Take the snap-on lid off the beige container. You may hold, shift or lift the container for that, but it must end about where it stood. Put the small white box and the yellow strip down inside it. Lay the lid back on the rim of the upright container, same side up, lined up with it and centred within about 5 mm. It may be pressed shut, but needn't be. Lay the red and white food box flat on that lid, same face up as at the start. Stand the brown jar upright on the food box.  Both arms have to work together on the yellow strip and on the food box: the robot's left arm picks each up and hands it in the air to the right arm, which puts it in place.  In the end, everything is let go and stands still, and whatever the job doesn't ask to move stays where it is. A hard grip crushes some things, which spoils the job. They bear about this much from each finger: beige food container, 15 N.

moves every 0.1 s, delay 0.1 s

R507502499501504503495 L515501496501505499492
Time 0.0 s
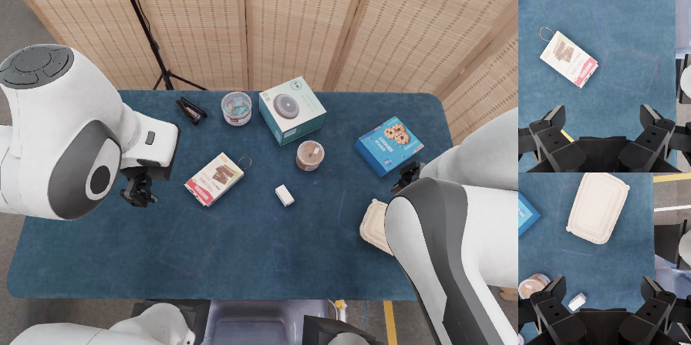C568 R569638283500600500488500401085e555555165 L448639301503600501488501401085e430555183

R514504498503509506495 L529502493501511498492
R520505497504513508500 L542503489501515496492
R522509496505516510495 L550505487502518495491
R521512494505517511495 L552508485502518495491
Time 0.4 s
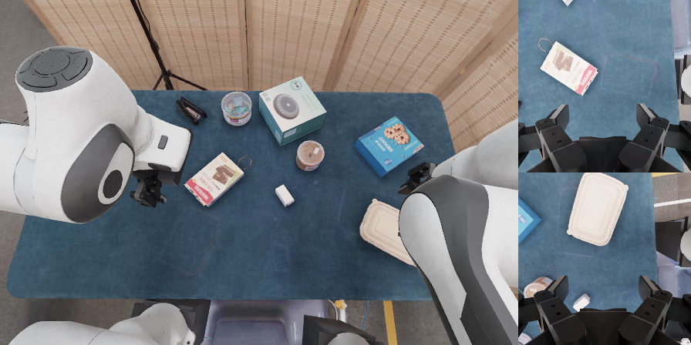C568 R573638283496600501482501402080e555555165 L455639300504600501479502402076e429555183

R519515493505517511500 L550510484503518494493
R517516492504517511495 L549511483503518494491
R516516492504517512495 L548511483503519494491
R516515493504516512500 L548511483503519495492
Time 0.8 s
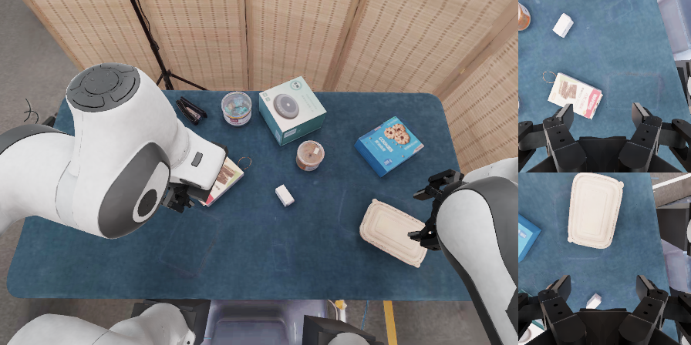C568 R580641282487599506467501406073e555555165 L470641297508600502462505408063e425555184

R516516494504516512495 L548512483503518495492
R516516494503517512495 L549512484503518495492
R516517495503516512500 L548514485503518495493
R517518496502516512495 L548515486502518495491
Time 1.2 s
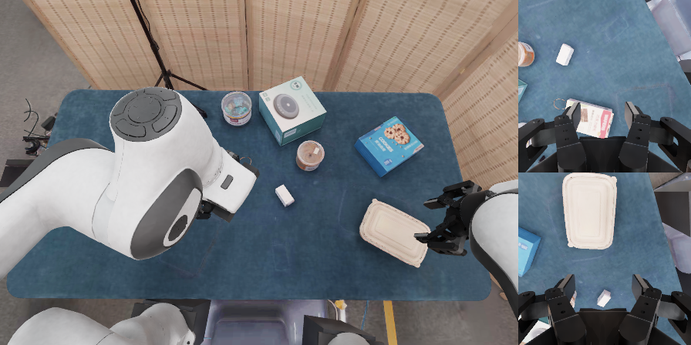C568 R586644280478597512453500412066e555555165 L484642292512599505446511416051e422555185

R517520497501516513495 L549517487502518495491
R518521497500516513495 L549518488502518496492
R518522498500516513495 L550519488502519496492
R519522498499516513495 L551519488502519496492
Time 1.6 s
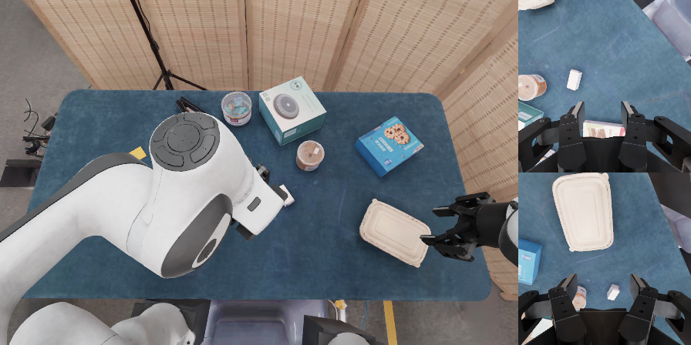C568 R591647278469593517441495420060e556555166 L498645289517598507433517428042e421554189

R519522498499515513500 L550519488501518496493
R519522498499515513495 L550519488502518496491
R520521499498514514495 L551518488502518497491
R520521499498514513495 L552517489502518497492
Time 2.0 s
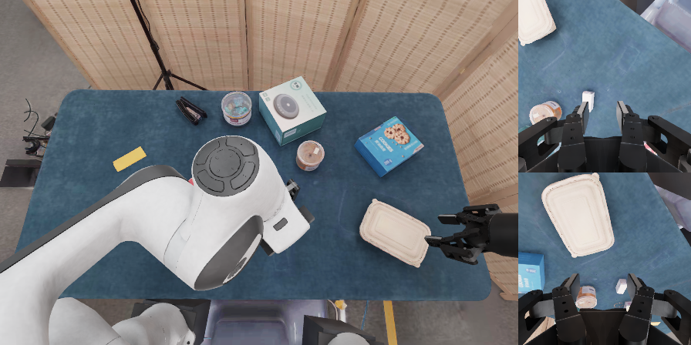C568 R596651277461589522430487429053e558553170 L511649285522597508422522442029e422551196

R522520500498513514495 L553517489502518497492
R523520500498513513495 L554518490502518497492
R523520500498512513500 L553518490503518497493
R523521500497511514494 L553519490503518497491
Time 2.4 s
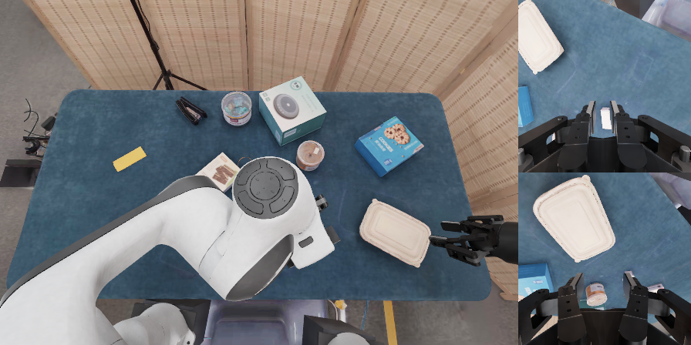C568 R601656276453584527423476440046e562550176 L525652281526596509414527458018e427548203

R522521499497511515494 L553520489503518497491
R521520499496510515495 L553520489503517497492
R520520499496510515496 L553521489503517497491
R520520500496509515500 L554521489504517497491
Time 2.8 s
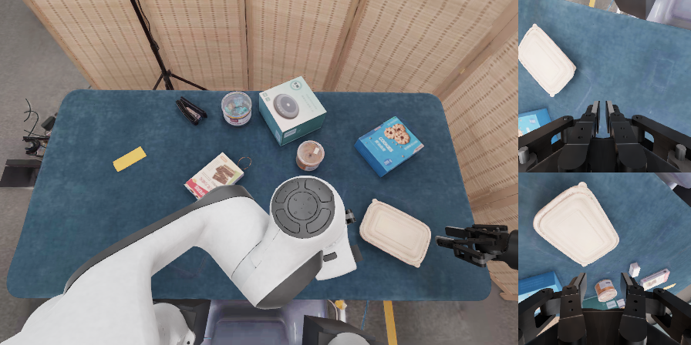C568 R607661275446578532420465451040e567548185 L539655278530595509409532475008e434547211

R519520500496509516500 L553522490504517497493
R519521501495509516494 L553522490504518497500
R519522501495508516494 L553523490505518498500
R519523502495508515495 L552523491505517498500
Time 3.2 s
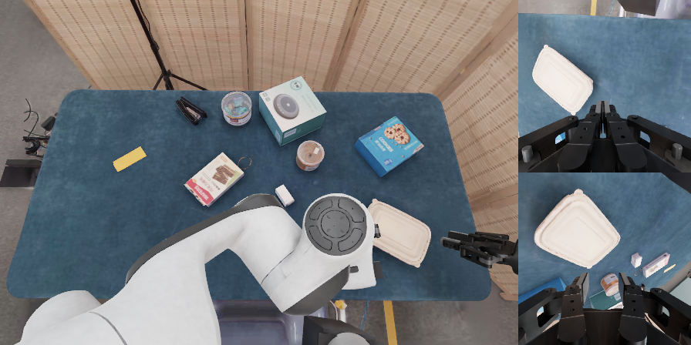C568 R611665274439570537421452462033e572547196 L553660274535593509407536492001e444547218

R518524502494507515500 L552525491506517498499
R518525501494507515500 L552526491507518498499
R518525501494507516500 L551527491507518498499
R519526500494507516495 L551528491507518498499
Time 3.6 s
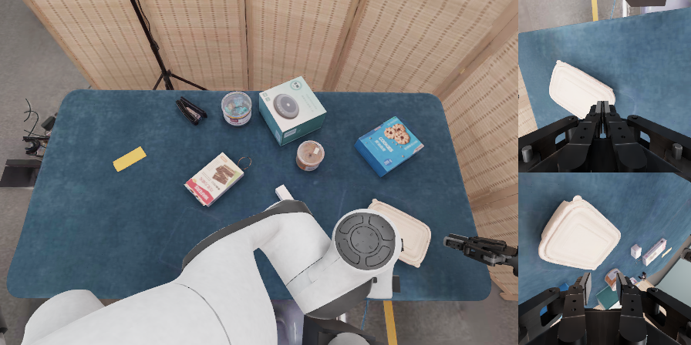C568 R615670274433563539426438472031e579549211 L566664270539592510408538510001e454548225

R519527499495508516495 L551529491507517498499
R519527498495508516495 L551529491508517498499
R518527499495507516500 L550532492508517498499
R517527500495507516500 L549534492508516498499
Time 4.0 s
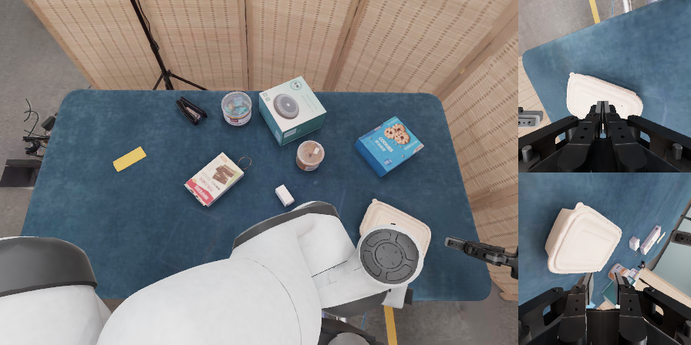C568 R619676274427555541435426483025e586555227 L579670267543590510413538530001e465552232

R516527502495506516500 L548536493507515498499
R515531503493507519500 L535528496505510499499
R515534504491508522500 L523520499503505499499
R514536505490508524500 L513511502
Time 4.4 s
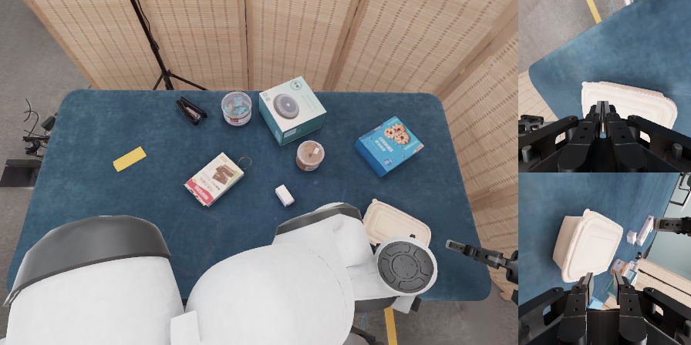C568 R623683273423546544446417491025e595564238 L590678264546588510418537544001e475558237

R513535505491507522500 L507505503
R511532505492506520500 L504503502
R509522505495504514500 L503504502
R507516506496503512500 L502504501
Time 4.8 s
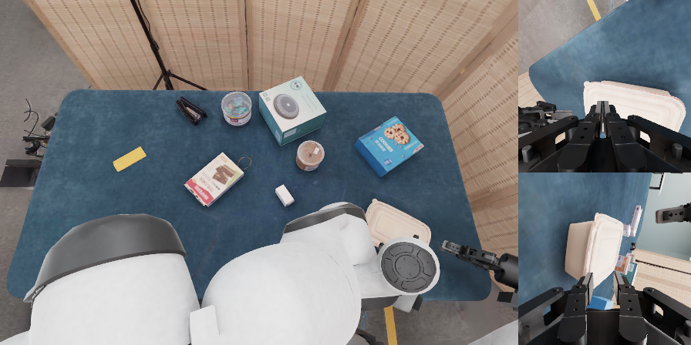C568 R625692273418535546462407502025e605576245 L592679265546588510419537546001e477559237

R506511506497503510500 L502504500
R505509507497503510500 L502504500
R504510506497504510500 L502503500
R504511505497504510500 L502502500
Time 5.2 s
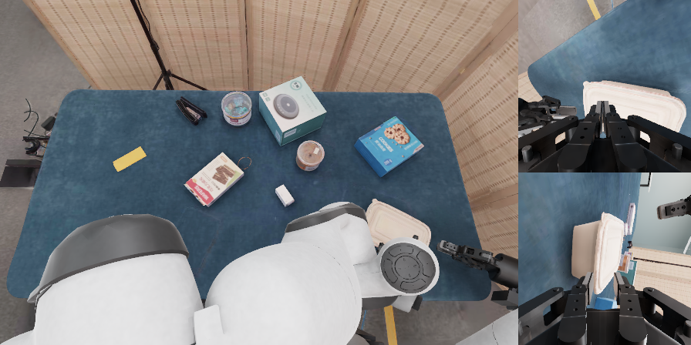C568 R626695274416530546470405506025e609582248 L592680265546588511419537546001e478560237

R504512505497504510500
R504511504497503509500
R504509504498502507500
R504506504499502506500
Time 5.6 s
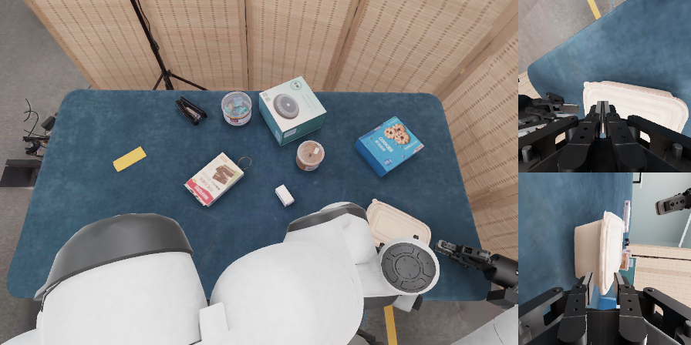C568 R626698274415526546476404510025e612585249 L593680265546588511419537546001e478560238

R504503505500502504500
R504501505501502504500
R504501505501502504500
R503501504501502504500
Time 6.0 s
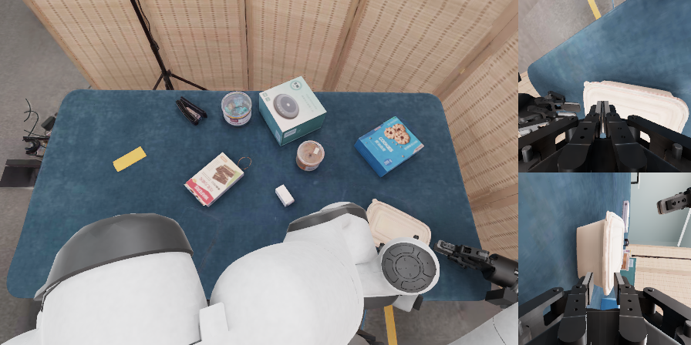C568 R626699274415525546477403511025e613587249 L593680265546588511419537546001e478560238

R503502503500502503500
R502503501
R501502500
hold
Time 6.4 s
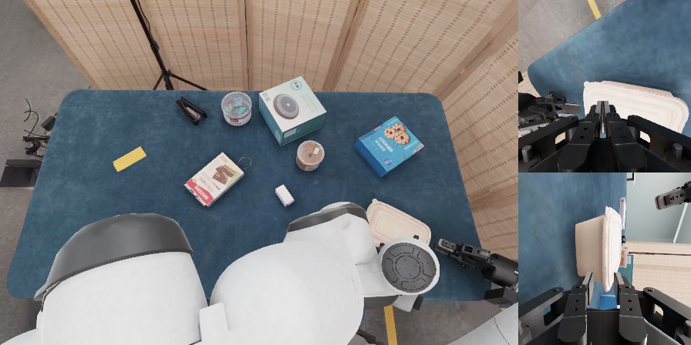C568 R627699275415522548480403511025e614589249 L593680265546588511419537546001e478560238

hold
R500498501
hold
hold
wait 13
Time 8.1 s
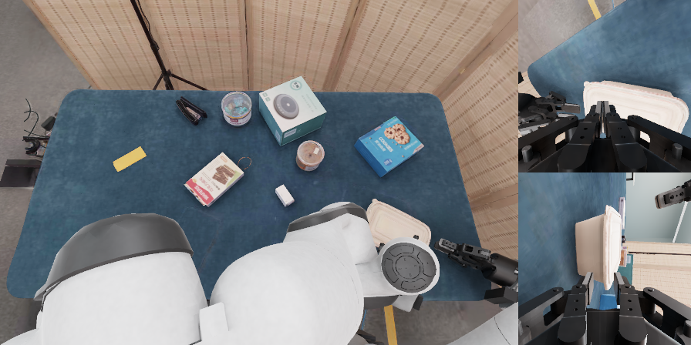C568 R628699275415522548481402511025e614589249 L593680265546588511419537546001e478560237

R498500499
R498501499
R498501499
R493501501
R489501502
R489501503
R489501504
R490502505
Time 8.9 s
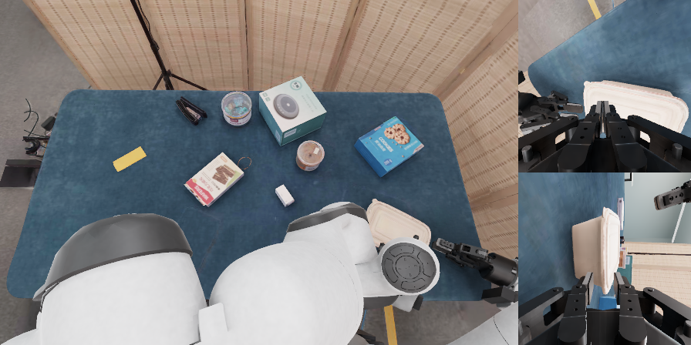C568 R625699276415521547482402511025e613588249 L593680265546588511419537546001e478560237

R492502506
R492503506
R492503507500501497500
R492504507500501497500
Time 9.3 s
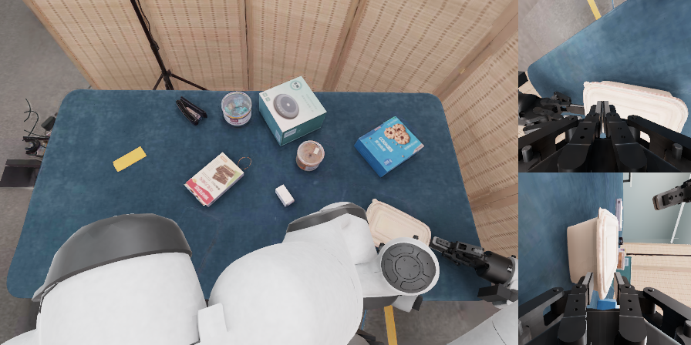C568 R623698277414521547482402511025e612587250 L593680265546588511419537546001e478560237

R494504505
R496503504
R499503503
R500504502
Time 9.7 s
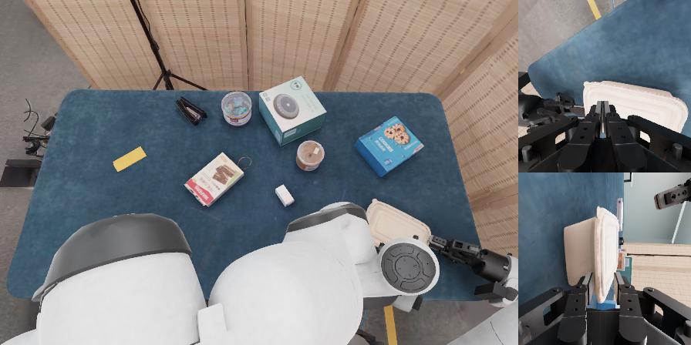C568 R621698278414521547482402511025e611586250 L593680265546588511419537546001e478560237

R501504502
R501504502
R500503502
R500502501
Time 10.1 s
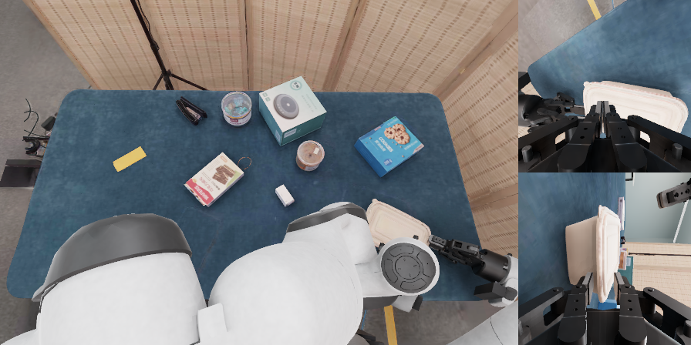C568 R621699278415522548481403512025e611586250 L593680265546588511419537546001e478560237

hold
hold
hold
hold
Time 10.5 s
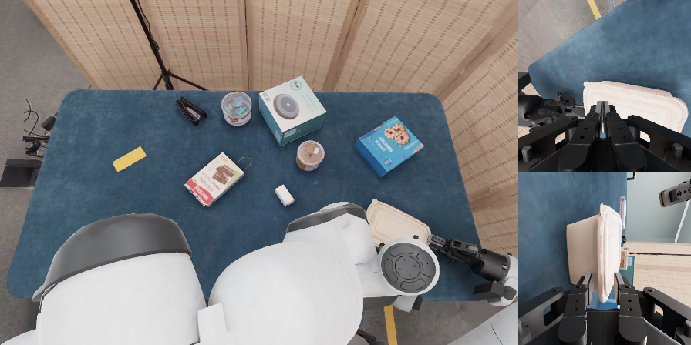C568 R621699278415523548480403512025e611586250 L593680265546588511419537546001e478560237

R500500500501500500493
R500500499501500500493
R500500499501500500489
R500500499501500500495
R500500500500500500491
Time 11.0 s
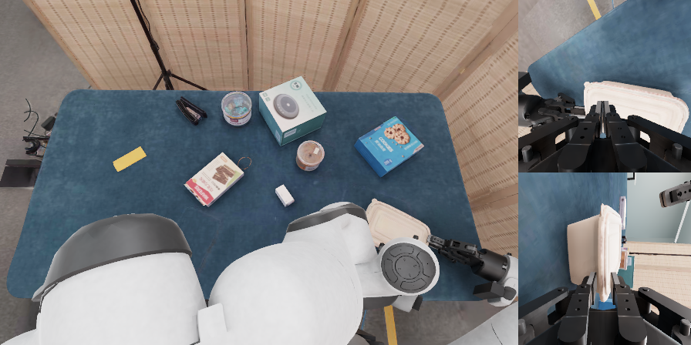C568 R621699278415523548480403511016e610586250 L593680265546588511419537546001e478560237

hold
R501500500500500500492
hold
R501500500500500500491
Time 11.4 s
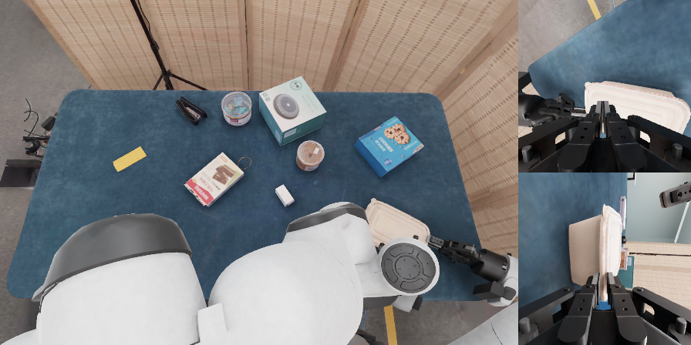C568 R621699278415523548480403511009e610586250 L593680265546588511419537546001e478560237

R501500500500500500492
R501499501496500505492
R502498503493501510492
R503497504489501514492 L504512498
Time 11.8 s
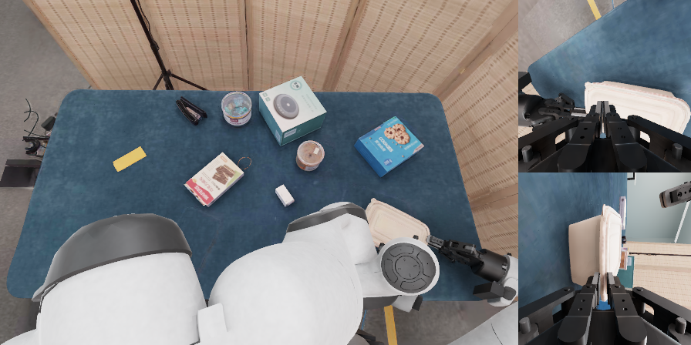C568 R621699278415523548481403512008e611586250 L593680265546588511419537546001e478560237

R505496505488501517492 L509524496
R507498504491500514492 L509524496
R508500504491500514492 L513530495
R508502503491500514492 L518530497
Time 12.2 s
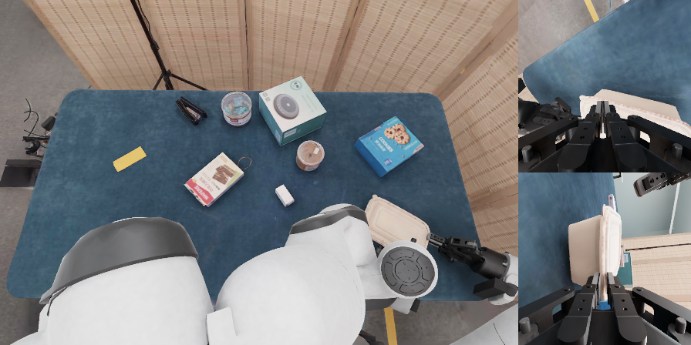C568 R620697280414518548491403521008e612587250 L592683263544589511418535545001e480561237

R507502503491499514492 L520529499
R506503503493499511492 L520524501
R507503503493499512492 L520521504
R507502503492499512492 L519518507
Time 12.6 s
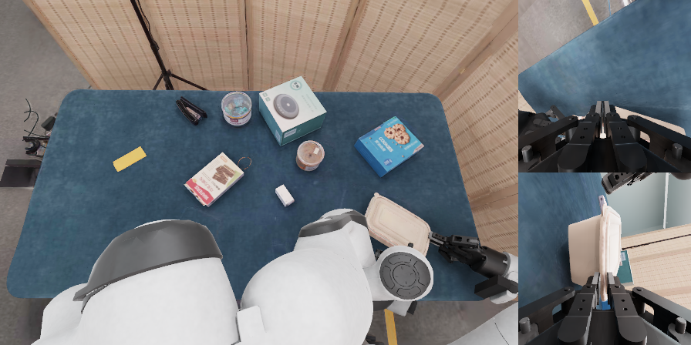C568 R621697280413514548500404528008e613589250 L594690262544589510418535545001e485564237

R507501503492499513492 L518515509
R507502503493499511492 L517513508
R507503502495499509492 L516513509
R506503501497499507492 L516512509
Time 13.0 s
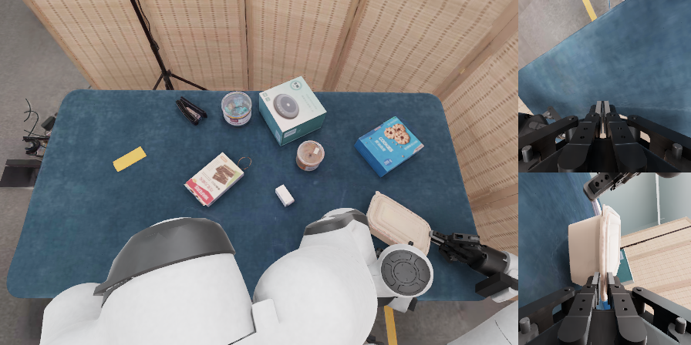C568 R621696281413511548507406534008e614591250 L595693264544589511418535545001e487567238

R506503501498498506492 L516512510
R505502501498498505492 L515512510
R505502501498498505492 L513510509
R505503500499498504492 L512509507
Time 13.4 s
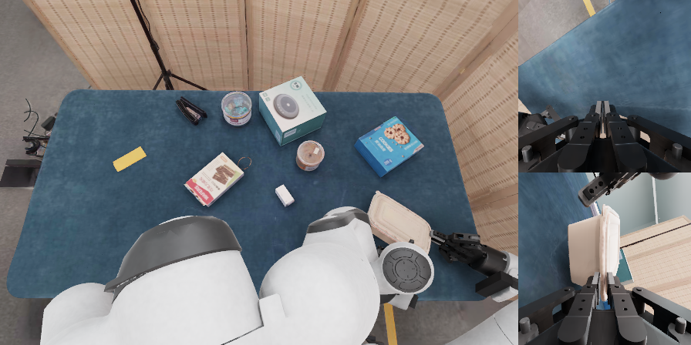C568 R622696281413509548510407535008e615592250 L597694265544589511418535545001e489568239

R504503500 L511507506
R503503500 L511506505
L511506505
L509507504
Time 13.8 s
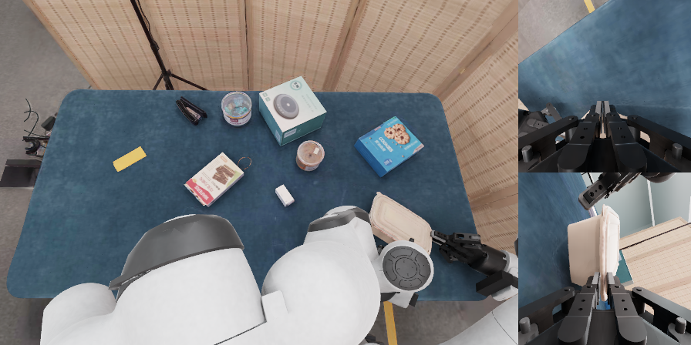C568 R623698281412506546512407536008e617596251 L598694266545589511418535545001e489569239

R500497501 L507506502
R499496500 L504504500
R499497500 L502500499
R499497500 L500498499
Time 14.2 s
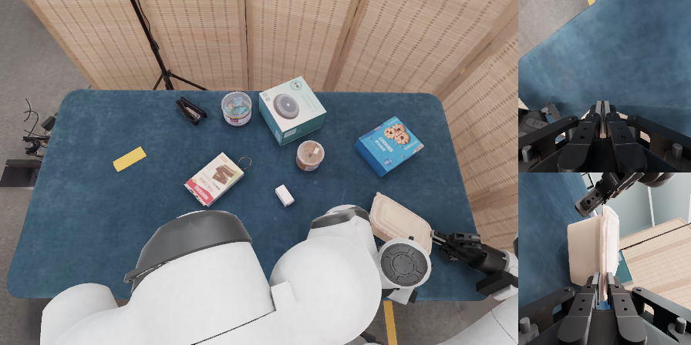C568 R623698281411506546512407536008e617596251 L600697267546588511419537545001e491571241

R499497500 L499496499
R499497500 L498497499
R499497500 L497498499
R499497500 L497498500
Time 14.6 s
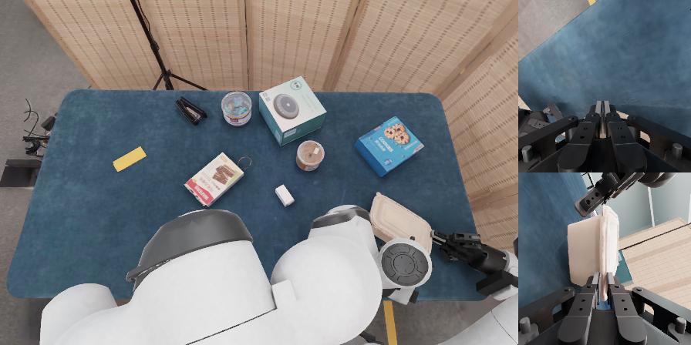C568 R623698281411506546512407536008e617596251 L600697267546588510419537546001e491572241

R499498500 L497498500
R498498499 L497498500
R498499499 L497498500
R497500498 L497498500
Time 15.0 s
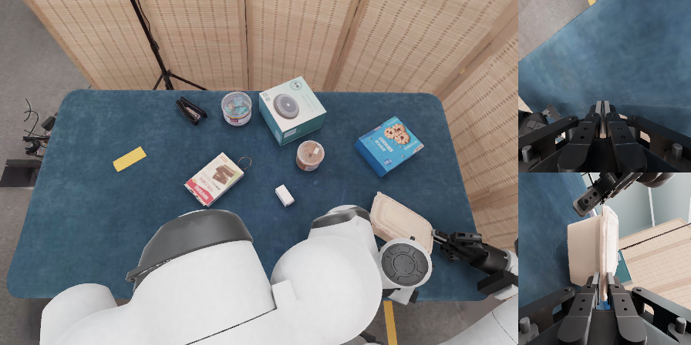C568 R623697282412506546512407535008e617596251 L600697267547588510419537546001e491572241

R498501498 L497498499
R498501499 L497499499
L496500499
L497500499
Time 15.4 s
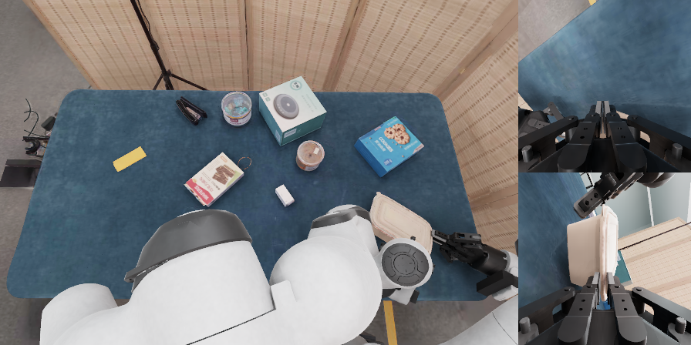C568 R623697281412506547513407536008e617595251 L600696267547588511419537546001e491571241

L497500499
hold
hold
hold
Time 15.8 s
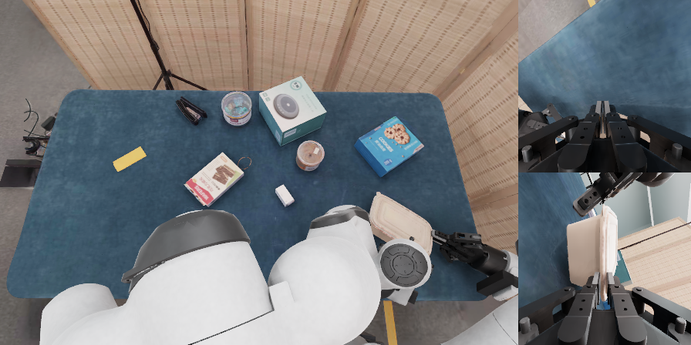C568 R623697281412506547512407536008e616595251 L600696266546588510419537546001e491571241

hold
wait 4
R498499499498500501492 L502502502
R498497498495500502492 L504503503
R497495497493500503492 L505504505
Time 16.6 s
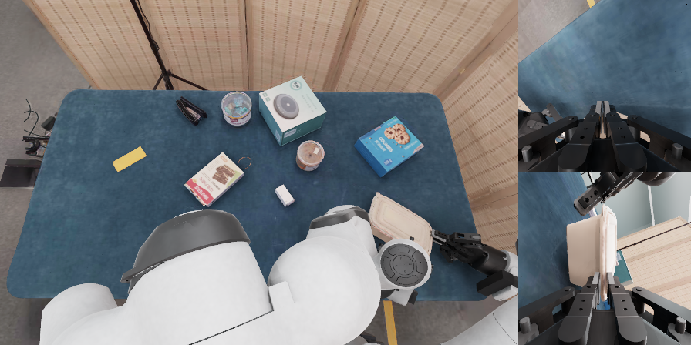C568 R623697281412506547512408536008e616595251 L599696266546588510419537546001e491571241

R496493497492500504492 L507506506
R496493496492500504492 L508507507
R496493495492499504492 L510508508
R495493495491499504492 L512509508
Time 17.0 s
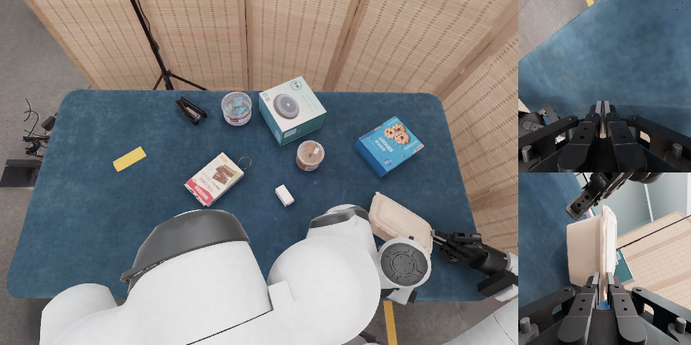C568 R622696281412506548516411542008e616594250 L599696267546588511419536546001e491571241

R495493494491498504492 L513511508
R494492493491498505493 L514512509
R493492491491498505493 L515514510499500499499
R493493491493498504493 L515513510
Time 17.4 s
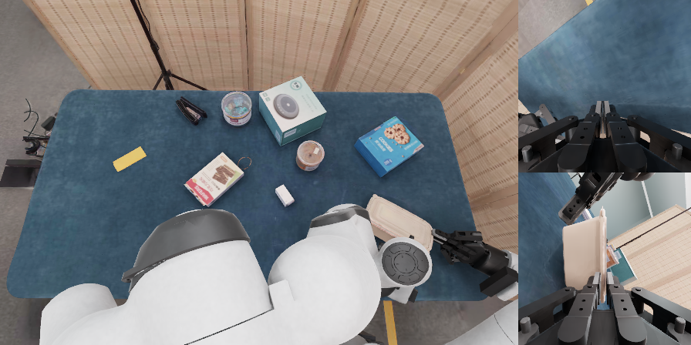C568 R622695282412506548519414547007e616593250 L599697267545589511419536546001e491571241

R493492491495498504493 L514512510
R492491491496498504493 L514512511
R491491491497498504493 L513511511
R491491492497498503493 L513511511
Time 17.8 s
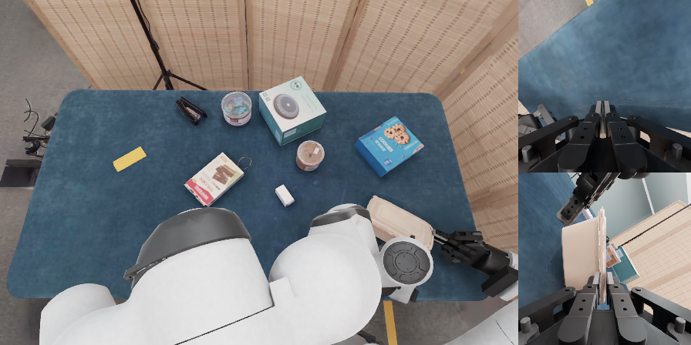C568 R622695281412508548520416550007e615592250 L600697267545589510418536545001e491572242

R491491492497497503493 L513511511
R491491492497497503493 L513511511
R491491492497497504493 L513511511
R491492491497497504493 L513511510
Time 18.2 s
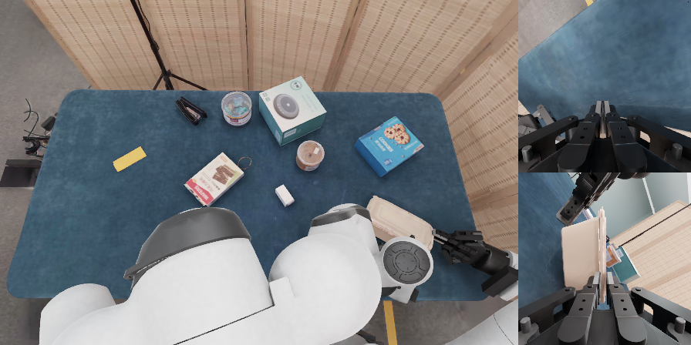C568 R622695282412508548520416550007e615592250 L600697267545589510418536545001e491572242

R491492491497498504493 L513511510
R492492491498498504493 L513511510
R492491491495498505493 L513511510
R492491492493498506493 L513511510
R492491492493498506493 L513511510
R492491492494497506493 L513511510
R492491492496497505493 L513511510
R491492491496497505493 L513511510
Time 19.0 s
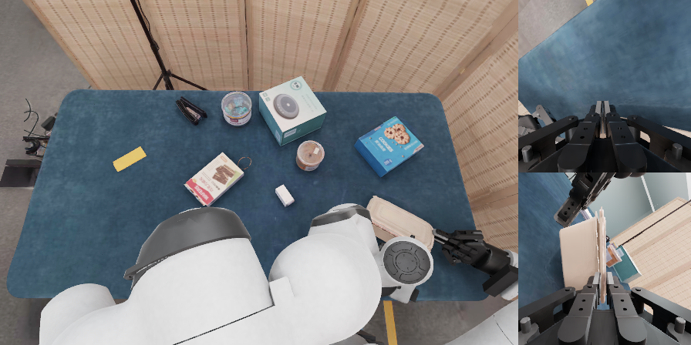C568 R622694282412508548521418553007e615592250 L600697267545589510418536545001e491572242

R491492491497497505493 L513511510
R491492491497497505493 L513511510
R491492491497497505493 L513511510
R491492491497497504493 L513511510
R492491492495497506493 L513511510
R492491492493497507493 L513511510
R492491492493497507493 L513511510
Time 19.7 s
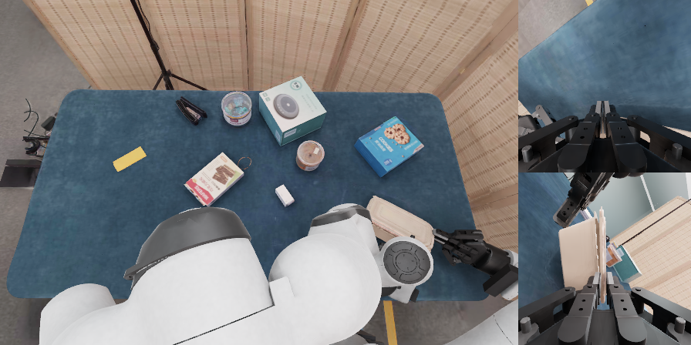C568 R622694282412508548522419554007e615592250 L600697267545589510418536545001e491572242

R492491492494497506493 L513511510
R492492492496497505493 L513511510
R492492492497497505493 L513511510
R492492492497497504493 L513511510
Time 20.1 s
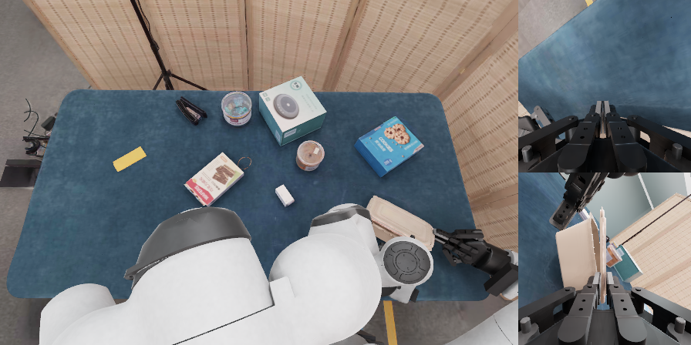C568 R622694282412508548523421556007e615592250 L600697267545589510418536545001e491572242

R492492492497497504493 L513511510
R492492492497497504493 L513511510
R492492492497497504493 L513511510
R492492492495497506493 L513511510
R493491493493497507493 L513511510
R493491493493497507493 L513511510
R492491493494497506493 L513511511
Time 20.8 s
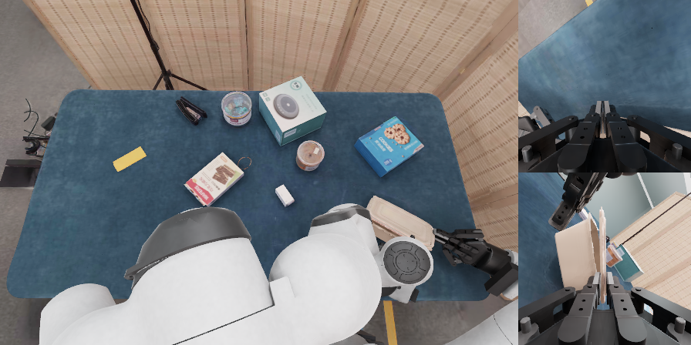C568 R622694282412508548525422558007e615591250 L600697267545589510418536545001e491572242

R493493493496497505493 L513510510
R495495493498497503493 L511509507
R497496493498497502493 L508506501
R499498493498498501493 L504503499
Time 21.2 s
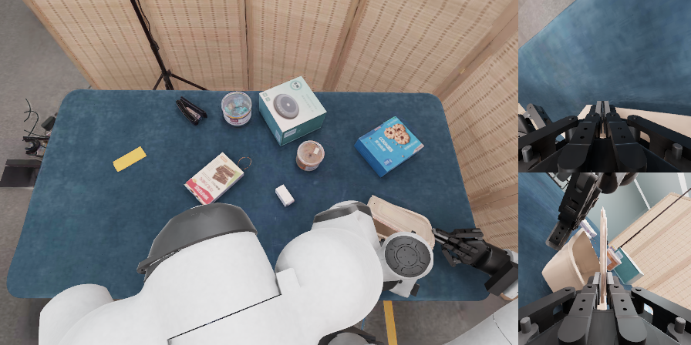C568 R621692281412505547527425560007e614591250 L602699270545589510419536545001e493574244

R500500495
R500502497 L498497499
R500503498 L497495499
R500504499 L497496499
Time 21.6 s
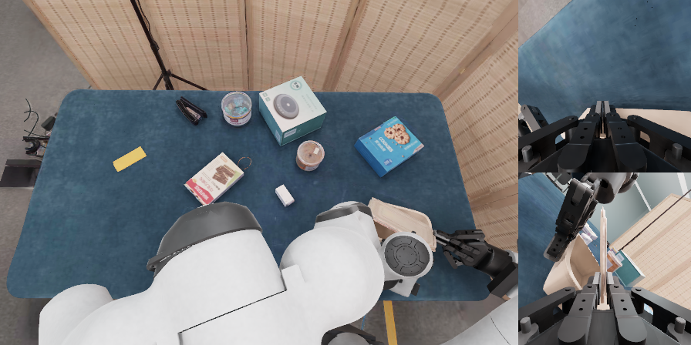C568 R621691280411505545527426561007e614591251 L604701270546588510419537545001e494576244

R500504499 L497496499
R500503499 L497496499
R500503499 L497496499
R500503499 L496497499
R500503500 L496498499
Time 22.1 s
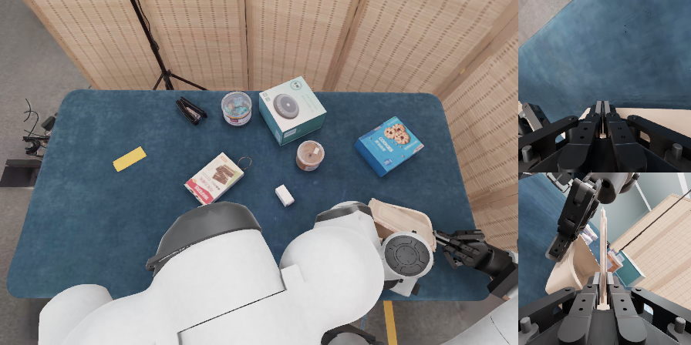C568 R620691280411505545527426562007e614591251 L604700270547588510419538545001e494576244

R501503500 L496499498
R501503501 L496500498
R501503501 L497500498
R501502501 L499501498
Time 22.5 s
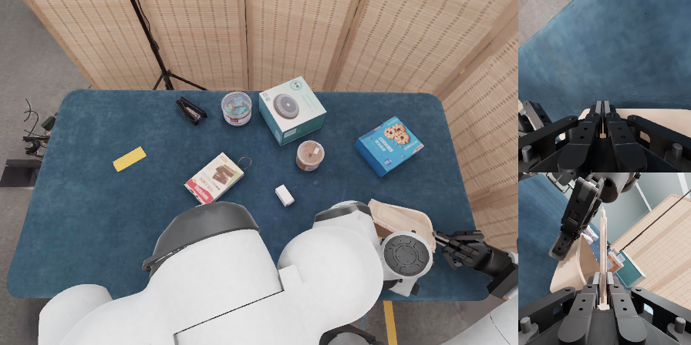C568 R620691280411505545527426562007e614591251 L603700270546588510419537545001e494575244

R501502501
R501502501
R501502501
R504505502 L497498495
R506508504 L493495490
R507506505506500497493 L488492486
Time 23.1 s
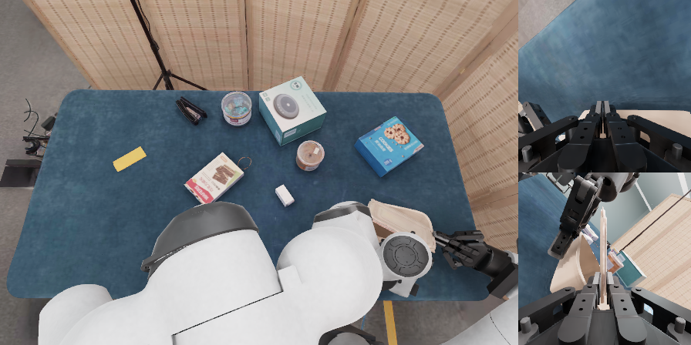C568 R620691280411505545527426562007e614591251 L602700269546588510419537545001e493575244

R509504505511500494493 L485489483
R509499505516500491493 L475486482
R508494505520500489493 L465483482501499500499
R506492505516501491493 L469486487
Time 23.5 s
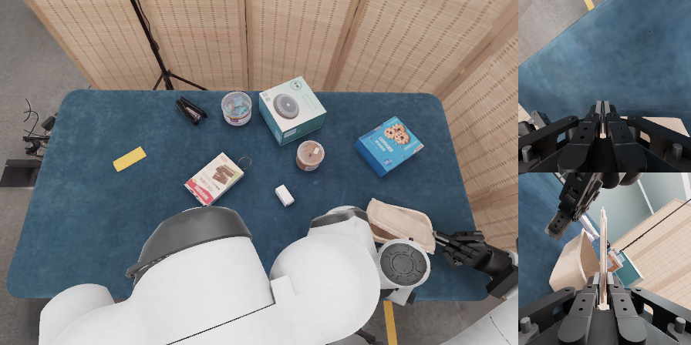C568 R621692280411507545522420556007e614592251 L598697265545589509420536547001e490571242

R505488504516501493493 L465483499502497502499
R504484504515501493493 L463481508503496504499
R503480503517501493493 L460479516504496505499
R503480503514502495493 L467483513504497505499
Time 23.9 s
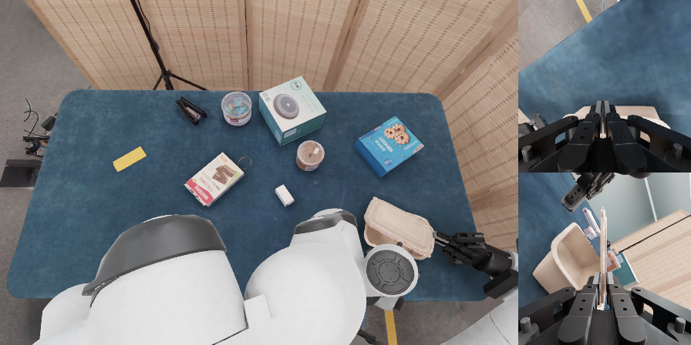C568 R622693280411508545515412545007e614591251 L588693264543590511419533548001e484565238

R502478502514502495493 L465481513504498506499
R500477501515502494493 L464481513505499507499
R498476500517502494493 L460480516505499508499
R496477500514501495493 L467483514505499506499
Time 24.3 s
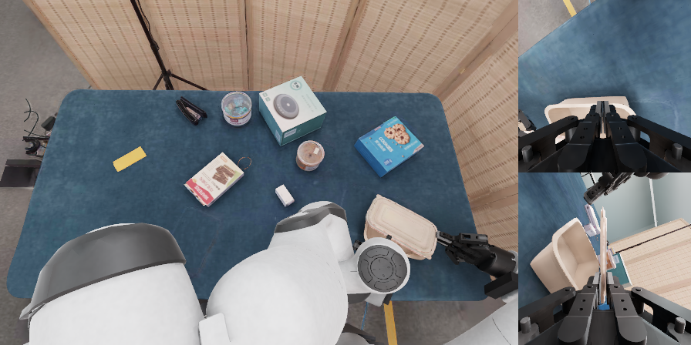C568 R623691280411508546510407535007e614590250 L578689269538591515416527547001e477559235

R495476499515501495493 L464485513502496504499
R495475499516501494493 L460489512500492503499
R495475499517502493493 L457492512498489502499
R495474498518502492493 L453495514496485501514
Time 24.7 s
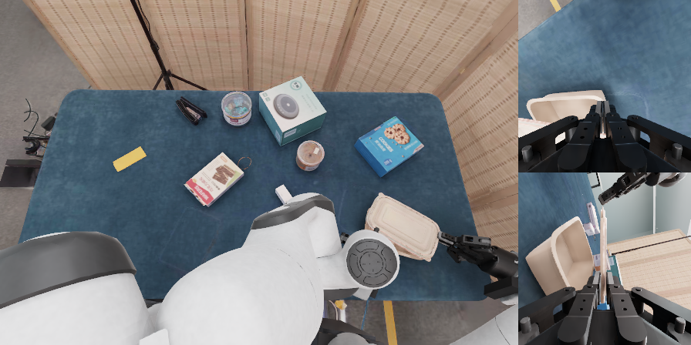C568 R622689279412508546504403523007e614588249 L568685273533593518414522545001e470555233

R494474498519502492493 L452496516494482500507
R494474498518502493493 L454496515493481499506
R494477499514502495493 L453497515493481499500
R495480500509502497493 L454497514493481499500
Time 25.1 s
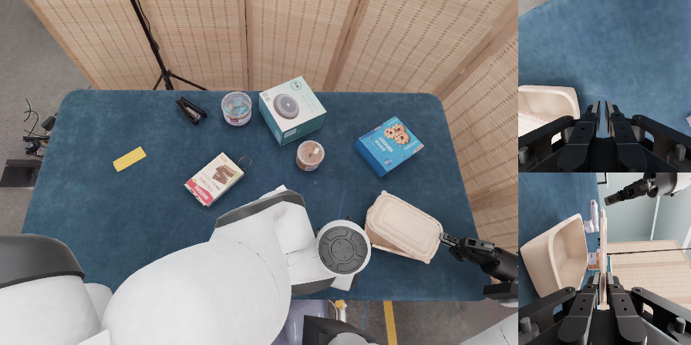C568 R622686278412507548497400509007e613586247 L554685278529594518407523530008e463552232

R496483500506501499493 L457497513494483498500
R496484501505501499493 L456496514494483498509
R496484501504501500493 L456496514494482498509
R496485501504501500493 L458496514494483499508
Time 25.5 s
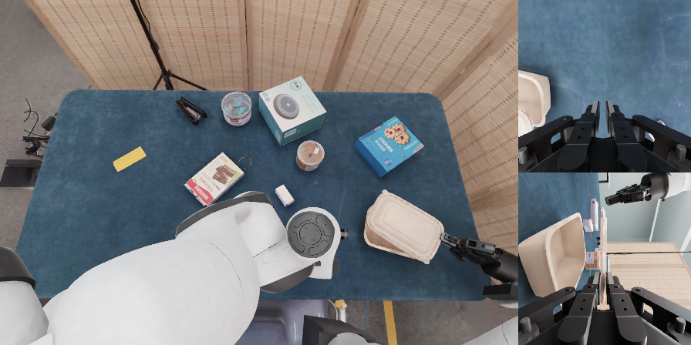C568 R622685278413507548495400506007e613584246 L541685282527595516404525511013e456550231

R497486500504501500493 L457496515494482499505
R499489500 L456496516494482499505
R500493500 L457496517494483499500
R500498500 L456496518494483499500
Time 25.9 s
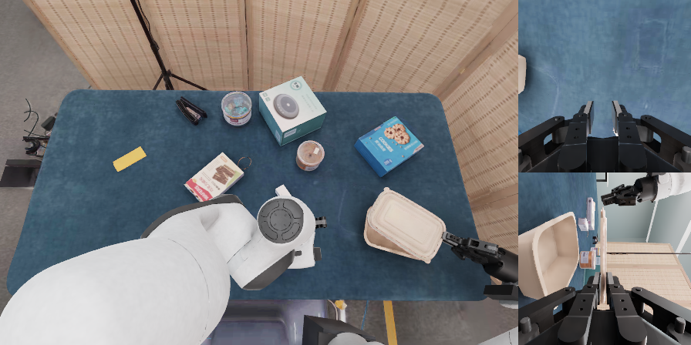C568 R621682278413505549495400502007e613582243 L528686286524596515404526491022e450548229

L456497518494482499500
R499504501 L458496517495482499500
R499504501 L457497517495482499509
R500503500 L457497517494480499509
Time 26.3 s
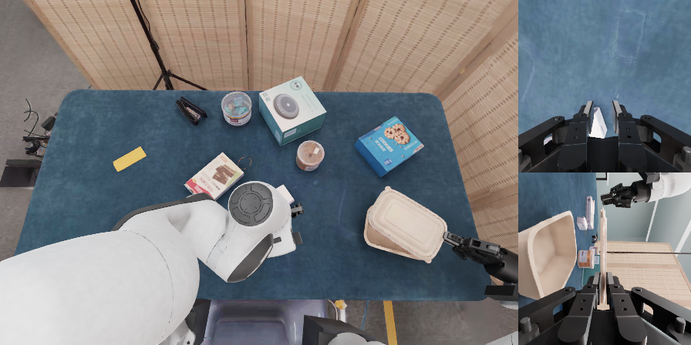C568 R621681278413505549495400502007e613580242 L514686291522597514407525474023e445547228

R501503500 L459497516494480498508
R501503500 L459496517494479498505
R501503500 L458496518494479499505
R501503500 L460497517495479499500
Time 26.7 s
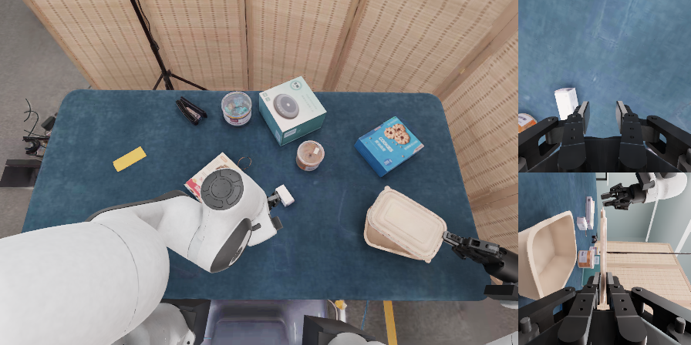C568 R620681278413505549495400502007e613580242 L501687296520597512413523457034e440547227

R501503500 L459497518495479499500
R501502500 L458497518495479499500
R502502500 L459498517495480499500
R502501500 L458497519495479500509
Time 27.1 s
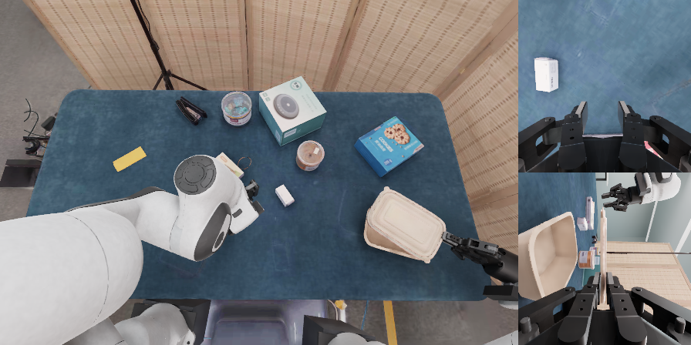C568 R620682278413505549496400502007e613581242 L488688301518598511422521440036e437546226

R502500501 L457498519495479500509
R502500501 L459498519496480500508
R502499501 L458498521496480500505
L457498522496479501505
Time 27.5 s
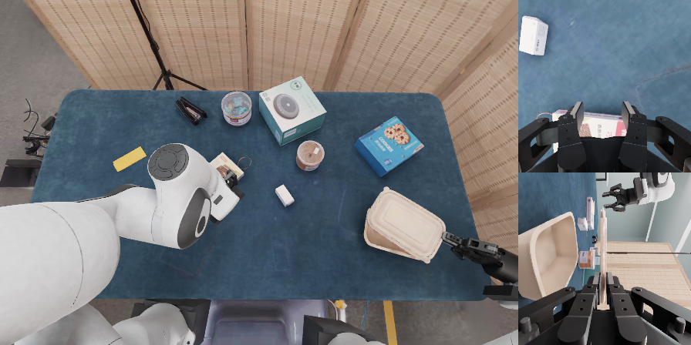C568 R620682278413505549495400502007e613581243 L476689305516598509435518426045e435546226

L458498522496480501500
L457498524496480502505
L455499526496479502505
L457500526496480502500
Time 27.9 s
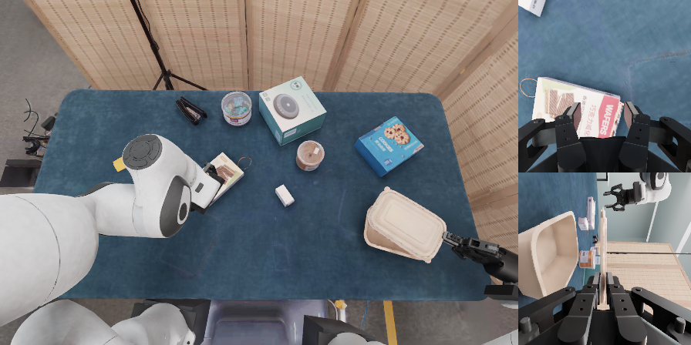C568 R621682278413506549495400502007e613581243 L463689309515598508450515415053e433547226

L455502527496480503500
L453504528495479504500
L453506528495480504500
L451508528495480505507
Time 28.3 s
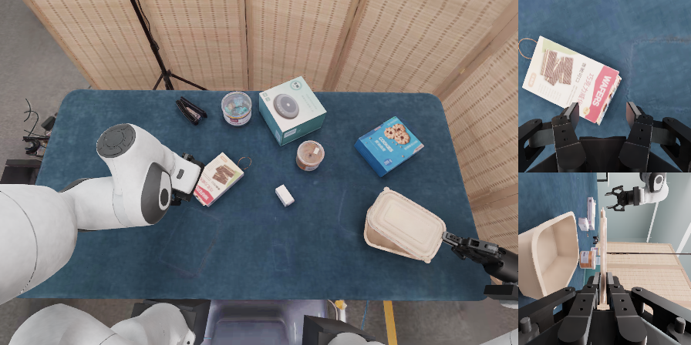C568 R621682278413506549495400502007e613581243 L452688313515599508467512406055e432547227

L449509529495479505507
L451509528495480505506
L450510528495480505500
L449510529494479505500
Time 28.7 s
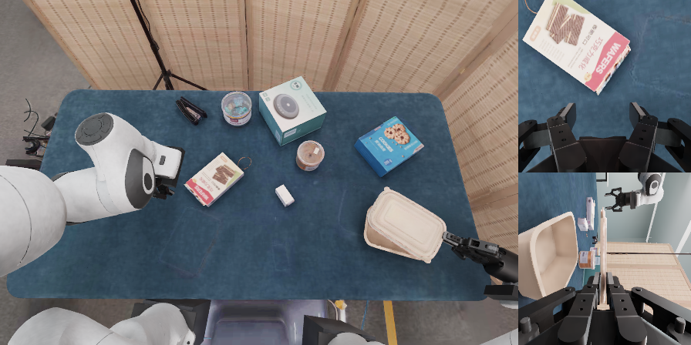C568 R621682278413505549495400502007e613581243 L439689318512599507485509402062e432547232

L451510528495480505500
L449510529495479505500
L449510529495478504500
L451510528495479504500
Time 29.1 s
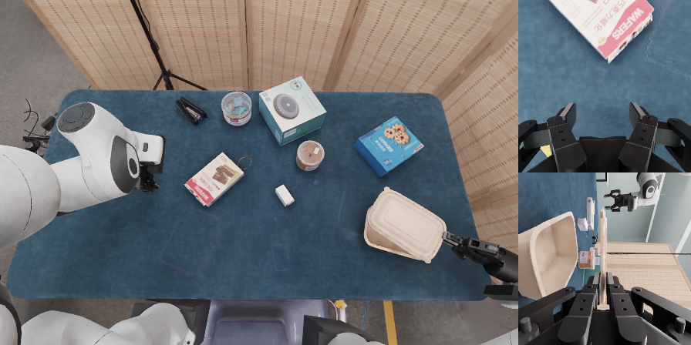C568 R621682278413505549495400502007e613581243 L426691324509599505503505400062e433548238

L450511528495479504500
L449512528496478504500
L451512528496479504500
L449513528496478504500
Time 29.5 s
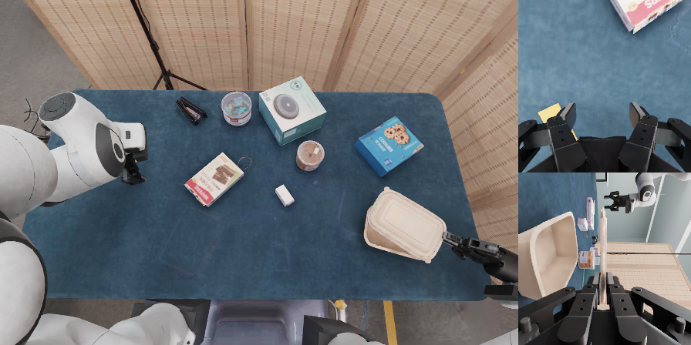C568 R621682278413505549495400502007e613581243 L413692329507600504521502402062e434551245

L450513528496478505500
L452512527496479505500
L463511523496484504500
L467511521497486503500
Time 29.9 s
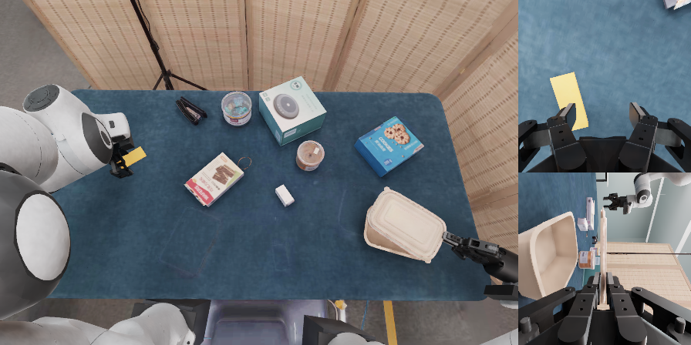C568 R621682278413505549495400502007e613581243 L401694333504600502539501408062e434554253

L471510519497488503500
L472509517498488503500
L474508516498489503500
L477508515498490503500
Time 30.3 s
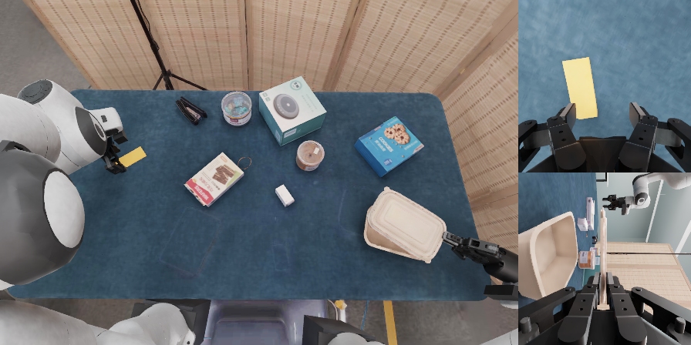C568 R621682278413505549495400502007e613581243 L395696336503600501547500412062e434556258

L479507514498492503500
L481507513498492503500
L481506513498492502500
L481506513498492502500
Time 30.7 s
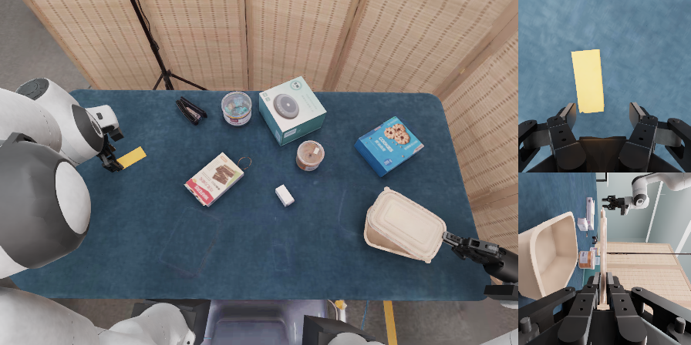C568 R621682278413505549495400502007e613581243 L392697338502600501552500415062e434558261

L482506512498493502500
L485505511499494503500
L488505510499495502500
L490504510499496502500
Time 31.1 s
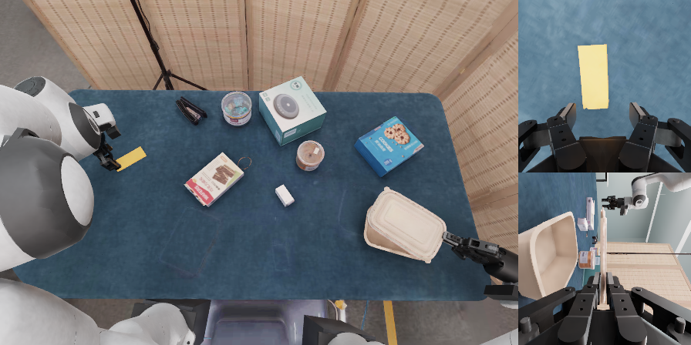C568 R621682278413505549495400502007e613581243 L389698339502600500555499416062e434559263

L490504510499496502500
L490504509499497502500
L491504508499497502500
L494503505
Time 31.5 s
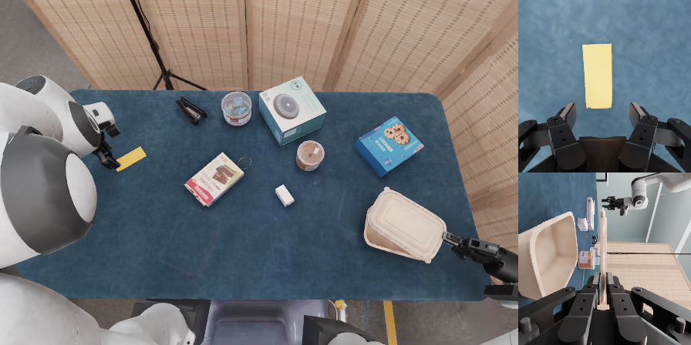C568 R621682278413505549495400502007e613581243 L388698340501600500557500418062e434560264

L497502503
hold
hold
L502498499
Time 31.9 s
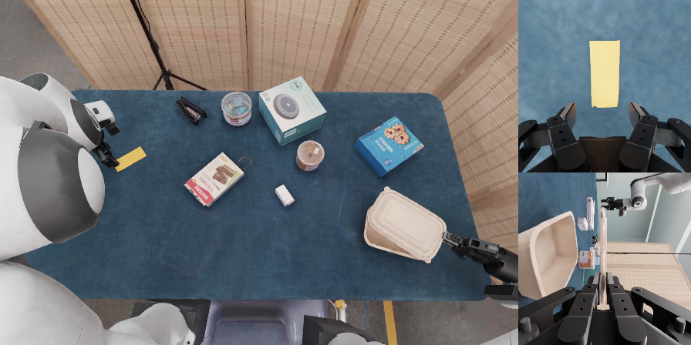C568 R621682278413505549495400502007e613581243 L386699341499600499558500418062e435561266

L502498498
L502498499
L502498499
L502498499
L502498499
L502498499
L502498499
L502498499
L502498498
L502498498
L501499498
L501499498
L500500498
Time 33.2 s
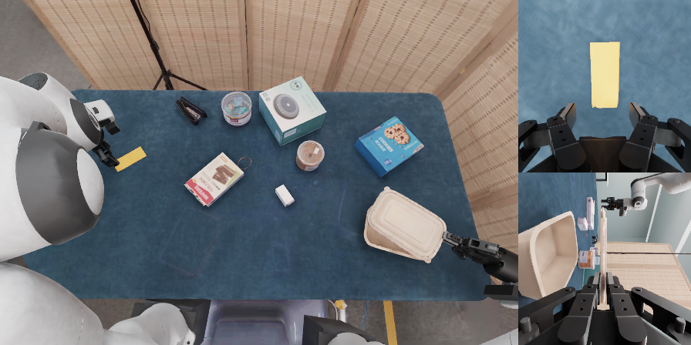C568 R621682278413505549495400502007e613581243 L387699341500600500558500418062e435561266

hold
hold
hold
hold
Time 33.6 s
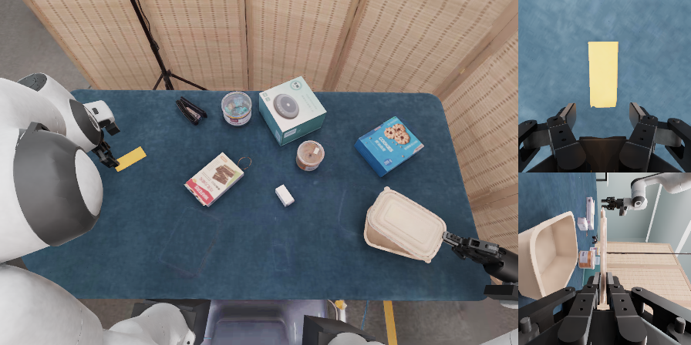C568 R621682278413505549495400502007e613581243 L387699341500600499558500419062e435561266

hold
R491499512499501499493 L501505501
R483497524 L502511501
R473495534498502499493 L503516502
R472496531497501499493 L503517502
R468494533496501498493 L501520504
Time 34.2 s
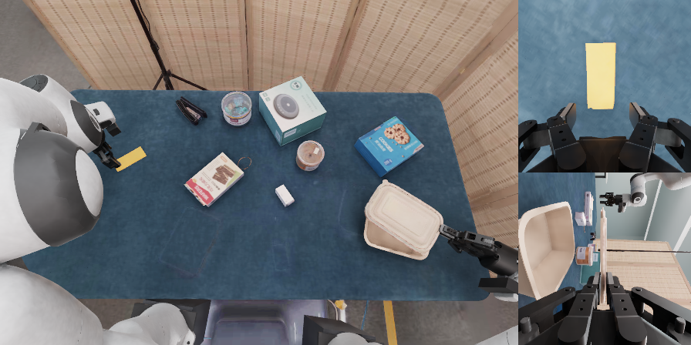C568 R618681284414504550496400500007e611581245 L388700340501600499559499419062e435561266

R467492534496502497493 L498522505
R466489537496504497493 L497524505
R471489530496503497493 L496522505
R470489530496503498493 L494522505
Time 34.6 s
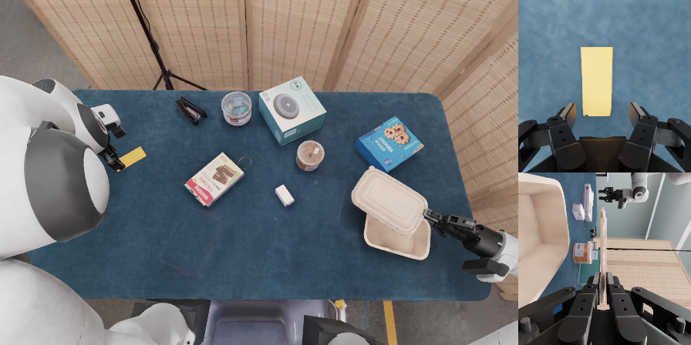C568 R611681294414505551495400500007e606579247 L390703340501600499559498419062e435562268

R469489531496504498493 L493520505
R467490535495504498493 L492520506
R471492529495503498493 L492518506
R469492529495503498493 L493516507
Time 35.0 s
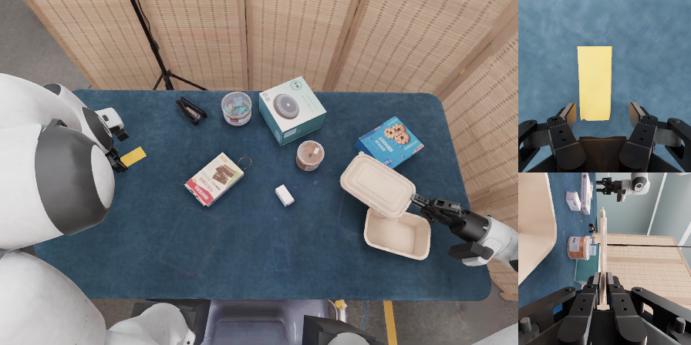C568 R603680304415506553494400501007e601575248 L390706340501600499559498419062e435564269

R469491531496503497493 L493515507
R467491534496504497493 L493514508
R471491528496503498493 L493513508
R469491528495503498493 L493512508
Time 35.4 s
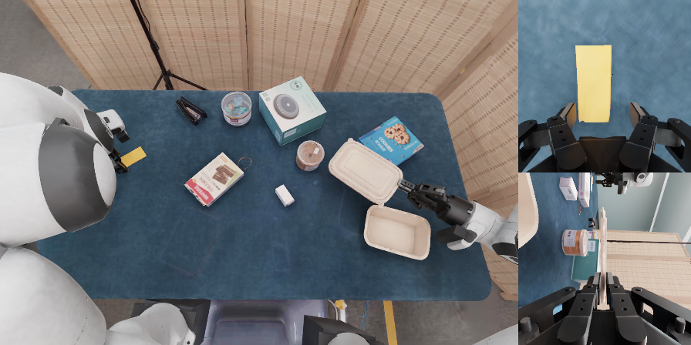C568 R596679314416507554493400502007e596573250 L390707339501600499559498419062e435564270

R469492530495503498493 L493512508
R468492533495503498493 L493512508
R472492526496503498493 L493512507
R470492527496502498493 L495510505
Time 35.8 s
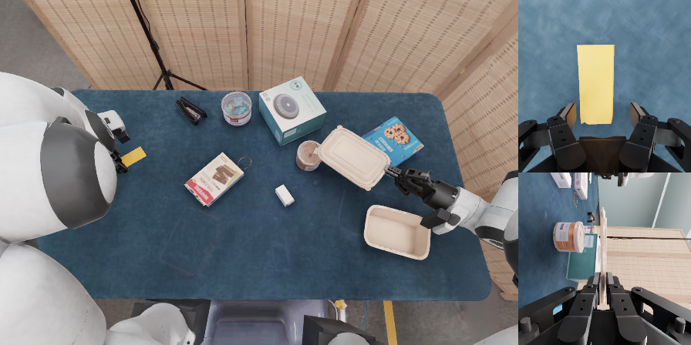C568 R588678324417508556492400503007e592571251 L390709340500600499558499419062e435565272

R470493529496503497493 L497506504
R468493533495503497493 L499503503
R472493527495503498493 L500500502
R472492528496502498493 L500500502
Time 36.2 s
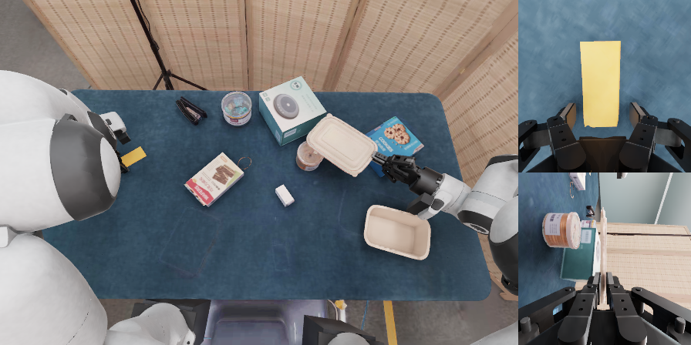C568 R581678334419509557491400504007e588570253 L388712341500600499558499419062e435567274

R472493530496503498493
R471493535496503497493 L500500501
R476494530496502497493
R474494532496502497493 L500501501
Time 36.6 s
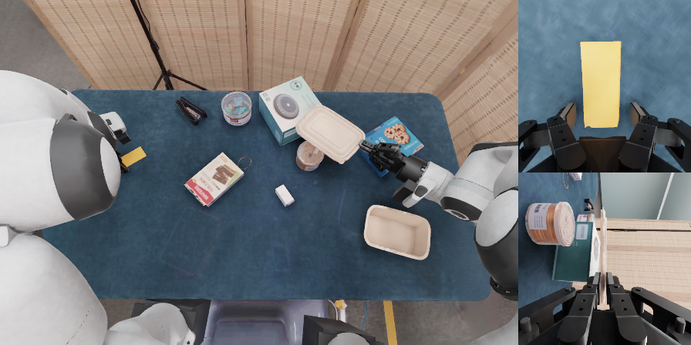C568 R573677343420510559491401505007e584570254 L388712341500600499558499418062e434567274

R474494534496502498493
R472495538496503498493 L500501501
R476496532496502498493 L500501501
R475499533496502498493
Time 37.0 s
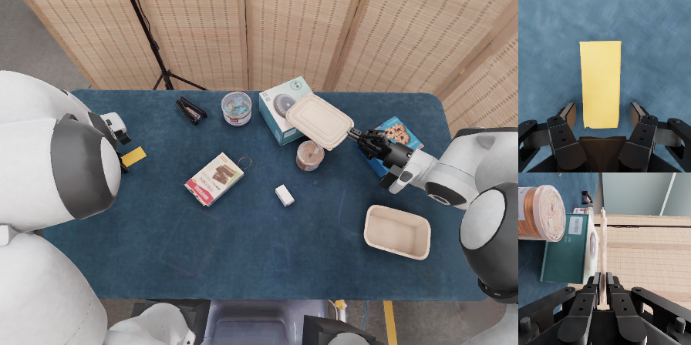C568 R565676352421512561490401506007e580570256 L388712341500600499558499418062e434568274

R474501535496502498493 L500501501
R474504538496502498493
R476505534496501498493
R482514527496501498493 L500501501500501500494
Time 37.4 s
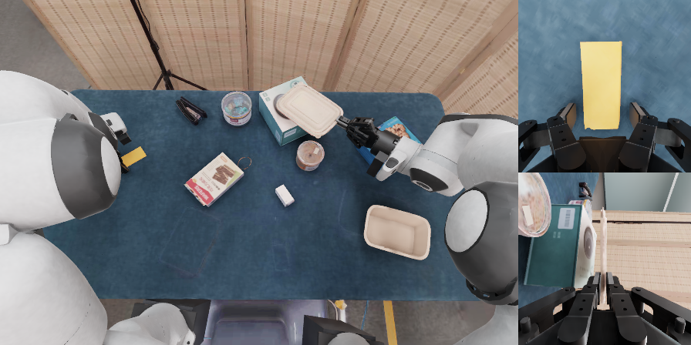C568 R558675361423513562489401507007e577571258 L388713341500600499558500418062e434568275

R489520520496501499493 L500501501500501500494
R494523515497501499493 L500501500500500500494
R496522512497501499493
R497517510
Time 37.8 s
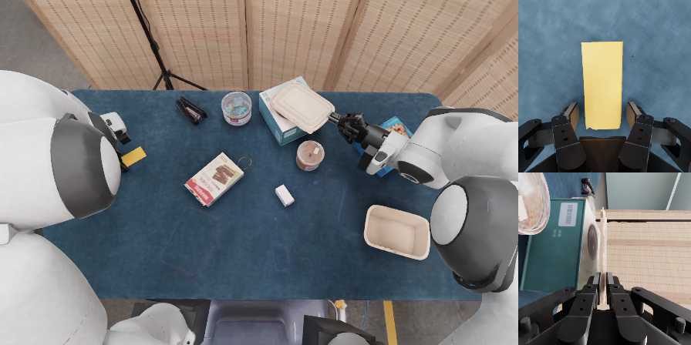C568 R554680366423514562488401508007e576574261 L388713342500600500557500418055e434568275

R497513509 L501501499500500500494
R497510508 L501501499500500500494
R497510506 L501502499500500500495
R497512505 L501500497e501499499
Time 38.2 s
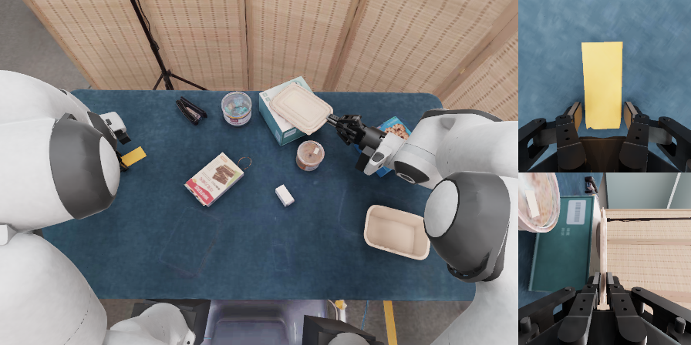C568 R554683367423514562489401509007e576577263 L388712342500600500557500418049e434568274

R497514505 L501500497
R497514504 L501500497
R497513504 L501500497499500500494
R497510504 L501500497499500500494
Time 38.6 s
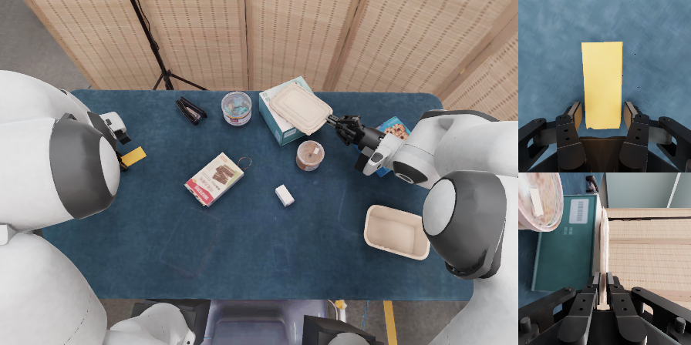C568 R554685367423514562489401510007e576578264 L388712342500600500557500418049e434568274

R497509504 L501500497499500500481
R497507504 L502501497499500500487
R497507503 L502501497499500500460
R497506503 L502500497499500501461
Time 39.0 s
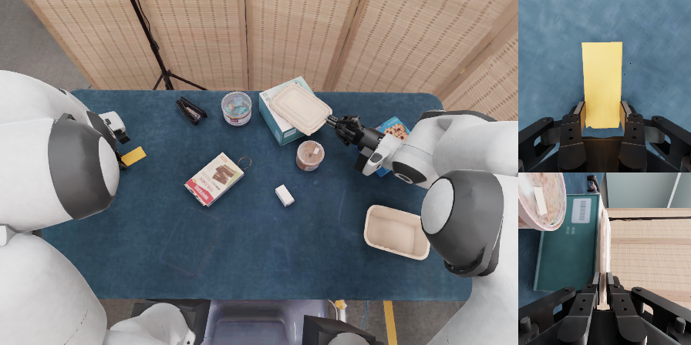C568 R554685367423514562489401509007e576578265 L388712342500600500557500418039e434568274

R498506502 L502500497499500501461
R499504501 L502500497499500501461
R500502501 L502500497
L502500497
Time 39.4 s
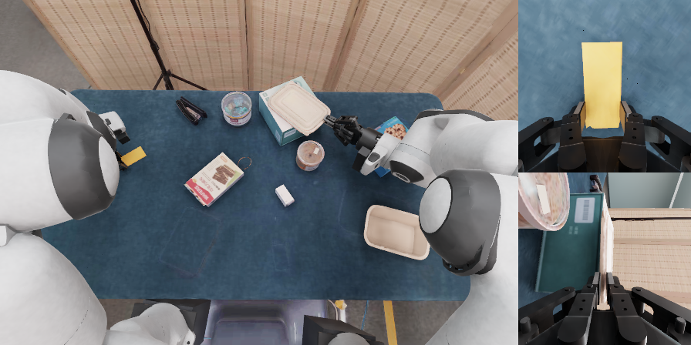C568 R553687368423516562488401510007e576579265 L388712342500600500557500418039e434568274

L502500497
L502500497
L501500497
L500500497
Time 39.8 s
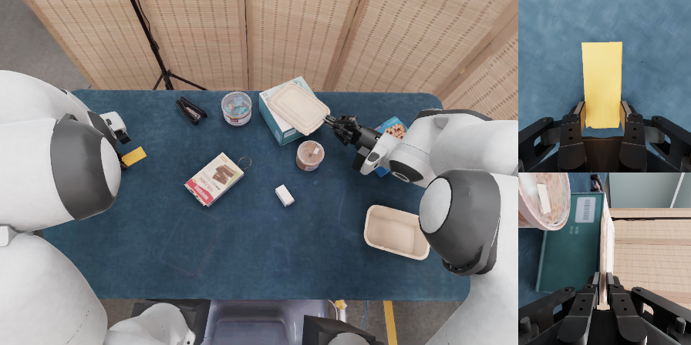C568 R553687368423516562487401510007e576579265 L389712342500600500557500418039e435568274

L500500497
L500500498
L500500498
L500500498
L500500498
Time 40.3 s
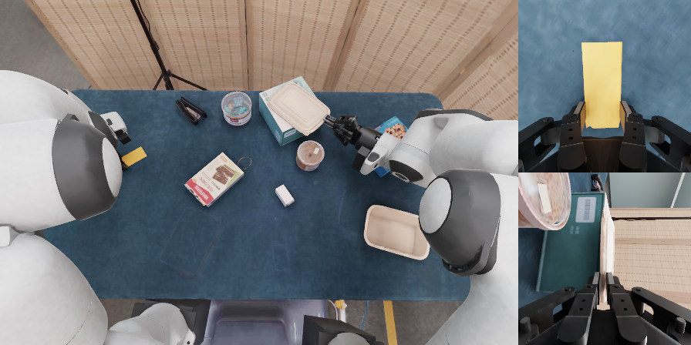C568 R553687368423516562487401510007e576579265 L389712341499600500557500418039e435567274

L500500498
L500500498
L500500498
L500500498
L500500498
L500500498
L500500498
L500500498
L500500498
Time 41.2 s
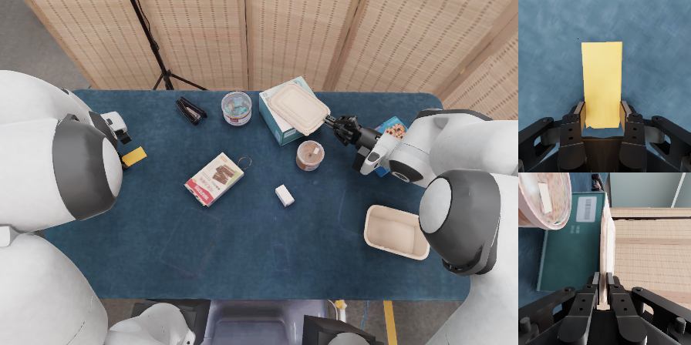C568 R553687368423517562487401510007e576579265 L389712341499600499557500418039e435567274

L500500498
L500500498
L500500498
R500499499500500501523 L500486498
R500499499500500501523 L500473498
R500499499500500501523 L510461496499500494490
R499498499500500501511 L522452495500500489490
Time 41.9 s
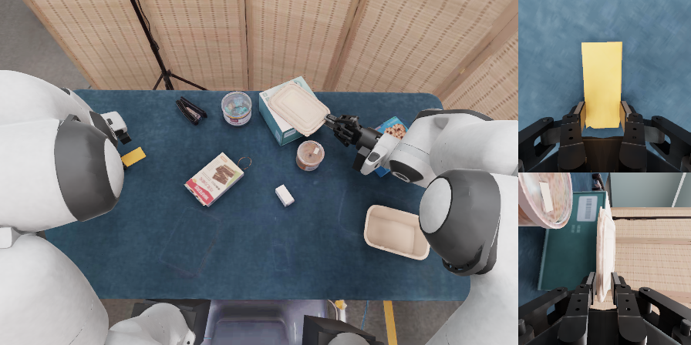C568 R554687368424517562487401510024e576579265 L388711341498600498557500418039e435567273

R498498499 L528450495500500486490
R502498495 L534451493500500484490
R506498492 L538455490499500482490
R510498488 L541459489499499481490
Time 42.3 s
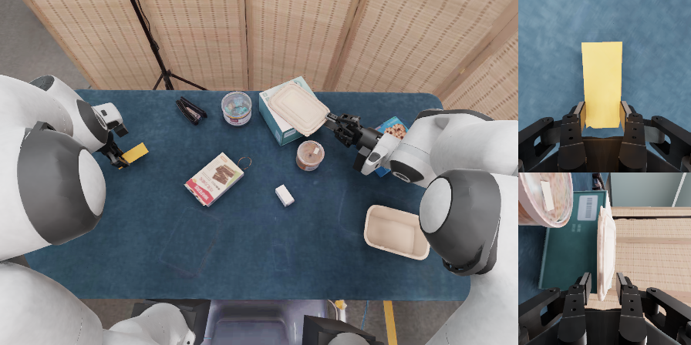C568 R554688368424517563487401510030e576579265 L396700339509599496557491418039e435561266

R511495484501498500500 L544462490500499481490
R509491480503497500500 L546464492500499480490
R506486478504496500500 L548465493501499479490
R499478476506494499509 L550465494501499479490
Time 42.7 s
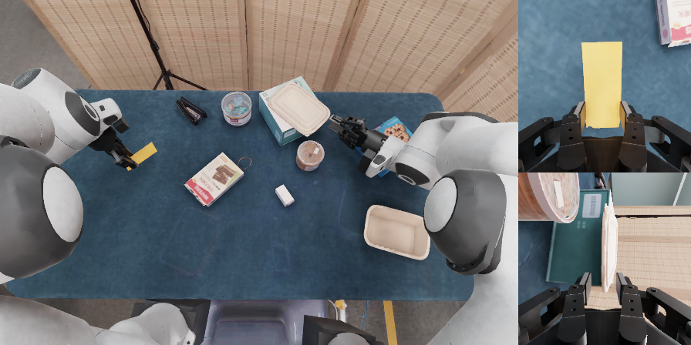C568 R558688366424517563486401510030e578579264 L407693335524597491555479419039e433556259

R492472474508492498509 L550465494502499478490
R487468474509490497508 L549465494502500478490
R484468473509490496507 L548466494503500478490
R483468471510490496507 L548466494503500478490
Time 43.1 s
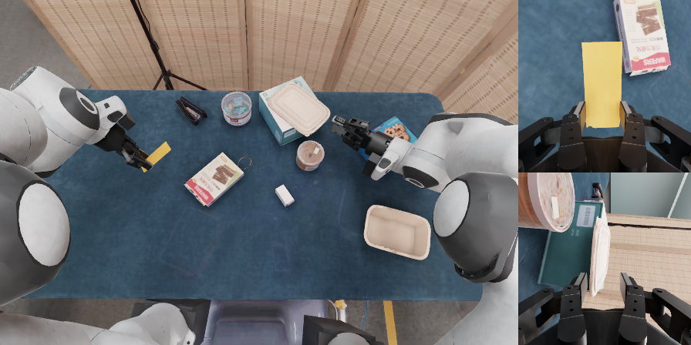C568 R557683362421515559483401503039e578576262 L421687331540591488552466422039e433554254

R483470470510491497506 L547466495503500478490
R483472468510491497507 L548466495504500478490
R483474467510490497507 L548466495504500478490
R483475467510490497506 L548466495504500478490
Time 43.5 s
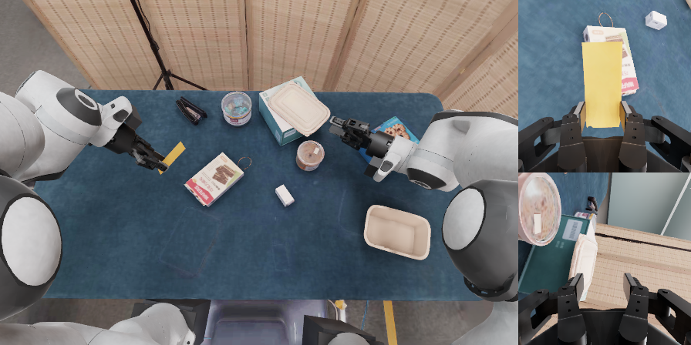C568 R553676357417513554480402492050e577571258 L435682328556582485547455424039e433553251

R483475467510491497507 L548466495504500478490
R483475467510491498507 L548466495504500478490
R482475467510491498506 L547467496505500478490
R482476466511491498507 L548467496505499478490
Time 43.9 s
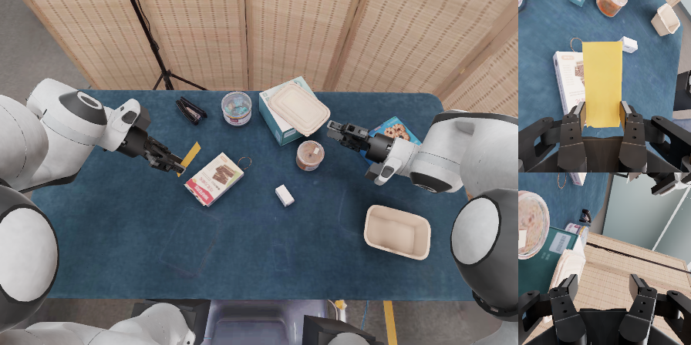C568 R549670350413511548477404481060e576567254 L449677324569570483538445426039e433552250

R481477466511491498507 L548467496505499478490
R481478466511491498506 L548467496504499478490
R480478466511491498507 L548467496504499478490
R479478466511491498507 L549468496505499478490
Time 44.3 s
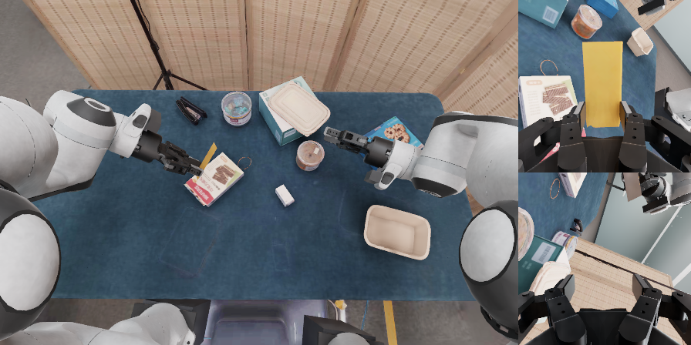C568 R545665343410509542477408470067e575564250 L463673320580557482529437428039e434552250

R478479467511491498506 L548469497505499478490
R476480467511491499505 L549470497505498478490
R475480467511491499505 L549471498505498478490
R474481467511491499505 L548473498505498479490
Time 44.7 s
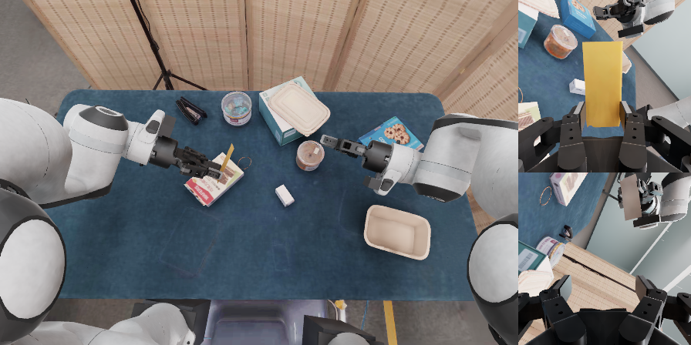C568 R540661336407506536478412458076e574561246 L477668316589541482517431430039e435552250

R473482467511491499500 L548475499504498479490
R472483467511491499500 L548477500504498478490
R472483467511491499500 L548478501504498478490
R471485468511491499500 L548481501504498478490
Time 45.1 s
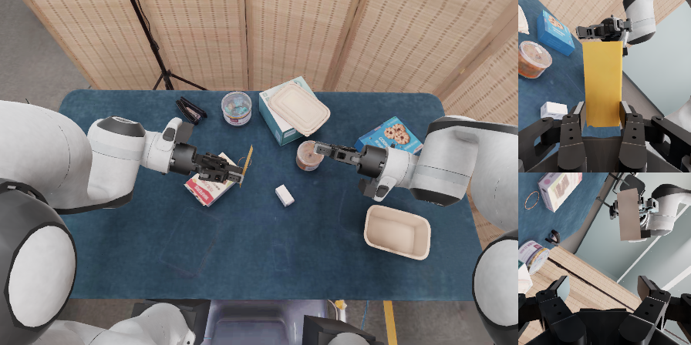C568 R534657329405504530480417448078e572558243 L491663312595524481506427432039e437553251

R471485469511491499500 L548483501504497478490
R471486470511491500500 L547483502504497478490
R466488472512491500500 L533486506505497483490
R465490474511491500500 L518487510506497488490
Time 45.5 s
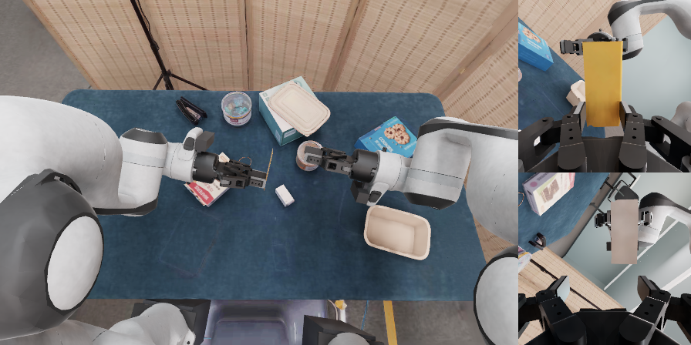C568 R527654323403502523484423438078e570557240 L505661308598508481493424435039e441555256

R469492478509492500500 L506487514507496492490
R472493484506494500500 L501485517507496493490
R476494490504497500500 L501484518507496494490
R478494493 L501484518507496494490
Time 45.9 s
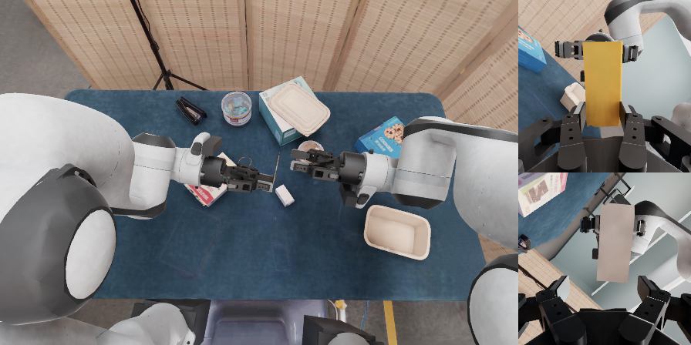C568 R519653320401501517488428431078e568556240 L508661307598504481490424435039e442556258

R483495495 L500486515506497495490
R485495497 L499490511505498497490
R486496498 L499495506503499498490
R485496499 L500498502
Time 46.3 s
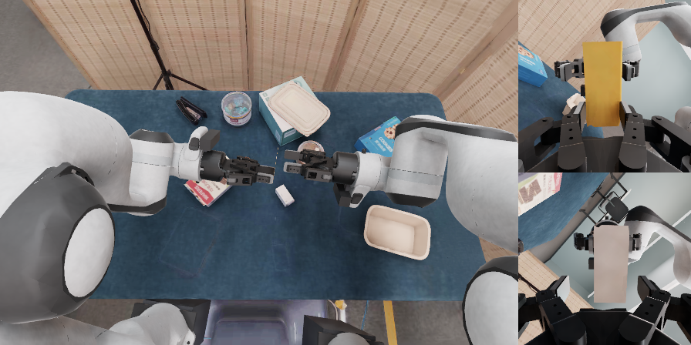C568 R515653319401500515490429430078e567556240 L508658311599501484489429431039e442556258

R484497499
R484497499 L502501498
R485497498 L502501498
R488497498 L501502499
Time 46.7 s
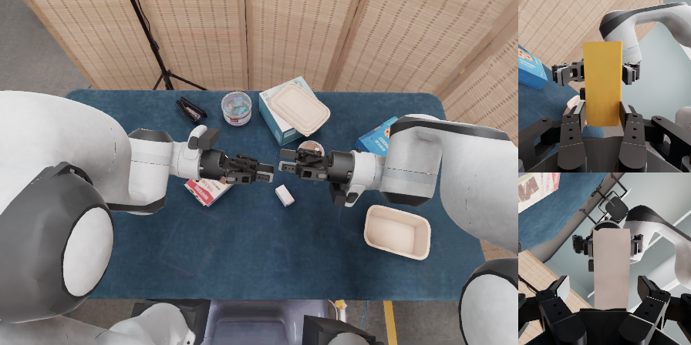C568 R512653319401500515490429430078e567556240 L508657312599500484488429430039e442556258

R491497498 L500502499
R493497498 L499502500
R495497498 L499502500
R495497497 L499502499
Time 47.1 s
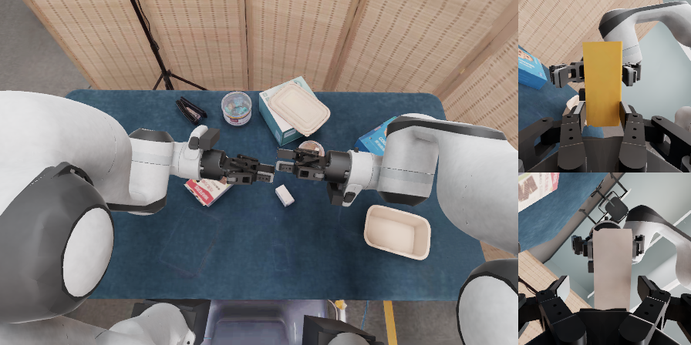C568 R511653319401500515490429430078e566556240 L508657311599500484488429430039e442556258

R495497497 L500502499
R496497497 L500502499
R498498498
hold
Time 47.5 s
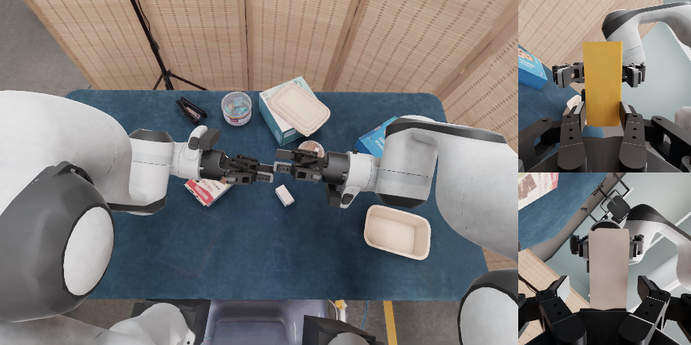C568 R509652319401500516488430430078e565555238 L508658311599500484488429430039e442556258

hold
R501501502
R501501502
R501501502
R501501501
R501501501
R501501501
R501501501
R501501501
R501501501
R501501501
R501501501
R501501501
R501501501
R501501501
R501501501
R501501501499499501460
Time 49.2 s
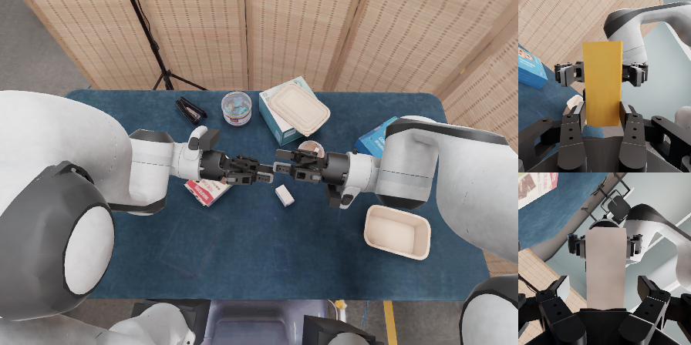C568 R509652318401501516488430430078e565555237 L508658311599500484489429430039e442556258

R501501501500499501460
R500500502500499501460
R500499502500499500460
R500499501500499500460
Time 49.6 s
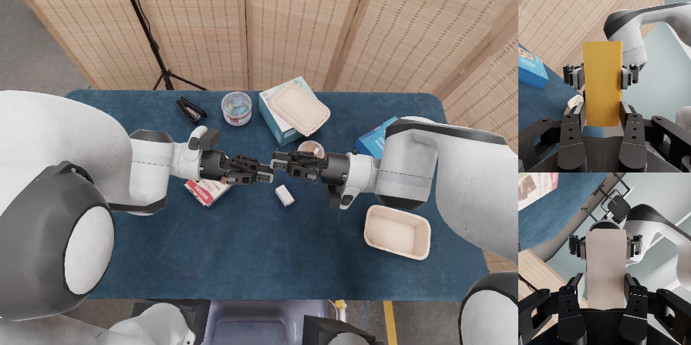C568 R509652318401500516488429430042e565555238 L508658312599500484489429430039e442556258

R500499502500499500461 L501498497
R500499502500499500461 L501498497
R500499502500499500461 L501498497
L501498497
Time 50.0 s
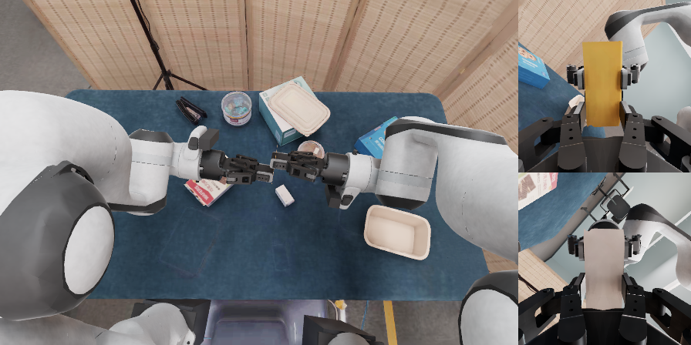C568 R509652318401500516488429430039e565555238 L508658312599501485490429430039e442556258

L501498497
L501498497
L501498497
L501498497
L501498497
L501498497
L501498497
L501498497500501500527
L501498497500501500527
L501498497500501500527
L500498498500501500520
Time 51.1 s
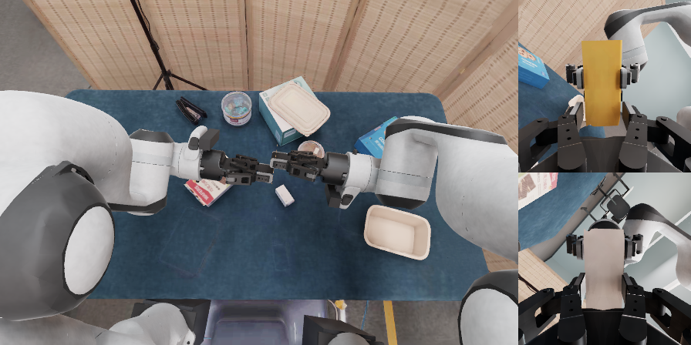C568 R509652319401500516488429430039e565555238 L508658312599501484489429430051e442556258

R500501498 L498498500500500500509
R499501495 L498498501
R499501495 L497498501
R499500495 L497498501
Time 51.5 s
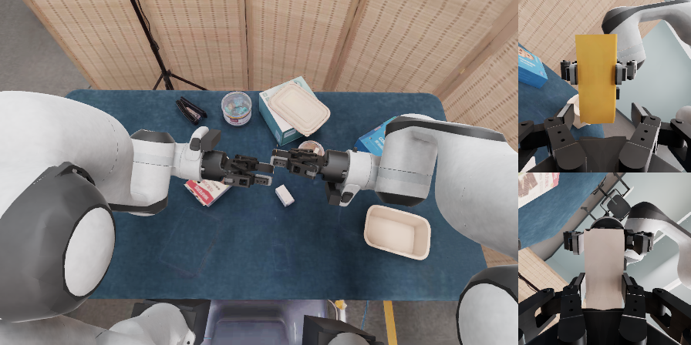C568 R510652320401500516488430430039e566555239 L509658311599500484489429430066e442556258

R499499495 L497499500
R499499496 L498499500
R500499496
R500499497
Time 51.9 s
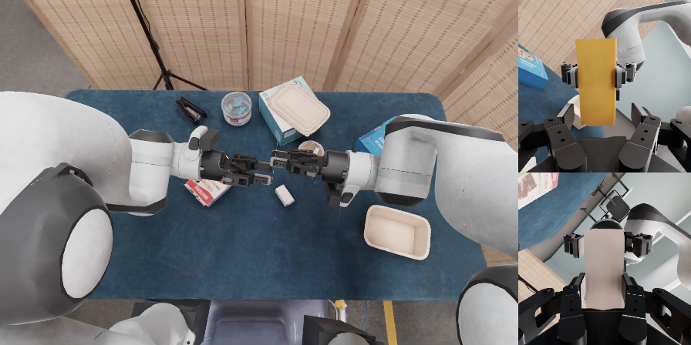C568 R509652319401500515489429430039e566556239 L508658311599500484489429430066e442556258

R500499497
R500499498
R515499495501501498490 L487501502
R530499492501501496490 L475501504
R537498492502501495490 L468500506
R544499489504501490490 L460500509
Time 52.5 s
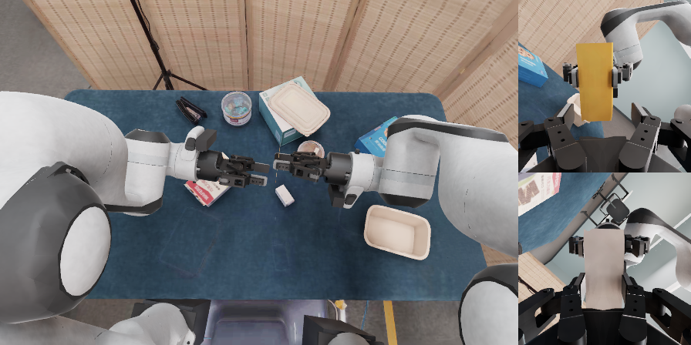C568 R513654318401502514488429430039e566555239 L505658311599501484489429430066e441556258

R544500485505501484490 L456500511
R533499486505501484490 L465500511
R532502486506501481490 L463501513
R532505484507500478490 L462503513
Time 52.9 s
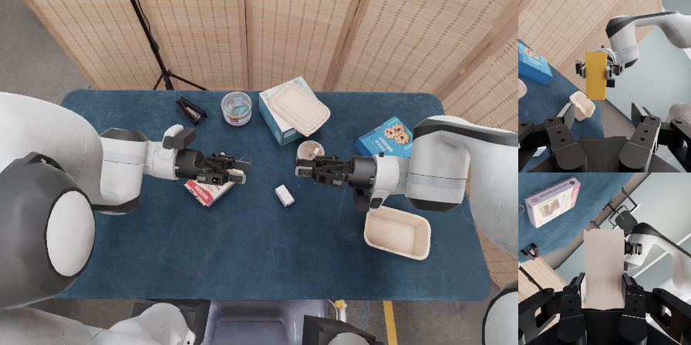C568 R525655315402513514481433428039e568553234 L493657312599501485490429430066e437556258

R527506487506500481490 L468504512
R532507486507500480490 L478506511
R536510485507499478490 L490508510
R530509488506500481490 L498509508
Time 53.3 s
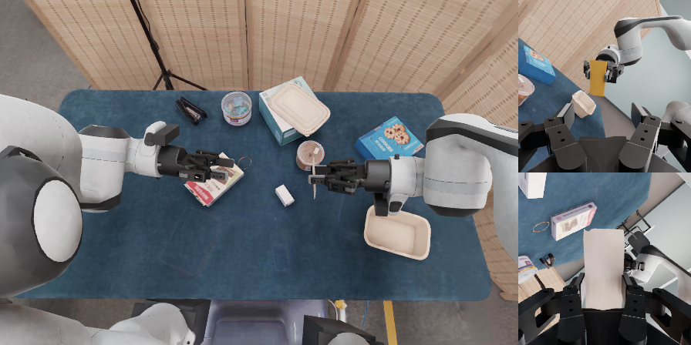C568 R534657310405530512471440425039e568550226 L484655313599501486490430430066e434556258

R533509488507499480490 L500509507
R536511486508498478490 L500508507
R530509488507498482490 L500508507
R533510487507498481490 L500508506
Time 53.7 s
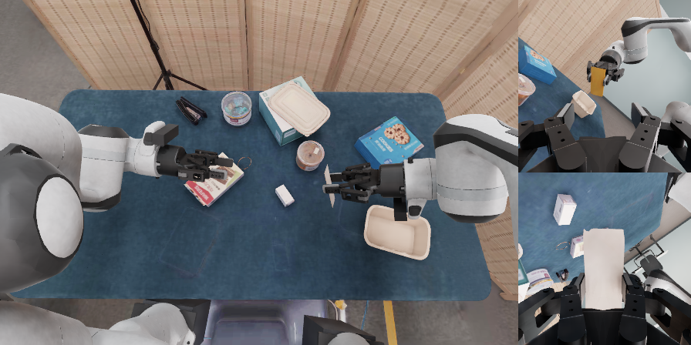C568 R544661306413547511463449422039e567548219 L483656314599501485490429430066e434557259

R536512486508497479490 L500506504
R530510489507497482490 L500504502
R532510488508496481490
R536512486508495479490 L499498500
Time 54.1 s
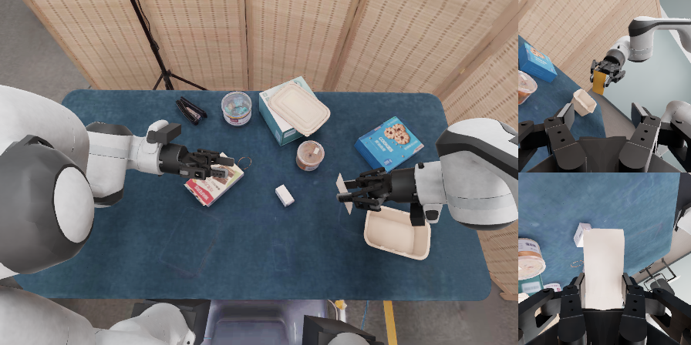C568 R553665303422562509458458419039e566547214 L484658315599501484489428431066e435559262

R530510489507496482490 L499497499
R532511488507495481490 L499497499
R535513486507494479490 L500497498
R529511489506495482490 L500497498
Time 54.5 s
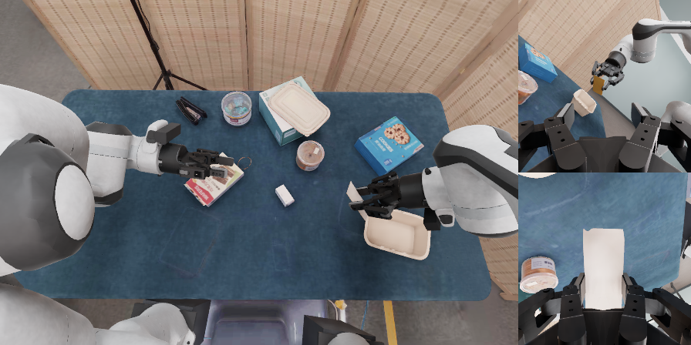C568 R562670299433574507456468416039e565547211 L483658316599500484489429431066e434559263

R531512489506494481490 L501497498
R534515488506492479490 L501497498
R528512491506493482490 L501497498
R530514490505493481490 L501498498
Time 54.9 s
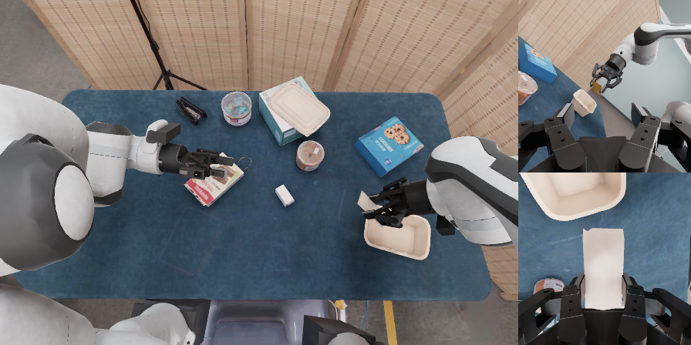C568 R572675295448585505456478413039e564547208 L483658316599500484489429431066e434559263

R533516488505492479490 L500499498
R527512491505493483490 L500500498
R528514490504493482490
R531517490504491480490
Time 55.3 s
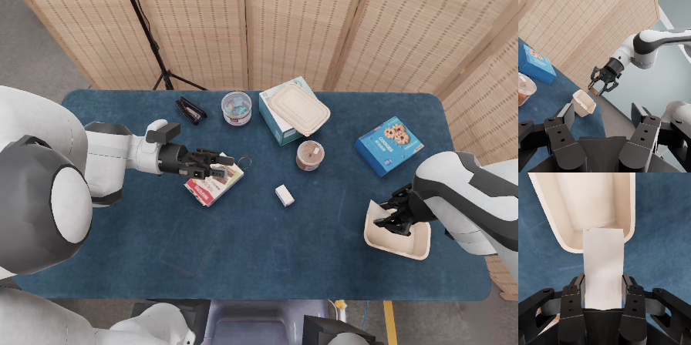C568 R581681291462593502459486410039e564546208 L483657315599500484488429430066e434558262

R526513493503493482490
R527517492502493481490
R529522492502492479490
R524518495502494483490
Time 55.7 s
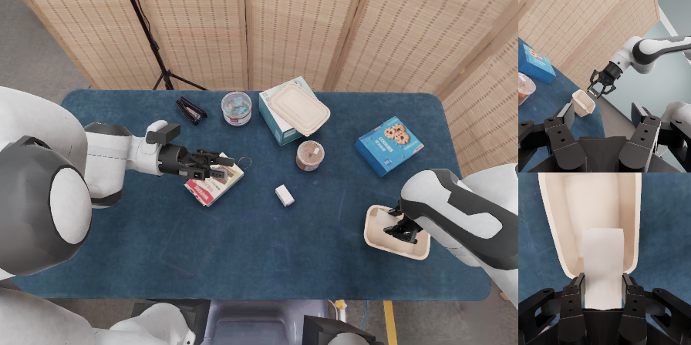C568 R589686287479598500466493406039e563546208 L483657315599500484488429430066e434558262

R521526496501494484490
R519530498500495485490
R515527502501496488490
R508529505501498494490
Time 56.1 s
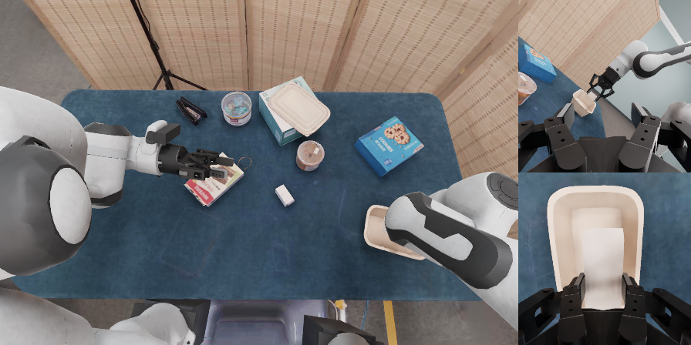C568 R596692284496600498471497404039e564547211 L483658315599500484489429430066e434558262

R504528507502499497490
R503527508502500498490
R503521509
R502518509
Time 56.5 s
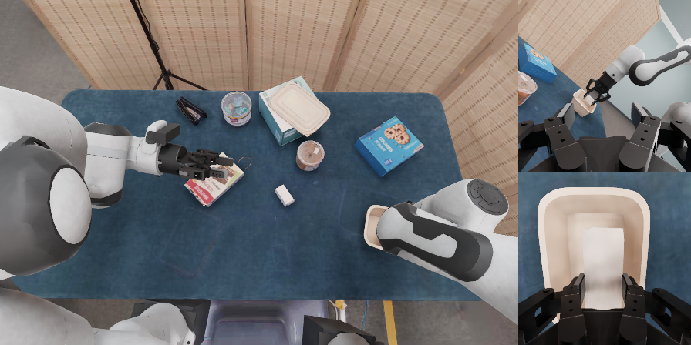C568 R596699283499600498473497404039e567548218 L483658315599500484489429430066e434558262

R502515510503500499490
R503513511503500499490
R503513511503500499490
R503513511503500499490
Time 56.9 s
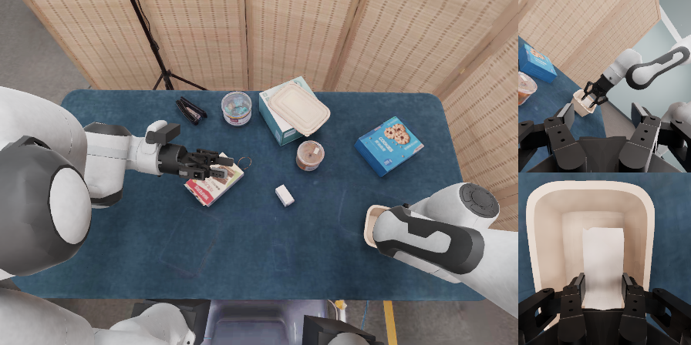C568 R596703282499600497473497404039e569549222 L483658315599500484489429430066e434558262

R503513511503500499490
R503513511
R503511511
R504508512
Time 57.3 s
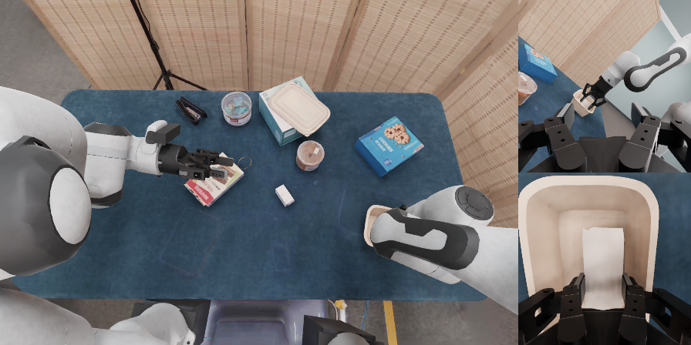C568 R596706282499600498473497404039e571550225 L483658315599500484489429430066e434558262

R504505512
R504503513
R504502513503500499490
R504502513503500499490
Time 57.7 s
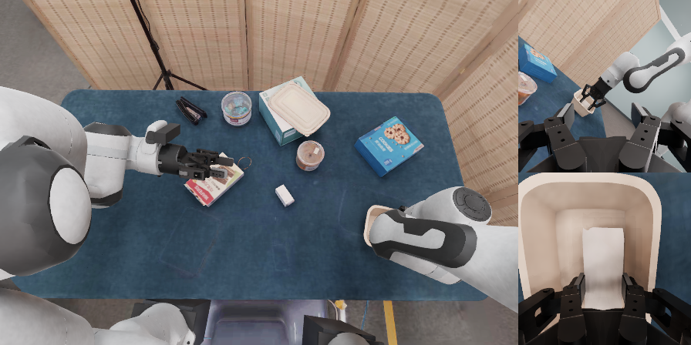C568 R596707282499600498473498404039e571551227 L483658315599500484489429430066e434558262

R503502511
R502503507
R501502504
hold
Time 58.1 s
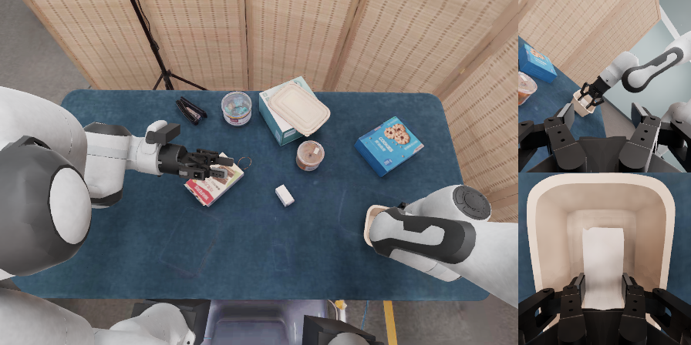C568 R597708285500600500473500404039e572551228 L483658315599500484489429430066e434558262

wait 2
R500498499
R500498499
R500498499
R500498499
R500498499
R500498499
R499498499
R499498499
R499498499
R499498499
R499498499
R499498499
R499498499
hold
R499499498
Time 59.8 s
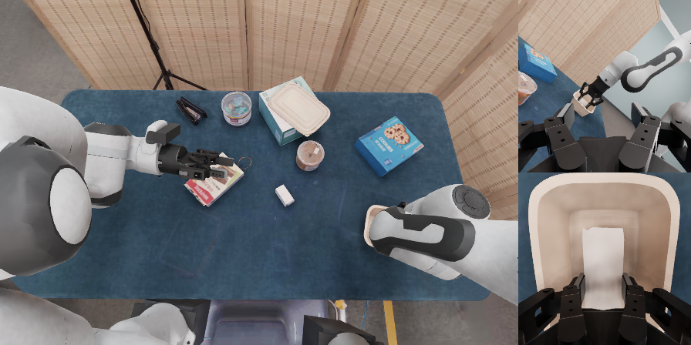C568 R597708286500600500472500404039e572552229 L483658315599501484489429430066e434558262

R499500498
R499500498
R499500498
R499500498
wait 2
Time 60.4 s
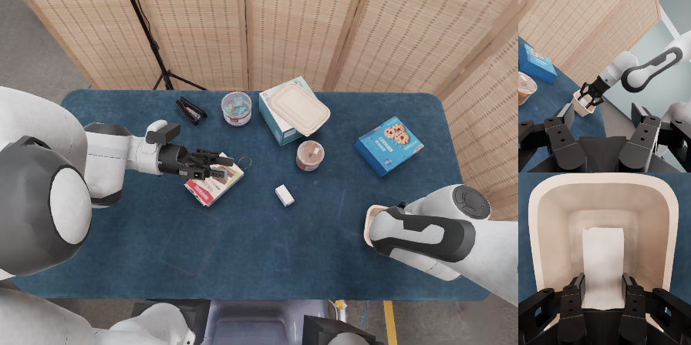C568 R597708285500600500472500404039e572552228 L483658315599501484489429430066e434558262

hold
hold
hold
R500500500500500500514
R500500500500500500507
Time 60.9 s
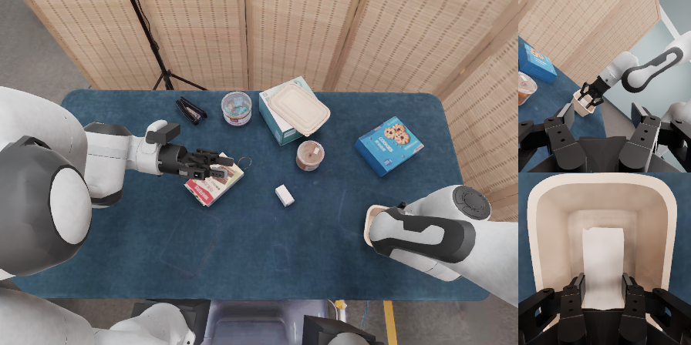C568 R597708285500600500472500404039e572552228 L483658315599501484489429430066e434558262

R500500500500500500507
hold
hold
hold
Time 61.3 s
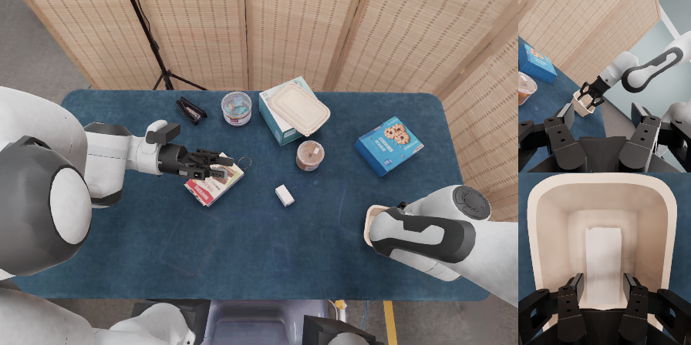C568 R597708285500600500472500404046e572551228 L483658315599501484489429430066e434558262

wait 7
R499478500
R498455501
R484451506500504500500
R471455511500508500500
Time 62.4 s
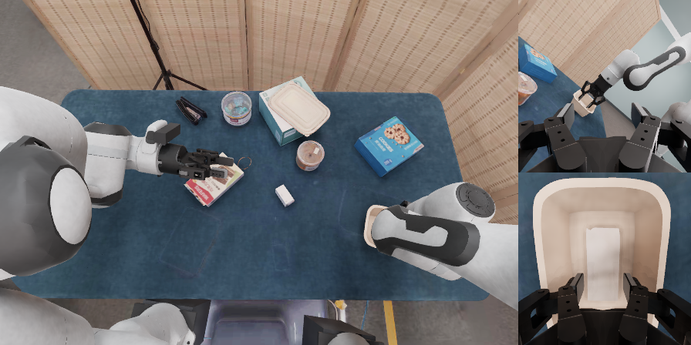C568 R597703285500600499472499404046e570550224 L483658315599501484489429430066e434558262

R458466514501511500500
R462482509500509500500
R461492509500509501500
R461496510499510501500
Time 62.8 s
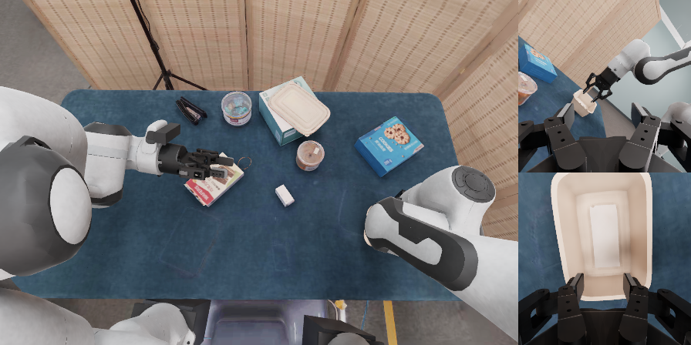C568 R588692289501600501464501407046e562547213 L483658315599500484489429430066e434558262

R456496514499512502500
R464496512499509502500
R462495515500510502506
R461494518500511501506
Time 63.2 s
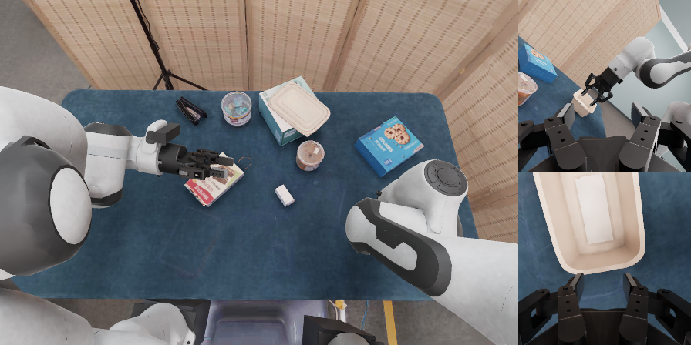C568 R577692291501600500455501411046e560547212 L483658315599500484489429430066e434558262

R456494521499512501506
R463495519499509502500
R461496520499509502500
R460498520499511502500
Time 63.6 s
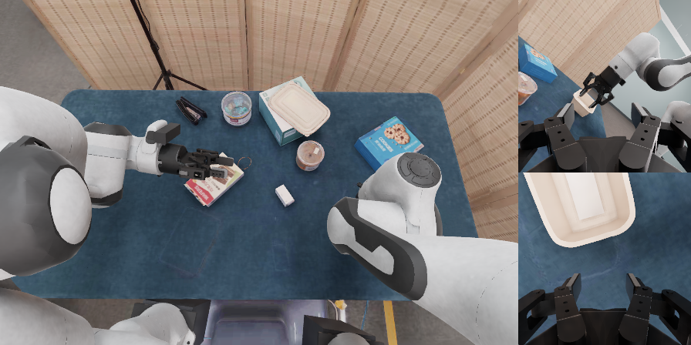C568 R566690295502600501446502416052e558547212 L483658315599500484489429430066e434558262

R454500522499512502500
R461502519498509503500
R459505520498509503500
R457508522498510503500
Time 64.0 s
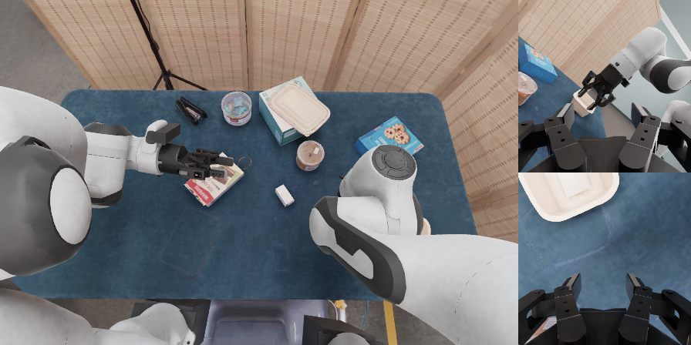C568 R556688298503600502437503422052e556547212 L483658315599500484489429430066e434558262

R452509525497512503500
R459510522497509503500
R458511523497509502500
R458512523497509502500
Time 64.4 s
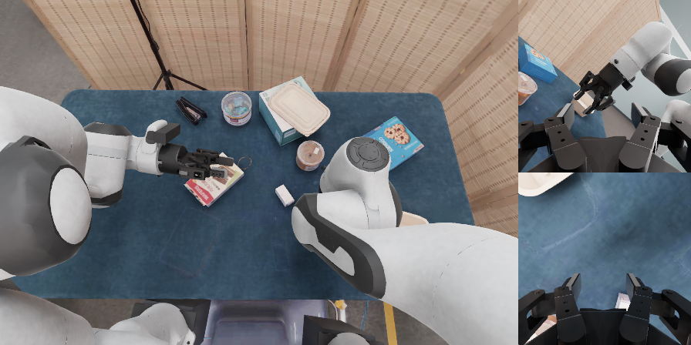C568 R544688302501600502429503430052e555548216 L483658315599500484489429430066e434558262

R456513524497510501500
R461512521497508502500
R464514520497507502500
R469515519497506501500
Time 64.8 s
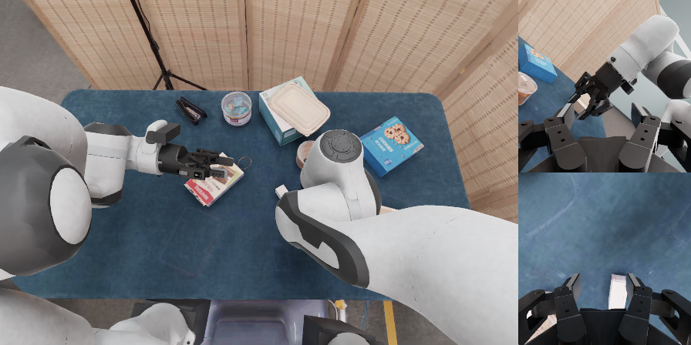C568 R534689306501600502422502437052e555549221 L483658315599500484489429430066e434558262

R473515518497506501500
R475514516497505501500
R478513515497504501500
R481512514498503501500
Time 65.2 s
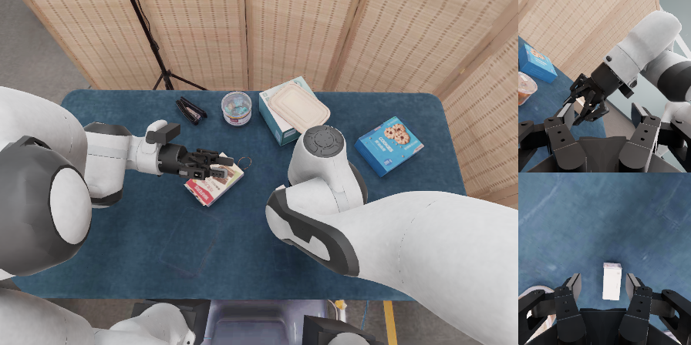C568 R528691309501600502418502443052e555550226 L483658315599500484489429430066e434558262

R483512513498502501500
R484511512498502501500
R484511512
R484511513498502500500
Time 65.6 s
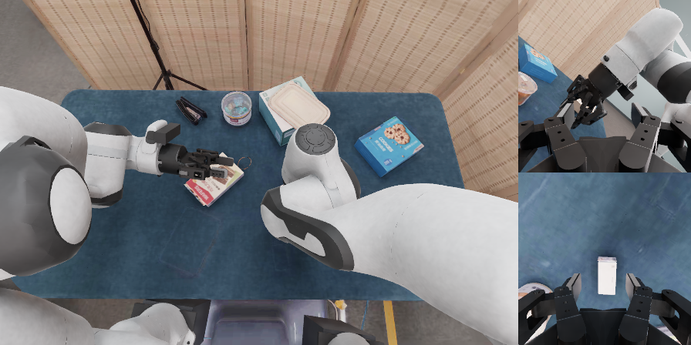C568 R524692310500600502416501445052e555551228 L483658315599500484489429430066e434558262

R487511512
R490511511
R493510509
R495509509
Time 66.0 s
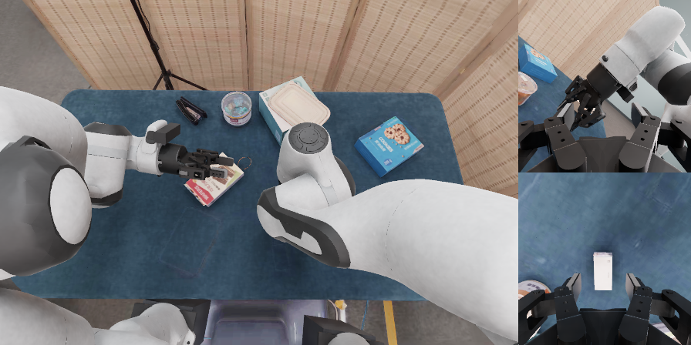C568 R522692311500600502415501447052e554552230 L483658315599500484489429430066e434558262

R495509509
R495508508
R497508506
R498506503
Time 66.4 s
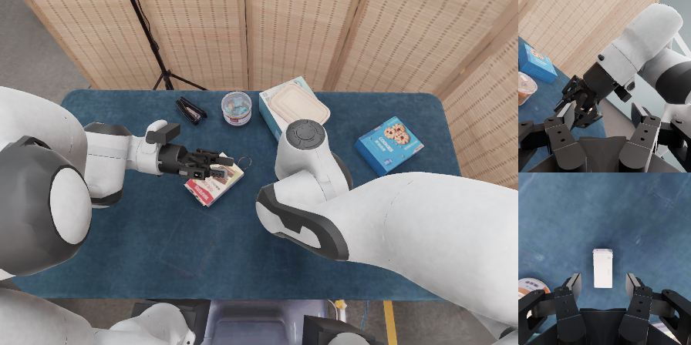C568 R521693312501600501416501446052e555553233 L483658315599500484489429430066e434558262

R500503501
hold
R501497498
R501496498
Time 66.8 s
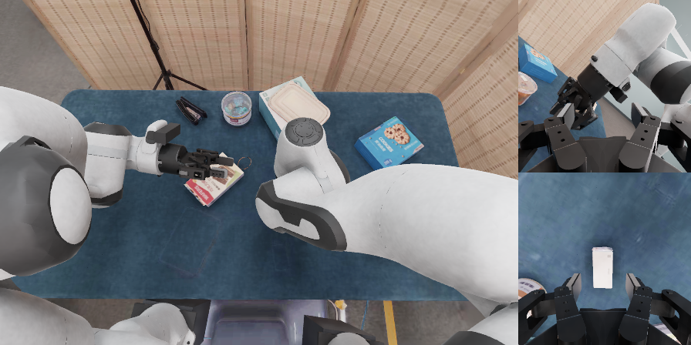C568 R520695313500600499416499446052e555554236 L483658315599500484489429430066e434558262

R501496498
R501496498
R502496498
R502496498
R502496498
R502497498
R502498497
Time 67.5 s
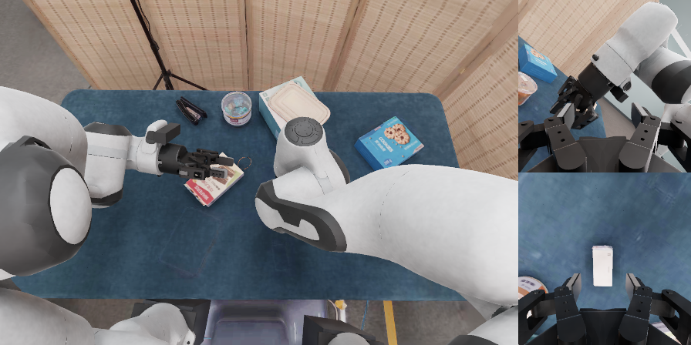C568 R520695314500600500416500446052e555554235 L483658315599500484489429430066e434558262

R501500496
R501501496
R501501497
hold
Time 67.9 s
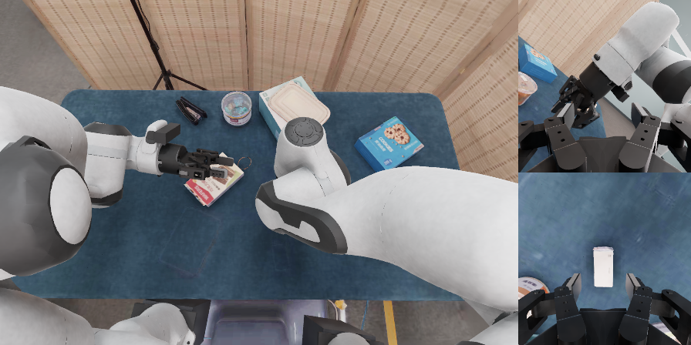C568 R521694313501600500416500446052e555553234 L483658315599500484489429430066e434558262

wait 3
R499513501
R500525501
R500534501
R498541503
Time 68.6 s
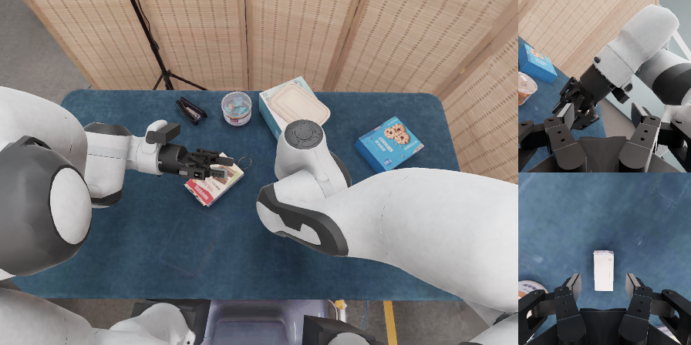C568 R522696312502600500416501446052e555554235 L483658315599500484489429430066e434558262

R496544504
R495544505
R495534506
R495523508
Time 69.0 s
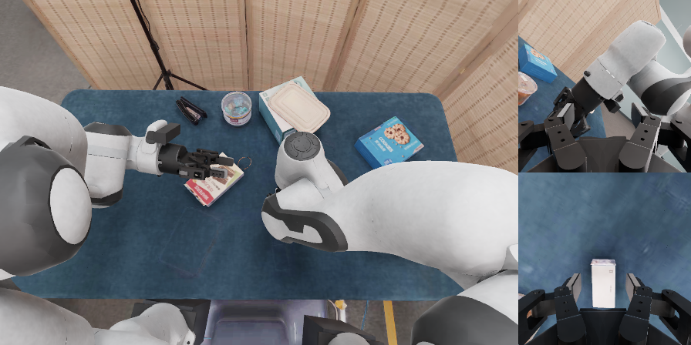C568 R522705311502600500415501447052e555557241 L483658315599500484489429430066e434558262

R494514510
R494509512
R494508512501499502460
R495508511501499502460
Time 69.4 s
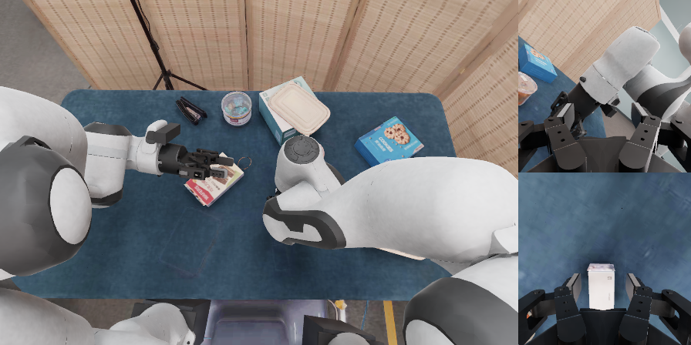C568 R522707310501600499415501447051e555558244 L483658315599500484489429430066e434558262

R496509509500500501460
R497509506500500501466
R498508504499500501473
R498508501499500501473
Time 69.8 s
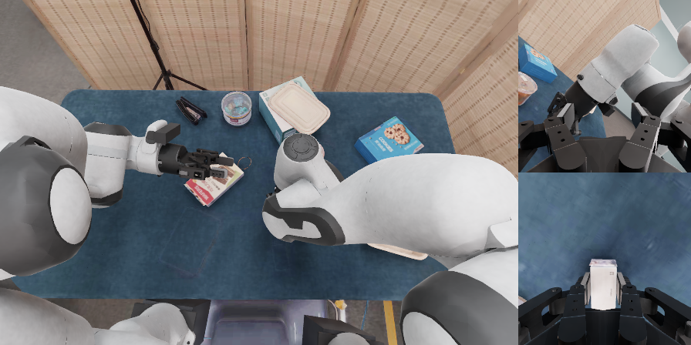C568 R521707313501600501416501446028e555559245 L483658315599500484489429430066e434558262

R502487500499501501473
R506466498499503501490
R518459493499507501490
R531454486499510500490
R543454479499511499490
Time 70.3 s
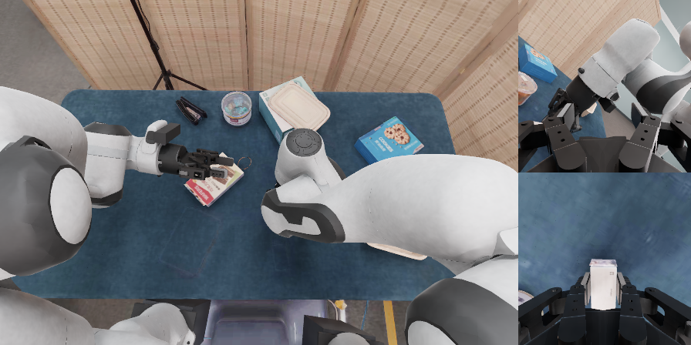C568 R522703315499600501413500451028e555557242 L483658315599500484489429430066e434558262

R536465476499508499490
R539472470499508499490
R540477467498509500490
R545479465498511500490
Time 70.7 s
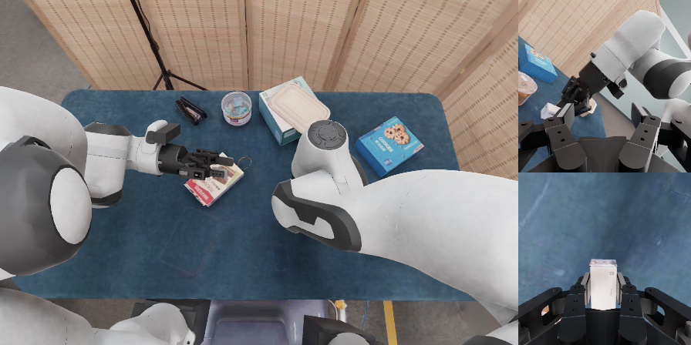C568 R532695313500600501408500460028e557552233 L483658315599500484489429430066e434558262

R538482470498508500490
R541482470499509500490
R542483469499510500490
R547483467499512500490
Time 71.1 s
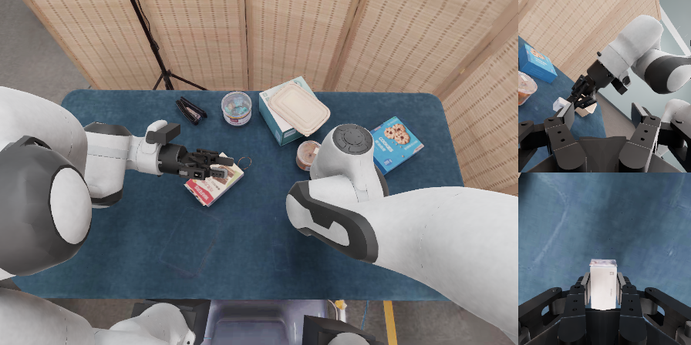C568 R542692309500600501405500470028e558550226 L483658315599500484489429430066e434558262

R538485470499508500490
R539486469499509500490
R540487469499510500490
R545487467499512501490
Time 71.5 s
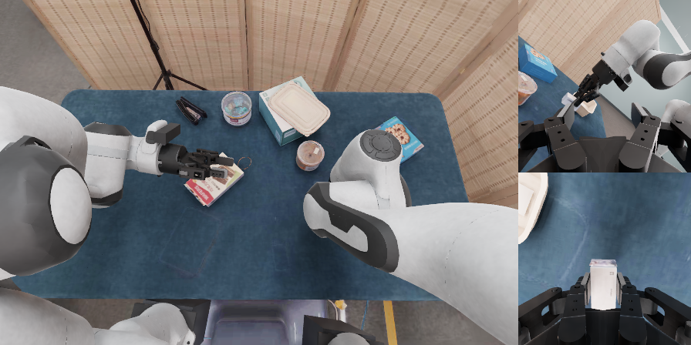C568 R553691305501600501402501480028e558548221 L483658315599500484489429430066e434558262

R535488470499509501490
R536489469499509501490
R537490469499510501490
R542491467499512501490
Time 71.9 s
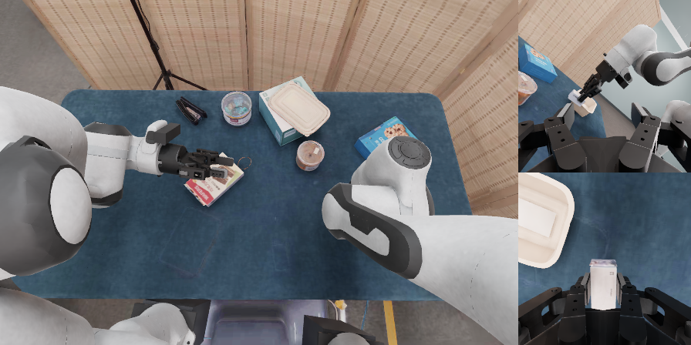C568 R565690301501600500400501491028e559548217 L483658315599500484489429430066e434558262

R533491471499509501490
R534492470499509501490
R535493469500510501490
R540494467500511501490
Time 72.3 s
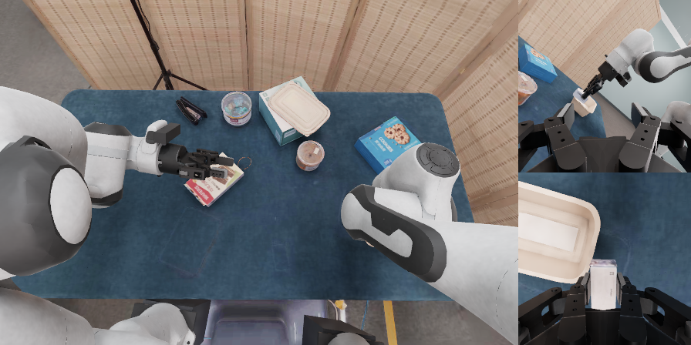C568 R576689298501600500400501502028e561547215 L483658315599500484489429430066e434558262

R531494471500509501490
R533495471500509501490
R534497472500509501490
R539499470500511500490
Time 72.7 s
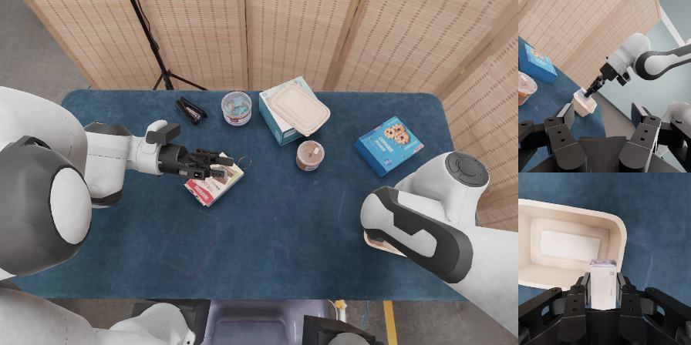C568 R586690293500600499401500514028e562547213 L483658315599500484489429430066e434558262

R530498473501508500490
R528507475501507500490
R525515477501506500490
R519515480500504500490
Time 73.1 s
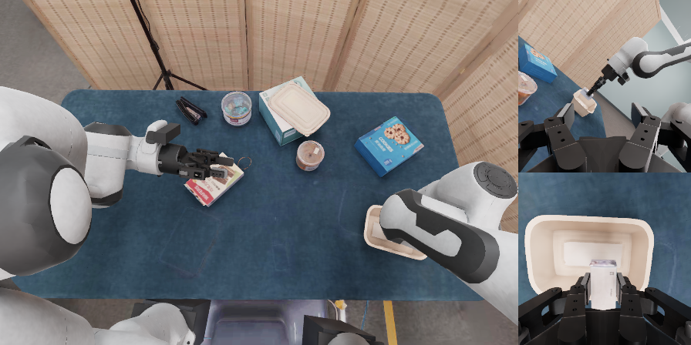C568 R596691289500600500403500524028e564547213 L483658315599500484489429430066e434558262

R512523483
R505526487
R501527490
R500520491
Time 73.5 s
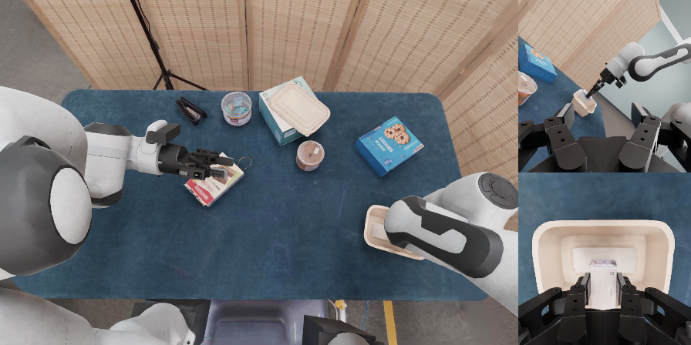C568 R600696286500600500404500528028e567548217 L483658315599500484489429430066e434558262

R500517491
R501513492
R501511493
R502510493
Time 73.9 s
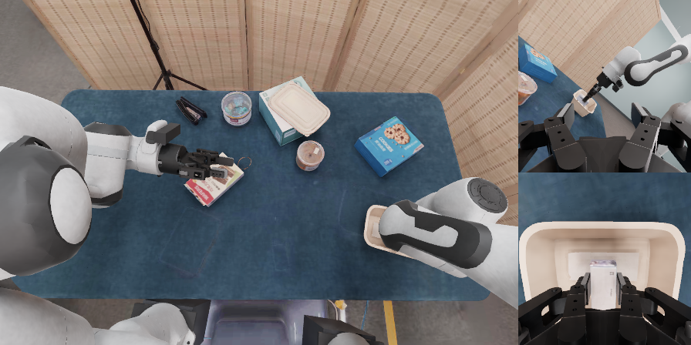C568 R600702286500600499404500527028e570550223 L483658315599500484489429430066e434558262

R502510493
R502510493
R502510494
R502508494
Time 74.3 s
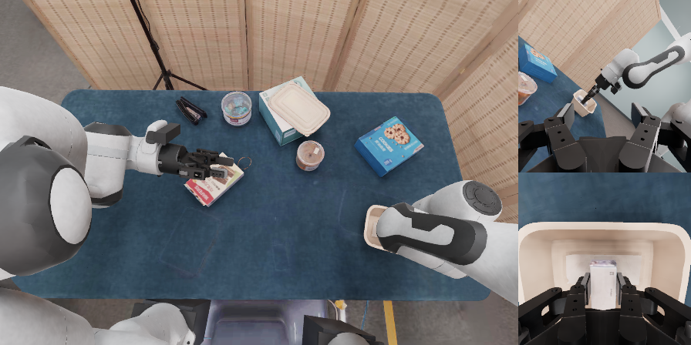C568 R600705286500600499404500526028e572551225 L483658315599500484489429430066e434558262

R502505494
R502502495
R502501495
R502501495
R502501495
R502501495
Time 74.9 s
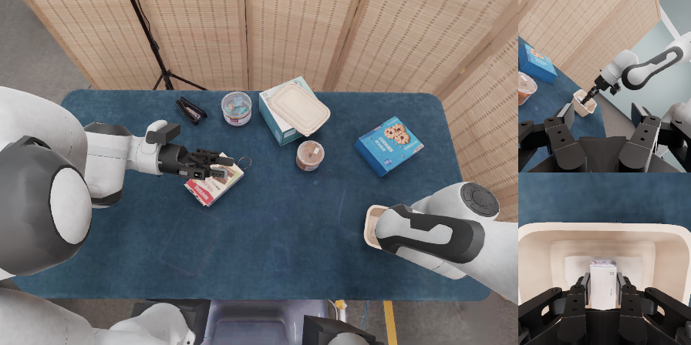C568 R600706285500600499404500526028e573551227 L483658315599500484489429430066e434558262

R501501495
R499501496
R497501496
R496501497
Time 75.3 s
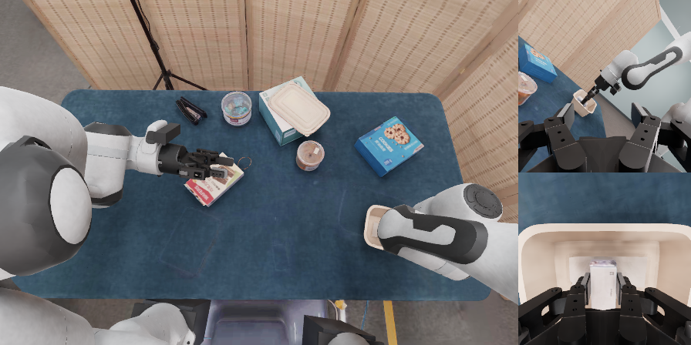C568 R601706285500600500404500527028e573551227 L483658315599500484489429430066e434558262

R496501497
R496501497
R496501497
R496501497500499500516
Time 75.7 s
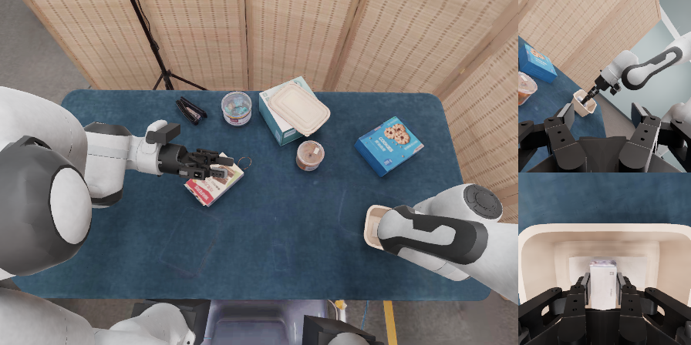C568 R601706285500600500404500527028e573551227 L483658315599500484489429430066e434558262

R496501497500499500516
R496501497500499500516
R497500498500500500509
R500475503
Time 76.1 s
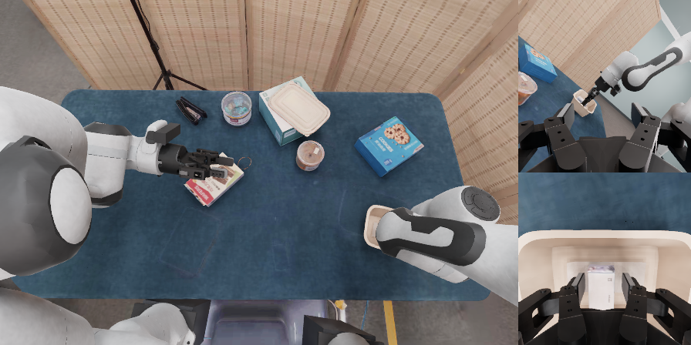C568 R600707283500600499404500527043e573551226 L483658315599500484489429430066e434558262

R501451506502500500500
R493444518507503506500
R485441529512506511500
R476450539515507516500
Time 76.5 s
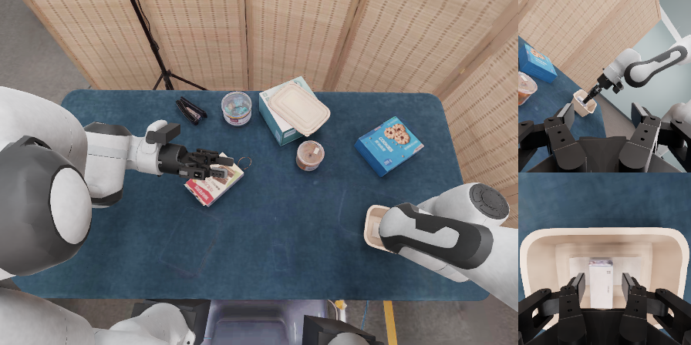C568 R600700285498600502404498529043e570549222 L483658315599500484489429430066e434558262

R469461544516507518500
R474474536512504515500
R475480538512504515496
R474482541513505517500
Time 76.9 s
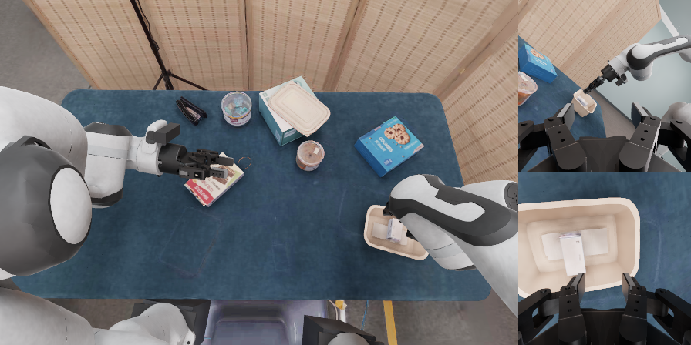C568 R594691295486598516408481535043e565547215 L483658315599500484489429430066e434558262

R477485536511503515500
R475487541512503517500
R473488547513504519500
R477490542511503516500
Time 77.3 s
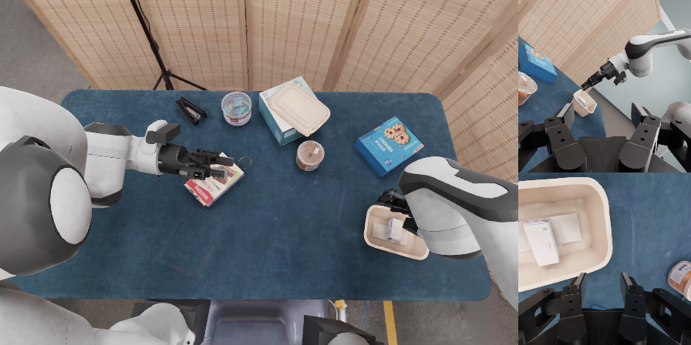C568 R589688302475593527414466538039e565548216 L483658315599500484489429430066e434558262

R476491546512503517500
R474491550513504519500
R476491544512503516500
R476491548513503517495
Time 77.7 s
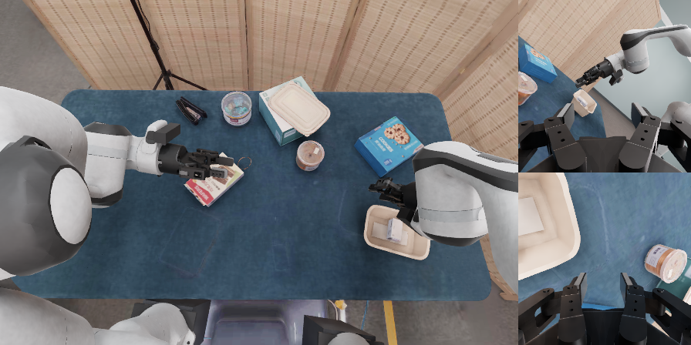C568 R583687311464586537422451539039e567549221 L483658315599500484489429430066e434558262

R473490552514504519495
R476490547513503516500
R476490550514503517500
R474490554515503518500
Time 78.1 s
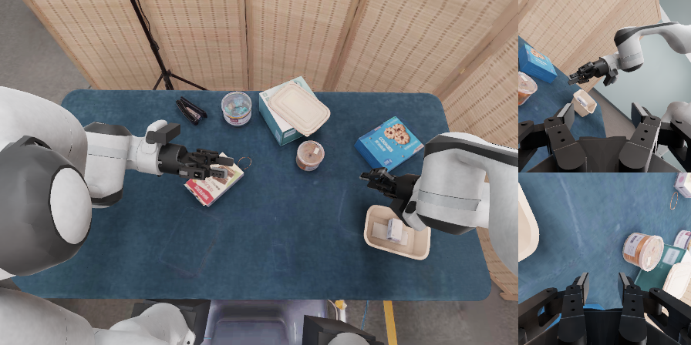C568 R577687319454576546432437538035e569551227 L483658315599500484489429430066e434558262

R478489548514502516500
R477491551514503517500
R476490554515504518500
R480489548514503515500
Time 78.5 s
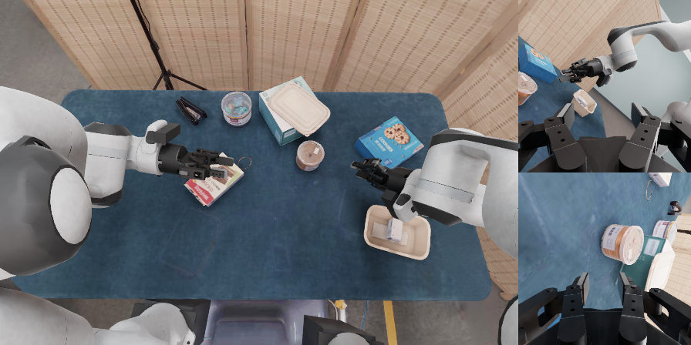C568 R571688328445564554445424535035e571554234 L483658315599500484489429430066e434558262

R479490551515503516500
R477490555516503518500
R480488549515503516500
R480491549515503516500
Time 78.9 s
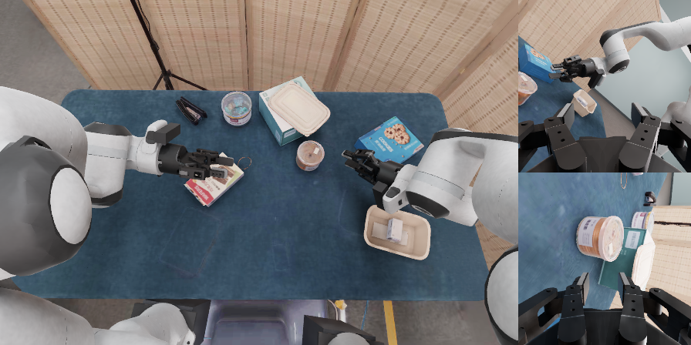C568 R565688337438551560459414530035e574558242 L483658315599500484489429430066e434558262

R482491548515503516500
R483489548515503515500
R489488541513502511500
R491488538512502510500
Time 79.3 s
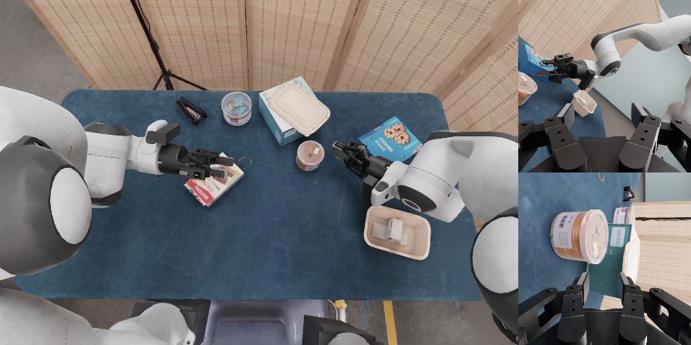C568 R559690345433537564472407525035e577564250 L483658315599500484489429430066e434558262

R492486536512503509500
R492484535512503509500
R493484532512503508500
R494484531511502507500
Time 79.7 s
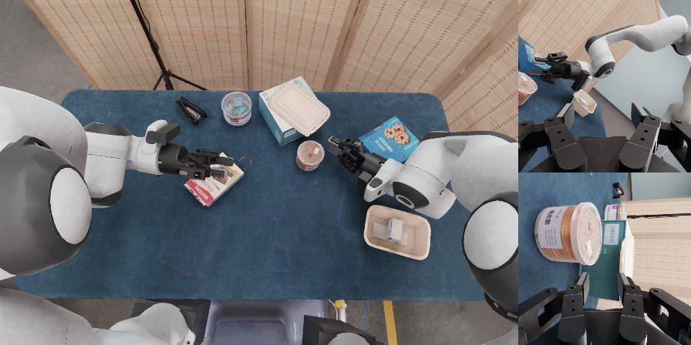C568 R556691349431530566480405522035e579568254 L483658315599500484489429430066e434558262

R495484530511503506500
R496484529511503506500
R495484529511503506500
R496484527511502505500
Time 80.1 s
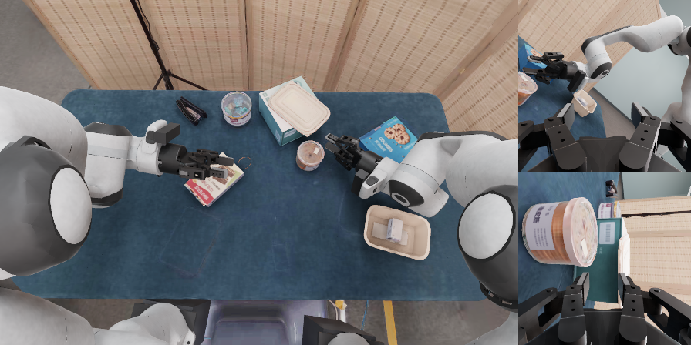C568 R554692352430525567485403520035e580571257 L483658315599500484489429430066e434558262

R499483524510502504500
R500483522510502503500
R502482521509503502500
R501481520509503502500
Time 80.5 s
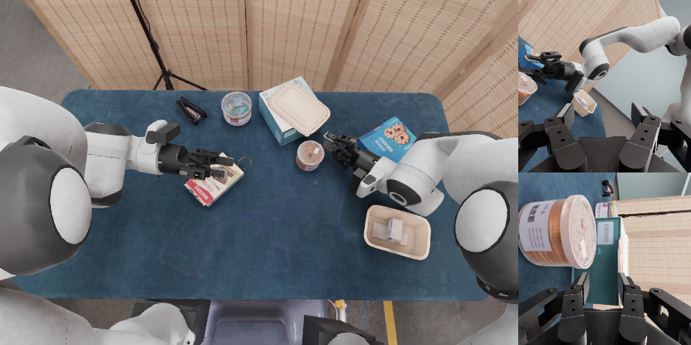C568 R553693354430522567487403519035e581573258 L483658315599500484489429430066e434558262

R501480520509503502500
R500484517508502501500
R500490511505501500500
R500496505
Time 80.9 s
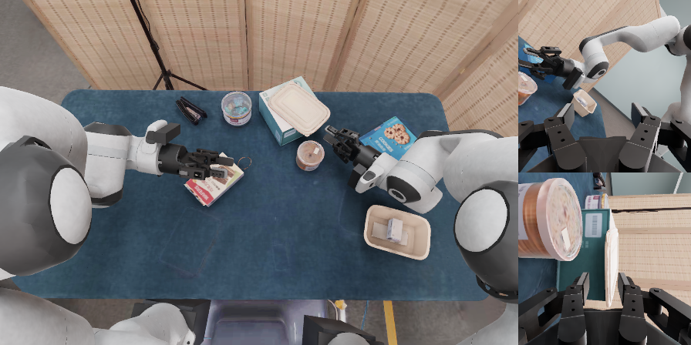C568 R553688358431517570489401513035e581573258 L483658315599500484489429430066e434558262

hold
R500502499
R500502499
hold
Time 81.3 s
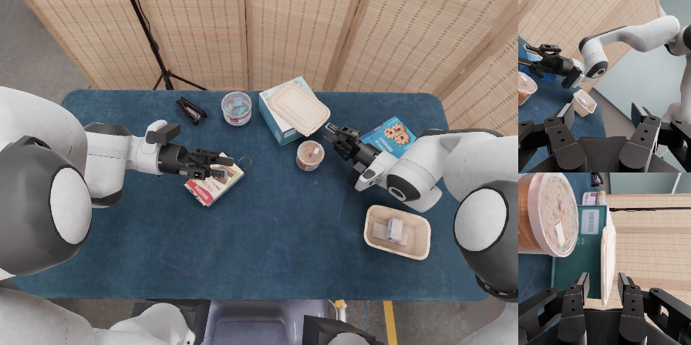C568 R554688359431516571489401511035e581573259 L483658315599500484489429430066e434558262

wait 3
R497501504
R493503509500498500500
R488503512
R484504515
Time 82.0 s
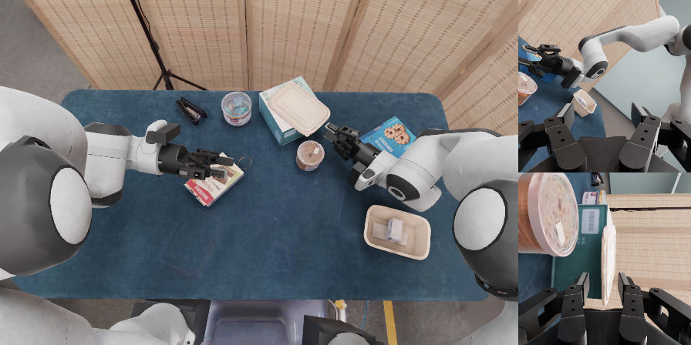C568 R553688360431515571489401511035e581574259 L483658315599500484489429430066e434558262

R482504516
R481504516
R486505512
R491505508497500499500
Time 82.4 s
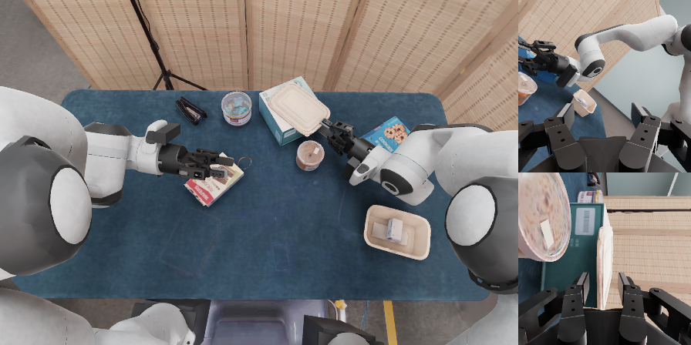C568 R549687364430513570490401509035e581576261 L483658315599500484489429430066e434558262

R496506505497500499500
R499505503497501499500
R499505502497501498500
R499504502497500498500
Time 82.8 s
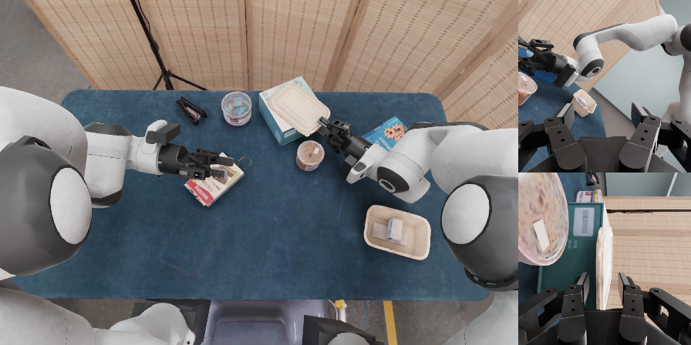C568 R548688365430513570490401509035e580577262 L483658315599500484489429430066e434558262

R497503501497500499466
R497501501498500499466
R498500501498500500468
R499500500499500500484
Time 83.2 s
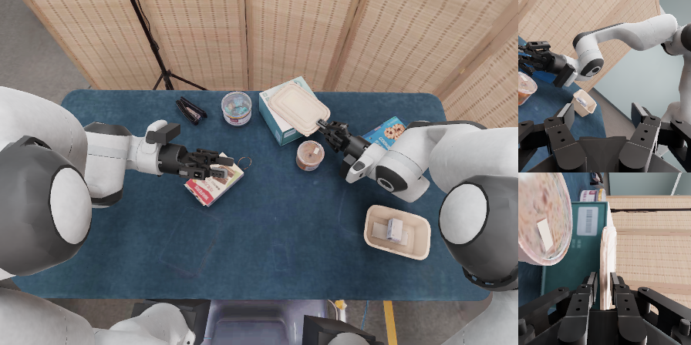C568 R548689365430515570489401510013e579577262 L483658315599500484489429430066e434558262

R501487497503500504491
R503475495507499508491
R516462479507497508491
R530454463505494506492
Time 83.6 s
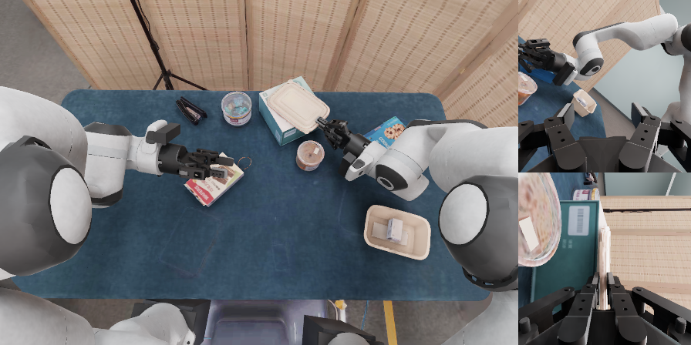C568 R547686366429511570492401507008e580576261 L483658315599500484489429430066e434558262

R538457451503493503493
R540459445501492502493
R536464443501492502493
R523472452501493502493
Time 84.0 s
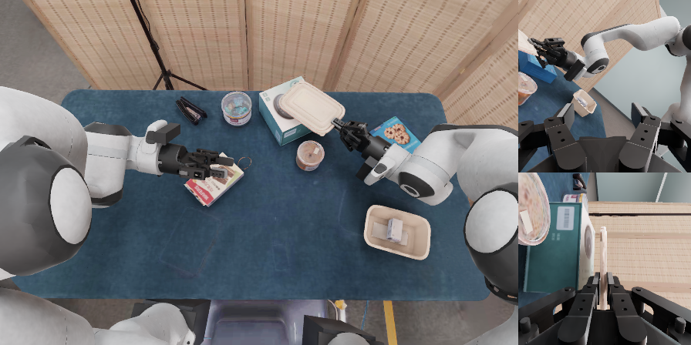C568 R558677359426507567494400504007e583572256 L483658315599500484489429430066e434558262

R520477452501493502493
R520481451500492502493
R524481448500491502493
R521482454500493502493
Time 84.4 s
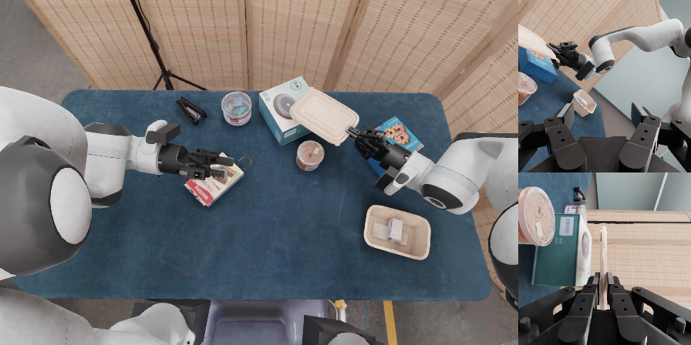C568 R565673349423507563494400504007e586568251 L483658315599500484489429430066e434558262

R523482453501493502493
R523483451500493503493
R525484447500492503493
R521485454500493503493
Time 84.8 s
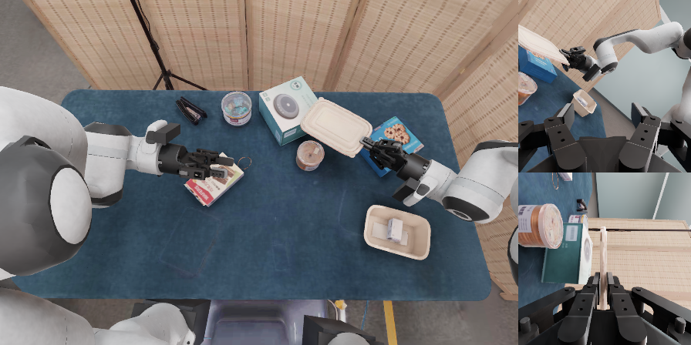C568 R574672340420508559493400504007e589567247 L483658315599500484489429430066e434558262

R522486453500493503493
R521487452500493502493
R523487449500492502493
R520487456501493502493
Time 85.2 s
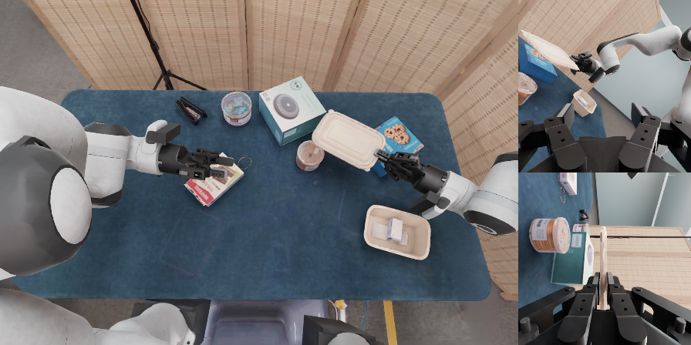C568 R582671330417508555493400504007e592566245 L483658315599500484489429430066e434558262

R522488455501493503493
R523490454501492502493
R526492452502491502493
R523493459502492502493
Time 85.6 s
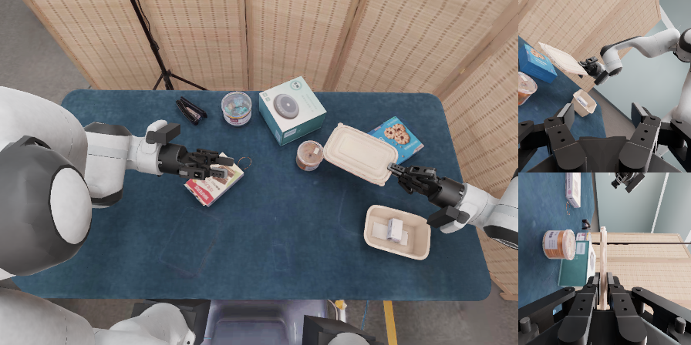C568 R589671320414508551493400505007e595566242 L483658315599500484489429430066e434558262

R524496459502492503493
R525501457502491503493
R527504454502491503493
R523504460503492503493
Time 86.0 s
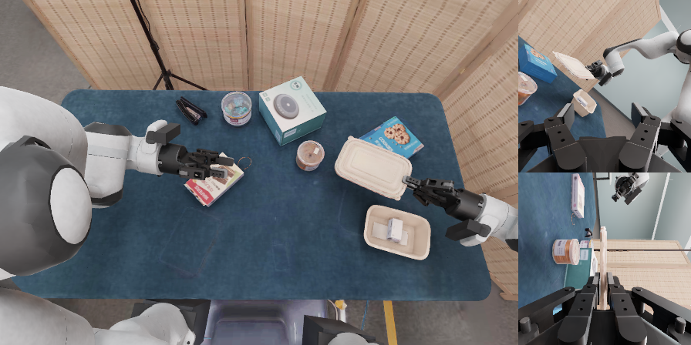C568 R597670311412509547493400505007e599567240 L483658315599500484489429430066e434558262

R525507459503492503493
R525508457503491503493
R527510454503490503493
R523508460503492504493
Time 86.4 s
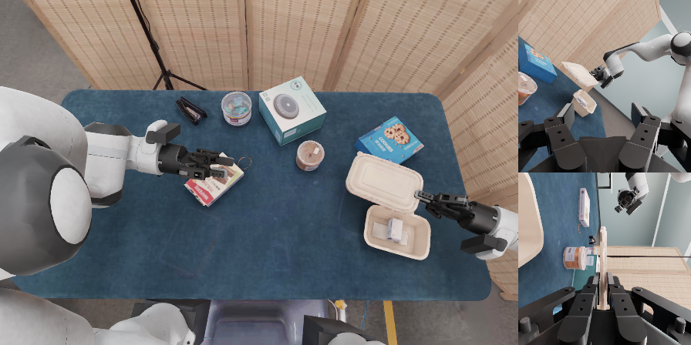C568 R604674302410509543492400505007e604570240 L483658315599500484489429430066e434558262

R524510460503492504493
R524513458502491504493
R525515456502490504493
R522512461502492504493
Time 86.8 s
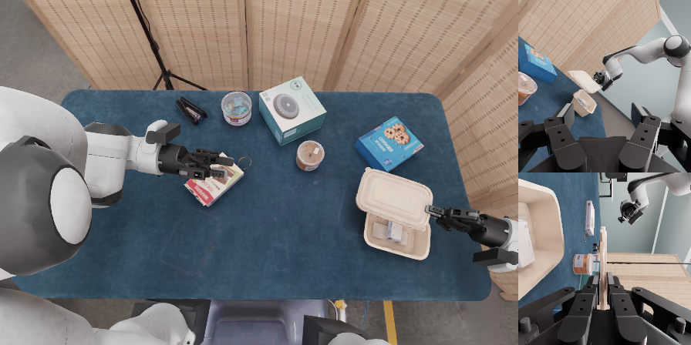C568 R611678293408509538492400505007e610576240 L483658315599500484489429430066e434558262

R519513465503492504493
R515513469503493504493
R512512471503493504493
R510509473502493504493
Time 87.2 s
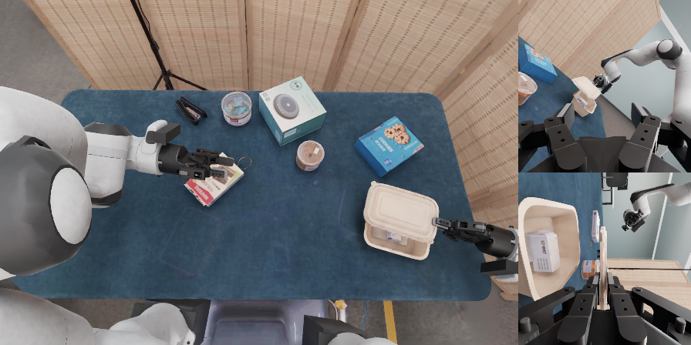C568 R617684287407509534491400504007e615581240 L483658315599500484489429430066e434558262

R508506474502494504493
R507503476502494504493
R506501477503495504493
R506500477503495504493
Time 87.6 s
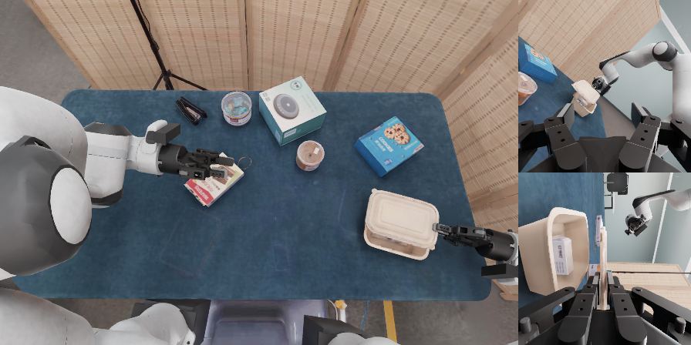C568 R620688285406509532491400504007e618586241 L483658315599500484489429430066e434558262

R506500477502495504493
R506500477502495504493
R504498479502496504493
R503496480502496504493
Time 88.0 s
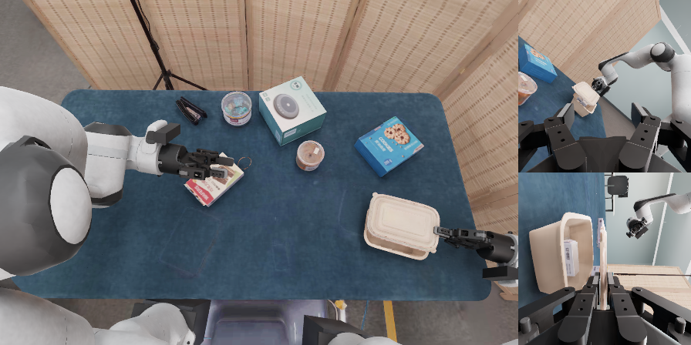C568 R621690283405509530491400504007e619588241 L483658315599500484489429430066e434558262

R501494481502496504493
R501493482502496504493
R500493482503496504493
R500493482503497504493
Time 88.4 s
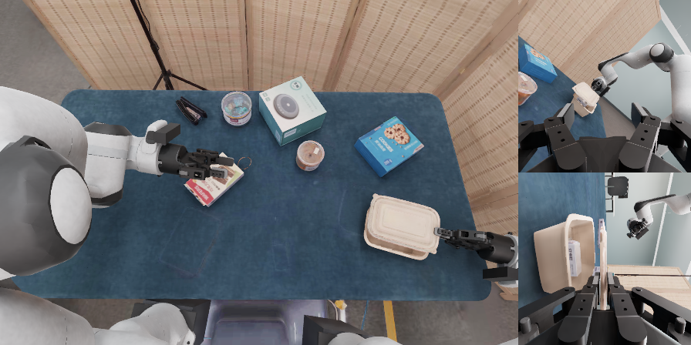C568 R622691282405509530492400504007e620589241 L483658315599500484489429430066e434558262

R501494485502498504493
R501497490501499503493
R501498496
hold
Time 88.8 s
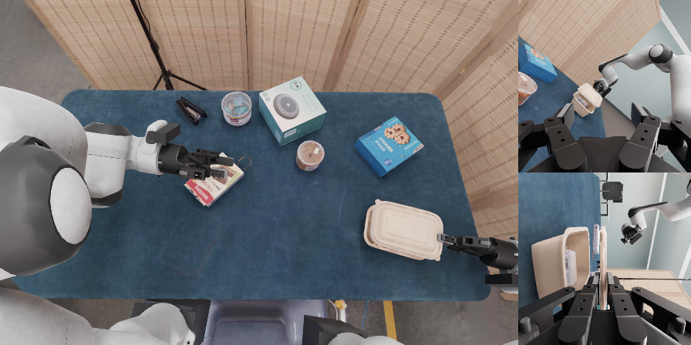C568 R622689278404505528495400502007e621589240 L483658315599500484489429430066e434558262

R499500502
R498500502
R498500502
R497500502
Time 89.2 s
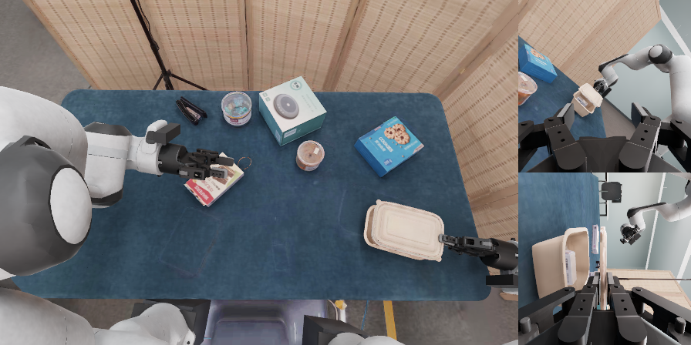C568 R622689278404505528496400501007e621590240 L483658315599500484489429430066e434558262

R497500502
R498500501
hold
hold
hold
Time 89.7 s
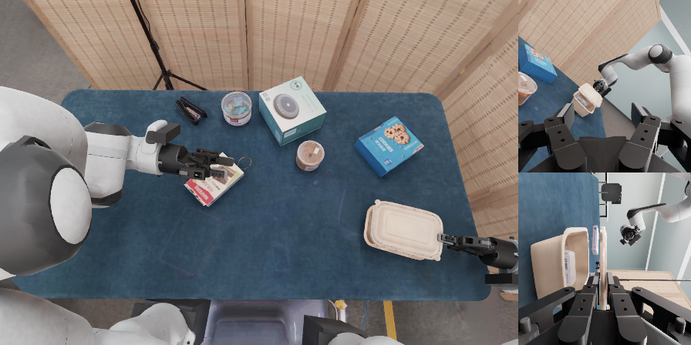C568 R622689278404505527496400501007e621590241 L483658315599500484489429430066e434558262

hold
R498506501500501498493
R497511501
R497515501499501497493
R496517502
R496518502
R496517502
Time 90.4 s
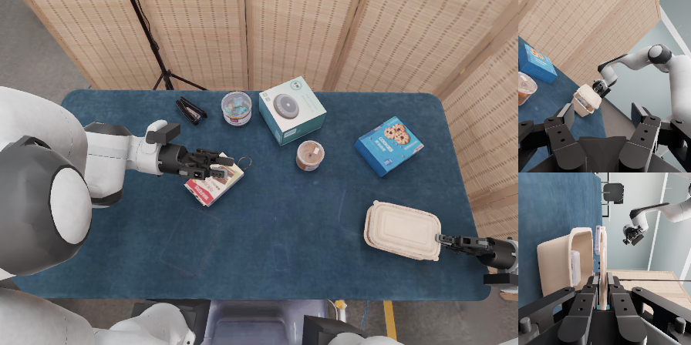C568 R621691278404506527494400502007e621591241 L483658315599500484489429430066e434558262

R498513501
R499510502
R500507502
R501505503
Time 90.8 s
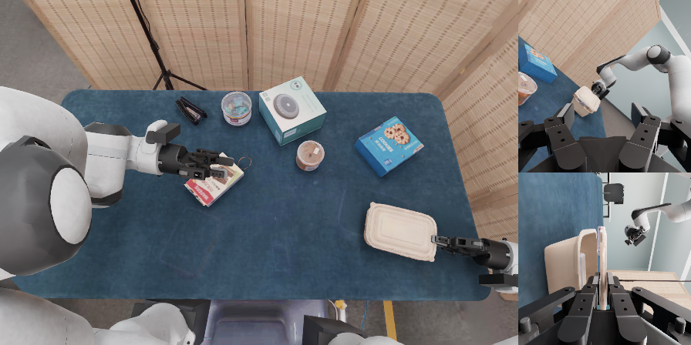C568 R620694278404506527494400502007e622592242 L483658315599500484489429430066e434558262

R501505503500501498514
R501505503500501498513
R501504503500501499513
R500502502
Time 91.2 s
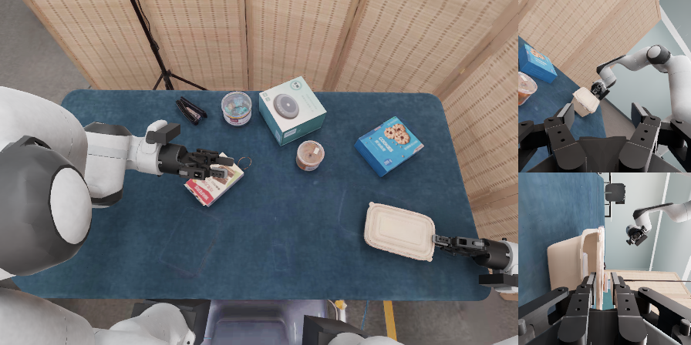C568 R621695278404507527493400503019e622592242 L483658315599500484489429430066e434558262

R500501502
hold
hold
hold
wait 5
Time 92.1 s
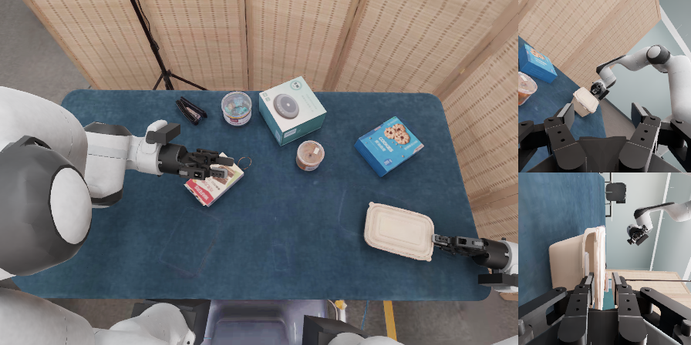C568 R621695278404507527493400503021e622592242 L483658315599500484489429430066e434558262

R507500499
R514500496
R521500494
R526500492
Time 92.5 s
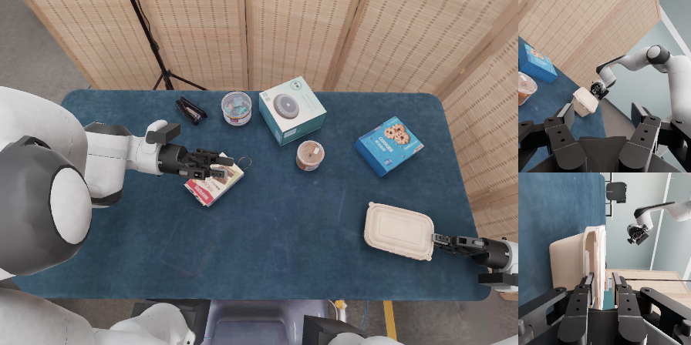C568 R622695279404508528492400502021e622593242 L483658315599500484489429430066e434558262

R526492490499500496500
R523484489497500492500
R515475490494499486494
R508467492492498480494
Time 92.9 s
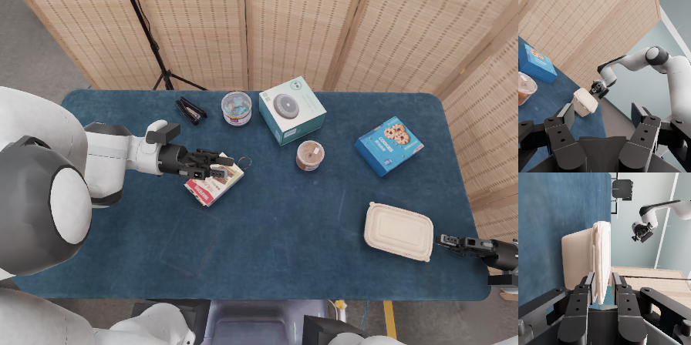C568 R628696278405513529487401502020e622592241 L483658315599500484489429430066e434558262

R495466494490498476492
R481467496489498475500
R465474497489498475495
R455482496489499475500
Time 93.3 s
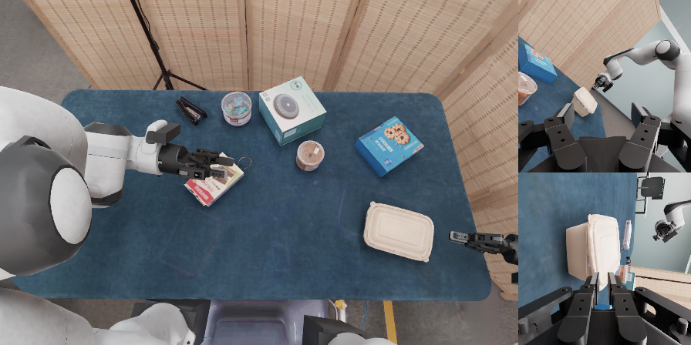C568 R631690280410535528466406508012e613580240 L483658315599500484489429430066e434558262

R449489495490499475495
R448491494490500476500
R448491493490500476495
R451491492490500476500
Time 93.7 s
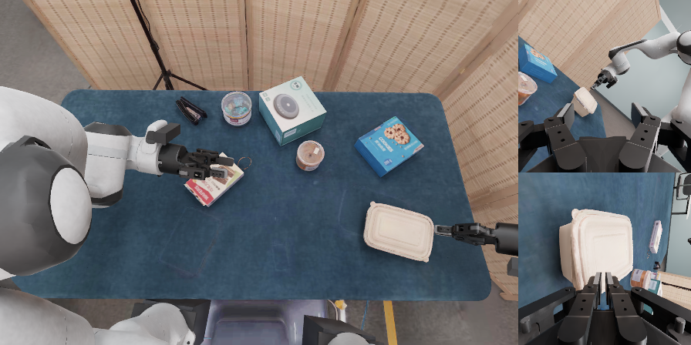C568 R620689284422558523444419514006e597564236 L483658315599500484489429430066e434558262

R463490490493500482500
R467490490494500484500
R472491490495500486500
R475494491494501486500
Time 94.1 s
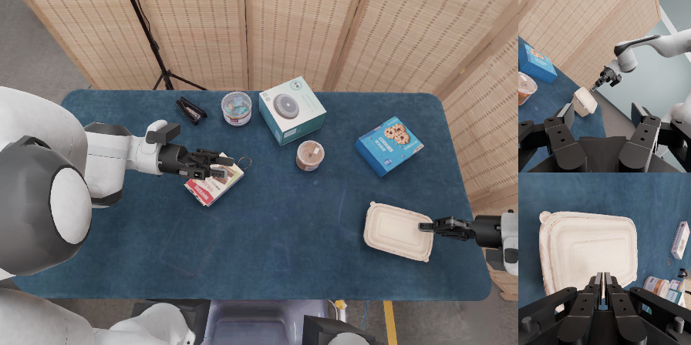C568 R610688285434573519429432519004e584554228 L483658315599500484489429430066e434558262

R478494492495500488490
R481497492495500490496
R485499491496500492497
R488502490497500494500
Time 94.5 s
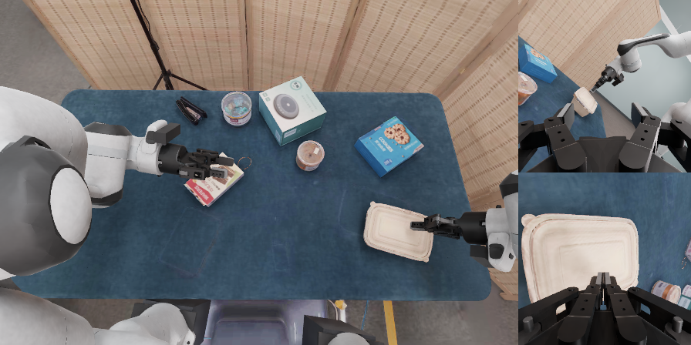C568 R605688286443580517423440521002e578551223 L483658315599500484489429430066e434558262

R489503490497500494500
R490504491497500495500
R489503493497500495499
R490500493497500496499
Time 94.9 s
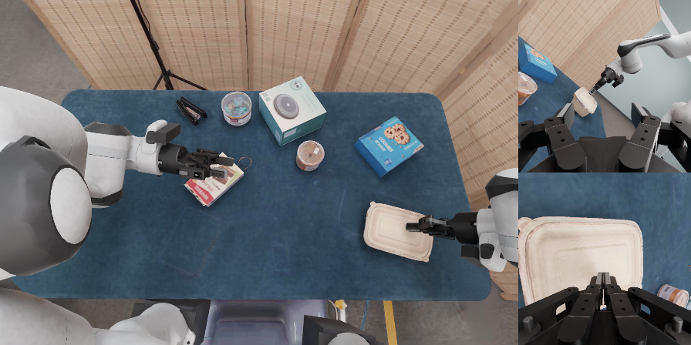C568 R604691286446583516420444522002e577551223 L483658315599500484489429430066e434558262

R492498493498500496499
R494496493498501497499
R495495493
R495494493
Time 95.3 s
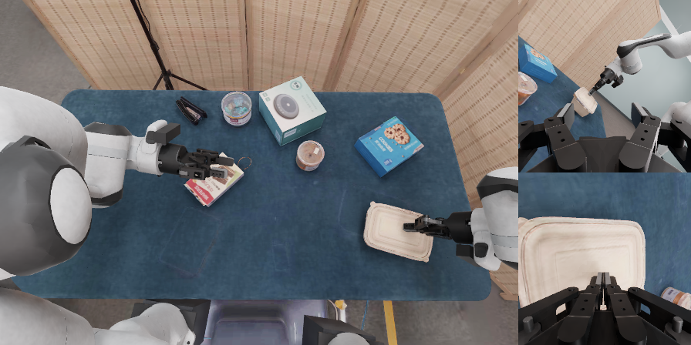C568 R603692286448584515419445522002e576551223 L483658315599500484489429430066e434558262

R495494493
R495494493
R496495495
R498497497
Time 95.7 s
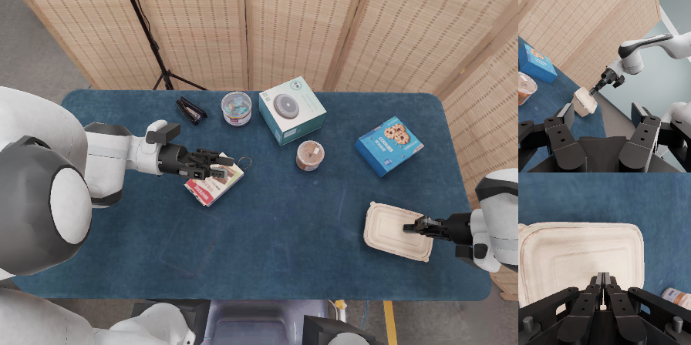C568 R602691284449585515419447523002e575550221 L483658315599500484489429430066e434558262

hold
hold
R501503500
R501503501
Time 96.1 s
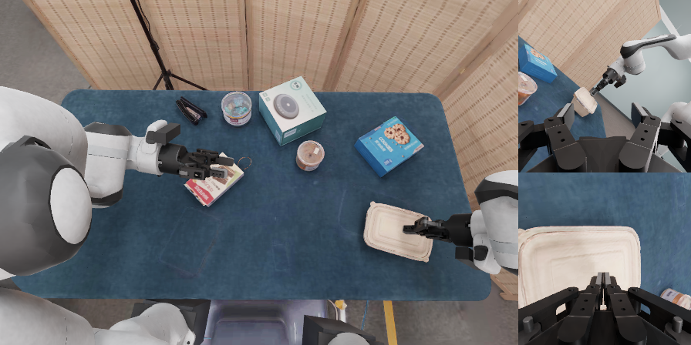C568 R601690284449585515418447523002e574549219 L483658315599500484489429430066e434558262

R501503501
R501503501
R501503501
R501503501
R501503501
R501503501
R502502501
R502502501
R502501502
R502500502
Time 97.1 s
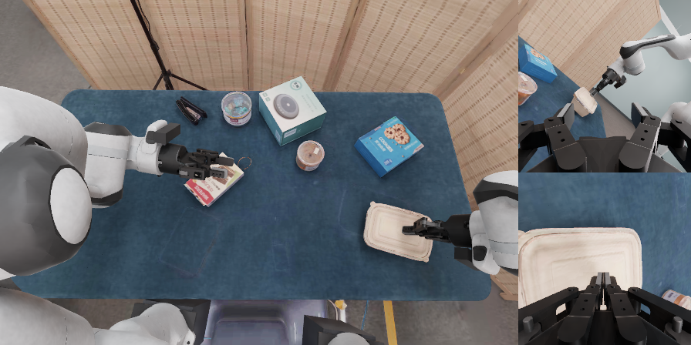C568 R601691283449585514418447524002e574549219 L483658315599500484489429430066e434558262

R502499503
R502499502
R501499502
hold
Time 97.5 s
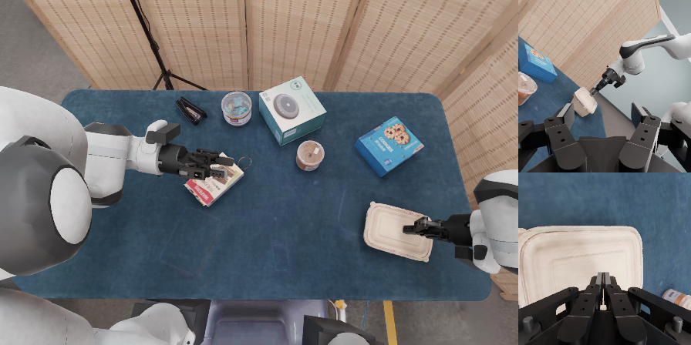C568 R602691284450585514418448524002e575550220 L483658315599500484489429430066e434558262

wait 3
R499502499
R499505499
R499506499
R499508500
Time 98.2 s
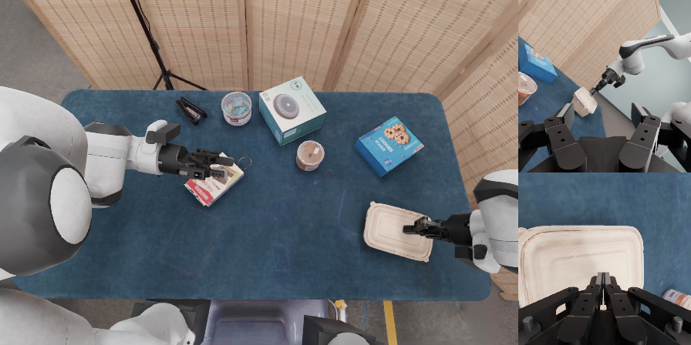C568 R602691284449585514418448524002e575550220 L483658315599500484489429430066e434558262

R499509501
R500508502
R501509503
R501509504
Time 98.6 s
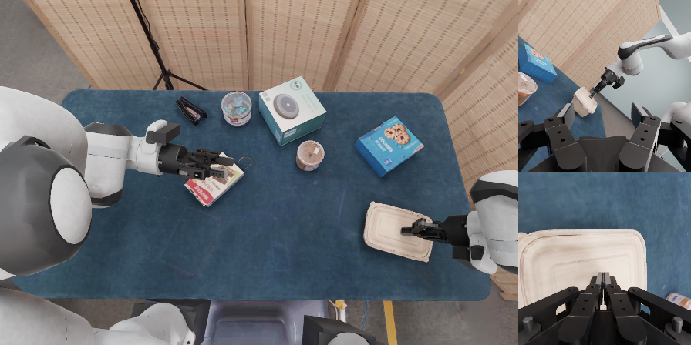C568 R601693283449585512418447524002e576550222 L483658315599500484489429430066e434558262

R501510504
R501510504503501500499
R501510503
R501512501
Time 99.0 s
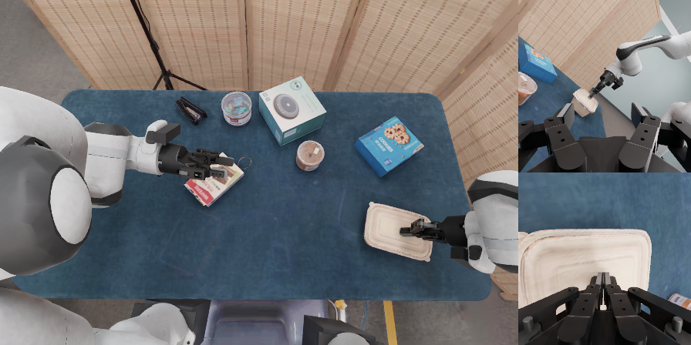C568 R601695283449585512418447524002e576551224 L483658315599500484489429430066e434558262

R501513500
R501515499
R502517498
R502517497
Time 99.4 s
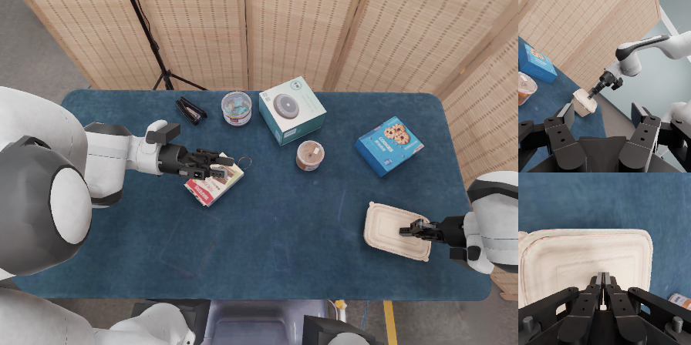C568 R601696283448585513419447524002e577551224 L483658315599500484489429430066e434558262

R502517496
R502519496
R500500500500500500499
hold
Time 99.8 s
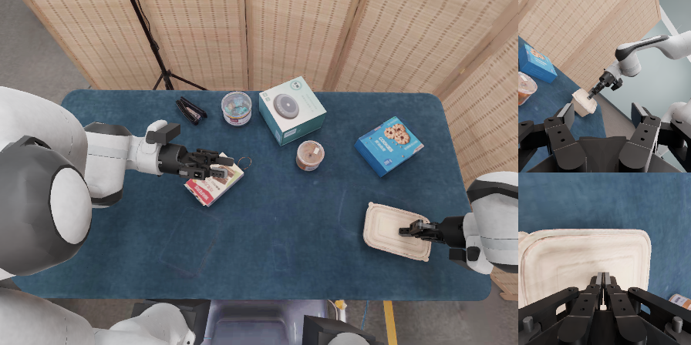C568 R601696283448585513419447523002e577551225 L483658315599500484489429430066e434558262

R500499500
hold
R499489502
R499479504
R499469504
R498459503
R496463500
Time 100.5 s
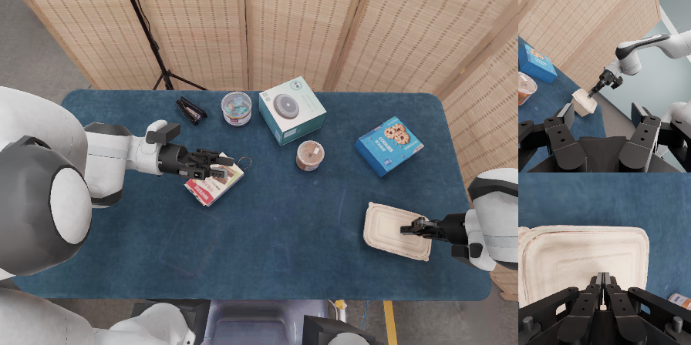C568 R602694284449585511418448523002e576551224 L483658315599500484489429430066e434558262

R496471498
R496481495
R496488493
R495492491
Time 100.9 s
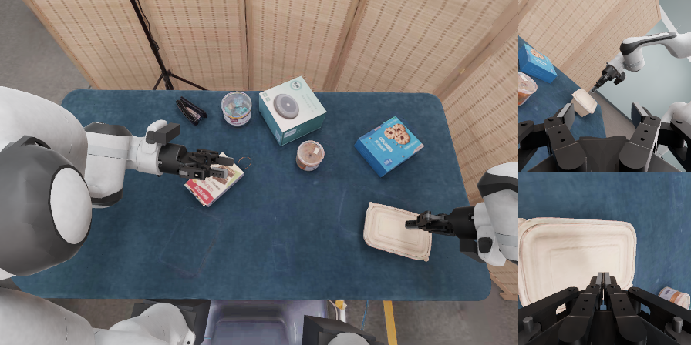C568 R602687287449585512418448522002e574549219 L483658315599500484489429430066e434558262

R495492491
R496492492
R497493493
R498494496
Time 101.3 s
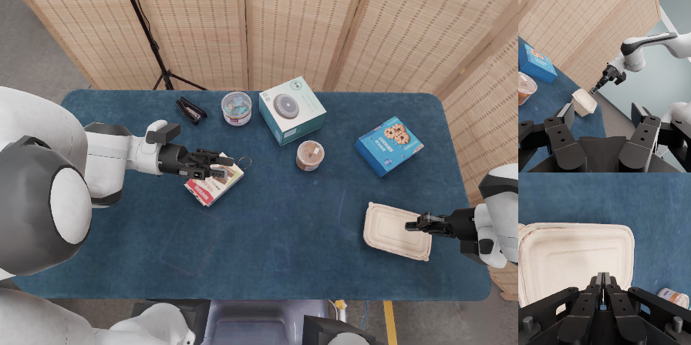C568 R602687285448585512418447523002e574549218 L483658315599500484489429430066e434558262

R498497498
hold
hold
R501503501
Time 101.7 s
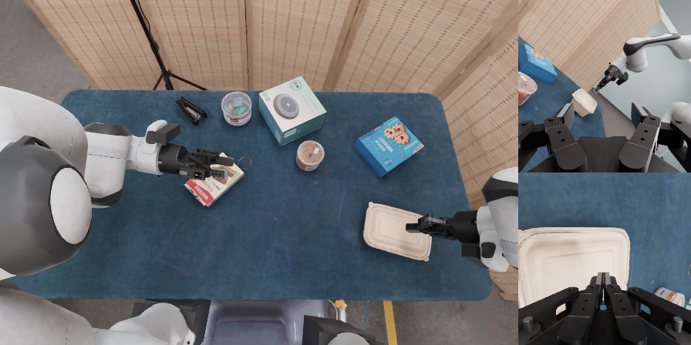C568 R601685284448585513419447523002e573548215 L483658315599500484489429430066e434558262

R502503501
R502503501
R502502501
R502503501
R502502501
R502502501
R502502501
R502502501
R502502501
R502502501
R502502502
R502501502
R502501502
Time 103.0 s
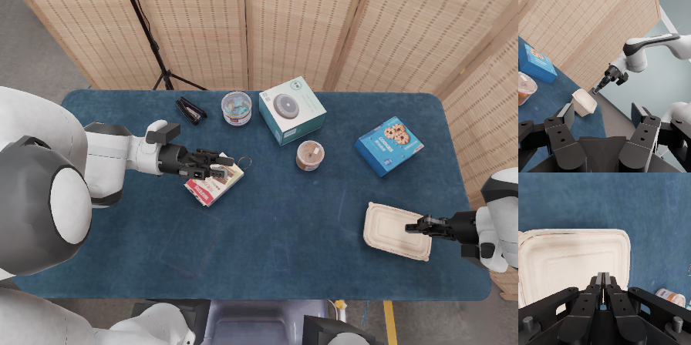C568 R601685284448585513419447523002e573548216 L483658315599500484489429430066e434558262

R502500502
hold
hold
hold
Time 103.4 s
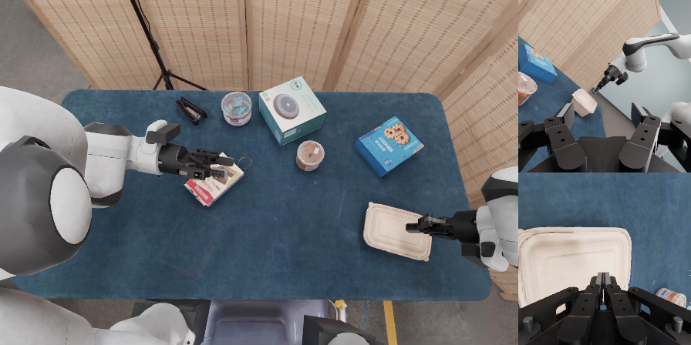C568 R601685284448585513419447523002e573549216 L483658315599500484489429430066e434558262

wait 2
R485501504502497498499
R471501508503494496499
R457501511505492494499
R458501508505493495499
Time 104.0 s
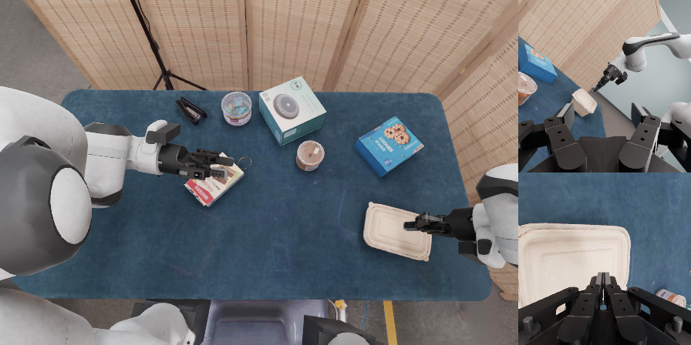C568 R599686286450586511417448520002e572548216 L483658315599500484489429430066e434558262

R452498508506493495499
R450495507507494495499
R447494509508494495499
R454493506508495496499
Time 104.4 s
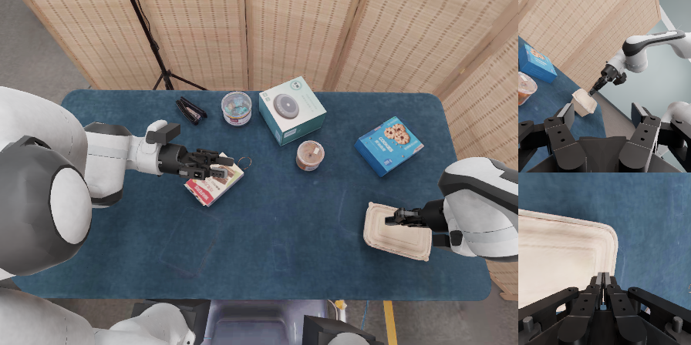C568 R587688290454588508412453511002e569548217 L483658315599500484489429430066e434558262

R453494505508495496499 L495503504498502503500
R453494505507494495499 L489505509496505506500
R450495506507493495499 L484508513494507510500
R457495504507495496499 L485508514493506510500
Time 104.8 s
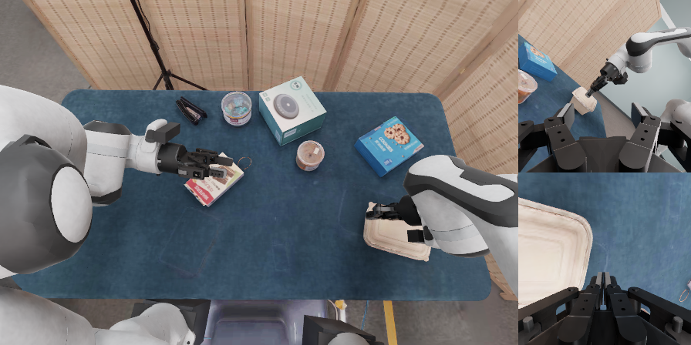C568 R575688293457590509410457501002e565547215 L482658316598502482489428431066e434559262

R456496504506495496499 L484510515492506511500
R455496503506495495499 L484513514492506512500
R452497504506493495499 L483516515491507513500
R459496502505495496499 L485514514493506512500
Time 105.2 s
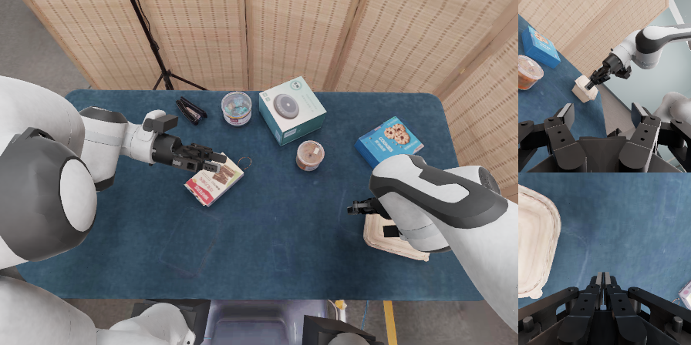C568 R563689297461592509408462491002e562547215 L478660319596509475491424436066e434560265

R458497503505495496499 L485515515493506512500
R458498503505495495499 L485516515493506513500
R454499505505494494499 L484517515492506515500
R461500503504496496499 L487515514493505513500
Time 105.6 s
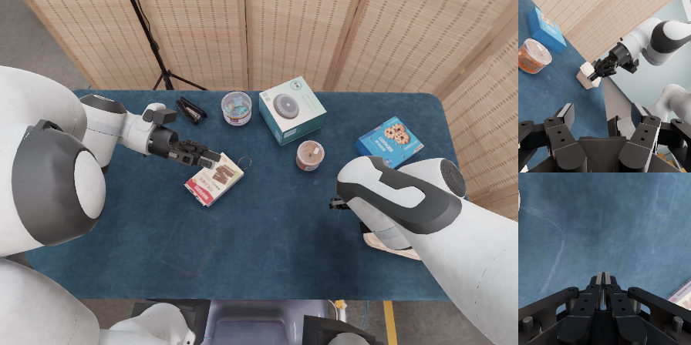C568 R551689300465593509407467481002e559547215 L474664322593517469494420441066e434563268

R460502503504495496499 L487515514493504513500
R461505505503495495499 L487517514493505514500
R457506508503494495499 L485519515493505516500
R463506508502495496499 L488516514494504514500
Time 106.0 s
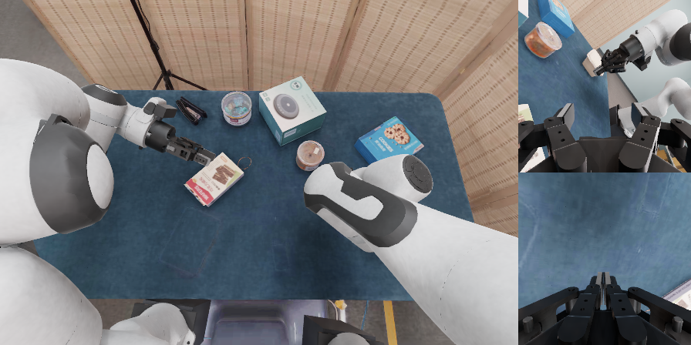C568 R539689302469595510408473473002e557547216 L470668325590524463500416446066e434565272

R462507511502493495499 L488517515495504514500
R462507513502493494499 L489518514494505515500
R458508514503492494499 L487520515494505517500
R463507512502494495499 L490517514495504515500
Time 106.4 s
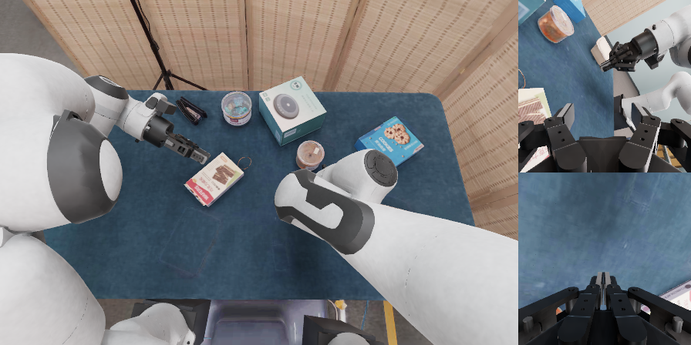C568 R527690304473596510409478465002e554548220 L466672327585531458506414450066e435568275

R461508512502493495499 L490518514495504515500
R461508513502493495499 L490519513495504516500
R457508514502492495499 L489522514495504517500
R463507512502494496499 L491518513496503515500
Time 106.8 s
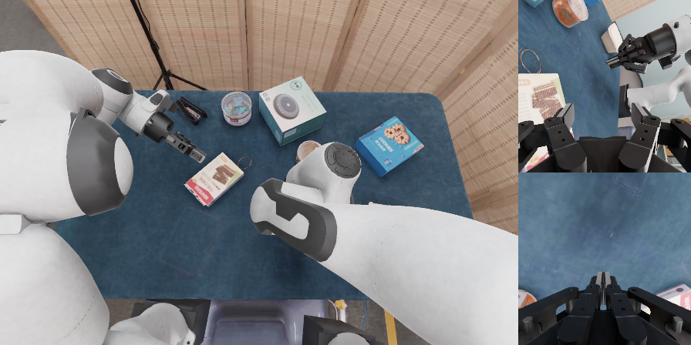C568 R515691307478597509412484456002e552550225 L462677330579538452514413453066e436571278

R461508512502493496499 L492519512496503516500
R460508513502493495499 L491521512496504517500
R457509515502492495499 L491523512495504518500
R465508514502494496499 L493518512496503515500
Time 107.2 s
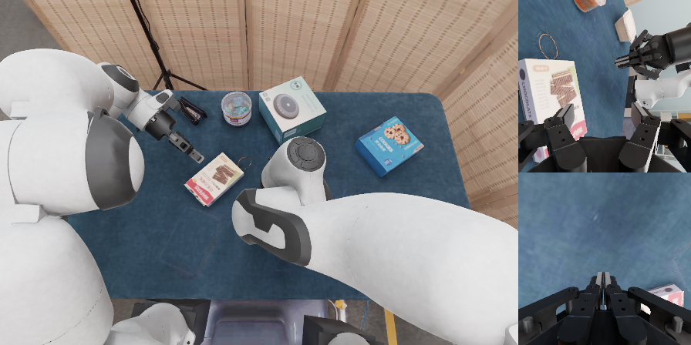C568 R503693310482598509415489448002e549552231 L460683331572545447522413456066e438574281

R464509514501493496499 L495520511497503516500
R464510515501492495499 L495522509497503517500
R461511515501492494499 L495523508497503518500
R466509513500494495499 L497519508498502516500
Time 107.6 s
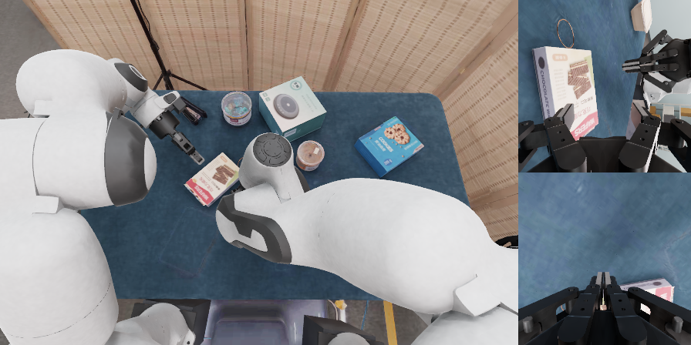C568 R492695313485598509420494440002e544556237 L458689332564551443531414459066e440578283

R470510512499494495499 L498512508499501512500
R476509511499495495499 L498506508500500509500
R480508511499495495499 L497501507500499507500
R483507509500496495499 L497500507501499506500
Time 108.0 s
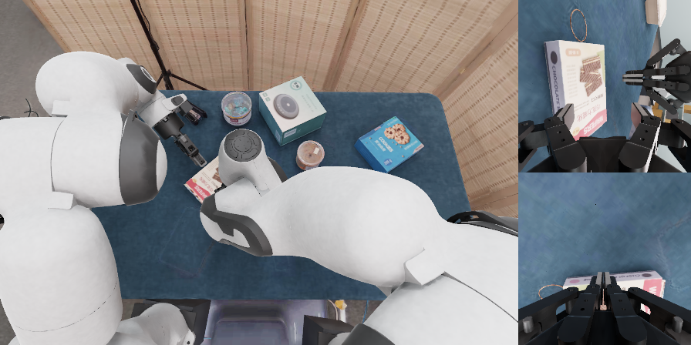C568 R482698316488599508425496434002e540560242 L458693332559554440536416460066e443580285

R486505508500497496499 L497499507501499505500
R489504506500498496499 L498499507501499505500
R491503505500499496499 L499499505501500505500
R493502505500499496499 L501499503500500503500
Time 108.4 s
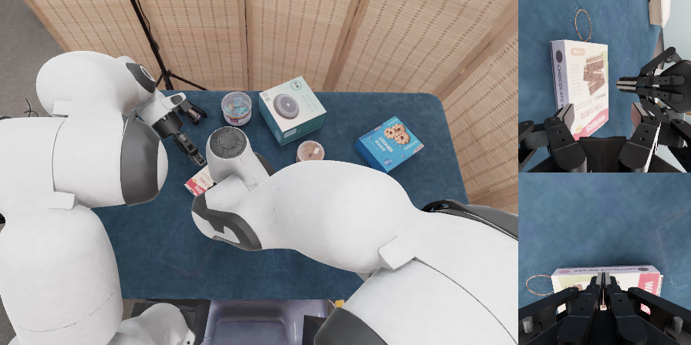C568 R477700318490599508428498431002e537562244 L457693334558556441538417460066e443580285

R493501505500499496499 L501499501
R493501505500499497499
R495501504
R497500503
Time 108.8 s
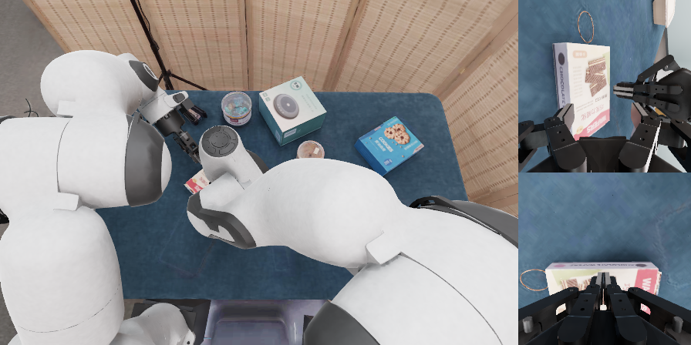C568 R474701318491599508429499430002e535564246 L458693334557557441540418459066e444580285

R500500503
R501499502
R502498502
R502498501
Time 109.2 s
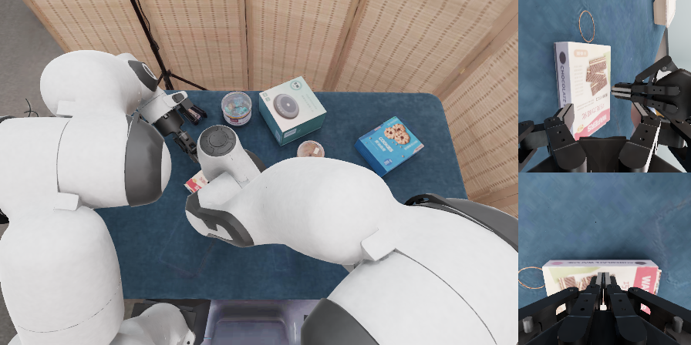C568 R473701319491599508429499429002e534564246 L457693334557557441541418460066e444580285

R501498501
R501498500
hold
hold
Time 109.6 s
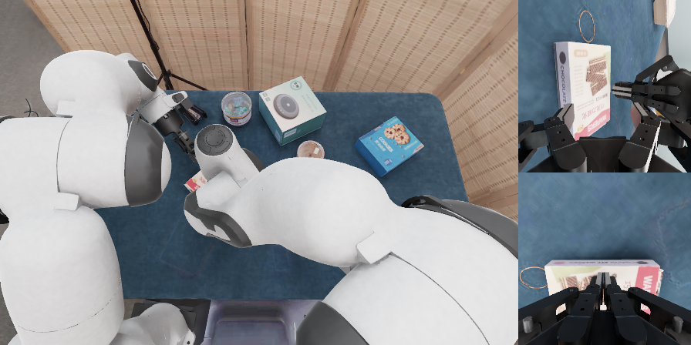C568 R473701319493599508429500430002e533565246 L457693334557557441541418460066e444580285

hold
hold
hold
hold
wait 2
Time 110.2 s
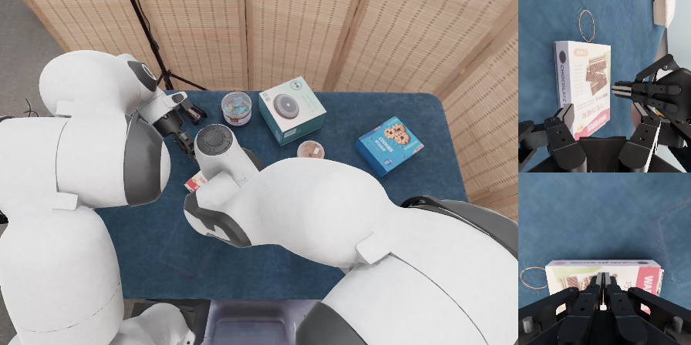C568 R473701319493599508429500430002e533565246 L457693334557557441540418460066e444580285

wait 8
R499504500
R498508500500502500499
R499511500
R499513500
R499515499
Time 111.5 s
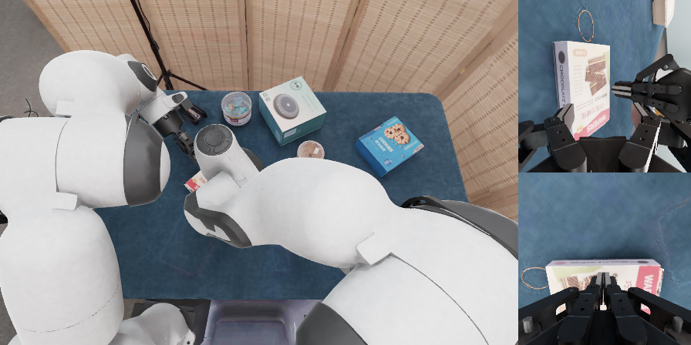C568 R473701319493599508428500431002e533565246 L457693334557557441540418460066e444580285

R499516500
R498517500
R498518501
R498519501
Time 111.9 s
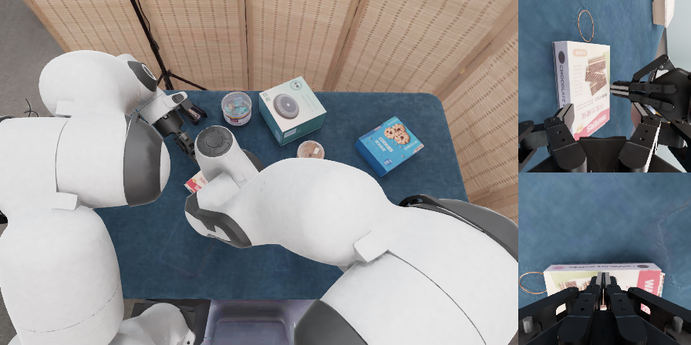C568 R474702318494600507428500431002e533565246 L457693334557557441540418460066e444580285

R497519502
R497517503
R496517503
R497519502
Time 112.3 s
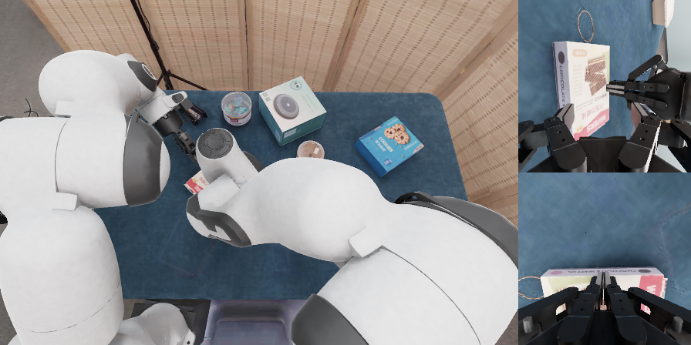C568 R474704318494600506428500431002e533566247 L457693334557557441540418460066e444579285

R497519502
R497518502
R497517502
R497517502
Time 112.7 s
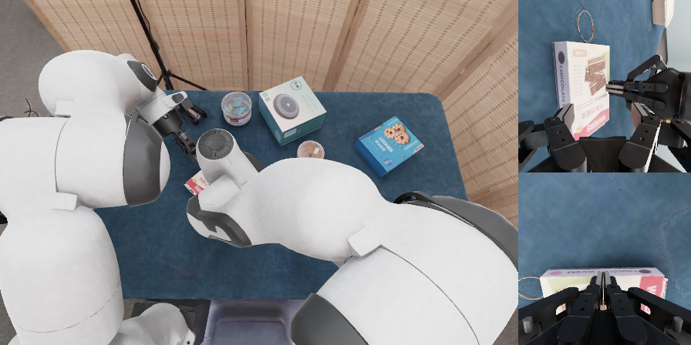C568 R474705318494600507428500431002e532566247 L457693334557557441540418460066e444579285

R497517502
R497517502
R497517502
R497517502
R497517502
R499523499
R501528496
R503532493
R503532493
R505533491
R507533489
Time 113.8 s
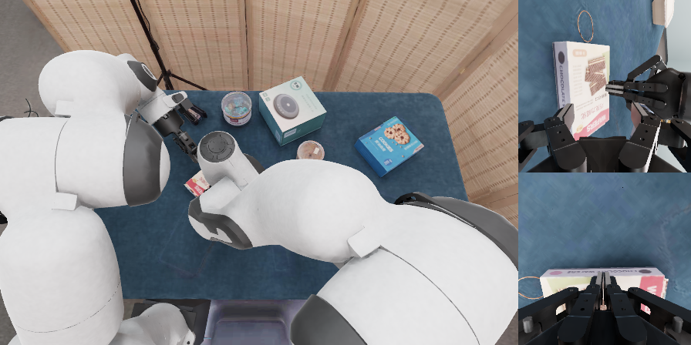C568 R474705318493599508428501431002e532566247 L457693334557557441540418460066e444579285

R507533489
R509534487
R511535485500500500499
R511535485
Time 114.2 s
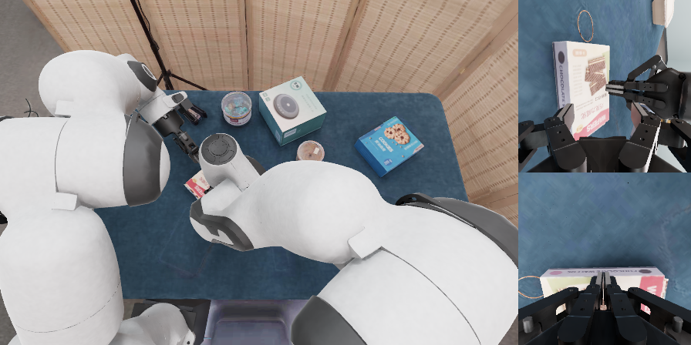C568 R474705318492599510428501431002e533565247 L457693334557557441540418460066e444579285

R511533485503500504499
R510532485507500508499
R510531486510500510499
R509530487510500511499
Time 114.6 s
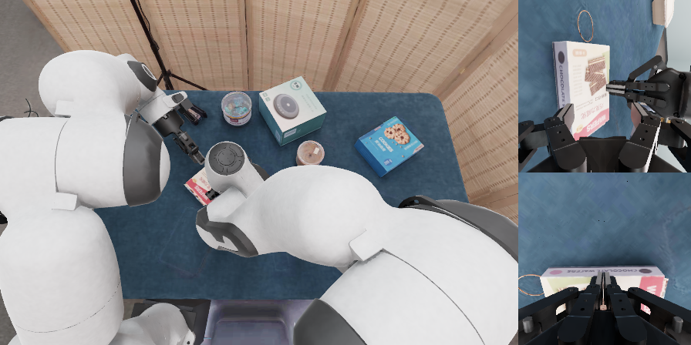C568 R475705318486598517427501431002e533565246 L457693334557557441540418460066e444579285

R509529487510499511499
R508529488509499511499
R507529489510499511499
R507528490510499510499
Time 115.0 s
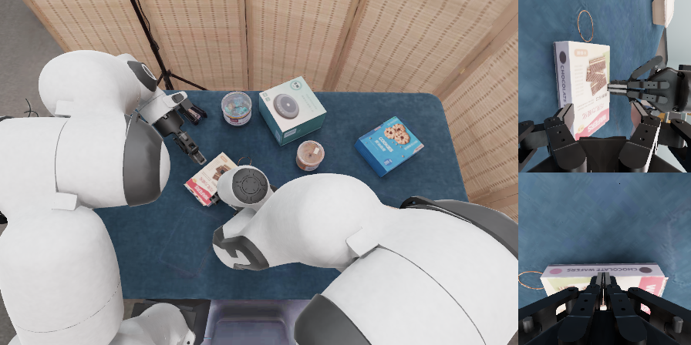C568 R475705317473592530427501432002e533566247 L457693334557557441540418460066e444579285

R506528490510498510499
R505528491510498510499
R505528492506498506499
R505528492503498503499
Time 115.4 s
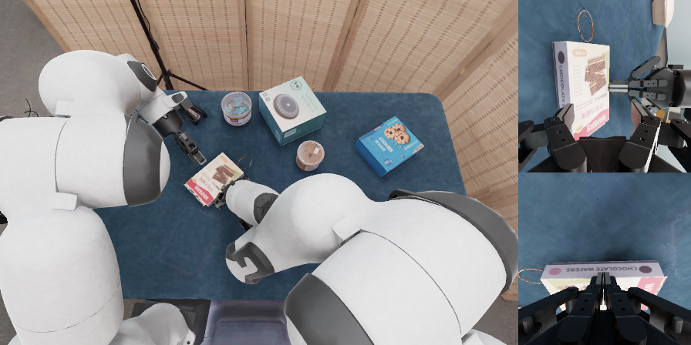C568 R475705317462583541426500433002e532569251 L457693334557557441540418460066e444579285

R505527492
R505527493499497498499
R505527493498497497499
R505527493498497497499
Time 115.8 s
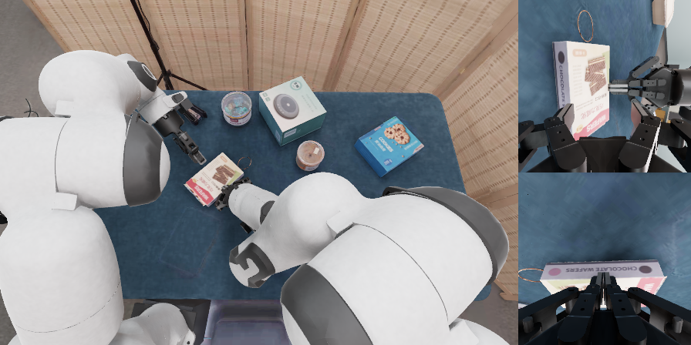C568 R475705317460580544426500433002e532570252 L457693334557557441540418460066e444579285

R505527493498498497499
R505527493498498497499
R505517494498498497499
R504507495498498497499
R504496496498498497499
R503486497497498497499
R502483499493498492499
R501481501489498489499
R500483504486499486499
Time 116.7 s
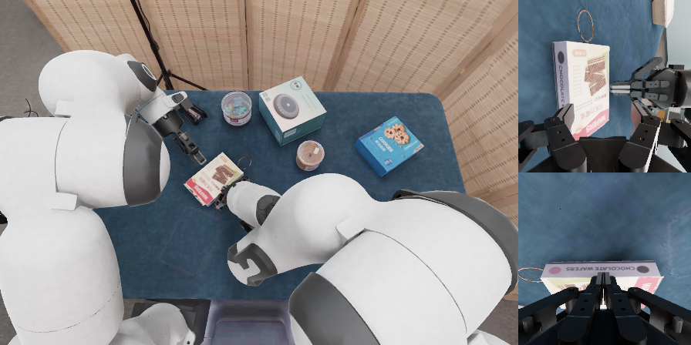C568 R475704316463585539427500431002e533567250 L457693334557557441540418460066e444579285

R497485508485500485499
R495490511484501485499
R493496511484501485499
R491500511483501486499
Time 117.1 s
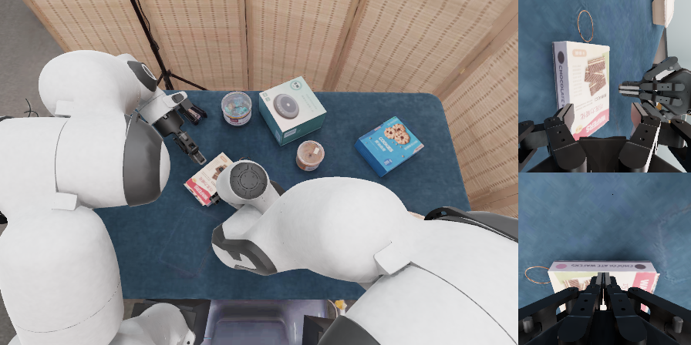C568 R476699316479595524428502431002e537561243 L457693334557557441540418460066e444579285

R490502511483501486499
R489504510488501491499
R488507509493501496499
R488511506496501500499
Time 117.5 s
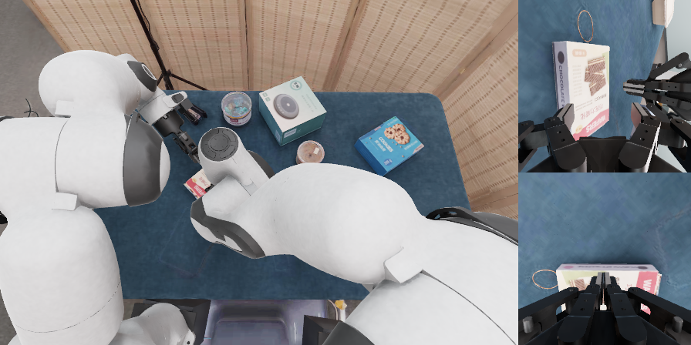C568 R476696318494599510428503430002e537561242 L457693334557557441540418460066e444579285

R489514503
R489513502
R489510503
R490508503
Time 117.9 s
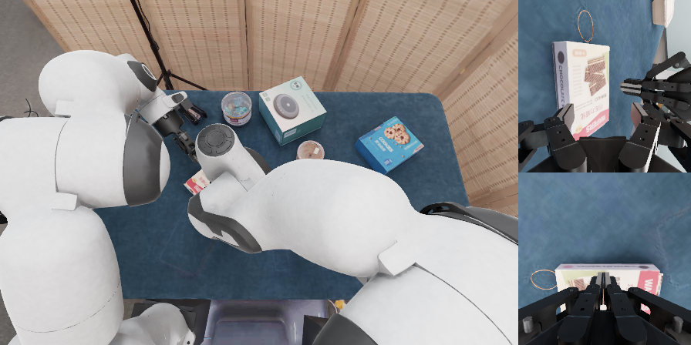C568 R476698318495599509428502430002e536562244 L457693334557557441540418460066e444579285

R492505502
R495502501
hold
R500498499
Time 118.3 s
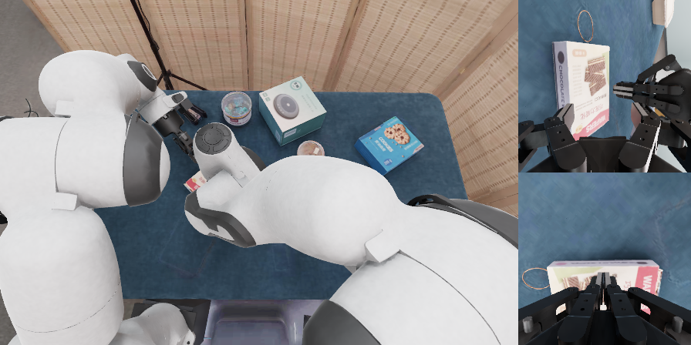C568 R473700319493600507427500431002e535564246 L457693334557557441540418460066e444579285

R502498499
R502498499
R502498499
R502498499
R502498499
R502498499
R502498499
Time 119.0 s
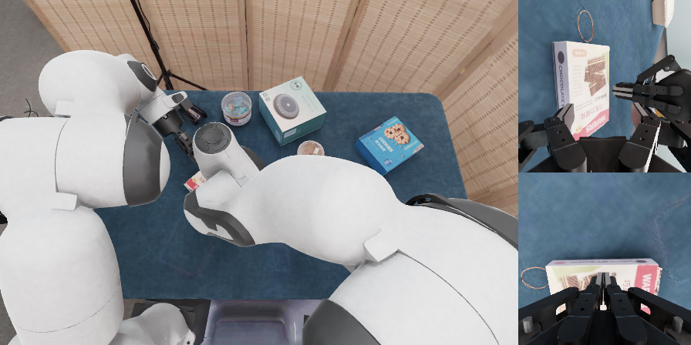C568 R473700319493600507427500431002e535564246 L457693334557557441540418460066e444579285

R502498499
R502498499
R502498499
R502498499
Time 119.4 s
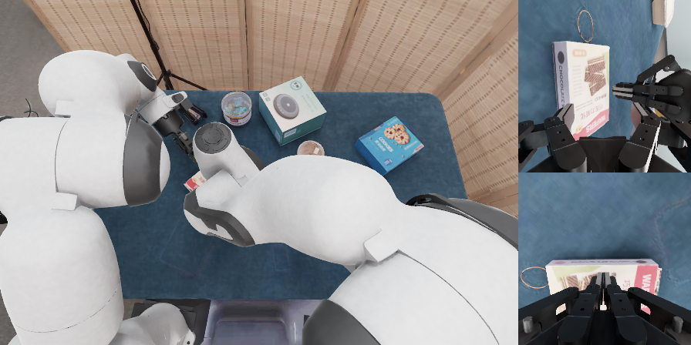C568 R473700319493600507428500431002e535564246 L457693334557557441540418460066e444579285

R502498499
R502499499
R502500499
R502501498
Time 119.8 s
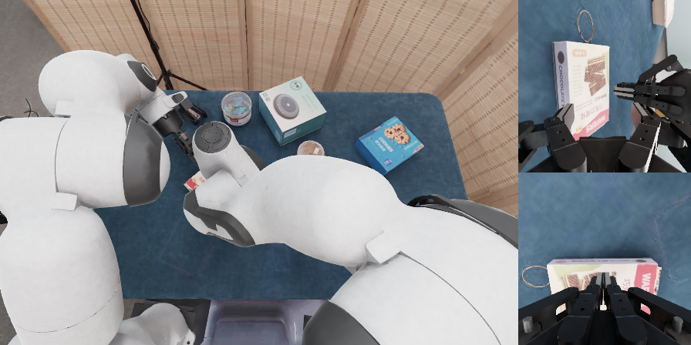C568 R473699319493599507428500431002e535564246 L457693334557557441540418460066e444579285

R502501498
R502501499
hold
hold
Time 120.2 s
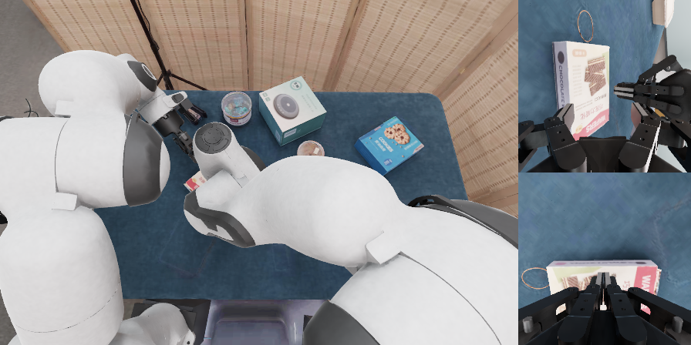C568 R473699319493600507428500431002e535564246 L457693334557557441540418460066e444579285

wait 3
R498505501
R497511502
R497513502
R496516502
R495517503
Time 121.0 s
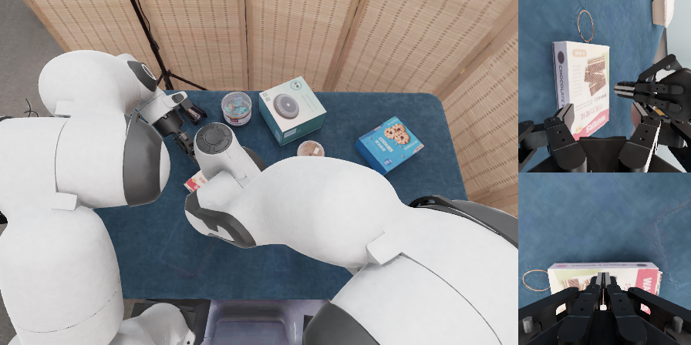C568 R474700318494600507428500431002e535564246 L457693334557557441540418460066e444579285

R495518503
R495518503
R495518503
R495518503
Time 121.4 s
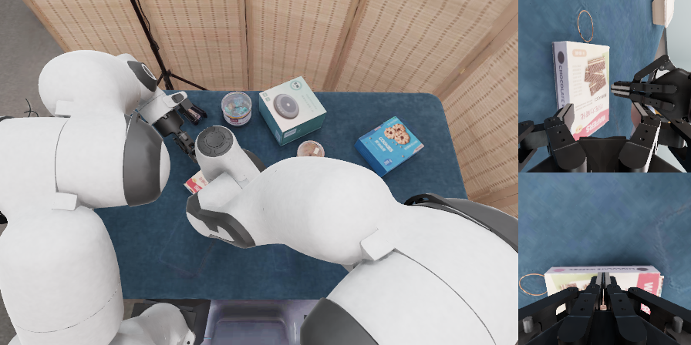C568 R474702318494600506428500431002e534565246 L457693334557557441540418460066e444579285

R495519503
R495517504
R495517504
R495518504
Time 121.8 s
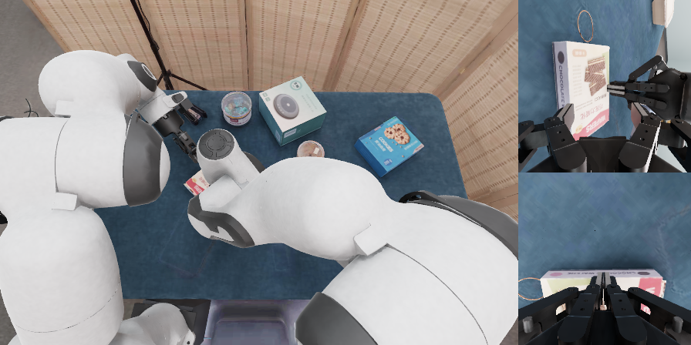C568 R475704317494600506428500431002e533566247 L457693334557557441540418460066e444579285

R496517504
R496517504
R496516504
R496516504
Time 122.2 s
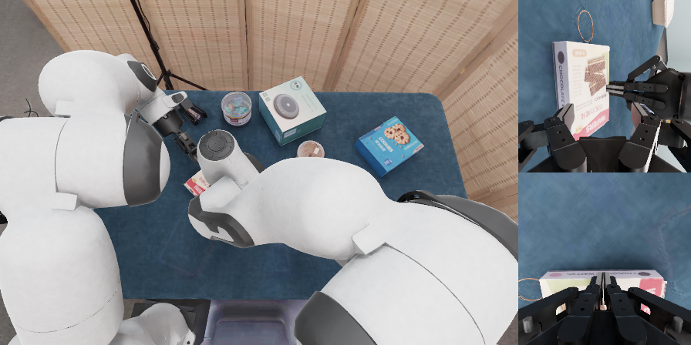C568 R474705317493600507428500431002e533566247 L457693334557557441540418460066e444579285

R496516504
R496516504
R496515504
R496515504
R496515504
R499521499
R502525495
R504528493
R507529490
R509530488
R510530487
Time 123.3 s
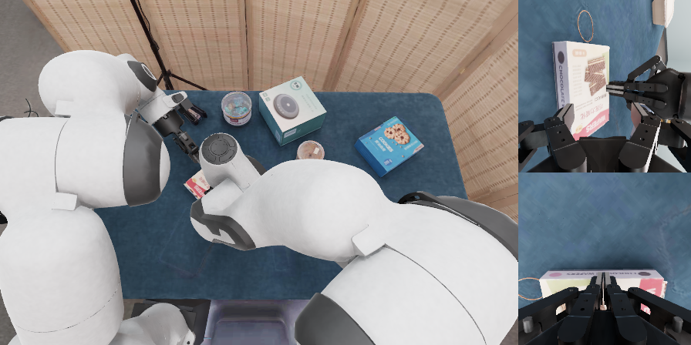C568 R475705317492599509428500431002e533566247 L457693334557557441540418460066e444579285

R511531485499499498499
R513531483499499498499
R514532482
R514531483502499502499
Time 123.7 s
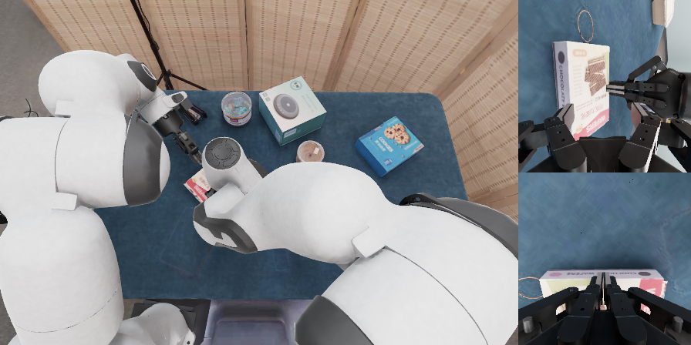C568 R475705317490599511428500431002e533565247 L457693334557557441540418460066e444579285

R514529483506499506499
R513528484508499508499
R512527485509499509499
R511526485508499509499
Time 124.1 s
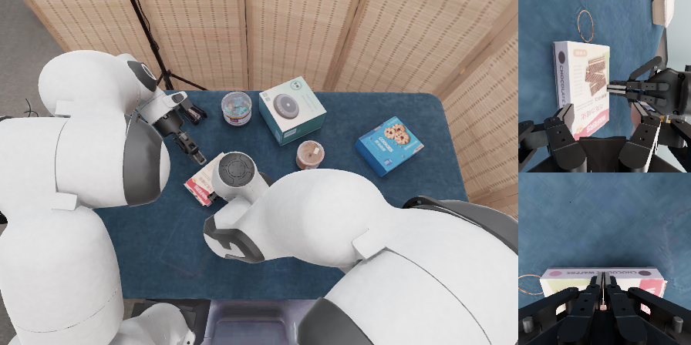C568 R475705317481596522428501431002e534565246 L457693334557557441540418460066e444579285

R510526487508499509499
R509525488508499509499
R507525490508499509499
R506525491509498509499
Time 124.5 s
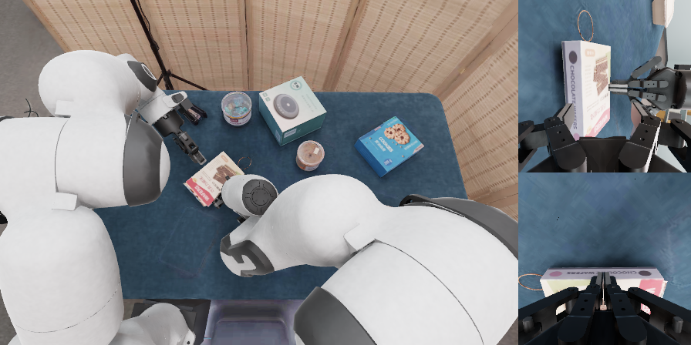C568 R476705316469589534427501432002e533566248 L457693334557557441540418460066e444579285

R504524492509498509499
R503524493505498506499
R502523494
R501523495
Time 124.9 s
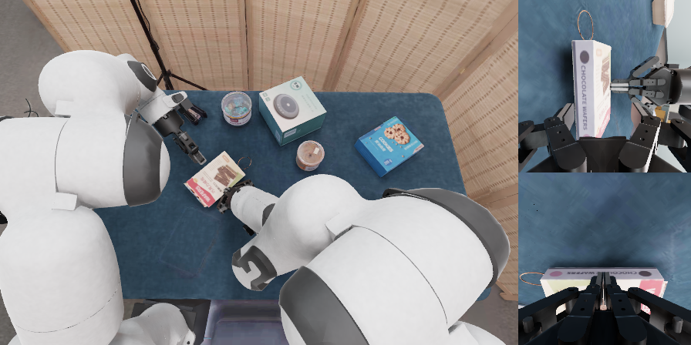C568 R477706315460580544427501432002e531570252 L457693334557557441540418460066e444579285

R501522495496498498499
R501522495496498498499
R501522495496498498499
R501522495496498498499
R501522495496498498499
R502525494496498498499
R503528493496498498499
R503530492496498498499
R504530491496498498499
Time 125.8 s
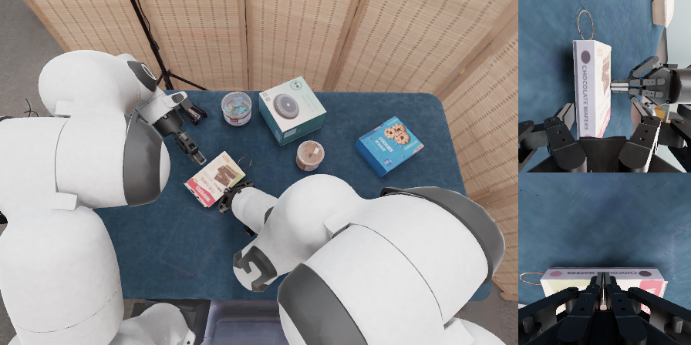C568 R477706315460580545427501432002e531571253 L457693334557557441540418460066e444579285

R505531490496498498499
R506532489496498498499
R507533489495499498499
R506532489495500498499
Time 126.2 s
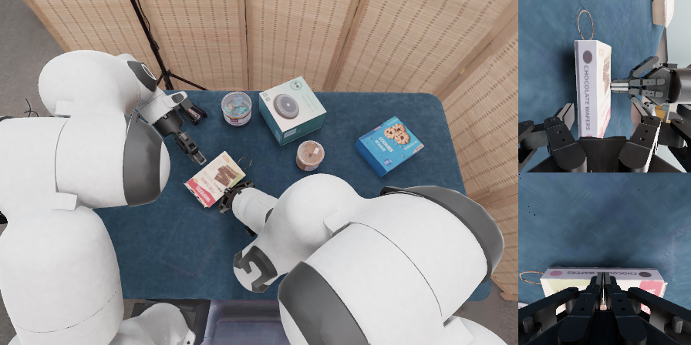C568 R477706315459579545428502431002e531571253 L457693334557557441540418460066e444579285

R506532490495500498499
R505531490495500498499
R503530492495500499499
R501528493495501499499
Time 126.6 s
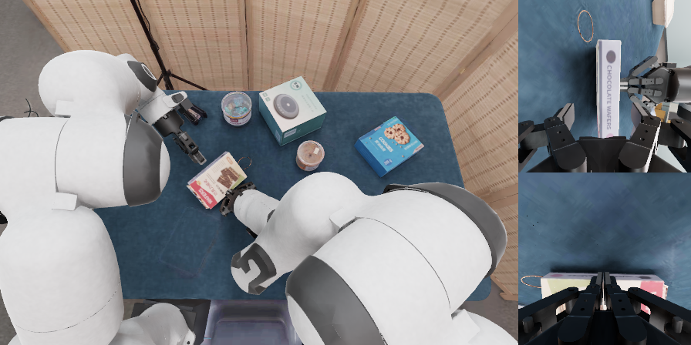C568 R478707314460580545428503430002e533572254 L457693334557557441540418460066e444579285

R501528493495501500499e497516514
R501528493495500500499
R501528493495500500499
R501528493495500500499e496516514
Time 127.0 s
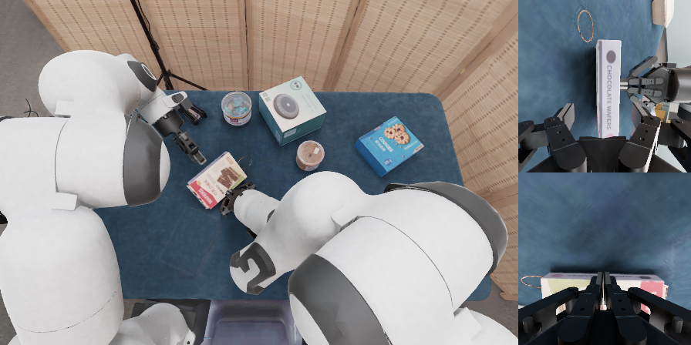C568 R478707314460580545428503430002e533572254 L457693334557557441540418460066e444579284

R501528493494500500499 L506499497503501502500
R501528493494500500499 L511498494505503504500
R501528493494500500499 L515502489505503504500
R501528493494500500499 L516505485504503504500
R501528493494500500499 L514510482502502503500
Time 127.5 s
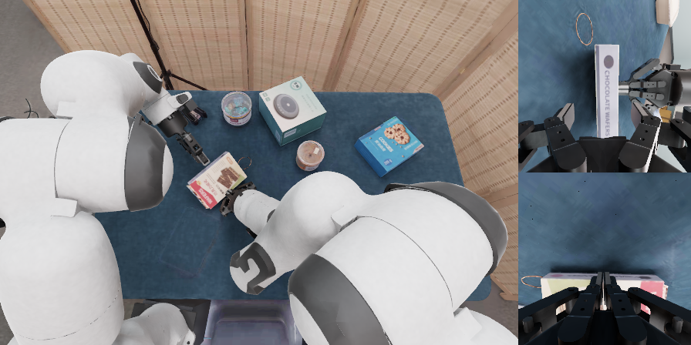C568 R478707314460580545428503430002e533572254 L461694333555560442541420456066e446577283

R501528493494500500499 L511513482
R501528493494500500499 L506511487
R501528493494500500499 L503506493
R501528493494500500499 L501502498
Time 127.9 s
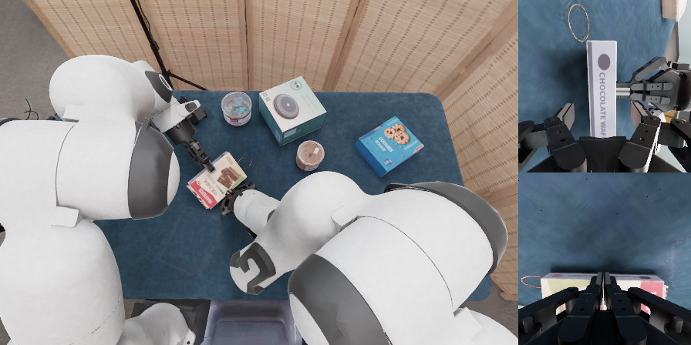C568 R478707314460580545428503430002e533572254 L464697329553562442543421455066e448575281

R501528493494500500499
R501528493494500500499 L501499501501500499460
R501528493494500500499 L501500501501500499460
R500513497494500500499 L501500500501500499460
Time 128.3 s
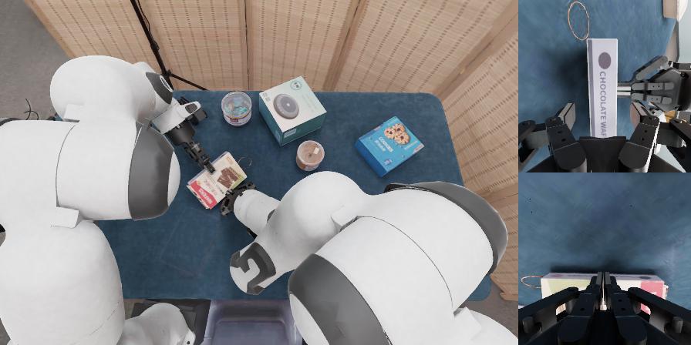C568 R478707314460580545428503430002e533572254 L464697328552562442543422455057e449575280

R500499500494500500499 L501500500501500499460
R506487494494500500499 L501500499501500499465
R511473488495499500499 L501499498500500499477
R515460482496499500499 L501499498500500498478
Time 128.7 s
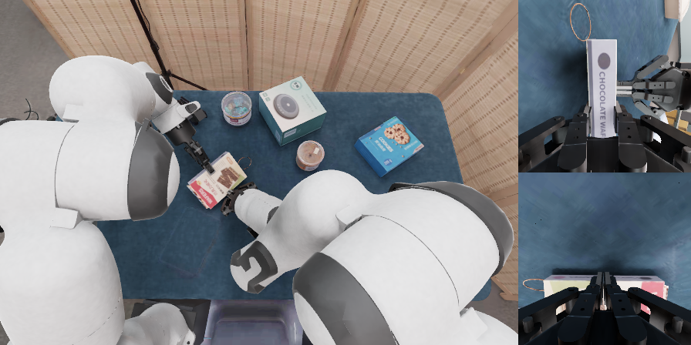C568 R480707314461581543428502431002e535570254 L464697329552563442543422455022e449575280

R512464481497499500499 L500499500500500499478
R512459482493499504514 L499499501500500499478
R510456484490498507505 L498499501
R513455489489498509500
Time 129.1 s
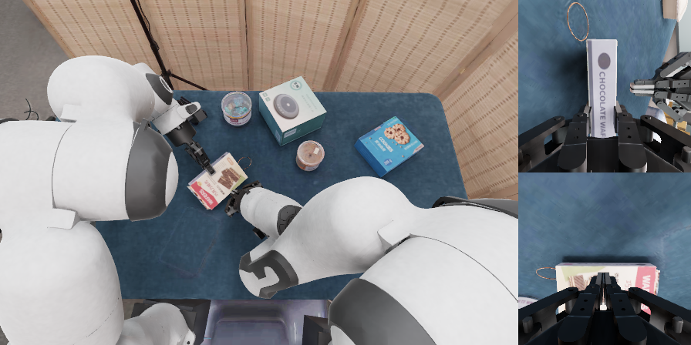C568 R482697310458581540429499429008e543563248 L464697328553562442543422455022e448575280

R522453499488498510500
R525453504487498511506e641512494
R519460505487498510507e640526498
R516452512486497513513e671556496
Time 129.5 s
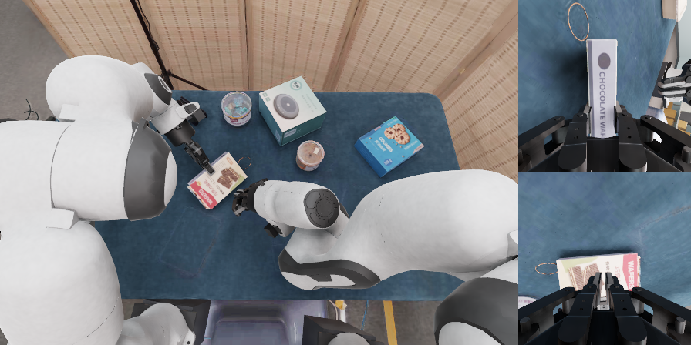C568 R488688307452582530432486428010e563558244 L464697328553562443542422455022e448575280

R514439519484496519507e689583490
R512431525487496522507e680590486
R509428533492497523507e654583483
R507431537498498522507e620572482
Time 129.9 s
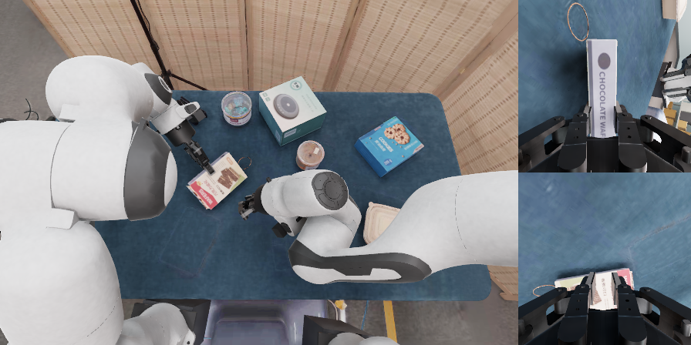C568 R492686303451586515433474430020e589565244 L464697328553562443542422455022e448575280

R513436535495498522506
R516447525490497519500
R513457517489496516500
R521452521487496517507 L501486500
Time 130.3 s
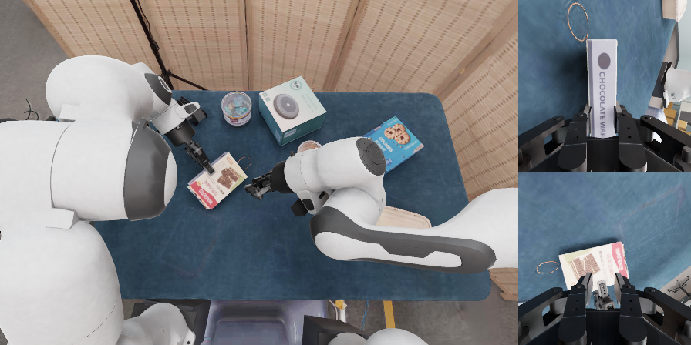C568 R496672309437577509440459432027e617583238 L464697328553562443542422455022e448574280

R531449524484496518507 L501471500
R537451525484495517513 L510461498497501497490
R540453527485496516508 L518456495494501496490
R539458526487496515507e519543492 L524457492491500495490
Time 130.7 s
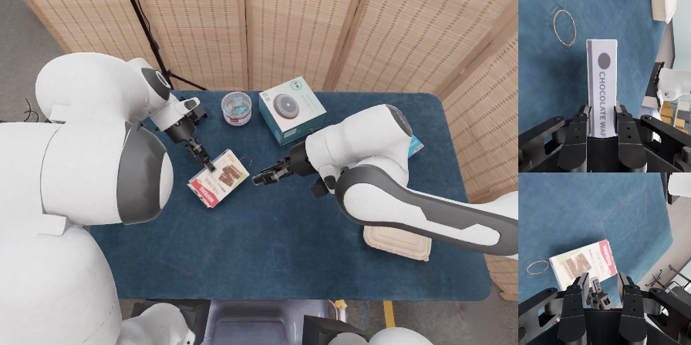C568 R503663312428569492450440437037e628598234 L466690328555559441539420455022e447572278

R538463524487497514507 L531464490489500495490
R539467524487496512507 L536470490488500494490
R541469524487496511506 L540474490488499494490
R533474521491498508500 L529483494491499496490
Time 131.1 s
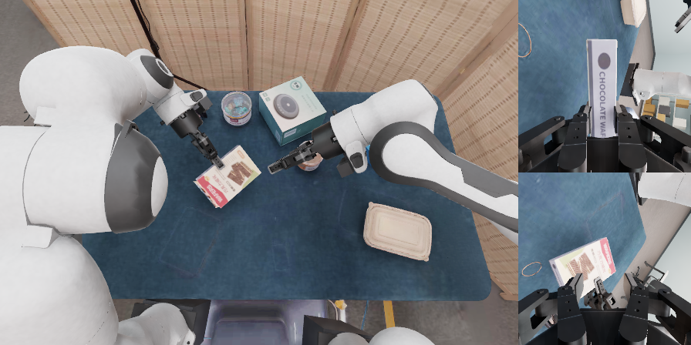C568 R512656316421558479461426445048e632607233 L475678325559549435531413462022e447570276

R533476522491498509507 L530484494491499496490
R533477522490497509507 L532483493490499496490
R538478523488495510506e496514515 L538480491488499494490
R533482522491497508500e496511514 L529486494490499497490
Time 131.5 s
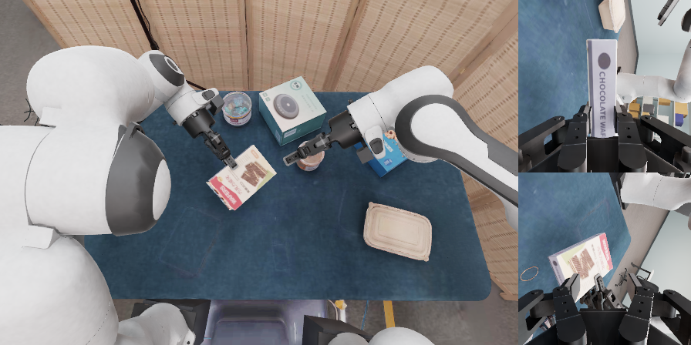C568 R520651318418549470468418453055e633610234 L485672322562539432524408469022e448570276

R535486524490497508505 L531488494490500496490
R537488523489496507505 L534488494489500496490
R542488523487495508505 L540486492488500495490
R535490522490497507500 L531492495490500497490
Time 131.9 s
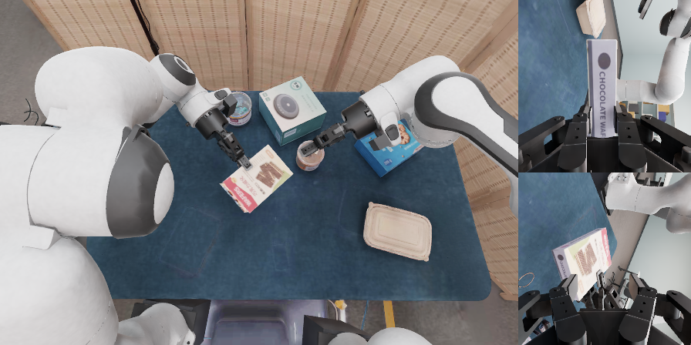C568 R527649322417540461475411461059e631612238 L495666319564529429517404476022e449570276

R537492523490497508500e490511521 L533494495490500497490
R539494522489496508500e488511524 L535494494489500496490
R544495522487494508500 L541492493487500494490
R538496521491496506500 L532496494489501496490
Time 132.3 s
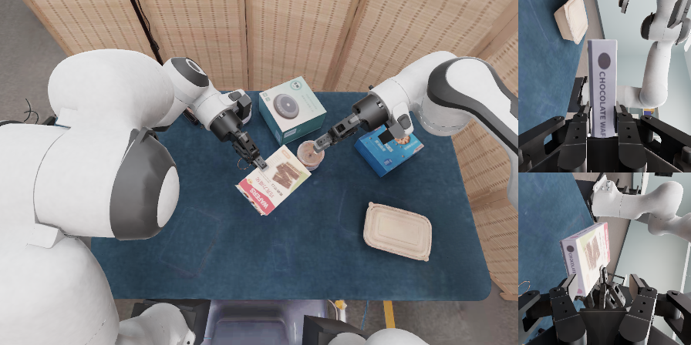C568 R535648325417530453483406471060e629614243 L505661316566518427509402484022e451571276

R539498521490496506500 L535498494489501497490
R539500520489495506500 L538498494489501496490
R544503519487494507500e477519532 L543497492488501495490
R537503518489497506500e480515527 L534500494490501497490
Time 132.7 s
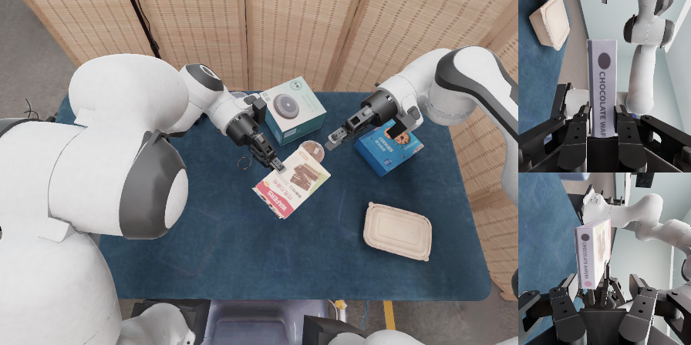C568 R543649328419521445489403480060e625617250 L516657313566507425502400492022e453573277

R538513517488496506500 L522504497492501499490
R539519514486494506500 L509506502495501501490
R537519512487493506500 L503505504496500502490
R522518505489496506500e478524523 L501505505496500503490
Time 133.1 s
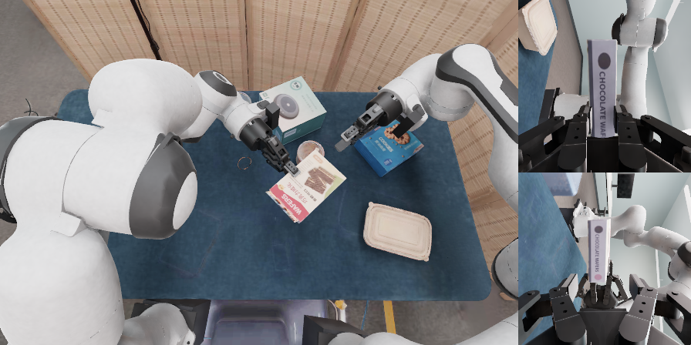C568 R551653329423510437495401491060e619621258 L522657310566501424498400497022e455575279

R509515499491498505500e489513512 L501505505496500503490
R504510494494499503500 L501505504497500502490
R503502490497499501500 L501505503
R503496489 L501503502
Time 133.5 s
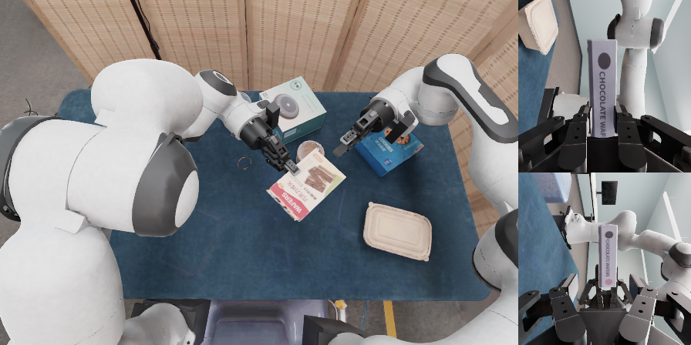C568 R551659329425500434500400500060e614626262 L522657311566500425500400499022e455576279

R502494489
R503494489e510482490
R504494490e510480489
R505495490501502498500 L500499499
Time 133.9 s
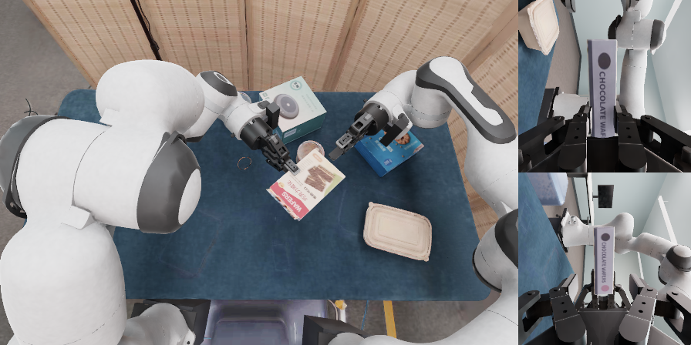C568 R548659327426497433502400502060e615626262 L522658312566499424500400501022e455577280

R506496490501502497500
R505496491501502497500 L500499498
R507497493501503497500 L500499498
R509497495501503497500 L500499498
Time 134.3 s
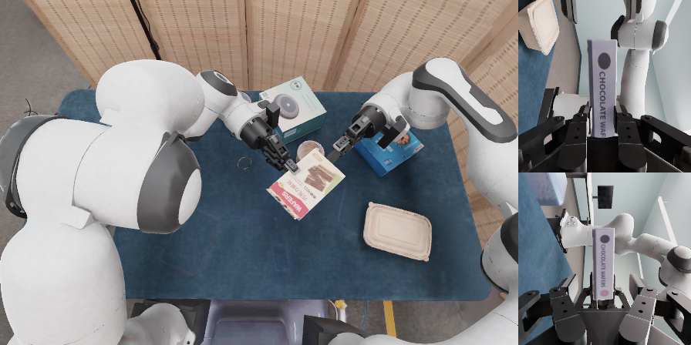C568 R546658325426497432502400502060e615623261 L523658312566500424500400500022e456577280

R511497497501503498500 L500499498
R512497498501503498500
R512497499501503498500
R511497499501502498500
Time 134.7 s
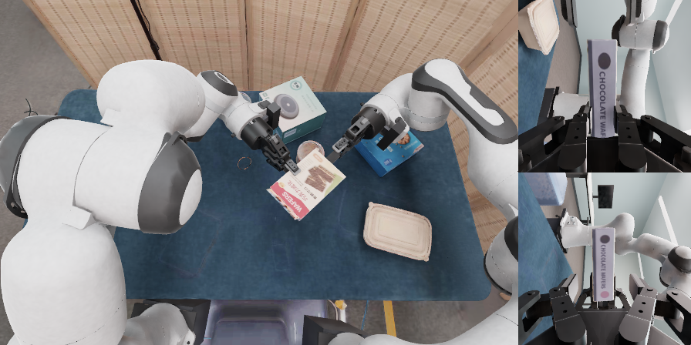C568 R546659324426498433502400502060e616622260 L523658312565500424500400500022e456577280

R510496499501502498500
R507497499
R503498499
hold
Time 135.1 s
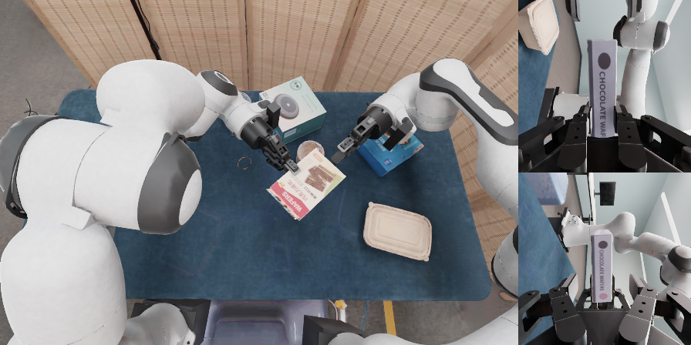C568 R549658324425499434500400501060e618620259 L523658312565500424500400500022e456577280

R497501500
R497501500
R498501501
R499501502
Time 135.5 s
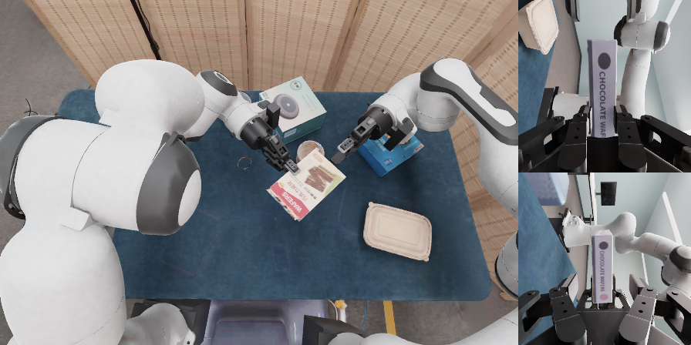C568 R549658323425500434500400501060e618619258 L523658312565500424500400500022e456577280

R500500502
R500500502
R500500502
R500500502
R500500502
R500500502
R500500502
R500500502
R500500502
R500500502
R501500502
R501500502
hold
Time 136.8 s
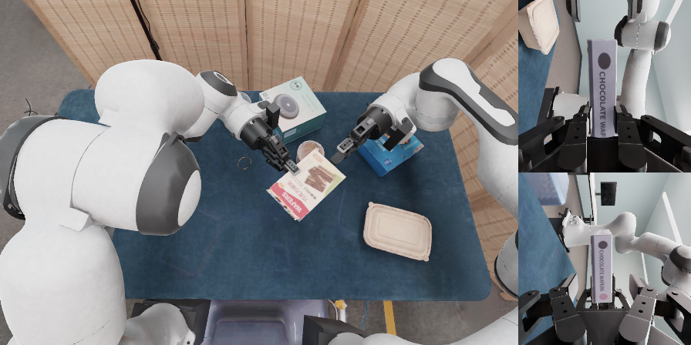C568 R549658324425500434500400500060e618619259 L522658312566500425500400500022e456577280

hold
hold
hold
hold
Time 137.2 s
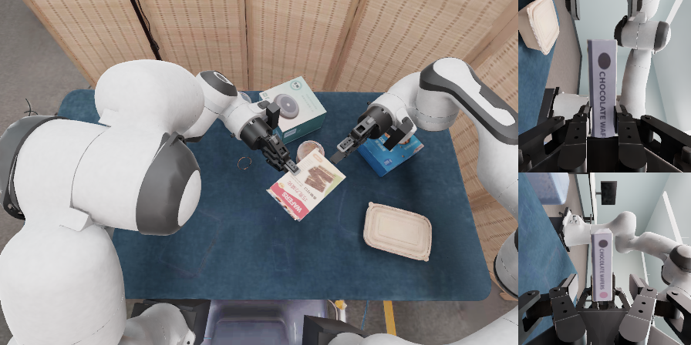C568 R549658324424500434500400500060e618620259 L522658312566500425500400500022e456577280

hold
hold
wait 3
R496501495499498502500
R491503491498496503500
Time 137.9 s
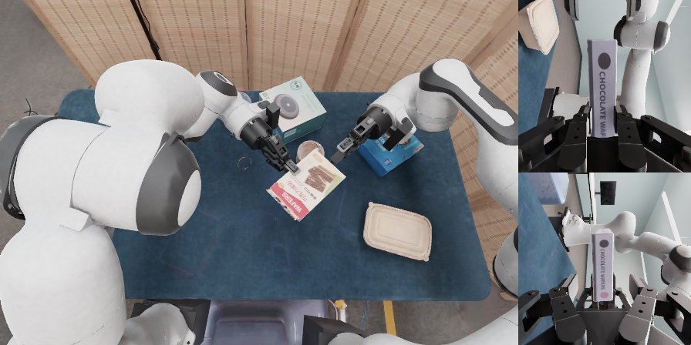C568 R549658324425499434500400501060e618620259 L522658312566500425500400500022e456577280

R486504487498496503500
R483504485498497503500
R482502482499499502500
R482500480
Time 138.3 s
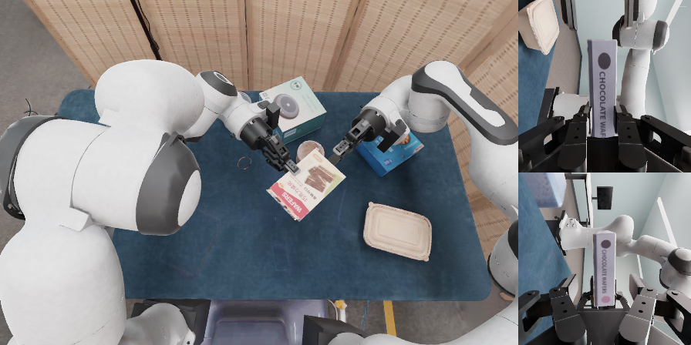C568 R546659322427496431503400502060e617622260 L522658312566500425500400500022e456577280

R486499484
R491499487
R496498490
R498498492
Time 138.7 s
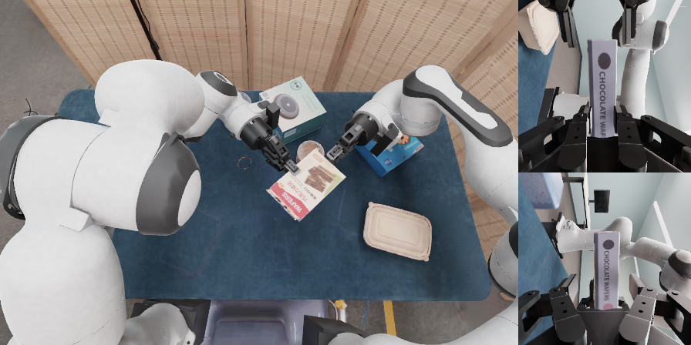C568 R542659319428495431504400504060e618622259 L522658312566500425500400500022e456577280

R499498492
R497499491
R495500492500498499460
R493501494500498499460e496491503
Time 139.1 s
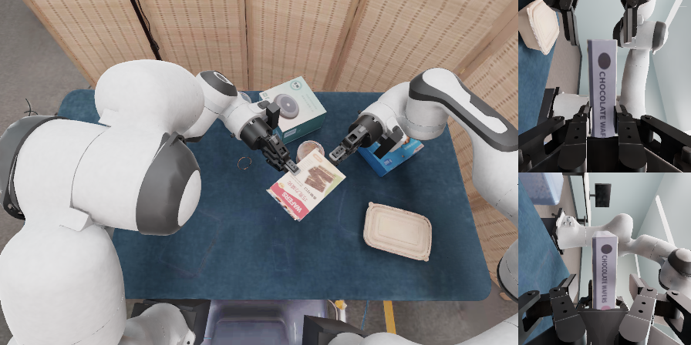C568 R543658318426495433504400503059e620620256 L522658312566500425500400500022e456577280

R494501497500498500460e495493505
R497502500500499500460
R500503502500499499473 L500500500500500500538
R500502502500499500478 L500500501500500500538
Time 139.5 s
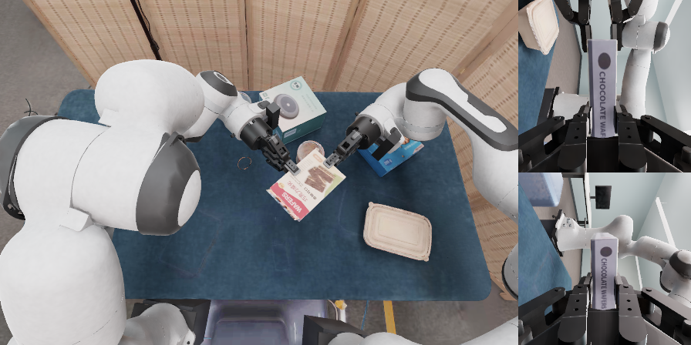C568 R542658317426496432504400502023e620618256 L522658312566500424500400500022e456577280

R500502502500499500478 L500500500500500500538
R500501502499499500478 L500500500500500500528
R510500505499501500490 L490500512500500500517
R521499508500503500490 L480500523500500500505
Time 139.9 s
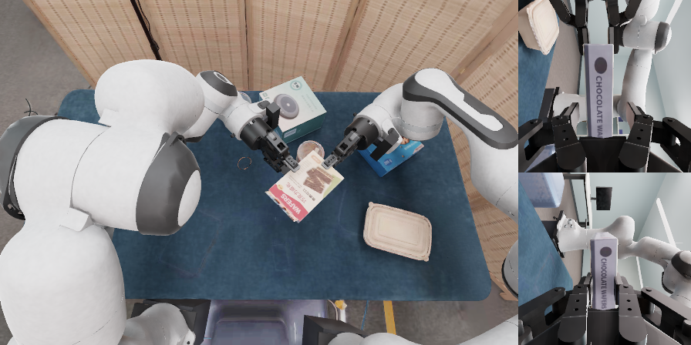C568 R541659316427496432503400503023e619618257 L522658312566500425500400500057e455577280

R531499509500505499490 L471500534
R528498506500504500490 L472501531
R535498495500507500490 L478506526501500502500
R539499485500510499490 L487512519503499503500
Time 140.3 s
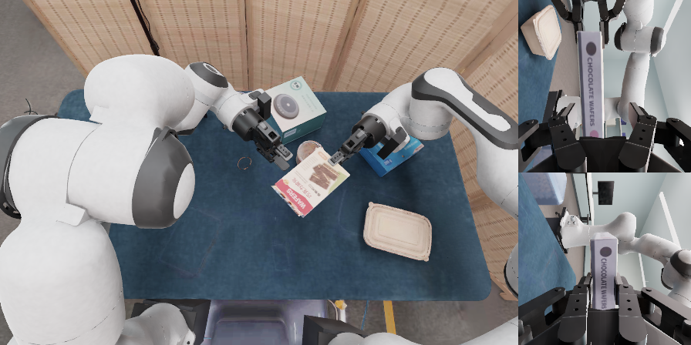C568 R546660319424498435501400502023e621617255 L517656319568501427499400497060e453578281

R545501477500513499490 L493514515505498504500
R535500477500511499490 L496513511504499504500
R533501474500512498490e524474455 L499514508507497504505
R530502473500513498490e520471455 L502516506510495505505
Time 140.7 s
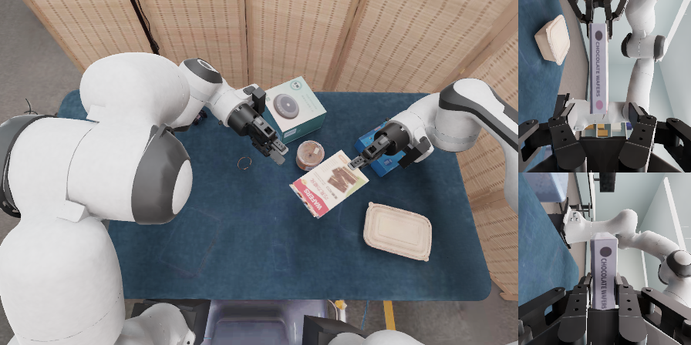C568 R559661316418499443501400501023e627614247 L516659323571506429502400494060e452578282

R531504472500514497490 L504518505513493505500
R523503477500511497490 L503512500510494504500
R525503476500512497490 L503510497510493504520
R526503475501513497490 L504511497511492504520
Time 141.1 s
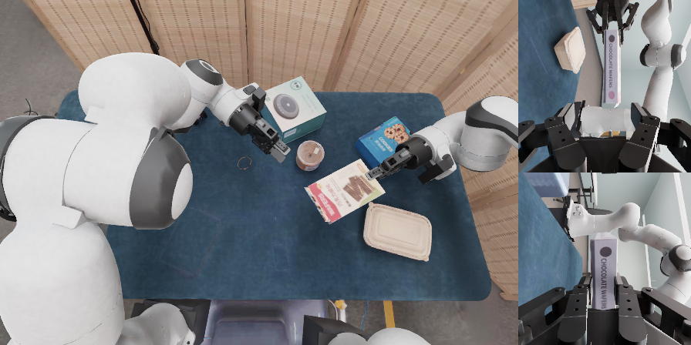C568 R569663310411501454498400501023e631608236 L518664325574516434506402483066e453576280

R530505474501515498490 L505513499512490505518
R523502477500511499490 L504509498509492503507
R525503476500512499490e505479462 L504509498510492503500
R526504477500513498490e502478462 L504511499511492504500
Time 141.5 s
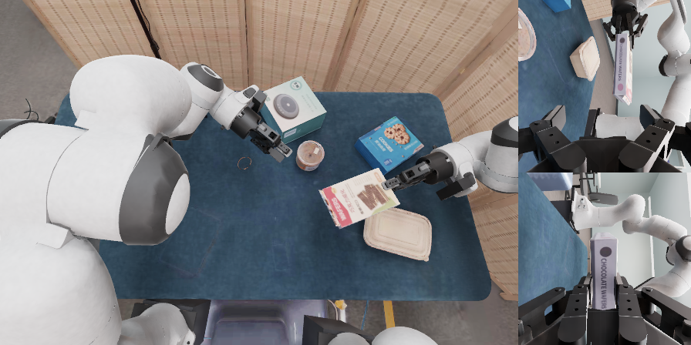C568 R579664304406503465496400501023e634603225 L520667326577526442512405473085e454571275

R529506476501514497490 L505514501513491505500
R521503480501511497490 L504510499509493503500
R523502479501512498490 L504510498510492503500
R524504478501513498490 L504511499511492504500
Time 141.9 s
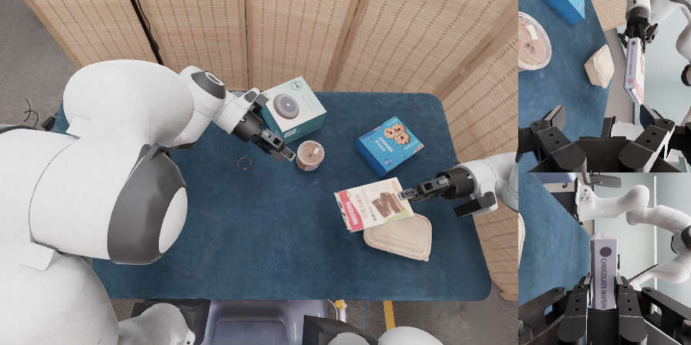C568 R589667299403506477494400501023e635599216 L522671326579536451519409463085e454567271

R528506477501514498490 L504514501513491505500
R520504481500511499490e497486472 L502509499510493503500
R522505480500512499490e496486472 L503509499510493503500
R524506480501513498490 L503510500511492504500
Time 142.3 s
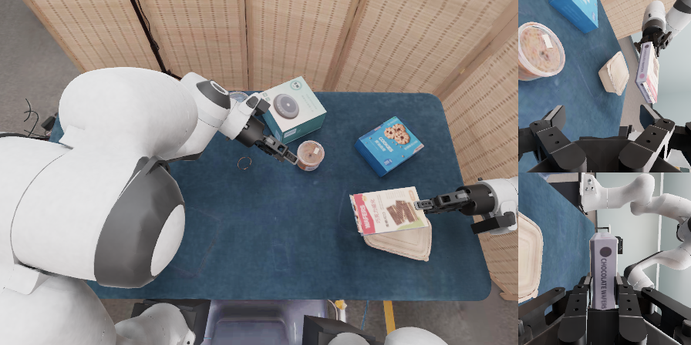C568 R599669294401508490492400502023e635596207 L523675327580545461525415455085e455564267

R528509478501514497490 L503514501513491505500
R520505482501511498490 L502510499510494504500
R521506481500511499490 L503510498510494504500
R522508481501512499490 L504510500511494505500
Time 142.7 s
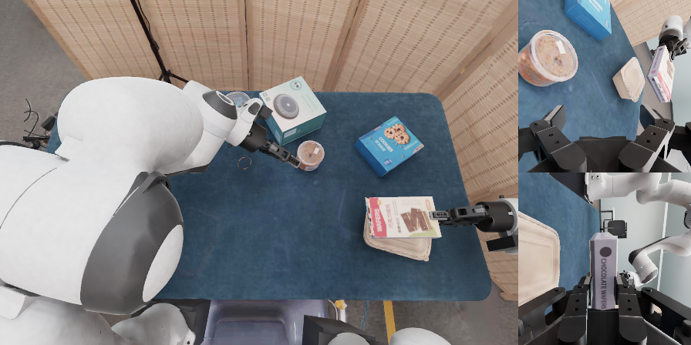C568 R609672288401511503489401502023e634593200 L524679328580553472533422447085e456562263

R526511481501514499490 L505513502513492506500
R518508485501511499490e495494481 L504509499509494504500
R519510484501512500490e496495481 L505510498510494505500
R520514484501512499490 L504512500512494505500
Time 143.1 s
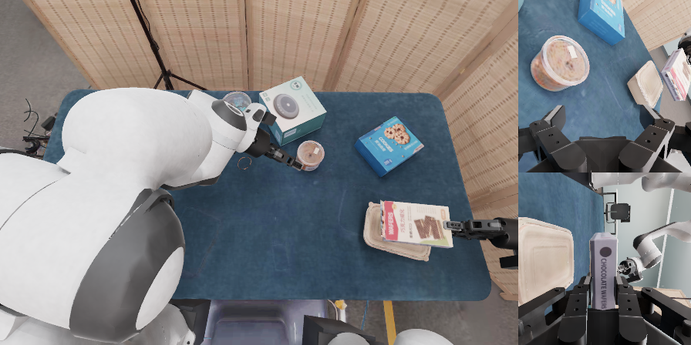C568 R618676283402513515487401503023e633592194 L526683329578560483541430441085e457560259

R521517484501512498490 L504513502513493506500
R513521488501509499490 L506517501516492508500
R505523493501505501490 L507520501518491510500
R497522499 L508522501519491512500
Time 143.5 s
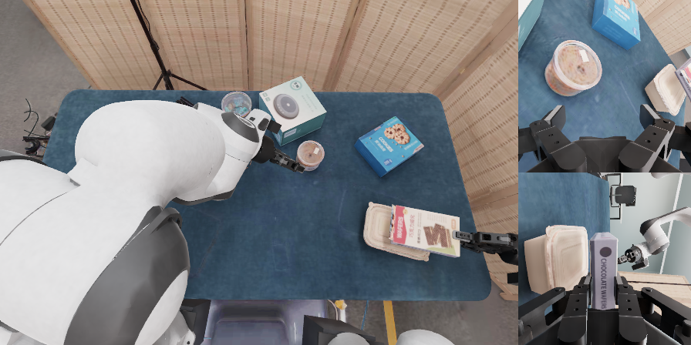C568 R626682278405516526485401505023e633592191 L527688330574567498550442436085e460559257

R492522504 L508523501519491513500
R491521507 L508524503519491514500
R491521507 L507526506519491514500
R492516506e508517503 L506523507513495510500
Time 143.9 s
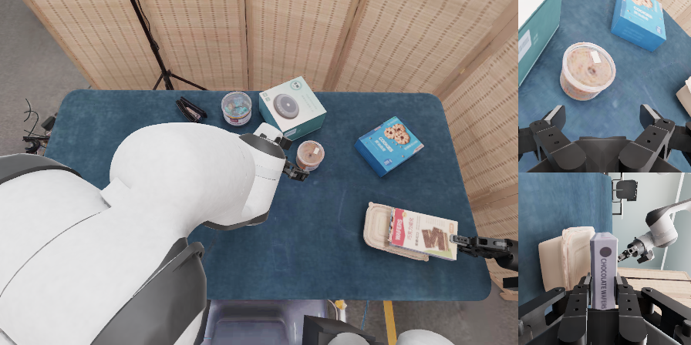C568 R626686277405516528485401505022e633594191 L529693330564574520563464432085e465560254

R494512505e507515502 L507524511512495510500
R495509504 L507524516511495510500
R496506505 L506523518512494510500
R497505505 L507519515508496508500
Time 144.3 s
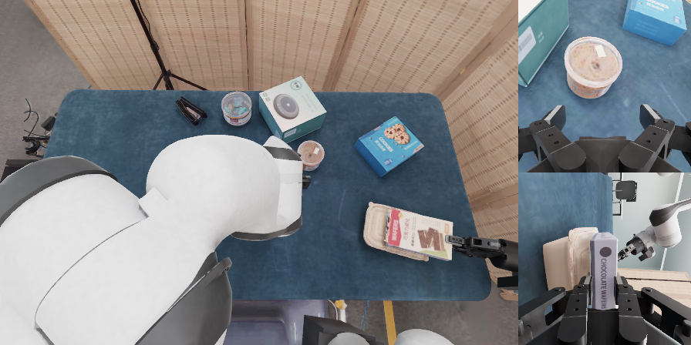C568 R625688277405515528485401505022e634595192 L530698330555576534570479432085e470562253

R497505505 L507518514507496507500
R497505505 L506516514507496507500
R497504504 L504516515508496507500
R498503502 L505516514508496507500
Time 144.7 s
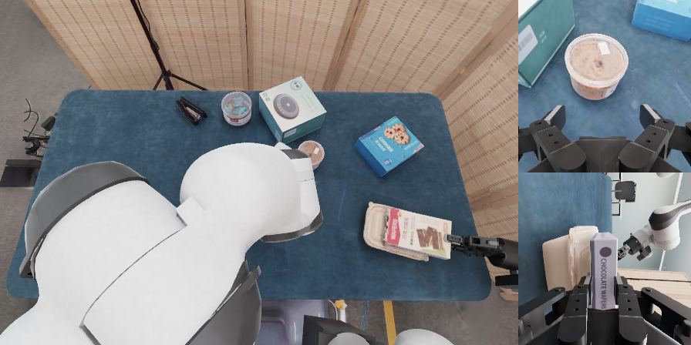C568 R625689278405514528486401504022e635596192 L531701331549577541574489433085e477565253

L506516513508496508500
L505515512507497507500
R502497499 L505512511505498505500e529518489
R501496498 L504509511503499503500e522514492
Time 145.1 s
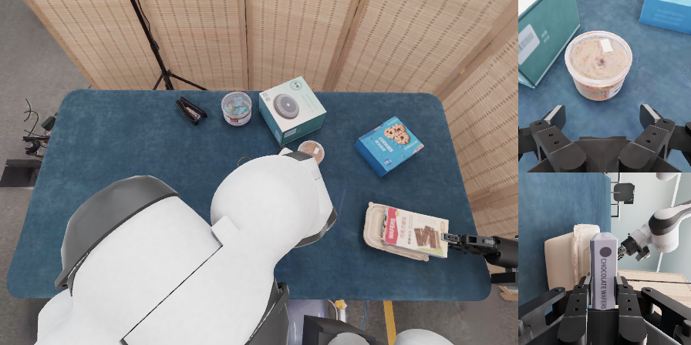C568 R624691279405513527487401503022e636599192 L532704332543577547576497435085e483568250

R501497498 L502507511
R500497497 L503505511
R499498497 L503504511
R499498497 L503504510
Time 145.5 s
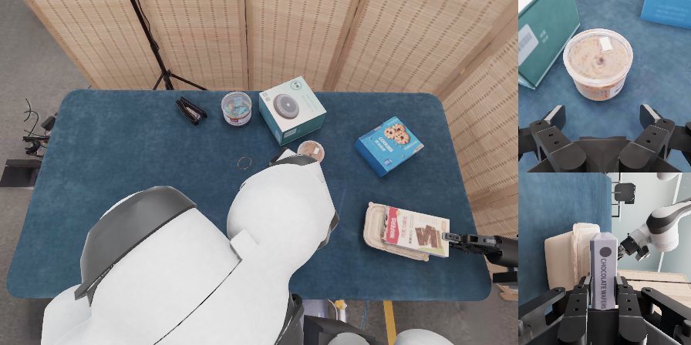C568 R625690279405514527486401503022e636599192 L532705333541577549576500435085e486570248

R498498497 L503504506
R497498498 L502504502
R497498498 L502502499
R497499499 L501500498
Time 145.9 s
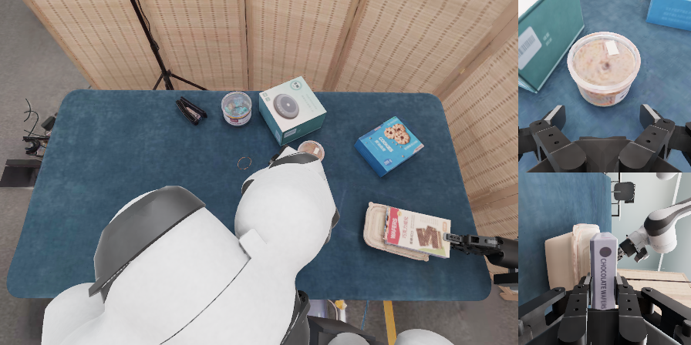C568 R625690278405514527487401504022e636599191 L533706335541577550577500436085e488572248

R497499499 L500498499
R498500499 L499498499
R498500499 L499498500
L499498499
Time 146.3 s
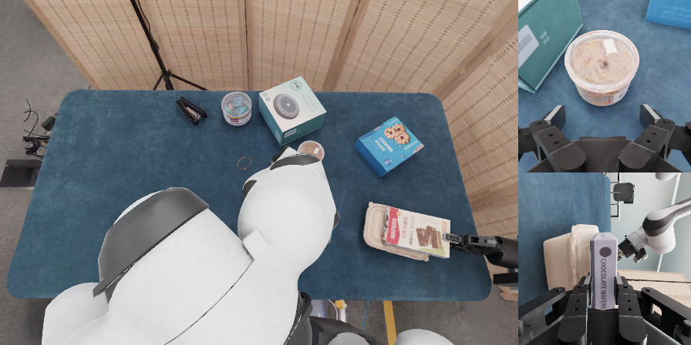C568 R625690278405513527487401504022e636599191 L533706335541577549577500436085e488572248

L499498499
L500498499
L500498499
L500498499
L500498498
L500498499
L500498499
L500498498
L499498498
L499499498
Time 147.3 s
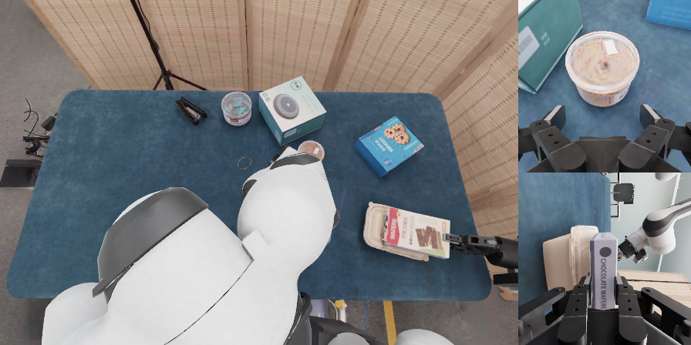C568 R624690278405514527487401504022e635598191 L533706335541577550577500436085e488572248

L499500498
hold
hold
hold
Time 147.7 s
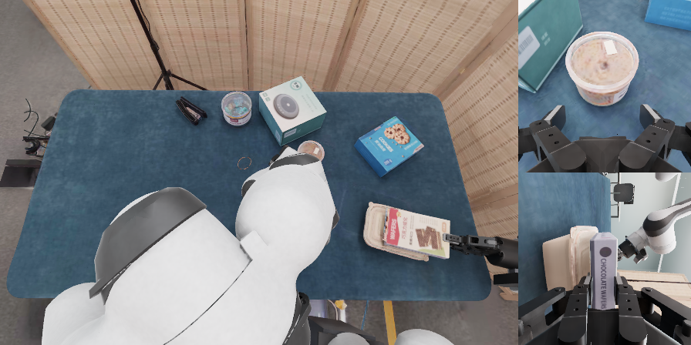C568 R624690278405514526487401504022e635598191 L533706334541577549577500436085e488571248

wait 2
R500504501 L506503506
R500508501 L511506513
R500511501500501500514 L515507518
R500514501500501500512 L518507524e517520507
R500517501500500500530 L516509526e519523507
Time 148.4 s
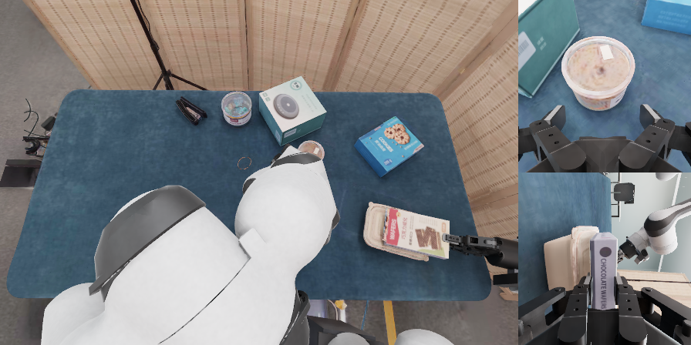C568 R624690278405514527487401504026e635598191 L535705336543576549576499435085e488572249

R500520502501500500523 L515512525
R500518503501500500517 L514513523500498503500
R500516505502500500506 L513513523500498504500
R509513503 L512512522500498504500
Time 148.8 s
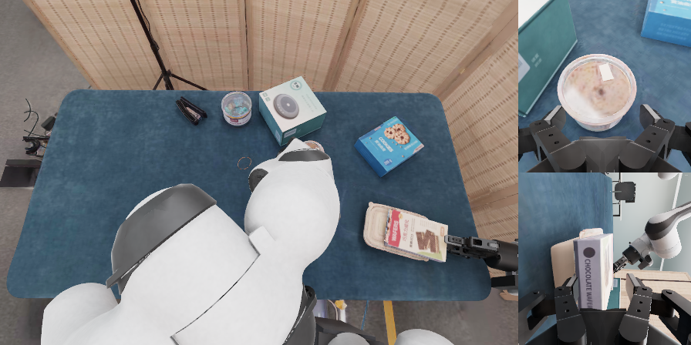C568 R624693277405515527487401506052e636599191 L540705340544575548576497435085e490575250

R516511501 L510511521500498504500
R522510500 L509511519500498503500e513520508
R520509501 L506511515500498503500e513518505
R519508500502498501500 L503511511500498503500
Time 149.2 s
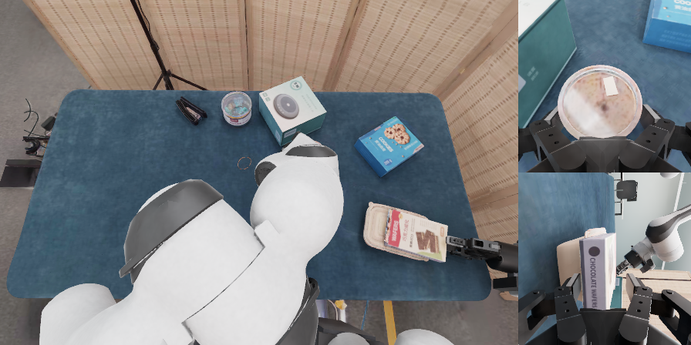C568 R627694276405516528485401506052e636599191 L543705344544576548575498434085e491577252

R517508500502498502500 L501511509500498504500
R516508501502498502500 L501510508501498504500
R516508501502498503500 L501509507501498503500
R515508501502498503500 L501509507501498503500
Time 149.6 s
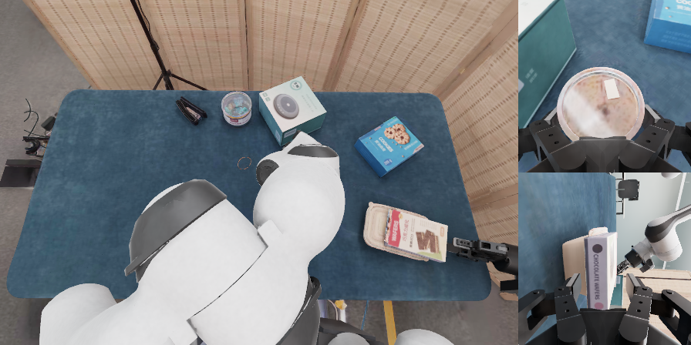C568 R631693275406517529484401506052e636600191 L543705345544576548575498434085e492578252

R515508502502498503500e508519513 L501508506501498503500
R514509502502498502500e507518513 L501506505501498502500
R511508503502498502500 L501503503
R508507505502498502500 L500501501
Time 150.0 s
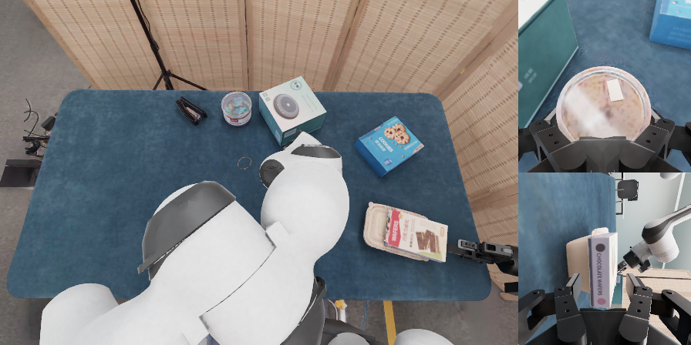C568 R633694274406516528485401506052e636601191 L543708347541577549576500435085e494581253

R506506505502498502500 L499499500500499500460
R505506505502498503500 L498497500500499499460
R505506504502498503500 L498497499500499499460
R505506504502498503500 L499498499499500499460
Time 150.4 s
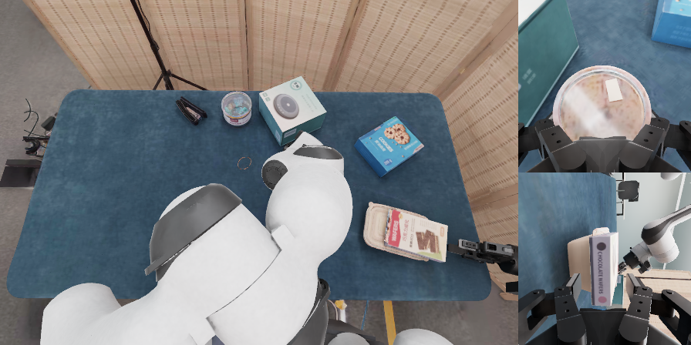C568 R634694274405516528485401506052e637602192 L544708347540577550577501436077e495582252

R506507505502499502500 L499498499500501500460
R506506505 L499498498500501500460
R506503503 L499498498
R504500500 L499498498
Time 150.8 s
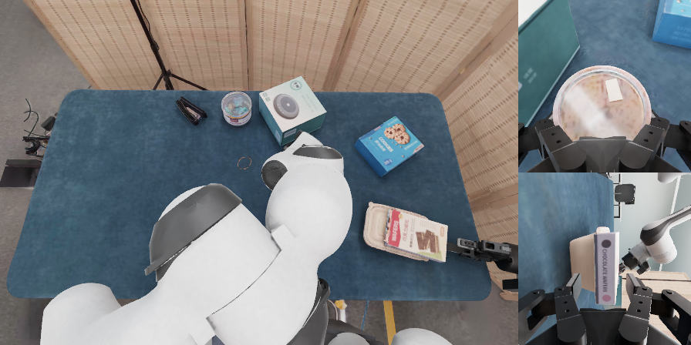C568 R634696275405514526487401505052e638605194 L543708347540577550577501436077e495582252

R503497498 L499498498
R501497498 L499498498
R499497498 L499498499
R498497498 L500497499
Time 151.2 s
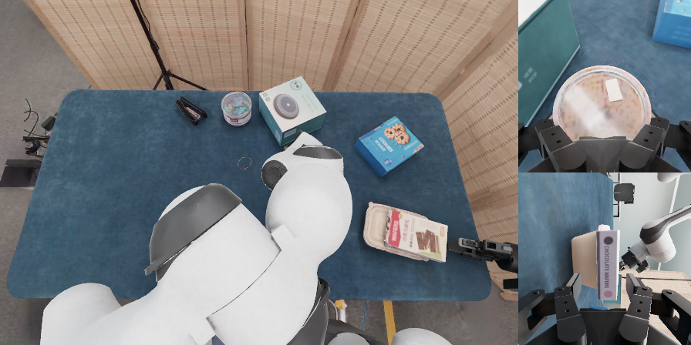C568 R636696275405513527487401504052e638606194 L543708347540577550577501436077e495582252

R498497498 L500497499
R498497498 L500498499
R498497498 L500498499
R498498498
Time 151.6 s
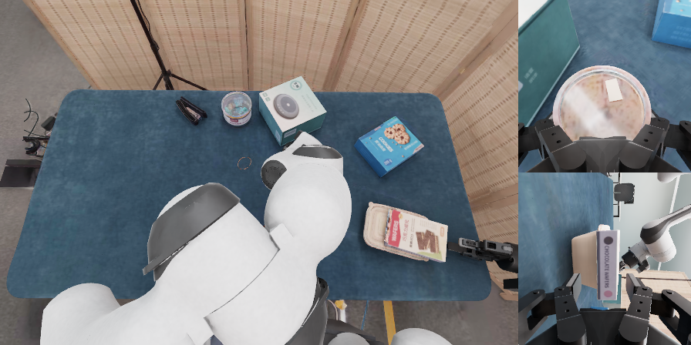C568 R636696275405513527487401504052e638606194 L543708347541577550577501436077e495581252

R498498498
R497498499
R497499499
R497499499
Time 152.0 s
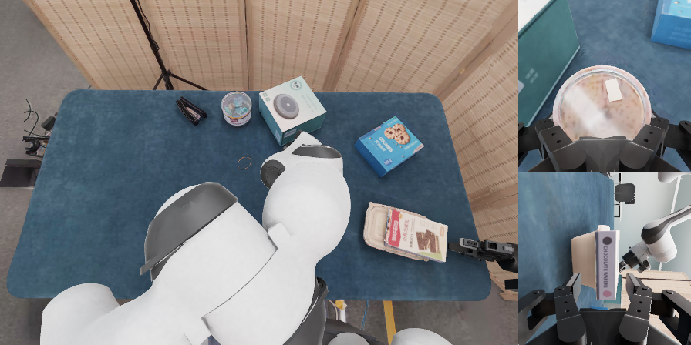C568 R636696275405514527487401504052e638605194 L543707347541577549577500436077e494581252

hold
hold
hold
R501501501
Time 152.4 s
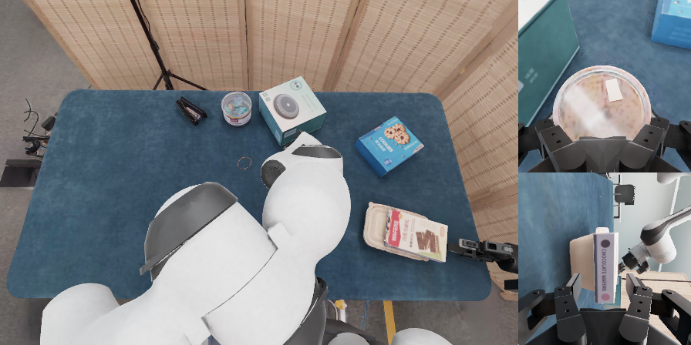C568 R635695275404514526487401504052e638605194 L543707347541577549577500436077e494581252

R501501502
R501501502
R500501503
R501501502
R501502502
R500502501
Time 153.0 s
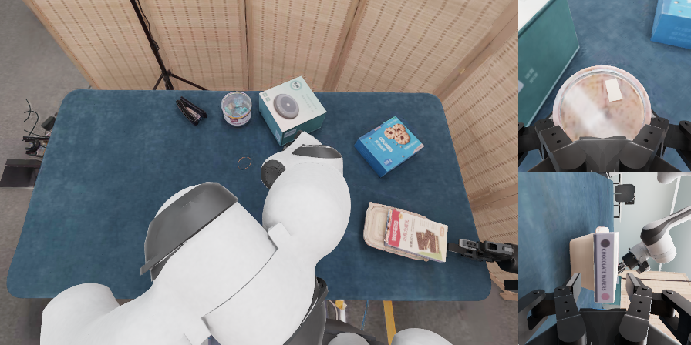C568 R635695275405514526487401504052e638605194 L543707347541577549577500436077e494581252

hold
hold
hold
L502485499499501500490
L504469497499502500490
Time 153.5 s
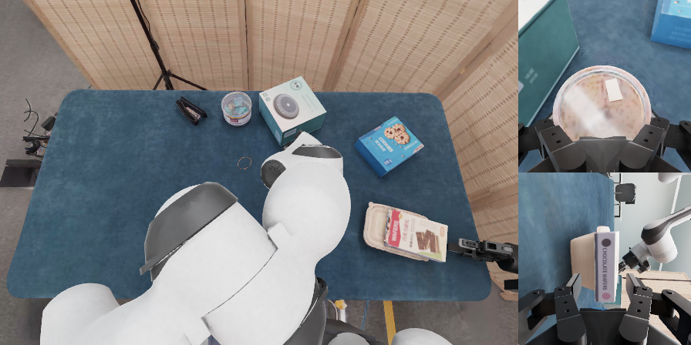C568 R635695275405514527486401504052e638605194 L543707347541577549576501435077e494580252

L514452486498507500490
L524438475498512501490
L534437462497516501490
L539441453497517500490
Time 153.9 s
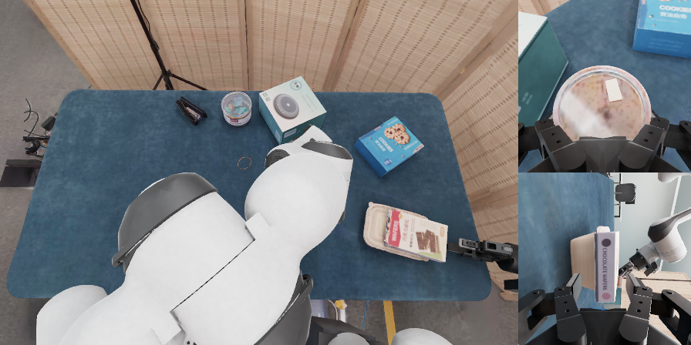C568 R635695275405514527486401504052e638605194 L549697344544579544569502427077e488575253

L536456452497516500490
L529471455497514501490
L524483458497512502490
L513492471498507502490
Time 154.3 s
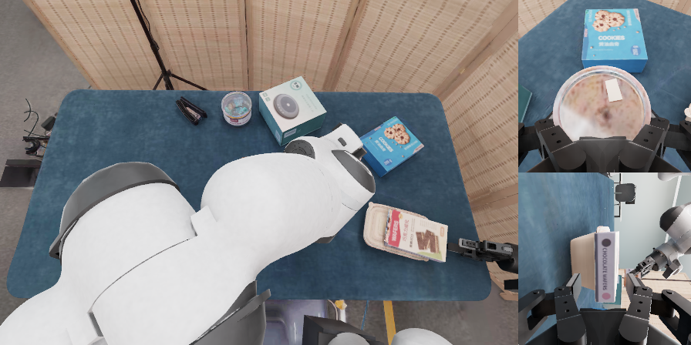C568 R635695275405514527486401504052e638605194 L562683331551579533553501415077e478566252

L515493471498507501490
L521491470498509500490
L528488465498511500490
L522489471498507499490
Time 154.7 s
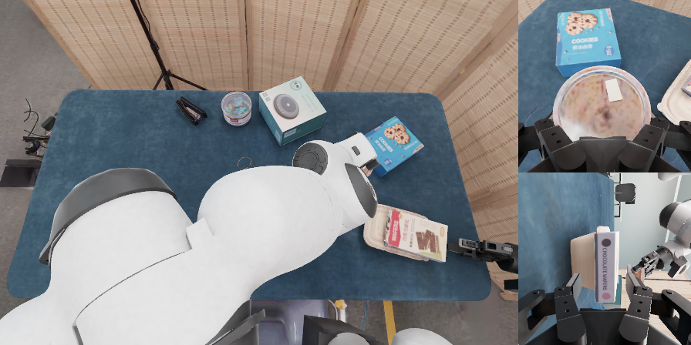C568 R635695275405514527486401504052e638605194 L569681323553580527543502410077e477564250

L522490471498507499490
L523491470498509500490
L527492467498511500490
L521493474498507500490
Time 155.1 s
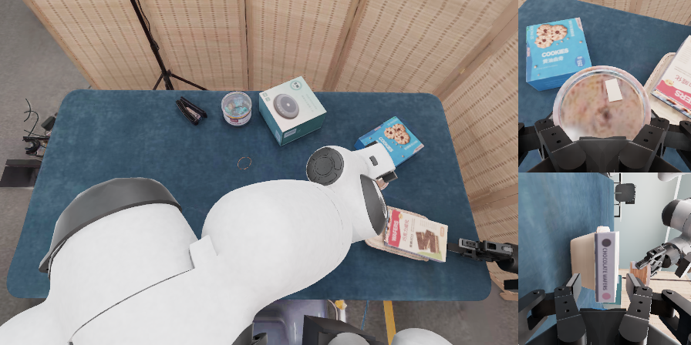C568 R635695275405514527487401504052e638605194 L577679314556580520532501405077e478563247

L523493473499507499490
L526494472499508499490
L532494469499510498490
L527494477499508498490
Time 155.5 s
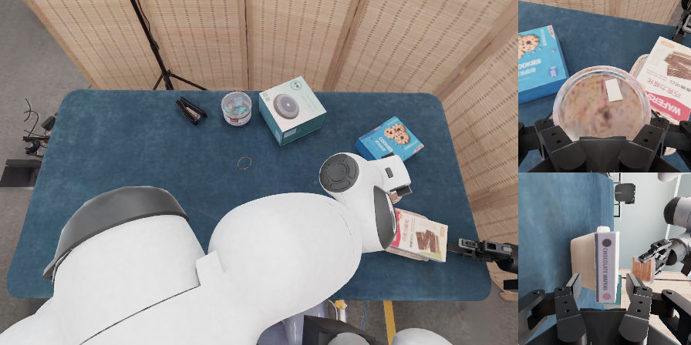C568 R635696275405514527487401504052e638605194 L584678305558580514523500403077e479563244

L530496477499509498490
L532499476500510498490
L537501472500512497490
L532503479501509498490
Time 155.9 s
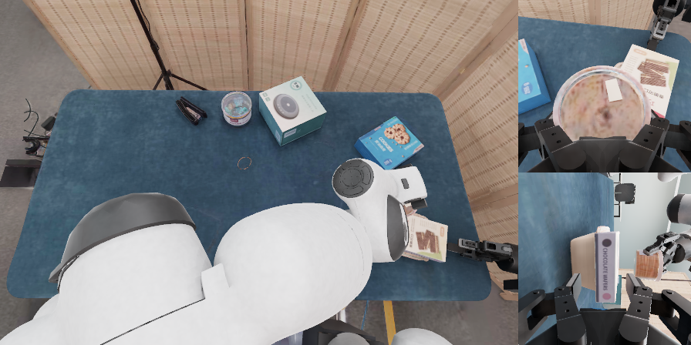C568 R635696275405514527487401504052e638605194 L591676296560580507512499401077e480563243

L534507478501510498490
L534510479501510498490
L535511478501510497490
L534510480500509497490
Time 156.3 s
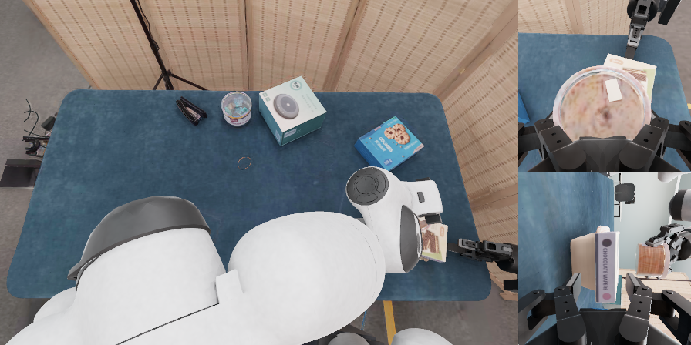C568 R635696275405514527487401504052e638605194 L598677288562579500501500400077e483565243

L527508487500506498490
L522511493500504498490
L517514497500503498490
L515515498
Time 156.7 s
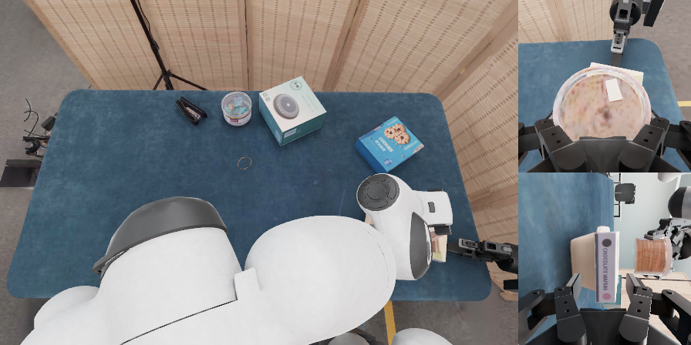C568 R635696275405514527487401504052e638605194 L604679283563578496494500400077e486567243

L514515498
L513513500
L511512502
L510511503e507512511
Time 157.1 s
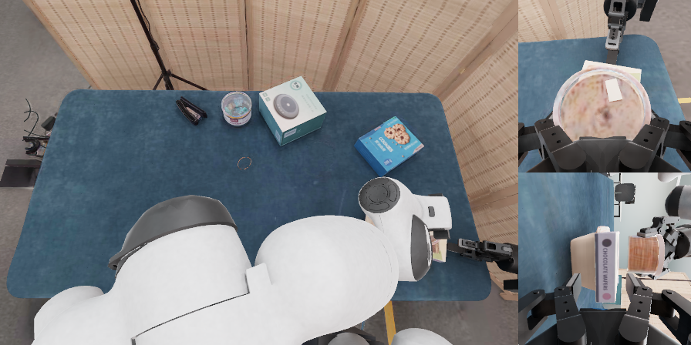C568 R635696275405514527487401504052e638605194 L605683282562578494491500400077e488570244

L509510504e507511511
L508510505500498498490
L508508506
L508506506500498498490
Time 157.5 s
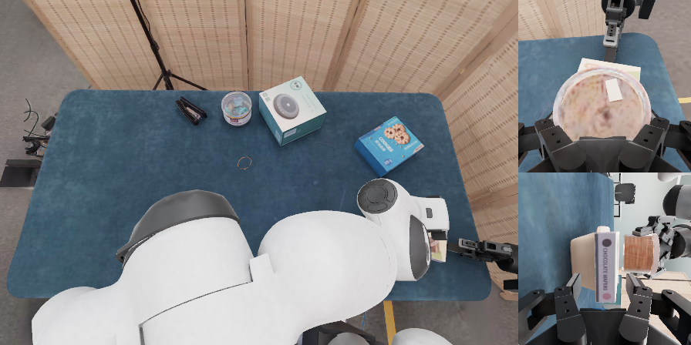C568 R635696275405514527487401504052e638605194 L605685281562578493490499400077e488571246

L508504506500497498490
L508503505500497498490
L508503505500497498490
L508503505501497498490
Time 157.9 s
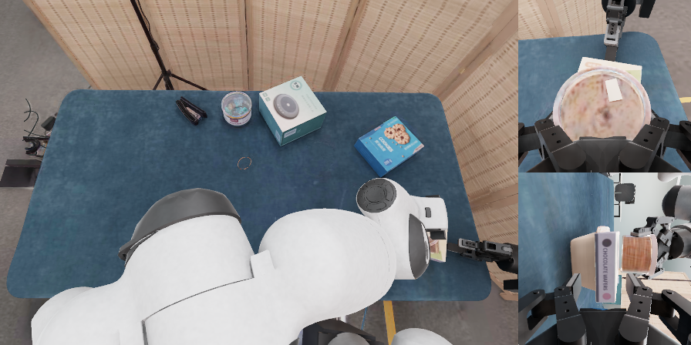C568 R635696275405514527487401504052e638605194 L605686281562578493490499400077e489571247

L507503504
L505503503
L503502502
hold
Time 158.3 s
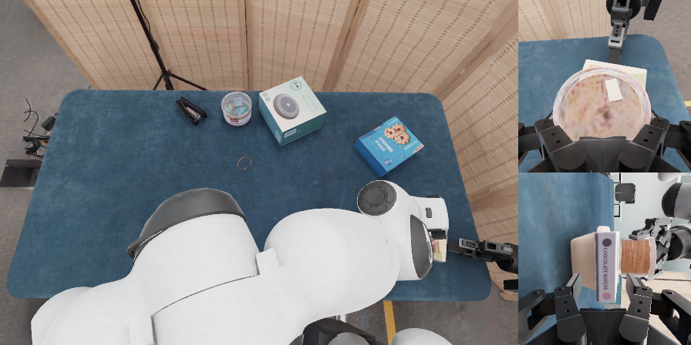C568 R635696275405514527487401504052e638605194 L607687282564577495492500400077e490573247

hold
L499498500
L499498499
L498498499
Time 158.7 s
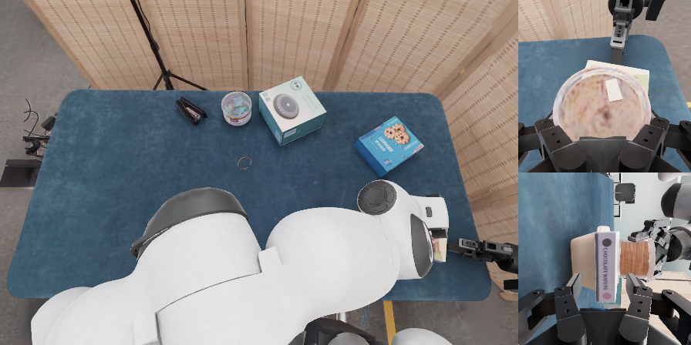C568 R635696275405514527487401504052e638605194 L608687283564577496493500400077e490573248

L498498499
L498498499
L498498499
L498498499
L498498499
L498498499
L498498499
L498499499
L498499498
L498500498
L498501498
L498501499
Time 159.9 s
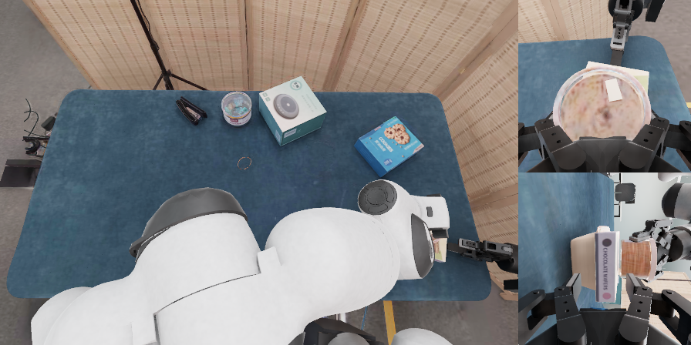C568 R635696275405514527487401504052e638605194 L608686283564577496493500400077e490573248

hold
L499500499499500500514
L500500500499500500508
L500500500499500500508
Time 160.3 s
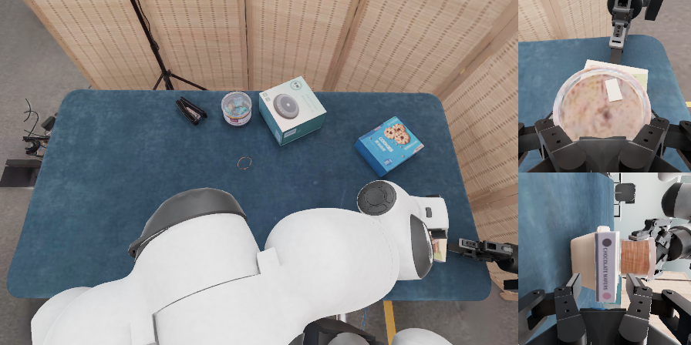C568 R635696275405514527487401504052e638605194 L607686283564577495493500400079e490573247

hold
L494500500
L487501501
L477500501
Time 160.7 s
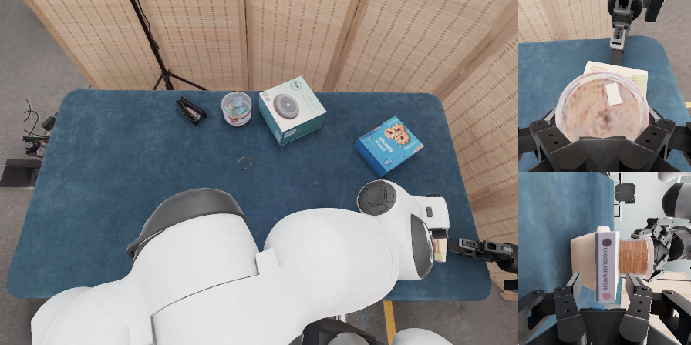C568 R635696275405514527487401504052e638605194 L607686283564577496493500400085e489572247

L470498501
L463490501
L460484501
L466484500
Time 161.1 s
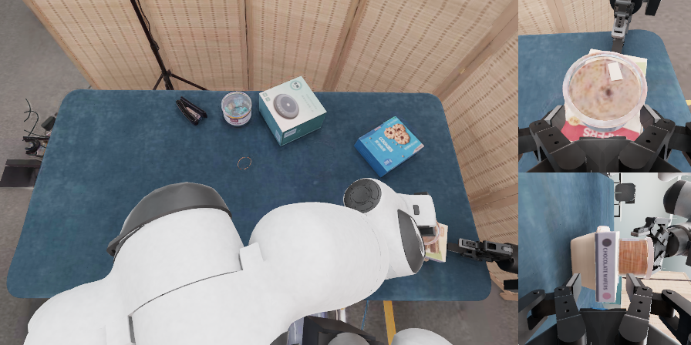C568 R635696275405514527487401504052e638605194 L599685284564577496494500400085e485569248

L467467499
L468453498
L476460497
L482473497
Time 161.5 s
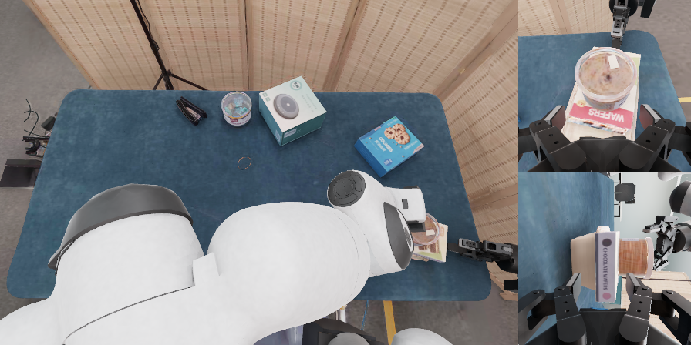C568 R635696275405514527487401504052e638605194 L591676285565576496493501400085e477562244

L488490496
L494502497
L498507499499501503500
L500507500
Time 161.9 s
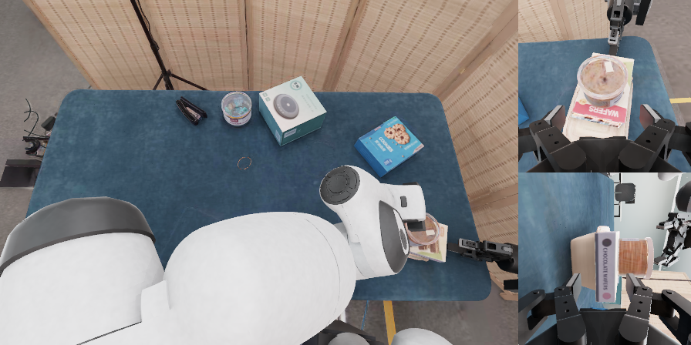C568 R635696275405514527487401504052e638605194 L587670284565576496493501400085e472557240

L501505501
L502503502
L503503501
L503502501
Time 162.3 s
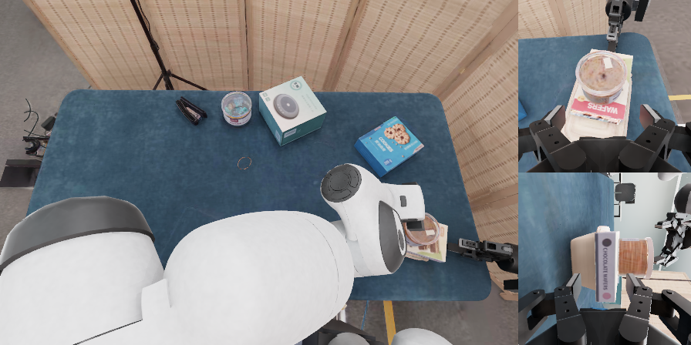C568 R635696275405514527487401504052e638605194 L587671284564577495492500400085e472557240

L503502500
L504500500
L504499501
L504499501
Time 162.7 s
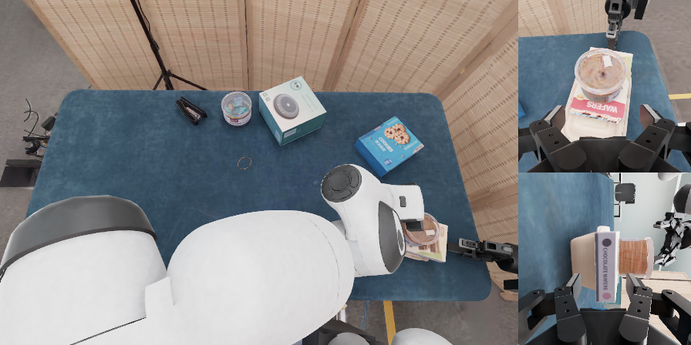C568 R635696275405514527487401504052e638605194 L587672284563577495492500400085e472558241

L503499502
L501500502
hold
hold
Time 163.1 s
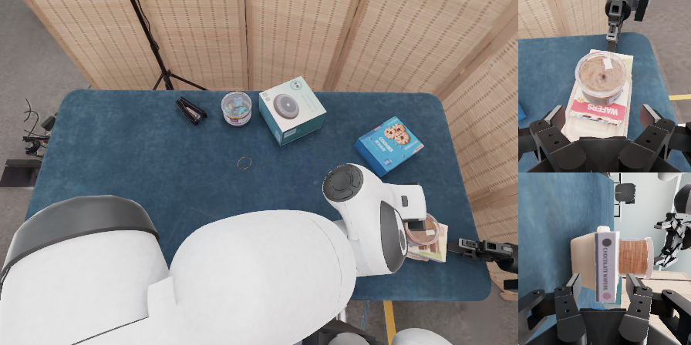C568 R635696275405514527487401504052e638605194 L588671284564577495492500400085e472558241

hold
hold
hold
hold
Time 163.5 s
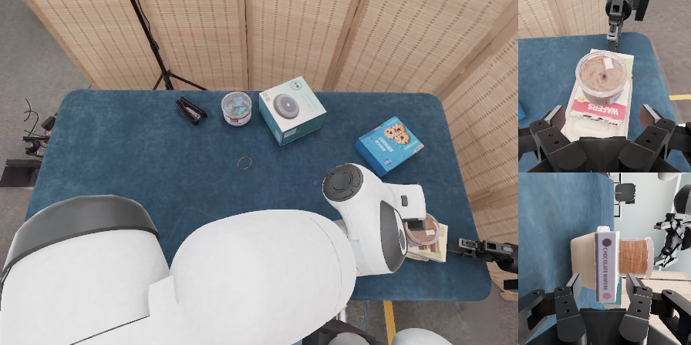C568 R635696275405514527487401504052e638605194 L587671284564577495492500400085e472558241

hold
hold
hold
hold
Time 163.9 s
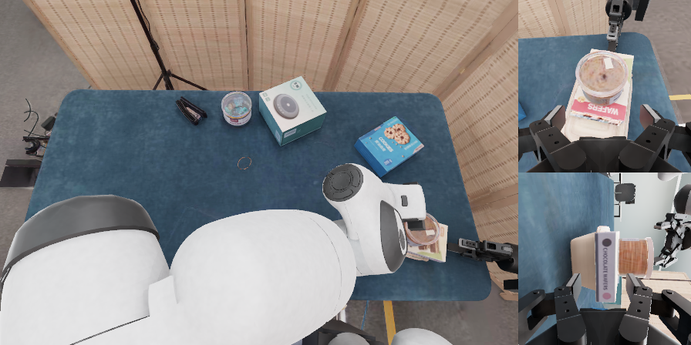C568 R635696275405514527487401504052e638605194 L587671284564577495492500400085e472558241

hold
hold
hold
hold
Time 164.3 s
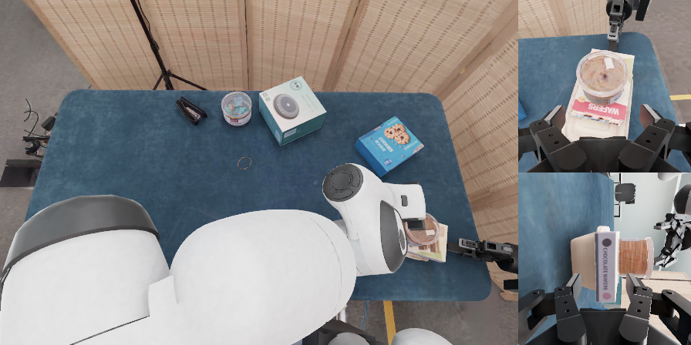C568 R635696275405514527487401504052e638605194 L587671284564577495492500400085e472558241

done
